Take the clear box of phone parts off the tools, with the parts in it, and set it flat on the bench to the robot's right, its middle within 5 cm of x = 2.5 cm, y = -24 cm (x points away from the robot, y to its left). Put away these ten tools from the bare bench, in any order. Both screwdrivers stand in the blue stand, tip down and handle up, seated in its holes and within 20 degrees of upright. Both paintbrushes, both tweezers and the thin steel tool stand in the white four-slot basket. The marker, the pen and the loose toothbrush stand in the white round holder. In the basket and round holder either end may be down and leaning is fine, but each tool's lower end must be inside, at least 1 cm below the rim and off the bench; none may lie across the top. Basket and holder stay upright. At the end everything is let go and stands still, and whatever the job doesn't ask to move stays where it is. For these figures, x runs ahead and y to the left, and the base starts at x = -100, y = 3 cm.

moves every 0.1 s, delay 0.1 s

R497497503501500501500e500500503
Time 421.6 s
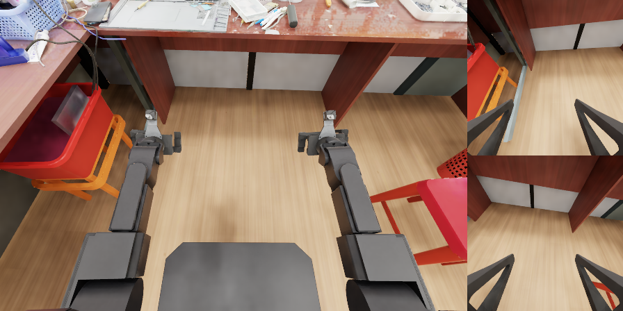C559 R570635350506553584599487500099e577611233 L438636351491554584599512503099e433611233

R489485513503500503500e499499512
R475470524505498506500e499497524
R461448538509496508500e499494539
R450427547512495511500e499490551
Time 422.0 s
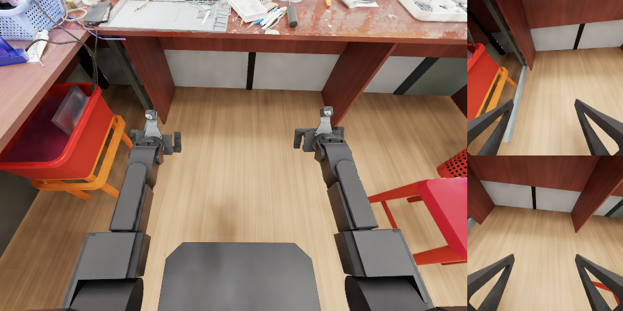C559 R564631354503552585600493500099e577610238 L438636351491554584599512503099e433611233

R438416546512493513500e498485559
R430410540512490513500e498479564
R421405532510488513500e497472567
R417404521508486512500e496465570
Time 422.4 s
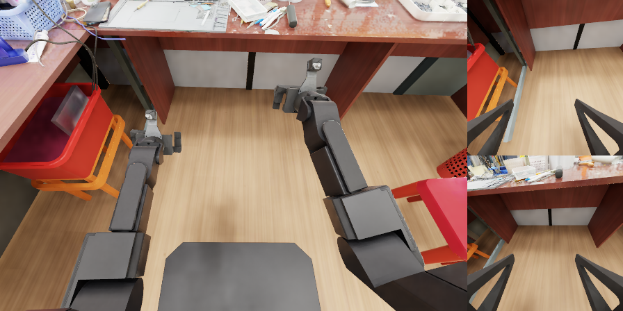C559 R540601370487541590599513509099e577603260 L438636351491554584599512503099e433611233

R412404508506483511500e495456570
R413413494503481507500e495449567
R416424482501480503500e494442563
R423438471497480499500e493436558
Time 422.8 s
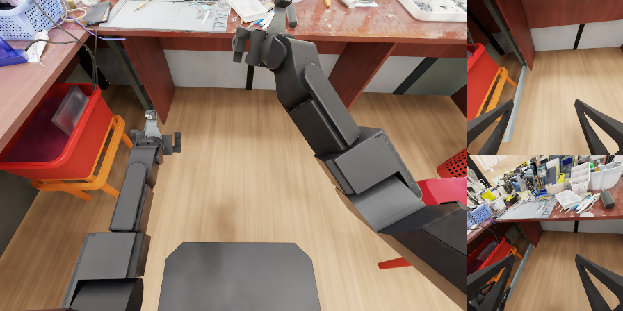C559 R506569372461536585591529530099e575586286 L438636351491554584599512503099e433611233

R432452463495481494500e492432551
R445466459494483490500e492429544
R459481457493486487500e492428536
R474492460493490484500e492429528
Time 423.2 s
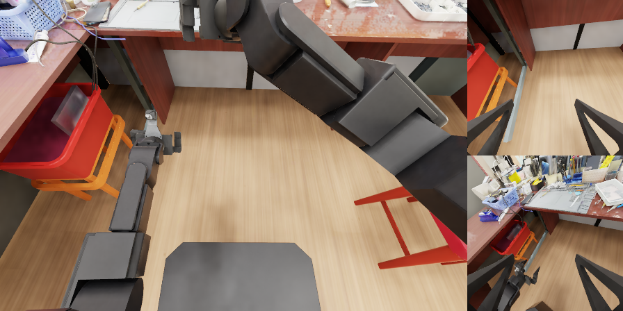C559 R482555357446551567584528546099e572559306 L438636351491554584599512503099e433611233

R488500464493493481500e492432521
R500504470494496481500e492437514
R508506476495498482500e493444509
R513506481496500484500e494452505
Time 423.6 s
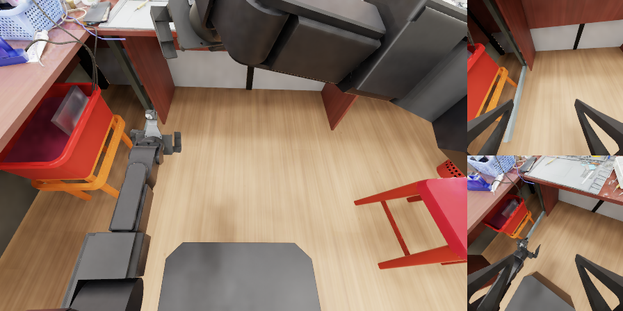C559 R479559342460574553587511549099e569532314 L438636351491554584599512503099e433611233

R515504487497501486500e495460502
R513501491498501490500e496470501
R508498496499501494500e498481500
R503496499e499490500
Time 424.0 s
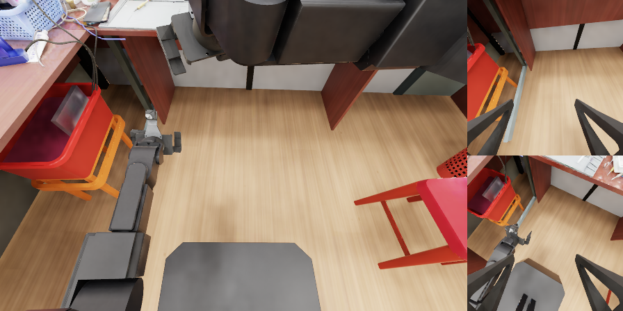C559 R484561338472582550589502546099e568521315 L438636351491554584599512503099e433611233

R500496501
R499496501
R499495501
R499495501
R499496500
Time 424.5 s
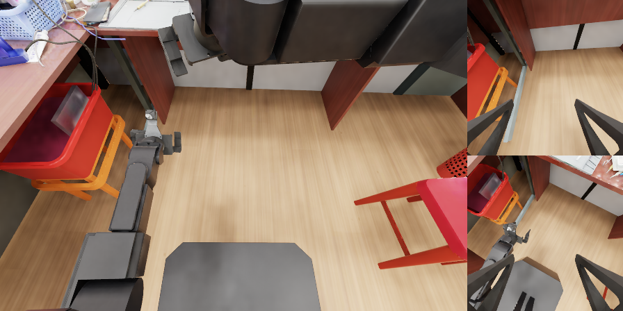C559 R485561338474583550589500546099e568519315 L438636351491554584599512503099e433611233

R499498500
hold
hold
L502496504e498499503
L505484514503502499500e493497513
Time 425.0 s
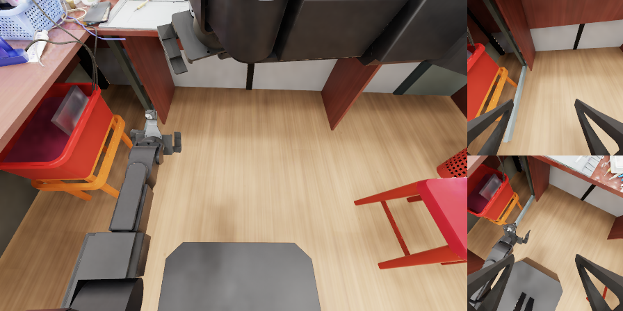C559 R485561338474583550589500546099e568519315 L438636351490554583599512504099e432610234

L513466530507504497500e487493527
L515445544510505497500e477487543
L518429552511507498500e471479553
L523421551511509498500e467471559
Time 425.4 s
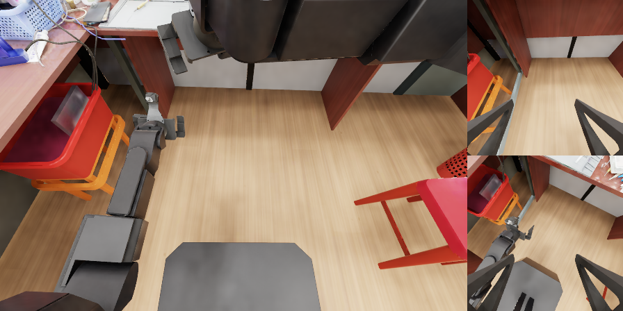C559 R485560338474582550589500546099e568519315 L445619364499547588600505499099e426605248

L525416548510510498500e464462562
L524416541508511500500e462452562
L519418534506510501500e461442559
L513425526503508503500e461433553
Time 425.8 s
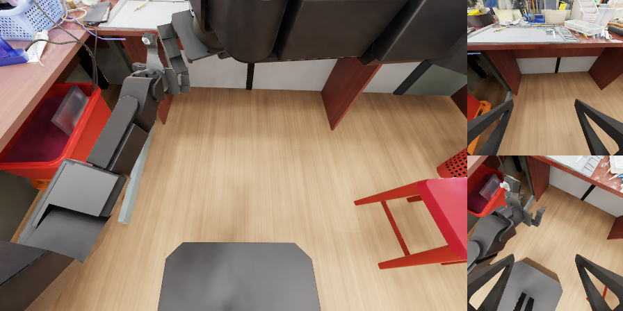C559 R485560338474582550589500546099e568518315 L454591379513538591599499487099e414591268

L503434519499506505500e462426545
L493443512496503506500e463422535
L480451506494499506500e465421524
L469460500491497507500e467422512
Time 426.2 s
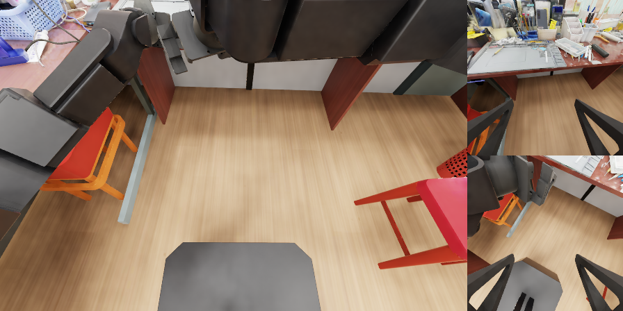C559 R485560338474582550589500546099e568518315 L455565386518545587598499481099e398559285

L459467495490494506500e470426502
L451473491490491505500e473432494
L448479487490489504500e476441487
L449484484490488503500e480450484
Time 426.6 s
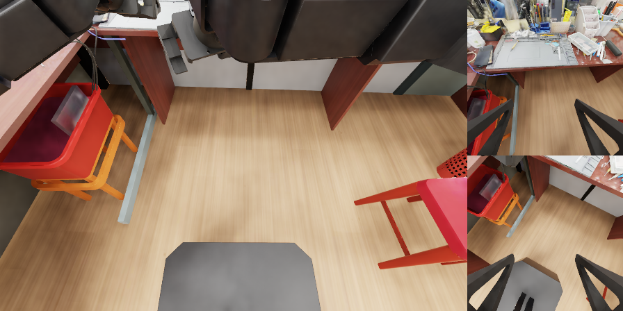C559 R485560338474582550589500546099e568518315 L438554382506560580600500492099e388532286

L453487483491489502500e484459483
L460490484492490500500e487468483
L468493487494492500500e490477486
L480496492497495501500e494486491
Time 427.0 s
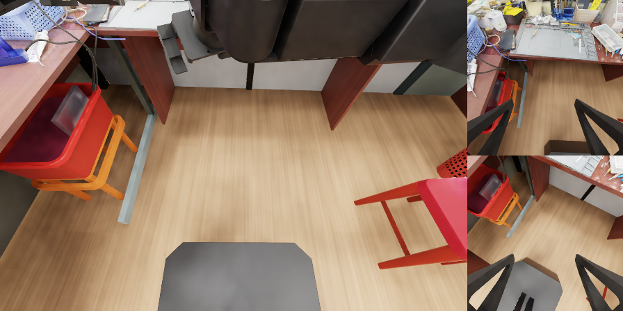C559 R485560338474582550589500546099e568518315 L424551377497569572600500505099e383519281

L490498496e497494495
L496500498
L496499498
L496499498
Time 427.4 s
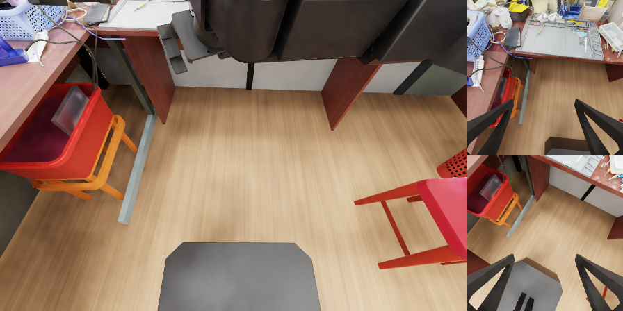C559 R485560338474582550589500546099e568518315 L422551376494570571600501507099e382517279

L496499499
L495499499
L495499499
L497500499
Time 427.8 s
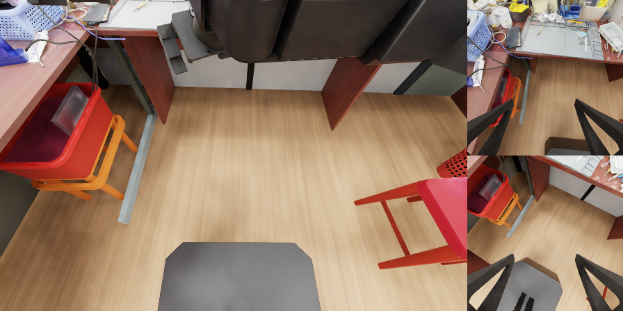C559 R485560338474582550589500546099e568518315 L421550375494570571600501507099e382516279

L499500500
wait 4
B505499499
B510498499
B515497499
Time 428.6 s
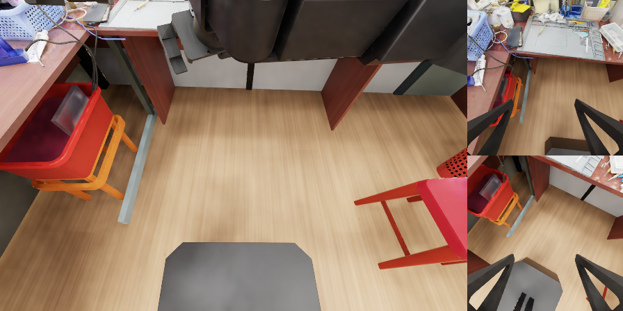C559 R485560338474582550589500546099e568518316 L421550376494570571600501508099e382516280

B518497499
B520496499
B520496500
B520496500
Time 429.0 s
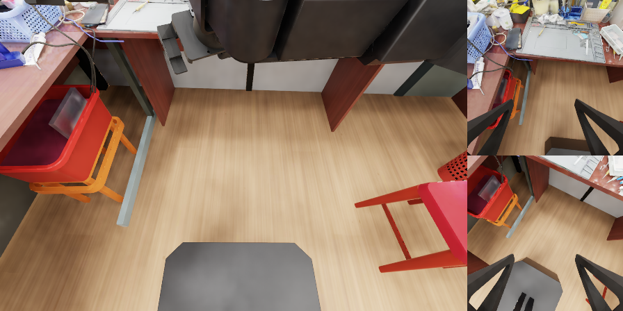C560 R486557336474582550589500546099e569515313 L422546373494570571600501508099e383512277

B520495499
B520495499
B520495499
B520495499
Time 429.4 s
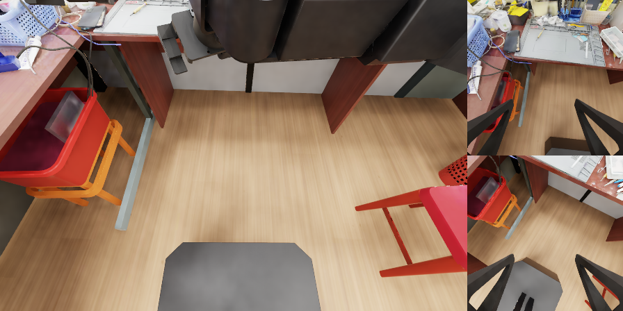C559 R487556338474582550588500547099e570515315 L422546375493570571600501508099e384512278

B520496499
B520496499
B520496499
B520496499
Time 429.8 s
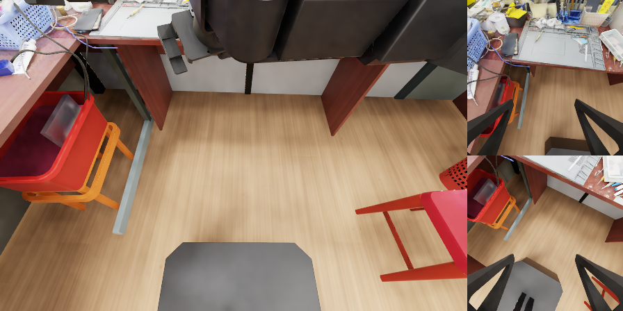C560 R488554335475582551589500545099e570512310 L424544373495570571600501506099e384509278

B520495499
B520495499
B520495500
B520495500
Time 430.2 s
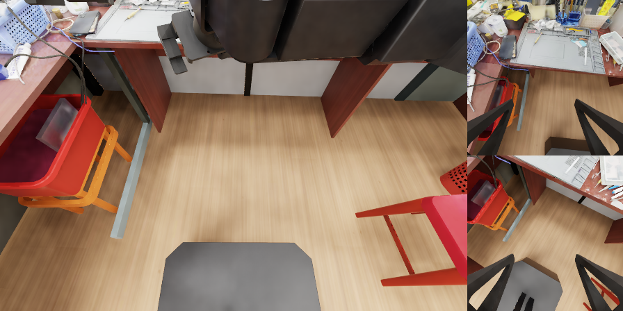C560 R488557339474582550589500545099e571516314 L424547377495570571600501507099e384513281

B520496499
B520496499
B520496499
B520496499
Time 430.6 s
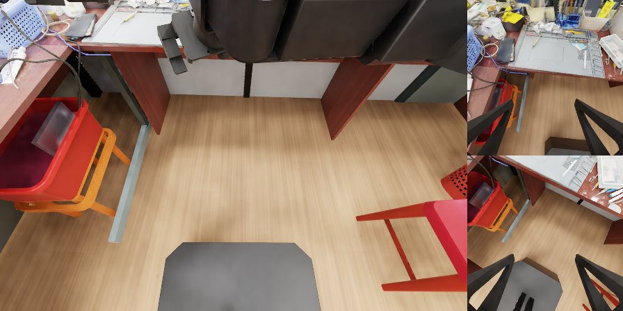C560 R486555339474582550589500546099e568513316 L421545377494570571600501508099e382511280

B520495499
B519495499
B519495499
B519495500
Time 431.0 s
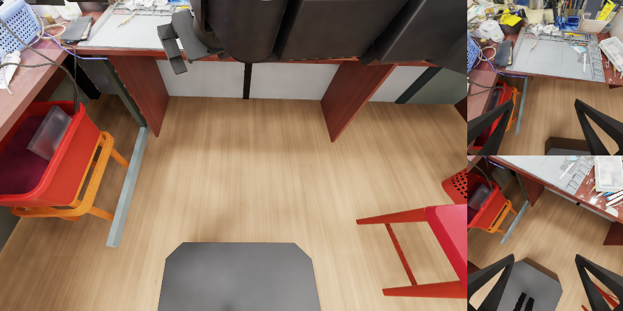C559 R486556339474582550589500546099e569514316 L422546377494570571600501508099e382512281

B520496500
B520496499
B520496499
B520496499
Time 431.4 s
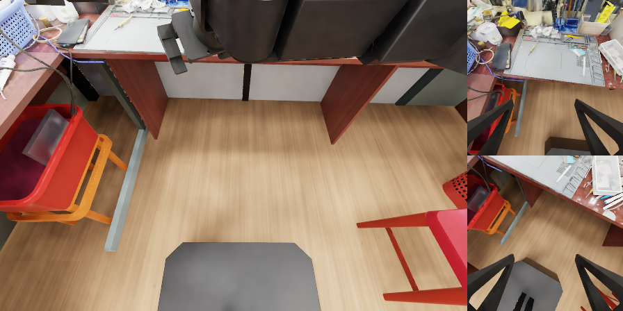C560 R485557337473582550588500547099e568515315 L420547373493570571600501509099e383512276

B520495499
B520495499
B520495499
B520495499
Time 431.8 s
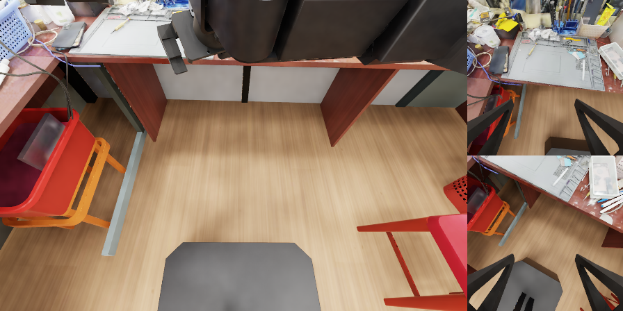C559 R486555339474582550589500546099e569513315 L422545376494570571600501508099e382511280

B520496499
B520496499
B520496499
B520496499
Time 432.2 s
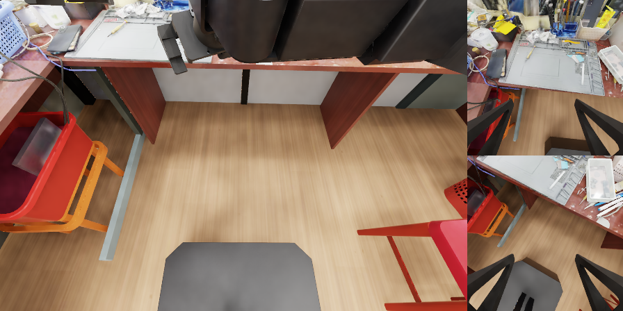C560 R488557335473582550588500547099e571515313 L423547372493570571600501509099e385512275

B520495499
B520495499
B520495500
B520495500
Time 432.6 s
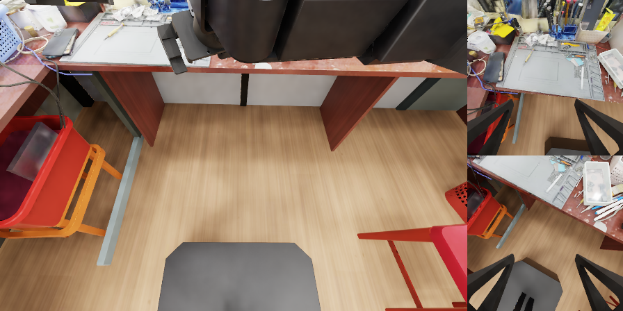C560 R485558336474582550589500546099e568516313 L421548373494570571600501508099e382514277

B520496499
B520496499
B520496499
B520496499
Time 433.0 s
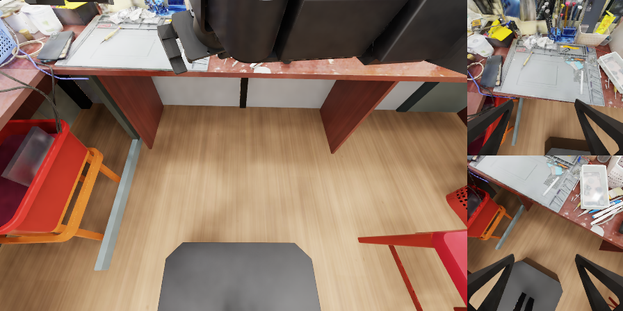C559 R484559337474582550589500547099e567517314 L419549374494570571600501508099e381514278

B520495499
B520495499
B520495499
B520495499
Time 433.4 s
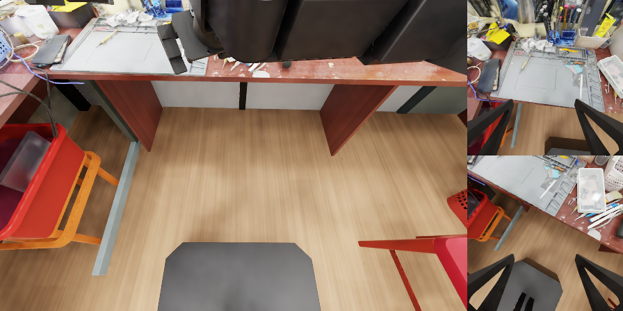C560 R483558337473582550588500547099e566516314 L419548373493570571600501509099e381514277

B520496499
B520496499
B520496499
B520496500
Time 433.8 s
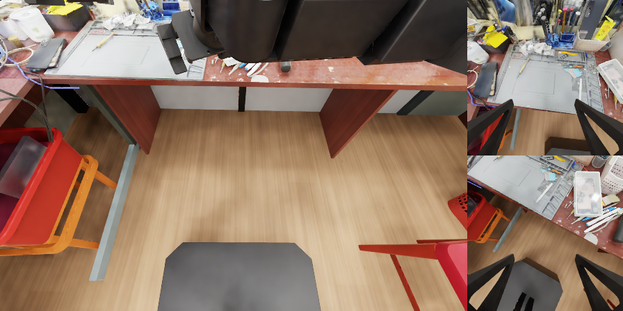C560 R487558337473582550588500547099e570516315 L422548374493570571600501509099e384514277

B520495500
B520495499
B520495499
B520495499
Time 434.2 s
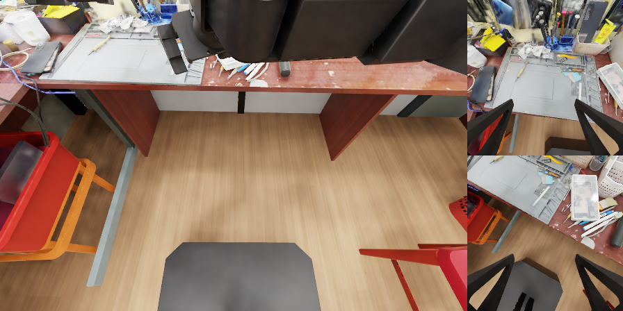C560 R486557338474582550589500546099e569515315 L422547376494570571600501508099e383512279

B520496499
B520496499
B520496499
B520496499
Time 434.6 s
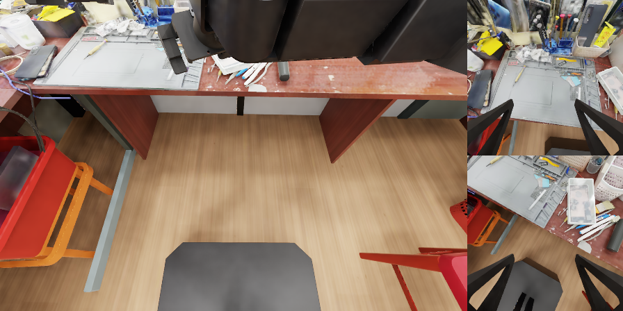C561 R488559337474582550589500546099e571517314 L424549375494570571600501507099e385515279

B520495500
B520495499
B520495499
B520496499
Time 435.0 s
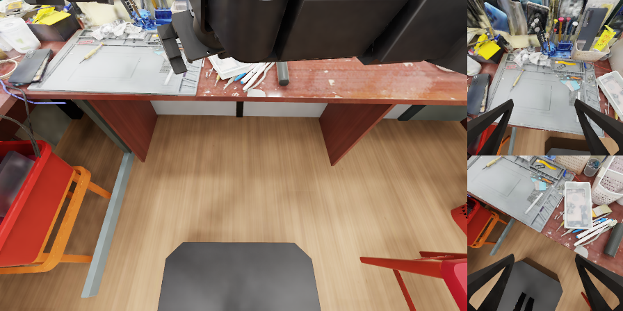C560 R487555341474582550589500546099e569513318 L422545379494570571600501508099e383511282

B520496499
B519496499
B519495500
B519495500
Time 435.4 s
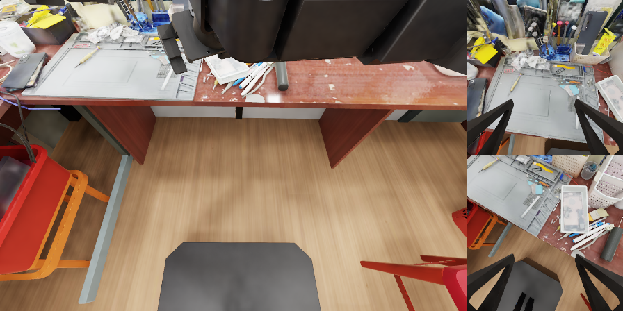C560 R485558337474582550589500547099e568516314 L421548374494570571600501508099e382514277

B520495499
B520496499
B520496499
B520496499
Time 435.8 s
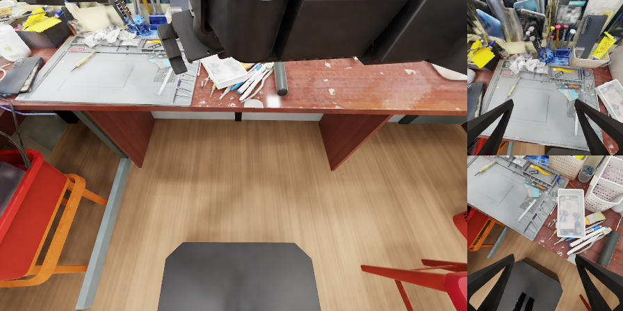C560 R486557338474582550589500546099e569515315 L422547376494570571600501508099e383513279

B520496499
B520495499
B520495499
B520495499
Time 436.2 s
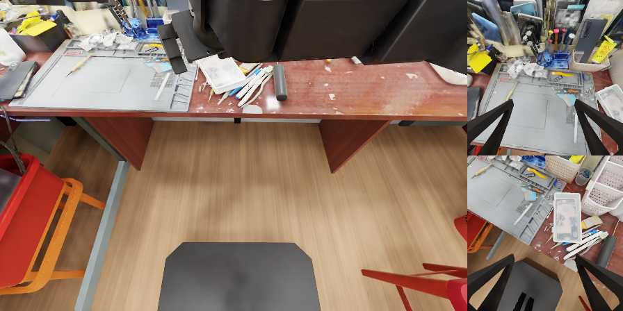C560 R486557337474582550588500547099e569515314 L421547374494570571600501508099e383513277

B520495499
B520496499
B520496499
B520496499
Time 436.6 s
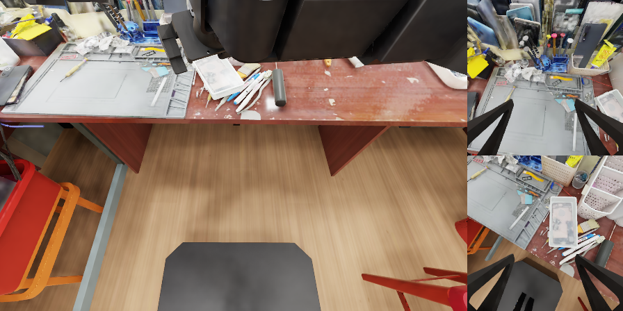C560 R491561336474582550589500545099e574519312 L427551374495570571600501507099e387517278

B520496500
B520495500
B520495499
B520495499
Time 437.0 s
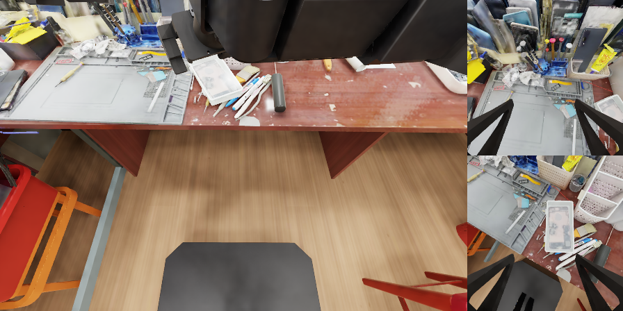C560 R490561338474582550589500546099e573519314 L426551375494570571600501508099e387517279

B520495499
B520496499
B520496499
B520496499
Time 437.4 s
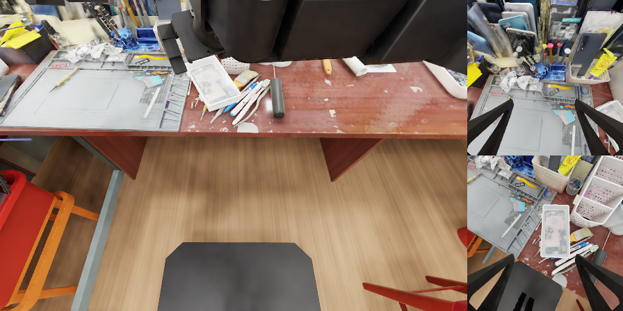C560 R486554339474582550589500546099e568512316 L421544377494570571600501508099e382510281

B520496499
B520495499
B520495499
B520495500
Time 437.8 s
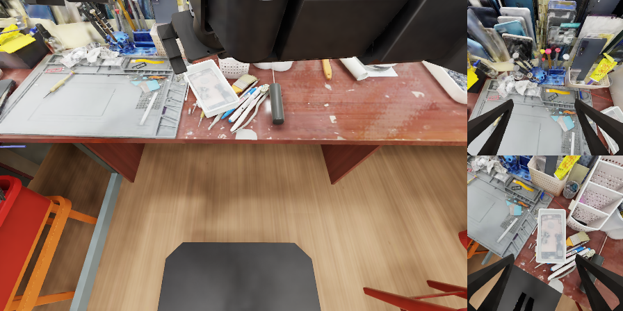C560 R487559338473582550588500547099e570517315 L422549374493570571600501509099e384515278

B520496499
B520496499
B520496499
B520496499
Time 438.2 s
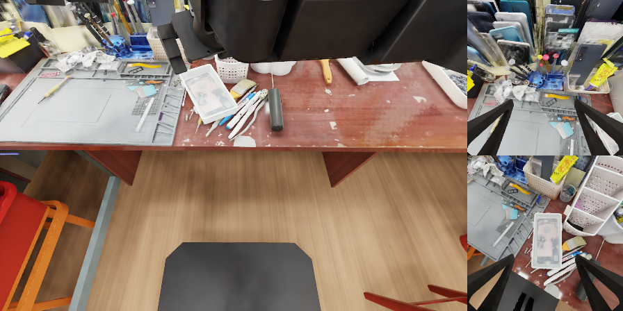C560 R488558339474582550589500546099e571516316 L424548376494570571600501508099e385513280

B520495499
B520495499
B520495499
B520495499
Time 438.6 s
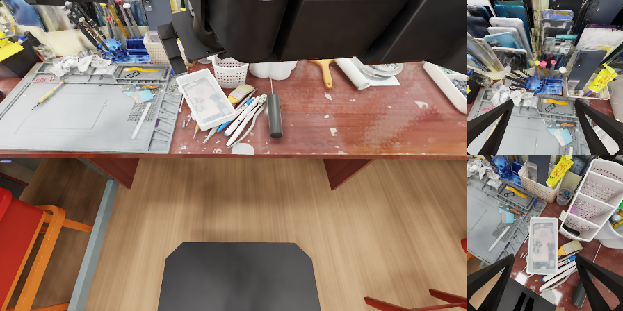C561 R484558335473582550588500547099e567516313 L419548371493570571600501509099e381514274

B515497500
B510498500
B505498500
hold
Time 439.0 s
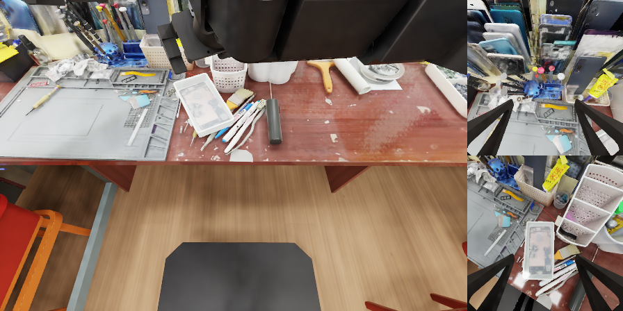C559 R487562338474582550589500546099e570520315 L423552375494570571600501508099e384518279

hold
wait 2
R496515500494500497500
R493530500488501494500
R495525502491502496500
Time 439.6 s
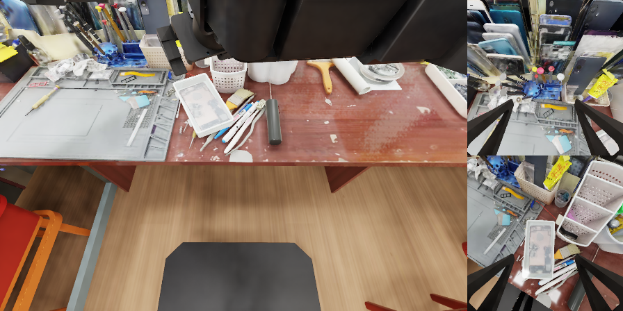C559 R487564337475585547588500547099e569520315 L423552375494570571600501508099e384518279

R494526500492502496500
R495530498490501495500
R493531499489501495500
R496522499492502497500
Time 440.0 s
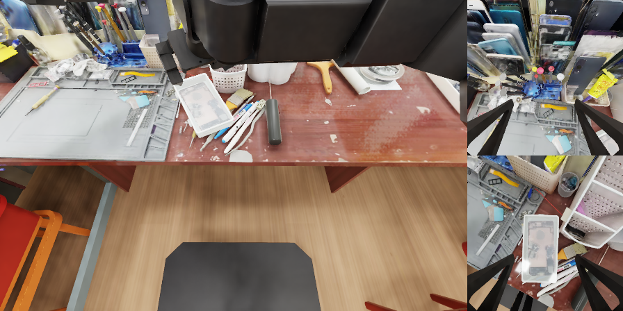C559 R484571338481591537589499546099e565522315 L423552375494570571600501508099e384518279

R497518500494502498500
R497519497494501498500
R496520496494501497500e491503500
R497519496494500497500e491501500
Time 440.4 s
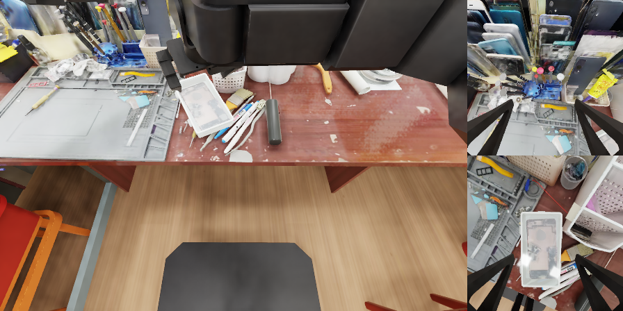C559 R484577338485594531590500545099e562524315 L423552375494570571600501508099e384518279

R497512500496500498500
R498510500496501499500
R497511499496501498500
R496512498496500498500
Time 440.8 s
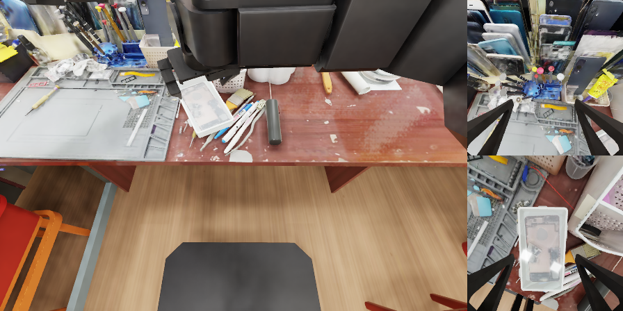C559 R483580338487596527590500545099e560524316 L423552375494570571600501508099e384518279

R497510498497500499500
R500508498
R500508497
R500507496e498500500
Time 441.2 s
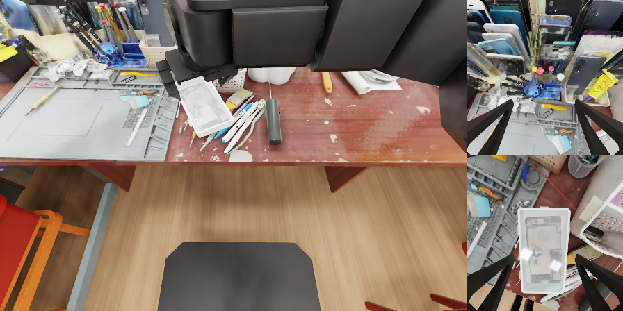C559 R482581339488596526589499545099e558524316 L423552375494570571600501508099e384518279

R500507496e498500500
R500503500
hold
hold
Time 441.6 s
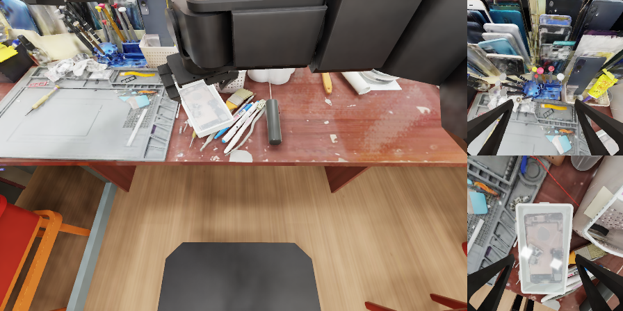C559 R482583338488597523590500544099e558524316 L423552375494570571600501508099e384518279

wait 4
R500502497
R501503496499501499500
R501509495
R500513497
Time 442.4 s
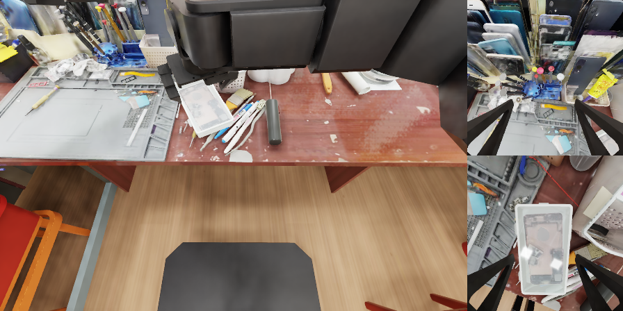C559 R482584338489597524590500544099e558524316 L423552375494570571600501508099e384518279

R500515497
R501510498
R500507499
R500507500
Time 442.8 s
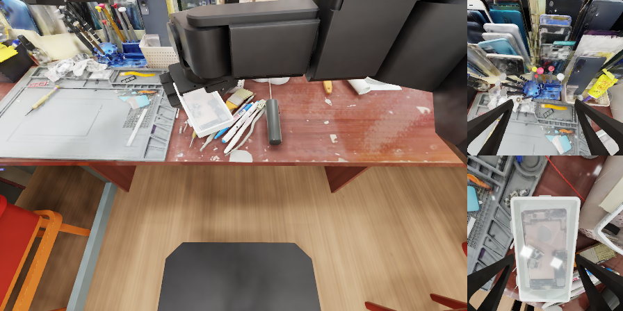C559 R482587337489597523590500544099e557527315 L423552375494570571600501508099e384518279

R501510499
R501511499
R501509500
R501506501
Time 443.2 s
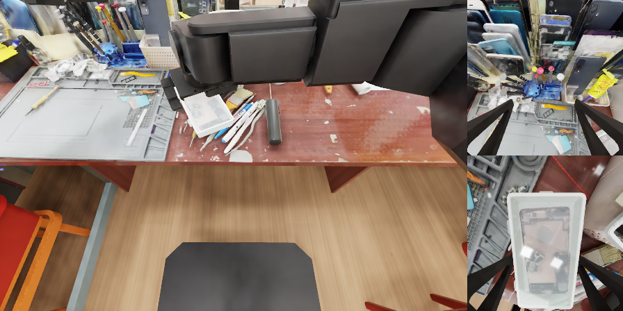C559 R482590336489597522590500544099e557528315 L423552375494570571600501508099e384518279

R501503501
R501502501
hold
hold
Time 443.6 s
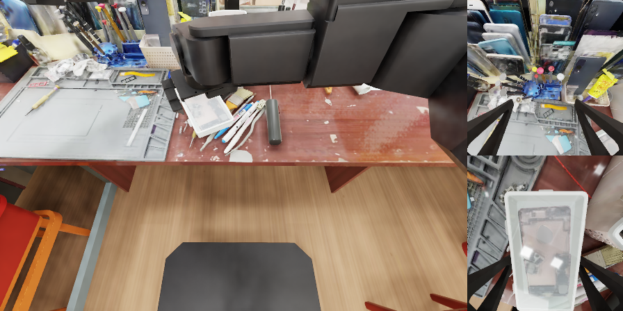C559 R482591336489597522590500544099e557529315 L423552375494570571600501508099e384518279

hold
hold
hold
hold
R500500500500500500479
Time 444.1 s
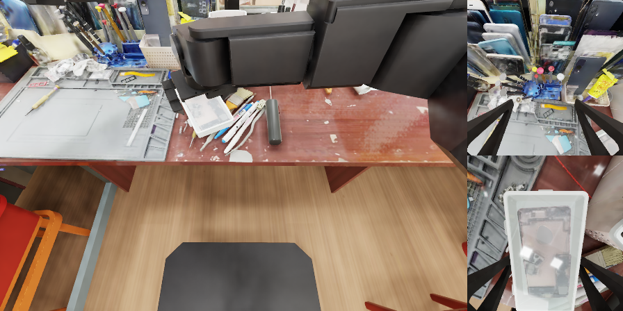C559 R482591336489597522590500544099e557529315 L423552375494570571600501508099e384518279

R500500500500500500479
R498493493500500500488
R496487485500500500488
R501480476500499501489
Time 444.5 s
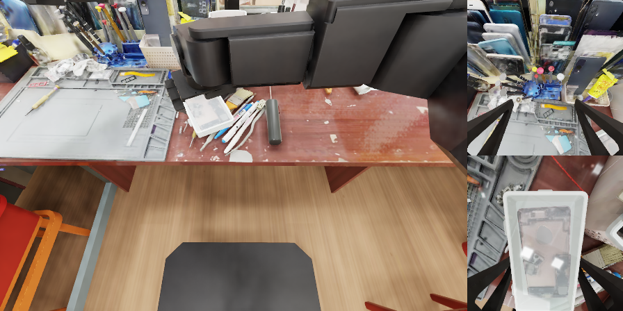C559 R483591336491597522591499541091e557529315 L423552375494570571600501508099e384518279

R506477468500497501490
R510475472502496501490
R519476479502498501490
R527478483501500501490
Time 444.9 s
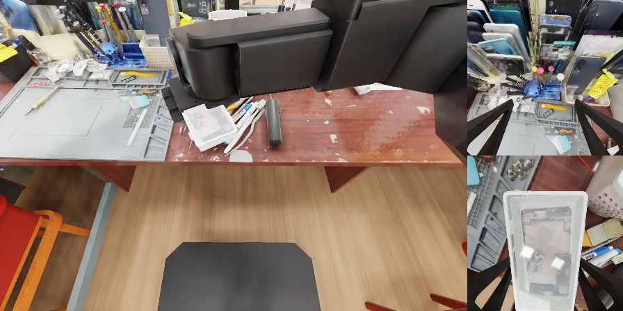C559 R487586324491597522591499542091e560526315 L423552375494570571600501508099e384518279

R527479485
R528481488501501501490
R532482490501503501490
R532484493501503501490
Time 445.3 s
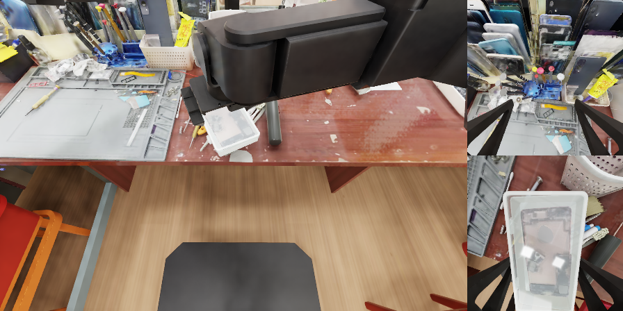C559 R497582320492597522592499539091e569524315 L423552375494570571600501508099e384518279

R532486496501503501490
R533487497501503501490
R533487498502503501490
R534488500502503501490
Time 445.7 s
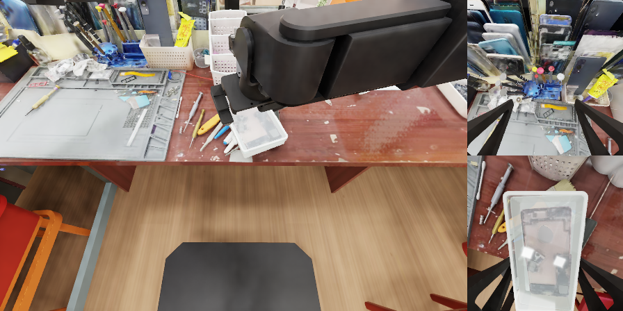C559 R511580318493597522594499533091e581523312 L423552375494570571600501508099e384518279

R534489500501503501490
R534490502501504501490
R534492503502504501490
R534494503502503501490
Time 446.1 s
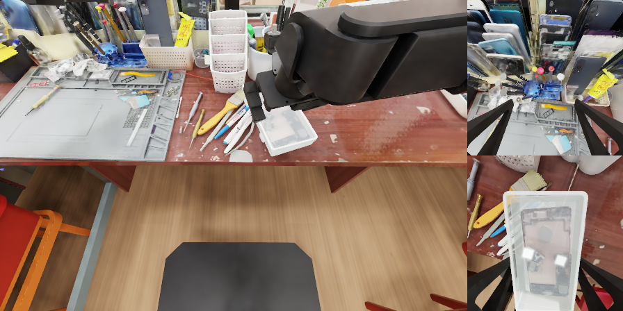C559 R525579318494597522596499528091e595522307 L423552375494570571600501508099e384518279

R533495503501504501490
R533499504501505501490e532494481
R533502505501505501490e531496480
R533502504500505500490
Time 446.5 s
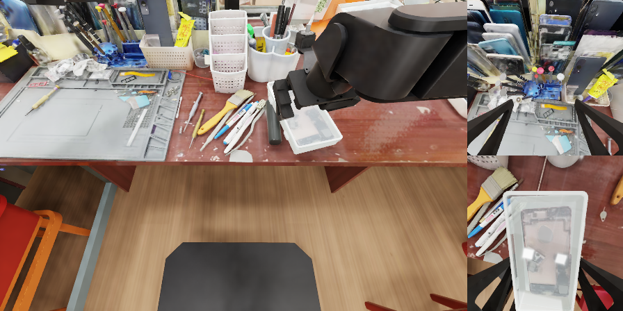C559 R538580320495597523598500522091e607521300 L423552375494570571600501508099e384518279

R530508506501504500490
R525513506501504500490
R524516503499504500490
R518512503500503500490
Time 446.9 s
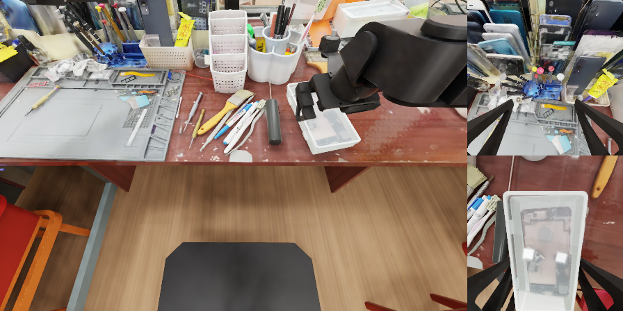C559 R548584321495597524598501518091e617523293 L423552375494570571600501508099e384518279

R513509504501503500490
R506510502
R504510501
R504508501
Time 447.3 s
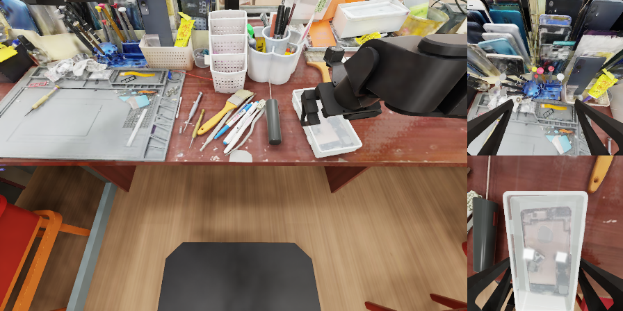C559 R552589322495597524599501516091e620526291 L423552375494570571600501508099e384518279

R505506502
R505506502
R504504502
R503503501
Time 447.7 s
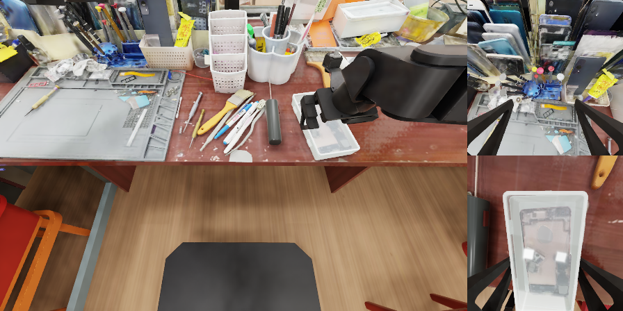C559 R553592322495597524599501516091e620528290 L423552375494570571600501508099e384518279

R502502501
R502502501
R502502501
R502501501
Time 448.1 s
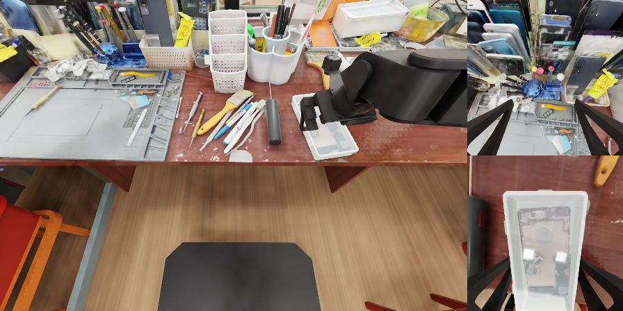C559 R553593322495597524599501516091e620529290 L423552375494570571600501508099e384518279

R502500501
R502500501
R502500501
R502500501
R502500501
R502500501
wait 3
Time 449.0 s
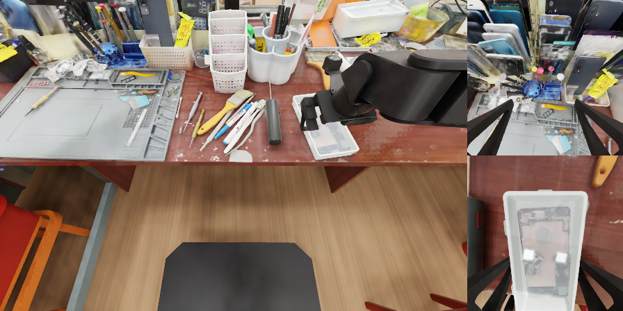C559 R553593323496597524599501516091e621529290 L423552375494570571600501508099e384518279

hold
R500500500500500500514
R500500499500500500511
R500483500500500500508
R499467501
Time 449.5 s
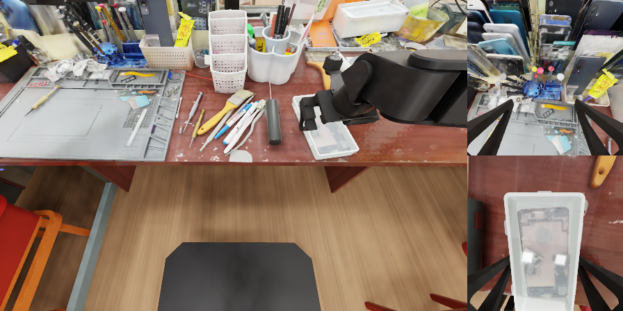C559 R554593322496597523599500515098e621527290 L423552375494570571600501508099e384518279

R503457523499502500500
R507457540497504500500
R512472550498507499460
R512484546498507500460
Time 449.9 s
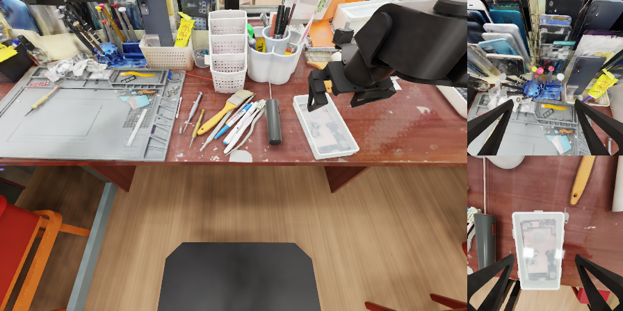C559 R557581330498598518599500512092e621519290 L423552375494570571600501508099e384518279

R507492539496505500460
R504492527498504500472
R505492529498504500488e487484509
R505496532496503500500e484484511
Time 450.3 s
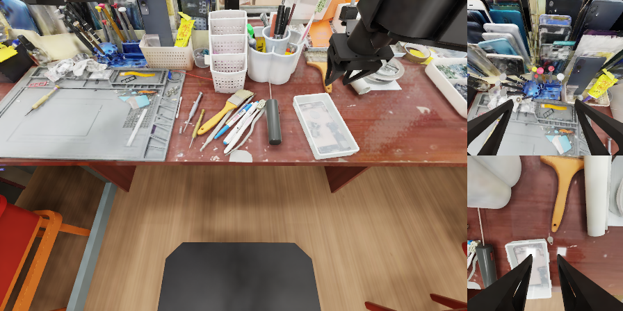C559 R561580343498599513600501506038e618516292 L423552375494570571600501508099e384518279

R509495542498505498500
R507494530499504499500
R507498527498504500500
R506501532497503500500
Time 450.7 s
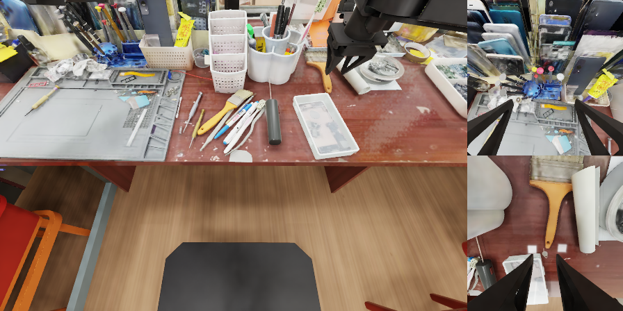C559 R565581355500600508600500503037e611513297 L423552375494570571600501508099e384518279

R506503537497505499500e472491518
R505503526497505500500e476489514
R506502521499504498500
R502501519
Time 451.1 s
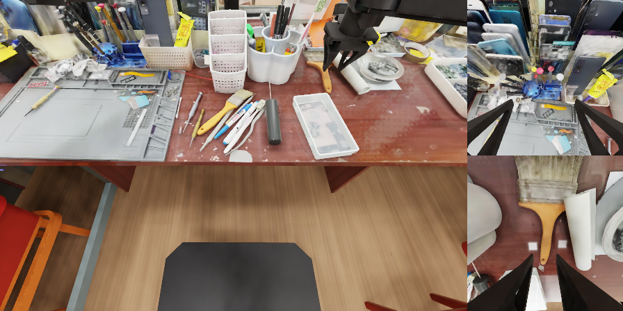C559 R567585364501600502600499498037e605512301 L423552375494570571600501508099e384518279

R499505516499501500500
R498506511
R499510507498502500500
R498510505e487498506
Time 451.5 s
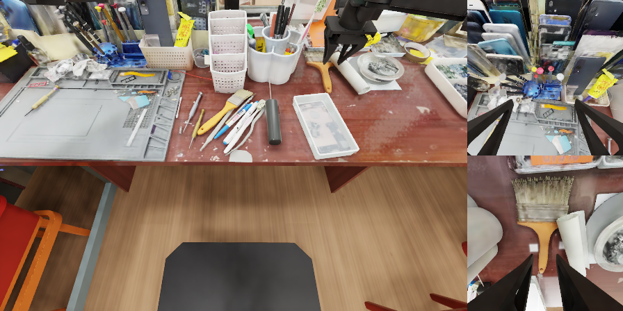C559 R569585371501600503600500496037e601513304 L423552375494570571600501508099e384518279

R496507505e486495506
R498502506
R497497508500501500500
R496499507
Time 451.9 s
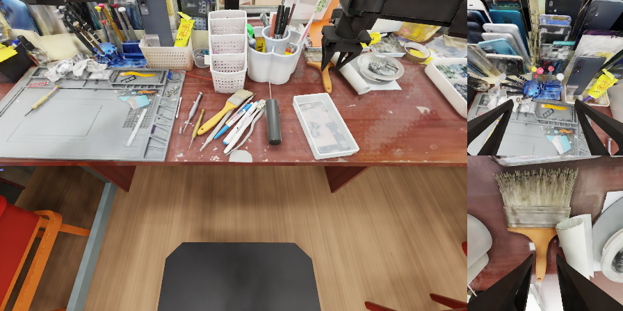C559 R570590372501600500600499495037e598514306 L423552375494570571600501508099e384518279

R494499505
R494498502
R494498500
R493498500
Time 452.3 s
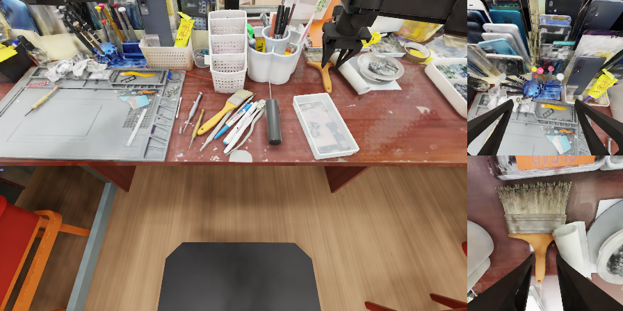C559 R570590374501600501600499493037e596514306 L423552375494570571600501508099e384518279

R493498500
R493498500
R495498500
R497498500
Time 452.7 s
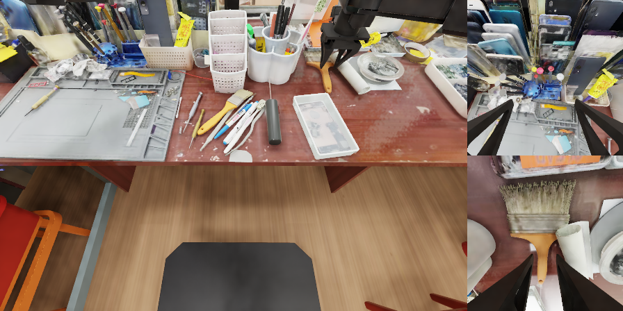C559 R569590374501600501600499494037e596514306 L423552375494570571600501508099e384518279

Re497496501
hold
R500497502
R499494503
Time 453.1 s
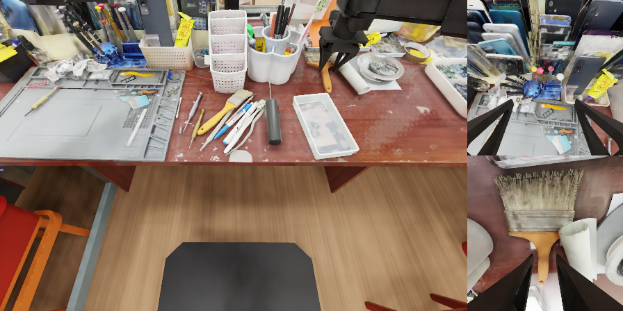C559 R569591372501600498600499494037e595514307 L423552375494570571600501508099e384518279

R500497502
hold
hold
hold
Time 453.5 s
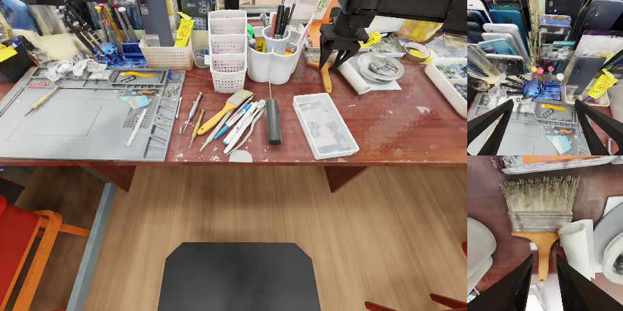C559 R568590373500600499600499494037e595513307 L423552375494570571600501508099e384518279

R498501500
R497502499499501501500
R498506499
R500509500
R501512498
R501511498
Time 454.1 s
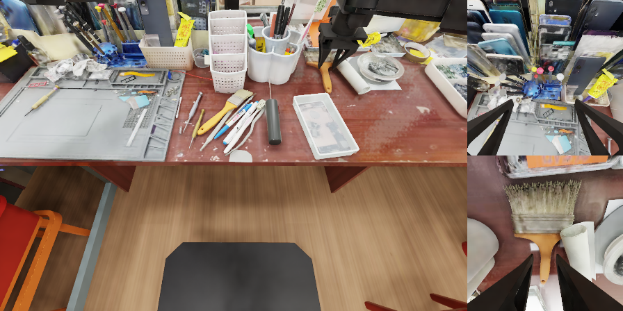C559 R568590374501600501600499494037e594513307 L423552375494570571600501508099e384518279

R501512496
R500514496
R500515496e496504502
R500514496e496504502
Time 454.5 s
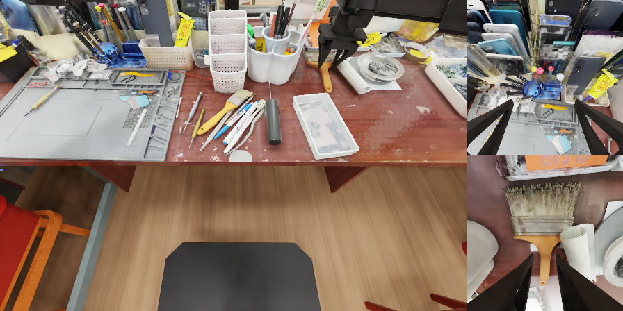C559 R568591374500600501600500494037e594513307 L423552375494570571600501508099e384518279

R503511496
R503509498
R502508498
R502508497
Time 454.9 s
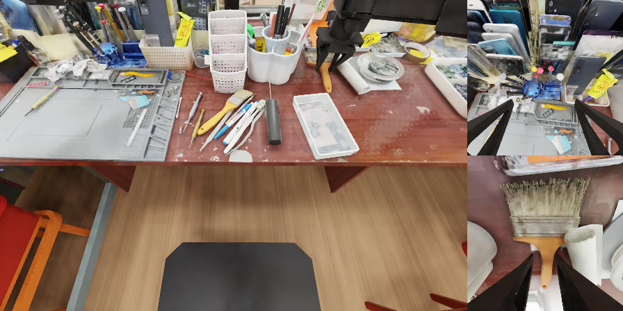C559 R567593374500600500600500494037e593514308 L423552375494570571600501508099e384518279

R502509497
R502509497
R502509496
R501508497
R501505498
R501502499
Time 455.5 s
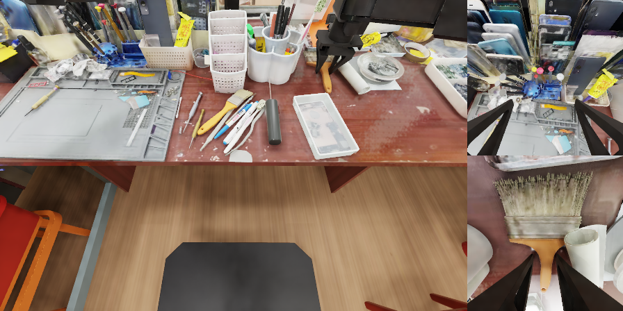C559 R568594373500600499600500493037e593514308 L423552375494570571600501508099e384518279

hold
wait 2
R500502500
R500502500500500500464
R500502499500500500464
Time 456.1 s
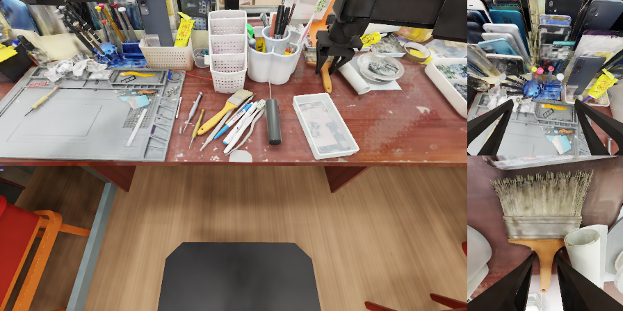C559 R568595373500600499600500493030e593515308 L423552375494570571600501508099e384518279

R499502499500500500478
R500502499500500500480
R500501499500499500480
R500502499500499500480
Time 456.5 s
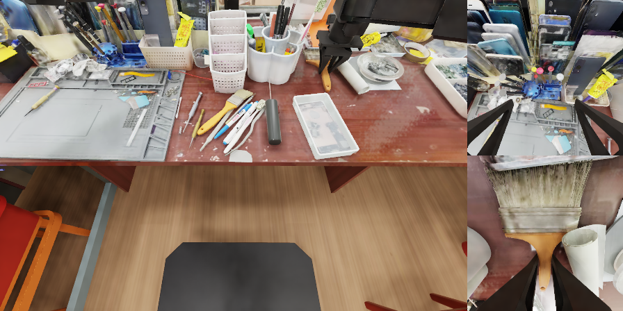C559 R568595374500600500600500493021e594515307 L423552375494570571600501508099e384518279

R494501498500497500490
R489500496500494500490
R497487493505489500490
R505475488509483501490
R512470484511483502490
R520464489514486502490
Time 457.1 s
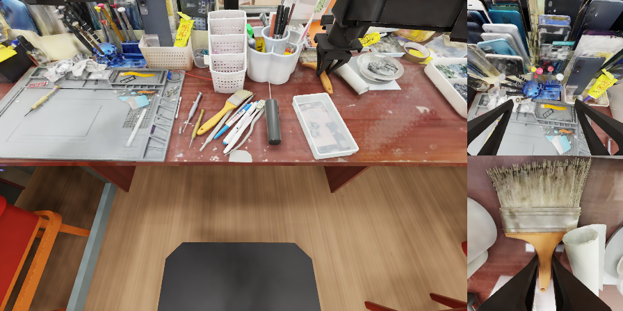C559 R566593370498600506599501511021e600512304 L423552375494570571600501508099e384518278

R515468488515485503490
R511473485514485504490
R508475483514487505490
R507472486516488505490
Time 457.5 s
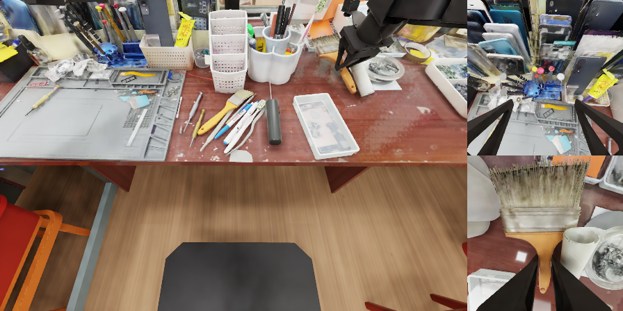C559 R574585365491596525595502530021e616508292 L423552375494570571600501508099e384518279

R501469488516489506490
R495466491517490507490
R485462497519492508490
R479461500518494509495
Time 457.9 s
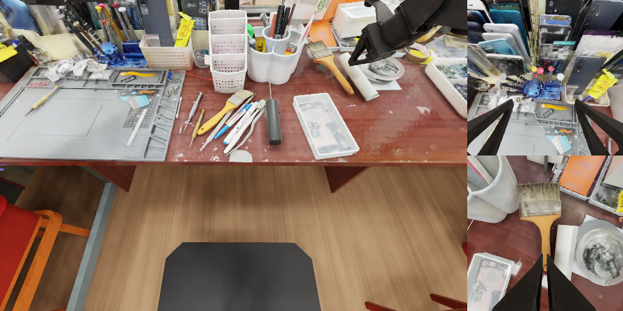C559 R575577361478587543590502543003e627507281 L423552375494570571600501508099e384518279

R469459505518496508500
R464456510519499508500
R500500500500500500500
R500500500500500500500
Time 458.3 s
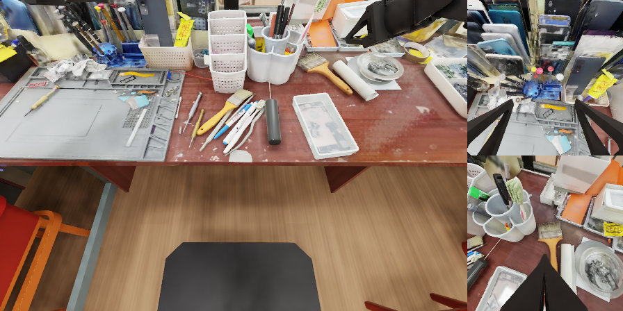C559 R565566362467575558588503547000e629507278 L423552375494570571600501508099e384518278

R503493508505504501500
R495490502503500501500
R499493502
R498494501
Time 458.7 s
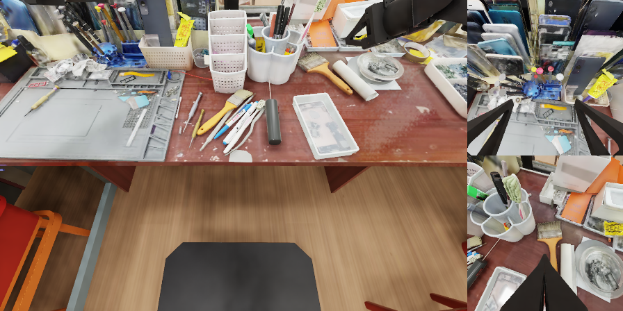C559 R567566364470573561590502543000e628507279 L423552375494570571600501508099e384518279

R499496501495498497500
R499498502488498493500
R499498510487499491500
R502496515489499491500
R505503515488500492535
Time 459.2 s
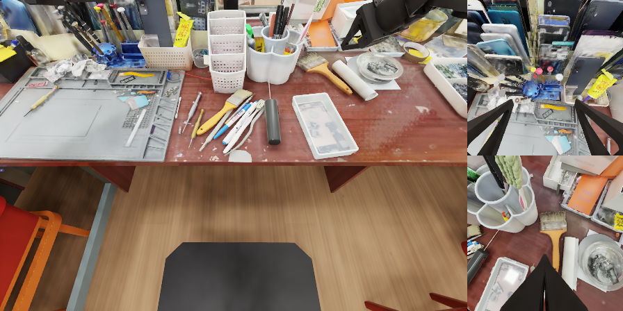C559 R566569363475586545588501547000e624505283 L423552375494570571600501508099e384518279

R507507515487500491535
R506509517488500491527
R505510518488501491508
R506515516487501491500
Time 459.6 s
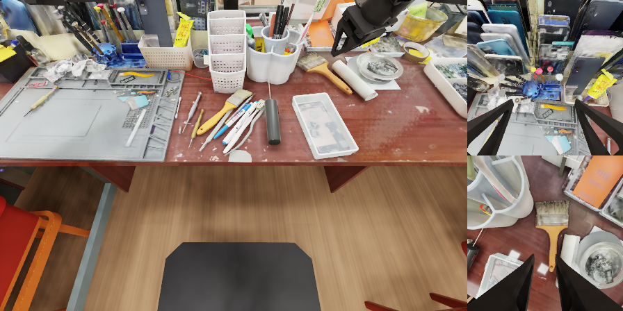C559 R567575366485596525587500549034e615504292 L423552375494570571600501508099e384518279

R505517514488500492500
R505515509492501495500
R506515506495502497500
R504512504496501497500
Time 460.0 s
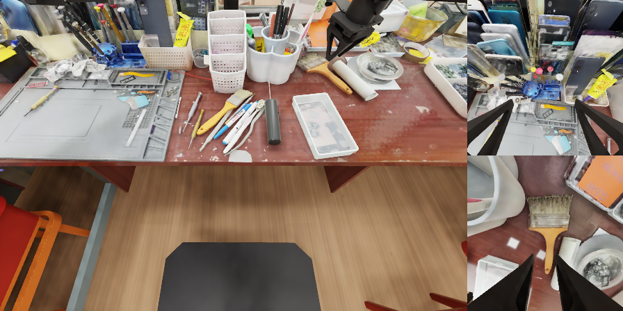C559 R567580370494599511586499551034e605505300 L423552375494570571600501508099e384518279

R502513504496501497500
R499511502496500498500
R500509502497500499500
R502508503498501499500
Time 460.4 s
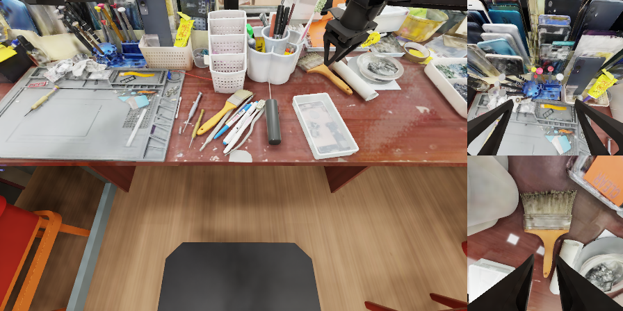C559 R568585370498600505586499551034e602507302 L423552375494570571600501508099e384518279

R502508502497501498500
R500508501497500498500
R499506502
R500503501
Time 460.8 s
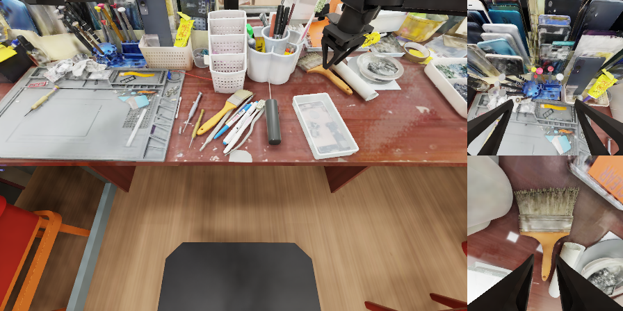C559 R568587371500600502586499551034e599509304 L423552375494570571600501508099e384518279

hold
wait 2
R504502500498501500500
R506503498497502500500
R505508500
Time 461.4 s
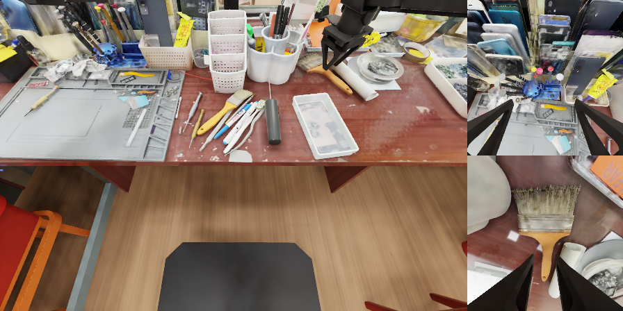C559 R569588371500600500586500550034e599510304 L423552375494570571600501508099e384518279

R502512499
R501510499
R500508499
R500506502
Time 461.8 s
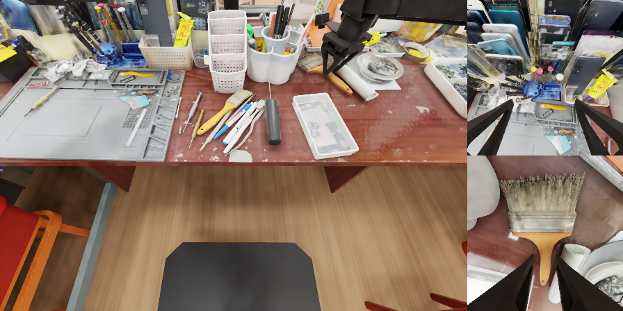C559 R570592370500600499587501549034e599511305 L423552375494570571600501508099e384518279

R500508501
R500508500
R500506500
R501504501
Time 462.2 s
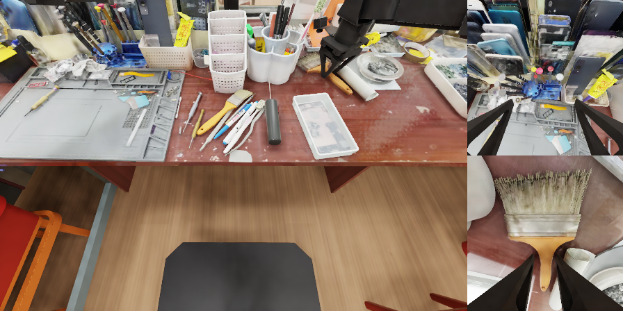C559 R570594370499600499587501549034e598513305 L423552375494570571600501508099e384518279

R501504501
R501504500
R500504500
R500503500
R500503500
R500503500
R500504500
R500503500
R501503500
R501503500
R501503499
R501503500
R501503499500500499466
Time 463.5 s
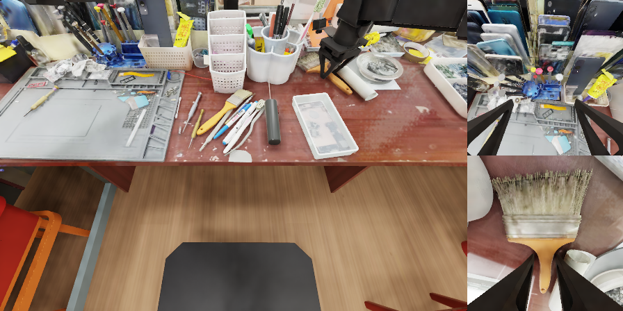C559 R570595370499600499587501549034e598513305 L423552375494570571600501508099e384518279

R501503499500500499466
R498503497499499500480
R499502498499500500480
R499502498499500500480
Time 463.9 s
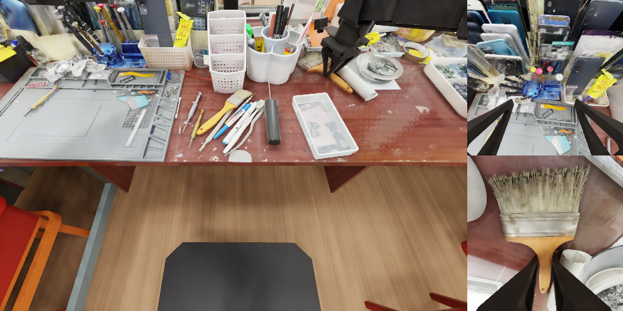C559 R571595371500600500588500548021e598513305 L423552375494570571600501508099e384518279

R500494497499501500490
R502486496500503500490
R503479496500503500490
R501472497501502501490
R511460497508497503490
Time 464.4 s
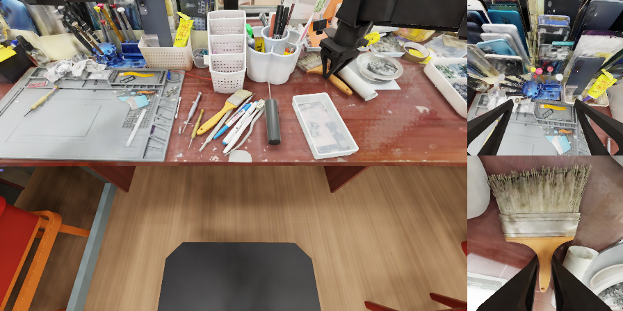C559 R570594369501600497589500546021e600512304 L423552375494570571600501508099e384518278

R518449496514490506490
R523451491516488506490
R519460488516489507490
R512467485515489509490
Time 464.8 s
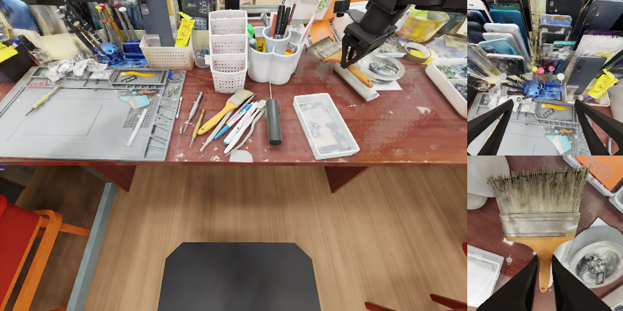C559 R577583365495599512582498557021e612505295 L423552375494570571600501508099e384518279

R510467486516490509490
R506465488517492510490
R501465489518493512490
R491464495518496512490
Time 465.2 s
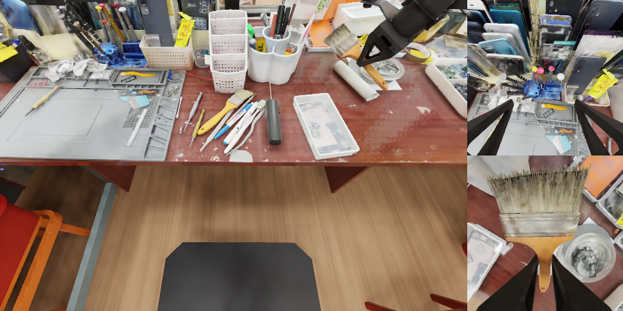C559 R580575359477592532573495568021e626504281 L423552375494570571600501508099e384518279

R485463498517498512490
R473459505518500512490
R466459509518502513490
R465463509515503511490
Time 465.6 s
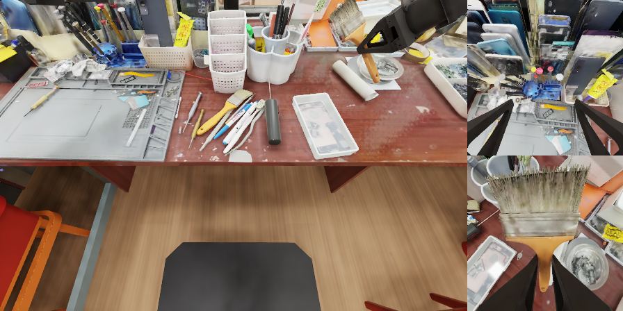C559 R573566360464579549576493565021e631505275 L423552375494570571600501508099e384518279

R467469509512504508490
R467474509510503508490
R462476510509503508490
R464475512509505507490
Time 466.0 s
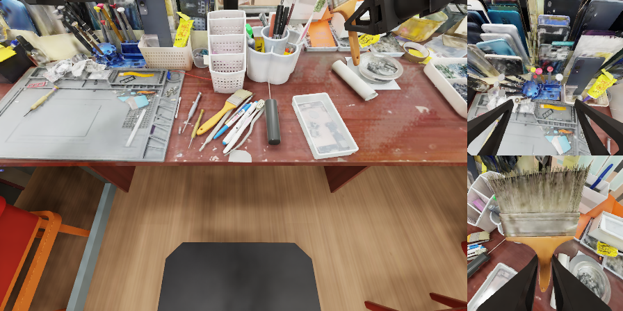C559 R563557365461565565582492557021e630505277 L423552375494570571600501508099e384518278

R464474511509505507490
R475480505506502505490e492504511
R475482506506503504490e490505512
R474479513509507506490
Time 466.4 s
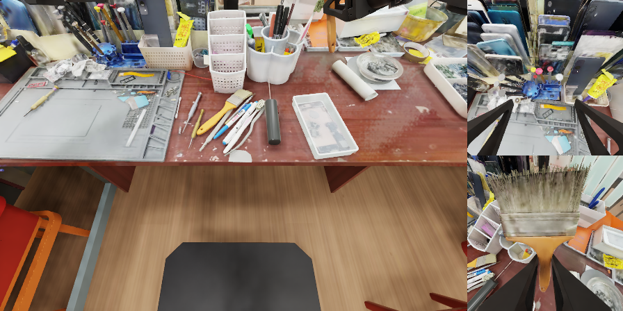C559 R551552370462556574587493549021e624507284 L423552375494570571600501508099e384518279

R464475514510506506490
R461475512510506506490
R464477513509508506490
R469481512508507505490
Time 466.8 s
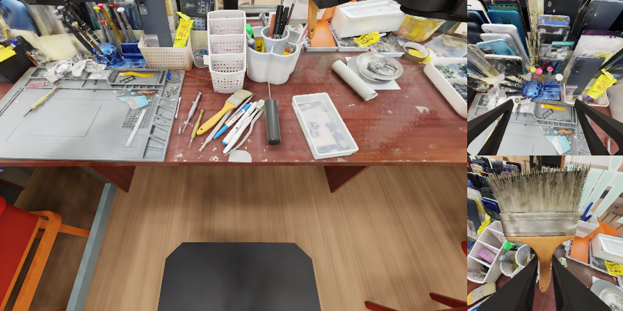C559 R539546377472543586594494534021e613509295 L423552375494570571600501508099e384518279

R468480513509508504490
R471480516509512505490
R474481514508508504490
R474482514508508503490
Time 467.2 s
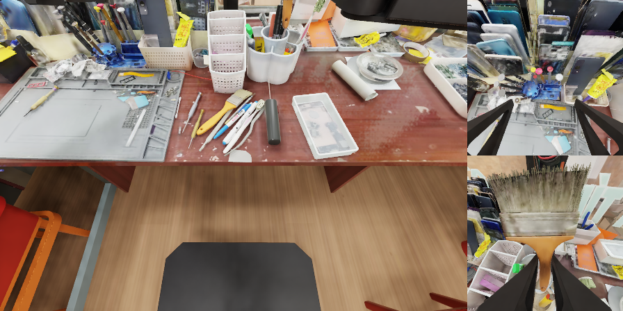C559 R527542381479534592597496524021e601512303 L423552375494570571600501508099e384518279

R477481519509512504490
R477483519508511504490
R471486517506507503490
R474487520505506502490
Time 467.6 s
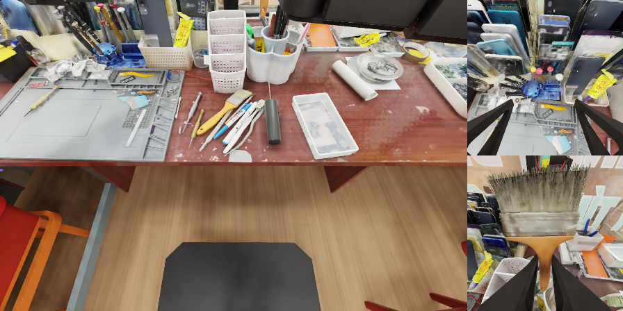C559 R516540386490524597599497511021e585515311 L423552375494570571600501508099e384518279

R477486522505507502490
R485487516504506502490
R488490514503504501490
R490491514502502501490
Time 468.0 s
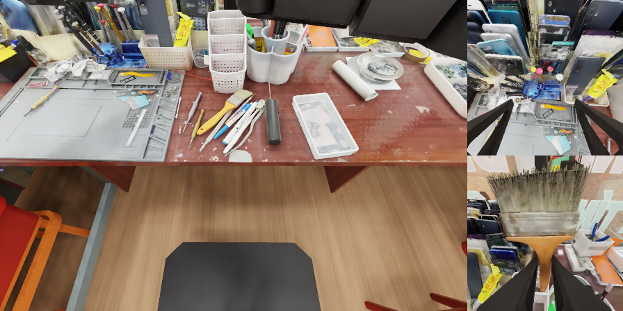C559 R505539392495520598600498506021e571517314 L423552375494570571600501508099e384518279

R493492514502503501490
R493492510502502501490
R493492508
R497491508
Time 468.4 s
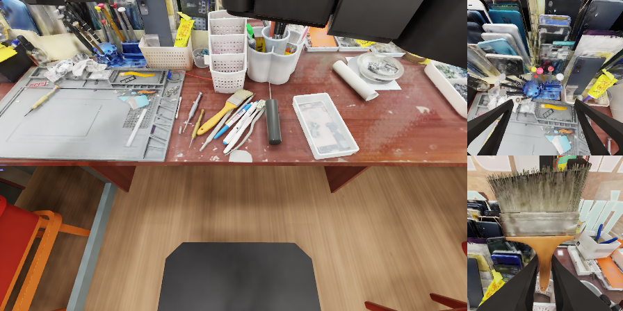C559 R501539395496520598600498504021e564518315 L423552375494570571600501508099e384518279

R498490508
R498490507
R497490507
R497490507
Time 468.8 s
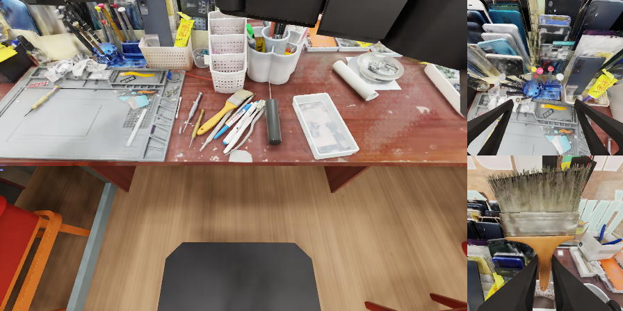C559 R498540397496520598600498504021e561518315 L423552375494570571600501508099e384518279

R499490505
R502489504
R504489503
R504489503
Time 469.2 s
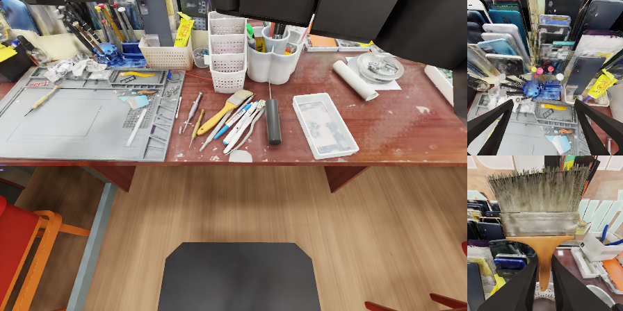C559 R497540398497520598600498504021e559518315 L423552375494570571600501508099e384518279

R504489503
R503489502
R503490502
R503492502
R502495502
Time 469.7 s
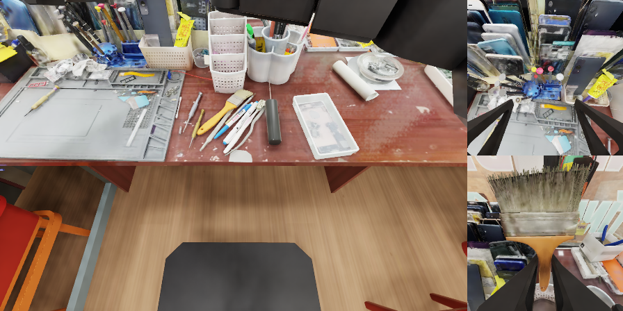C559 R497539398497519598600498504021e559518315 L423552375494570571600501508099e384518279

R501495501
R501496500
R501496500
R499496500
R499497500
hold
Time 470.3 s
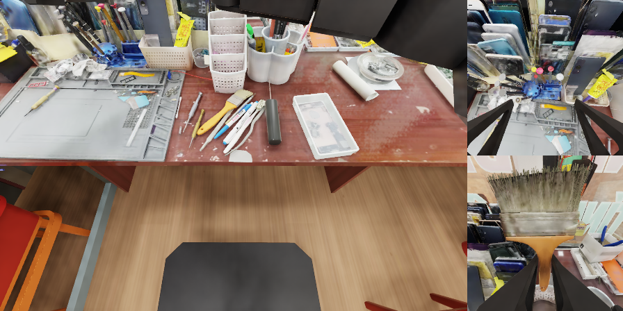C559 R497538399497519598600499503021e559518315 L423552375494570571600501508099e384518279

hold
hold
R500515496
R500530494500501501490
R499531494
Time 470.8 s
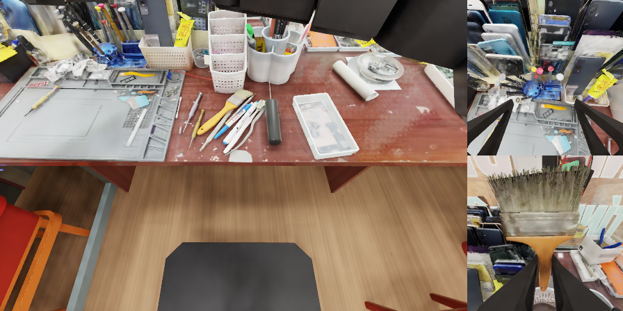C559 R498537399498515599600499502021e559518315 L423552375494570571600501508099e384518279

R498541492495499500490
R499533493
R498531493
R500528494
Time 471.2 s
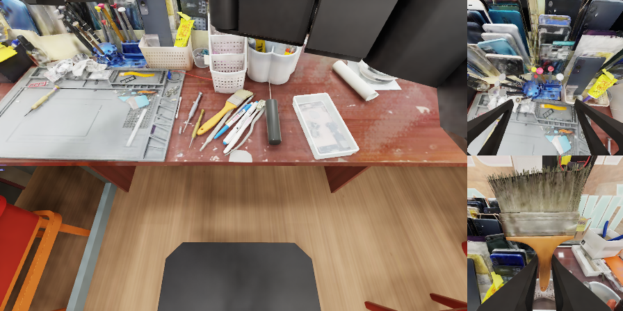C559 R497546397498516599600499503021e559525316 L423552375494570571600501508099e384518279

R500524495
R500520496
R501523495498500501490
R501524495
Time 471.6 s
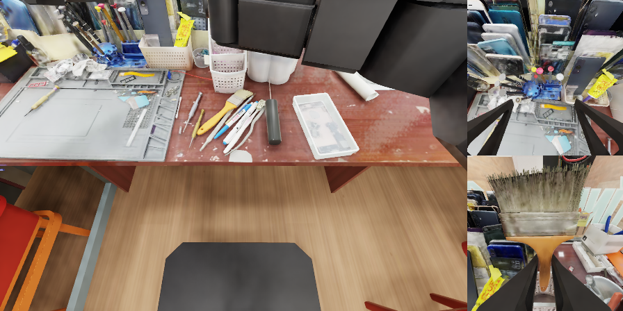C559 R497551396497516599600499503021e559529315 L423552375494570571600501508099e384518279

R501520496
R502518497
R502518496
R502520496
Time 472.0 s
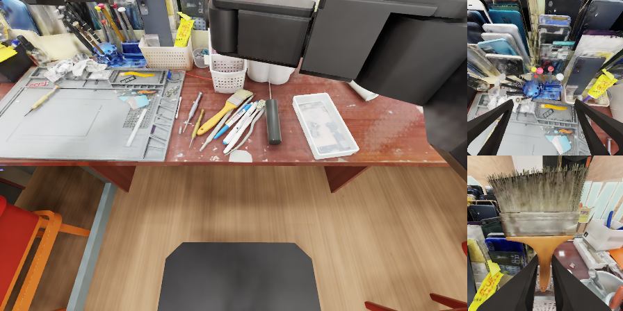C559 R497555395497517599600500503021e560532315 L423552375494570571600501508099e384518279

R502517497
R502513497
R502510498
R501510498
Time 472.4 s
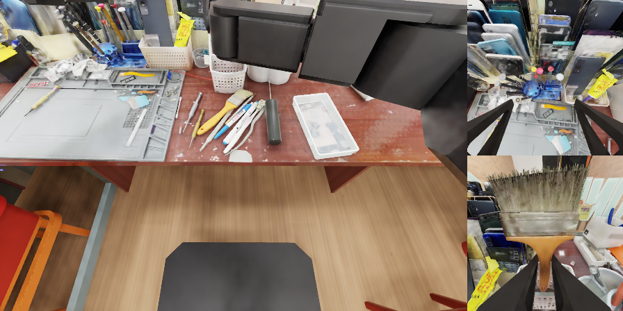C559 R497557394497517599600500503021e560533315 L423552375494570571600501508099e384518279

R501510498
R501510498
R501509498
R501506499
R500502500
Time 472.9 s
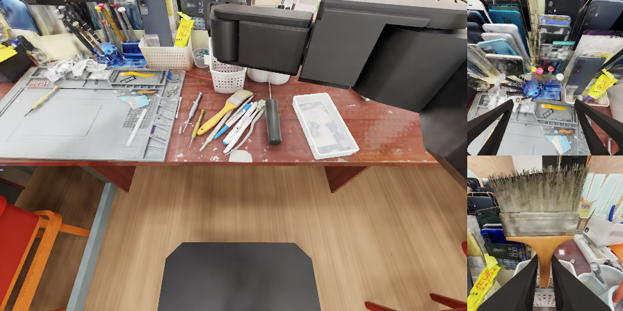C559 R497559394497518598600500503021e560534315 L423552375494570571600501508099e384518279

hold
hold
R500501500500500500514
R500501500500500500514
R501501500500500500512
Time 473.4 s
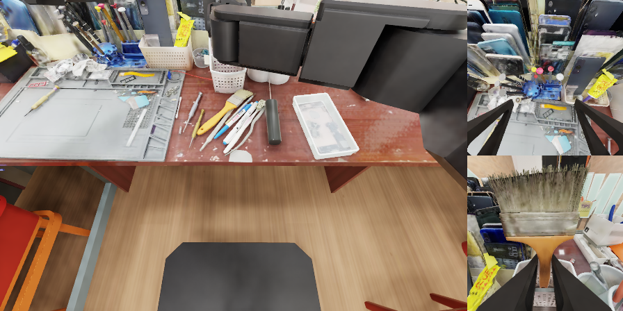C559 R497559394497518598600500503026e560535315 L423552375494570571600501508099e384518279

hold
hold
hold
hold
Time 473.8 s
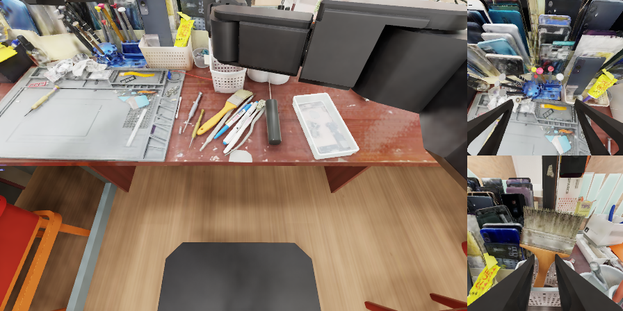C559 R497559394497518598600500503033e560535315 L423552375494570571600501508099e384518279

R500501500500500500515
R500501500500501500515
R501501500500501500509
hold
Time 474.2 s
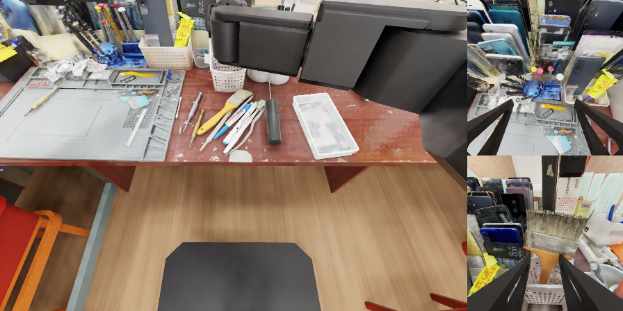C559 R498560394498518598600500502047e560535315 L423552375494570571600501508099e384518279

hold
hold
hold
R499499500500500500515
R499500500500500500515
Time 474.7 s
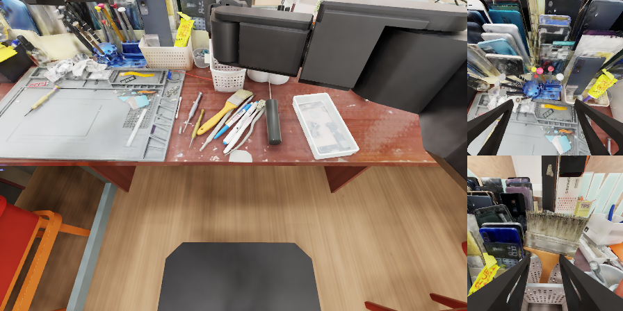C559 R498560394498518598600500502053e560535315 L423552375494570571600501508099e384518279

R499500500500500500522
R500500500500500500515
R500500500500500500509
hold
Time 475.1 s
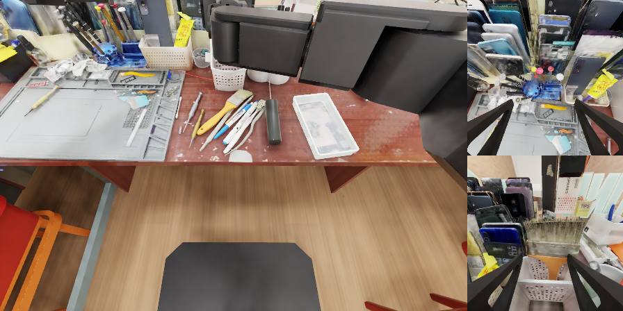C559 R498560394498518598600500502073e560535315 L423552375494570571600501508099e384518279

hold
hold
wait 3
R503494487
R506488473
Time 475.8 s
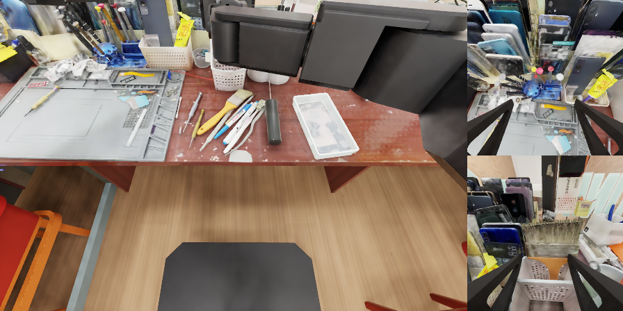C559 R499560393499518598600500501074e561535315 L423552375494570571600501508099e384518279

R501483464500496500500
R499487475501496500500
R504483478500495500500
R512482474498495499500
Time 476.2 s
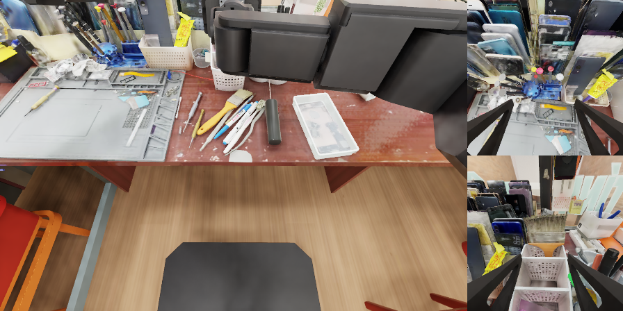C559 R500557382498520598600501502074e566534314 L423552375494570571600501508099e384518279

R518477471499494499500
R509483480500495499500
R510488480496493498460
R519491477492491497460
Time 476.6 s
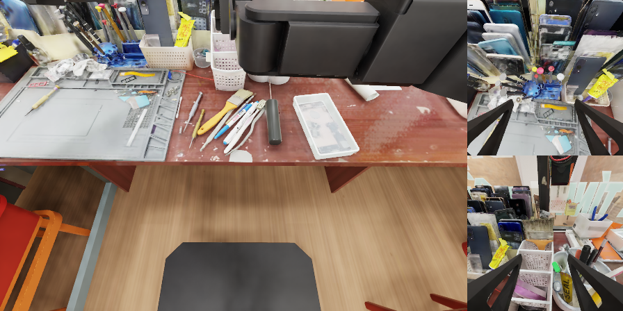C559 R506553374493524597600500507068e577528313 L423552375494570571600501508099e384518279

R527481476494490497460
R531484478494492497474
R529489477493492497490
R530493477492492496500
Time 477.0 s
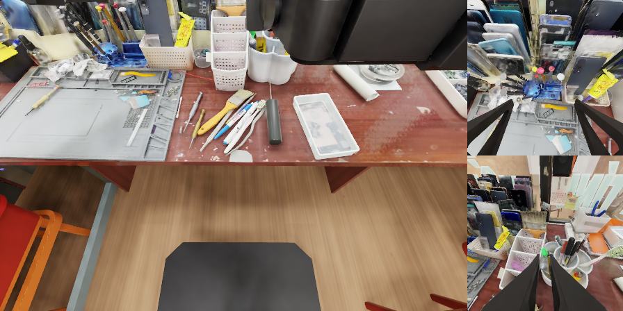C559 R516549365483536592598499519015e591519309 L423552375494570571600501508099e384518279

R521492486496495497500
R523493488496496497500
R526499484493494497500
R536495483494495497500e541485470
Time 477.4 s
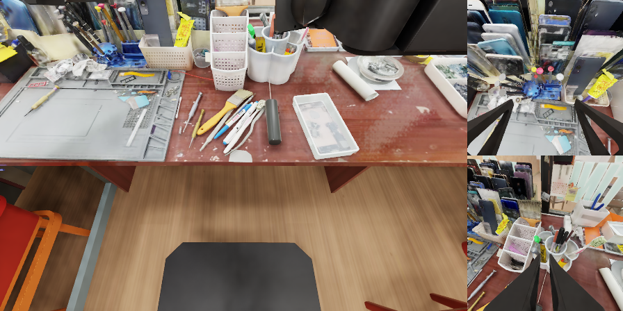C559 R525549359476546586596497528014e604512302 L423552375494570571600501508099e384518279

R529494491496498498500
R524497490496498497500
R526499487495496496500
R536497486495496497500
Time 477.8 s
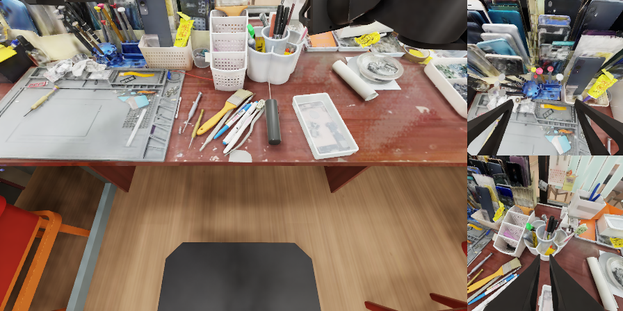C559 R536549353472555579593496536014e617508291 L423552375494570571600501508099e384518279

R531498493496500498500
R527501493496500497500
R526505489493496497500
R539504490493499497500
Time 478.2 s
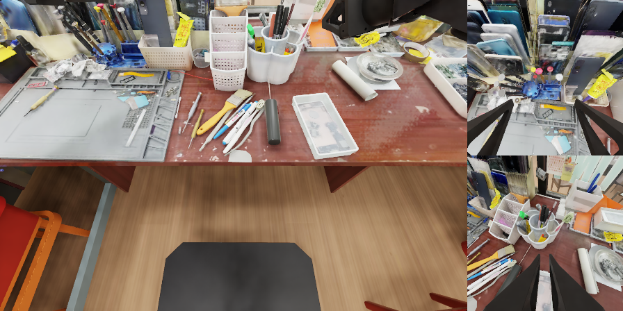C559 R546551349471561573592496540014e625506282 L423552375494570571600501508099e384518279

R532500496496502498500
R525502495496500498500
R528506493494499497500
R541508494493501496500
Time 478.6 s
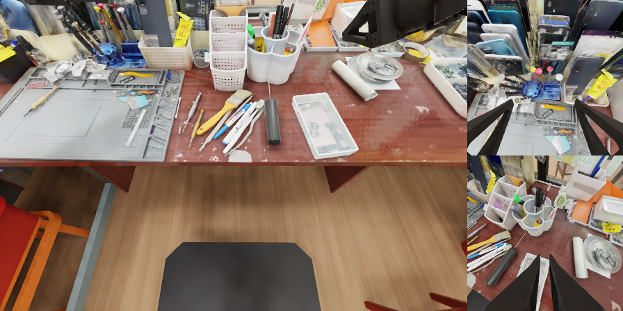C559 R557555344471571565590497544014e633505272 L423552375494570571600501508099e384518278

R532503500497502498500
R529504501497503498500
R530510497493501496500
R538513497493502496500
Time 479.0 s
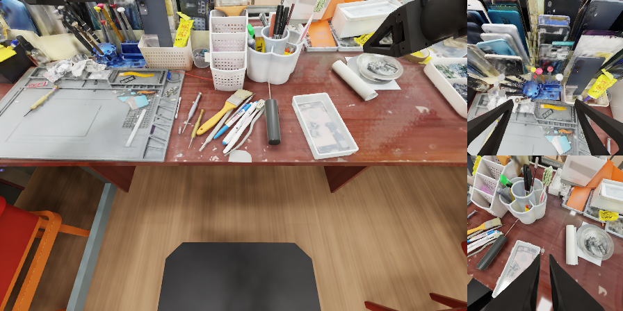C559 R567558342473576559589497545014e637505265 L423552375494570571600501508099e384518279

R530506501496503498500
R527510500495504498500
R526515499493502497500
R532521498491503496500
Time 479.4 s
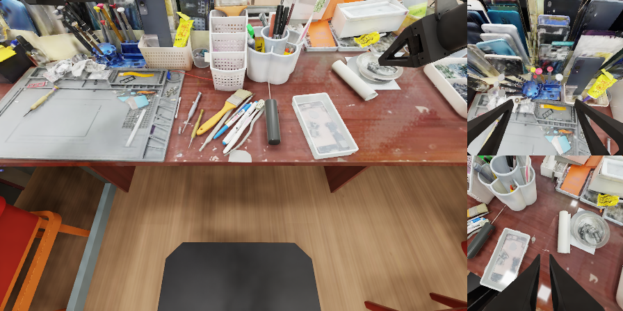C559 R577564340477583551590498544014e640506260 L423552375494570571600501508099e384518278

R527515501494504497500
R522518501493505498500
R519527499490504497500
R521534499488505497500
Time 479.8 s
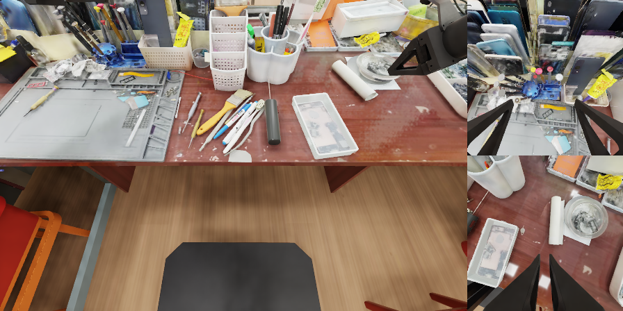C559 R587570340482588544591498541014e640507259 L423552375494570571600501508099e384518278

R515526499491504498500
R506520502495502499500
R503520502497501500500
R503523500496501500500
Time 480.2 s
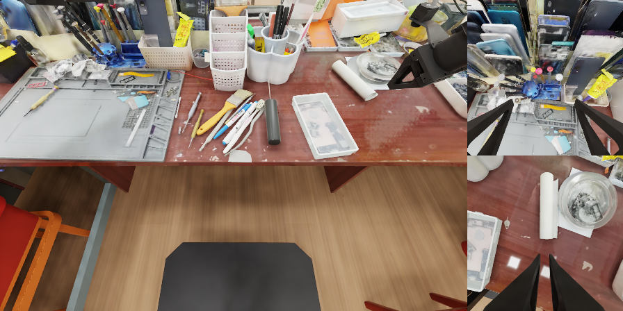C559 R592580340487592536593499537014e639508262 L423552375494570571600501508099e384518278

R503519499497501500500
R502515500
R501513499498500499500
R502512499497501499500
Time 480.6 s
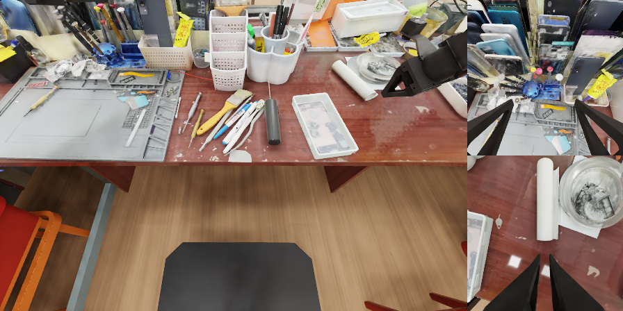C559 R593585340487593535593500536014e639510263 L423552375494570571600501508099e384518278

R500511500
R502511500
R502512499
R502509499
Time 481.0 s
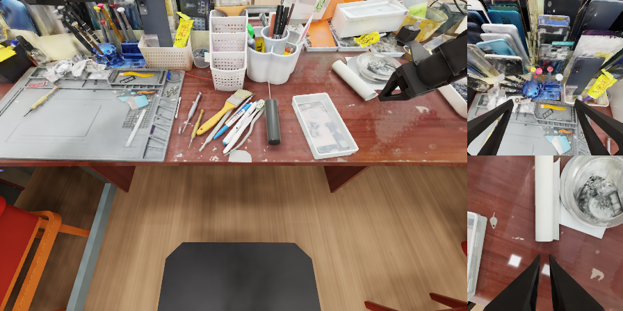C559 R593588340487593534593500536014e638511265 L423552375494570571600501508099e384518278

R501506499
R500504500
R500504500
R500504499
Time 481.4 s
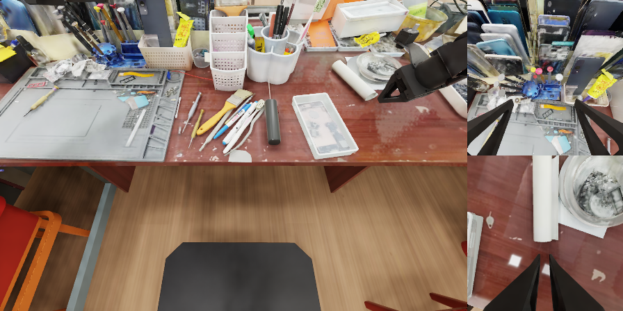C559 R594589340488593533594500535014e638511265 L423552375494570571600501508099e384518278

R500503499
hold
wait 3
R497506504499500500500
R495511508498500500500
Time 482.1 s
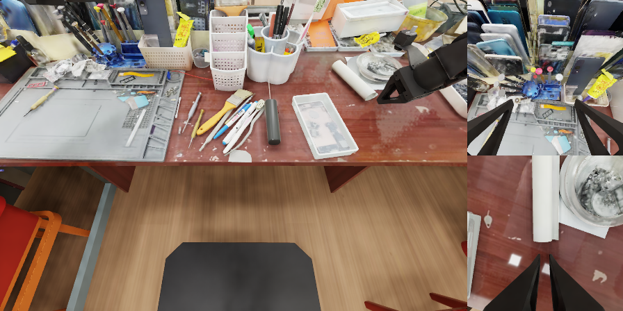C559 R594590341488594533594500535014e637511267 L423552375494570571600501508099e384518278

R494511510
R496506511
R498502511
R497500511
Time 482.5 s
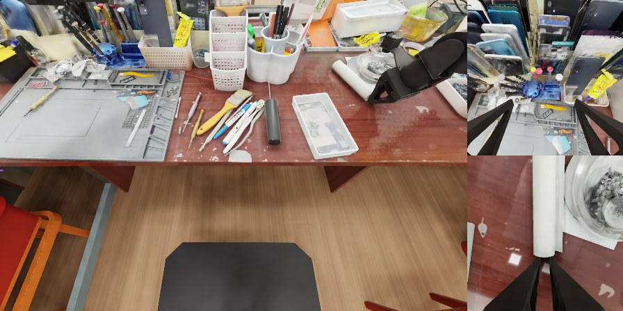C559 R592593344488594531593500536014e635512271 L423552375494570571600501508099e384518278

R497499507
R497499506
R497499506
R497499507
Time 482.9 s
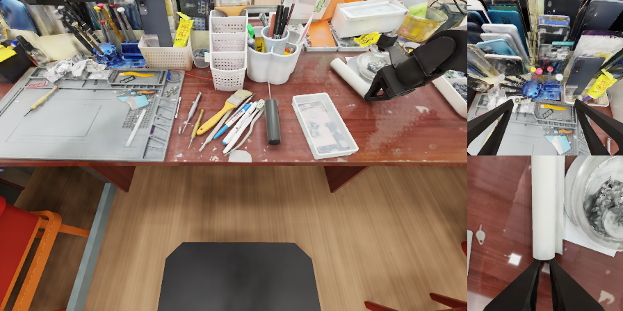C559 R591594347489595531593500536014e633512274 L423552375494570571600501508099e384518278

R497498508
R497498508
R496498509
R497498505
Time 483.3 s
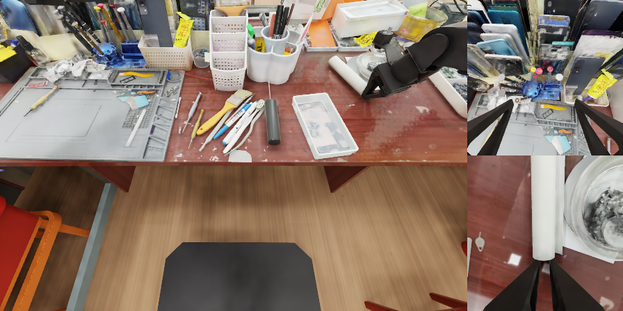C559 R590594349489595531593500536014e632512276 L423552375494570571600501508099e384518278

R498498502
R499498501
R499498501
R499498501
R499498501
R500498501
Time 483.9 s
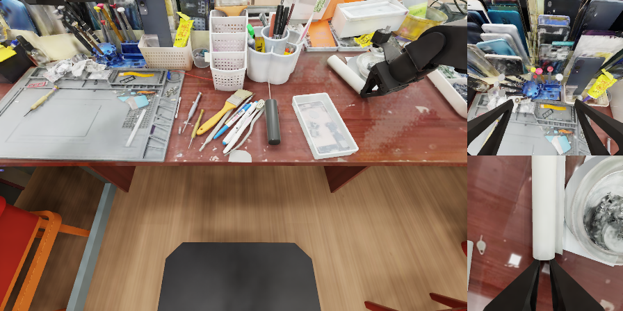C559 R589594350488594531593500536014e631512277 L423552375494570571600501508099e384517278

hold
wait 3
R502487492503500501500 L511502490494502500500
R504475485506500502500 L523504480489504500500
R504470482507499503500 L528502480490506501500
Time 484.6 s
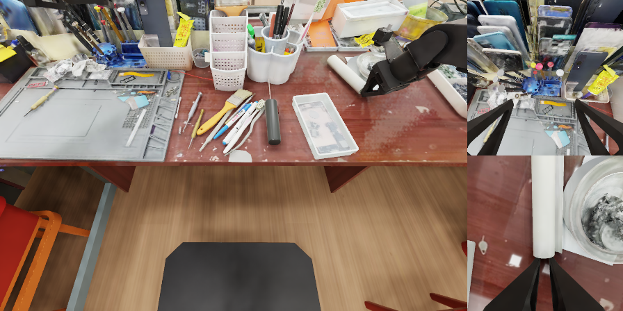C559 R590593349488594531594501535014e632512275 L424553372494575566600501508099e384517279

R500468492511498503500 L534505481490507501500
R496471498513498503500 L537509479489507501500
R495474497512498504500 L538509478490507501500
R498481498508499502500 L526505485494505500500
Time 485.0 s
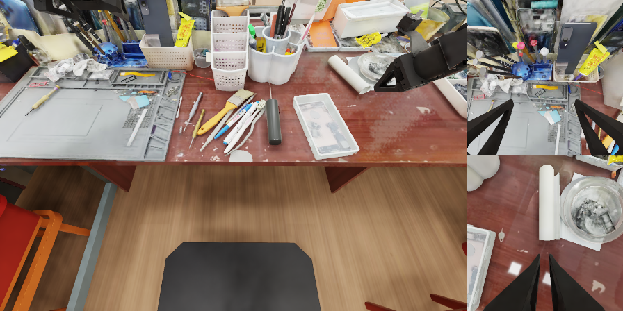C559 R590583345482588545594502535014e638511264 L436556362497585553600503501099e387514282

R498480500509499502500 L526507486494505500460
R496475502512498503500 L528511481491504501460
R497471500512499504500 L536513478490506501460
R498478500509499502500 L527508485494506501460
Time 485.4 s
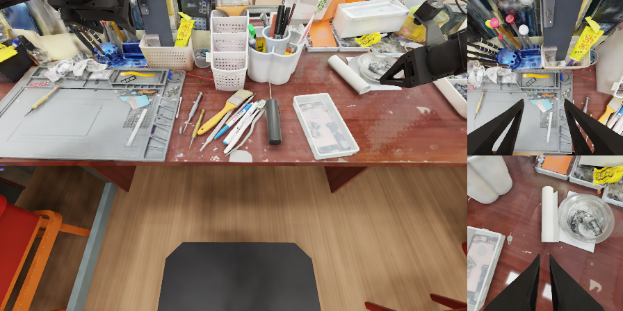C559 R590577345478582553594502535014e640511260 L443559357498590544600503498057e390513285

R496478501509499502500 L524509486494505501476
R495475503511499503500 L526513482492504501492e514490512
R495470503513499503500 L534517479490506501500e519489516
R497478502509499502500 L524509486495506502500
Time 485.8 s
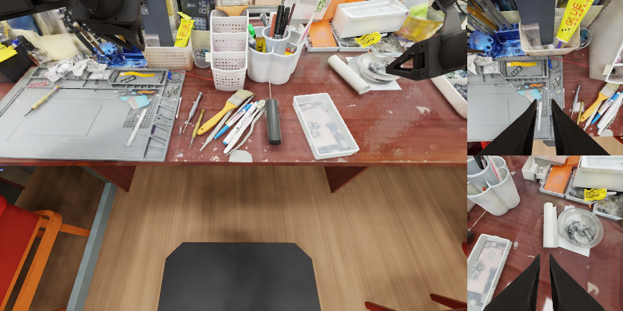C559 R588569346474572564593502536014e642511255 L454565349500595533600503492023e394511289

R496478502509499502500 L522511486494505500500
R495474505511499503500 L523518482491504501500
R493471504512499504500 L531524479489506501500e522498518
R496478503509499502500 L524521483491505501500e518497514
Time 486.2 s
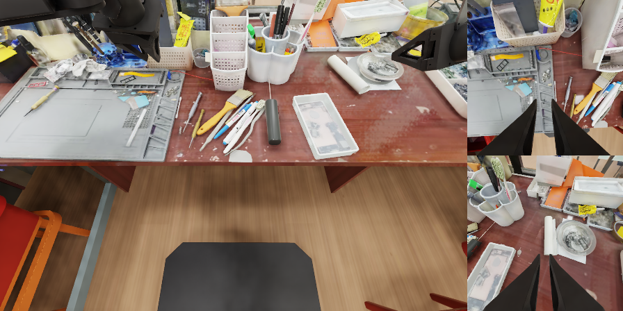C559 R587563348471564571593502536014e643511253 L461568344502597525599501488023e399510293

R495479502509499502500 L516519488493504503500
R495475505512500503500 L518520488492504501500
R493474505512499503500 L523527485489505501500
R495481503508499501500 L516526487490503501500e517504512
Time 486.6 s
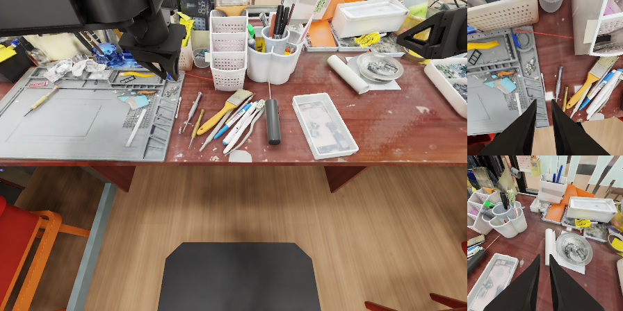C559 R585555350467550580593502537014e644511251 L470576338501599512598501481023e405511298

R496485503506499501500 L509524492493502501500e513503509
R495485503507499502500 L504520497497501502500
R496486503507500501500 L506518498498501501500
R495490502505499501500 L507520494496502501500
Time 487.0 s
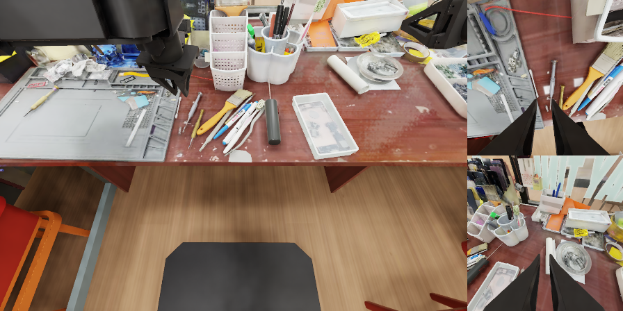C559 R584550352467543584593502536014e644511251 L472583336501600506598500480023e409513301

R494491501504499501500 L505519494496501501500
R496492501504499500500 L504515496497500500500
R496493500504499500500 L504514496
R496494500503499500500 L504513496497501501500e507503504
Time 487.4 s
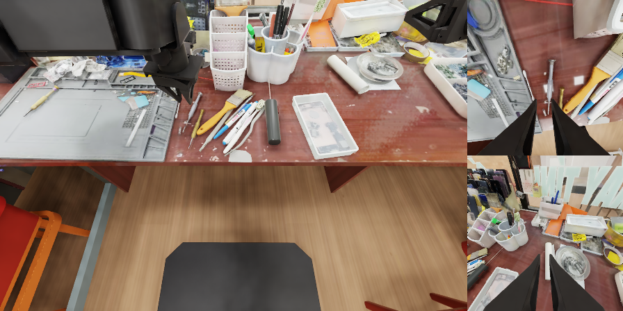C559 R584548353466538586593502536014e644511251 L473587335501600503598500479023e411515302

R495495500503499500500 L505512496497502501500e508502505
R495495501503499500500 L504511497
R496497499 L503507499
R497499499 L502506499
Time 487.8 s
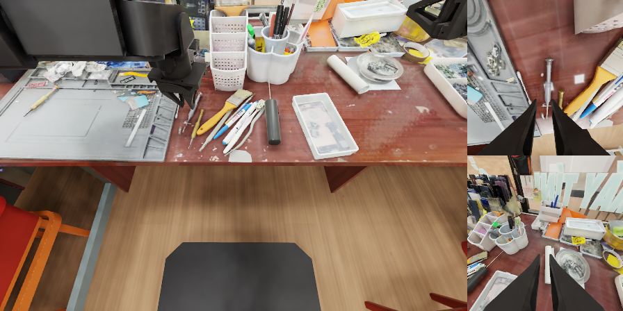C559 R584546354466536587593501536014e644511251 L474589334501600502598500478023e412516303

R497499499 L502506498
R497499499 L502506498
R497499499 L502506498
R497499499 L502506498
R497499499 L502505498
R497499499 L501503498
R498500499
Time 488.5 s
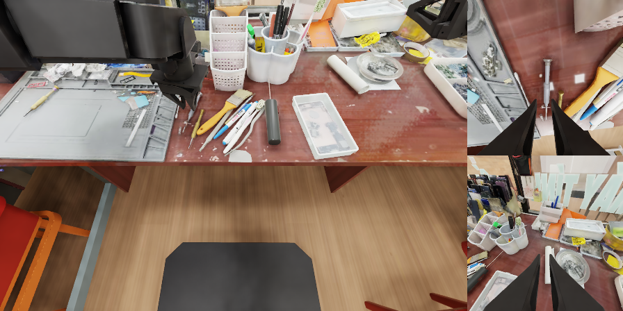C559 R584546354466536587593501536014e644511251 L475591334500600501597500478023e413516304

hold
hold
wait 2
L501502498
L502503496499501500500
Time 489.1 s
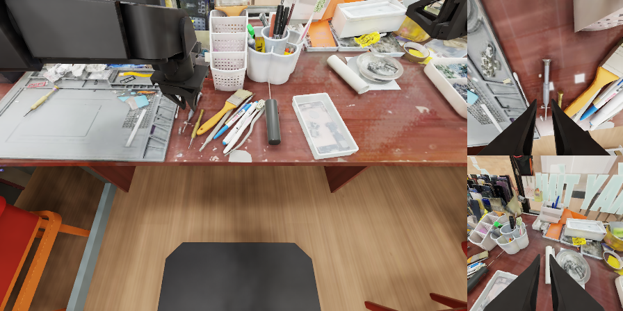C559 R583546353466536587593501537014e644511251 L475591334500600501597500478023e413517304

L502505496
L502507498
L501508498
L500506499
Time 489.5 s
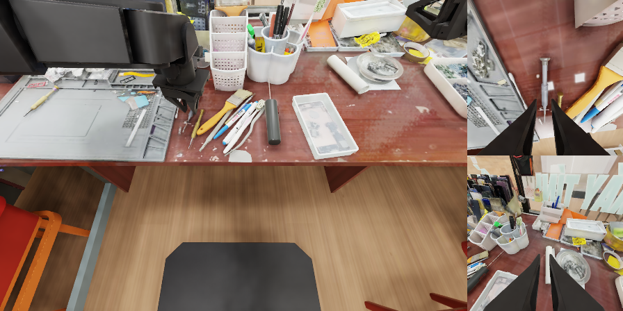C559 R583546353466536587593501537014e644511251 L475593333500600500597500477023e413518304

L499504500
L500503501
L500503500
L499503501
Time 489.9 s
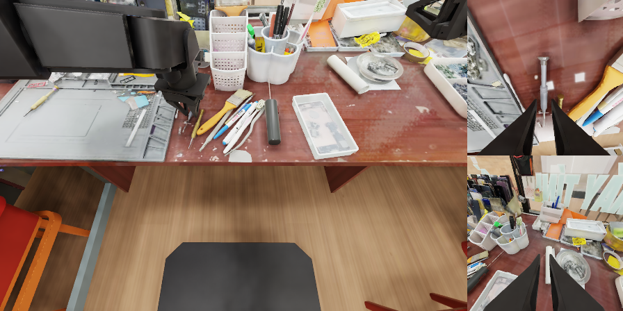C559 R583546353466536587593501537014e644511251 L476595333500600499597500477023e413519304

L499504501
L499505500
L499505500
L499505500
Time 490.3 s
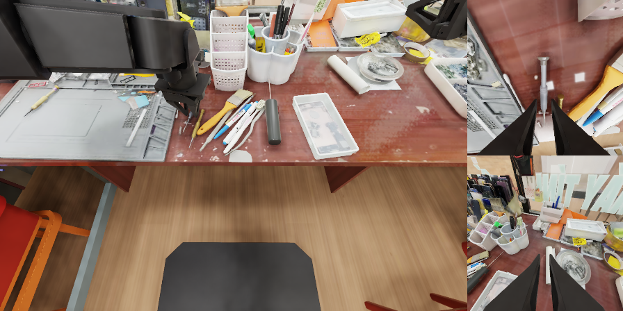C559 R583546353466536587593501537014e644511251 L476595333500600499597499477023e413519304

L499505500
L499505500
L499505500
L499505500
L499505500
L499505500
L499505500500499500477
L498505500499499500477
L498505498499500500489
L498505499499500501493
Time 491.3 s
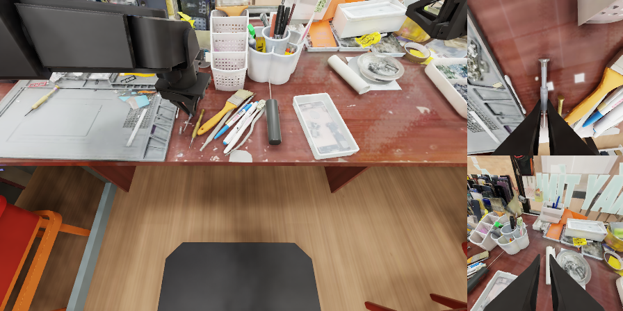C559 R583546353466536587593501537014e644511251 L476595333501600500597499477009e413519304

L498505498499500501492
L498505498499500501492
L496491500504498501492
L495477502509497501492
L493466505515498501492
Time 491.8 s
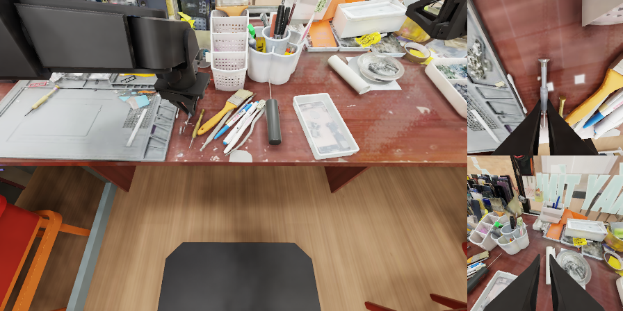C559 R583546353466536587593501537014e644511251 L475594333499600502598501479009e413519304

L490458511520498500492
L484460513520497500492
L483464514520496500492
L482467515520496500492
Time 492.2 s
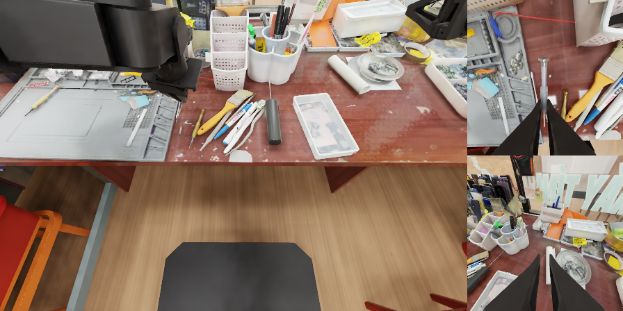C559 R583546353466536587593501537014e644511251 L471584337496597525598508484009e410514302

L480467516519496499492
L476468518519496499492
L474468520521495500492
L473470520520495500492
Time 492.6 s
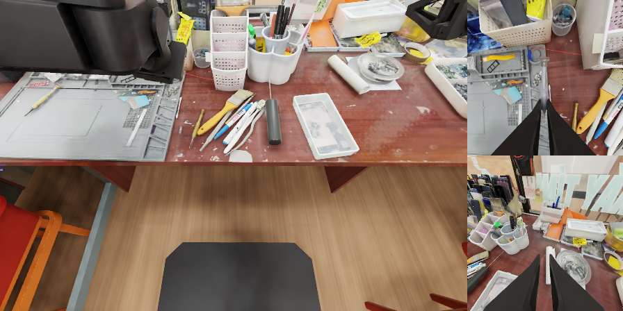C559 R583546353466536587593501537014e644511251 L464576344493587549599513492009e405513298

L473473519519496500492
L468475521519495500492
L467479520518494500492
L467484520518494500492
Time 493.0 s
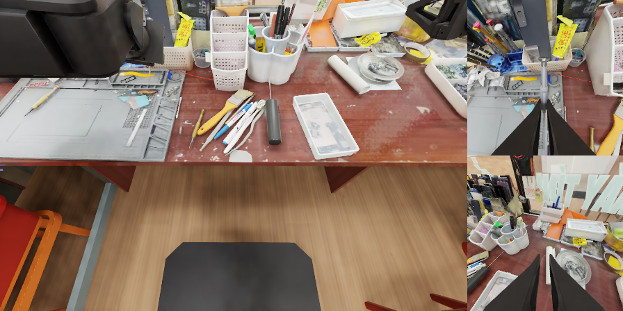C559 R583546353466536587593501537014e644511251 L454567353489570571599515501009e399514294

L467485521518494500492
L463486523518493500492
L462486524518493500492
L461489523517492500492
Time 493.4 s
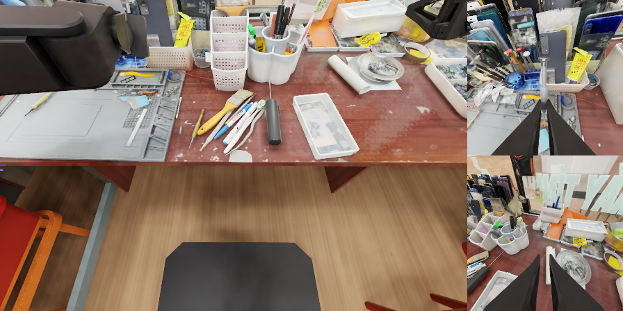C559 R583546353466536587593501537014e644511251 L443562363484546587598515510009e393522289

L461489523518492500492
L462491523518492500492
L461493522518492500492
L460495523518492500492
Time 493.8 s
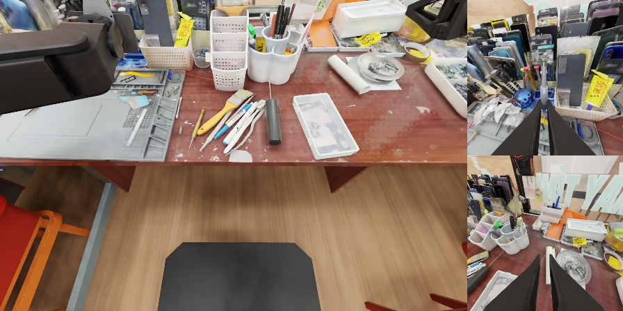C559 R583546353466536587593501537014e644511251 L435561371479525595598512518009e390530286

L460497522516492500492
L467497517511493500492
L475498514506495500492
L482496514505498500492
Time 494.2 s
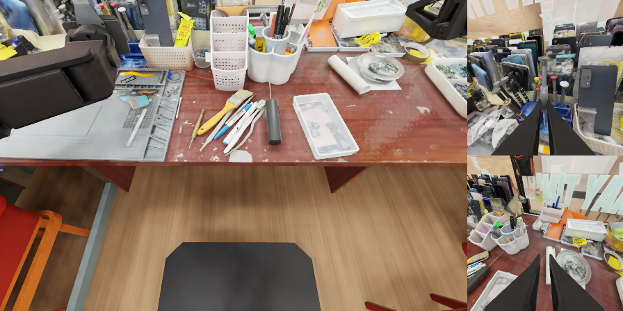C559 R583546353466536587593501537014e644511251 L423562378473508596596508527009e389540283

L485498513504498500492
L487499511503497499492
L490497509503498499492
L492495508503499499492
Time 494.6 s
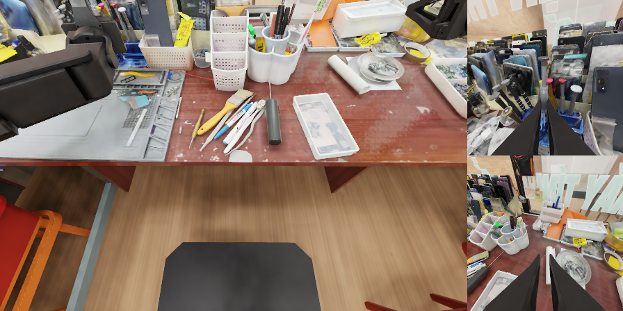C559 R583546353466536587593501537014e644511251 L419564383471504596596508528009e389542283

L491495507
L491495507
L493495507503498499492
L493496506503498499492
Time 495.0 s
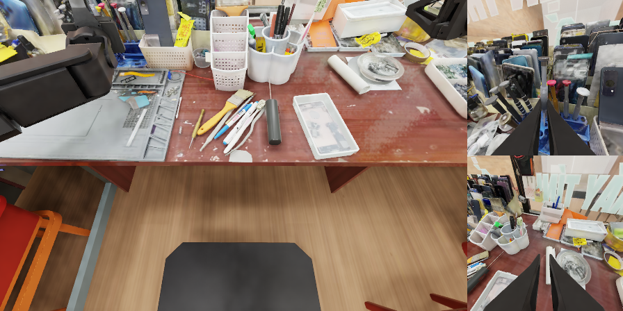C559 R583546353466535587593501537014e644511251 L417565385471502596595508529009e390543283

L496496504
L496494502
L497492501
L497492501
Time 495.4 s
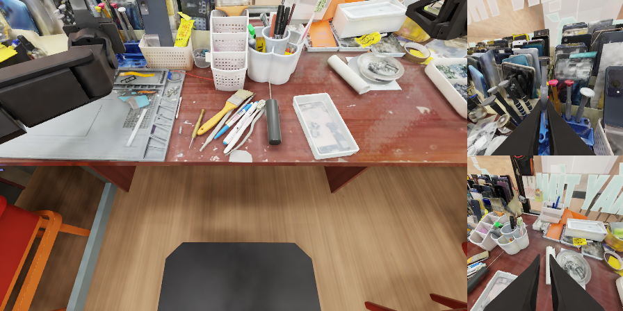C559 R583546353466535587593501537014e644511251 L416565386471501596595508529009e390544283

L497492501
L497492501
L498493501
L499495501
L499496501
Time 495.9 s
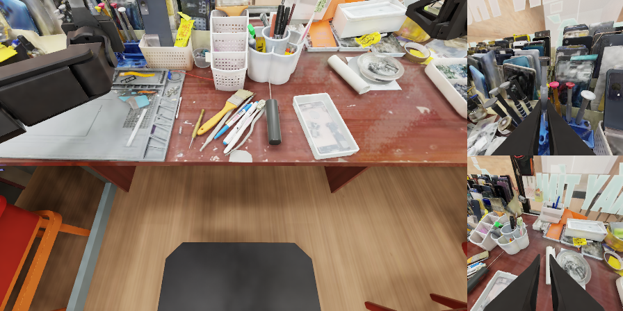C559 R583546353466535587593501537014e644511251 L416564386470501595595507530009e390544283

L499497500
L499498500
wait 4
L501500501
L504500503
L503503502
L504506502
L503507501
L503507501
L503507501
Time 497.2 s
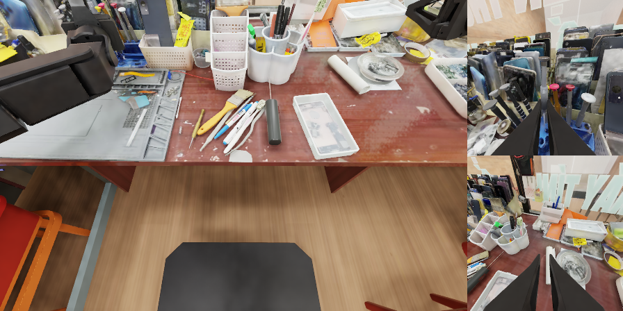C559 R583546353466535587593501537014e644511251 L416564387470499595595507530009e391544284

L503507500
L503507500
L503507500
L503507500
L502505500
L500502500
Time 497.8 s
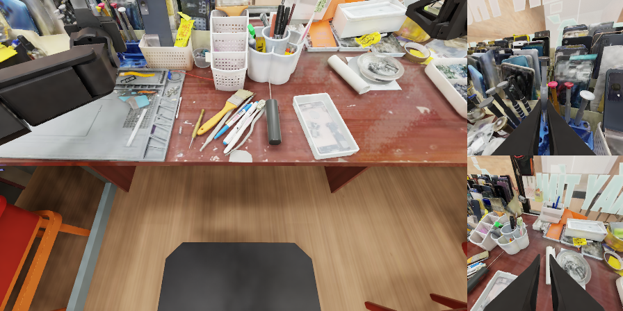C559 R583546353466535587593501537014e644511251 L416565387470500595595507530009e391544284

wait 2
L501502500
L501502500
L502505500
L501507500
L500508500
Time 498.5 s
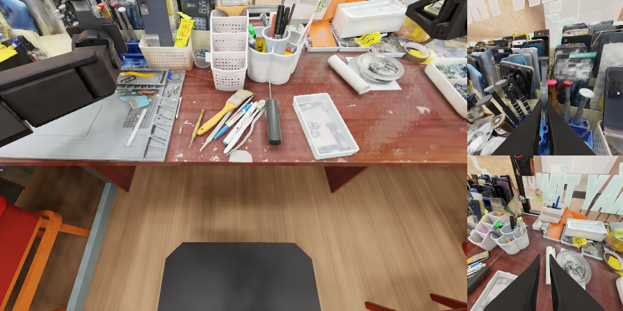C559 R583546353466535587593501537014e644511251 L417567387470500595595507530009e392545284

L498507500
L498506500
L499507500
L500507500
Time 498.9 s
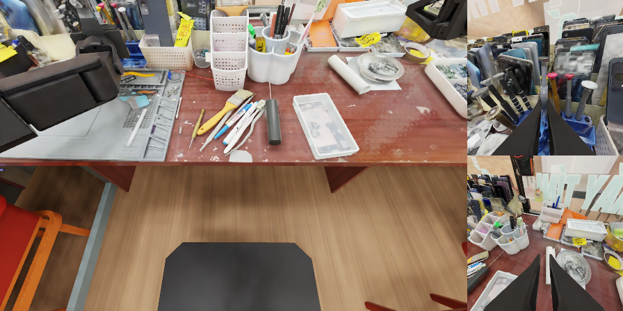C559 R583546353466535587593501537014e644511251 L417570387470500595595507530009e392547284

L499506500
L498506500
L498507500
L499507500
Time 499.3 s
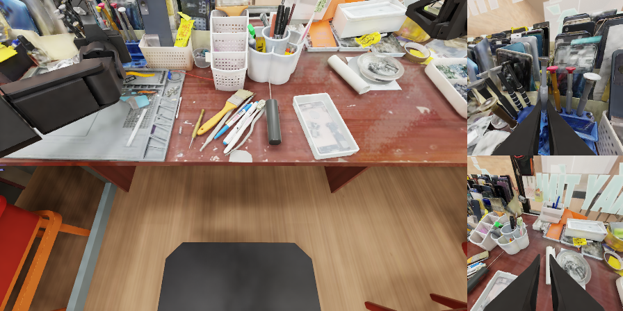C559 R583546353466535587593501537014e644511251 L416573386470500595595507530009e392548284

L500507500
L499503500
hold
hold
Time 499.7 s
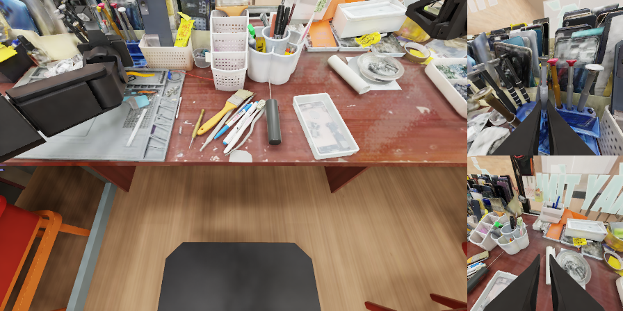C559 R583546353466535587593501537014e644511251 L416575386470501595595507530009e393550284

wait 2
L500499500500500500514
L499499500500500500511
L500499500500500500509
hold
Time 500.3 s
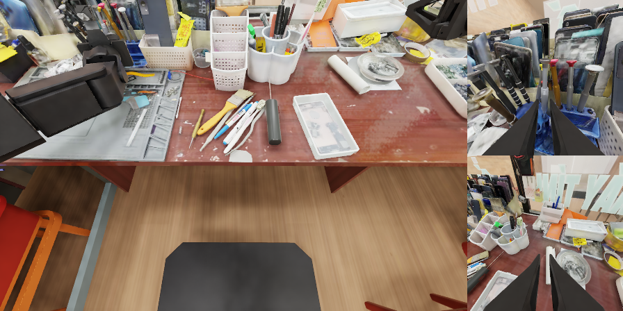C559 R583546353466535587593501537014e644511251 L416575386470501595595507530018e393550284

hold
hold
hold
hold
L508497488498501500500
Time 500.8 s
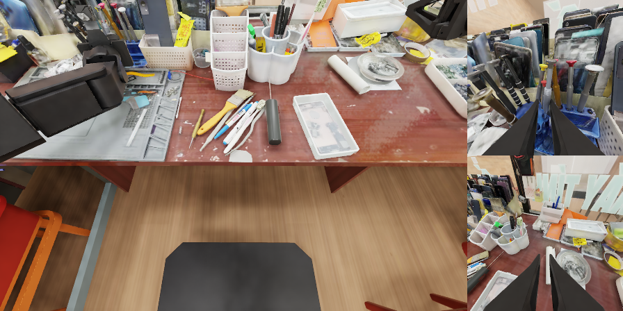C559 R583546353466535587593501537014e644511251 L416575386470501595595507530018e393550283

L515496475496503501500
L524493467496506501500
L513496475497504502500
L517494478494506502500
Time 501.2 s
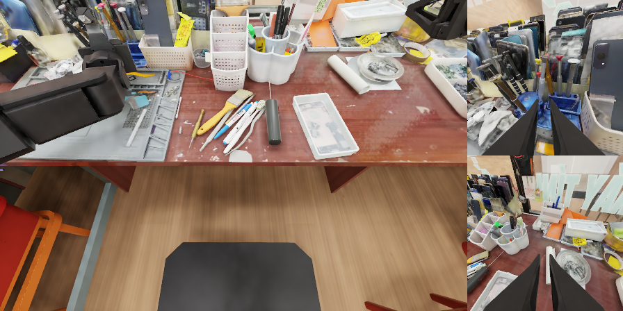C559 R583546353466535587593501537014e644511251 L422575378473507596596507527018e390548282

L521494475489507503500
L522487477492508503500
L524488478492508503500
L526494476488509504500
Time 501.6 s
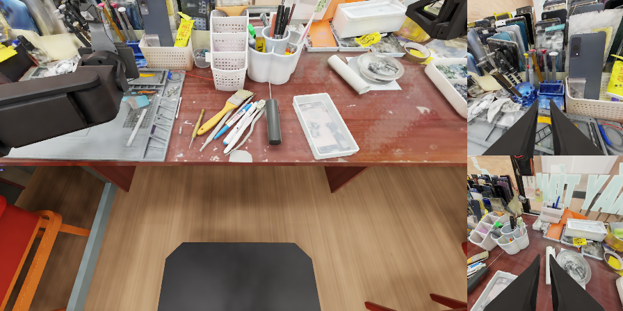C559 R583546353466535587593501537014e644511251 L430574370480521596598512518018e388541281

L520493481492508503500
L519490483493507503500
L522496480488507503500
L522492484492507503500
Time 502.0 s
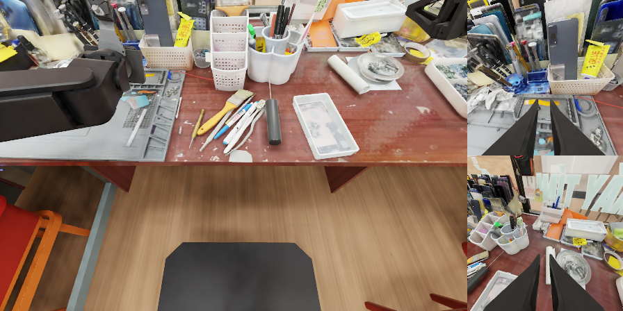C559 R583546353466535587593501537014e644511251 L440574362488538592598517506018e388533283

L524493484492507503512
L529499481488508503512
L531496486492509502508
L533495487492509501500
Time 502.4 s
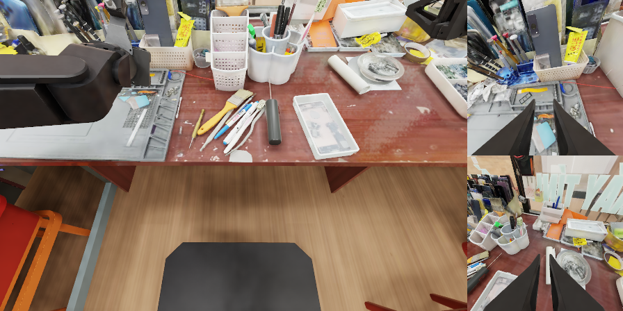C559 R583546353466535587593501537014e644511251 L448573355494550586598521495029e391525287

L531501482487509502500
L529497487491508502500
L530497488491508502500
L533503484487509503500
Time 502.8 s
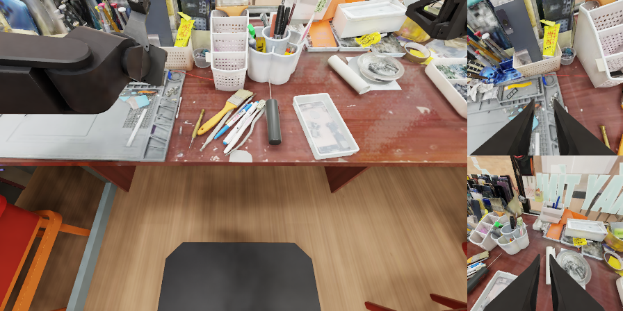C559 R583546353466535587593501537014e644511251 L459574349501566575596520482030e396519292

L527499488492508502500
L528499489491508502500e515493511
L529505486486508503500
L526498494493507501500
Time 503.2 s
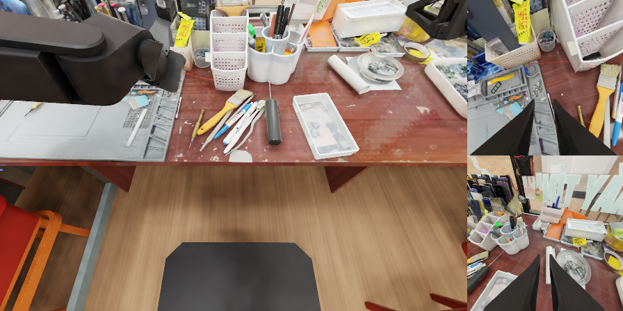C559 R583546353465535587593501537014e644511251 L470577341506580560593518467030e401516296

L526495498493507501500
L527502493487507502500
L533503494487509502500
L532503495486509502500
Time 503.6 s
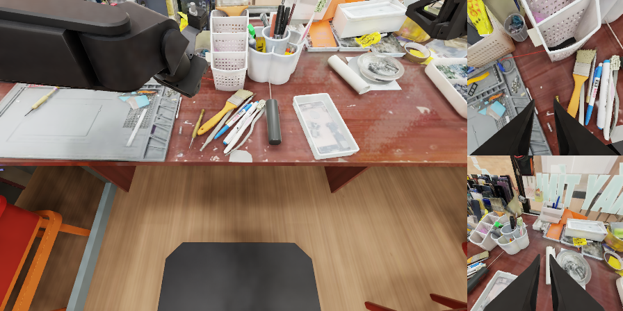C559 R583546353466535587593501537014e644511251 L480579337510588546588514455030e408514300

L525506498486508502500
L523507501488508502500
L513504503493503501500
L509507504496501501500
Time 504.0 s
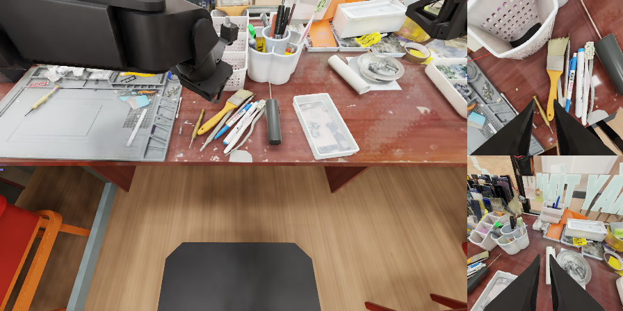C559 R583546353466535587593501537014e644511251 L491582334512596525581505442030e415513305

L507511500496502501500
L508513499496502501500
L507515497495502501500
L505514498496501501500
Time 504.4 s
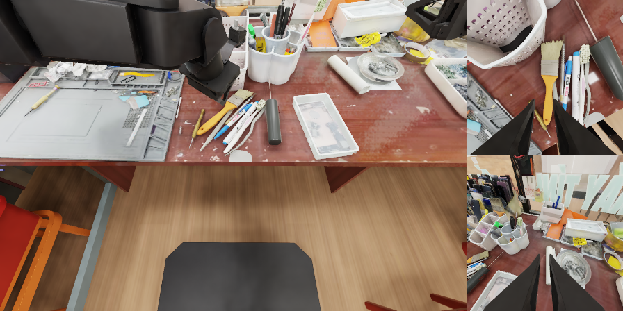C559 R583546353466535587593501537014e644511251 L493584334512597520579503439030e418514306

L504512499497501501500
L503512497497501501500
L503512497497501501500
L503513496496501501500
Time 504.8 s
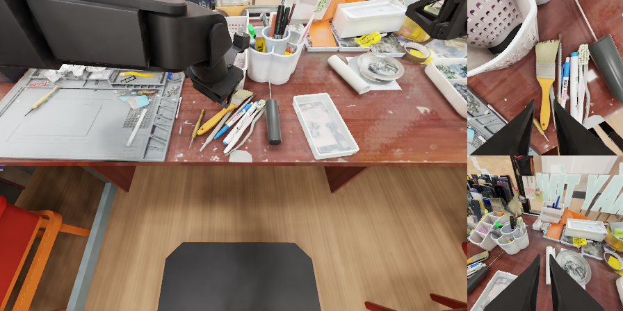C559 R583546353466535587593501537014e644511251 L495587334512598517578501438030e420516307

L502512497497501502500
L501509498
L500507499
L499506499
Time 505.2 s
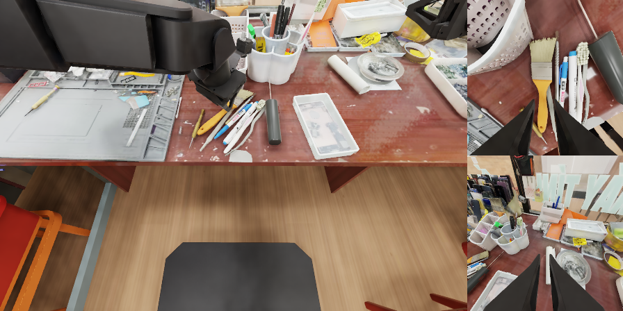C559 R583546353466535587593501537014e644511251 L496589334512598515578500437030e421517308

L499506499
L499506499
L499506499
L499505499
L500502499
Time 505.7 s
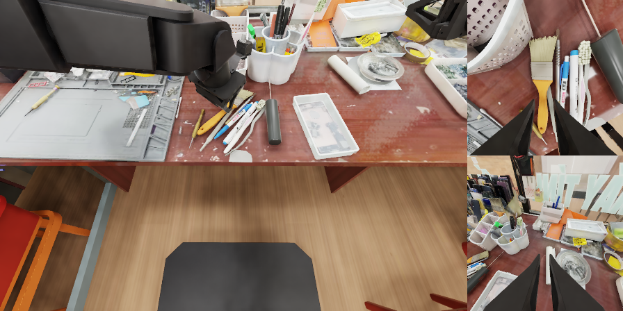C559 R583546353466535587593501537014e644511251 L496590333511598514578500437030e421517308

hold
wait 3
L499502502
L498502505500499500500
L498505504
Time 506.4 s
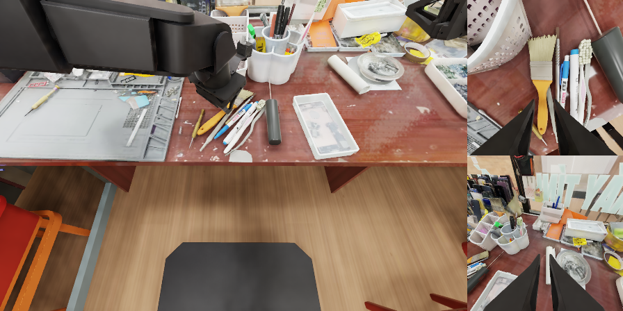C559 R583546353466535587593501537014e644511251 L496590334511598514578500437030e422518308

L499507502
L499508499
L500506499
L500503501
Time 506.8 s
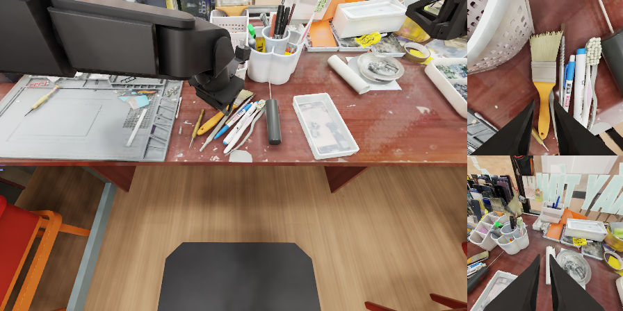C559 R583546353466535587593501537014e644511251 L495593334511599513578500438030e422519308

L500503501
L500503501
L501502501
hold
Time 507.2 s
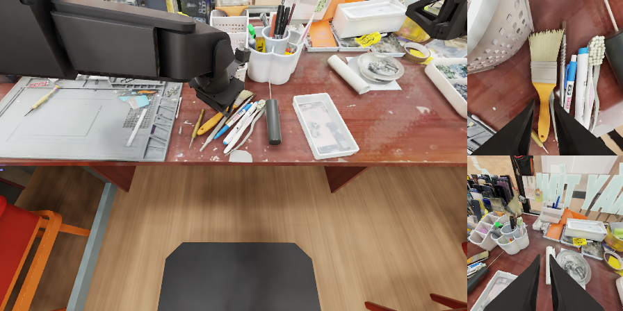C559 R583546353466535587593501537014e644511251 L495594334511599513578500438030e422519309

hold
hold
hold
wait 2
L500501500500500500470
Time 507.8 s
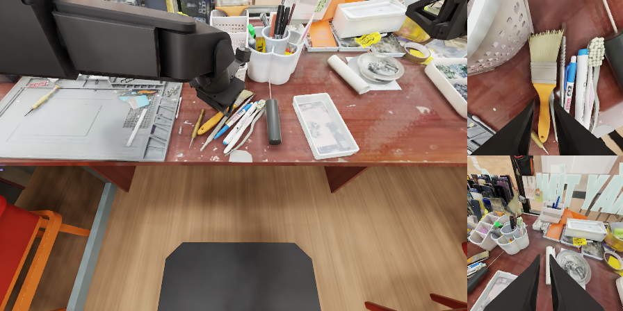C559 R583546353466535587593501537014e644511251 L496594334511599513578500438030e422519309

L500501500500500500471
L499500500500499500484
L499501500500499500487
L499501499499500500487
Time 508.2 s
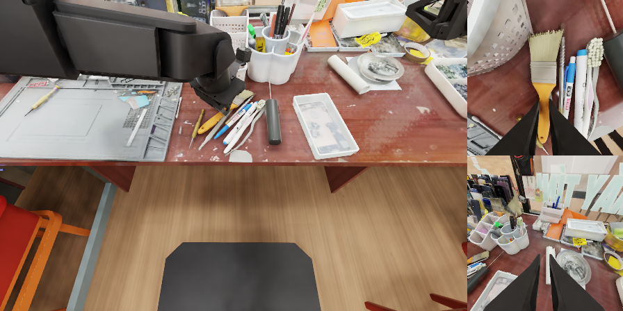C559 R583546353466535587593501537014e644511251 L496594334511599513578500438015e422520309

L499501499499500500487
L494496494500504499490
L489491487500509500490
L489474479506503498490
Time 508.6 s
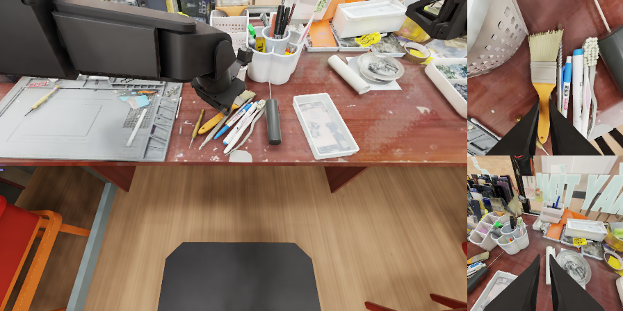C559 R583546353466535587593501537014e644511251 L496594333512598512575499434015e421519308

L492457476514495495490
L502449478518496493490
L506450483518497492490
L504455493517496492490
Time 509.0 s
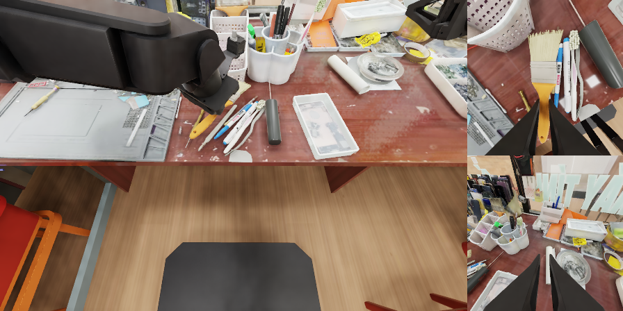C559 R583546353466535587593501537014e644511251 L493582326515594530581506441015e416515306

L503456499517496492490
L502457508519494492490
L502458511519494492490
L503461515517494493490
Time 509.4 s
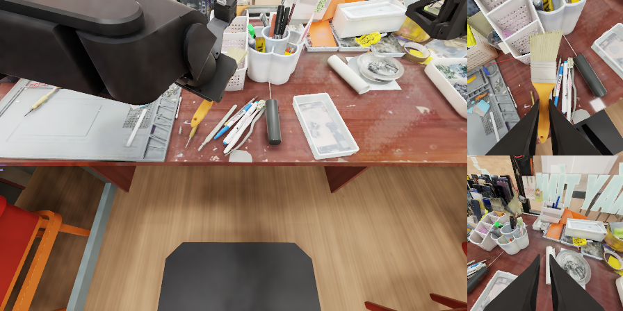C559 R583546353466535587593501537014e644511251 L492569328518583553588511453015e416512305

L506461520518495493490
L507462526519495493490
L504465529518493493490
L502468534517492493490
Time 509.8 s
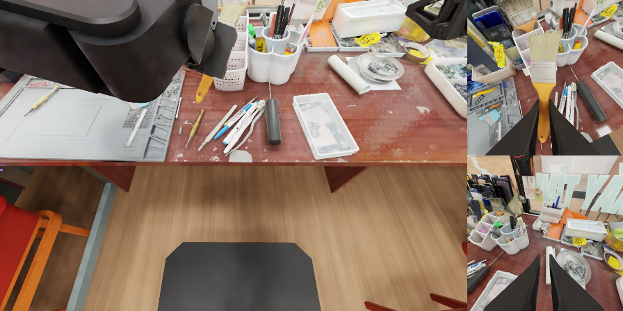C559 R583546353466535587593501537014e644511251 L493557337519565573593513465015e418511306

L503472534515493493490
L501480525510494495490
L500486525509495495490
L502482531513495494490
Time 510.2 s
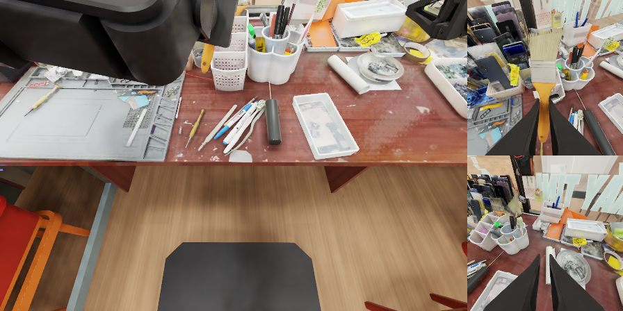C559 R583546353466535587593501537014e644511251 L493548349516548586597511476015e420512307

L500486529510494494490
L501488530509494495490
L502485534512494494490
L500487532511494495490e507523504
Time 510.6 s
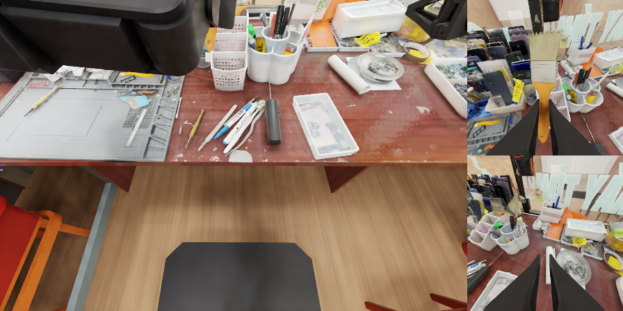C559 R583546353466535587593501537014e644511251 L493543361512533594599508485015e421518308

L498491532509493495490
L498494535509493494490
L499493535510494494490
L498494530508494495490
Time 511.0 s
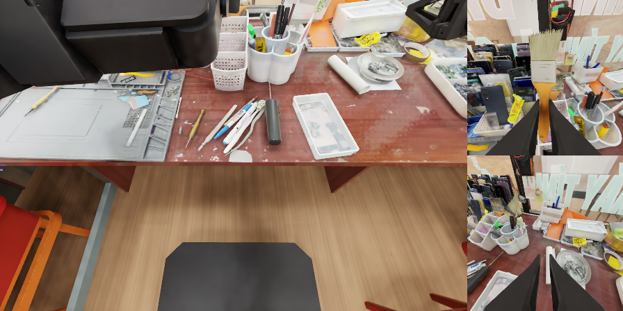C559 R583546353466535587593501537014e644511251 L493540374506517598600503493015e425528310

L497495524505495496490
L499493520504497497490
L499493516504498497490
L499494513503498498490e505512500
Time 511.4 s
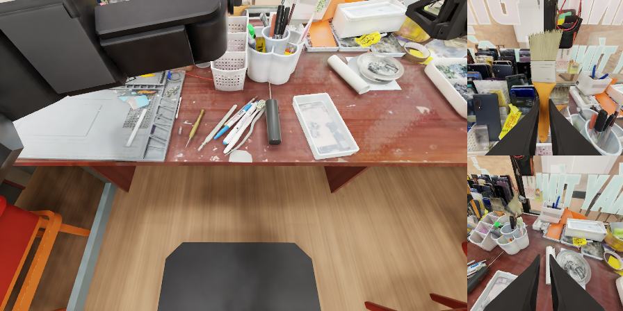C559 R583546353466535587593501537014e644511251 L493540383501509600600499499015e428535310

L499495511502498498490
L500497510501499497490
L500495509502499498490
L499494508502499498490
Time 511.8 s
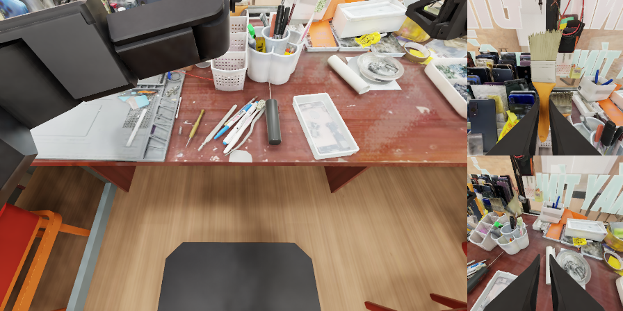C559 R583546353466535587593501537014e644511251 L493539386500505600600499500015e429538310

L501495508502499498490
L501495506
L501496503
L501494501
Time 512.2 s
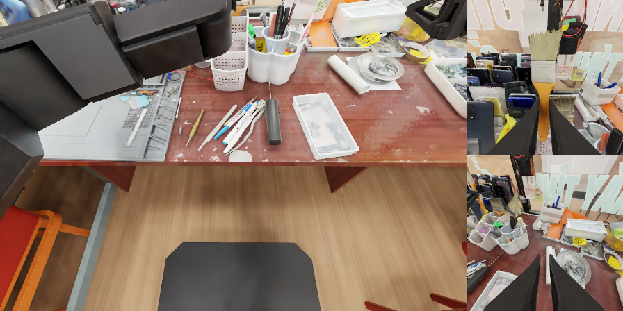C559 R583546353466535587593501537014e644511251 L493540389498503600600498502015e431540310

L500494500
L501494500
L501494500
L501495500
L501496500
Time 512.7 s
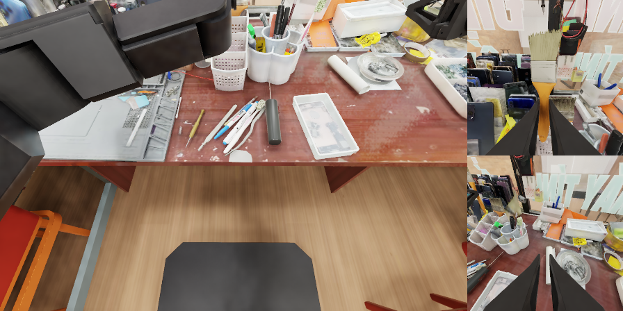C559 R583546353466535587593501537014e644511251 L492539389498503600600497502015e431540310

L501497500
L501497500
hold
L502511497
L502523495
L503535493
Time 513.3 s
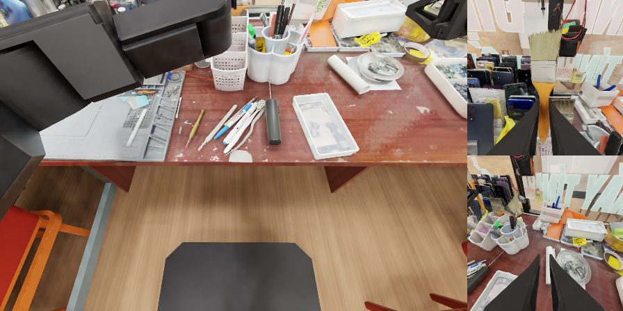C559 R583546353466535587593501537014e644511251 L493540389498502600600497502015e431542310

L503540492
L503532492
L501524494
L501519495
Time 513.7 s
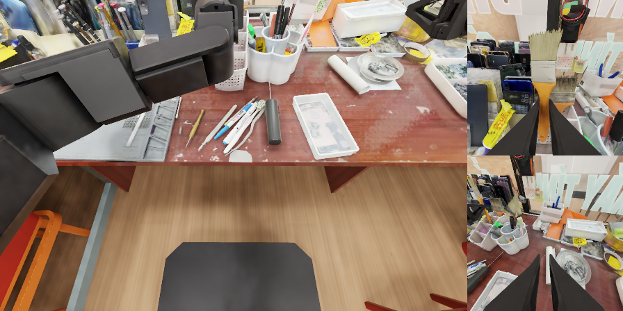C559 R583546353466535587593501537014e644511251 L494553386499504600600497502015e432550308

L500512497
L501511497
L500510498
L500512498
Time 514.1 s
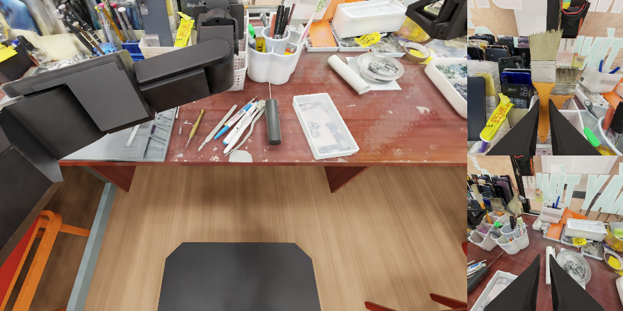C559 R583546353466535587593501537014e644511251 L494557385499504600600496501015e432554307

L499512498
L499510498e500513495
L499511498e501514495
L499515498
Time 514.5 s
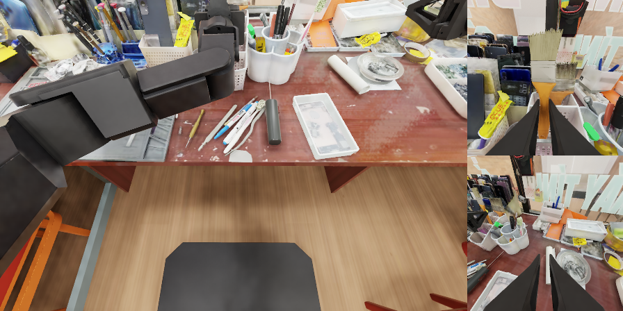C559 R583546353466535587593501537014e644511251 L495559384499502600600497501015e432557306

L498511499
L498506500
L498503501
L499503501
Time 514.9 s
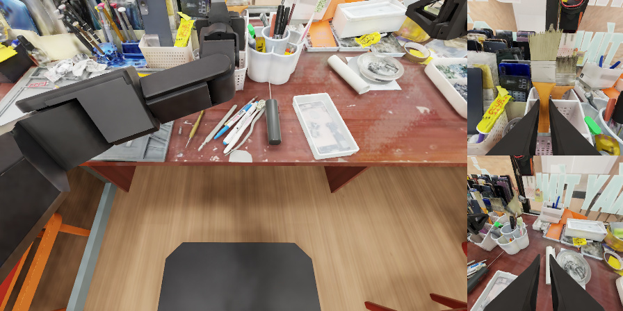C559 R583546353466535587593501537014e644511251 L495562384499503600600496501015e432559305

L499503500
L500503500
L500502500
hold
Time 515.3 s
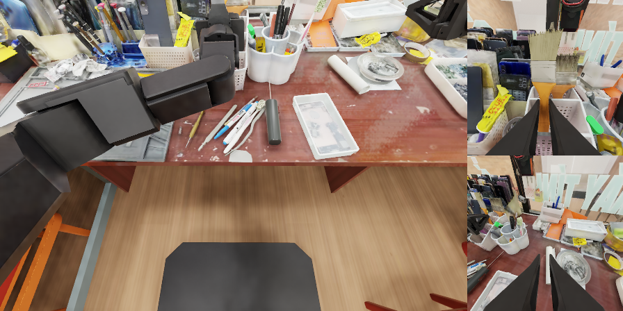C559 R583546353466535587593501537014e644511251 L494563384499504600600497501015e432559305

hold
hold
L500499500500500500514
L500499500500500500513
L500499500500500500512
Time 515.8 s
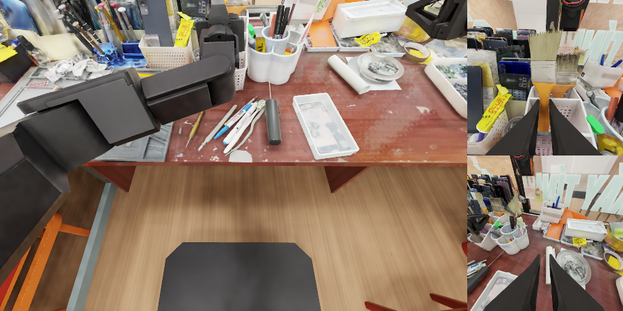C559 R583546353466535587593501537014e644511251 L494563384499504600600497502020e432559305

hold
hold
hold
hold
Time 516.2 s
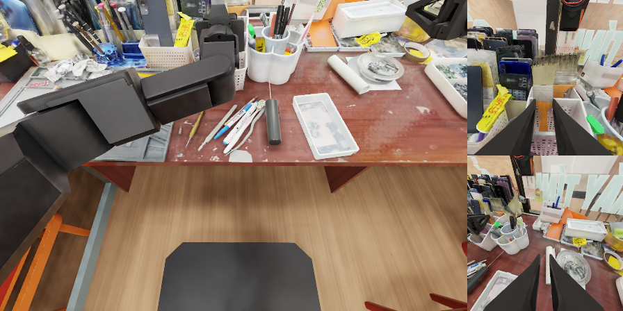C559 R583546353466535587593501537014e644511251 L494563384499504600600497502026e432559305

L500499500500500500514
L500499500500500500514
L500499500500501500508
hold
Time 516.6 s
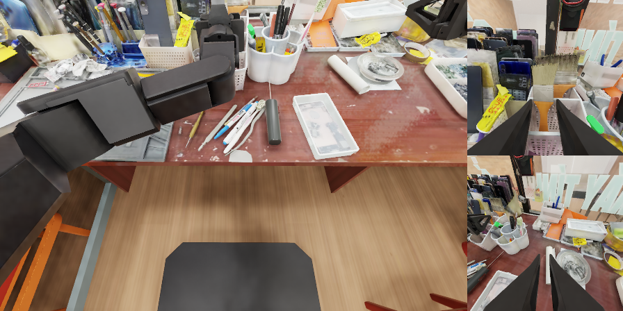C559 R583546353466535587593501537014e644511251 L494563384499504600600497501039e432559305

L497499485495501500500
L497497470489502501500
L500491467491504503500
L497488469490505503500
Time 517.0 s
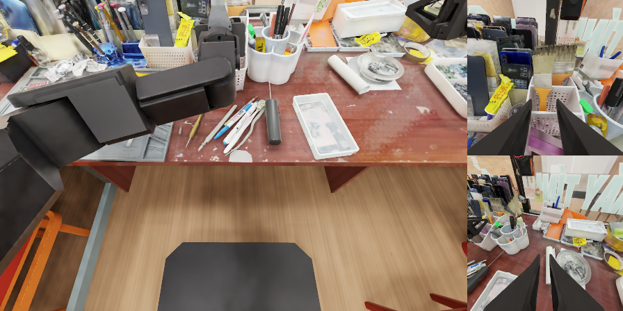C559 R583546353466535587593501537014e644511251 L495564377500516599600496501039e431555306

L496494467485505503500
L494495467484505504500
L494495469485505504500
L493498471484505504500e488470500
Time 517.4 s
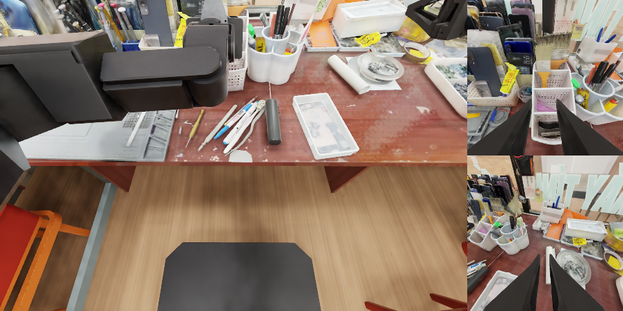C559 R583546353466535587593501537014e644511251 L494562364503538592600499497039e426541309

L491500472483505504500e487474498
L488501475484503504486
L488502475484503504486
L488503476484503504493
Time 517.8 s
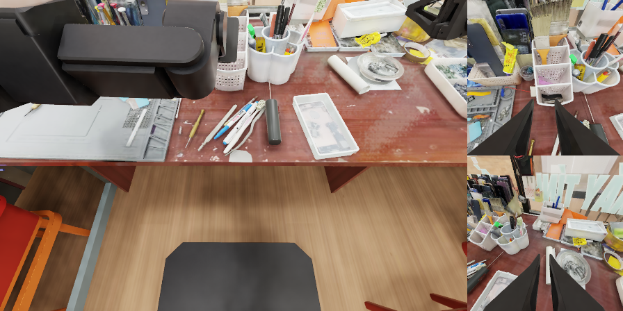C559 R583546353466535587593501537014e644511251 L492564353506561579600502491029e423530309

L487506476483503504500
L486505478484503504500
L486506479484503503500
L486507481483502503500
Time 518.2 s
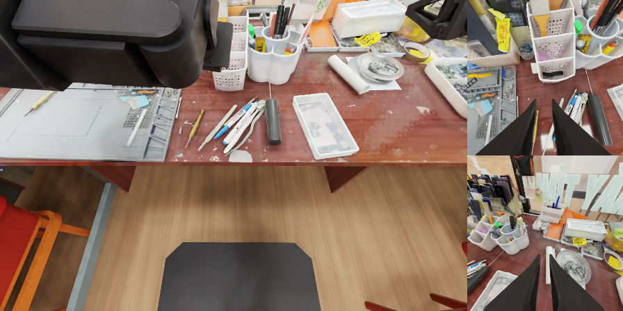C559 R583546353466535587593501537014e644511251 L489568341506582557599504484025e419523307

L486506482483502503500
L487504485485502502500
L486506487484501502500
L486510488483501503500
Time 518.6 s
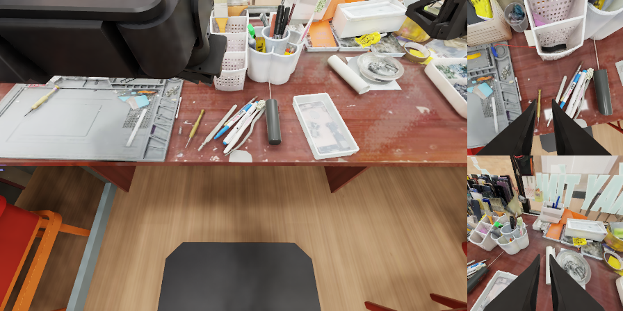C559 R583546353466535587593501537014e644511251 L486572333505593536597503478025e416521306

L487510491484500503500e492485495
L486515489483500503500e493486495
L483516493487500504500
L484515495490498503500
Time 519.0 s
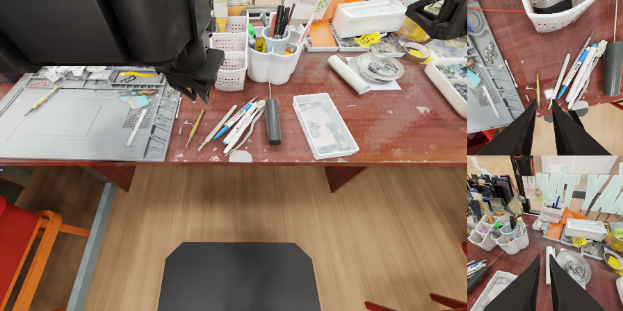C559 R583546353466535587593501537014e644511251 L484577326503599512596500473025e414518305

L488518496495498502500e495497497
L490522495496499501500e497499498
L488520496497499502500
L490514499498498501500
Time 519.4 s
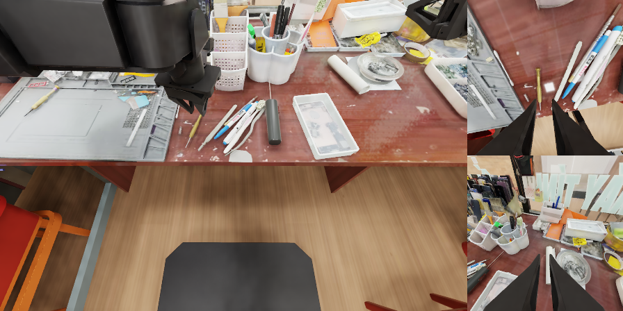C559 R583546353466535587593501537014e644511251 L482583324502600504596499472025e414518305

L491516497497498501500
L491516496496498502500
L491514496497498502500e498499499
L492513497e498498499
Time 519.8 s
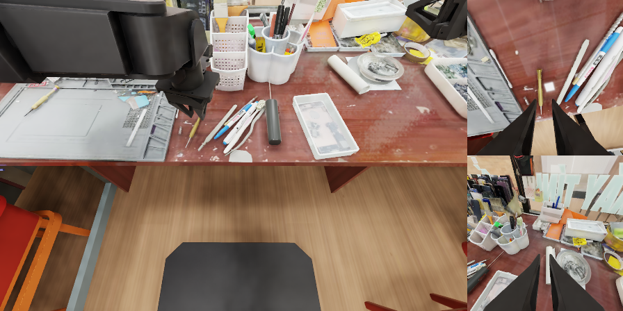C559 R583546353466535587593501537014e644511251 L481587323502600503596499473025e414520305

L492511497
L494507499498500501500
L494507498
L493505500
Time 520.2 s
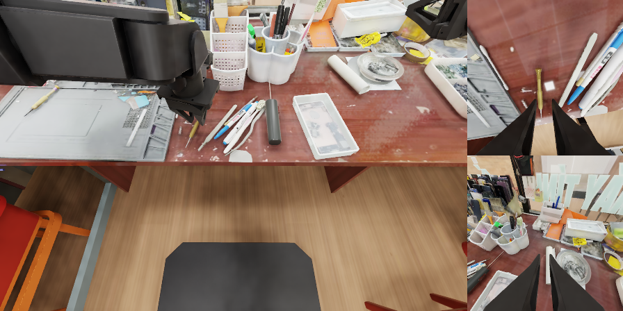C559 R583546353466535587593501537014e644511251 L481590322501600501596499472025e414520305

L493504500
L493504500
L493504500
L494503500
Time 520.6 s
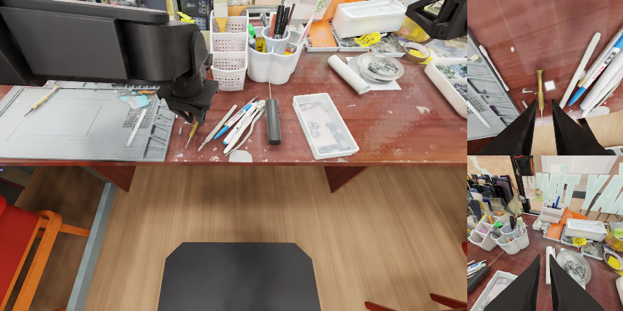C559 R583546353466535587593501537014e644511251 L480590323501600501596500472025e414520305

L497502500
L498501499
L499501500
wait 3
L500502499
L500503499501499500500
L500506499
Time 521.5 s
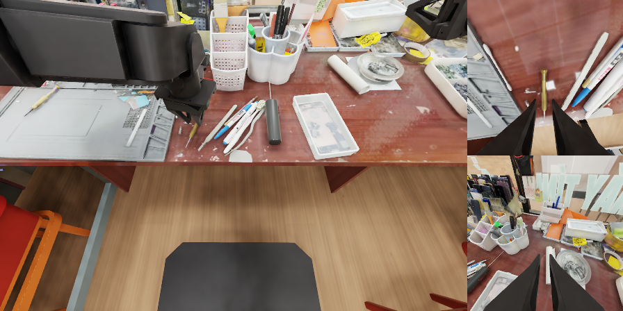C559 R583546353466535587593501537014e644511251 L479591323500600501596500473025e413520304

L501508498
L501508498
L501507499
L501506500
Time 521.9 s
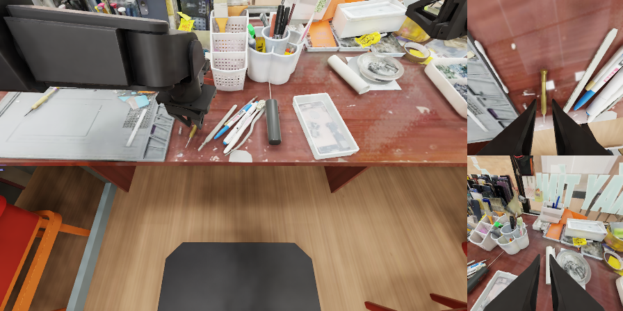C559 R583546353466535587593501537014e644511251 L479593322500600500597500474025e413522304

L501504500
L502504500
L502504500
L502503500
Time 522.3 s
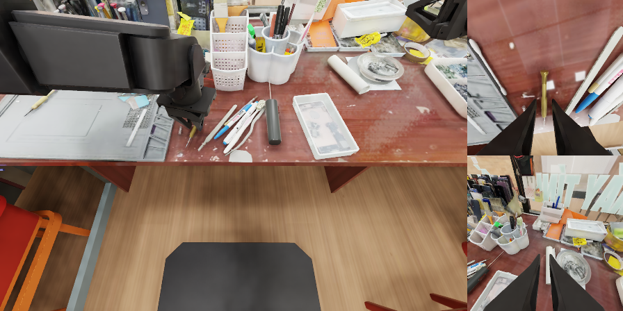C559 R583546353466535587593501537014e644511251 L479595322500600500597500474025e413523304

L502502500
L502502500
L502502500
L502502500
L502502500
L502502500
L502502500
L502502500500501500476
L502502500500500500476
L501502500500500500489
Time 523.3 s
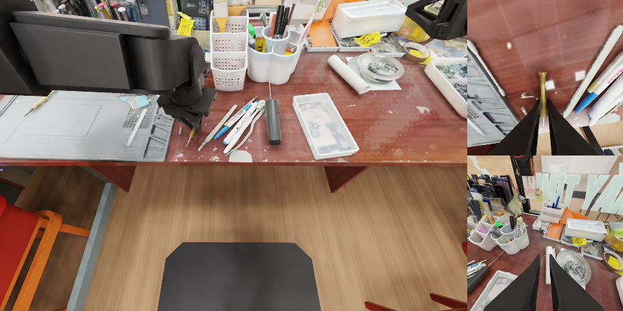C559 R583546353466535587593501537014e644511251 L479595322501600500596499473008e413523304

L501502500500500500493
L502502500500500500493
L502502500500500500493
L500488502505499500493
L498475504510498500493
L496465506515499499493
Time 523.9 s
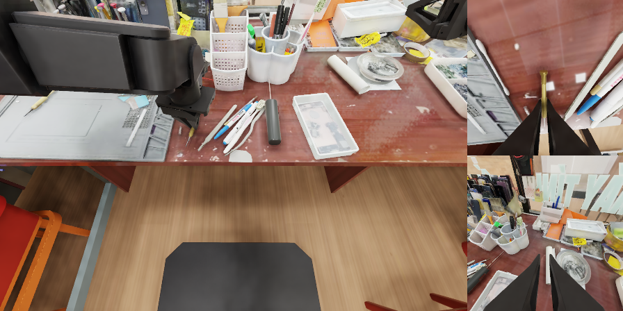C559 R583546353466535587593501537014e644511251 L478594322499600503597502477008e413522304

L493459512520498499493
L491463512520497499493
L491467511519498499493
L487469514519498499493
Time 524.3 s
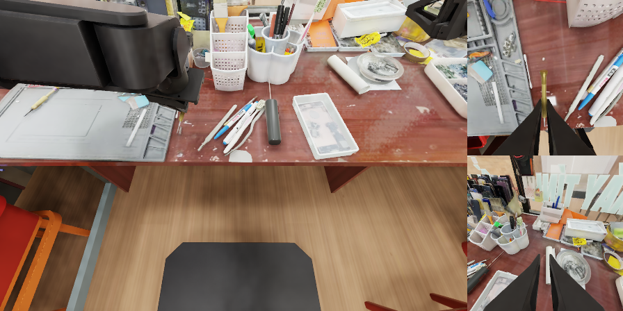C559 R583546353466535587593501537014e644511251 L473583327497596527598508484008e410517302

L483470516519497499493
L480473517519496499493
L479474518519497500493
L477476519518497500493
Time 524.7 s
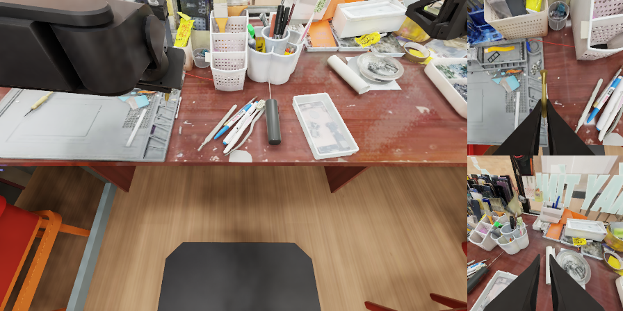C559 R583546353466535587593501537014e644511251 L466573335495585552599511493008e404515298

L475478520518496500493
L484487511510497500493
L485490511509498500493
L481488518514498500493
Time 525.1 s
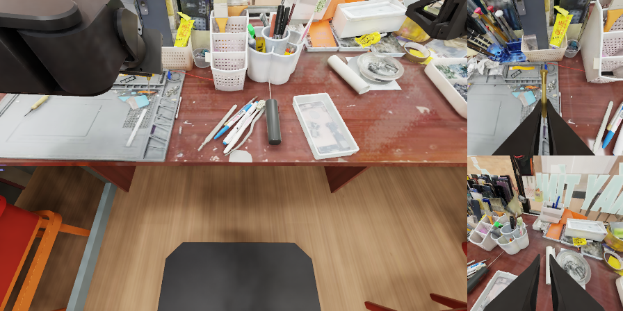C559 R583546353466535587593501537014e644511251 L457565343491570571599512500008e397515293

L480493513510496500493
L479495514510496499493
L480487522515497499493
L478493515510495499493
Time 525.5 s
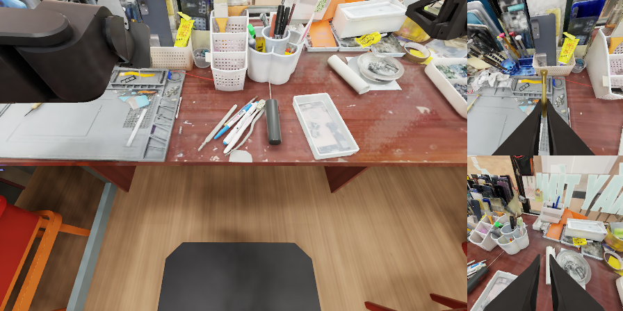C559 R583546353466535587593501537014e644511251 L449563350488556582599512507008e393519289

L478493517511495499493
L479489522515497499493
L479494515510496499493
L476495516511494499493
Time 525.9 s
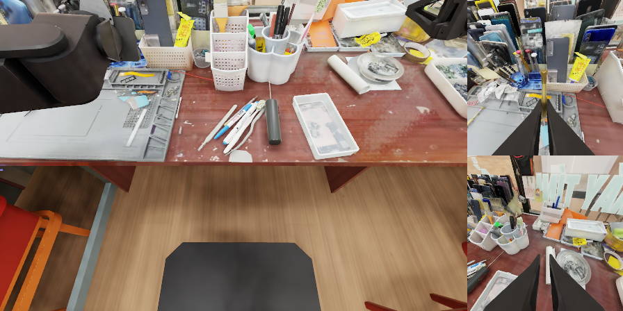C559 R583546353466535587593501537014e644511251 L440561357483544588599510514008e389526284

L478490523516496499493
L480497516509496499493
L475498516511494500493
L476492522517495500493
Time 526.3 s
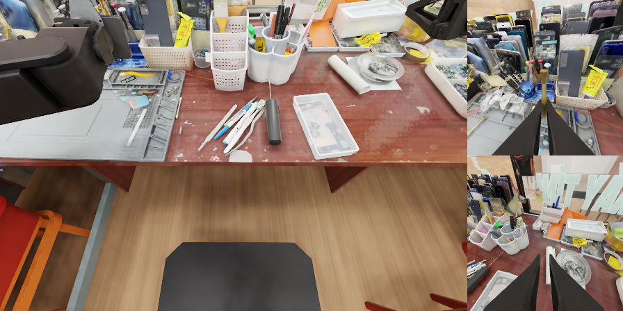C559 R583546353466535587593501537014e644511251 L434559363480528594598508518008e387532281

L470502525515493499493
L470503525514494499493e501533491
L477501521511495498493e502526494
L485506517506497497493
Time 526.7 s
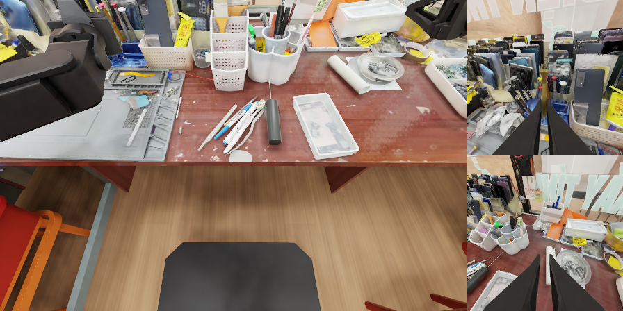C559 R583546353466535587593501537014e644511251 L422558372474506596596504526008e385542277

L494505517503500498493
L493505515
L495505512502499498493
L498503510502499498493
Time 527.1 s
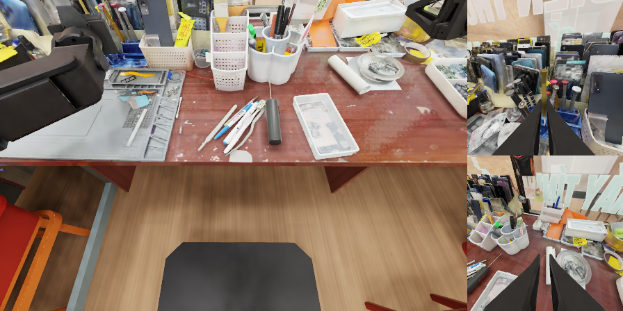C559 R583546353466535587593501537014e644511251 L417560377472501596596503528008e386546277

L501504509
L502502508501501497493
L502501508502501497493
L501502508
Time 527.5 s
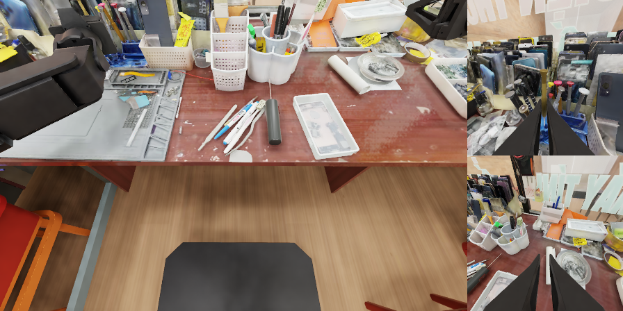C559 R583546353466535587593501537014e644511251 L415562379471500596596503529008e386547277

L502502508501500498493
L503500505
L506499504
L508498503
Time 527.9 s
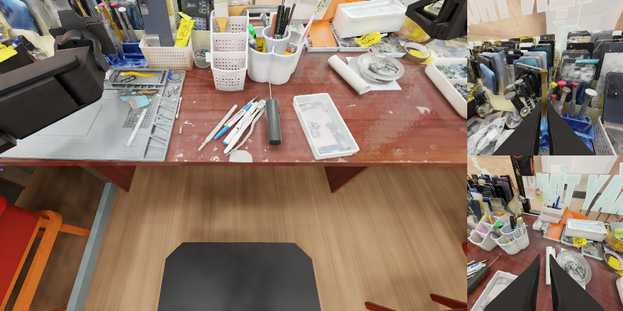C559 R583546353466535587593501537014e644511251 L413563381470499596595503530008e387548277

L508498503
L508498503
L507498503
L506499502
hold
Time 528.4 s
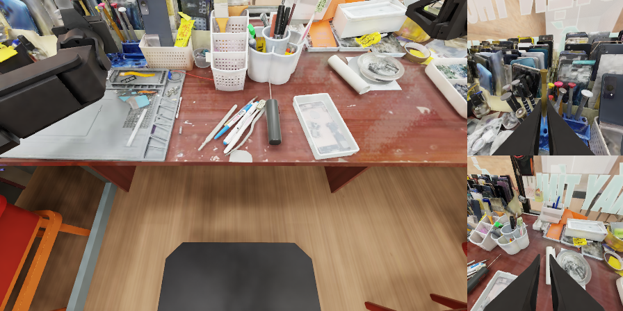C559 R583546353466535587593501537014e644511251 L415563381471499596596501529008e387548278

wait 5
L500501499
L499501497
L499504497
L499505498
L499506499
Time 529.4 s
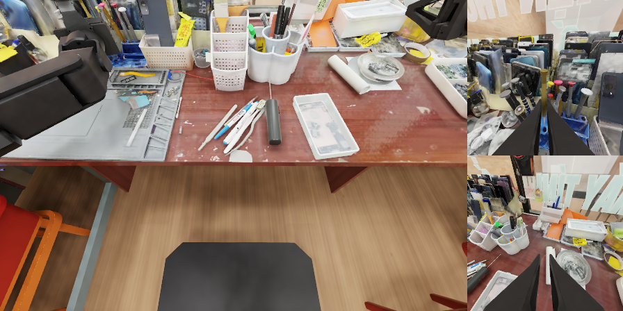C559 R583546353466535587593501537014e644511251 L415564381471499596596501529008e387549277

L499504500
L499502500
hold
hold
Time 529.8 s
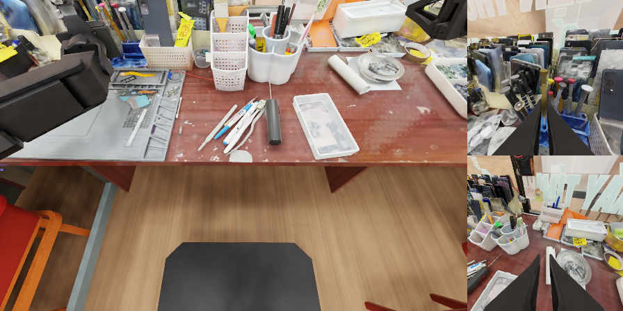C559 R583546353466535587593501537014e644511251 L415565381471499596596501529008e388550277

hold
L500501501
hold
L500504501
L500507501
L500509500
L499508500
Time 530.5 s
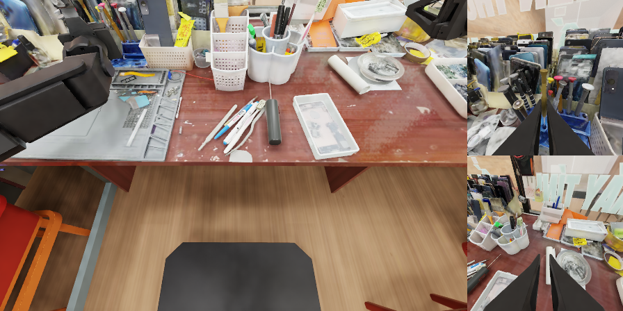C559 R583546353466536587593501537014e644511251 L415567381472499596596501528008e388550277

L499507500
L499506501
L500508501
L500509500
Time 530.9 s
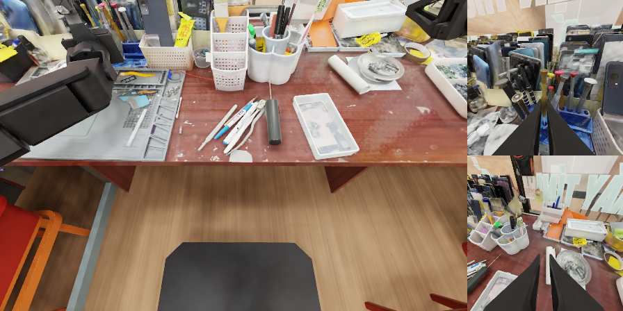C559 R583546353466536587593501537014e644511251 L415569381472499596596501528008e388552277

L500508500
L499508500
L500508500
L500508500
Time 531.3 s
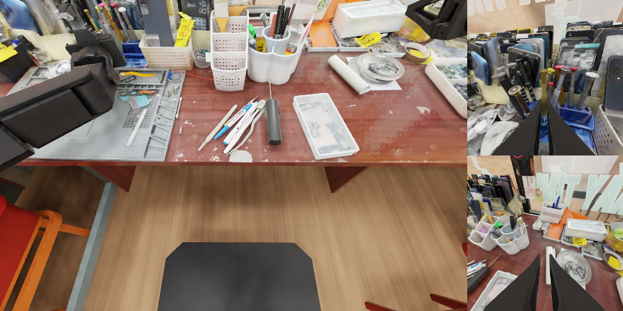C559 R583546353466536587593501537014e644511251 L415572381472499596596501528008e389553277

L500505500
L500502500
hold
hold
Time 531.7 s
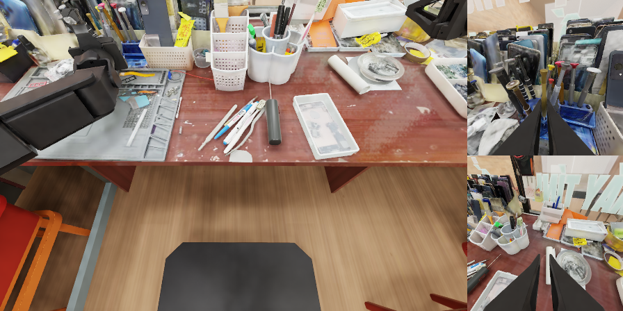C559 R583546353466536587593501537014e644511251 L415573381472499596596501528008e389554277

L499500500500500500514
L499501500500500500512
L499501500500500500510
hold
hold
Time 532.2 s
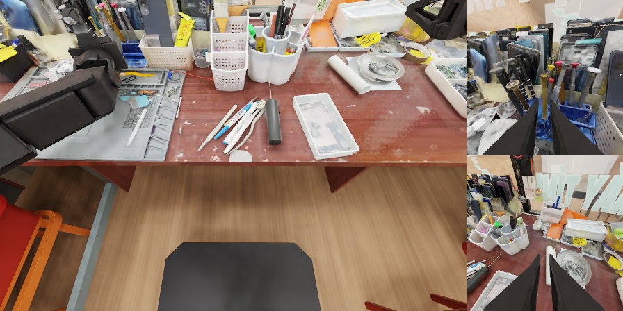C559 R583546353466536587593501537014e644511251 L415574381472499596596501528018e389554277

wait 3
L508498488498501500500
L516496475496502501500
L526493467496505501500
L516496477497504502500
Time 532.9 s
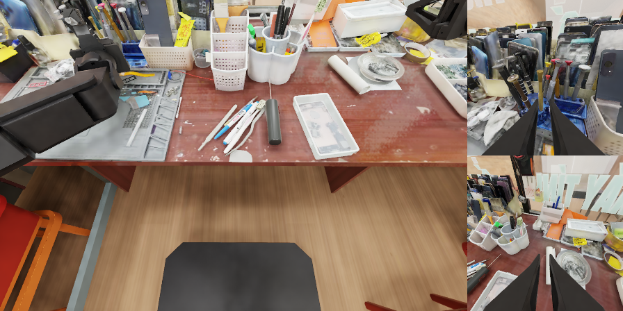C559 R583546353466536587593501537014e644511251 L420573375472505596596500528018e388553276

L518495480494505502500
L521496476489506503500
L523486479493508503500
L524482481493508503500
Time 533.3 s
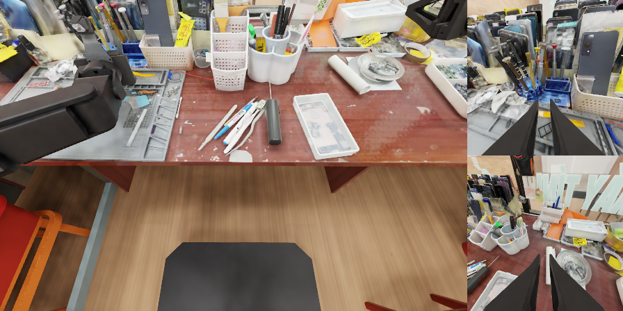C559 R583546353466536587593501537014e644511251 L426576367477517596597505522018e386550276

L526489479488508504500
L520488485494507503500
L520486487494506502500
L523494482488506503500
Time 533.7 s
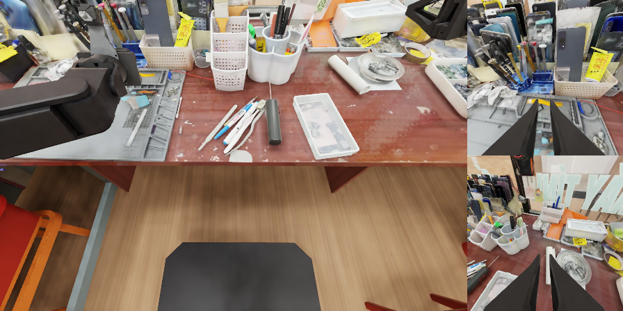C559 R583546353466536587593501537014e644511251 L435575360485532593599509513018e386542278

L522487488494507503500
L525488489494507502500
L530496485488507503500
L531491489493508502500
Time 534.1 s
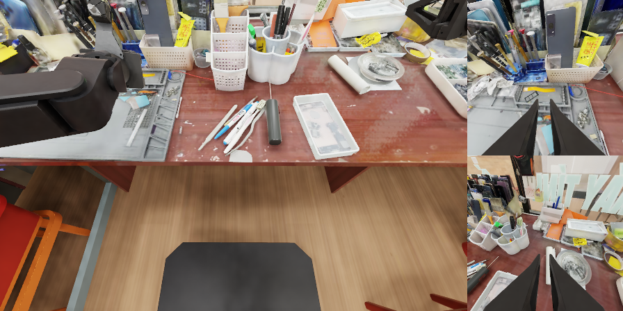C559 R583546353466536587593501537014e644511251 L442575355488547587599514505018e388534282

L533490490494508501500
L532498486488507502500
L530494490492508502500
L531492491493508502500e515488515
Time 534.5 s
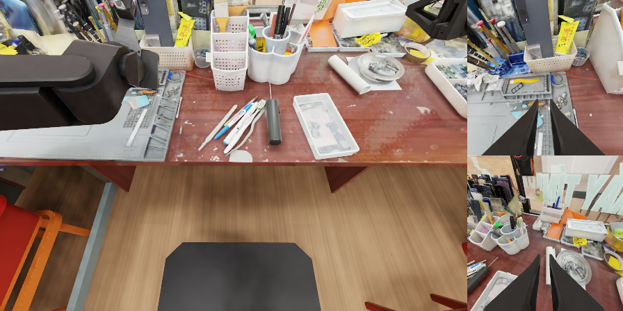C559 R583546353466536587593501537014e644511251 L454574350495559580599516494018e393528289

L530499487488507502500e517488516
L529495493494507501500
L529495493492507502500
L530501489487508503500
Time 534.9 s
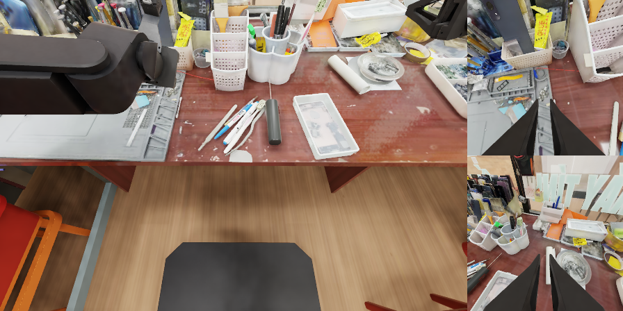C559 R583546353466536587593501537014e644511251 L464575346500571570598515485018e399524295

L526496495493507502500
L523496497493505502500
L526502494487506503500
L523496499494505502500
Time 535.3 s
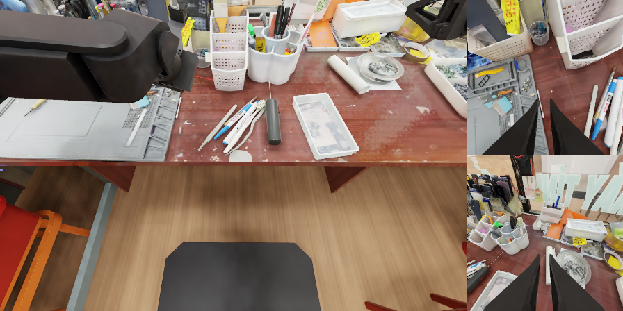C559 R583546353466536587593501537014e644511251 L474577341504583555595514473018e406521300

L521496501494504502500
L524501496488506502500
L531501499487508502500
L530501500487507502500
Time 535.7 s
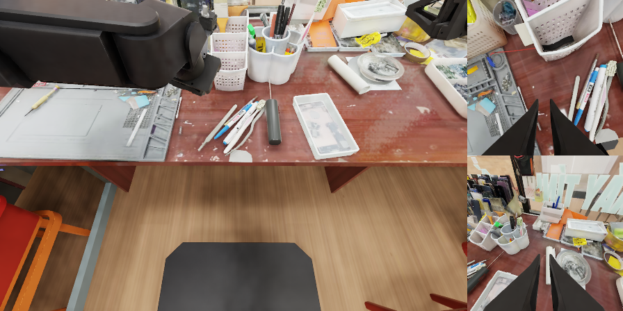C559 R583546353466536587593501537014e644511251 L485581337506592538592511461018e413519304

L524504502487506502500
L522505503488506502500
L512502505494502501500
L508505505497501501500
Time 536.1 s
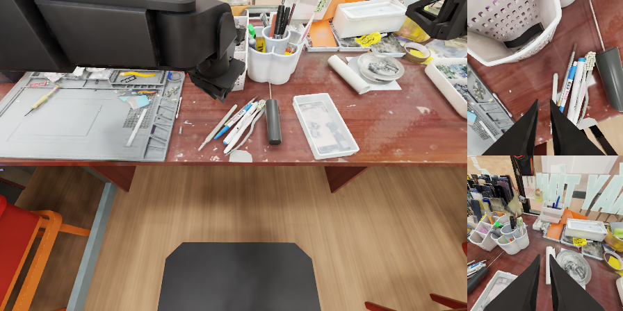C559 R583546353466536587593501537014e644511251 L495584335506598518587504451018e422519309

L507508501496502501500
L508512500496501501500
L507512498497501501500e511498504
L504510498497501501500e509495503
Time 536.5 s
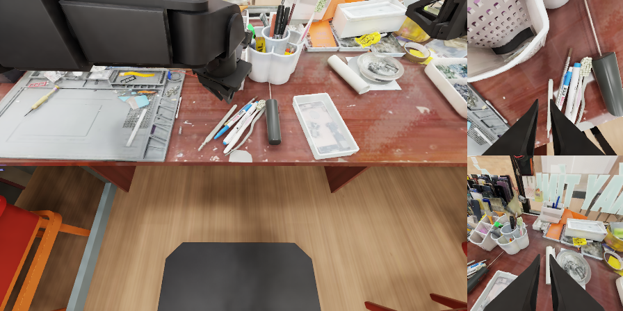C559 R583546353466536587593501537014e644511251 L498587336506599513586501449018e425520310

L501507501499502503500
L502503504500501501500
L503504502499501501500
L503505500498501502500
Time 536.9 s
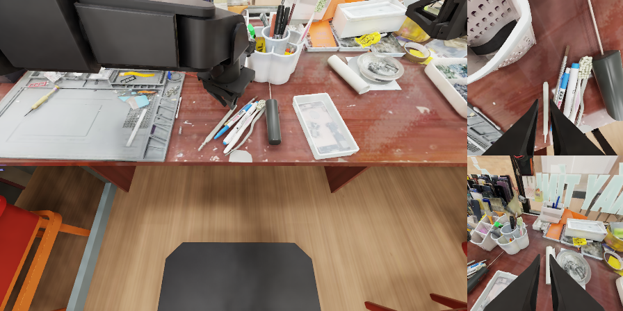C559 R583546353466536587593501537014e644511251 L500590335506599509585500448018e428520311

L502505500
L500504499
L498503499e502494500
L498503499e502494500
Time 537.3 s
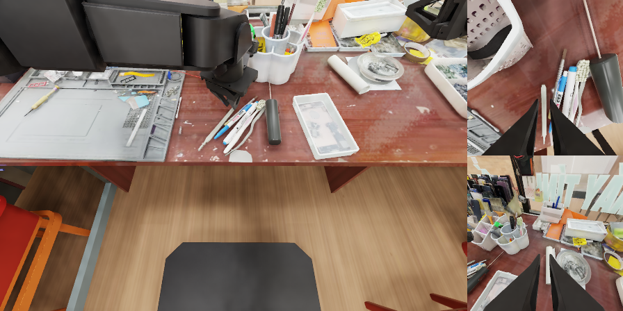C559 R583546353466536587593501537014e644511251 L501591335506599508585499448018e429520311

L497501501
L499497503
L499497502
L500498502
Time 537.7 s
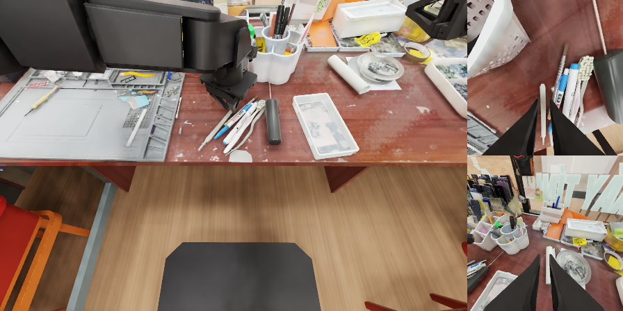C559 R583546353466536587593501537014e644511251 L500592335505600507585499447018e429520311

hold
hold
hold
hold
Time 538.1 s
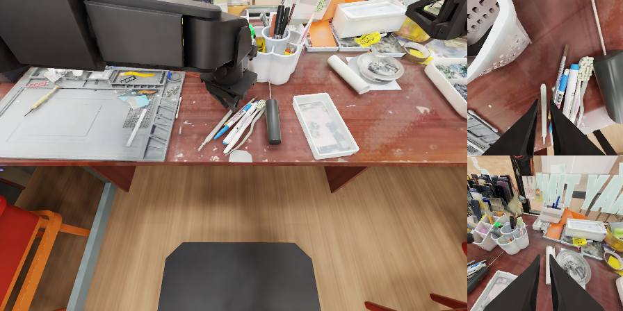C559 R583546353466536587593501537014e644511251 L500592335505600507585500447018e430519311

L500501503
L501502505
L501502505
L501505502
L500508500
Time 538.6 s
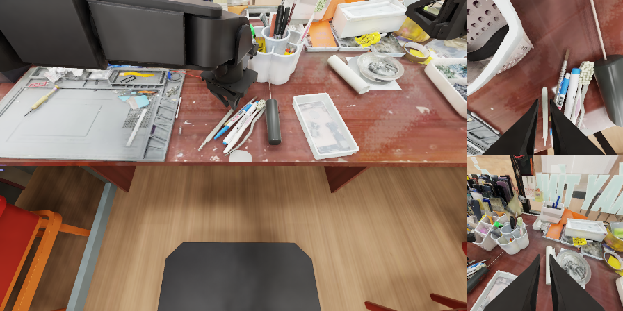C559 R583546353466536587593501537014e644511251 L501592337505600508585500447018e430519312

L500508498
L500507498
L500508497
L500509497
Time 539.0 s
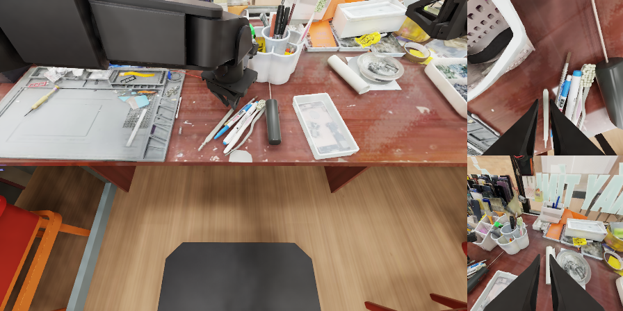C559 R583546353466536587593501537014e644511251 L501592337505600508585500447018e430519312

L500510497
L500509497
L500508497
L500507497
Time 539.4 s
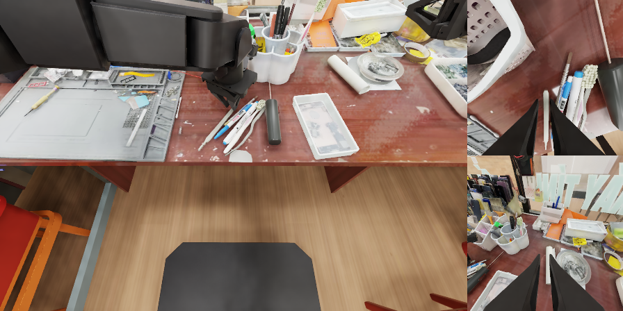C559 R583546353466536587593501537014e644511251 L501593337505600508585500447018e431520312

L500507497
L500505497
L500503499
hold
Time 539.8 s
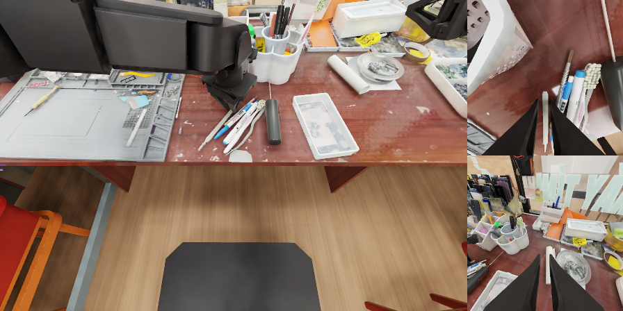C559 R583546353466536587593501537014e644511251 L501594337505600507585500447018e431521312

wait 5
L500502500
L500502500499500500482
L500502500499500500482
L498502501500499500493
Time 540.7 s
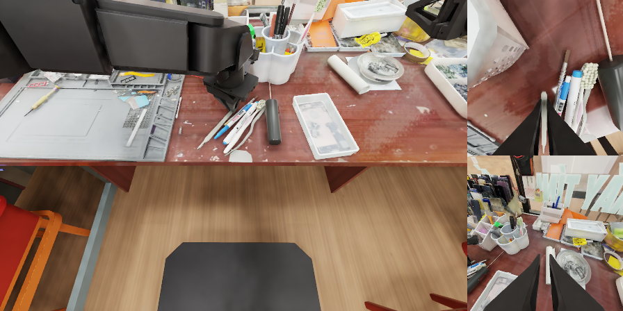C559 R583546353466536587593501537014e644511251 L501595336505600507584499446008e431521312

L498502501500499500494
L498502501500499500494
L498483501504498499494
L498465501508496498494
L502449500513498495494
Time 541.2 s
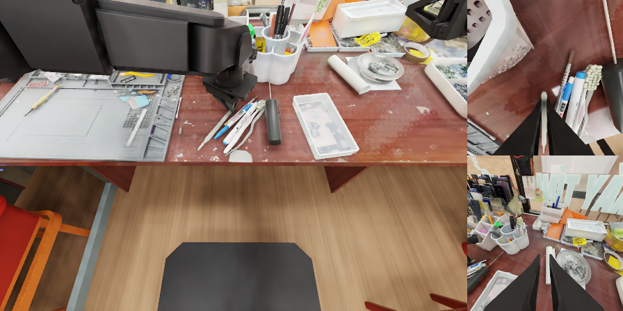C559 R583546353466536587593501537014e644511251 L501593336504599510586502450008e430519312

L503438506519497492494
L499443506520496492494
L499449504519497493494
L501450505518497493494
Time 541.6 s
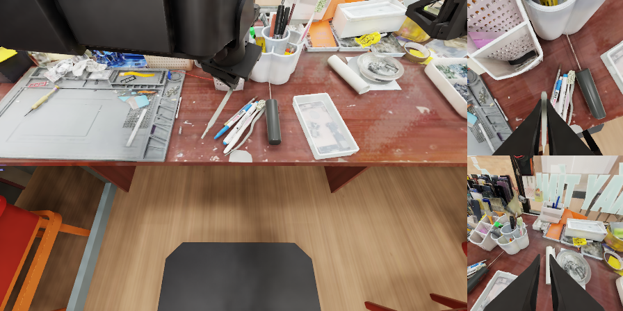C559 R583546353466536587593501537014e644511251 L502575339510594533590506456008e428513310

L501449508519497493494
L500451511519496493494
L500454512519496493494
L501456514519496493494
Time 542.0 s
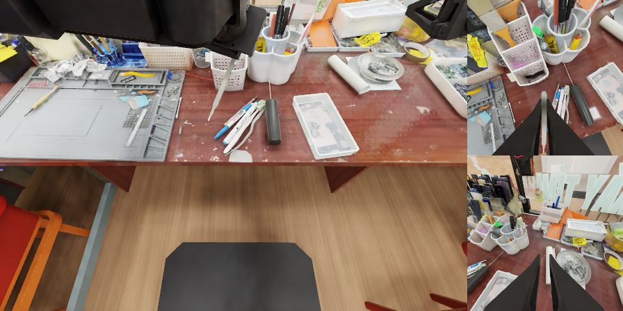C559 R583546353466536587593501537014e644511251 L503560343514581557593509464008e427508309

L502458514518496493494
L503460516519496493494
L505461516519497494494
L507466517518497494494
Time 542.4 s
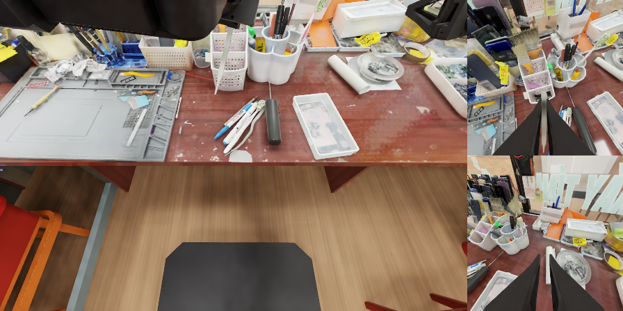C559 R583546353466536587593501537014e644511251 L502545352515559579596509475008e428507309

L506467520518496493494
L504473523517495493494
L503480525516495493494
L503488527515495493494
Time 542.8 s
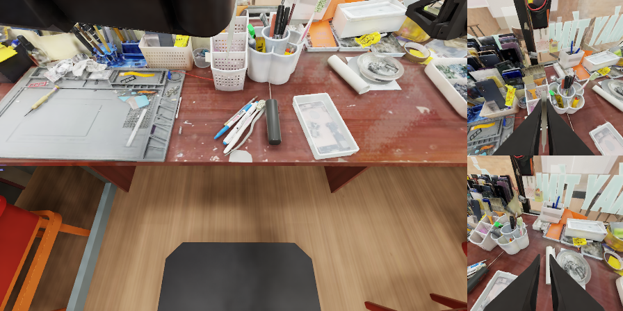C559 R583546353466536587593501537014e644511251 L504534360515536592598507481008e430509310

L502490526514495494494
L500494518508496495494
L501495515506497496494
L501492515506498497494
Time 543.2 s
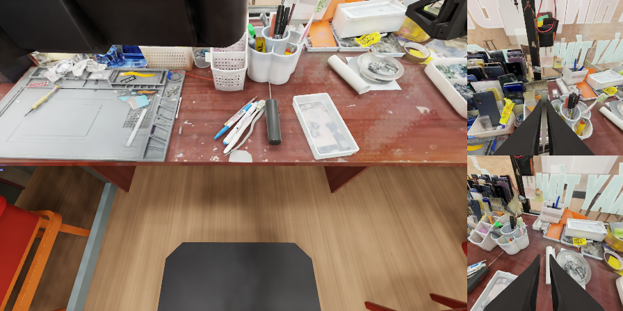C559 R583546353466536587593501537014e644511251 L505531369511519598599504488008e433517312

L501497514504498497494
L500495511505498497494e502518501
L500496509503499497494e502517501
L500500509501499497494
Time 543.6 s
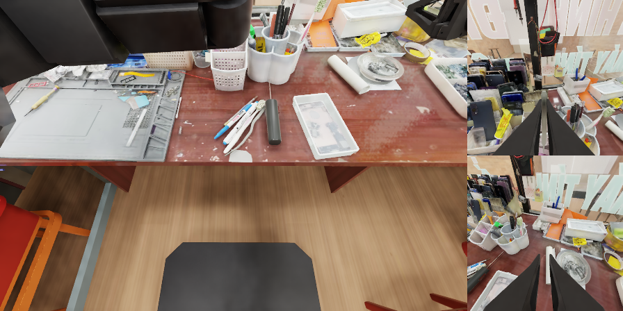C559 R583546353466536587593501537014e644511251 L505530373509509599600502491008e434523313

L499496509502498498494
L500495508502499498494
L502496507502500497494
L499497504
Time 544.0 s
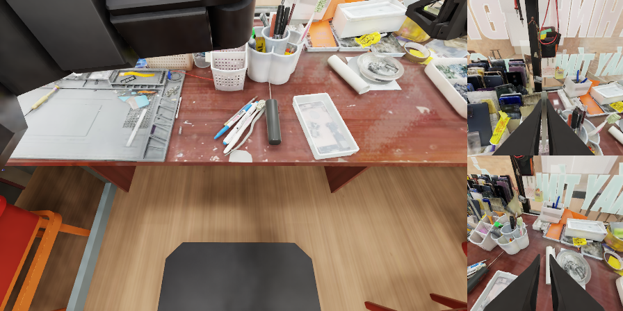C559 R583546353466536587593501537014e644511251 L506530377508507599600501492008e435526313

L499497502
L500494500
L500494500
L500494500
L500494500
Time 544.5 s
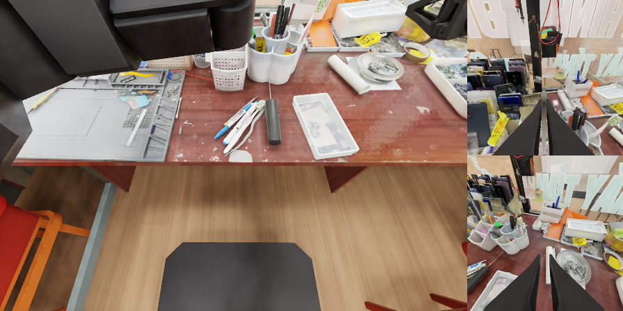C559 R583546353466536587593501537014e644511251 L505531377508507599600500492008e435527313

L500496500
L500497500
L500498500
hold
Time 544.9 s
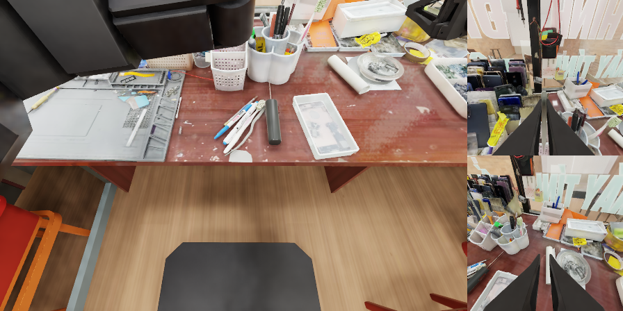C559 R583546353466536587593501537014e644511251 L505530377508506599600499492008e435529313

hold
L500514497501500500508
L500529495
L500531495
L501530494
L500521495
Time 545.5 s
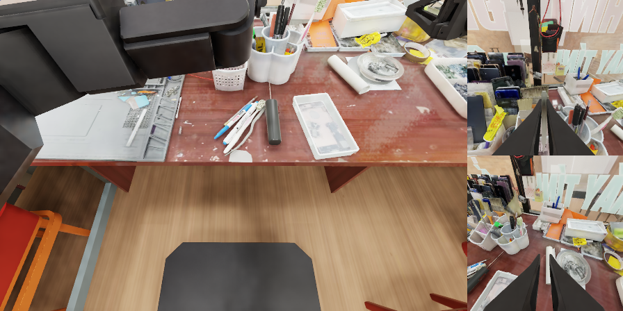C559 R583546353466536587593501537014e644511251 L505537377508505600600499492008e435535312

L500529494
L499523496e500523496
L499515497e500519496
L498515498
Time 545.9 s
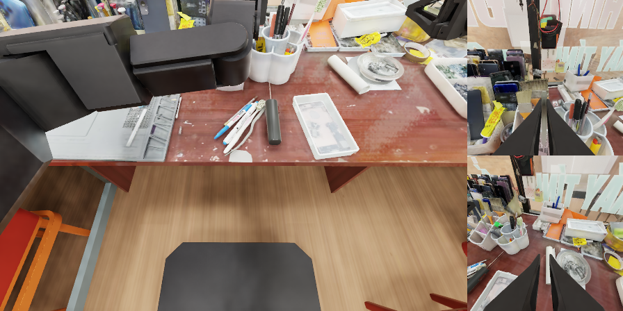C559 R583546353466536587593501537014e644511251 L506544375508504600600499492008e435542311

L498516498
L498514498
L498511499
L498511499
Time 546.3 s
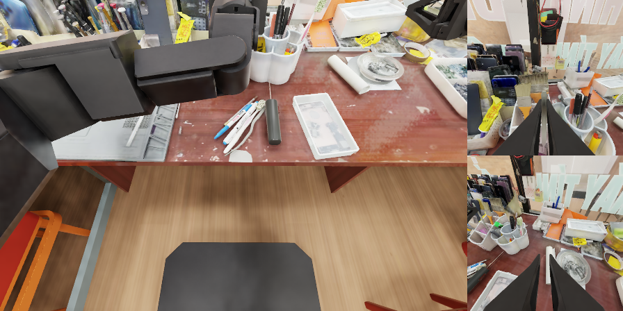C559 R583546353466536587593501537014e644511251 L506548374508505600600499492008e435546310

L498511499e500517495
L497511500501499500500e500518495
L497514500
L499510500
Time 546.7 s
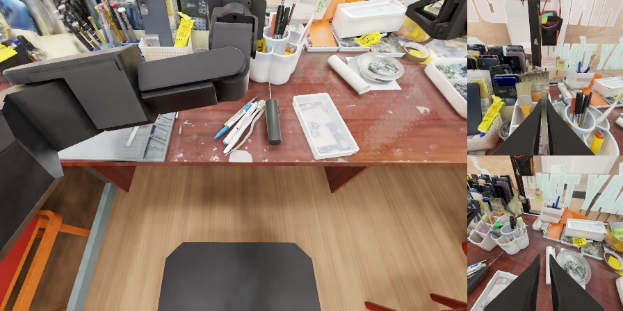C559 R583546353466536587593501537014e644511251 L505550374508502600600499492008e435550309

L500505500
L500505500
L500505500
L500505500
L500505500
L500504500
L500503500
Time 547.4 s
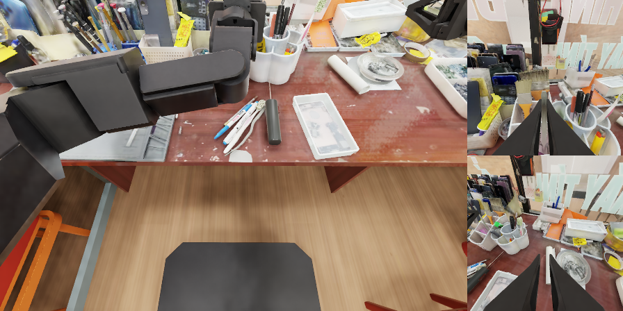C559 R583546353466536587593501537014e644511251 L505551374508502600600499492008e435551309

L499503500
L500503500
L499503500
L499503500
L499502500
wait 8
L500500500500500500515
L500500500500500500515
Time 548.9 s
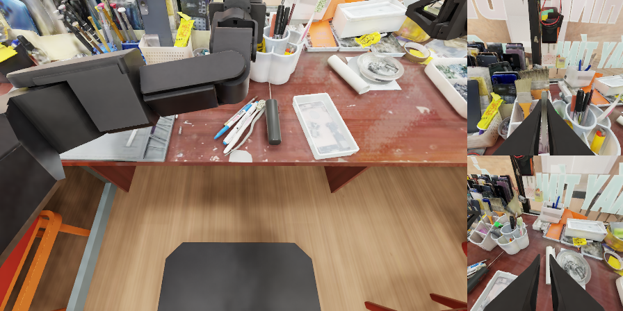C559 R583546353466536587593501537014e644511251 L505551374508503600600499492010e435551309

L500498500500500500510
L500496500
L501495500
L501495500
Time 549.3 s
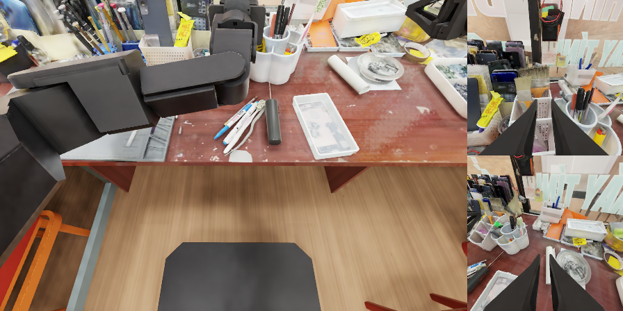C559 R583546353466536587593501537014e644511251 L505552374508504600600499492021e435551309

L501497500
L500497500
L500497500
L500496485495502502500
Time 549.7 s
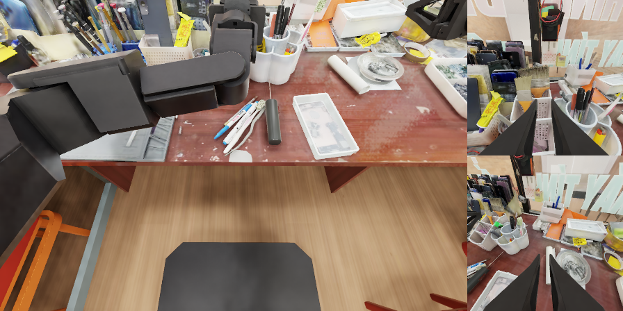C559 R583546353466536587593501537014e644511251 L505552374508504600600499492021e435549309

L500495470490503504500
L502490468493506504500
L501495469490506505500e492472504
L497503468485505506500e493470503
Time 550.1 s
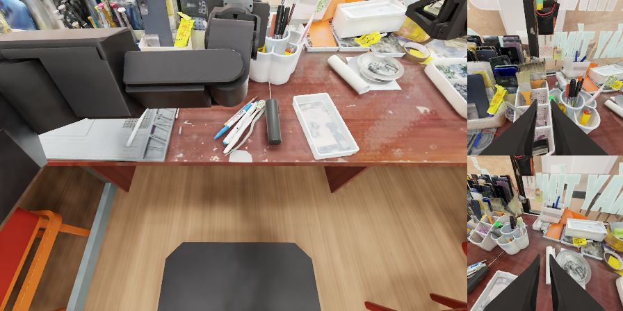C559 R583546353466536587593501537014e644511251 L506552364511520597599502489021e434540311

L499498470487506506500
L498498473486506506500
L498502474485506506500
L498505475485506505500
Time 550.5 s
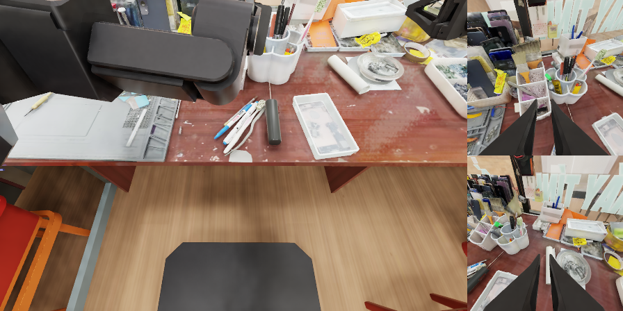C559 R583546353466536587593501537014e644511251 L506553352515543589598507480021e433528312

L498505477485506505509
L498506478485505505509
L497505481486504505505
L499505482486505505500e494494498
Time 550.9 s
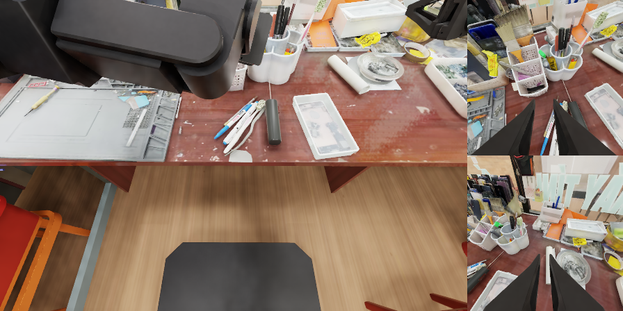C559 R583546353466536587593501537014e644511251 L505558342516565574595509471029e432521312

L498506483485505504500e493497498
L498508485485504504500
L498509486485504505500
L499508488486504504500
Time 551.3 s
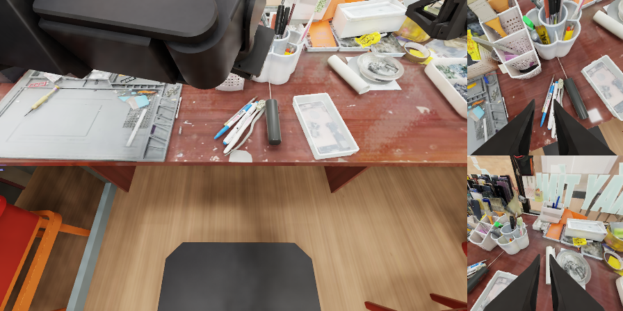C559 R583546353466536587593501537014e644511251 L506564333514583554592510461029e430519312

L499511491485503504500
L499514492485502504500e500492499
L499516493485502504500e501490500
L499512496487504506500
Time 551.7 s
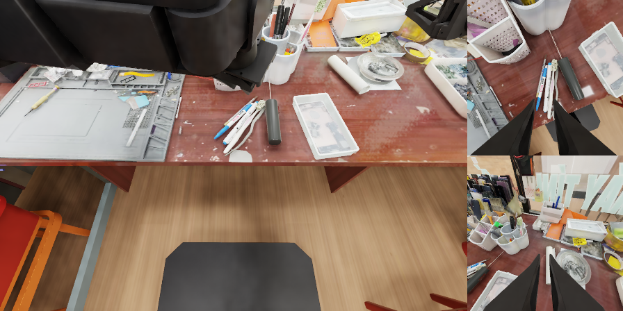C559 R583546353466536587593501537014e644511251 L506571326511595528587505451029e430518312

L499522494485503506500
L500528494486502505500
L501526492489501504500e509499503
L503525494494500502500e510497503
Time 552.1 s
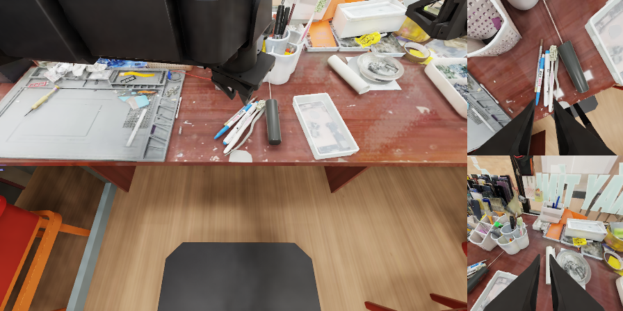C559 R583546353466536587593501537014e644511251 L505577324506599511585501448029e431517312

L501517500
L502515500500501501500
L502516497
L502518497498501501500e507504502
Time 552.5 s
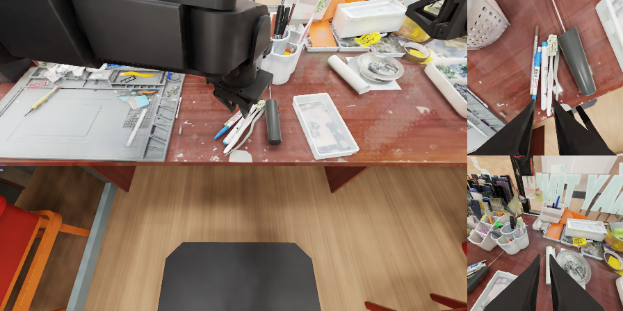C559 R583546353466536587593501537014e644511251 L505584323504600508585501448029e433517312

L502516496e507501502
L501512497
L503508499
L503510498499501501500
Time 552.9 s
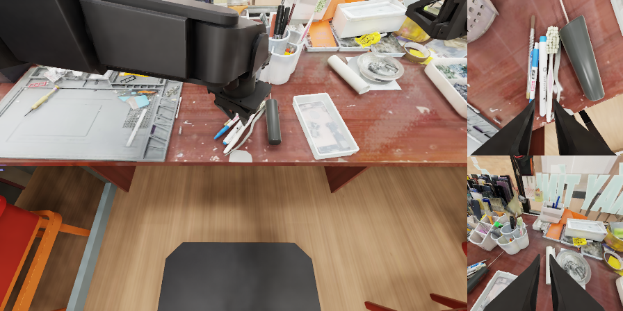C559 R583546353466536587593501537014e644511251 L505588322504600507585500447029e434518313

L502511497
L502510497
L502508497
L502506498
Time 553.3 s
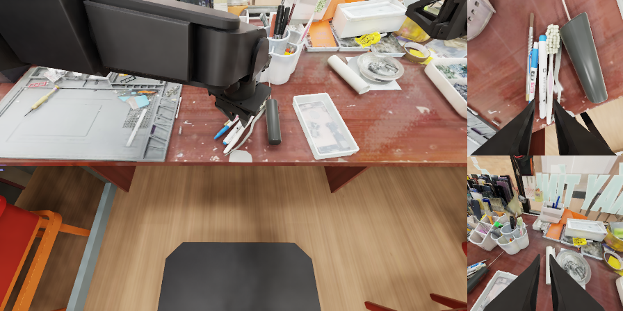C559 R583546353466536587593501537014e644511251 L505589322503600506585501447029e434519313

L502506498
L502505498
L501503499
hold
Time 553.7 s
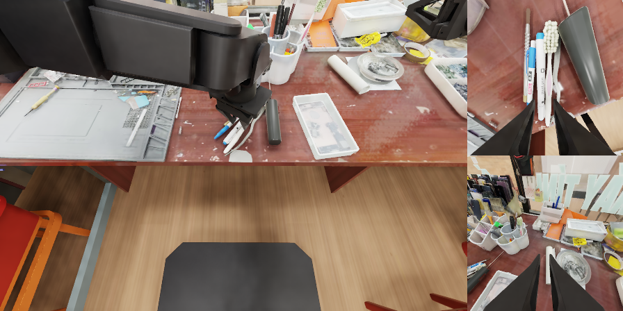C559 R583546353466536587593501537014e644511251 L505590321503600506585501447029e435520313

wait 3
L503501502
L505502504500501499500
L504505504
L500507502
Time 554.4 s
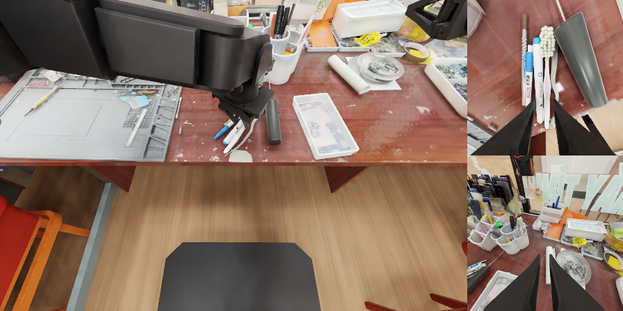C559 R583546353466536587593501537014e644511251 L507591322504600506584500445029e435520313

L499508500
L499507500
L499505500
L499503500
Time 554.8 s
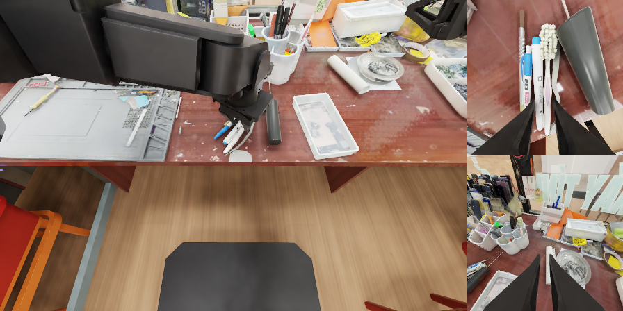C559 R583546353466536587593501537014e644511251 L507594322504600506584500446029e436522313

L499503500
L499504500
L499504500
L499504499
L499504499
L499504499
L499504499
L499504499
L499504499
L499504499
L499498499
L500491500
L499493499
L498495500500500500500
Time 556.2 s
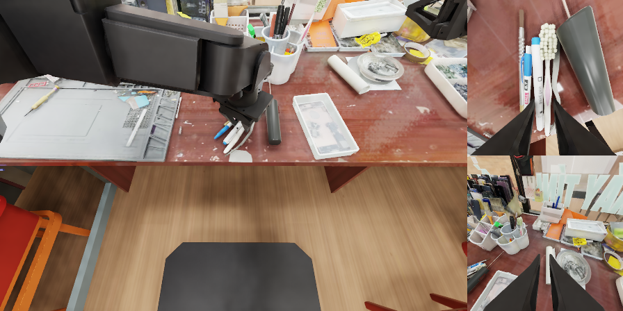C559 R583546353466536587593501537014e644511251 L507594322504600505584500445029e436522313

L499496500
L499496501
L499495501
L499495500
L499495501
L499496501
L499496501
L499496501
L500497501
hold
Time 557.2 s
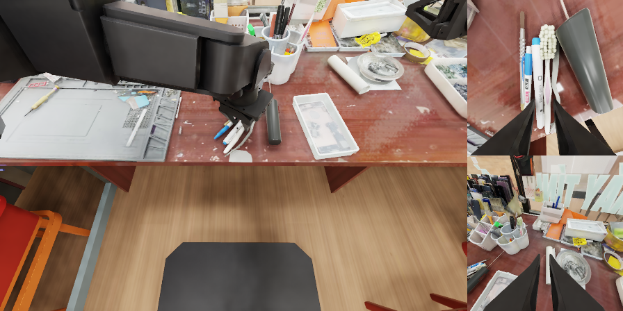C559 R583546353466536587593501537014e644511251 L507593322504600506584500445029e436522313

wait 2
L499501499
L499502499500499500500
L499503500
L499505500
L500506500
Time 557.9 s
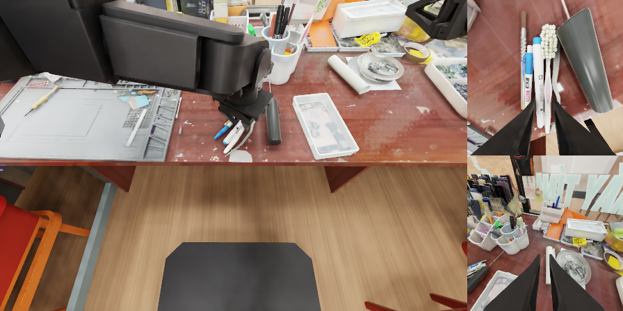C559 R583546353466536587593501537014e644511251 L507593322503600506584501446029e436522313

L500506500
L500507500
L500508500
L499508500
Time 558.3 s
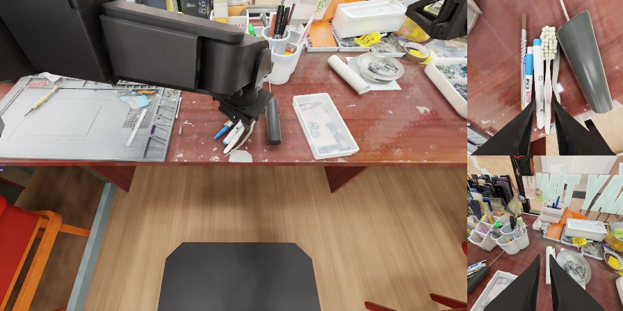C559 R583546353466536587593501537014e644511251 L507593322504600507584500446029e436522313

L499508500
L498508500
L499508500
L499508499
L499505499
L499504500
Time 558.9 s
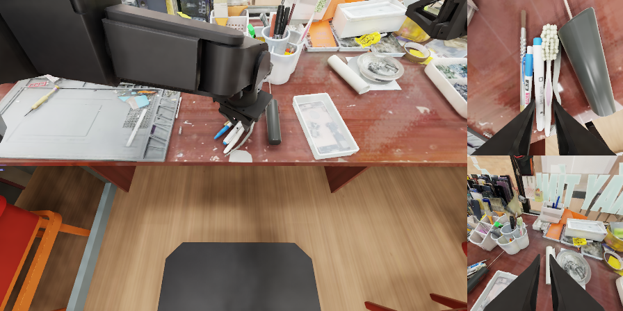C559 R583546353466536587593501537014e644511251 L507594322504600506584500446029e436523313

L499504500
L499504499
L499503499499499500487
L499503499499499500487
L499503499499500500493
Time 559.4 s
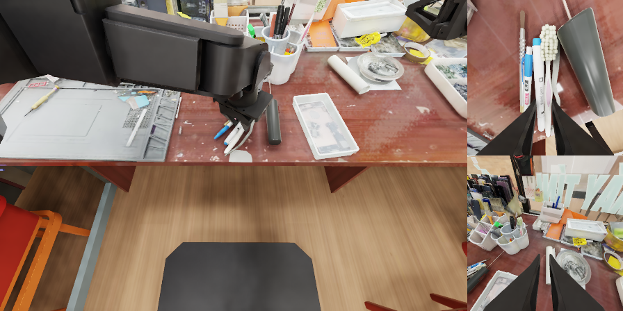C559 R583546353466536587593501537014e644511251 L507594322504600506584500446024e436523313

L500503499499500500494
L499503499500499500494
L499503500500499500494
L500503498499500500504
L500503498
L499503499
L499503499
L499503499
L499503499
L499503499
L499503499
L499503499
L499503499
L500487499504500498500
L501471499509501497500
L504460500514503494500
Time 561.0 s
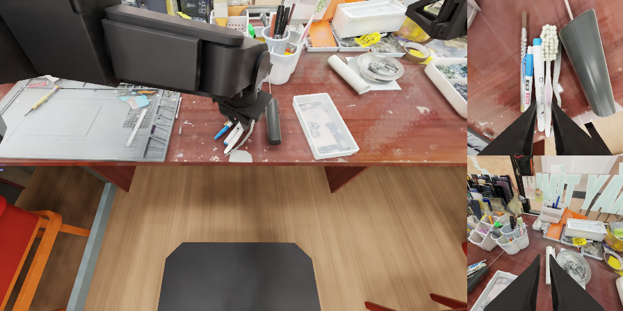C559 R583546353466536587593501537014e644511251 L506593321504600508585501447023e435521313

L508452508520503491500
L508455508520502490500
L509459507519502490500
L510460510519501490500
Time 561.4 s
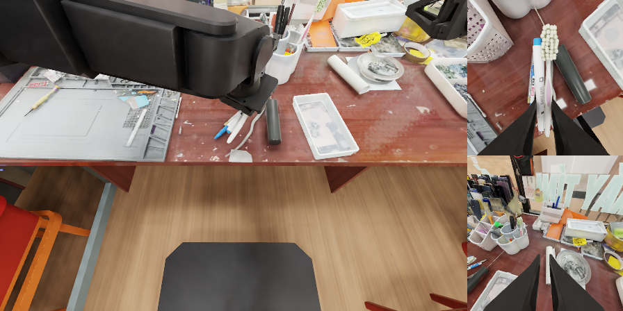C559 R583546353466536587593501537014e644511251 L509580324514594531584505446023e434517312

L511459513519500490500
L512461515519500491500
L515462516519499491500
L517464518518498490500
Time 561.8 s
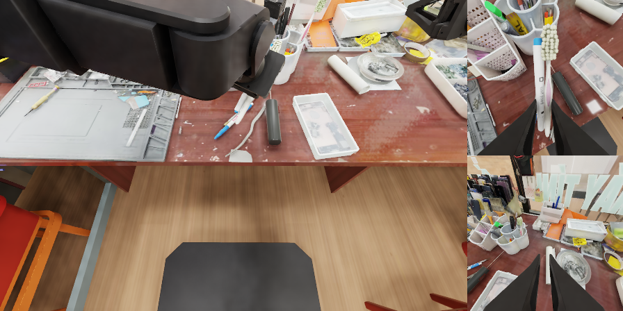C559 R583546353466536587593501537014e644511251 L512569331523581554587508451023e434516312

L522465517518499490500
L522469520517497490500
L521473523517496491500
L521478525516495491500
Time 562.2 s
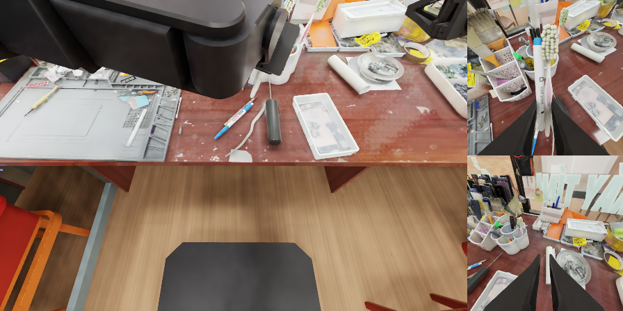C559 R583546353466536587593501537014e644511251 L519556342529558576591509458023e439517314

L520482526515494491500
L520485529515493491500
L520485531516492491500
L519488532515491492500
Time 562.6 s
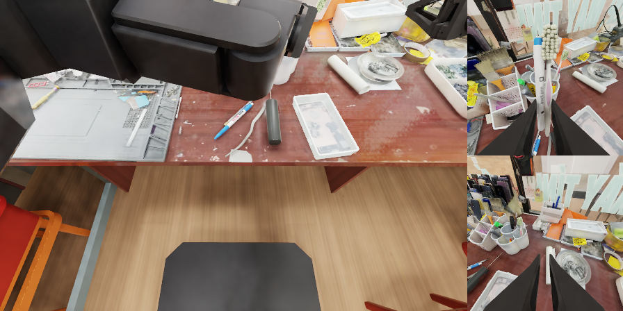C559 R583546353466536587593501537014e644511251 L525551352528538588594508467023e445522315

L517490529512492493500
L512492521508494495500
L509492518506496496500e512519499
L510491517506497496500e511519499
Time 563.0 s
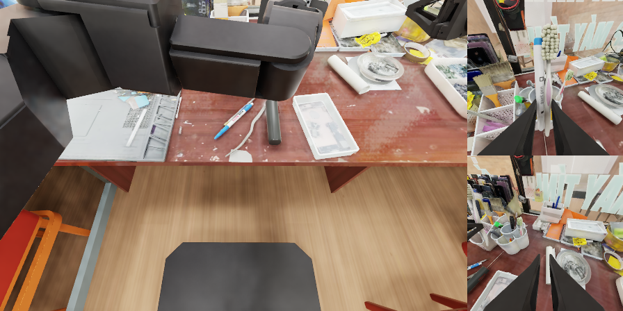C559 R583546353466536587593501537014e644511251 L530547363521518596597506478023e454531316

L508499516503496496500
L508497512503497497500
L507493510503498497500
L507492508503499497500
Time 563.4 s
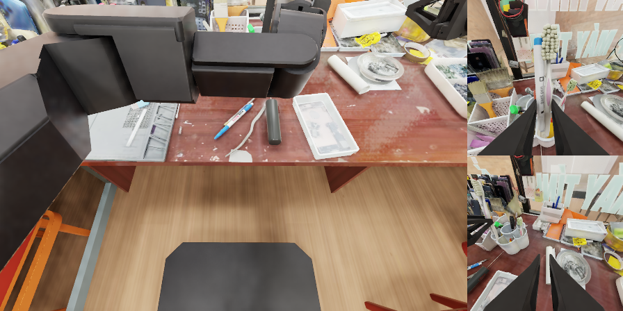C559 R583546353466536587593501537014e644511251 L532549368517515597598504482023e457537315

L506492506503499497500
L507492506503499497500
L507492506503499497500
L506492505502499497500
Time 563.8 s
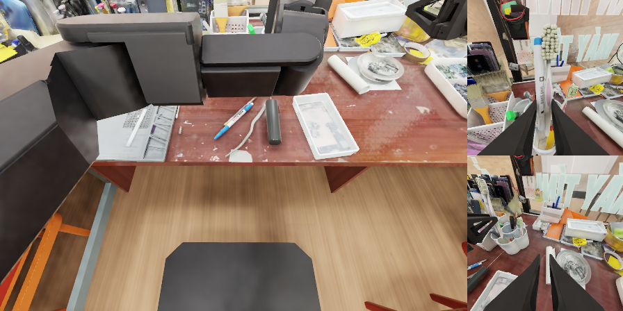C559 R583546353466536587593501537014e644511251 L534549371516511598599503484023e459539315

L505493502e505508498
L504492500e504506499
L504496499
L504495499
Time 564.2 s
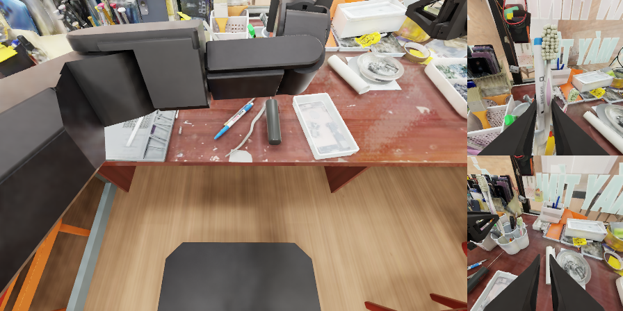C559 R583546353466536587593501537014e644511251 L534548372515509599599503485023e459541314

L504494499
L505494499
L504495499
L502496499
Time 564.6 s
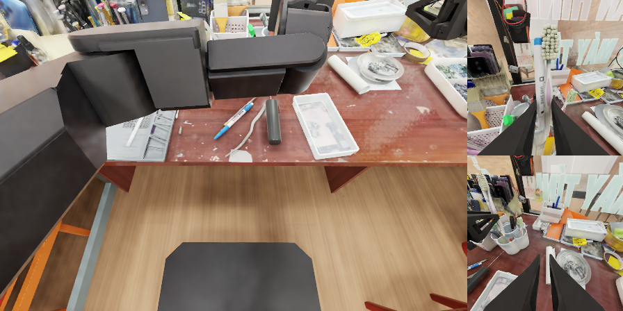C559 R583546353466536587593501537014e644511251 L535547372515509598599502484023e460542314

L500497500
L500497500
hold
L499513497501500500508
L499528495
L498541494
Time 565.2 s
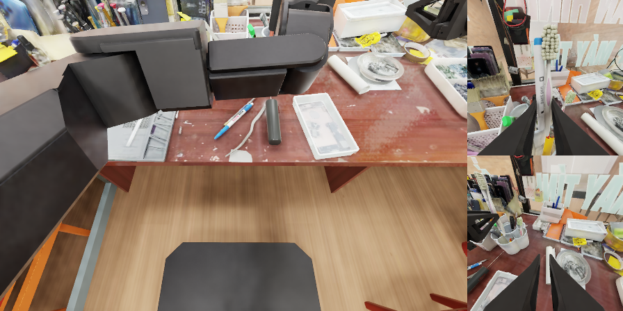C559 R583546353466536587593501537014e644511251 L535548371516507599599501484023e460543314

L497537495
L496524498
L495513500
L495513500e497518494
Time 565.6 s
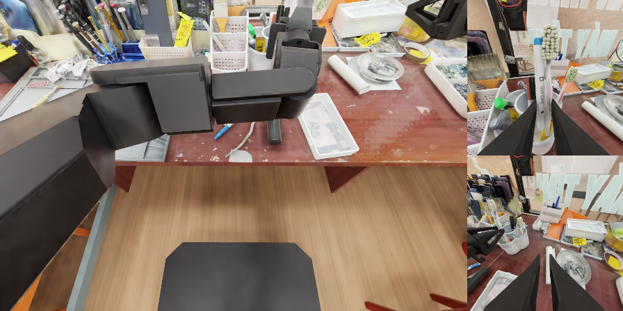C559 R583546353466536587593501537014e644511251 L535560369516509598599501484023e460553311

L495513500e497520493
L493521500
L495517500
L495510501
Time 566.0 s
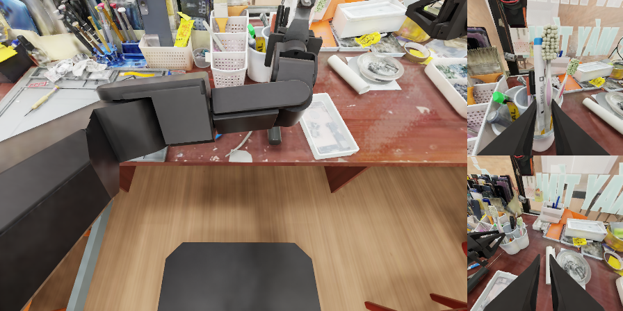C559 R583546353466536587593501537014e644511251 L535564368516508598599501484023e460558309

L495511501
L495513501
L495513501
L494510501e497512494
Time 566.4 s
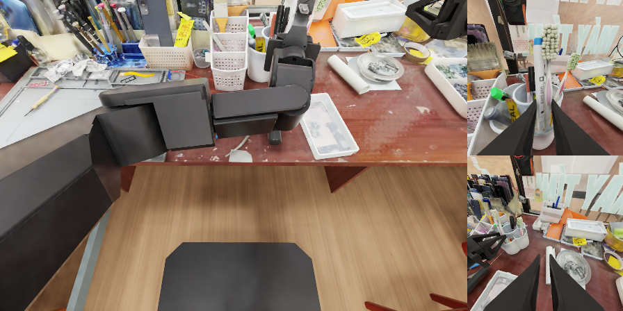C559 R583546353466536587593501537014e644511251 L535566368516508598599501483023e460561308

L495506501e497510496
L494505502
L496504502
L496503501
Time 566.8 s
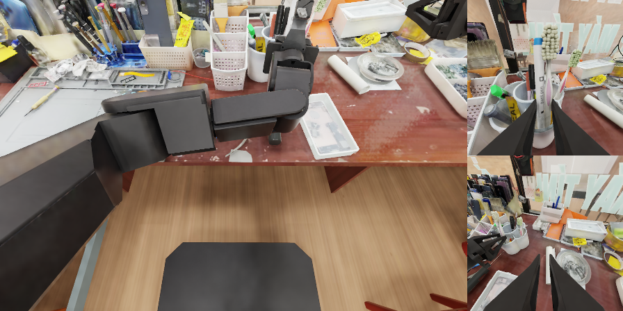C559 R583546353466536587593501537014e644511251 L535567368516508598599501484023e459563307

L496504501
L497504501
L498503500
L499502500
L499501500
hold
L499501500501500500514
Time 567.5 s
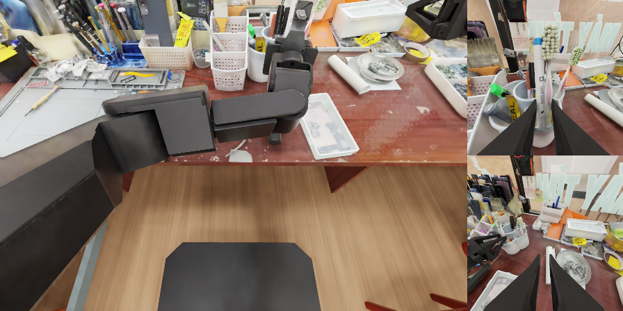C559 R583546353466536587593501537014e644511251 L535568368516508598599501484023e459563307

L499501500501500500514
L499501500500500500509
hold
L496496487498500501500
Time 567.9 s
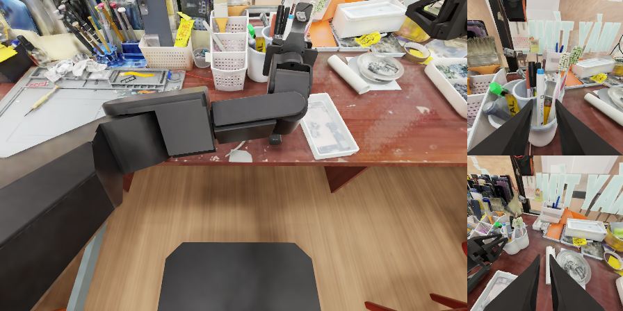C559 R583546353466536587593501537014e644511251 L535569368516508598599501484035e459563307

L493493472495501502500
L497486462497505503500e491481509
L503483475501505502500e495489505
L502493477493506503500
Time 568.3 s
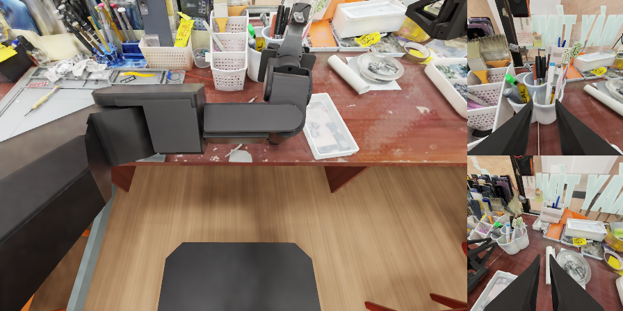C559 R583546353466536587593501537014e644511251 L531567359515515598599502484035e457559309

L495497473486505506500
L495485472488508506500
L497487474487508506500
L494497475485507507489
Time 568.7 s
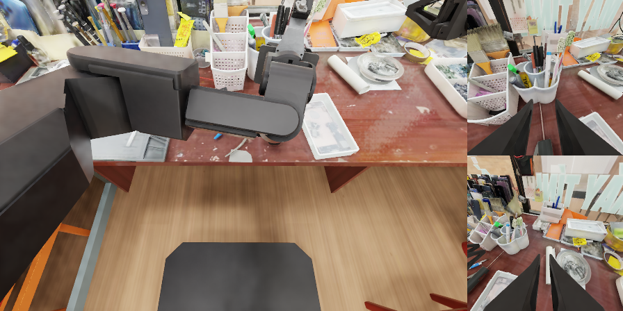C559 R583546353466536587593501537014e644511251 L528568347519542589597506477035e454545313

L492498479486506507489
L490497481486506507494
L491498482485506506500e486481502
L491501484484506506500
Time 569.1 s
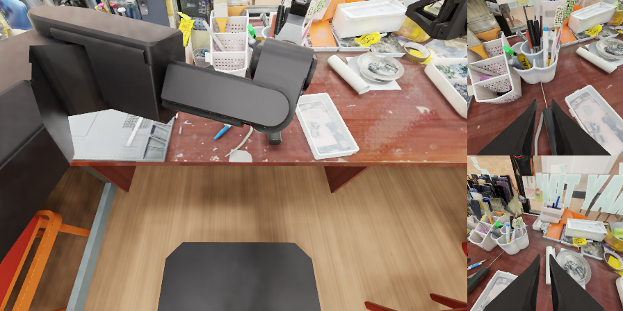C559 R583546353466536587593501537014e644511251 L525569340519560578595509470024e451537315

L491500487485505505500
L491498490486504505500
L491501490485505505500
L492502493486504504500e488482500
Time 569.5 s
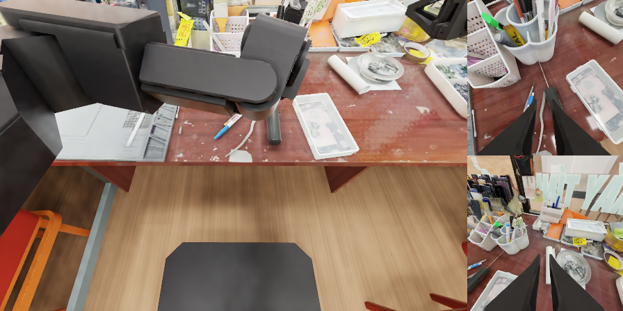C559 R583546353466536587593501537014e644511251 L521573334517580558591509460024e446534315

L491506494485503505500e489480500
L492501498488505506500
L491509497485504506500
L491513501485502506500
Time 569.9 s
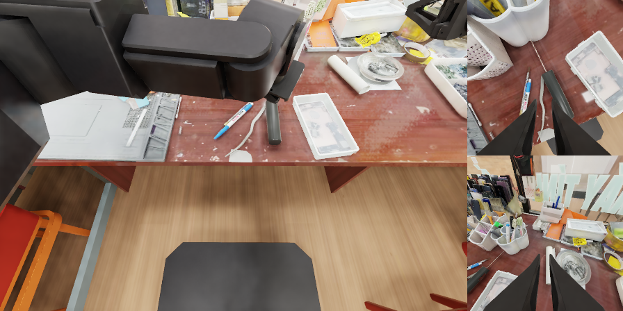C559 R583546353466536587593501537014e644511251 L518578329513593533587506450024e442530314

L492517500483502506500e498488500
L495519501488501504500e501488501
L493511509498500504500
L494511505498500503500
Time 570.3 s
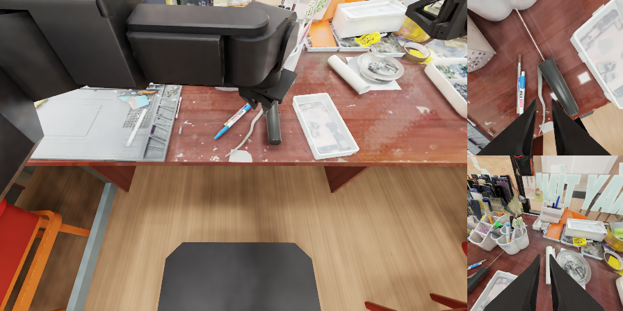C559 R583546353466536587593501537014e644511251 L517585328509598515585501447024e441529314

L495512502497500503500
L495512499497500503500e503487501
L496513498496499502500e504485501
L494506504500501504500
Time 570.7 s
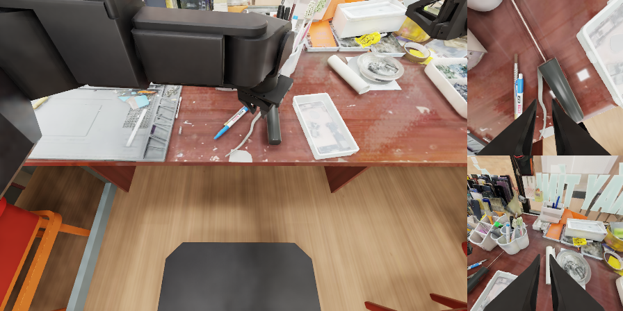C559 R583546353466536587593501537014e644511251 L516590327507599509585499447024e441528314

L498502505
L498506501498500502500
L499505500e504490501
L499503500e504489501
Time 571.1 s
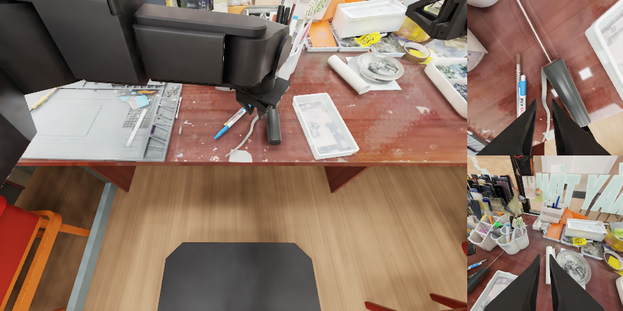C559 R583546353466536587593501537014e644511251 L515591328506600508585499447024e442526315

L498498503502501502500
L501496502
L501497501
L501497501
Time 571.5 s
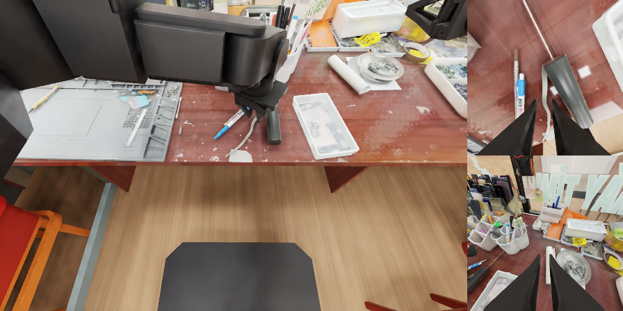C559 R583546353466536587593501537014e644511251 L515592328505600506585499447024e442525315

hold
hold
hold
hold
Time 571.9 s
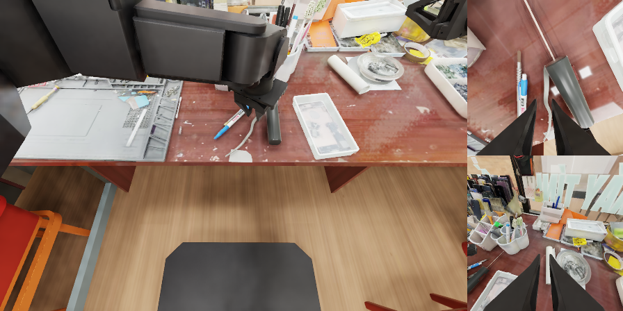C559 R583546353466536587593501537014e644511251 L514592328504600507585500447024e442524315

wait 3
L504501501
L507502501
L505505501
L501508501
L499509501e502498500
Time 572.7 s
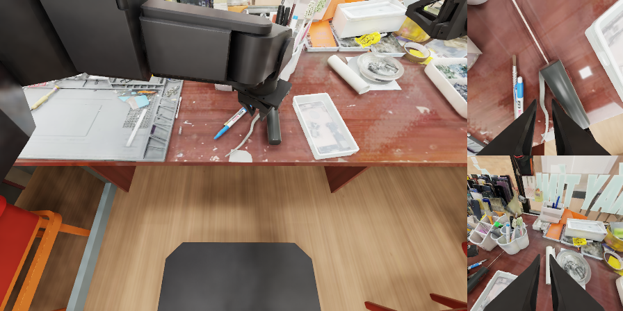C559 R583546353466536587593501537014e644511251 L516592329504600508584501446024e444524315

L499508501e502497500
L498505500
L501502502
L501503502
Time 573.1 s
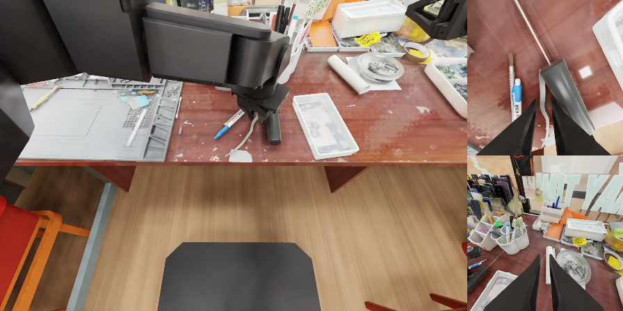C559 R583546353466536587593501537014e644511251 L516594328504600507584500446024e444524315

L500503501
L500503500
L500502500
L500502500
L500502500
L500502500
L500502500
L500502500
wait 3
L500502500
L500503500
L500503499499501500476
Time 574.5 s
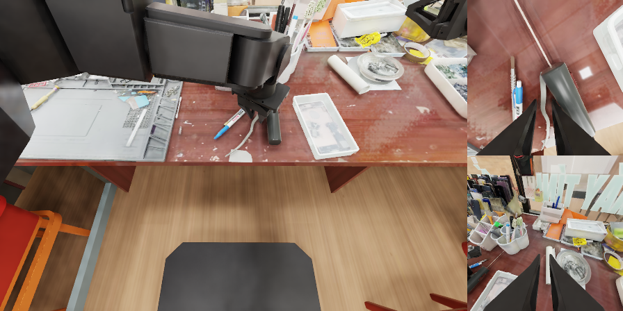C559 R583546353466536587593501537014e644511251 L516594329504600508585501447024e445524315

L500503499499501500476
L499502499499500500490
L498502499499500500493
L499502500500500500493
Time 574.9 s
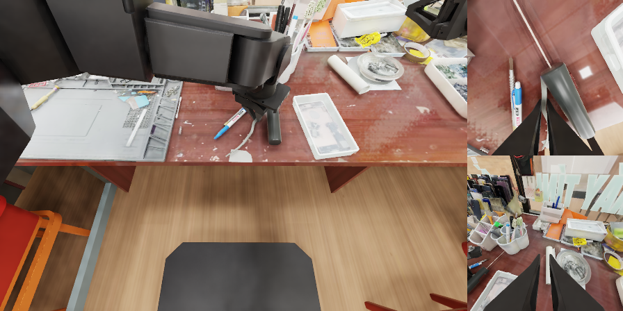C559 R583546353466536587593501537014e644511251 L517595329505600508584500446008e444524315

L499502500500499500493
L490502495
L483501490
L485478491506501497493
L489456497513501495493
L497443502518502492493
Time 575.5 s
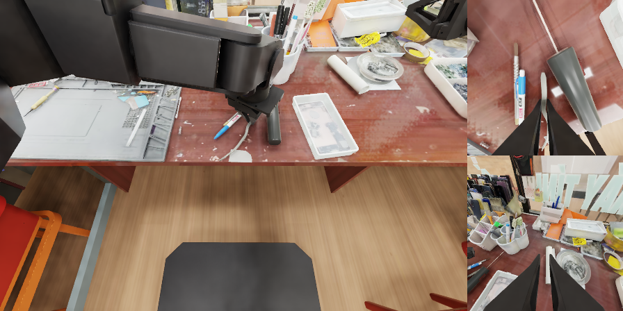C559 R583546353466536587593501537014e644511251 L512591326506599514585502447008e440522314

L502439507521502490493
L498448507519501490493
L496451508519500491493
L494450512519498490493
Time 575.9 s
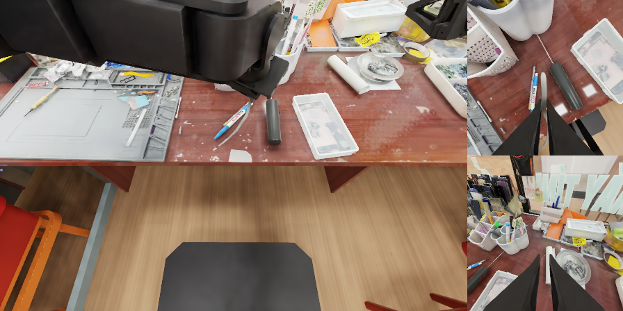C559 R583546353466536587593501537014e644511251 L513574329516592537585506447008e435515313

L495451512519498490493
L494455515519497490493
L494456516518497490493
L493459519518495490493
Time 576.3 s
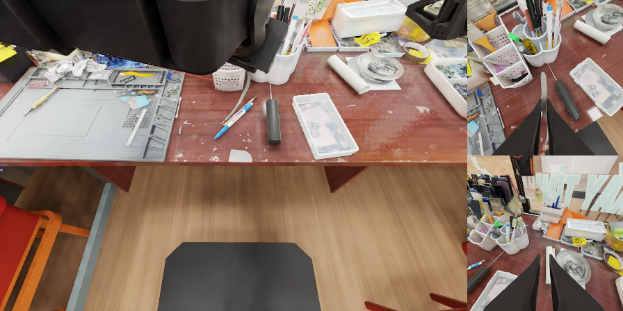C559 R583546353466536587593501537014e644511251 L512559335525577559588508452008e431511311

L492459522518494490493
L492464522517494491493
L490465524518493490493
L489471526516492491493
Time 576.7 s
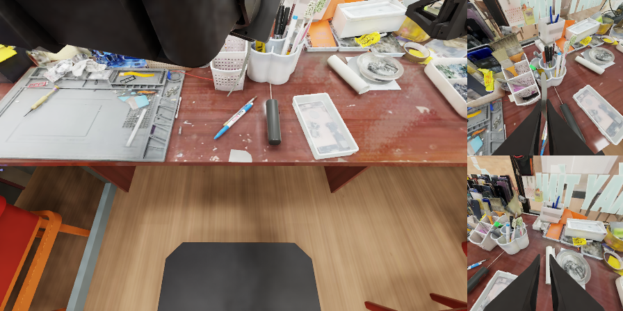C559 R583546353466536587593501537014e644511251 L510544345529552580592507462008e428512310

L488477528515491491493
L488482531515489491493
L488484532514489491493
L490487532514490492493
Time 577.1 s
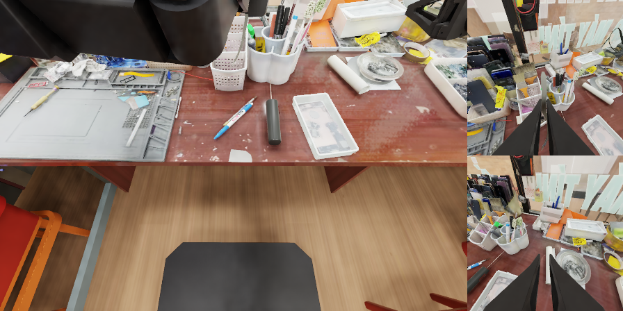C559 R583546353466536587593501537014e644511251 L507537355524531592596504473008e428516311

L493489530513491492493
L498494520508494495493
L498495517505495496493
L498491516506496496493e504517501
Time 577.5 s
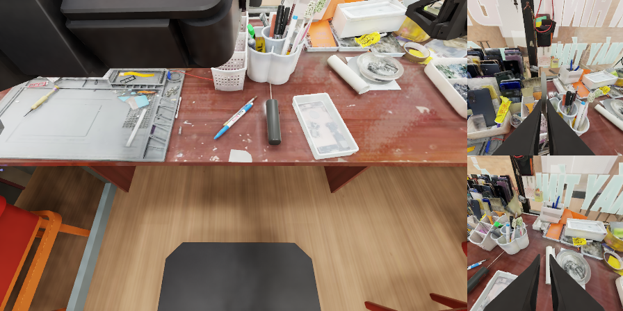C559 R583546353466536587593501537014e644511251 L504534366515514598599500485008e429526311

L497494515505496496493e504519500
L498501513502497497493
L499497510503498498493
L498493509503498497493
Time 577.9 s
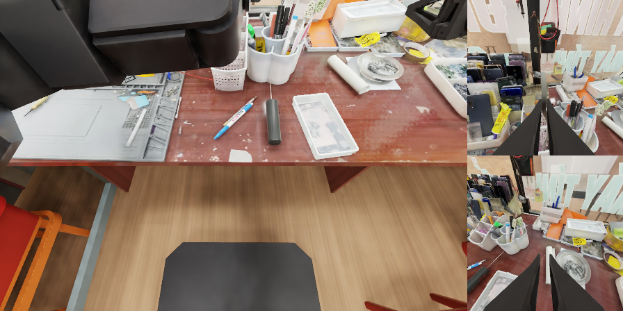C559 R583546353466536587593501537014e644511251 L503534371511508599599498489008e430531312

L499494508503498497493
L499494508503498498493
L500494507503498498493
L500493505502498498493e503512500
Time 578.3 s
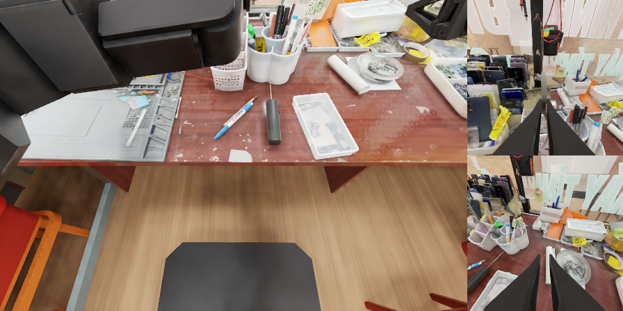C559 R583546353466536587593501537014e644511251 L502534374509505599600497491008e431533312

L500494502e502510499
hold
L500496501
L500495501
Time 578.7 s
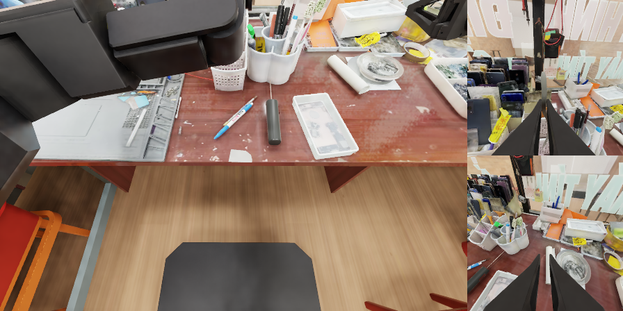C559 R583546353466536587593501537014e644511251 L502533375508503600600497492008e432536311

L500495500
L501496500
L501497500
L501497500
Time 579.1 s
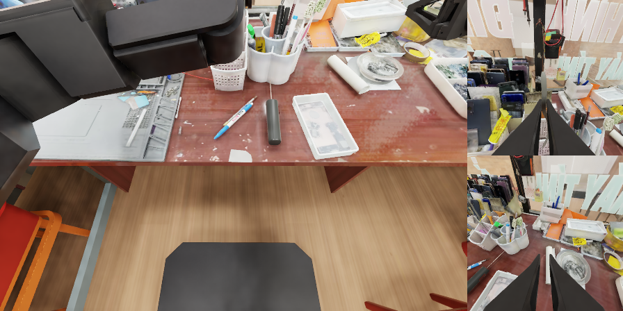C559 R583546353466536587593501537014e644511251 L502532375507502600600496493008e432536311

L501498500
hold
hold
hold
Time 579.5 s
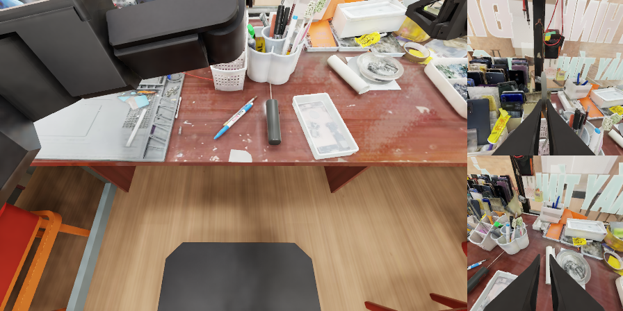C559 R583546353466536587593501537014e644511251 L502532375508503600600496492008e432536311

hold
L500514498501500500508
L500529496
L501541495
L501536495
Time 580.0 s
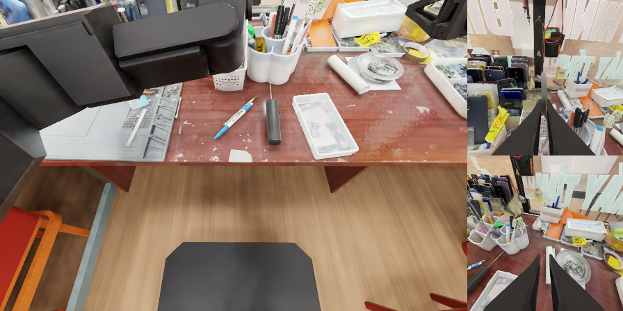C559 R583546353466536587593501537014e644511251 L502538374508502600600495492008e432541311

L501523497e501528493
L500514498e501521494
L499518499
L499514499
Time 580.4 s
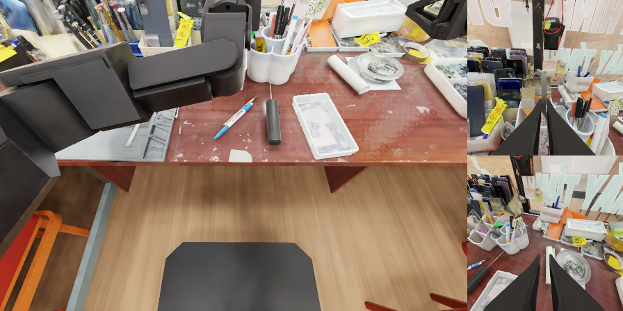C559 R583546353466536587593501537014e644511251 L503545373508501600600496492009e433550308

L499515498
L500514498
L500512499
L500510499e502516494
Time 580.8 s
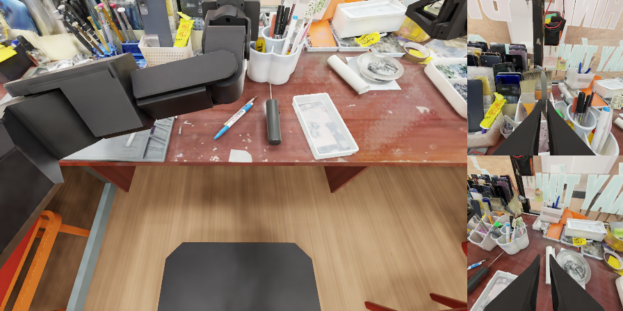C559 R583546353466536587593501537014e644511251 L503550373508502600600496492009e433554307

L500511498500500499500e502518493
L500514498
L500510499
L499505500
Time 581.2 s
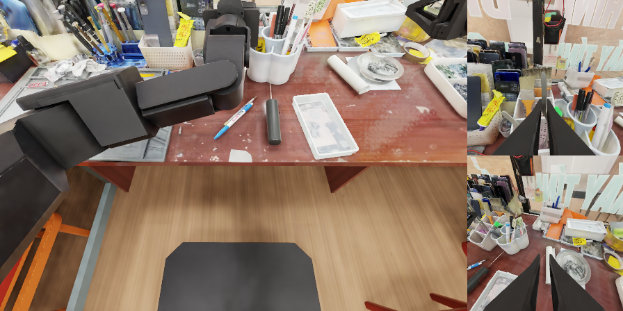C559 R583546353466536587593501537014e644511251 L503553372508501600600495492009e433558305

L500503500
L499503500
L500504500
L500504499
L500503499
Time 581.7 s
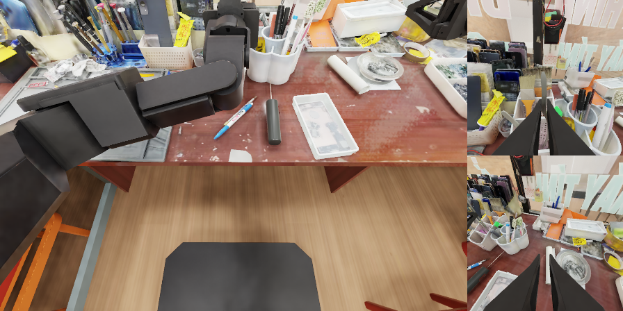C559 R583546353466536587593501537014e644511251 L503553372508501600600495492009e433559305

L500502500
hold
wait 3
L499501500500499500514
L499501500500499500514
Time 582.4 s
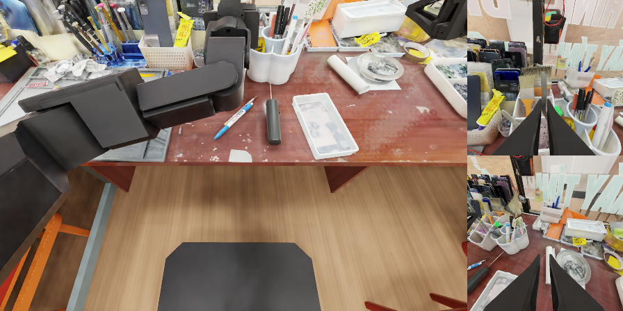C559 R583546353466536587593501537014e644511251 L503553372508501600600495492011e433559305

L501501499500500501510
hold
L501497485498502502500
L501497470496503503500
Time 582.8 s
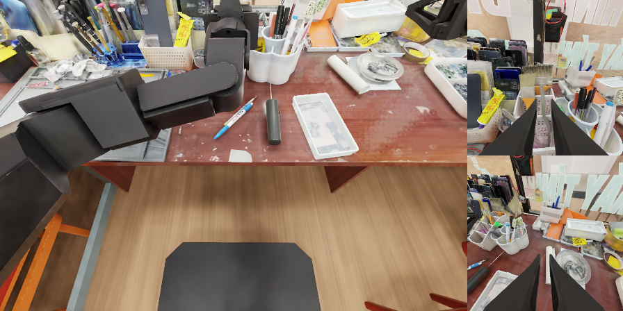C559 R583546353466536587593501537014e644511251 L502555372507504600600495493021e433558305

L504487460498505504500e493478506
L499487466494506507500
L500497471489508509500
L499496477489508510500
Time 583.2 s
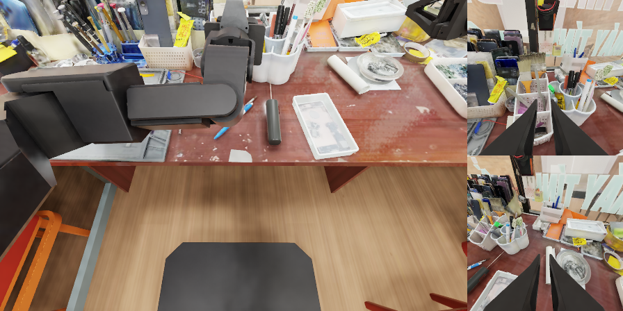C559 R583546353466536587593501537014e644511251 L505556357514519597599502486022e432549309

L500498480488508510500
L501502483488507510500e492480501
L500504486488507510500e491489499
L499509491487505508500
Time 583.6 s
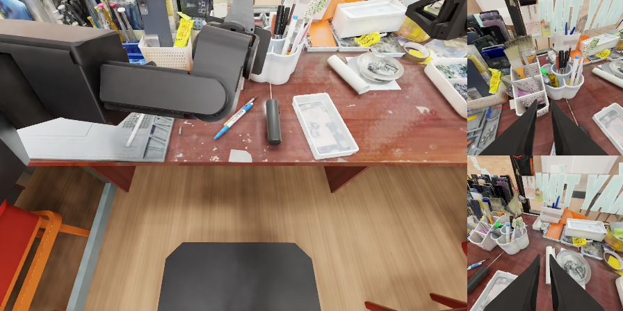C559 R583546353466536587593501537014e644511251 L508559349520540590596511474022e431538311

L498508493487505508500
L500504496488506508500
L500505498489506508500
L499509501488504508500
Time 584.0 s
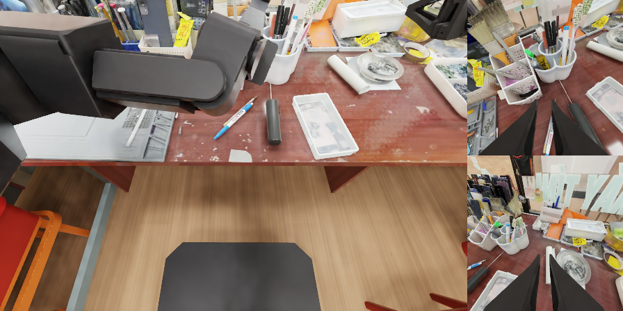C559 R583546353466536587593501537014e644511251 L511566344522561576590517460022e431536311

L498511505488503508500
L500511507489504508500
L500513507488504509500
L502514507488504509500e506482504
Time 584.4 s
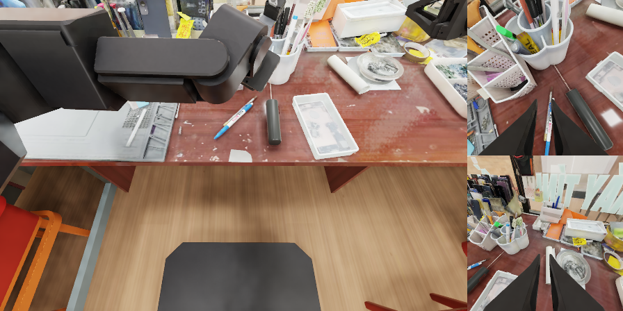C559 R583546353466536587593501537014e644511251 L512575343519579559583519448022e431535311

L504514508488505508500e510480505
L501504509496503506500
L498509507498499503500
L499513503498501503500
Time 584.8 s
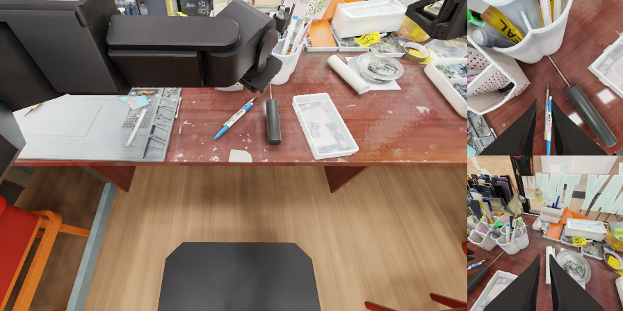C559 R583546353466536587593501537014e644511251 L513581344515588545579517441022e433531312

L500515502498502503500e506494502
L499516501497501503500e505494502
L497510502499501504500
L500502505500500502500
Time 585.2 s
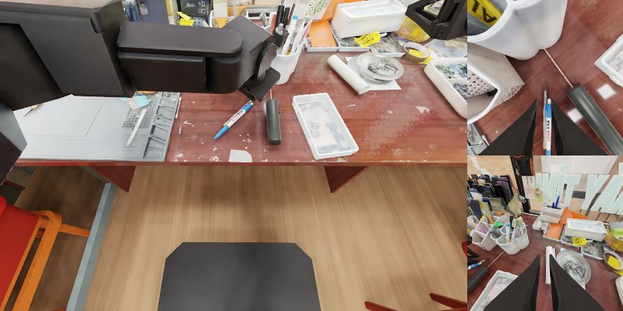C559 R583546353466536587593501537014e644511251 L513588344513590541577517438022e435531313

L500503503
L500505503499501501500
L499507501
L498507502499499502500e503494501
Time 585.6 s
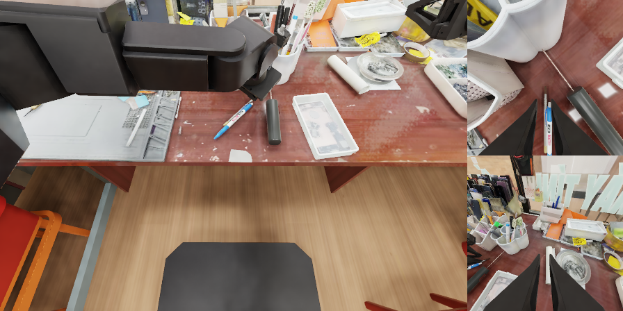C559 R583546353466536587593501537014e644511251 L514588345513591540576518437022e436531313

L498506500e503494501
L498501500
L498494504
L498495504
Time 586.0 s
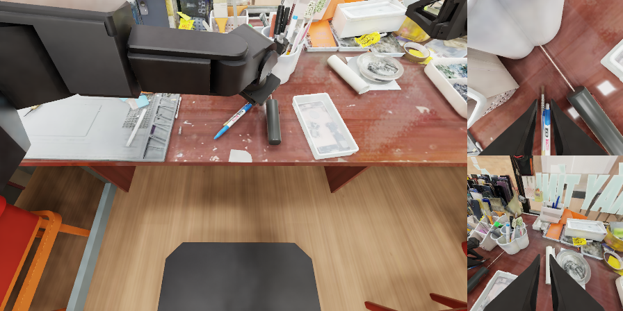C559 R583546353466536587593501537014e644511251 L514592344511592538576517437022e437531313

L498495504
L498497502
L498499501
hold
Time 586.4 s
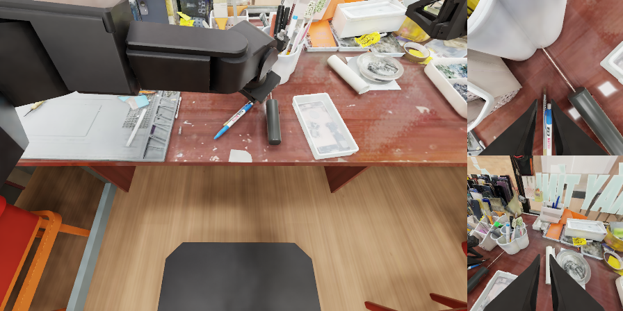C559 R583546353466536587593501537014e644511251 L514591344511591539576518437022e437530313

hold
L499500501497499503500
L499501502493499505500
L502500505492498506500
L504500505493497506500
L504504504496499503500e515487503
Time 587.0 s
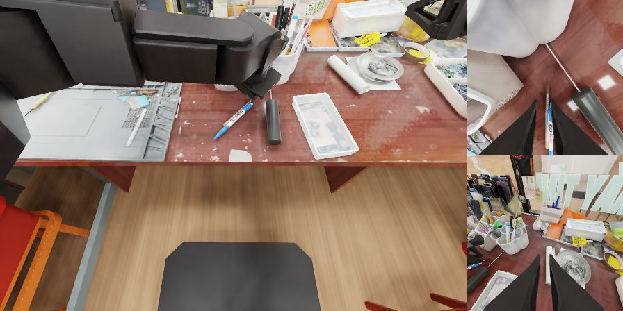C559 R583546353466536587593501537014e644511251 L513591345503595531576518437022e439528314

L503507502e509490502
L498505502
L501504500
L502504500
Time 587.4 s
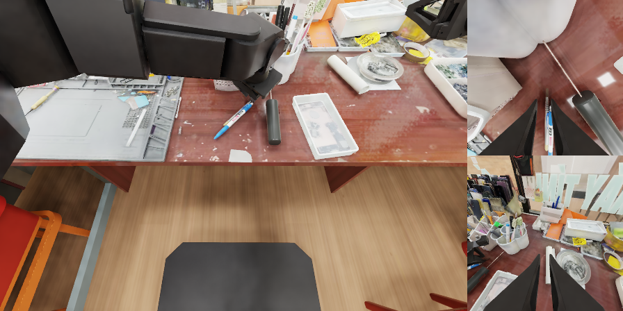C559 R583546353466536587593501537014e644511251 L513592345501596528576517437022e442524315

L502505500
L502506499e505497501
L502506498e505497501
L502502499
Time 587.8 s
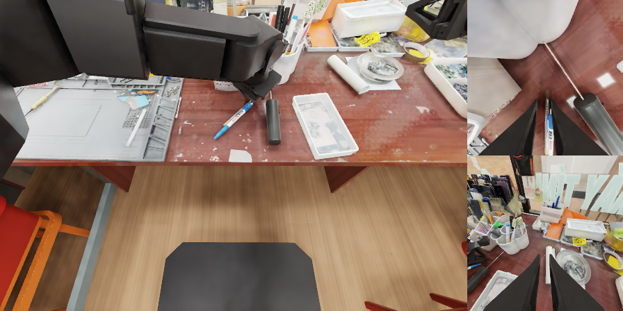C559 R583546353466536587593501537014e644511251 L513594346502596528576517437022e442524315

L502501499
L502501499
L503501499
L502501499
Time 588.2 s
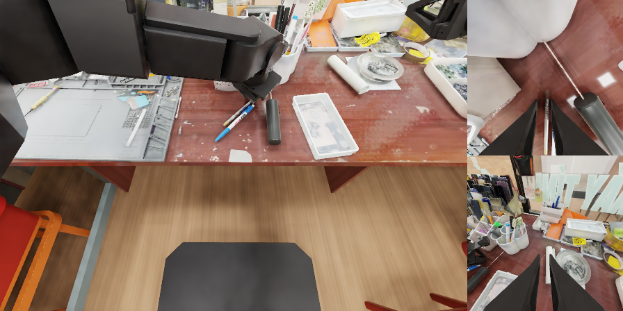C559 R583546353466536587593501537014e644511251 L513594346502596528576517437022e443524315

hold
hold
hold
L497501496500501500490
L495501492500503501490
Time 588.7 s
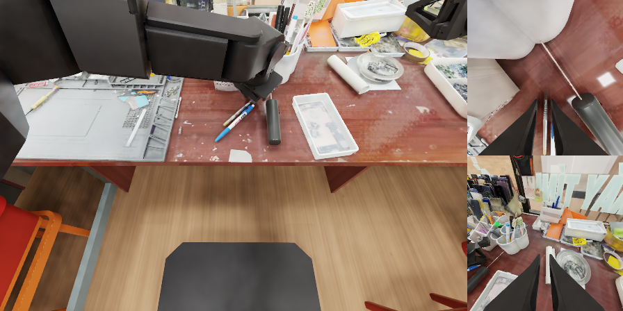C559 R583546353466536587593501537014e644511251 L514594345502596528576517437020e443524315

L495501492500503501483
L495500496500501500489
L494500499500500500495
L494500500500500500495
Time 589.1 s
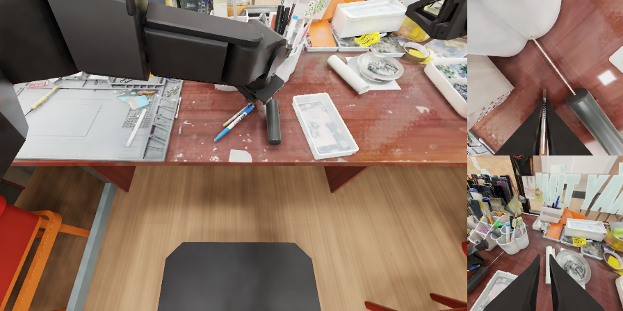C559 R583546353466536587593501537014e644511251 L514594343502596528574517435006e443523315

L494500500500500500495
L491499502
L491497505
L493478504507499496496
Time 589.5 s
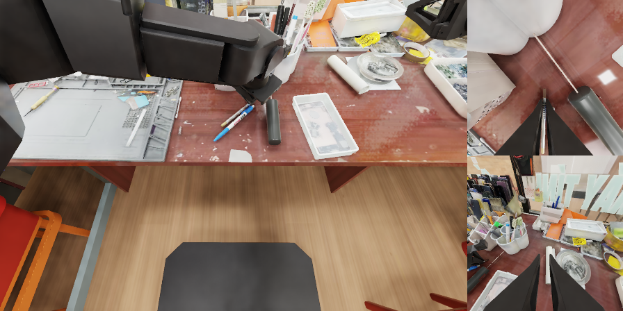C559 R583546353466536587593501537014e644511251 L513594343502596528573517434006e441522314

L496459503514499493496
L499453500517501491496
L503456499517501489496
L501464498515500489496
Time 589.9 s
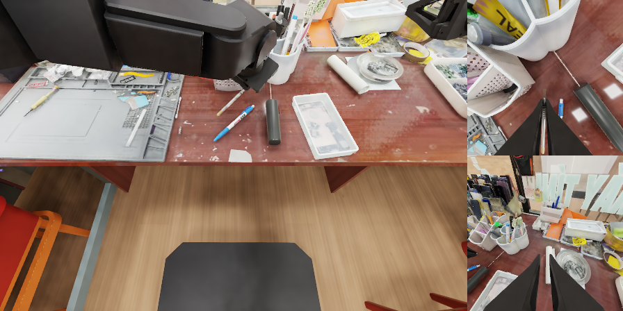C559 R583546353466536587593501537014e644511251 L511581345509588546576523440006e436518313

L499465500515499489496
L498464503515498489496
L498465504515498489496
L497467505515497489496
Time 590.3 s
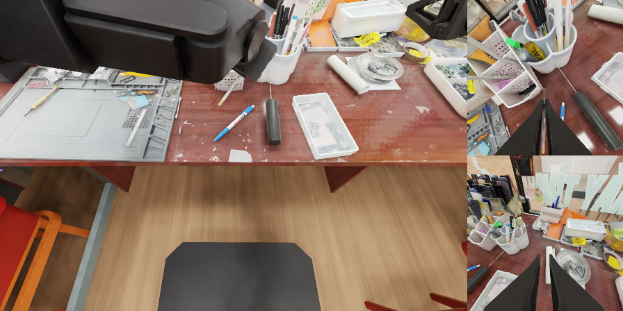C559 R583546353466536587593501537014e644511251 L510569347519574564582524448006e431517312

L496469506514496489496
L496473507514495490496
L495476508514494490496
L494481508513494490496
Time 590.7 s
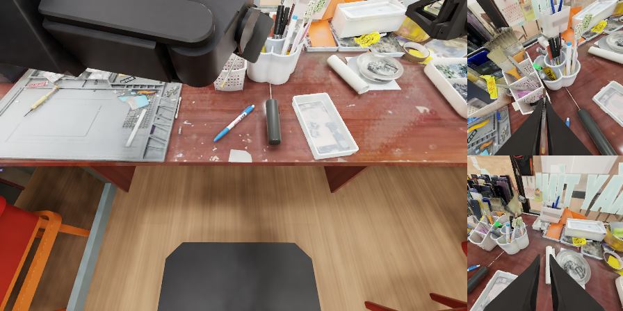C559 R583546353466536587593501537014e644511251 L508556351523554581589523460006e428517311

L494486508512493490496
L493489509511492490496
L495489510512493490496
L496492512512492490496
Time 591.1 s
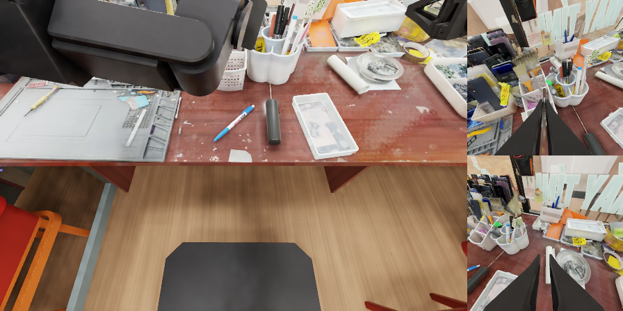C559 R583546353466536587593501537014e644511251 L504548355520532593595518474006e428521311

L495495514511491491496
L499496514511491491496
L499498512510491492496
L501502509506494494496
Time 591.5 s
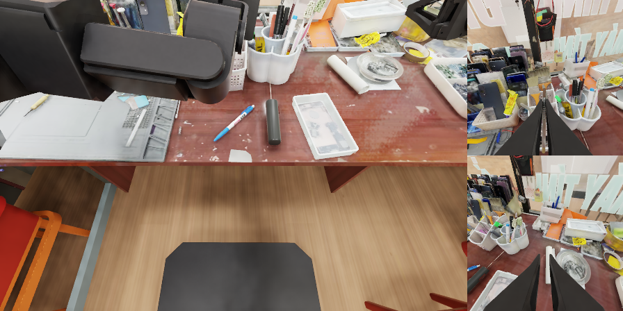C559 R583546353466536587593501537014e644511251 L501542361509508599599509490006e430530312

L500508509502495496496
L499503508503496496496
L500501508503496496496
L500504507502497496496
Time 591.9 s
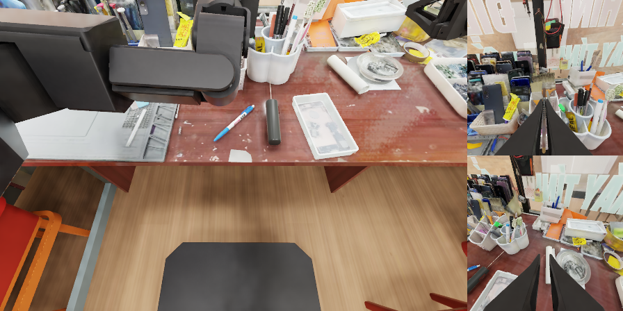C559 R583546353466536587593501537014e644511251 L499543364504504600600506496006e432537311

L501501507504497496496e506524497
L500503507503496496496
L502508506500497497496
L504504502
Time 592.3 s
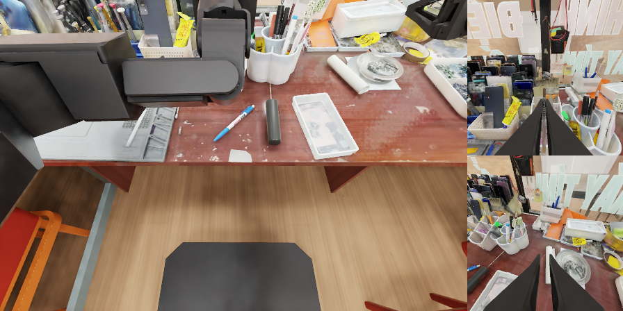C559 R583546353466536587593501537014e644511251 L498542366499497600600502501006e433543310

L503503500e503511498
L504502500e502511498
L502505501
L503505501
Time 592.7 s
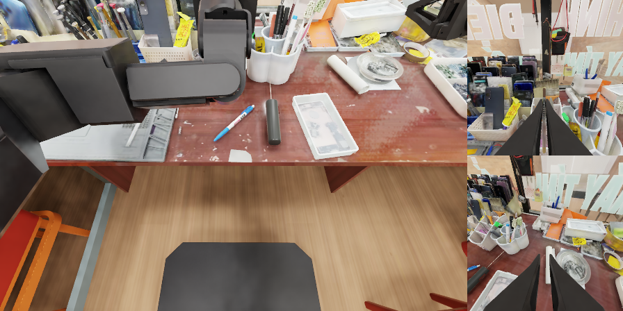C559 R583546353466536587593501537014e644511251 L498542367499496600600502502006e433545310

L503501500
L502500500
hold
hold
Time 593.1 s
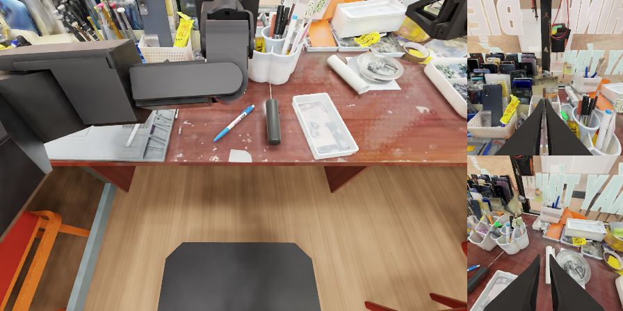C559 R583546353466536587593501537014e644511251 L499543367499498600600501501006e434546310

hold
hold
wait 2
L500512497500500500508
L500525494
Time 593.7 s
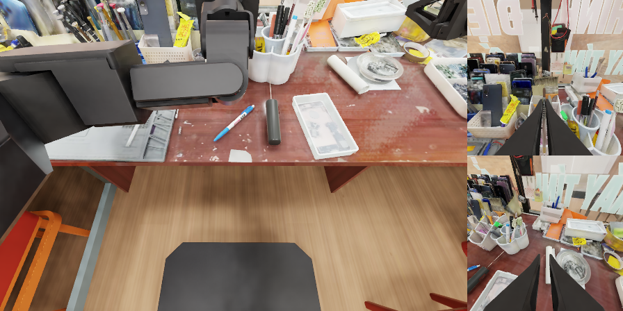C559 R583546353466536587593501537014e644511251 L499543367499497600600501501006e434547310

L501524495
L500520497e499530489
L501513497e499532487
L497527497496499498500
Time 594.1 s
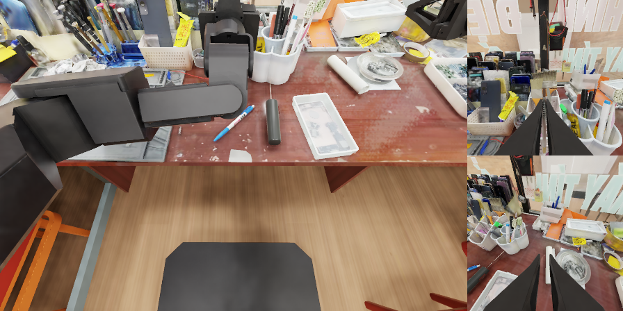C559 R583546353466536587593501537014e644511251 L499550365499495600600501501006e434556307

L499518498
L499505500
L499505500e500522488
L499510499e500527485
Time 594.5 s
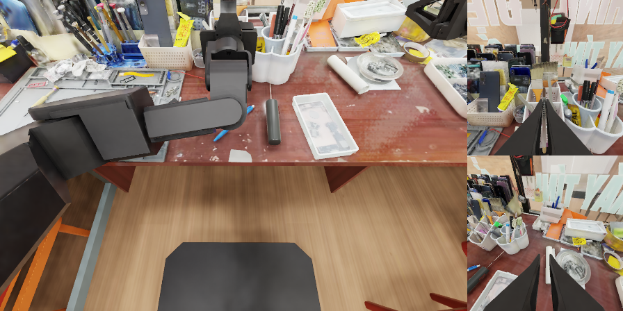C559 R583546353466536587593501537014e644511251 L499555364500496600600501500006e434564303

L497517498497499498500
L499511499
L499506500
L500509499e502517489
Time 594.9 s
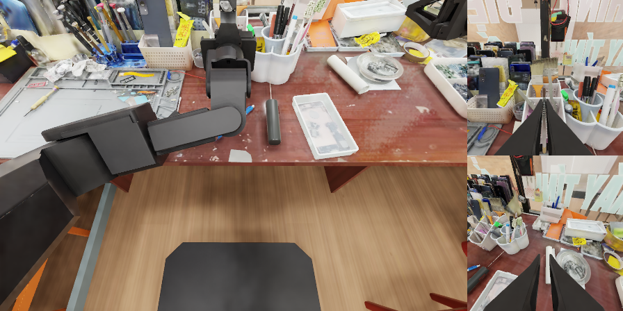C559 R583546353466536587593501537014e644511251 L499559363499497600600501501006e434571299

L500509499e502518488
L498506499
hold
L499498501
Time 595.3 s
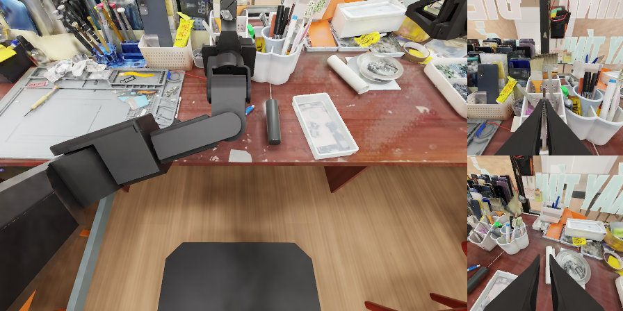C559 R583546353466536587593501537014e644511251 L499562362499498600600500501006e435576296

L499498501
L499498501
L499498501
hold
L500500501500500500515
L500499501500500500515
L500500500500500500510
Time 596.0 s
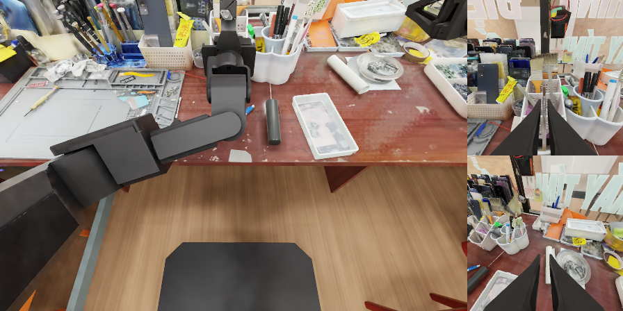C559 R583546353466536587593501537014e644511251 L499562363499498600600500501018e435576296

L499499500
hold
hold
hold
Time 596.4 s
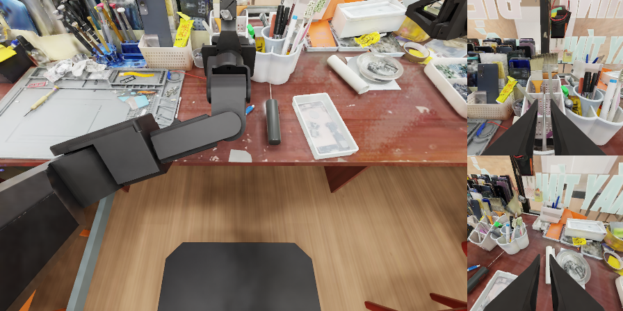C559 R583546353466536587593501537014e644511251 L499562363499498600600500501019e434575297

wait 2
L501498486498501501500
L502498471495502502500
L505492461497505503500
L504497465492507505500e489504494
L503501469487508506500e488509489
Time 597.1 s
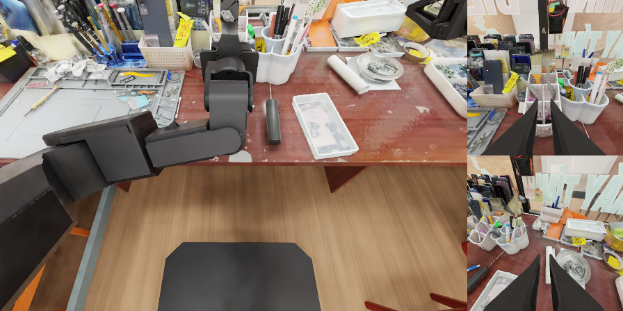C559 R583546353466536587593501537014e644511251 L501561352502507600600504497019e433572298

L497504472484506503500
L499504475485507505500
L498500479486507505509
L500496483488507504509e494503495
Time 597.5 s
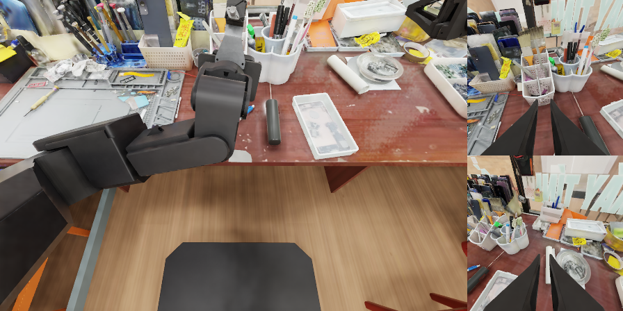C559 R583546353466536587593501537014e644511251 L502565341511533594598510485021e430573296

L499509485487507504505e493508490
L498511490491503501500
L498501493497501502500
L498511492492501500500e504522477
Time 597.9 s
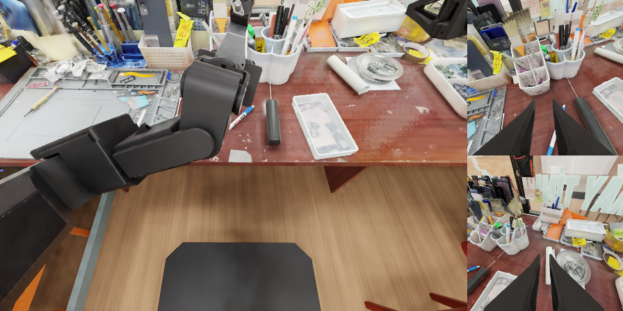C559 R583545354465535587593501537014e644510251 L501565338513545588595519476027e429577293

L505513489491502496500e501499492
L501500495498502504500
R499495500 L496486501
R499496501 L498488498499498497500e507503488
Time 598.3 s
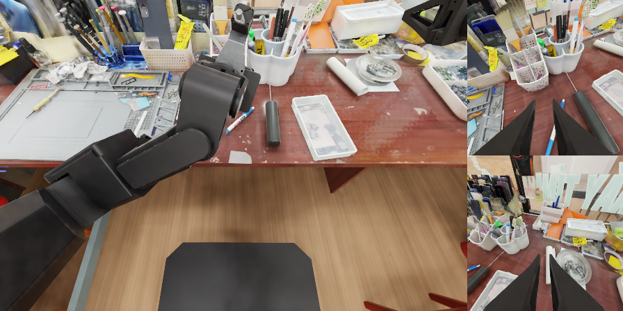C560 R581543352465535587593501537014e643507250 L499563335514549586594519473027e429580284

R499497501e498493507 L506518489489502497500e496489496
Re498491507 L500508495494505507500e486477502
R498493500e499487506 L494494500498499503500e494483498
R498488501e498484505 L499489499e499483499
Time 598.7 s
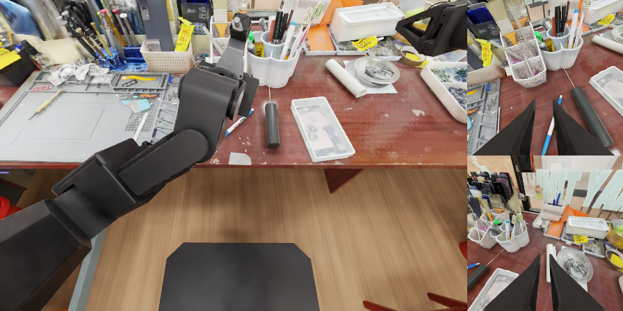C560 R581547351465536586593501538014e643508251 L501569333518556581595513470027e430583281

R498490501e499484505 L500489499e499483500
R499493500e499487503 L500490498e503493494
R500494501e498491507 L501511494493503504500e499496489
R501495501 L500511495492501502500
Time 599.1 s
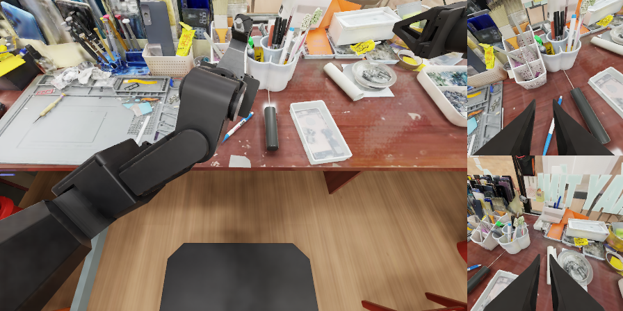C560 R578550352465535587593501537014e639509252 L499571334519557580594514468027e427585283

R500494501 L499503497495500502500
R500492501 L499493498
R500494501 L499491498
R501495501 L499492498
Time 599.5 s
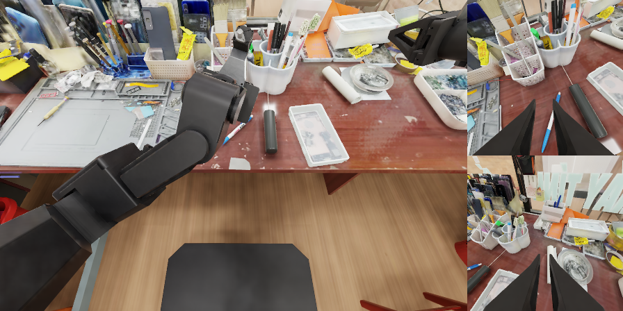C560 R582551353464535586593501538014e644508254 L503573334519561577593513467027e431584282

R500495501 L501513495493503503500
R500496500 L501512495493503503500
R500498500e498491505 L496506498496500503500
Re499491503 L495494500500500504500e486468517
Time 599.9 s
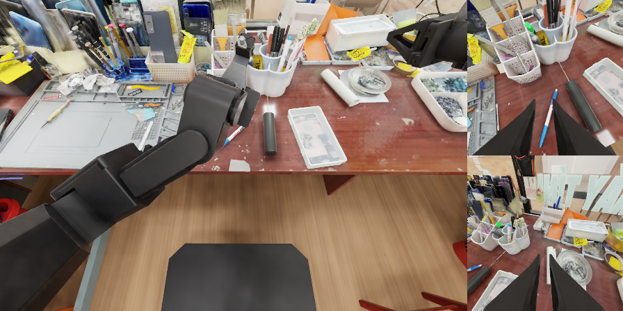C560 R581556351465536586593501538014e642510253 L503580330521568571593508464027e428580284

R499494501 L496494500497504509500e484432540
R500492501e500494501 L502511490484504504500e489436536
R500491501 L495501500491509513500
R500493501 L496510499486506507500
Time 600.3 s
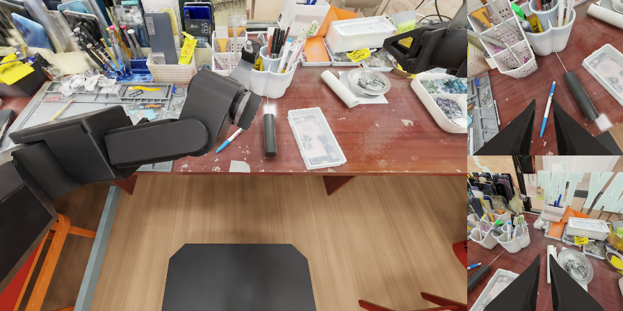C560 R581557351465536586593500538014e642511253 L503581329520576561589512456027e423564296

R499494501 L498521497485506508500
R500495501 L496520501485505508500e497478508
R499496501 L495519504486505508500e498475510
R500497501 L493519506488505509500
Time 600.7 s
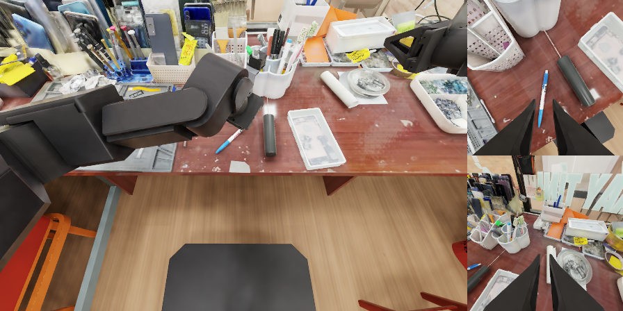C560 R581556352465536586593500538014e642510253 L505588326519590538582506444027e423557300

R499498500 L492520504489503507500
L494518503491501505500
L496514502492501504500e501480507
L498511502493501503500e502475510
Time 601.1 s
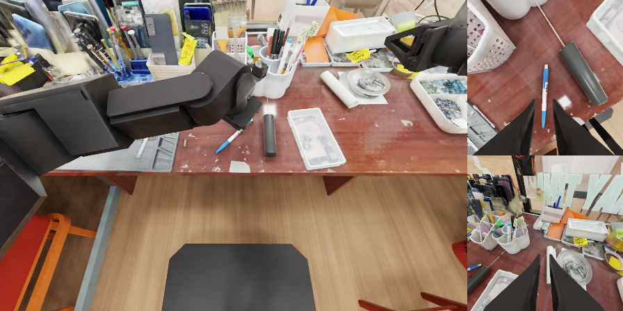C560 R581556352465536587593500538014e642510253 L504595326515596522578502437027e423553301

L494507507498502506500
L495510503496501504500
L497514499495502504500e504485505
L497512500495502503500e504480507
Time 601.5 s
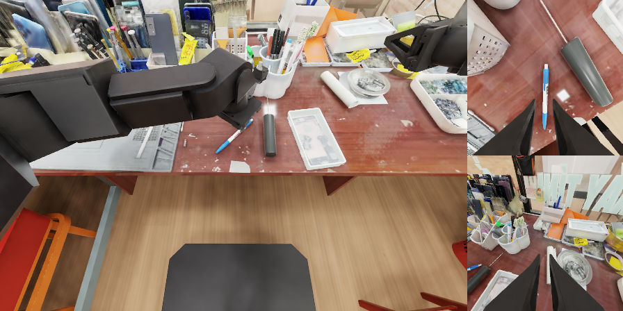C560 R581556352465535587593500538014e642510253 L504598327512598514576500435027e424547304

L495505505499501504500
L497503503
L498505499
L499504499e502495501
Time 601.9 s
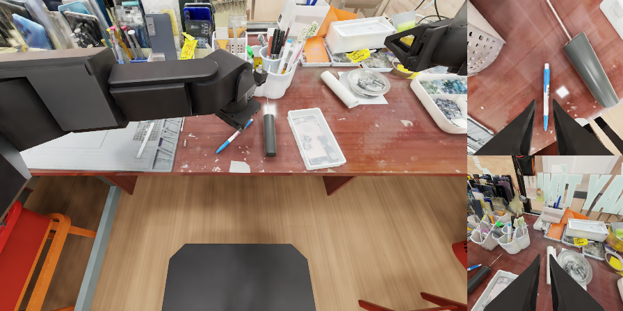C560 R581556352465535587593500538014e642510253 L503599328510599512576500435027e424543306

L498504499e502495501
L498503500
hold
hold
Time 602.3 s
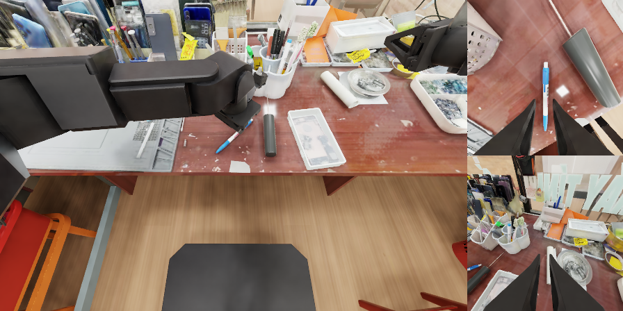C560 R581556352465535587593500538014e642510253 L503600327510599511575500434027e425542306

hold
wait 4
L501500500
L502501499499501501500
L502504499e505487505
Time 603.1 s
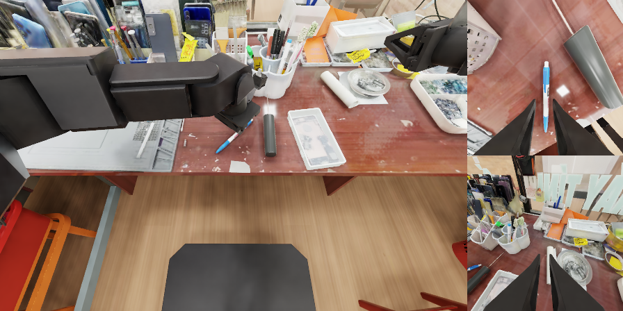C560 R581556352465535587593500538014e642510253 L503601327509599511575500434027e425542306

L502505500e505485505
L498504502
L499505501
L499505499
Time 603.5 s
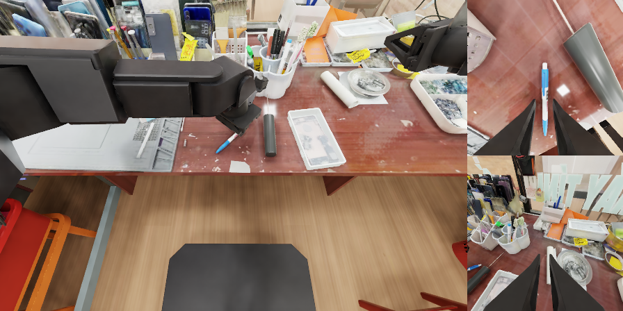C560 R581556352465535587593500538014e642510253 L503603327509599510575500434027e426538308

L500505498e502493502
L500506497e503491503
L499503499
L500502499
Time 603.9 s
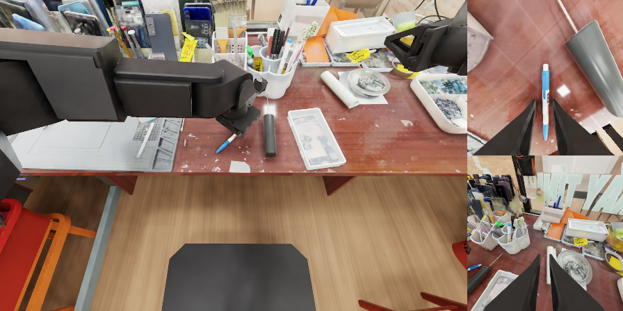C560 R581556352465535587593500538014e642510253 L503604327509599511575501433027e427537308

L500502498
L500502498
L500502498
L500502498
L500502498
L500502498
L500502498
L500502498500500500473
L500502498500500500473
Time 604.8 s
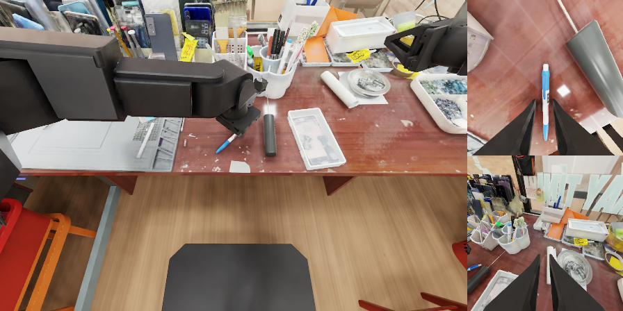C560 R581556352465535587593500538014e642510253 L504604327509599510574500433021e427536308

L496502501500499500486
L495501501500499500494
L495501502500499500494
L496501501500499500494
L497486501504498499494
L498471501508497497494
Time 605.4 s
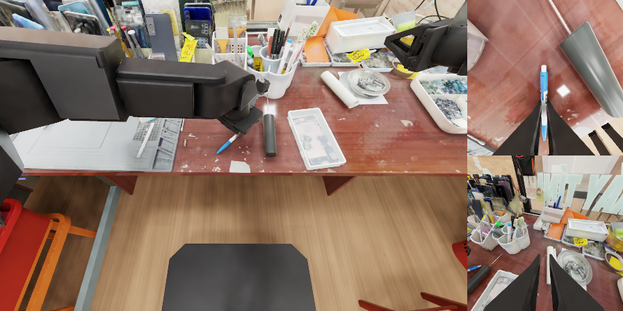C560 R581556352465535587593500538014e642510253 L504604327509599511576501435008e428536308

L502461499513498494494
L504458503517497492494
L506461501516497491494
L507463502516497491494
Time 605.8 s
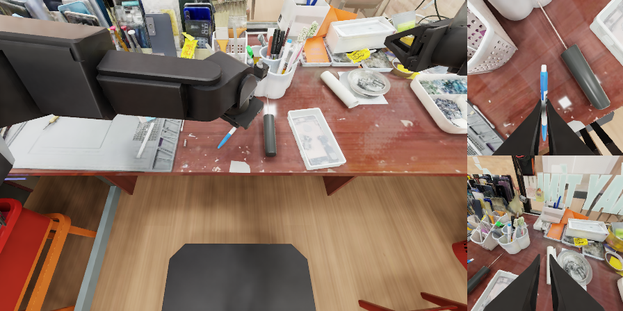C560 R581556352465535587593500538014e642510253 L505592328514594532581507441008e426533309

L507464505517496491494
L509464506517496491494
L512467506516497492494
L515468506516498492494
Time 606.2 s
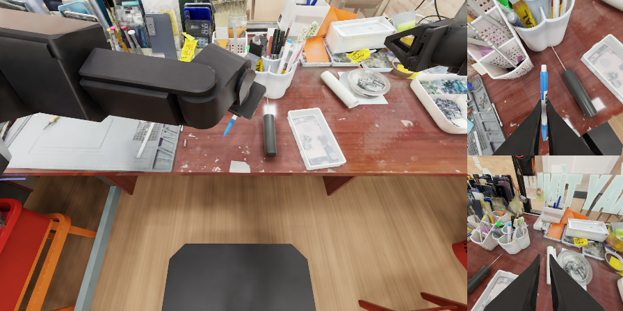C560 R581556352465535587593500538014e642510253 L505581332519583553587511451008e427531309

L518471506516499493494
L517472507516498493494
L517474511516497493494
L518475512515497493494
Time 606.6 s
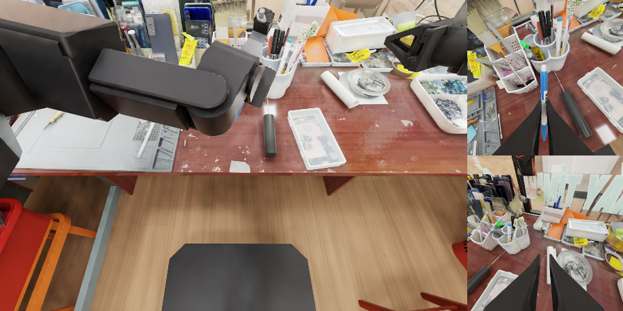C560 R581556352465535587593500538014e642510253 L510571337523566572591512460008e433530311

L517477516515496493494
L516479519516496493494
L515484520515495493494
L516489519514495493494
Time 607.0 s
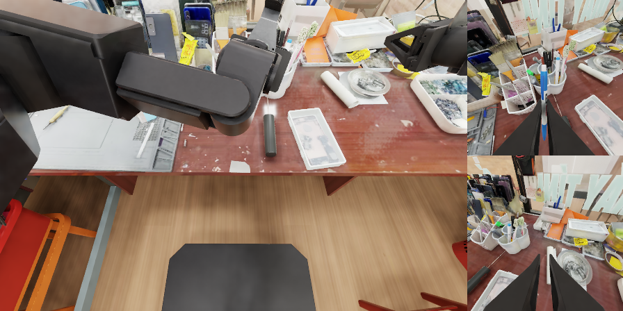C560 R581556352465535587593500538014e642510253 L516561345523543587594512469008e440531312

L517492521514495493494
L516491523514494492494e516539494
L515492527513493491494e516547490
L512502526509493492494
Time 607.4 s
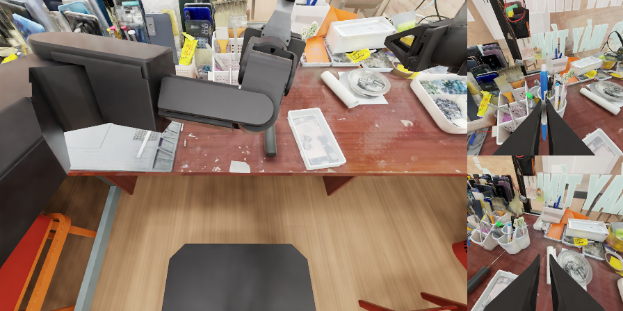C560 R581556352465535587593500538014e642510253 L523555355520515597597508478008e447543311

L507501518506495495494
L505497515505496495494
L506495515505497495494e509525490
L506501513503497496494e510526489
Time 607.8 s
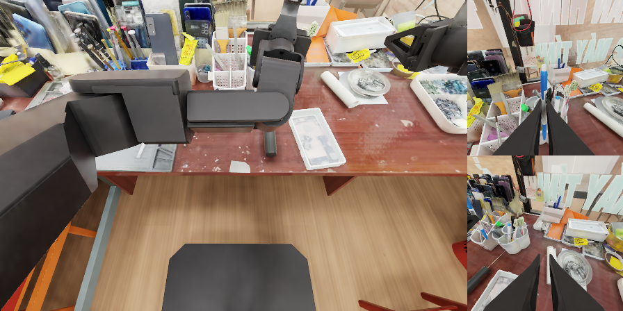C560 R581556352465535587593500538014e642510253 L526554361516505599598506483008e450552308

L504504511501497496494
L502500510501498497494
L503497508501499497494
L504499507501499497494
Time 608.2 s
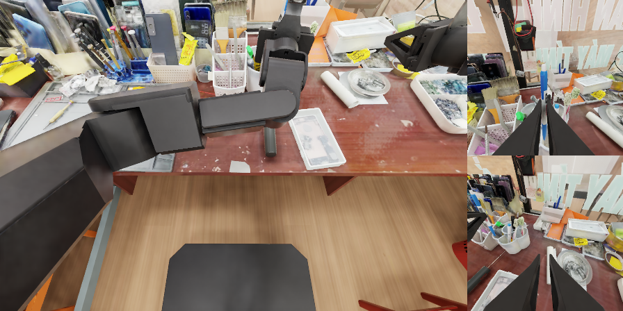C560 R581556352465535587593500538014e642510253 L528554365514499599599504486008e454559306

L504502506501499497494e508514493
L503502506500499497494e508514492
L500501504500498497494
L500498503
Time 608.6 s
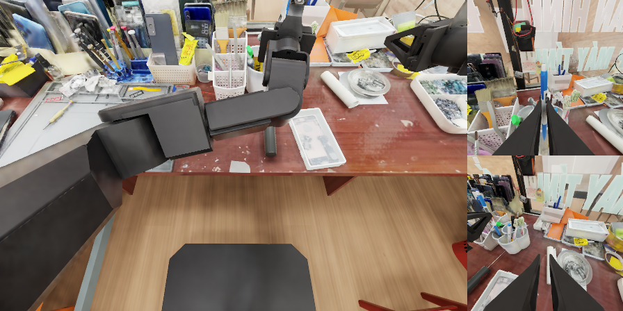C560 R581556352465535587593500538014e642510253 L529555368513497599599503487008e456563304

L501497500
L501498499
L500498499
L500498499
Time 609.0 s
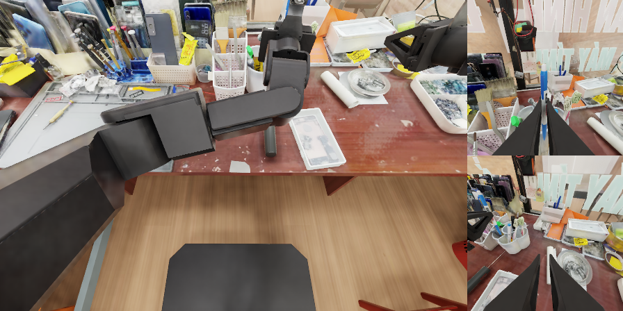C560 R581556352465535587593500538014e642510253 L529555368512497599599502488008e456563304

L501498499
L501497499
L501498499
hold
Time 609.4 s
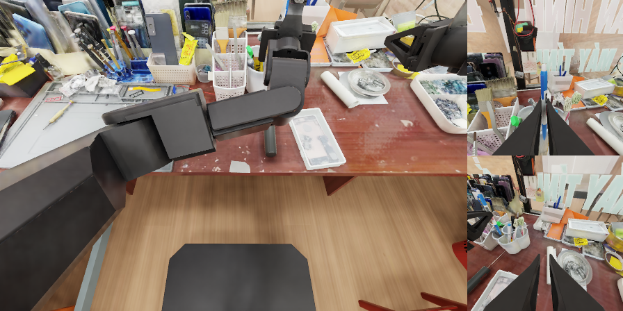C560 R581556352465535587593500538014e642510253 L529555368512497599599501488008e456564303

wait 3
L500512498500500500508
L500525497
L499536497
L498532499
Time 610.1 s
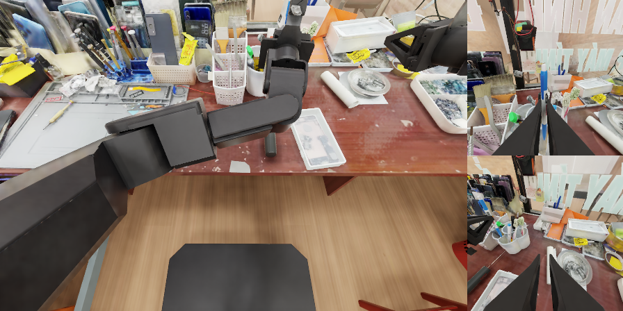C560 R581556352465535587593500538014e642510253 L530560367513495599599501487008e456568301

L497523501
L498514502
L498514501
L499513501
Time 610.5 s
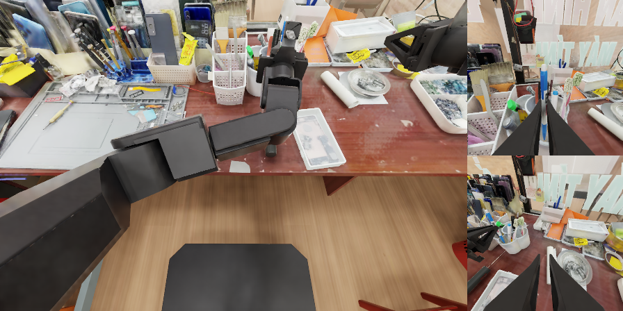C560 R581556352465535587593500538014e642510253 L529567366513495599599501487008e457573297

L499515501
L499514501
L498511502
L499511501
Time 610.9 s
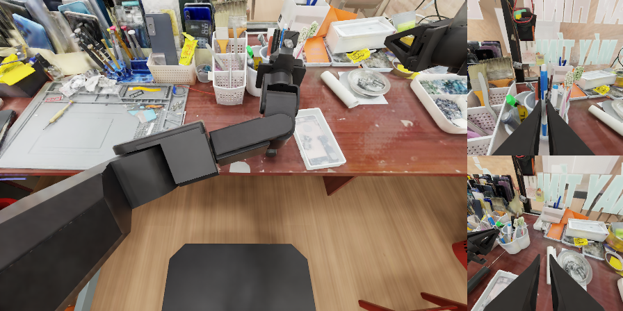C560 R581556352465535587593500538014e642510253 L529571366513495599599501487008e457576296

L498512501
L499511501
L499508502
L499505502e500496503
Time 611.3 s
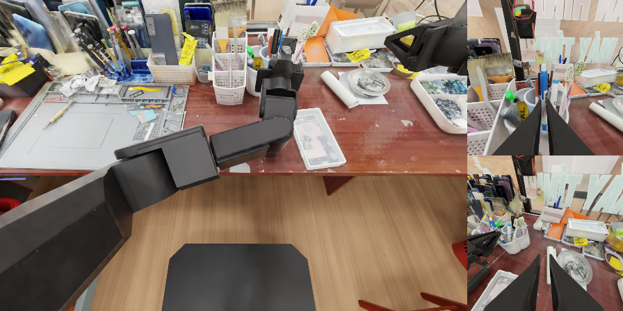C560 R581556352465535587593500538014e642510253 L529573365513495599599501487008e457577294

L499503502e499495503
hold
L500499502
L500499502
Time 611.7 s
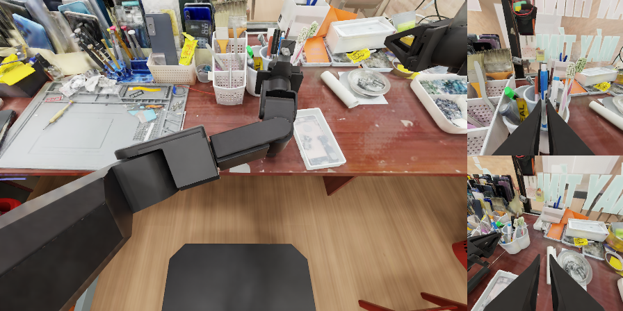C560 R581556352465535587593500538014e642510253 L529575365513497599599500487008e457577294

L499499502
L499498502
L499498502
L498500501
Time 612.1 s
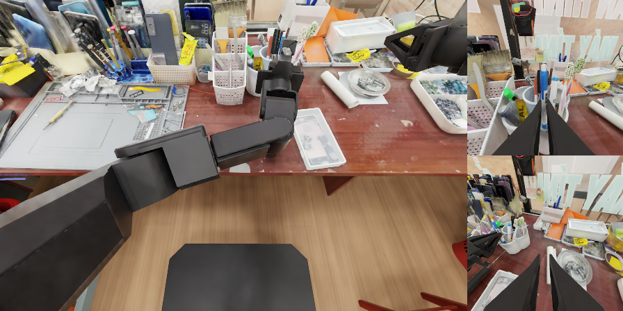C560 R581556352465535587593500538014e642510253 L530574366513496599599501487008e457577295

hold
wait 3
L500499500500500500515
L500499500500500500515
L500499500500500500510
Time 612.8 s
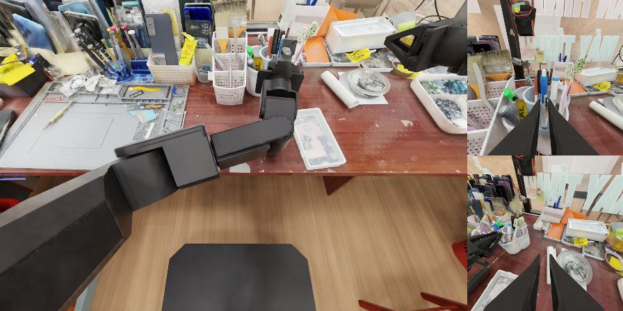C560 R581556352465535587593500538014e642510253 L529574366513496599599501487016e457577295

hold
L497492487499501501500
L495487473497502501500
L496478466500505500500
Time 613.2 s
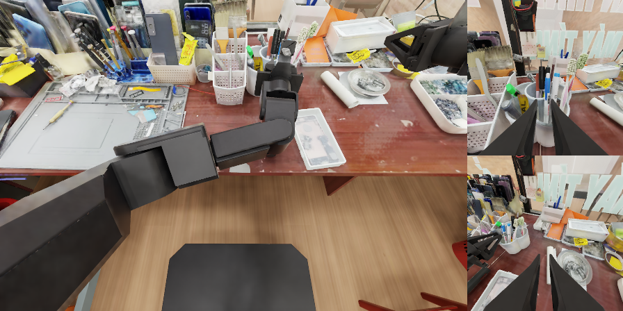C560 R581556352465535587593500538014e642510253 L528575363512501599599501488021e456575296

L494475467494508501500
L492472467489511502500
L489460472491513502500e469463518
L489462474490512501500e470469512
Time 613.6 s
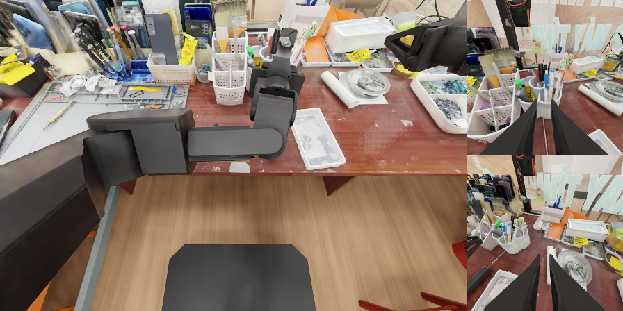C560 R581556352465535587593500538014e642510253 L525568351521516596598503478021e448565302

L492479484493506499500
L496484496501502498500
L499495500
L497498500
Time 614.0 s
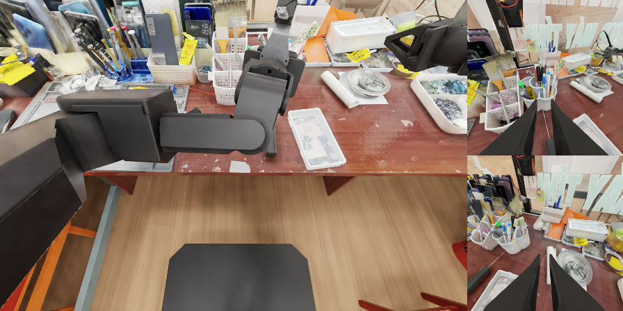C560 R581556352465535587593500538014e642510253 L524561345529523593595502470021e443558305

L497498500
L498498500
L498498500
L498499500
L498500500
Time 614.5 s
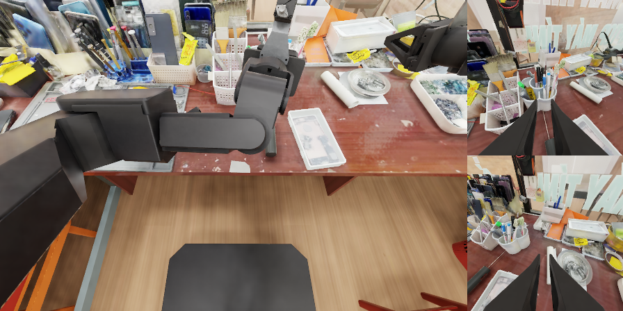C560 R581556352465535587593500538014e642510253 L523560345529523593595501470021e442558305

hold
hold
hold
hold
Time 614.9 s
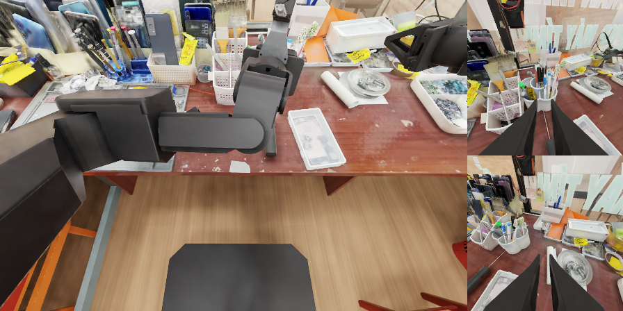C560 R581556352465535587593500538014e642510253 L523560345528523593596501471021e442558305

hold
hold
hold
hold
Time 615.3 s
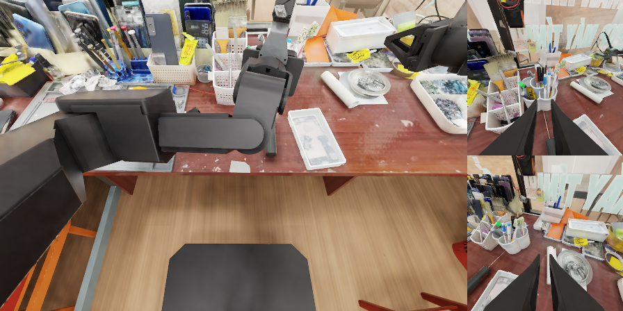C560 R581556352465535587593500538014e642510253 L523560345528523593596501471021e442558305

hold
hold
hold
hold
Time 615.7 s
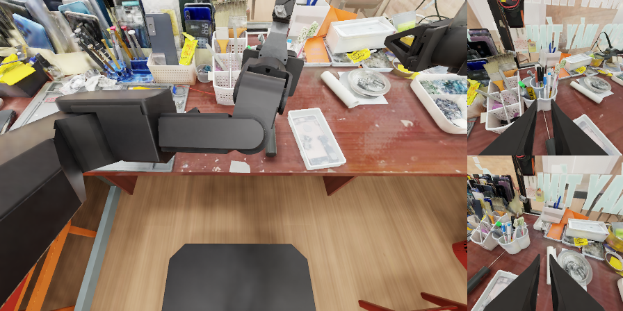C560 R581556352465535587593500538014e642510253 L523560345528523593596501471021e442558305

hold
hold
hold
hold
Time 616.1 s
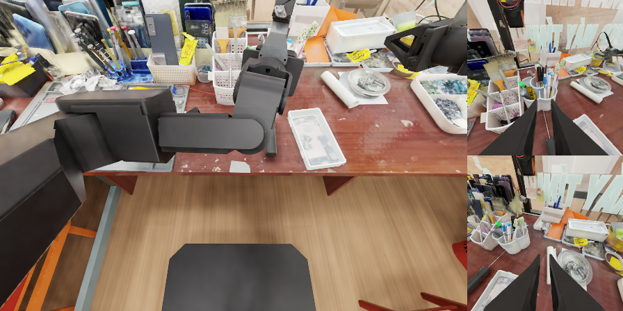C560 R581556352465535587593500538014e642510253 L523560345528523593596501471021e442558305

done
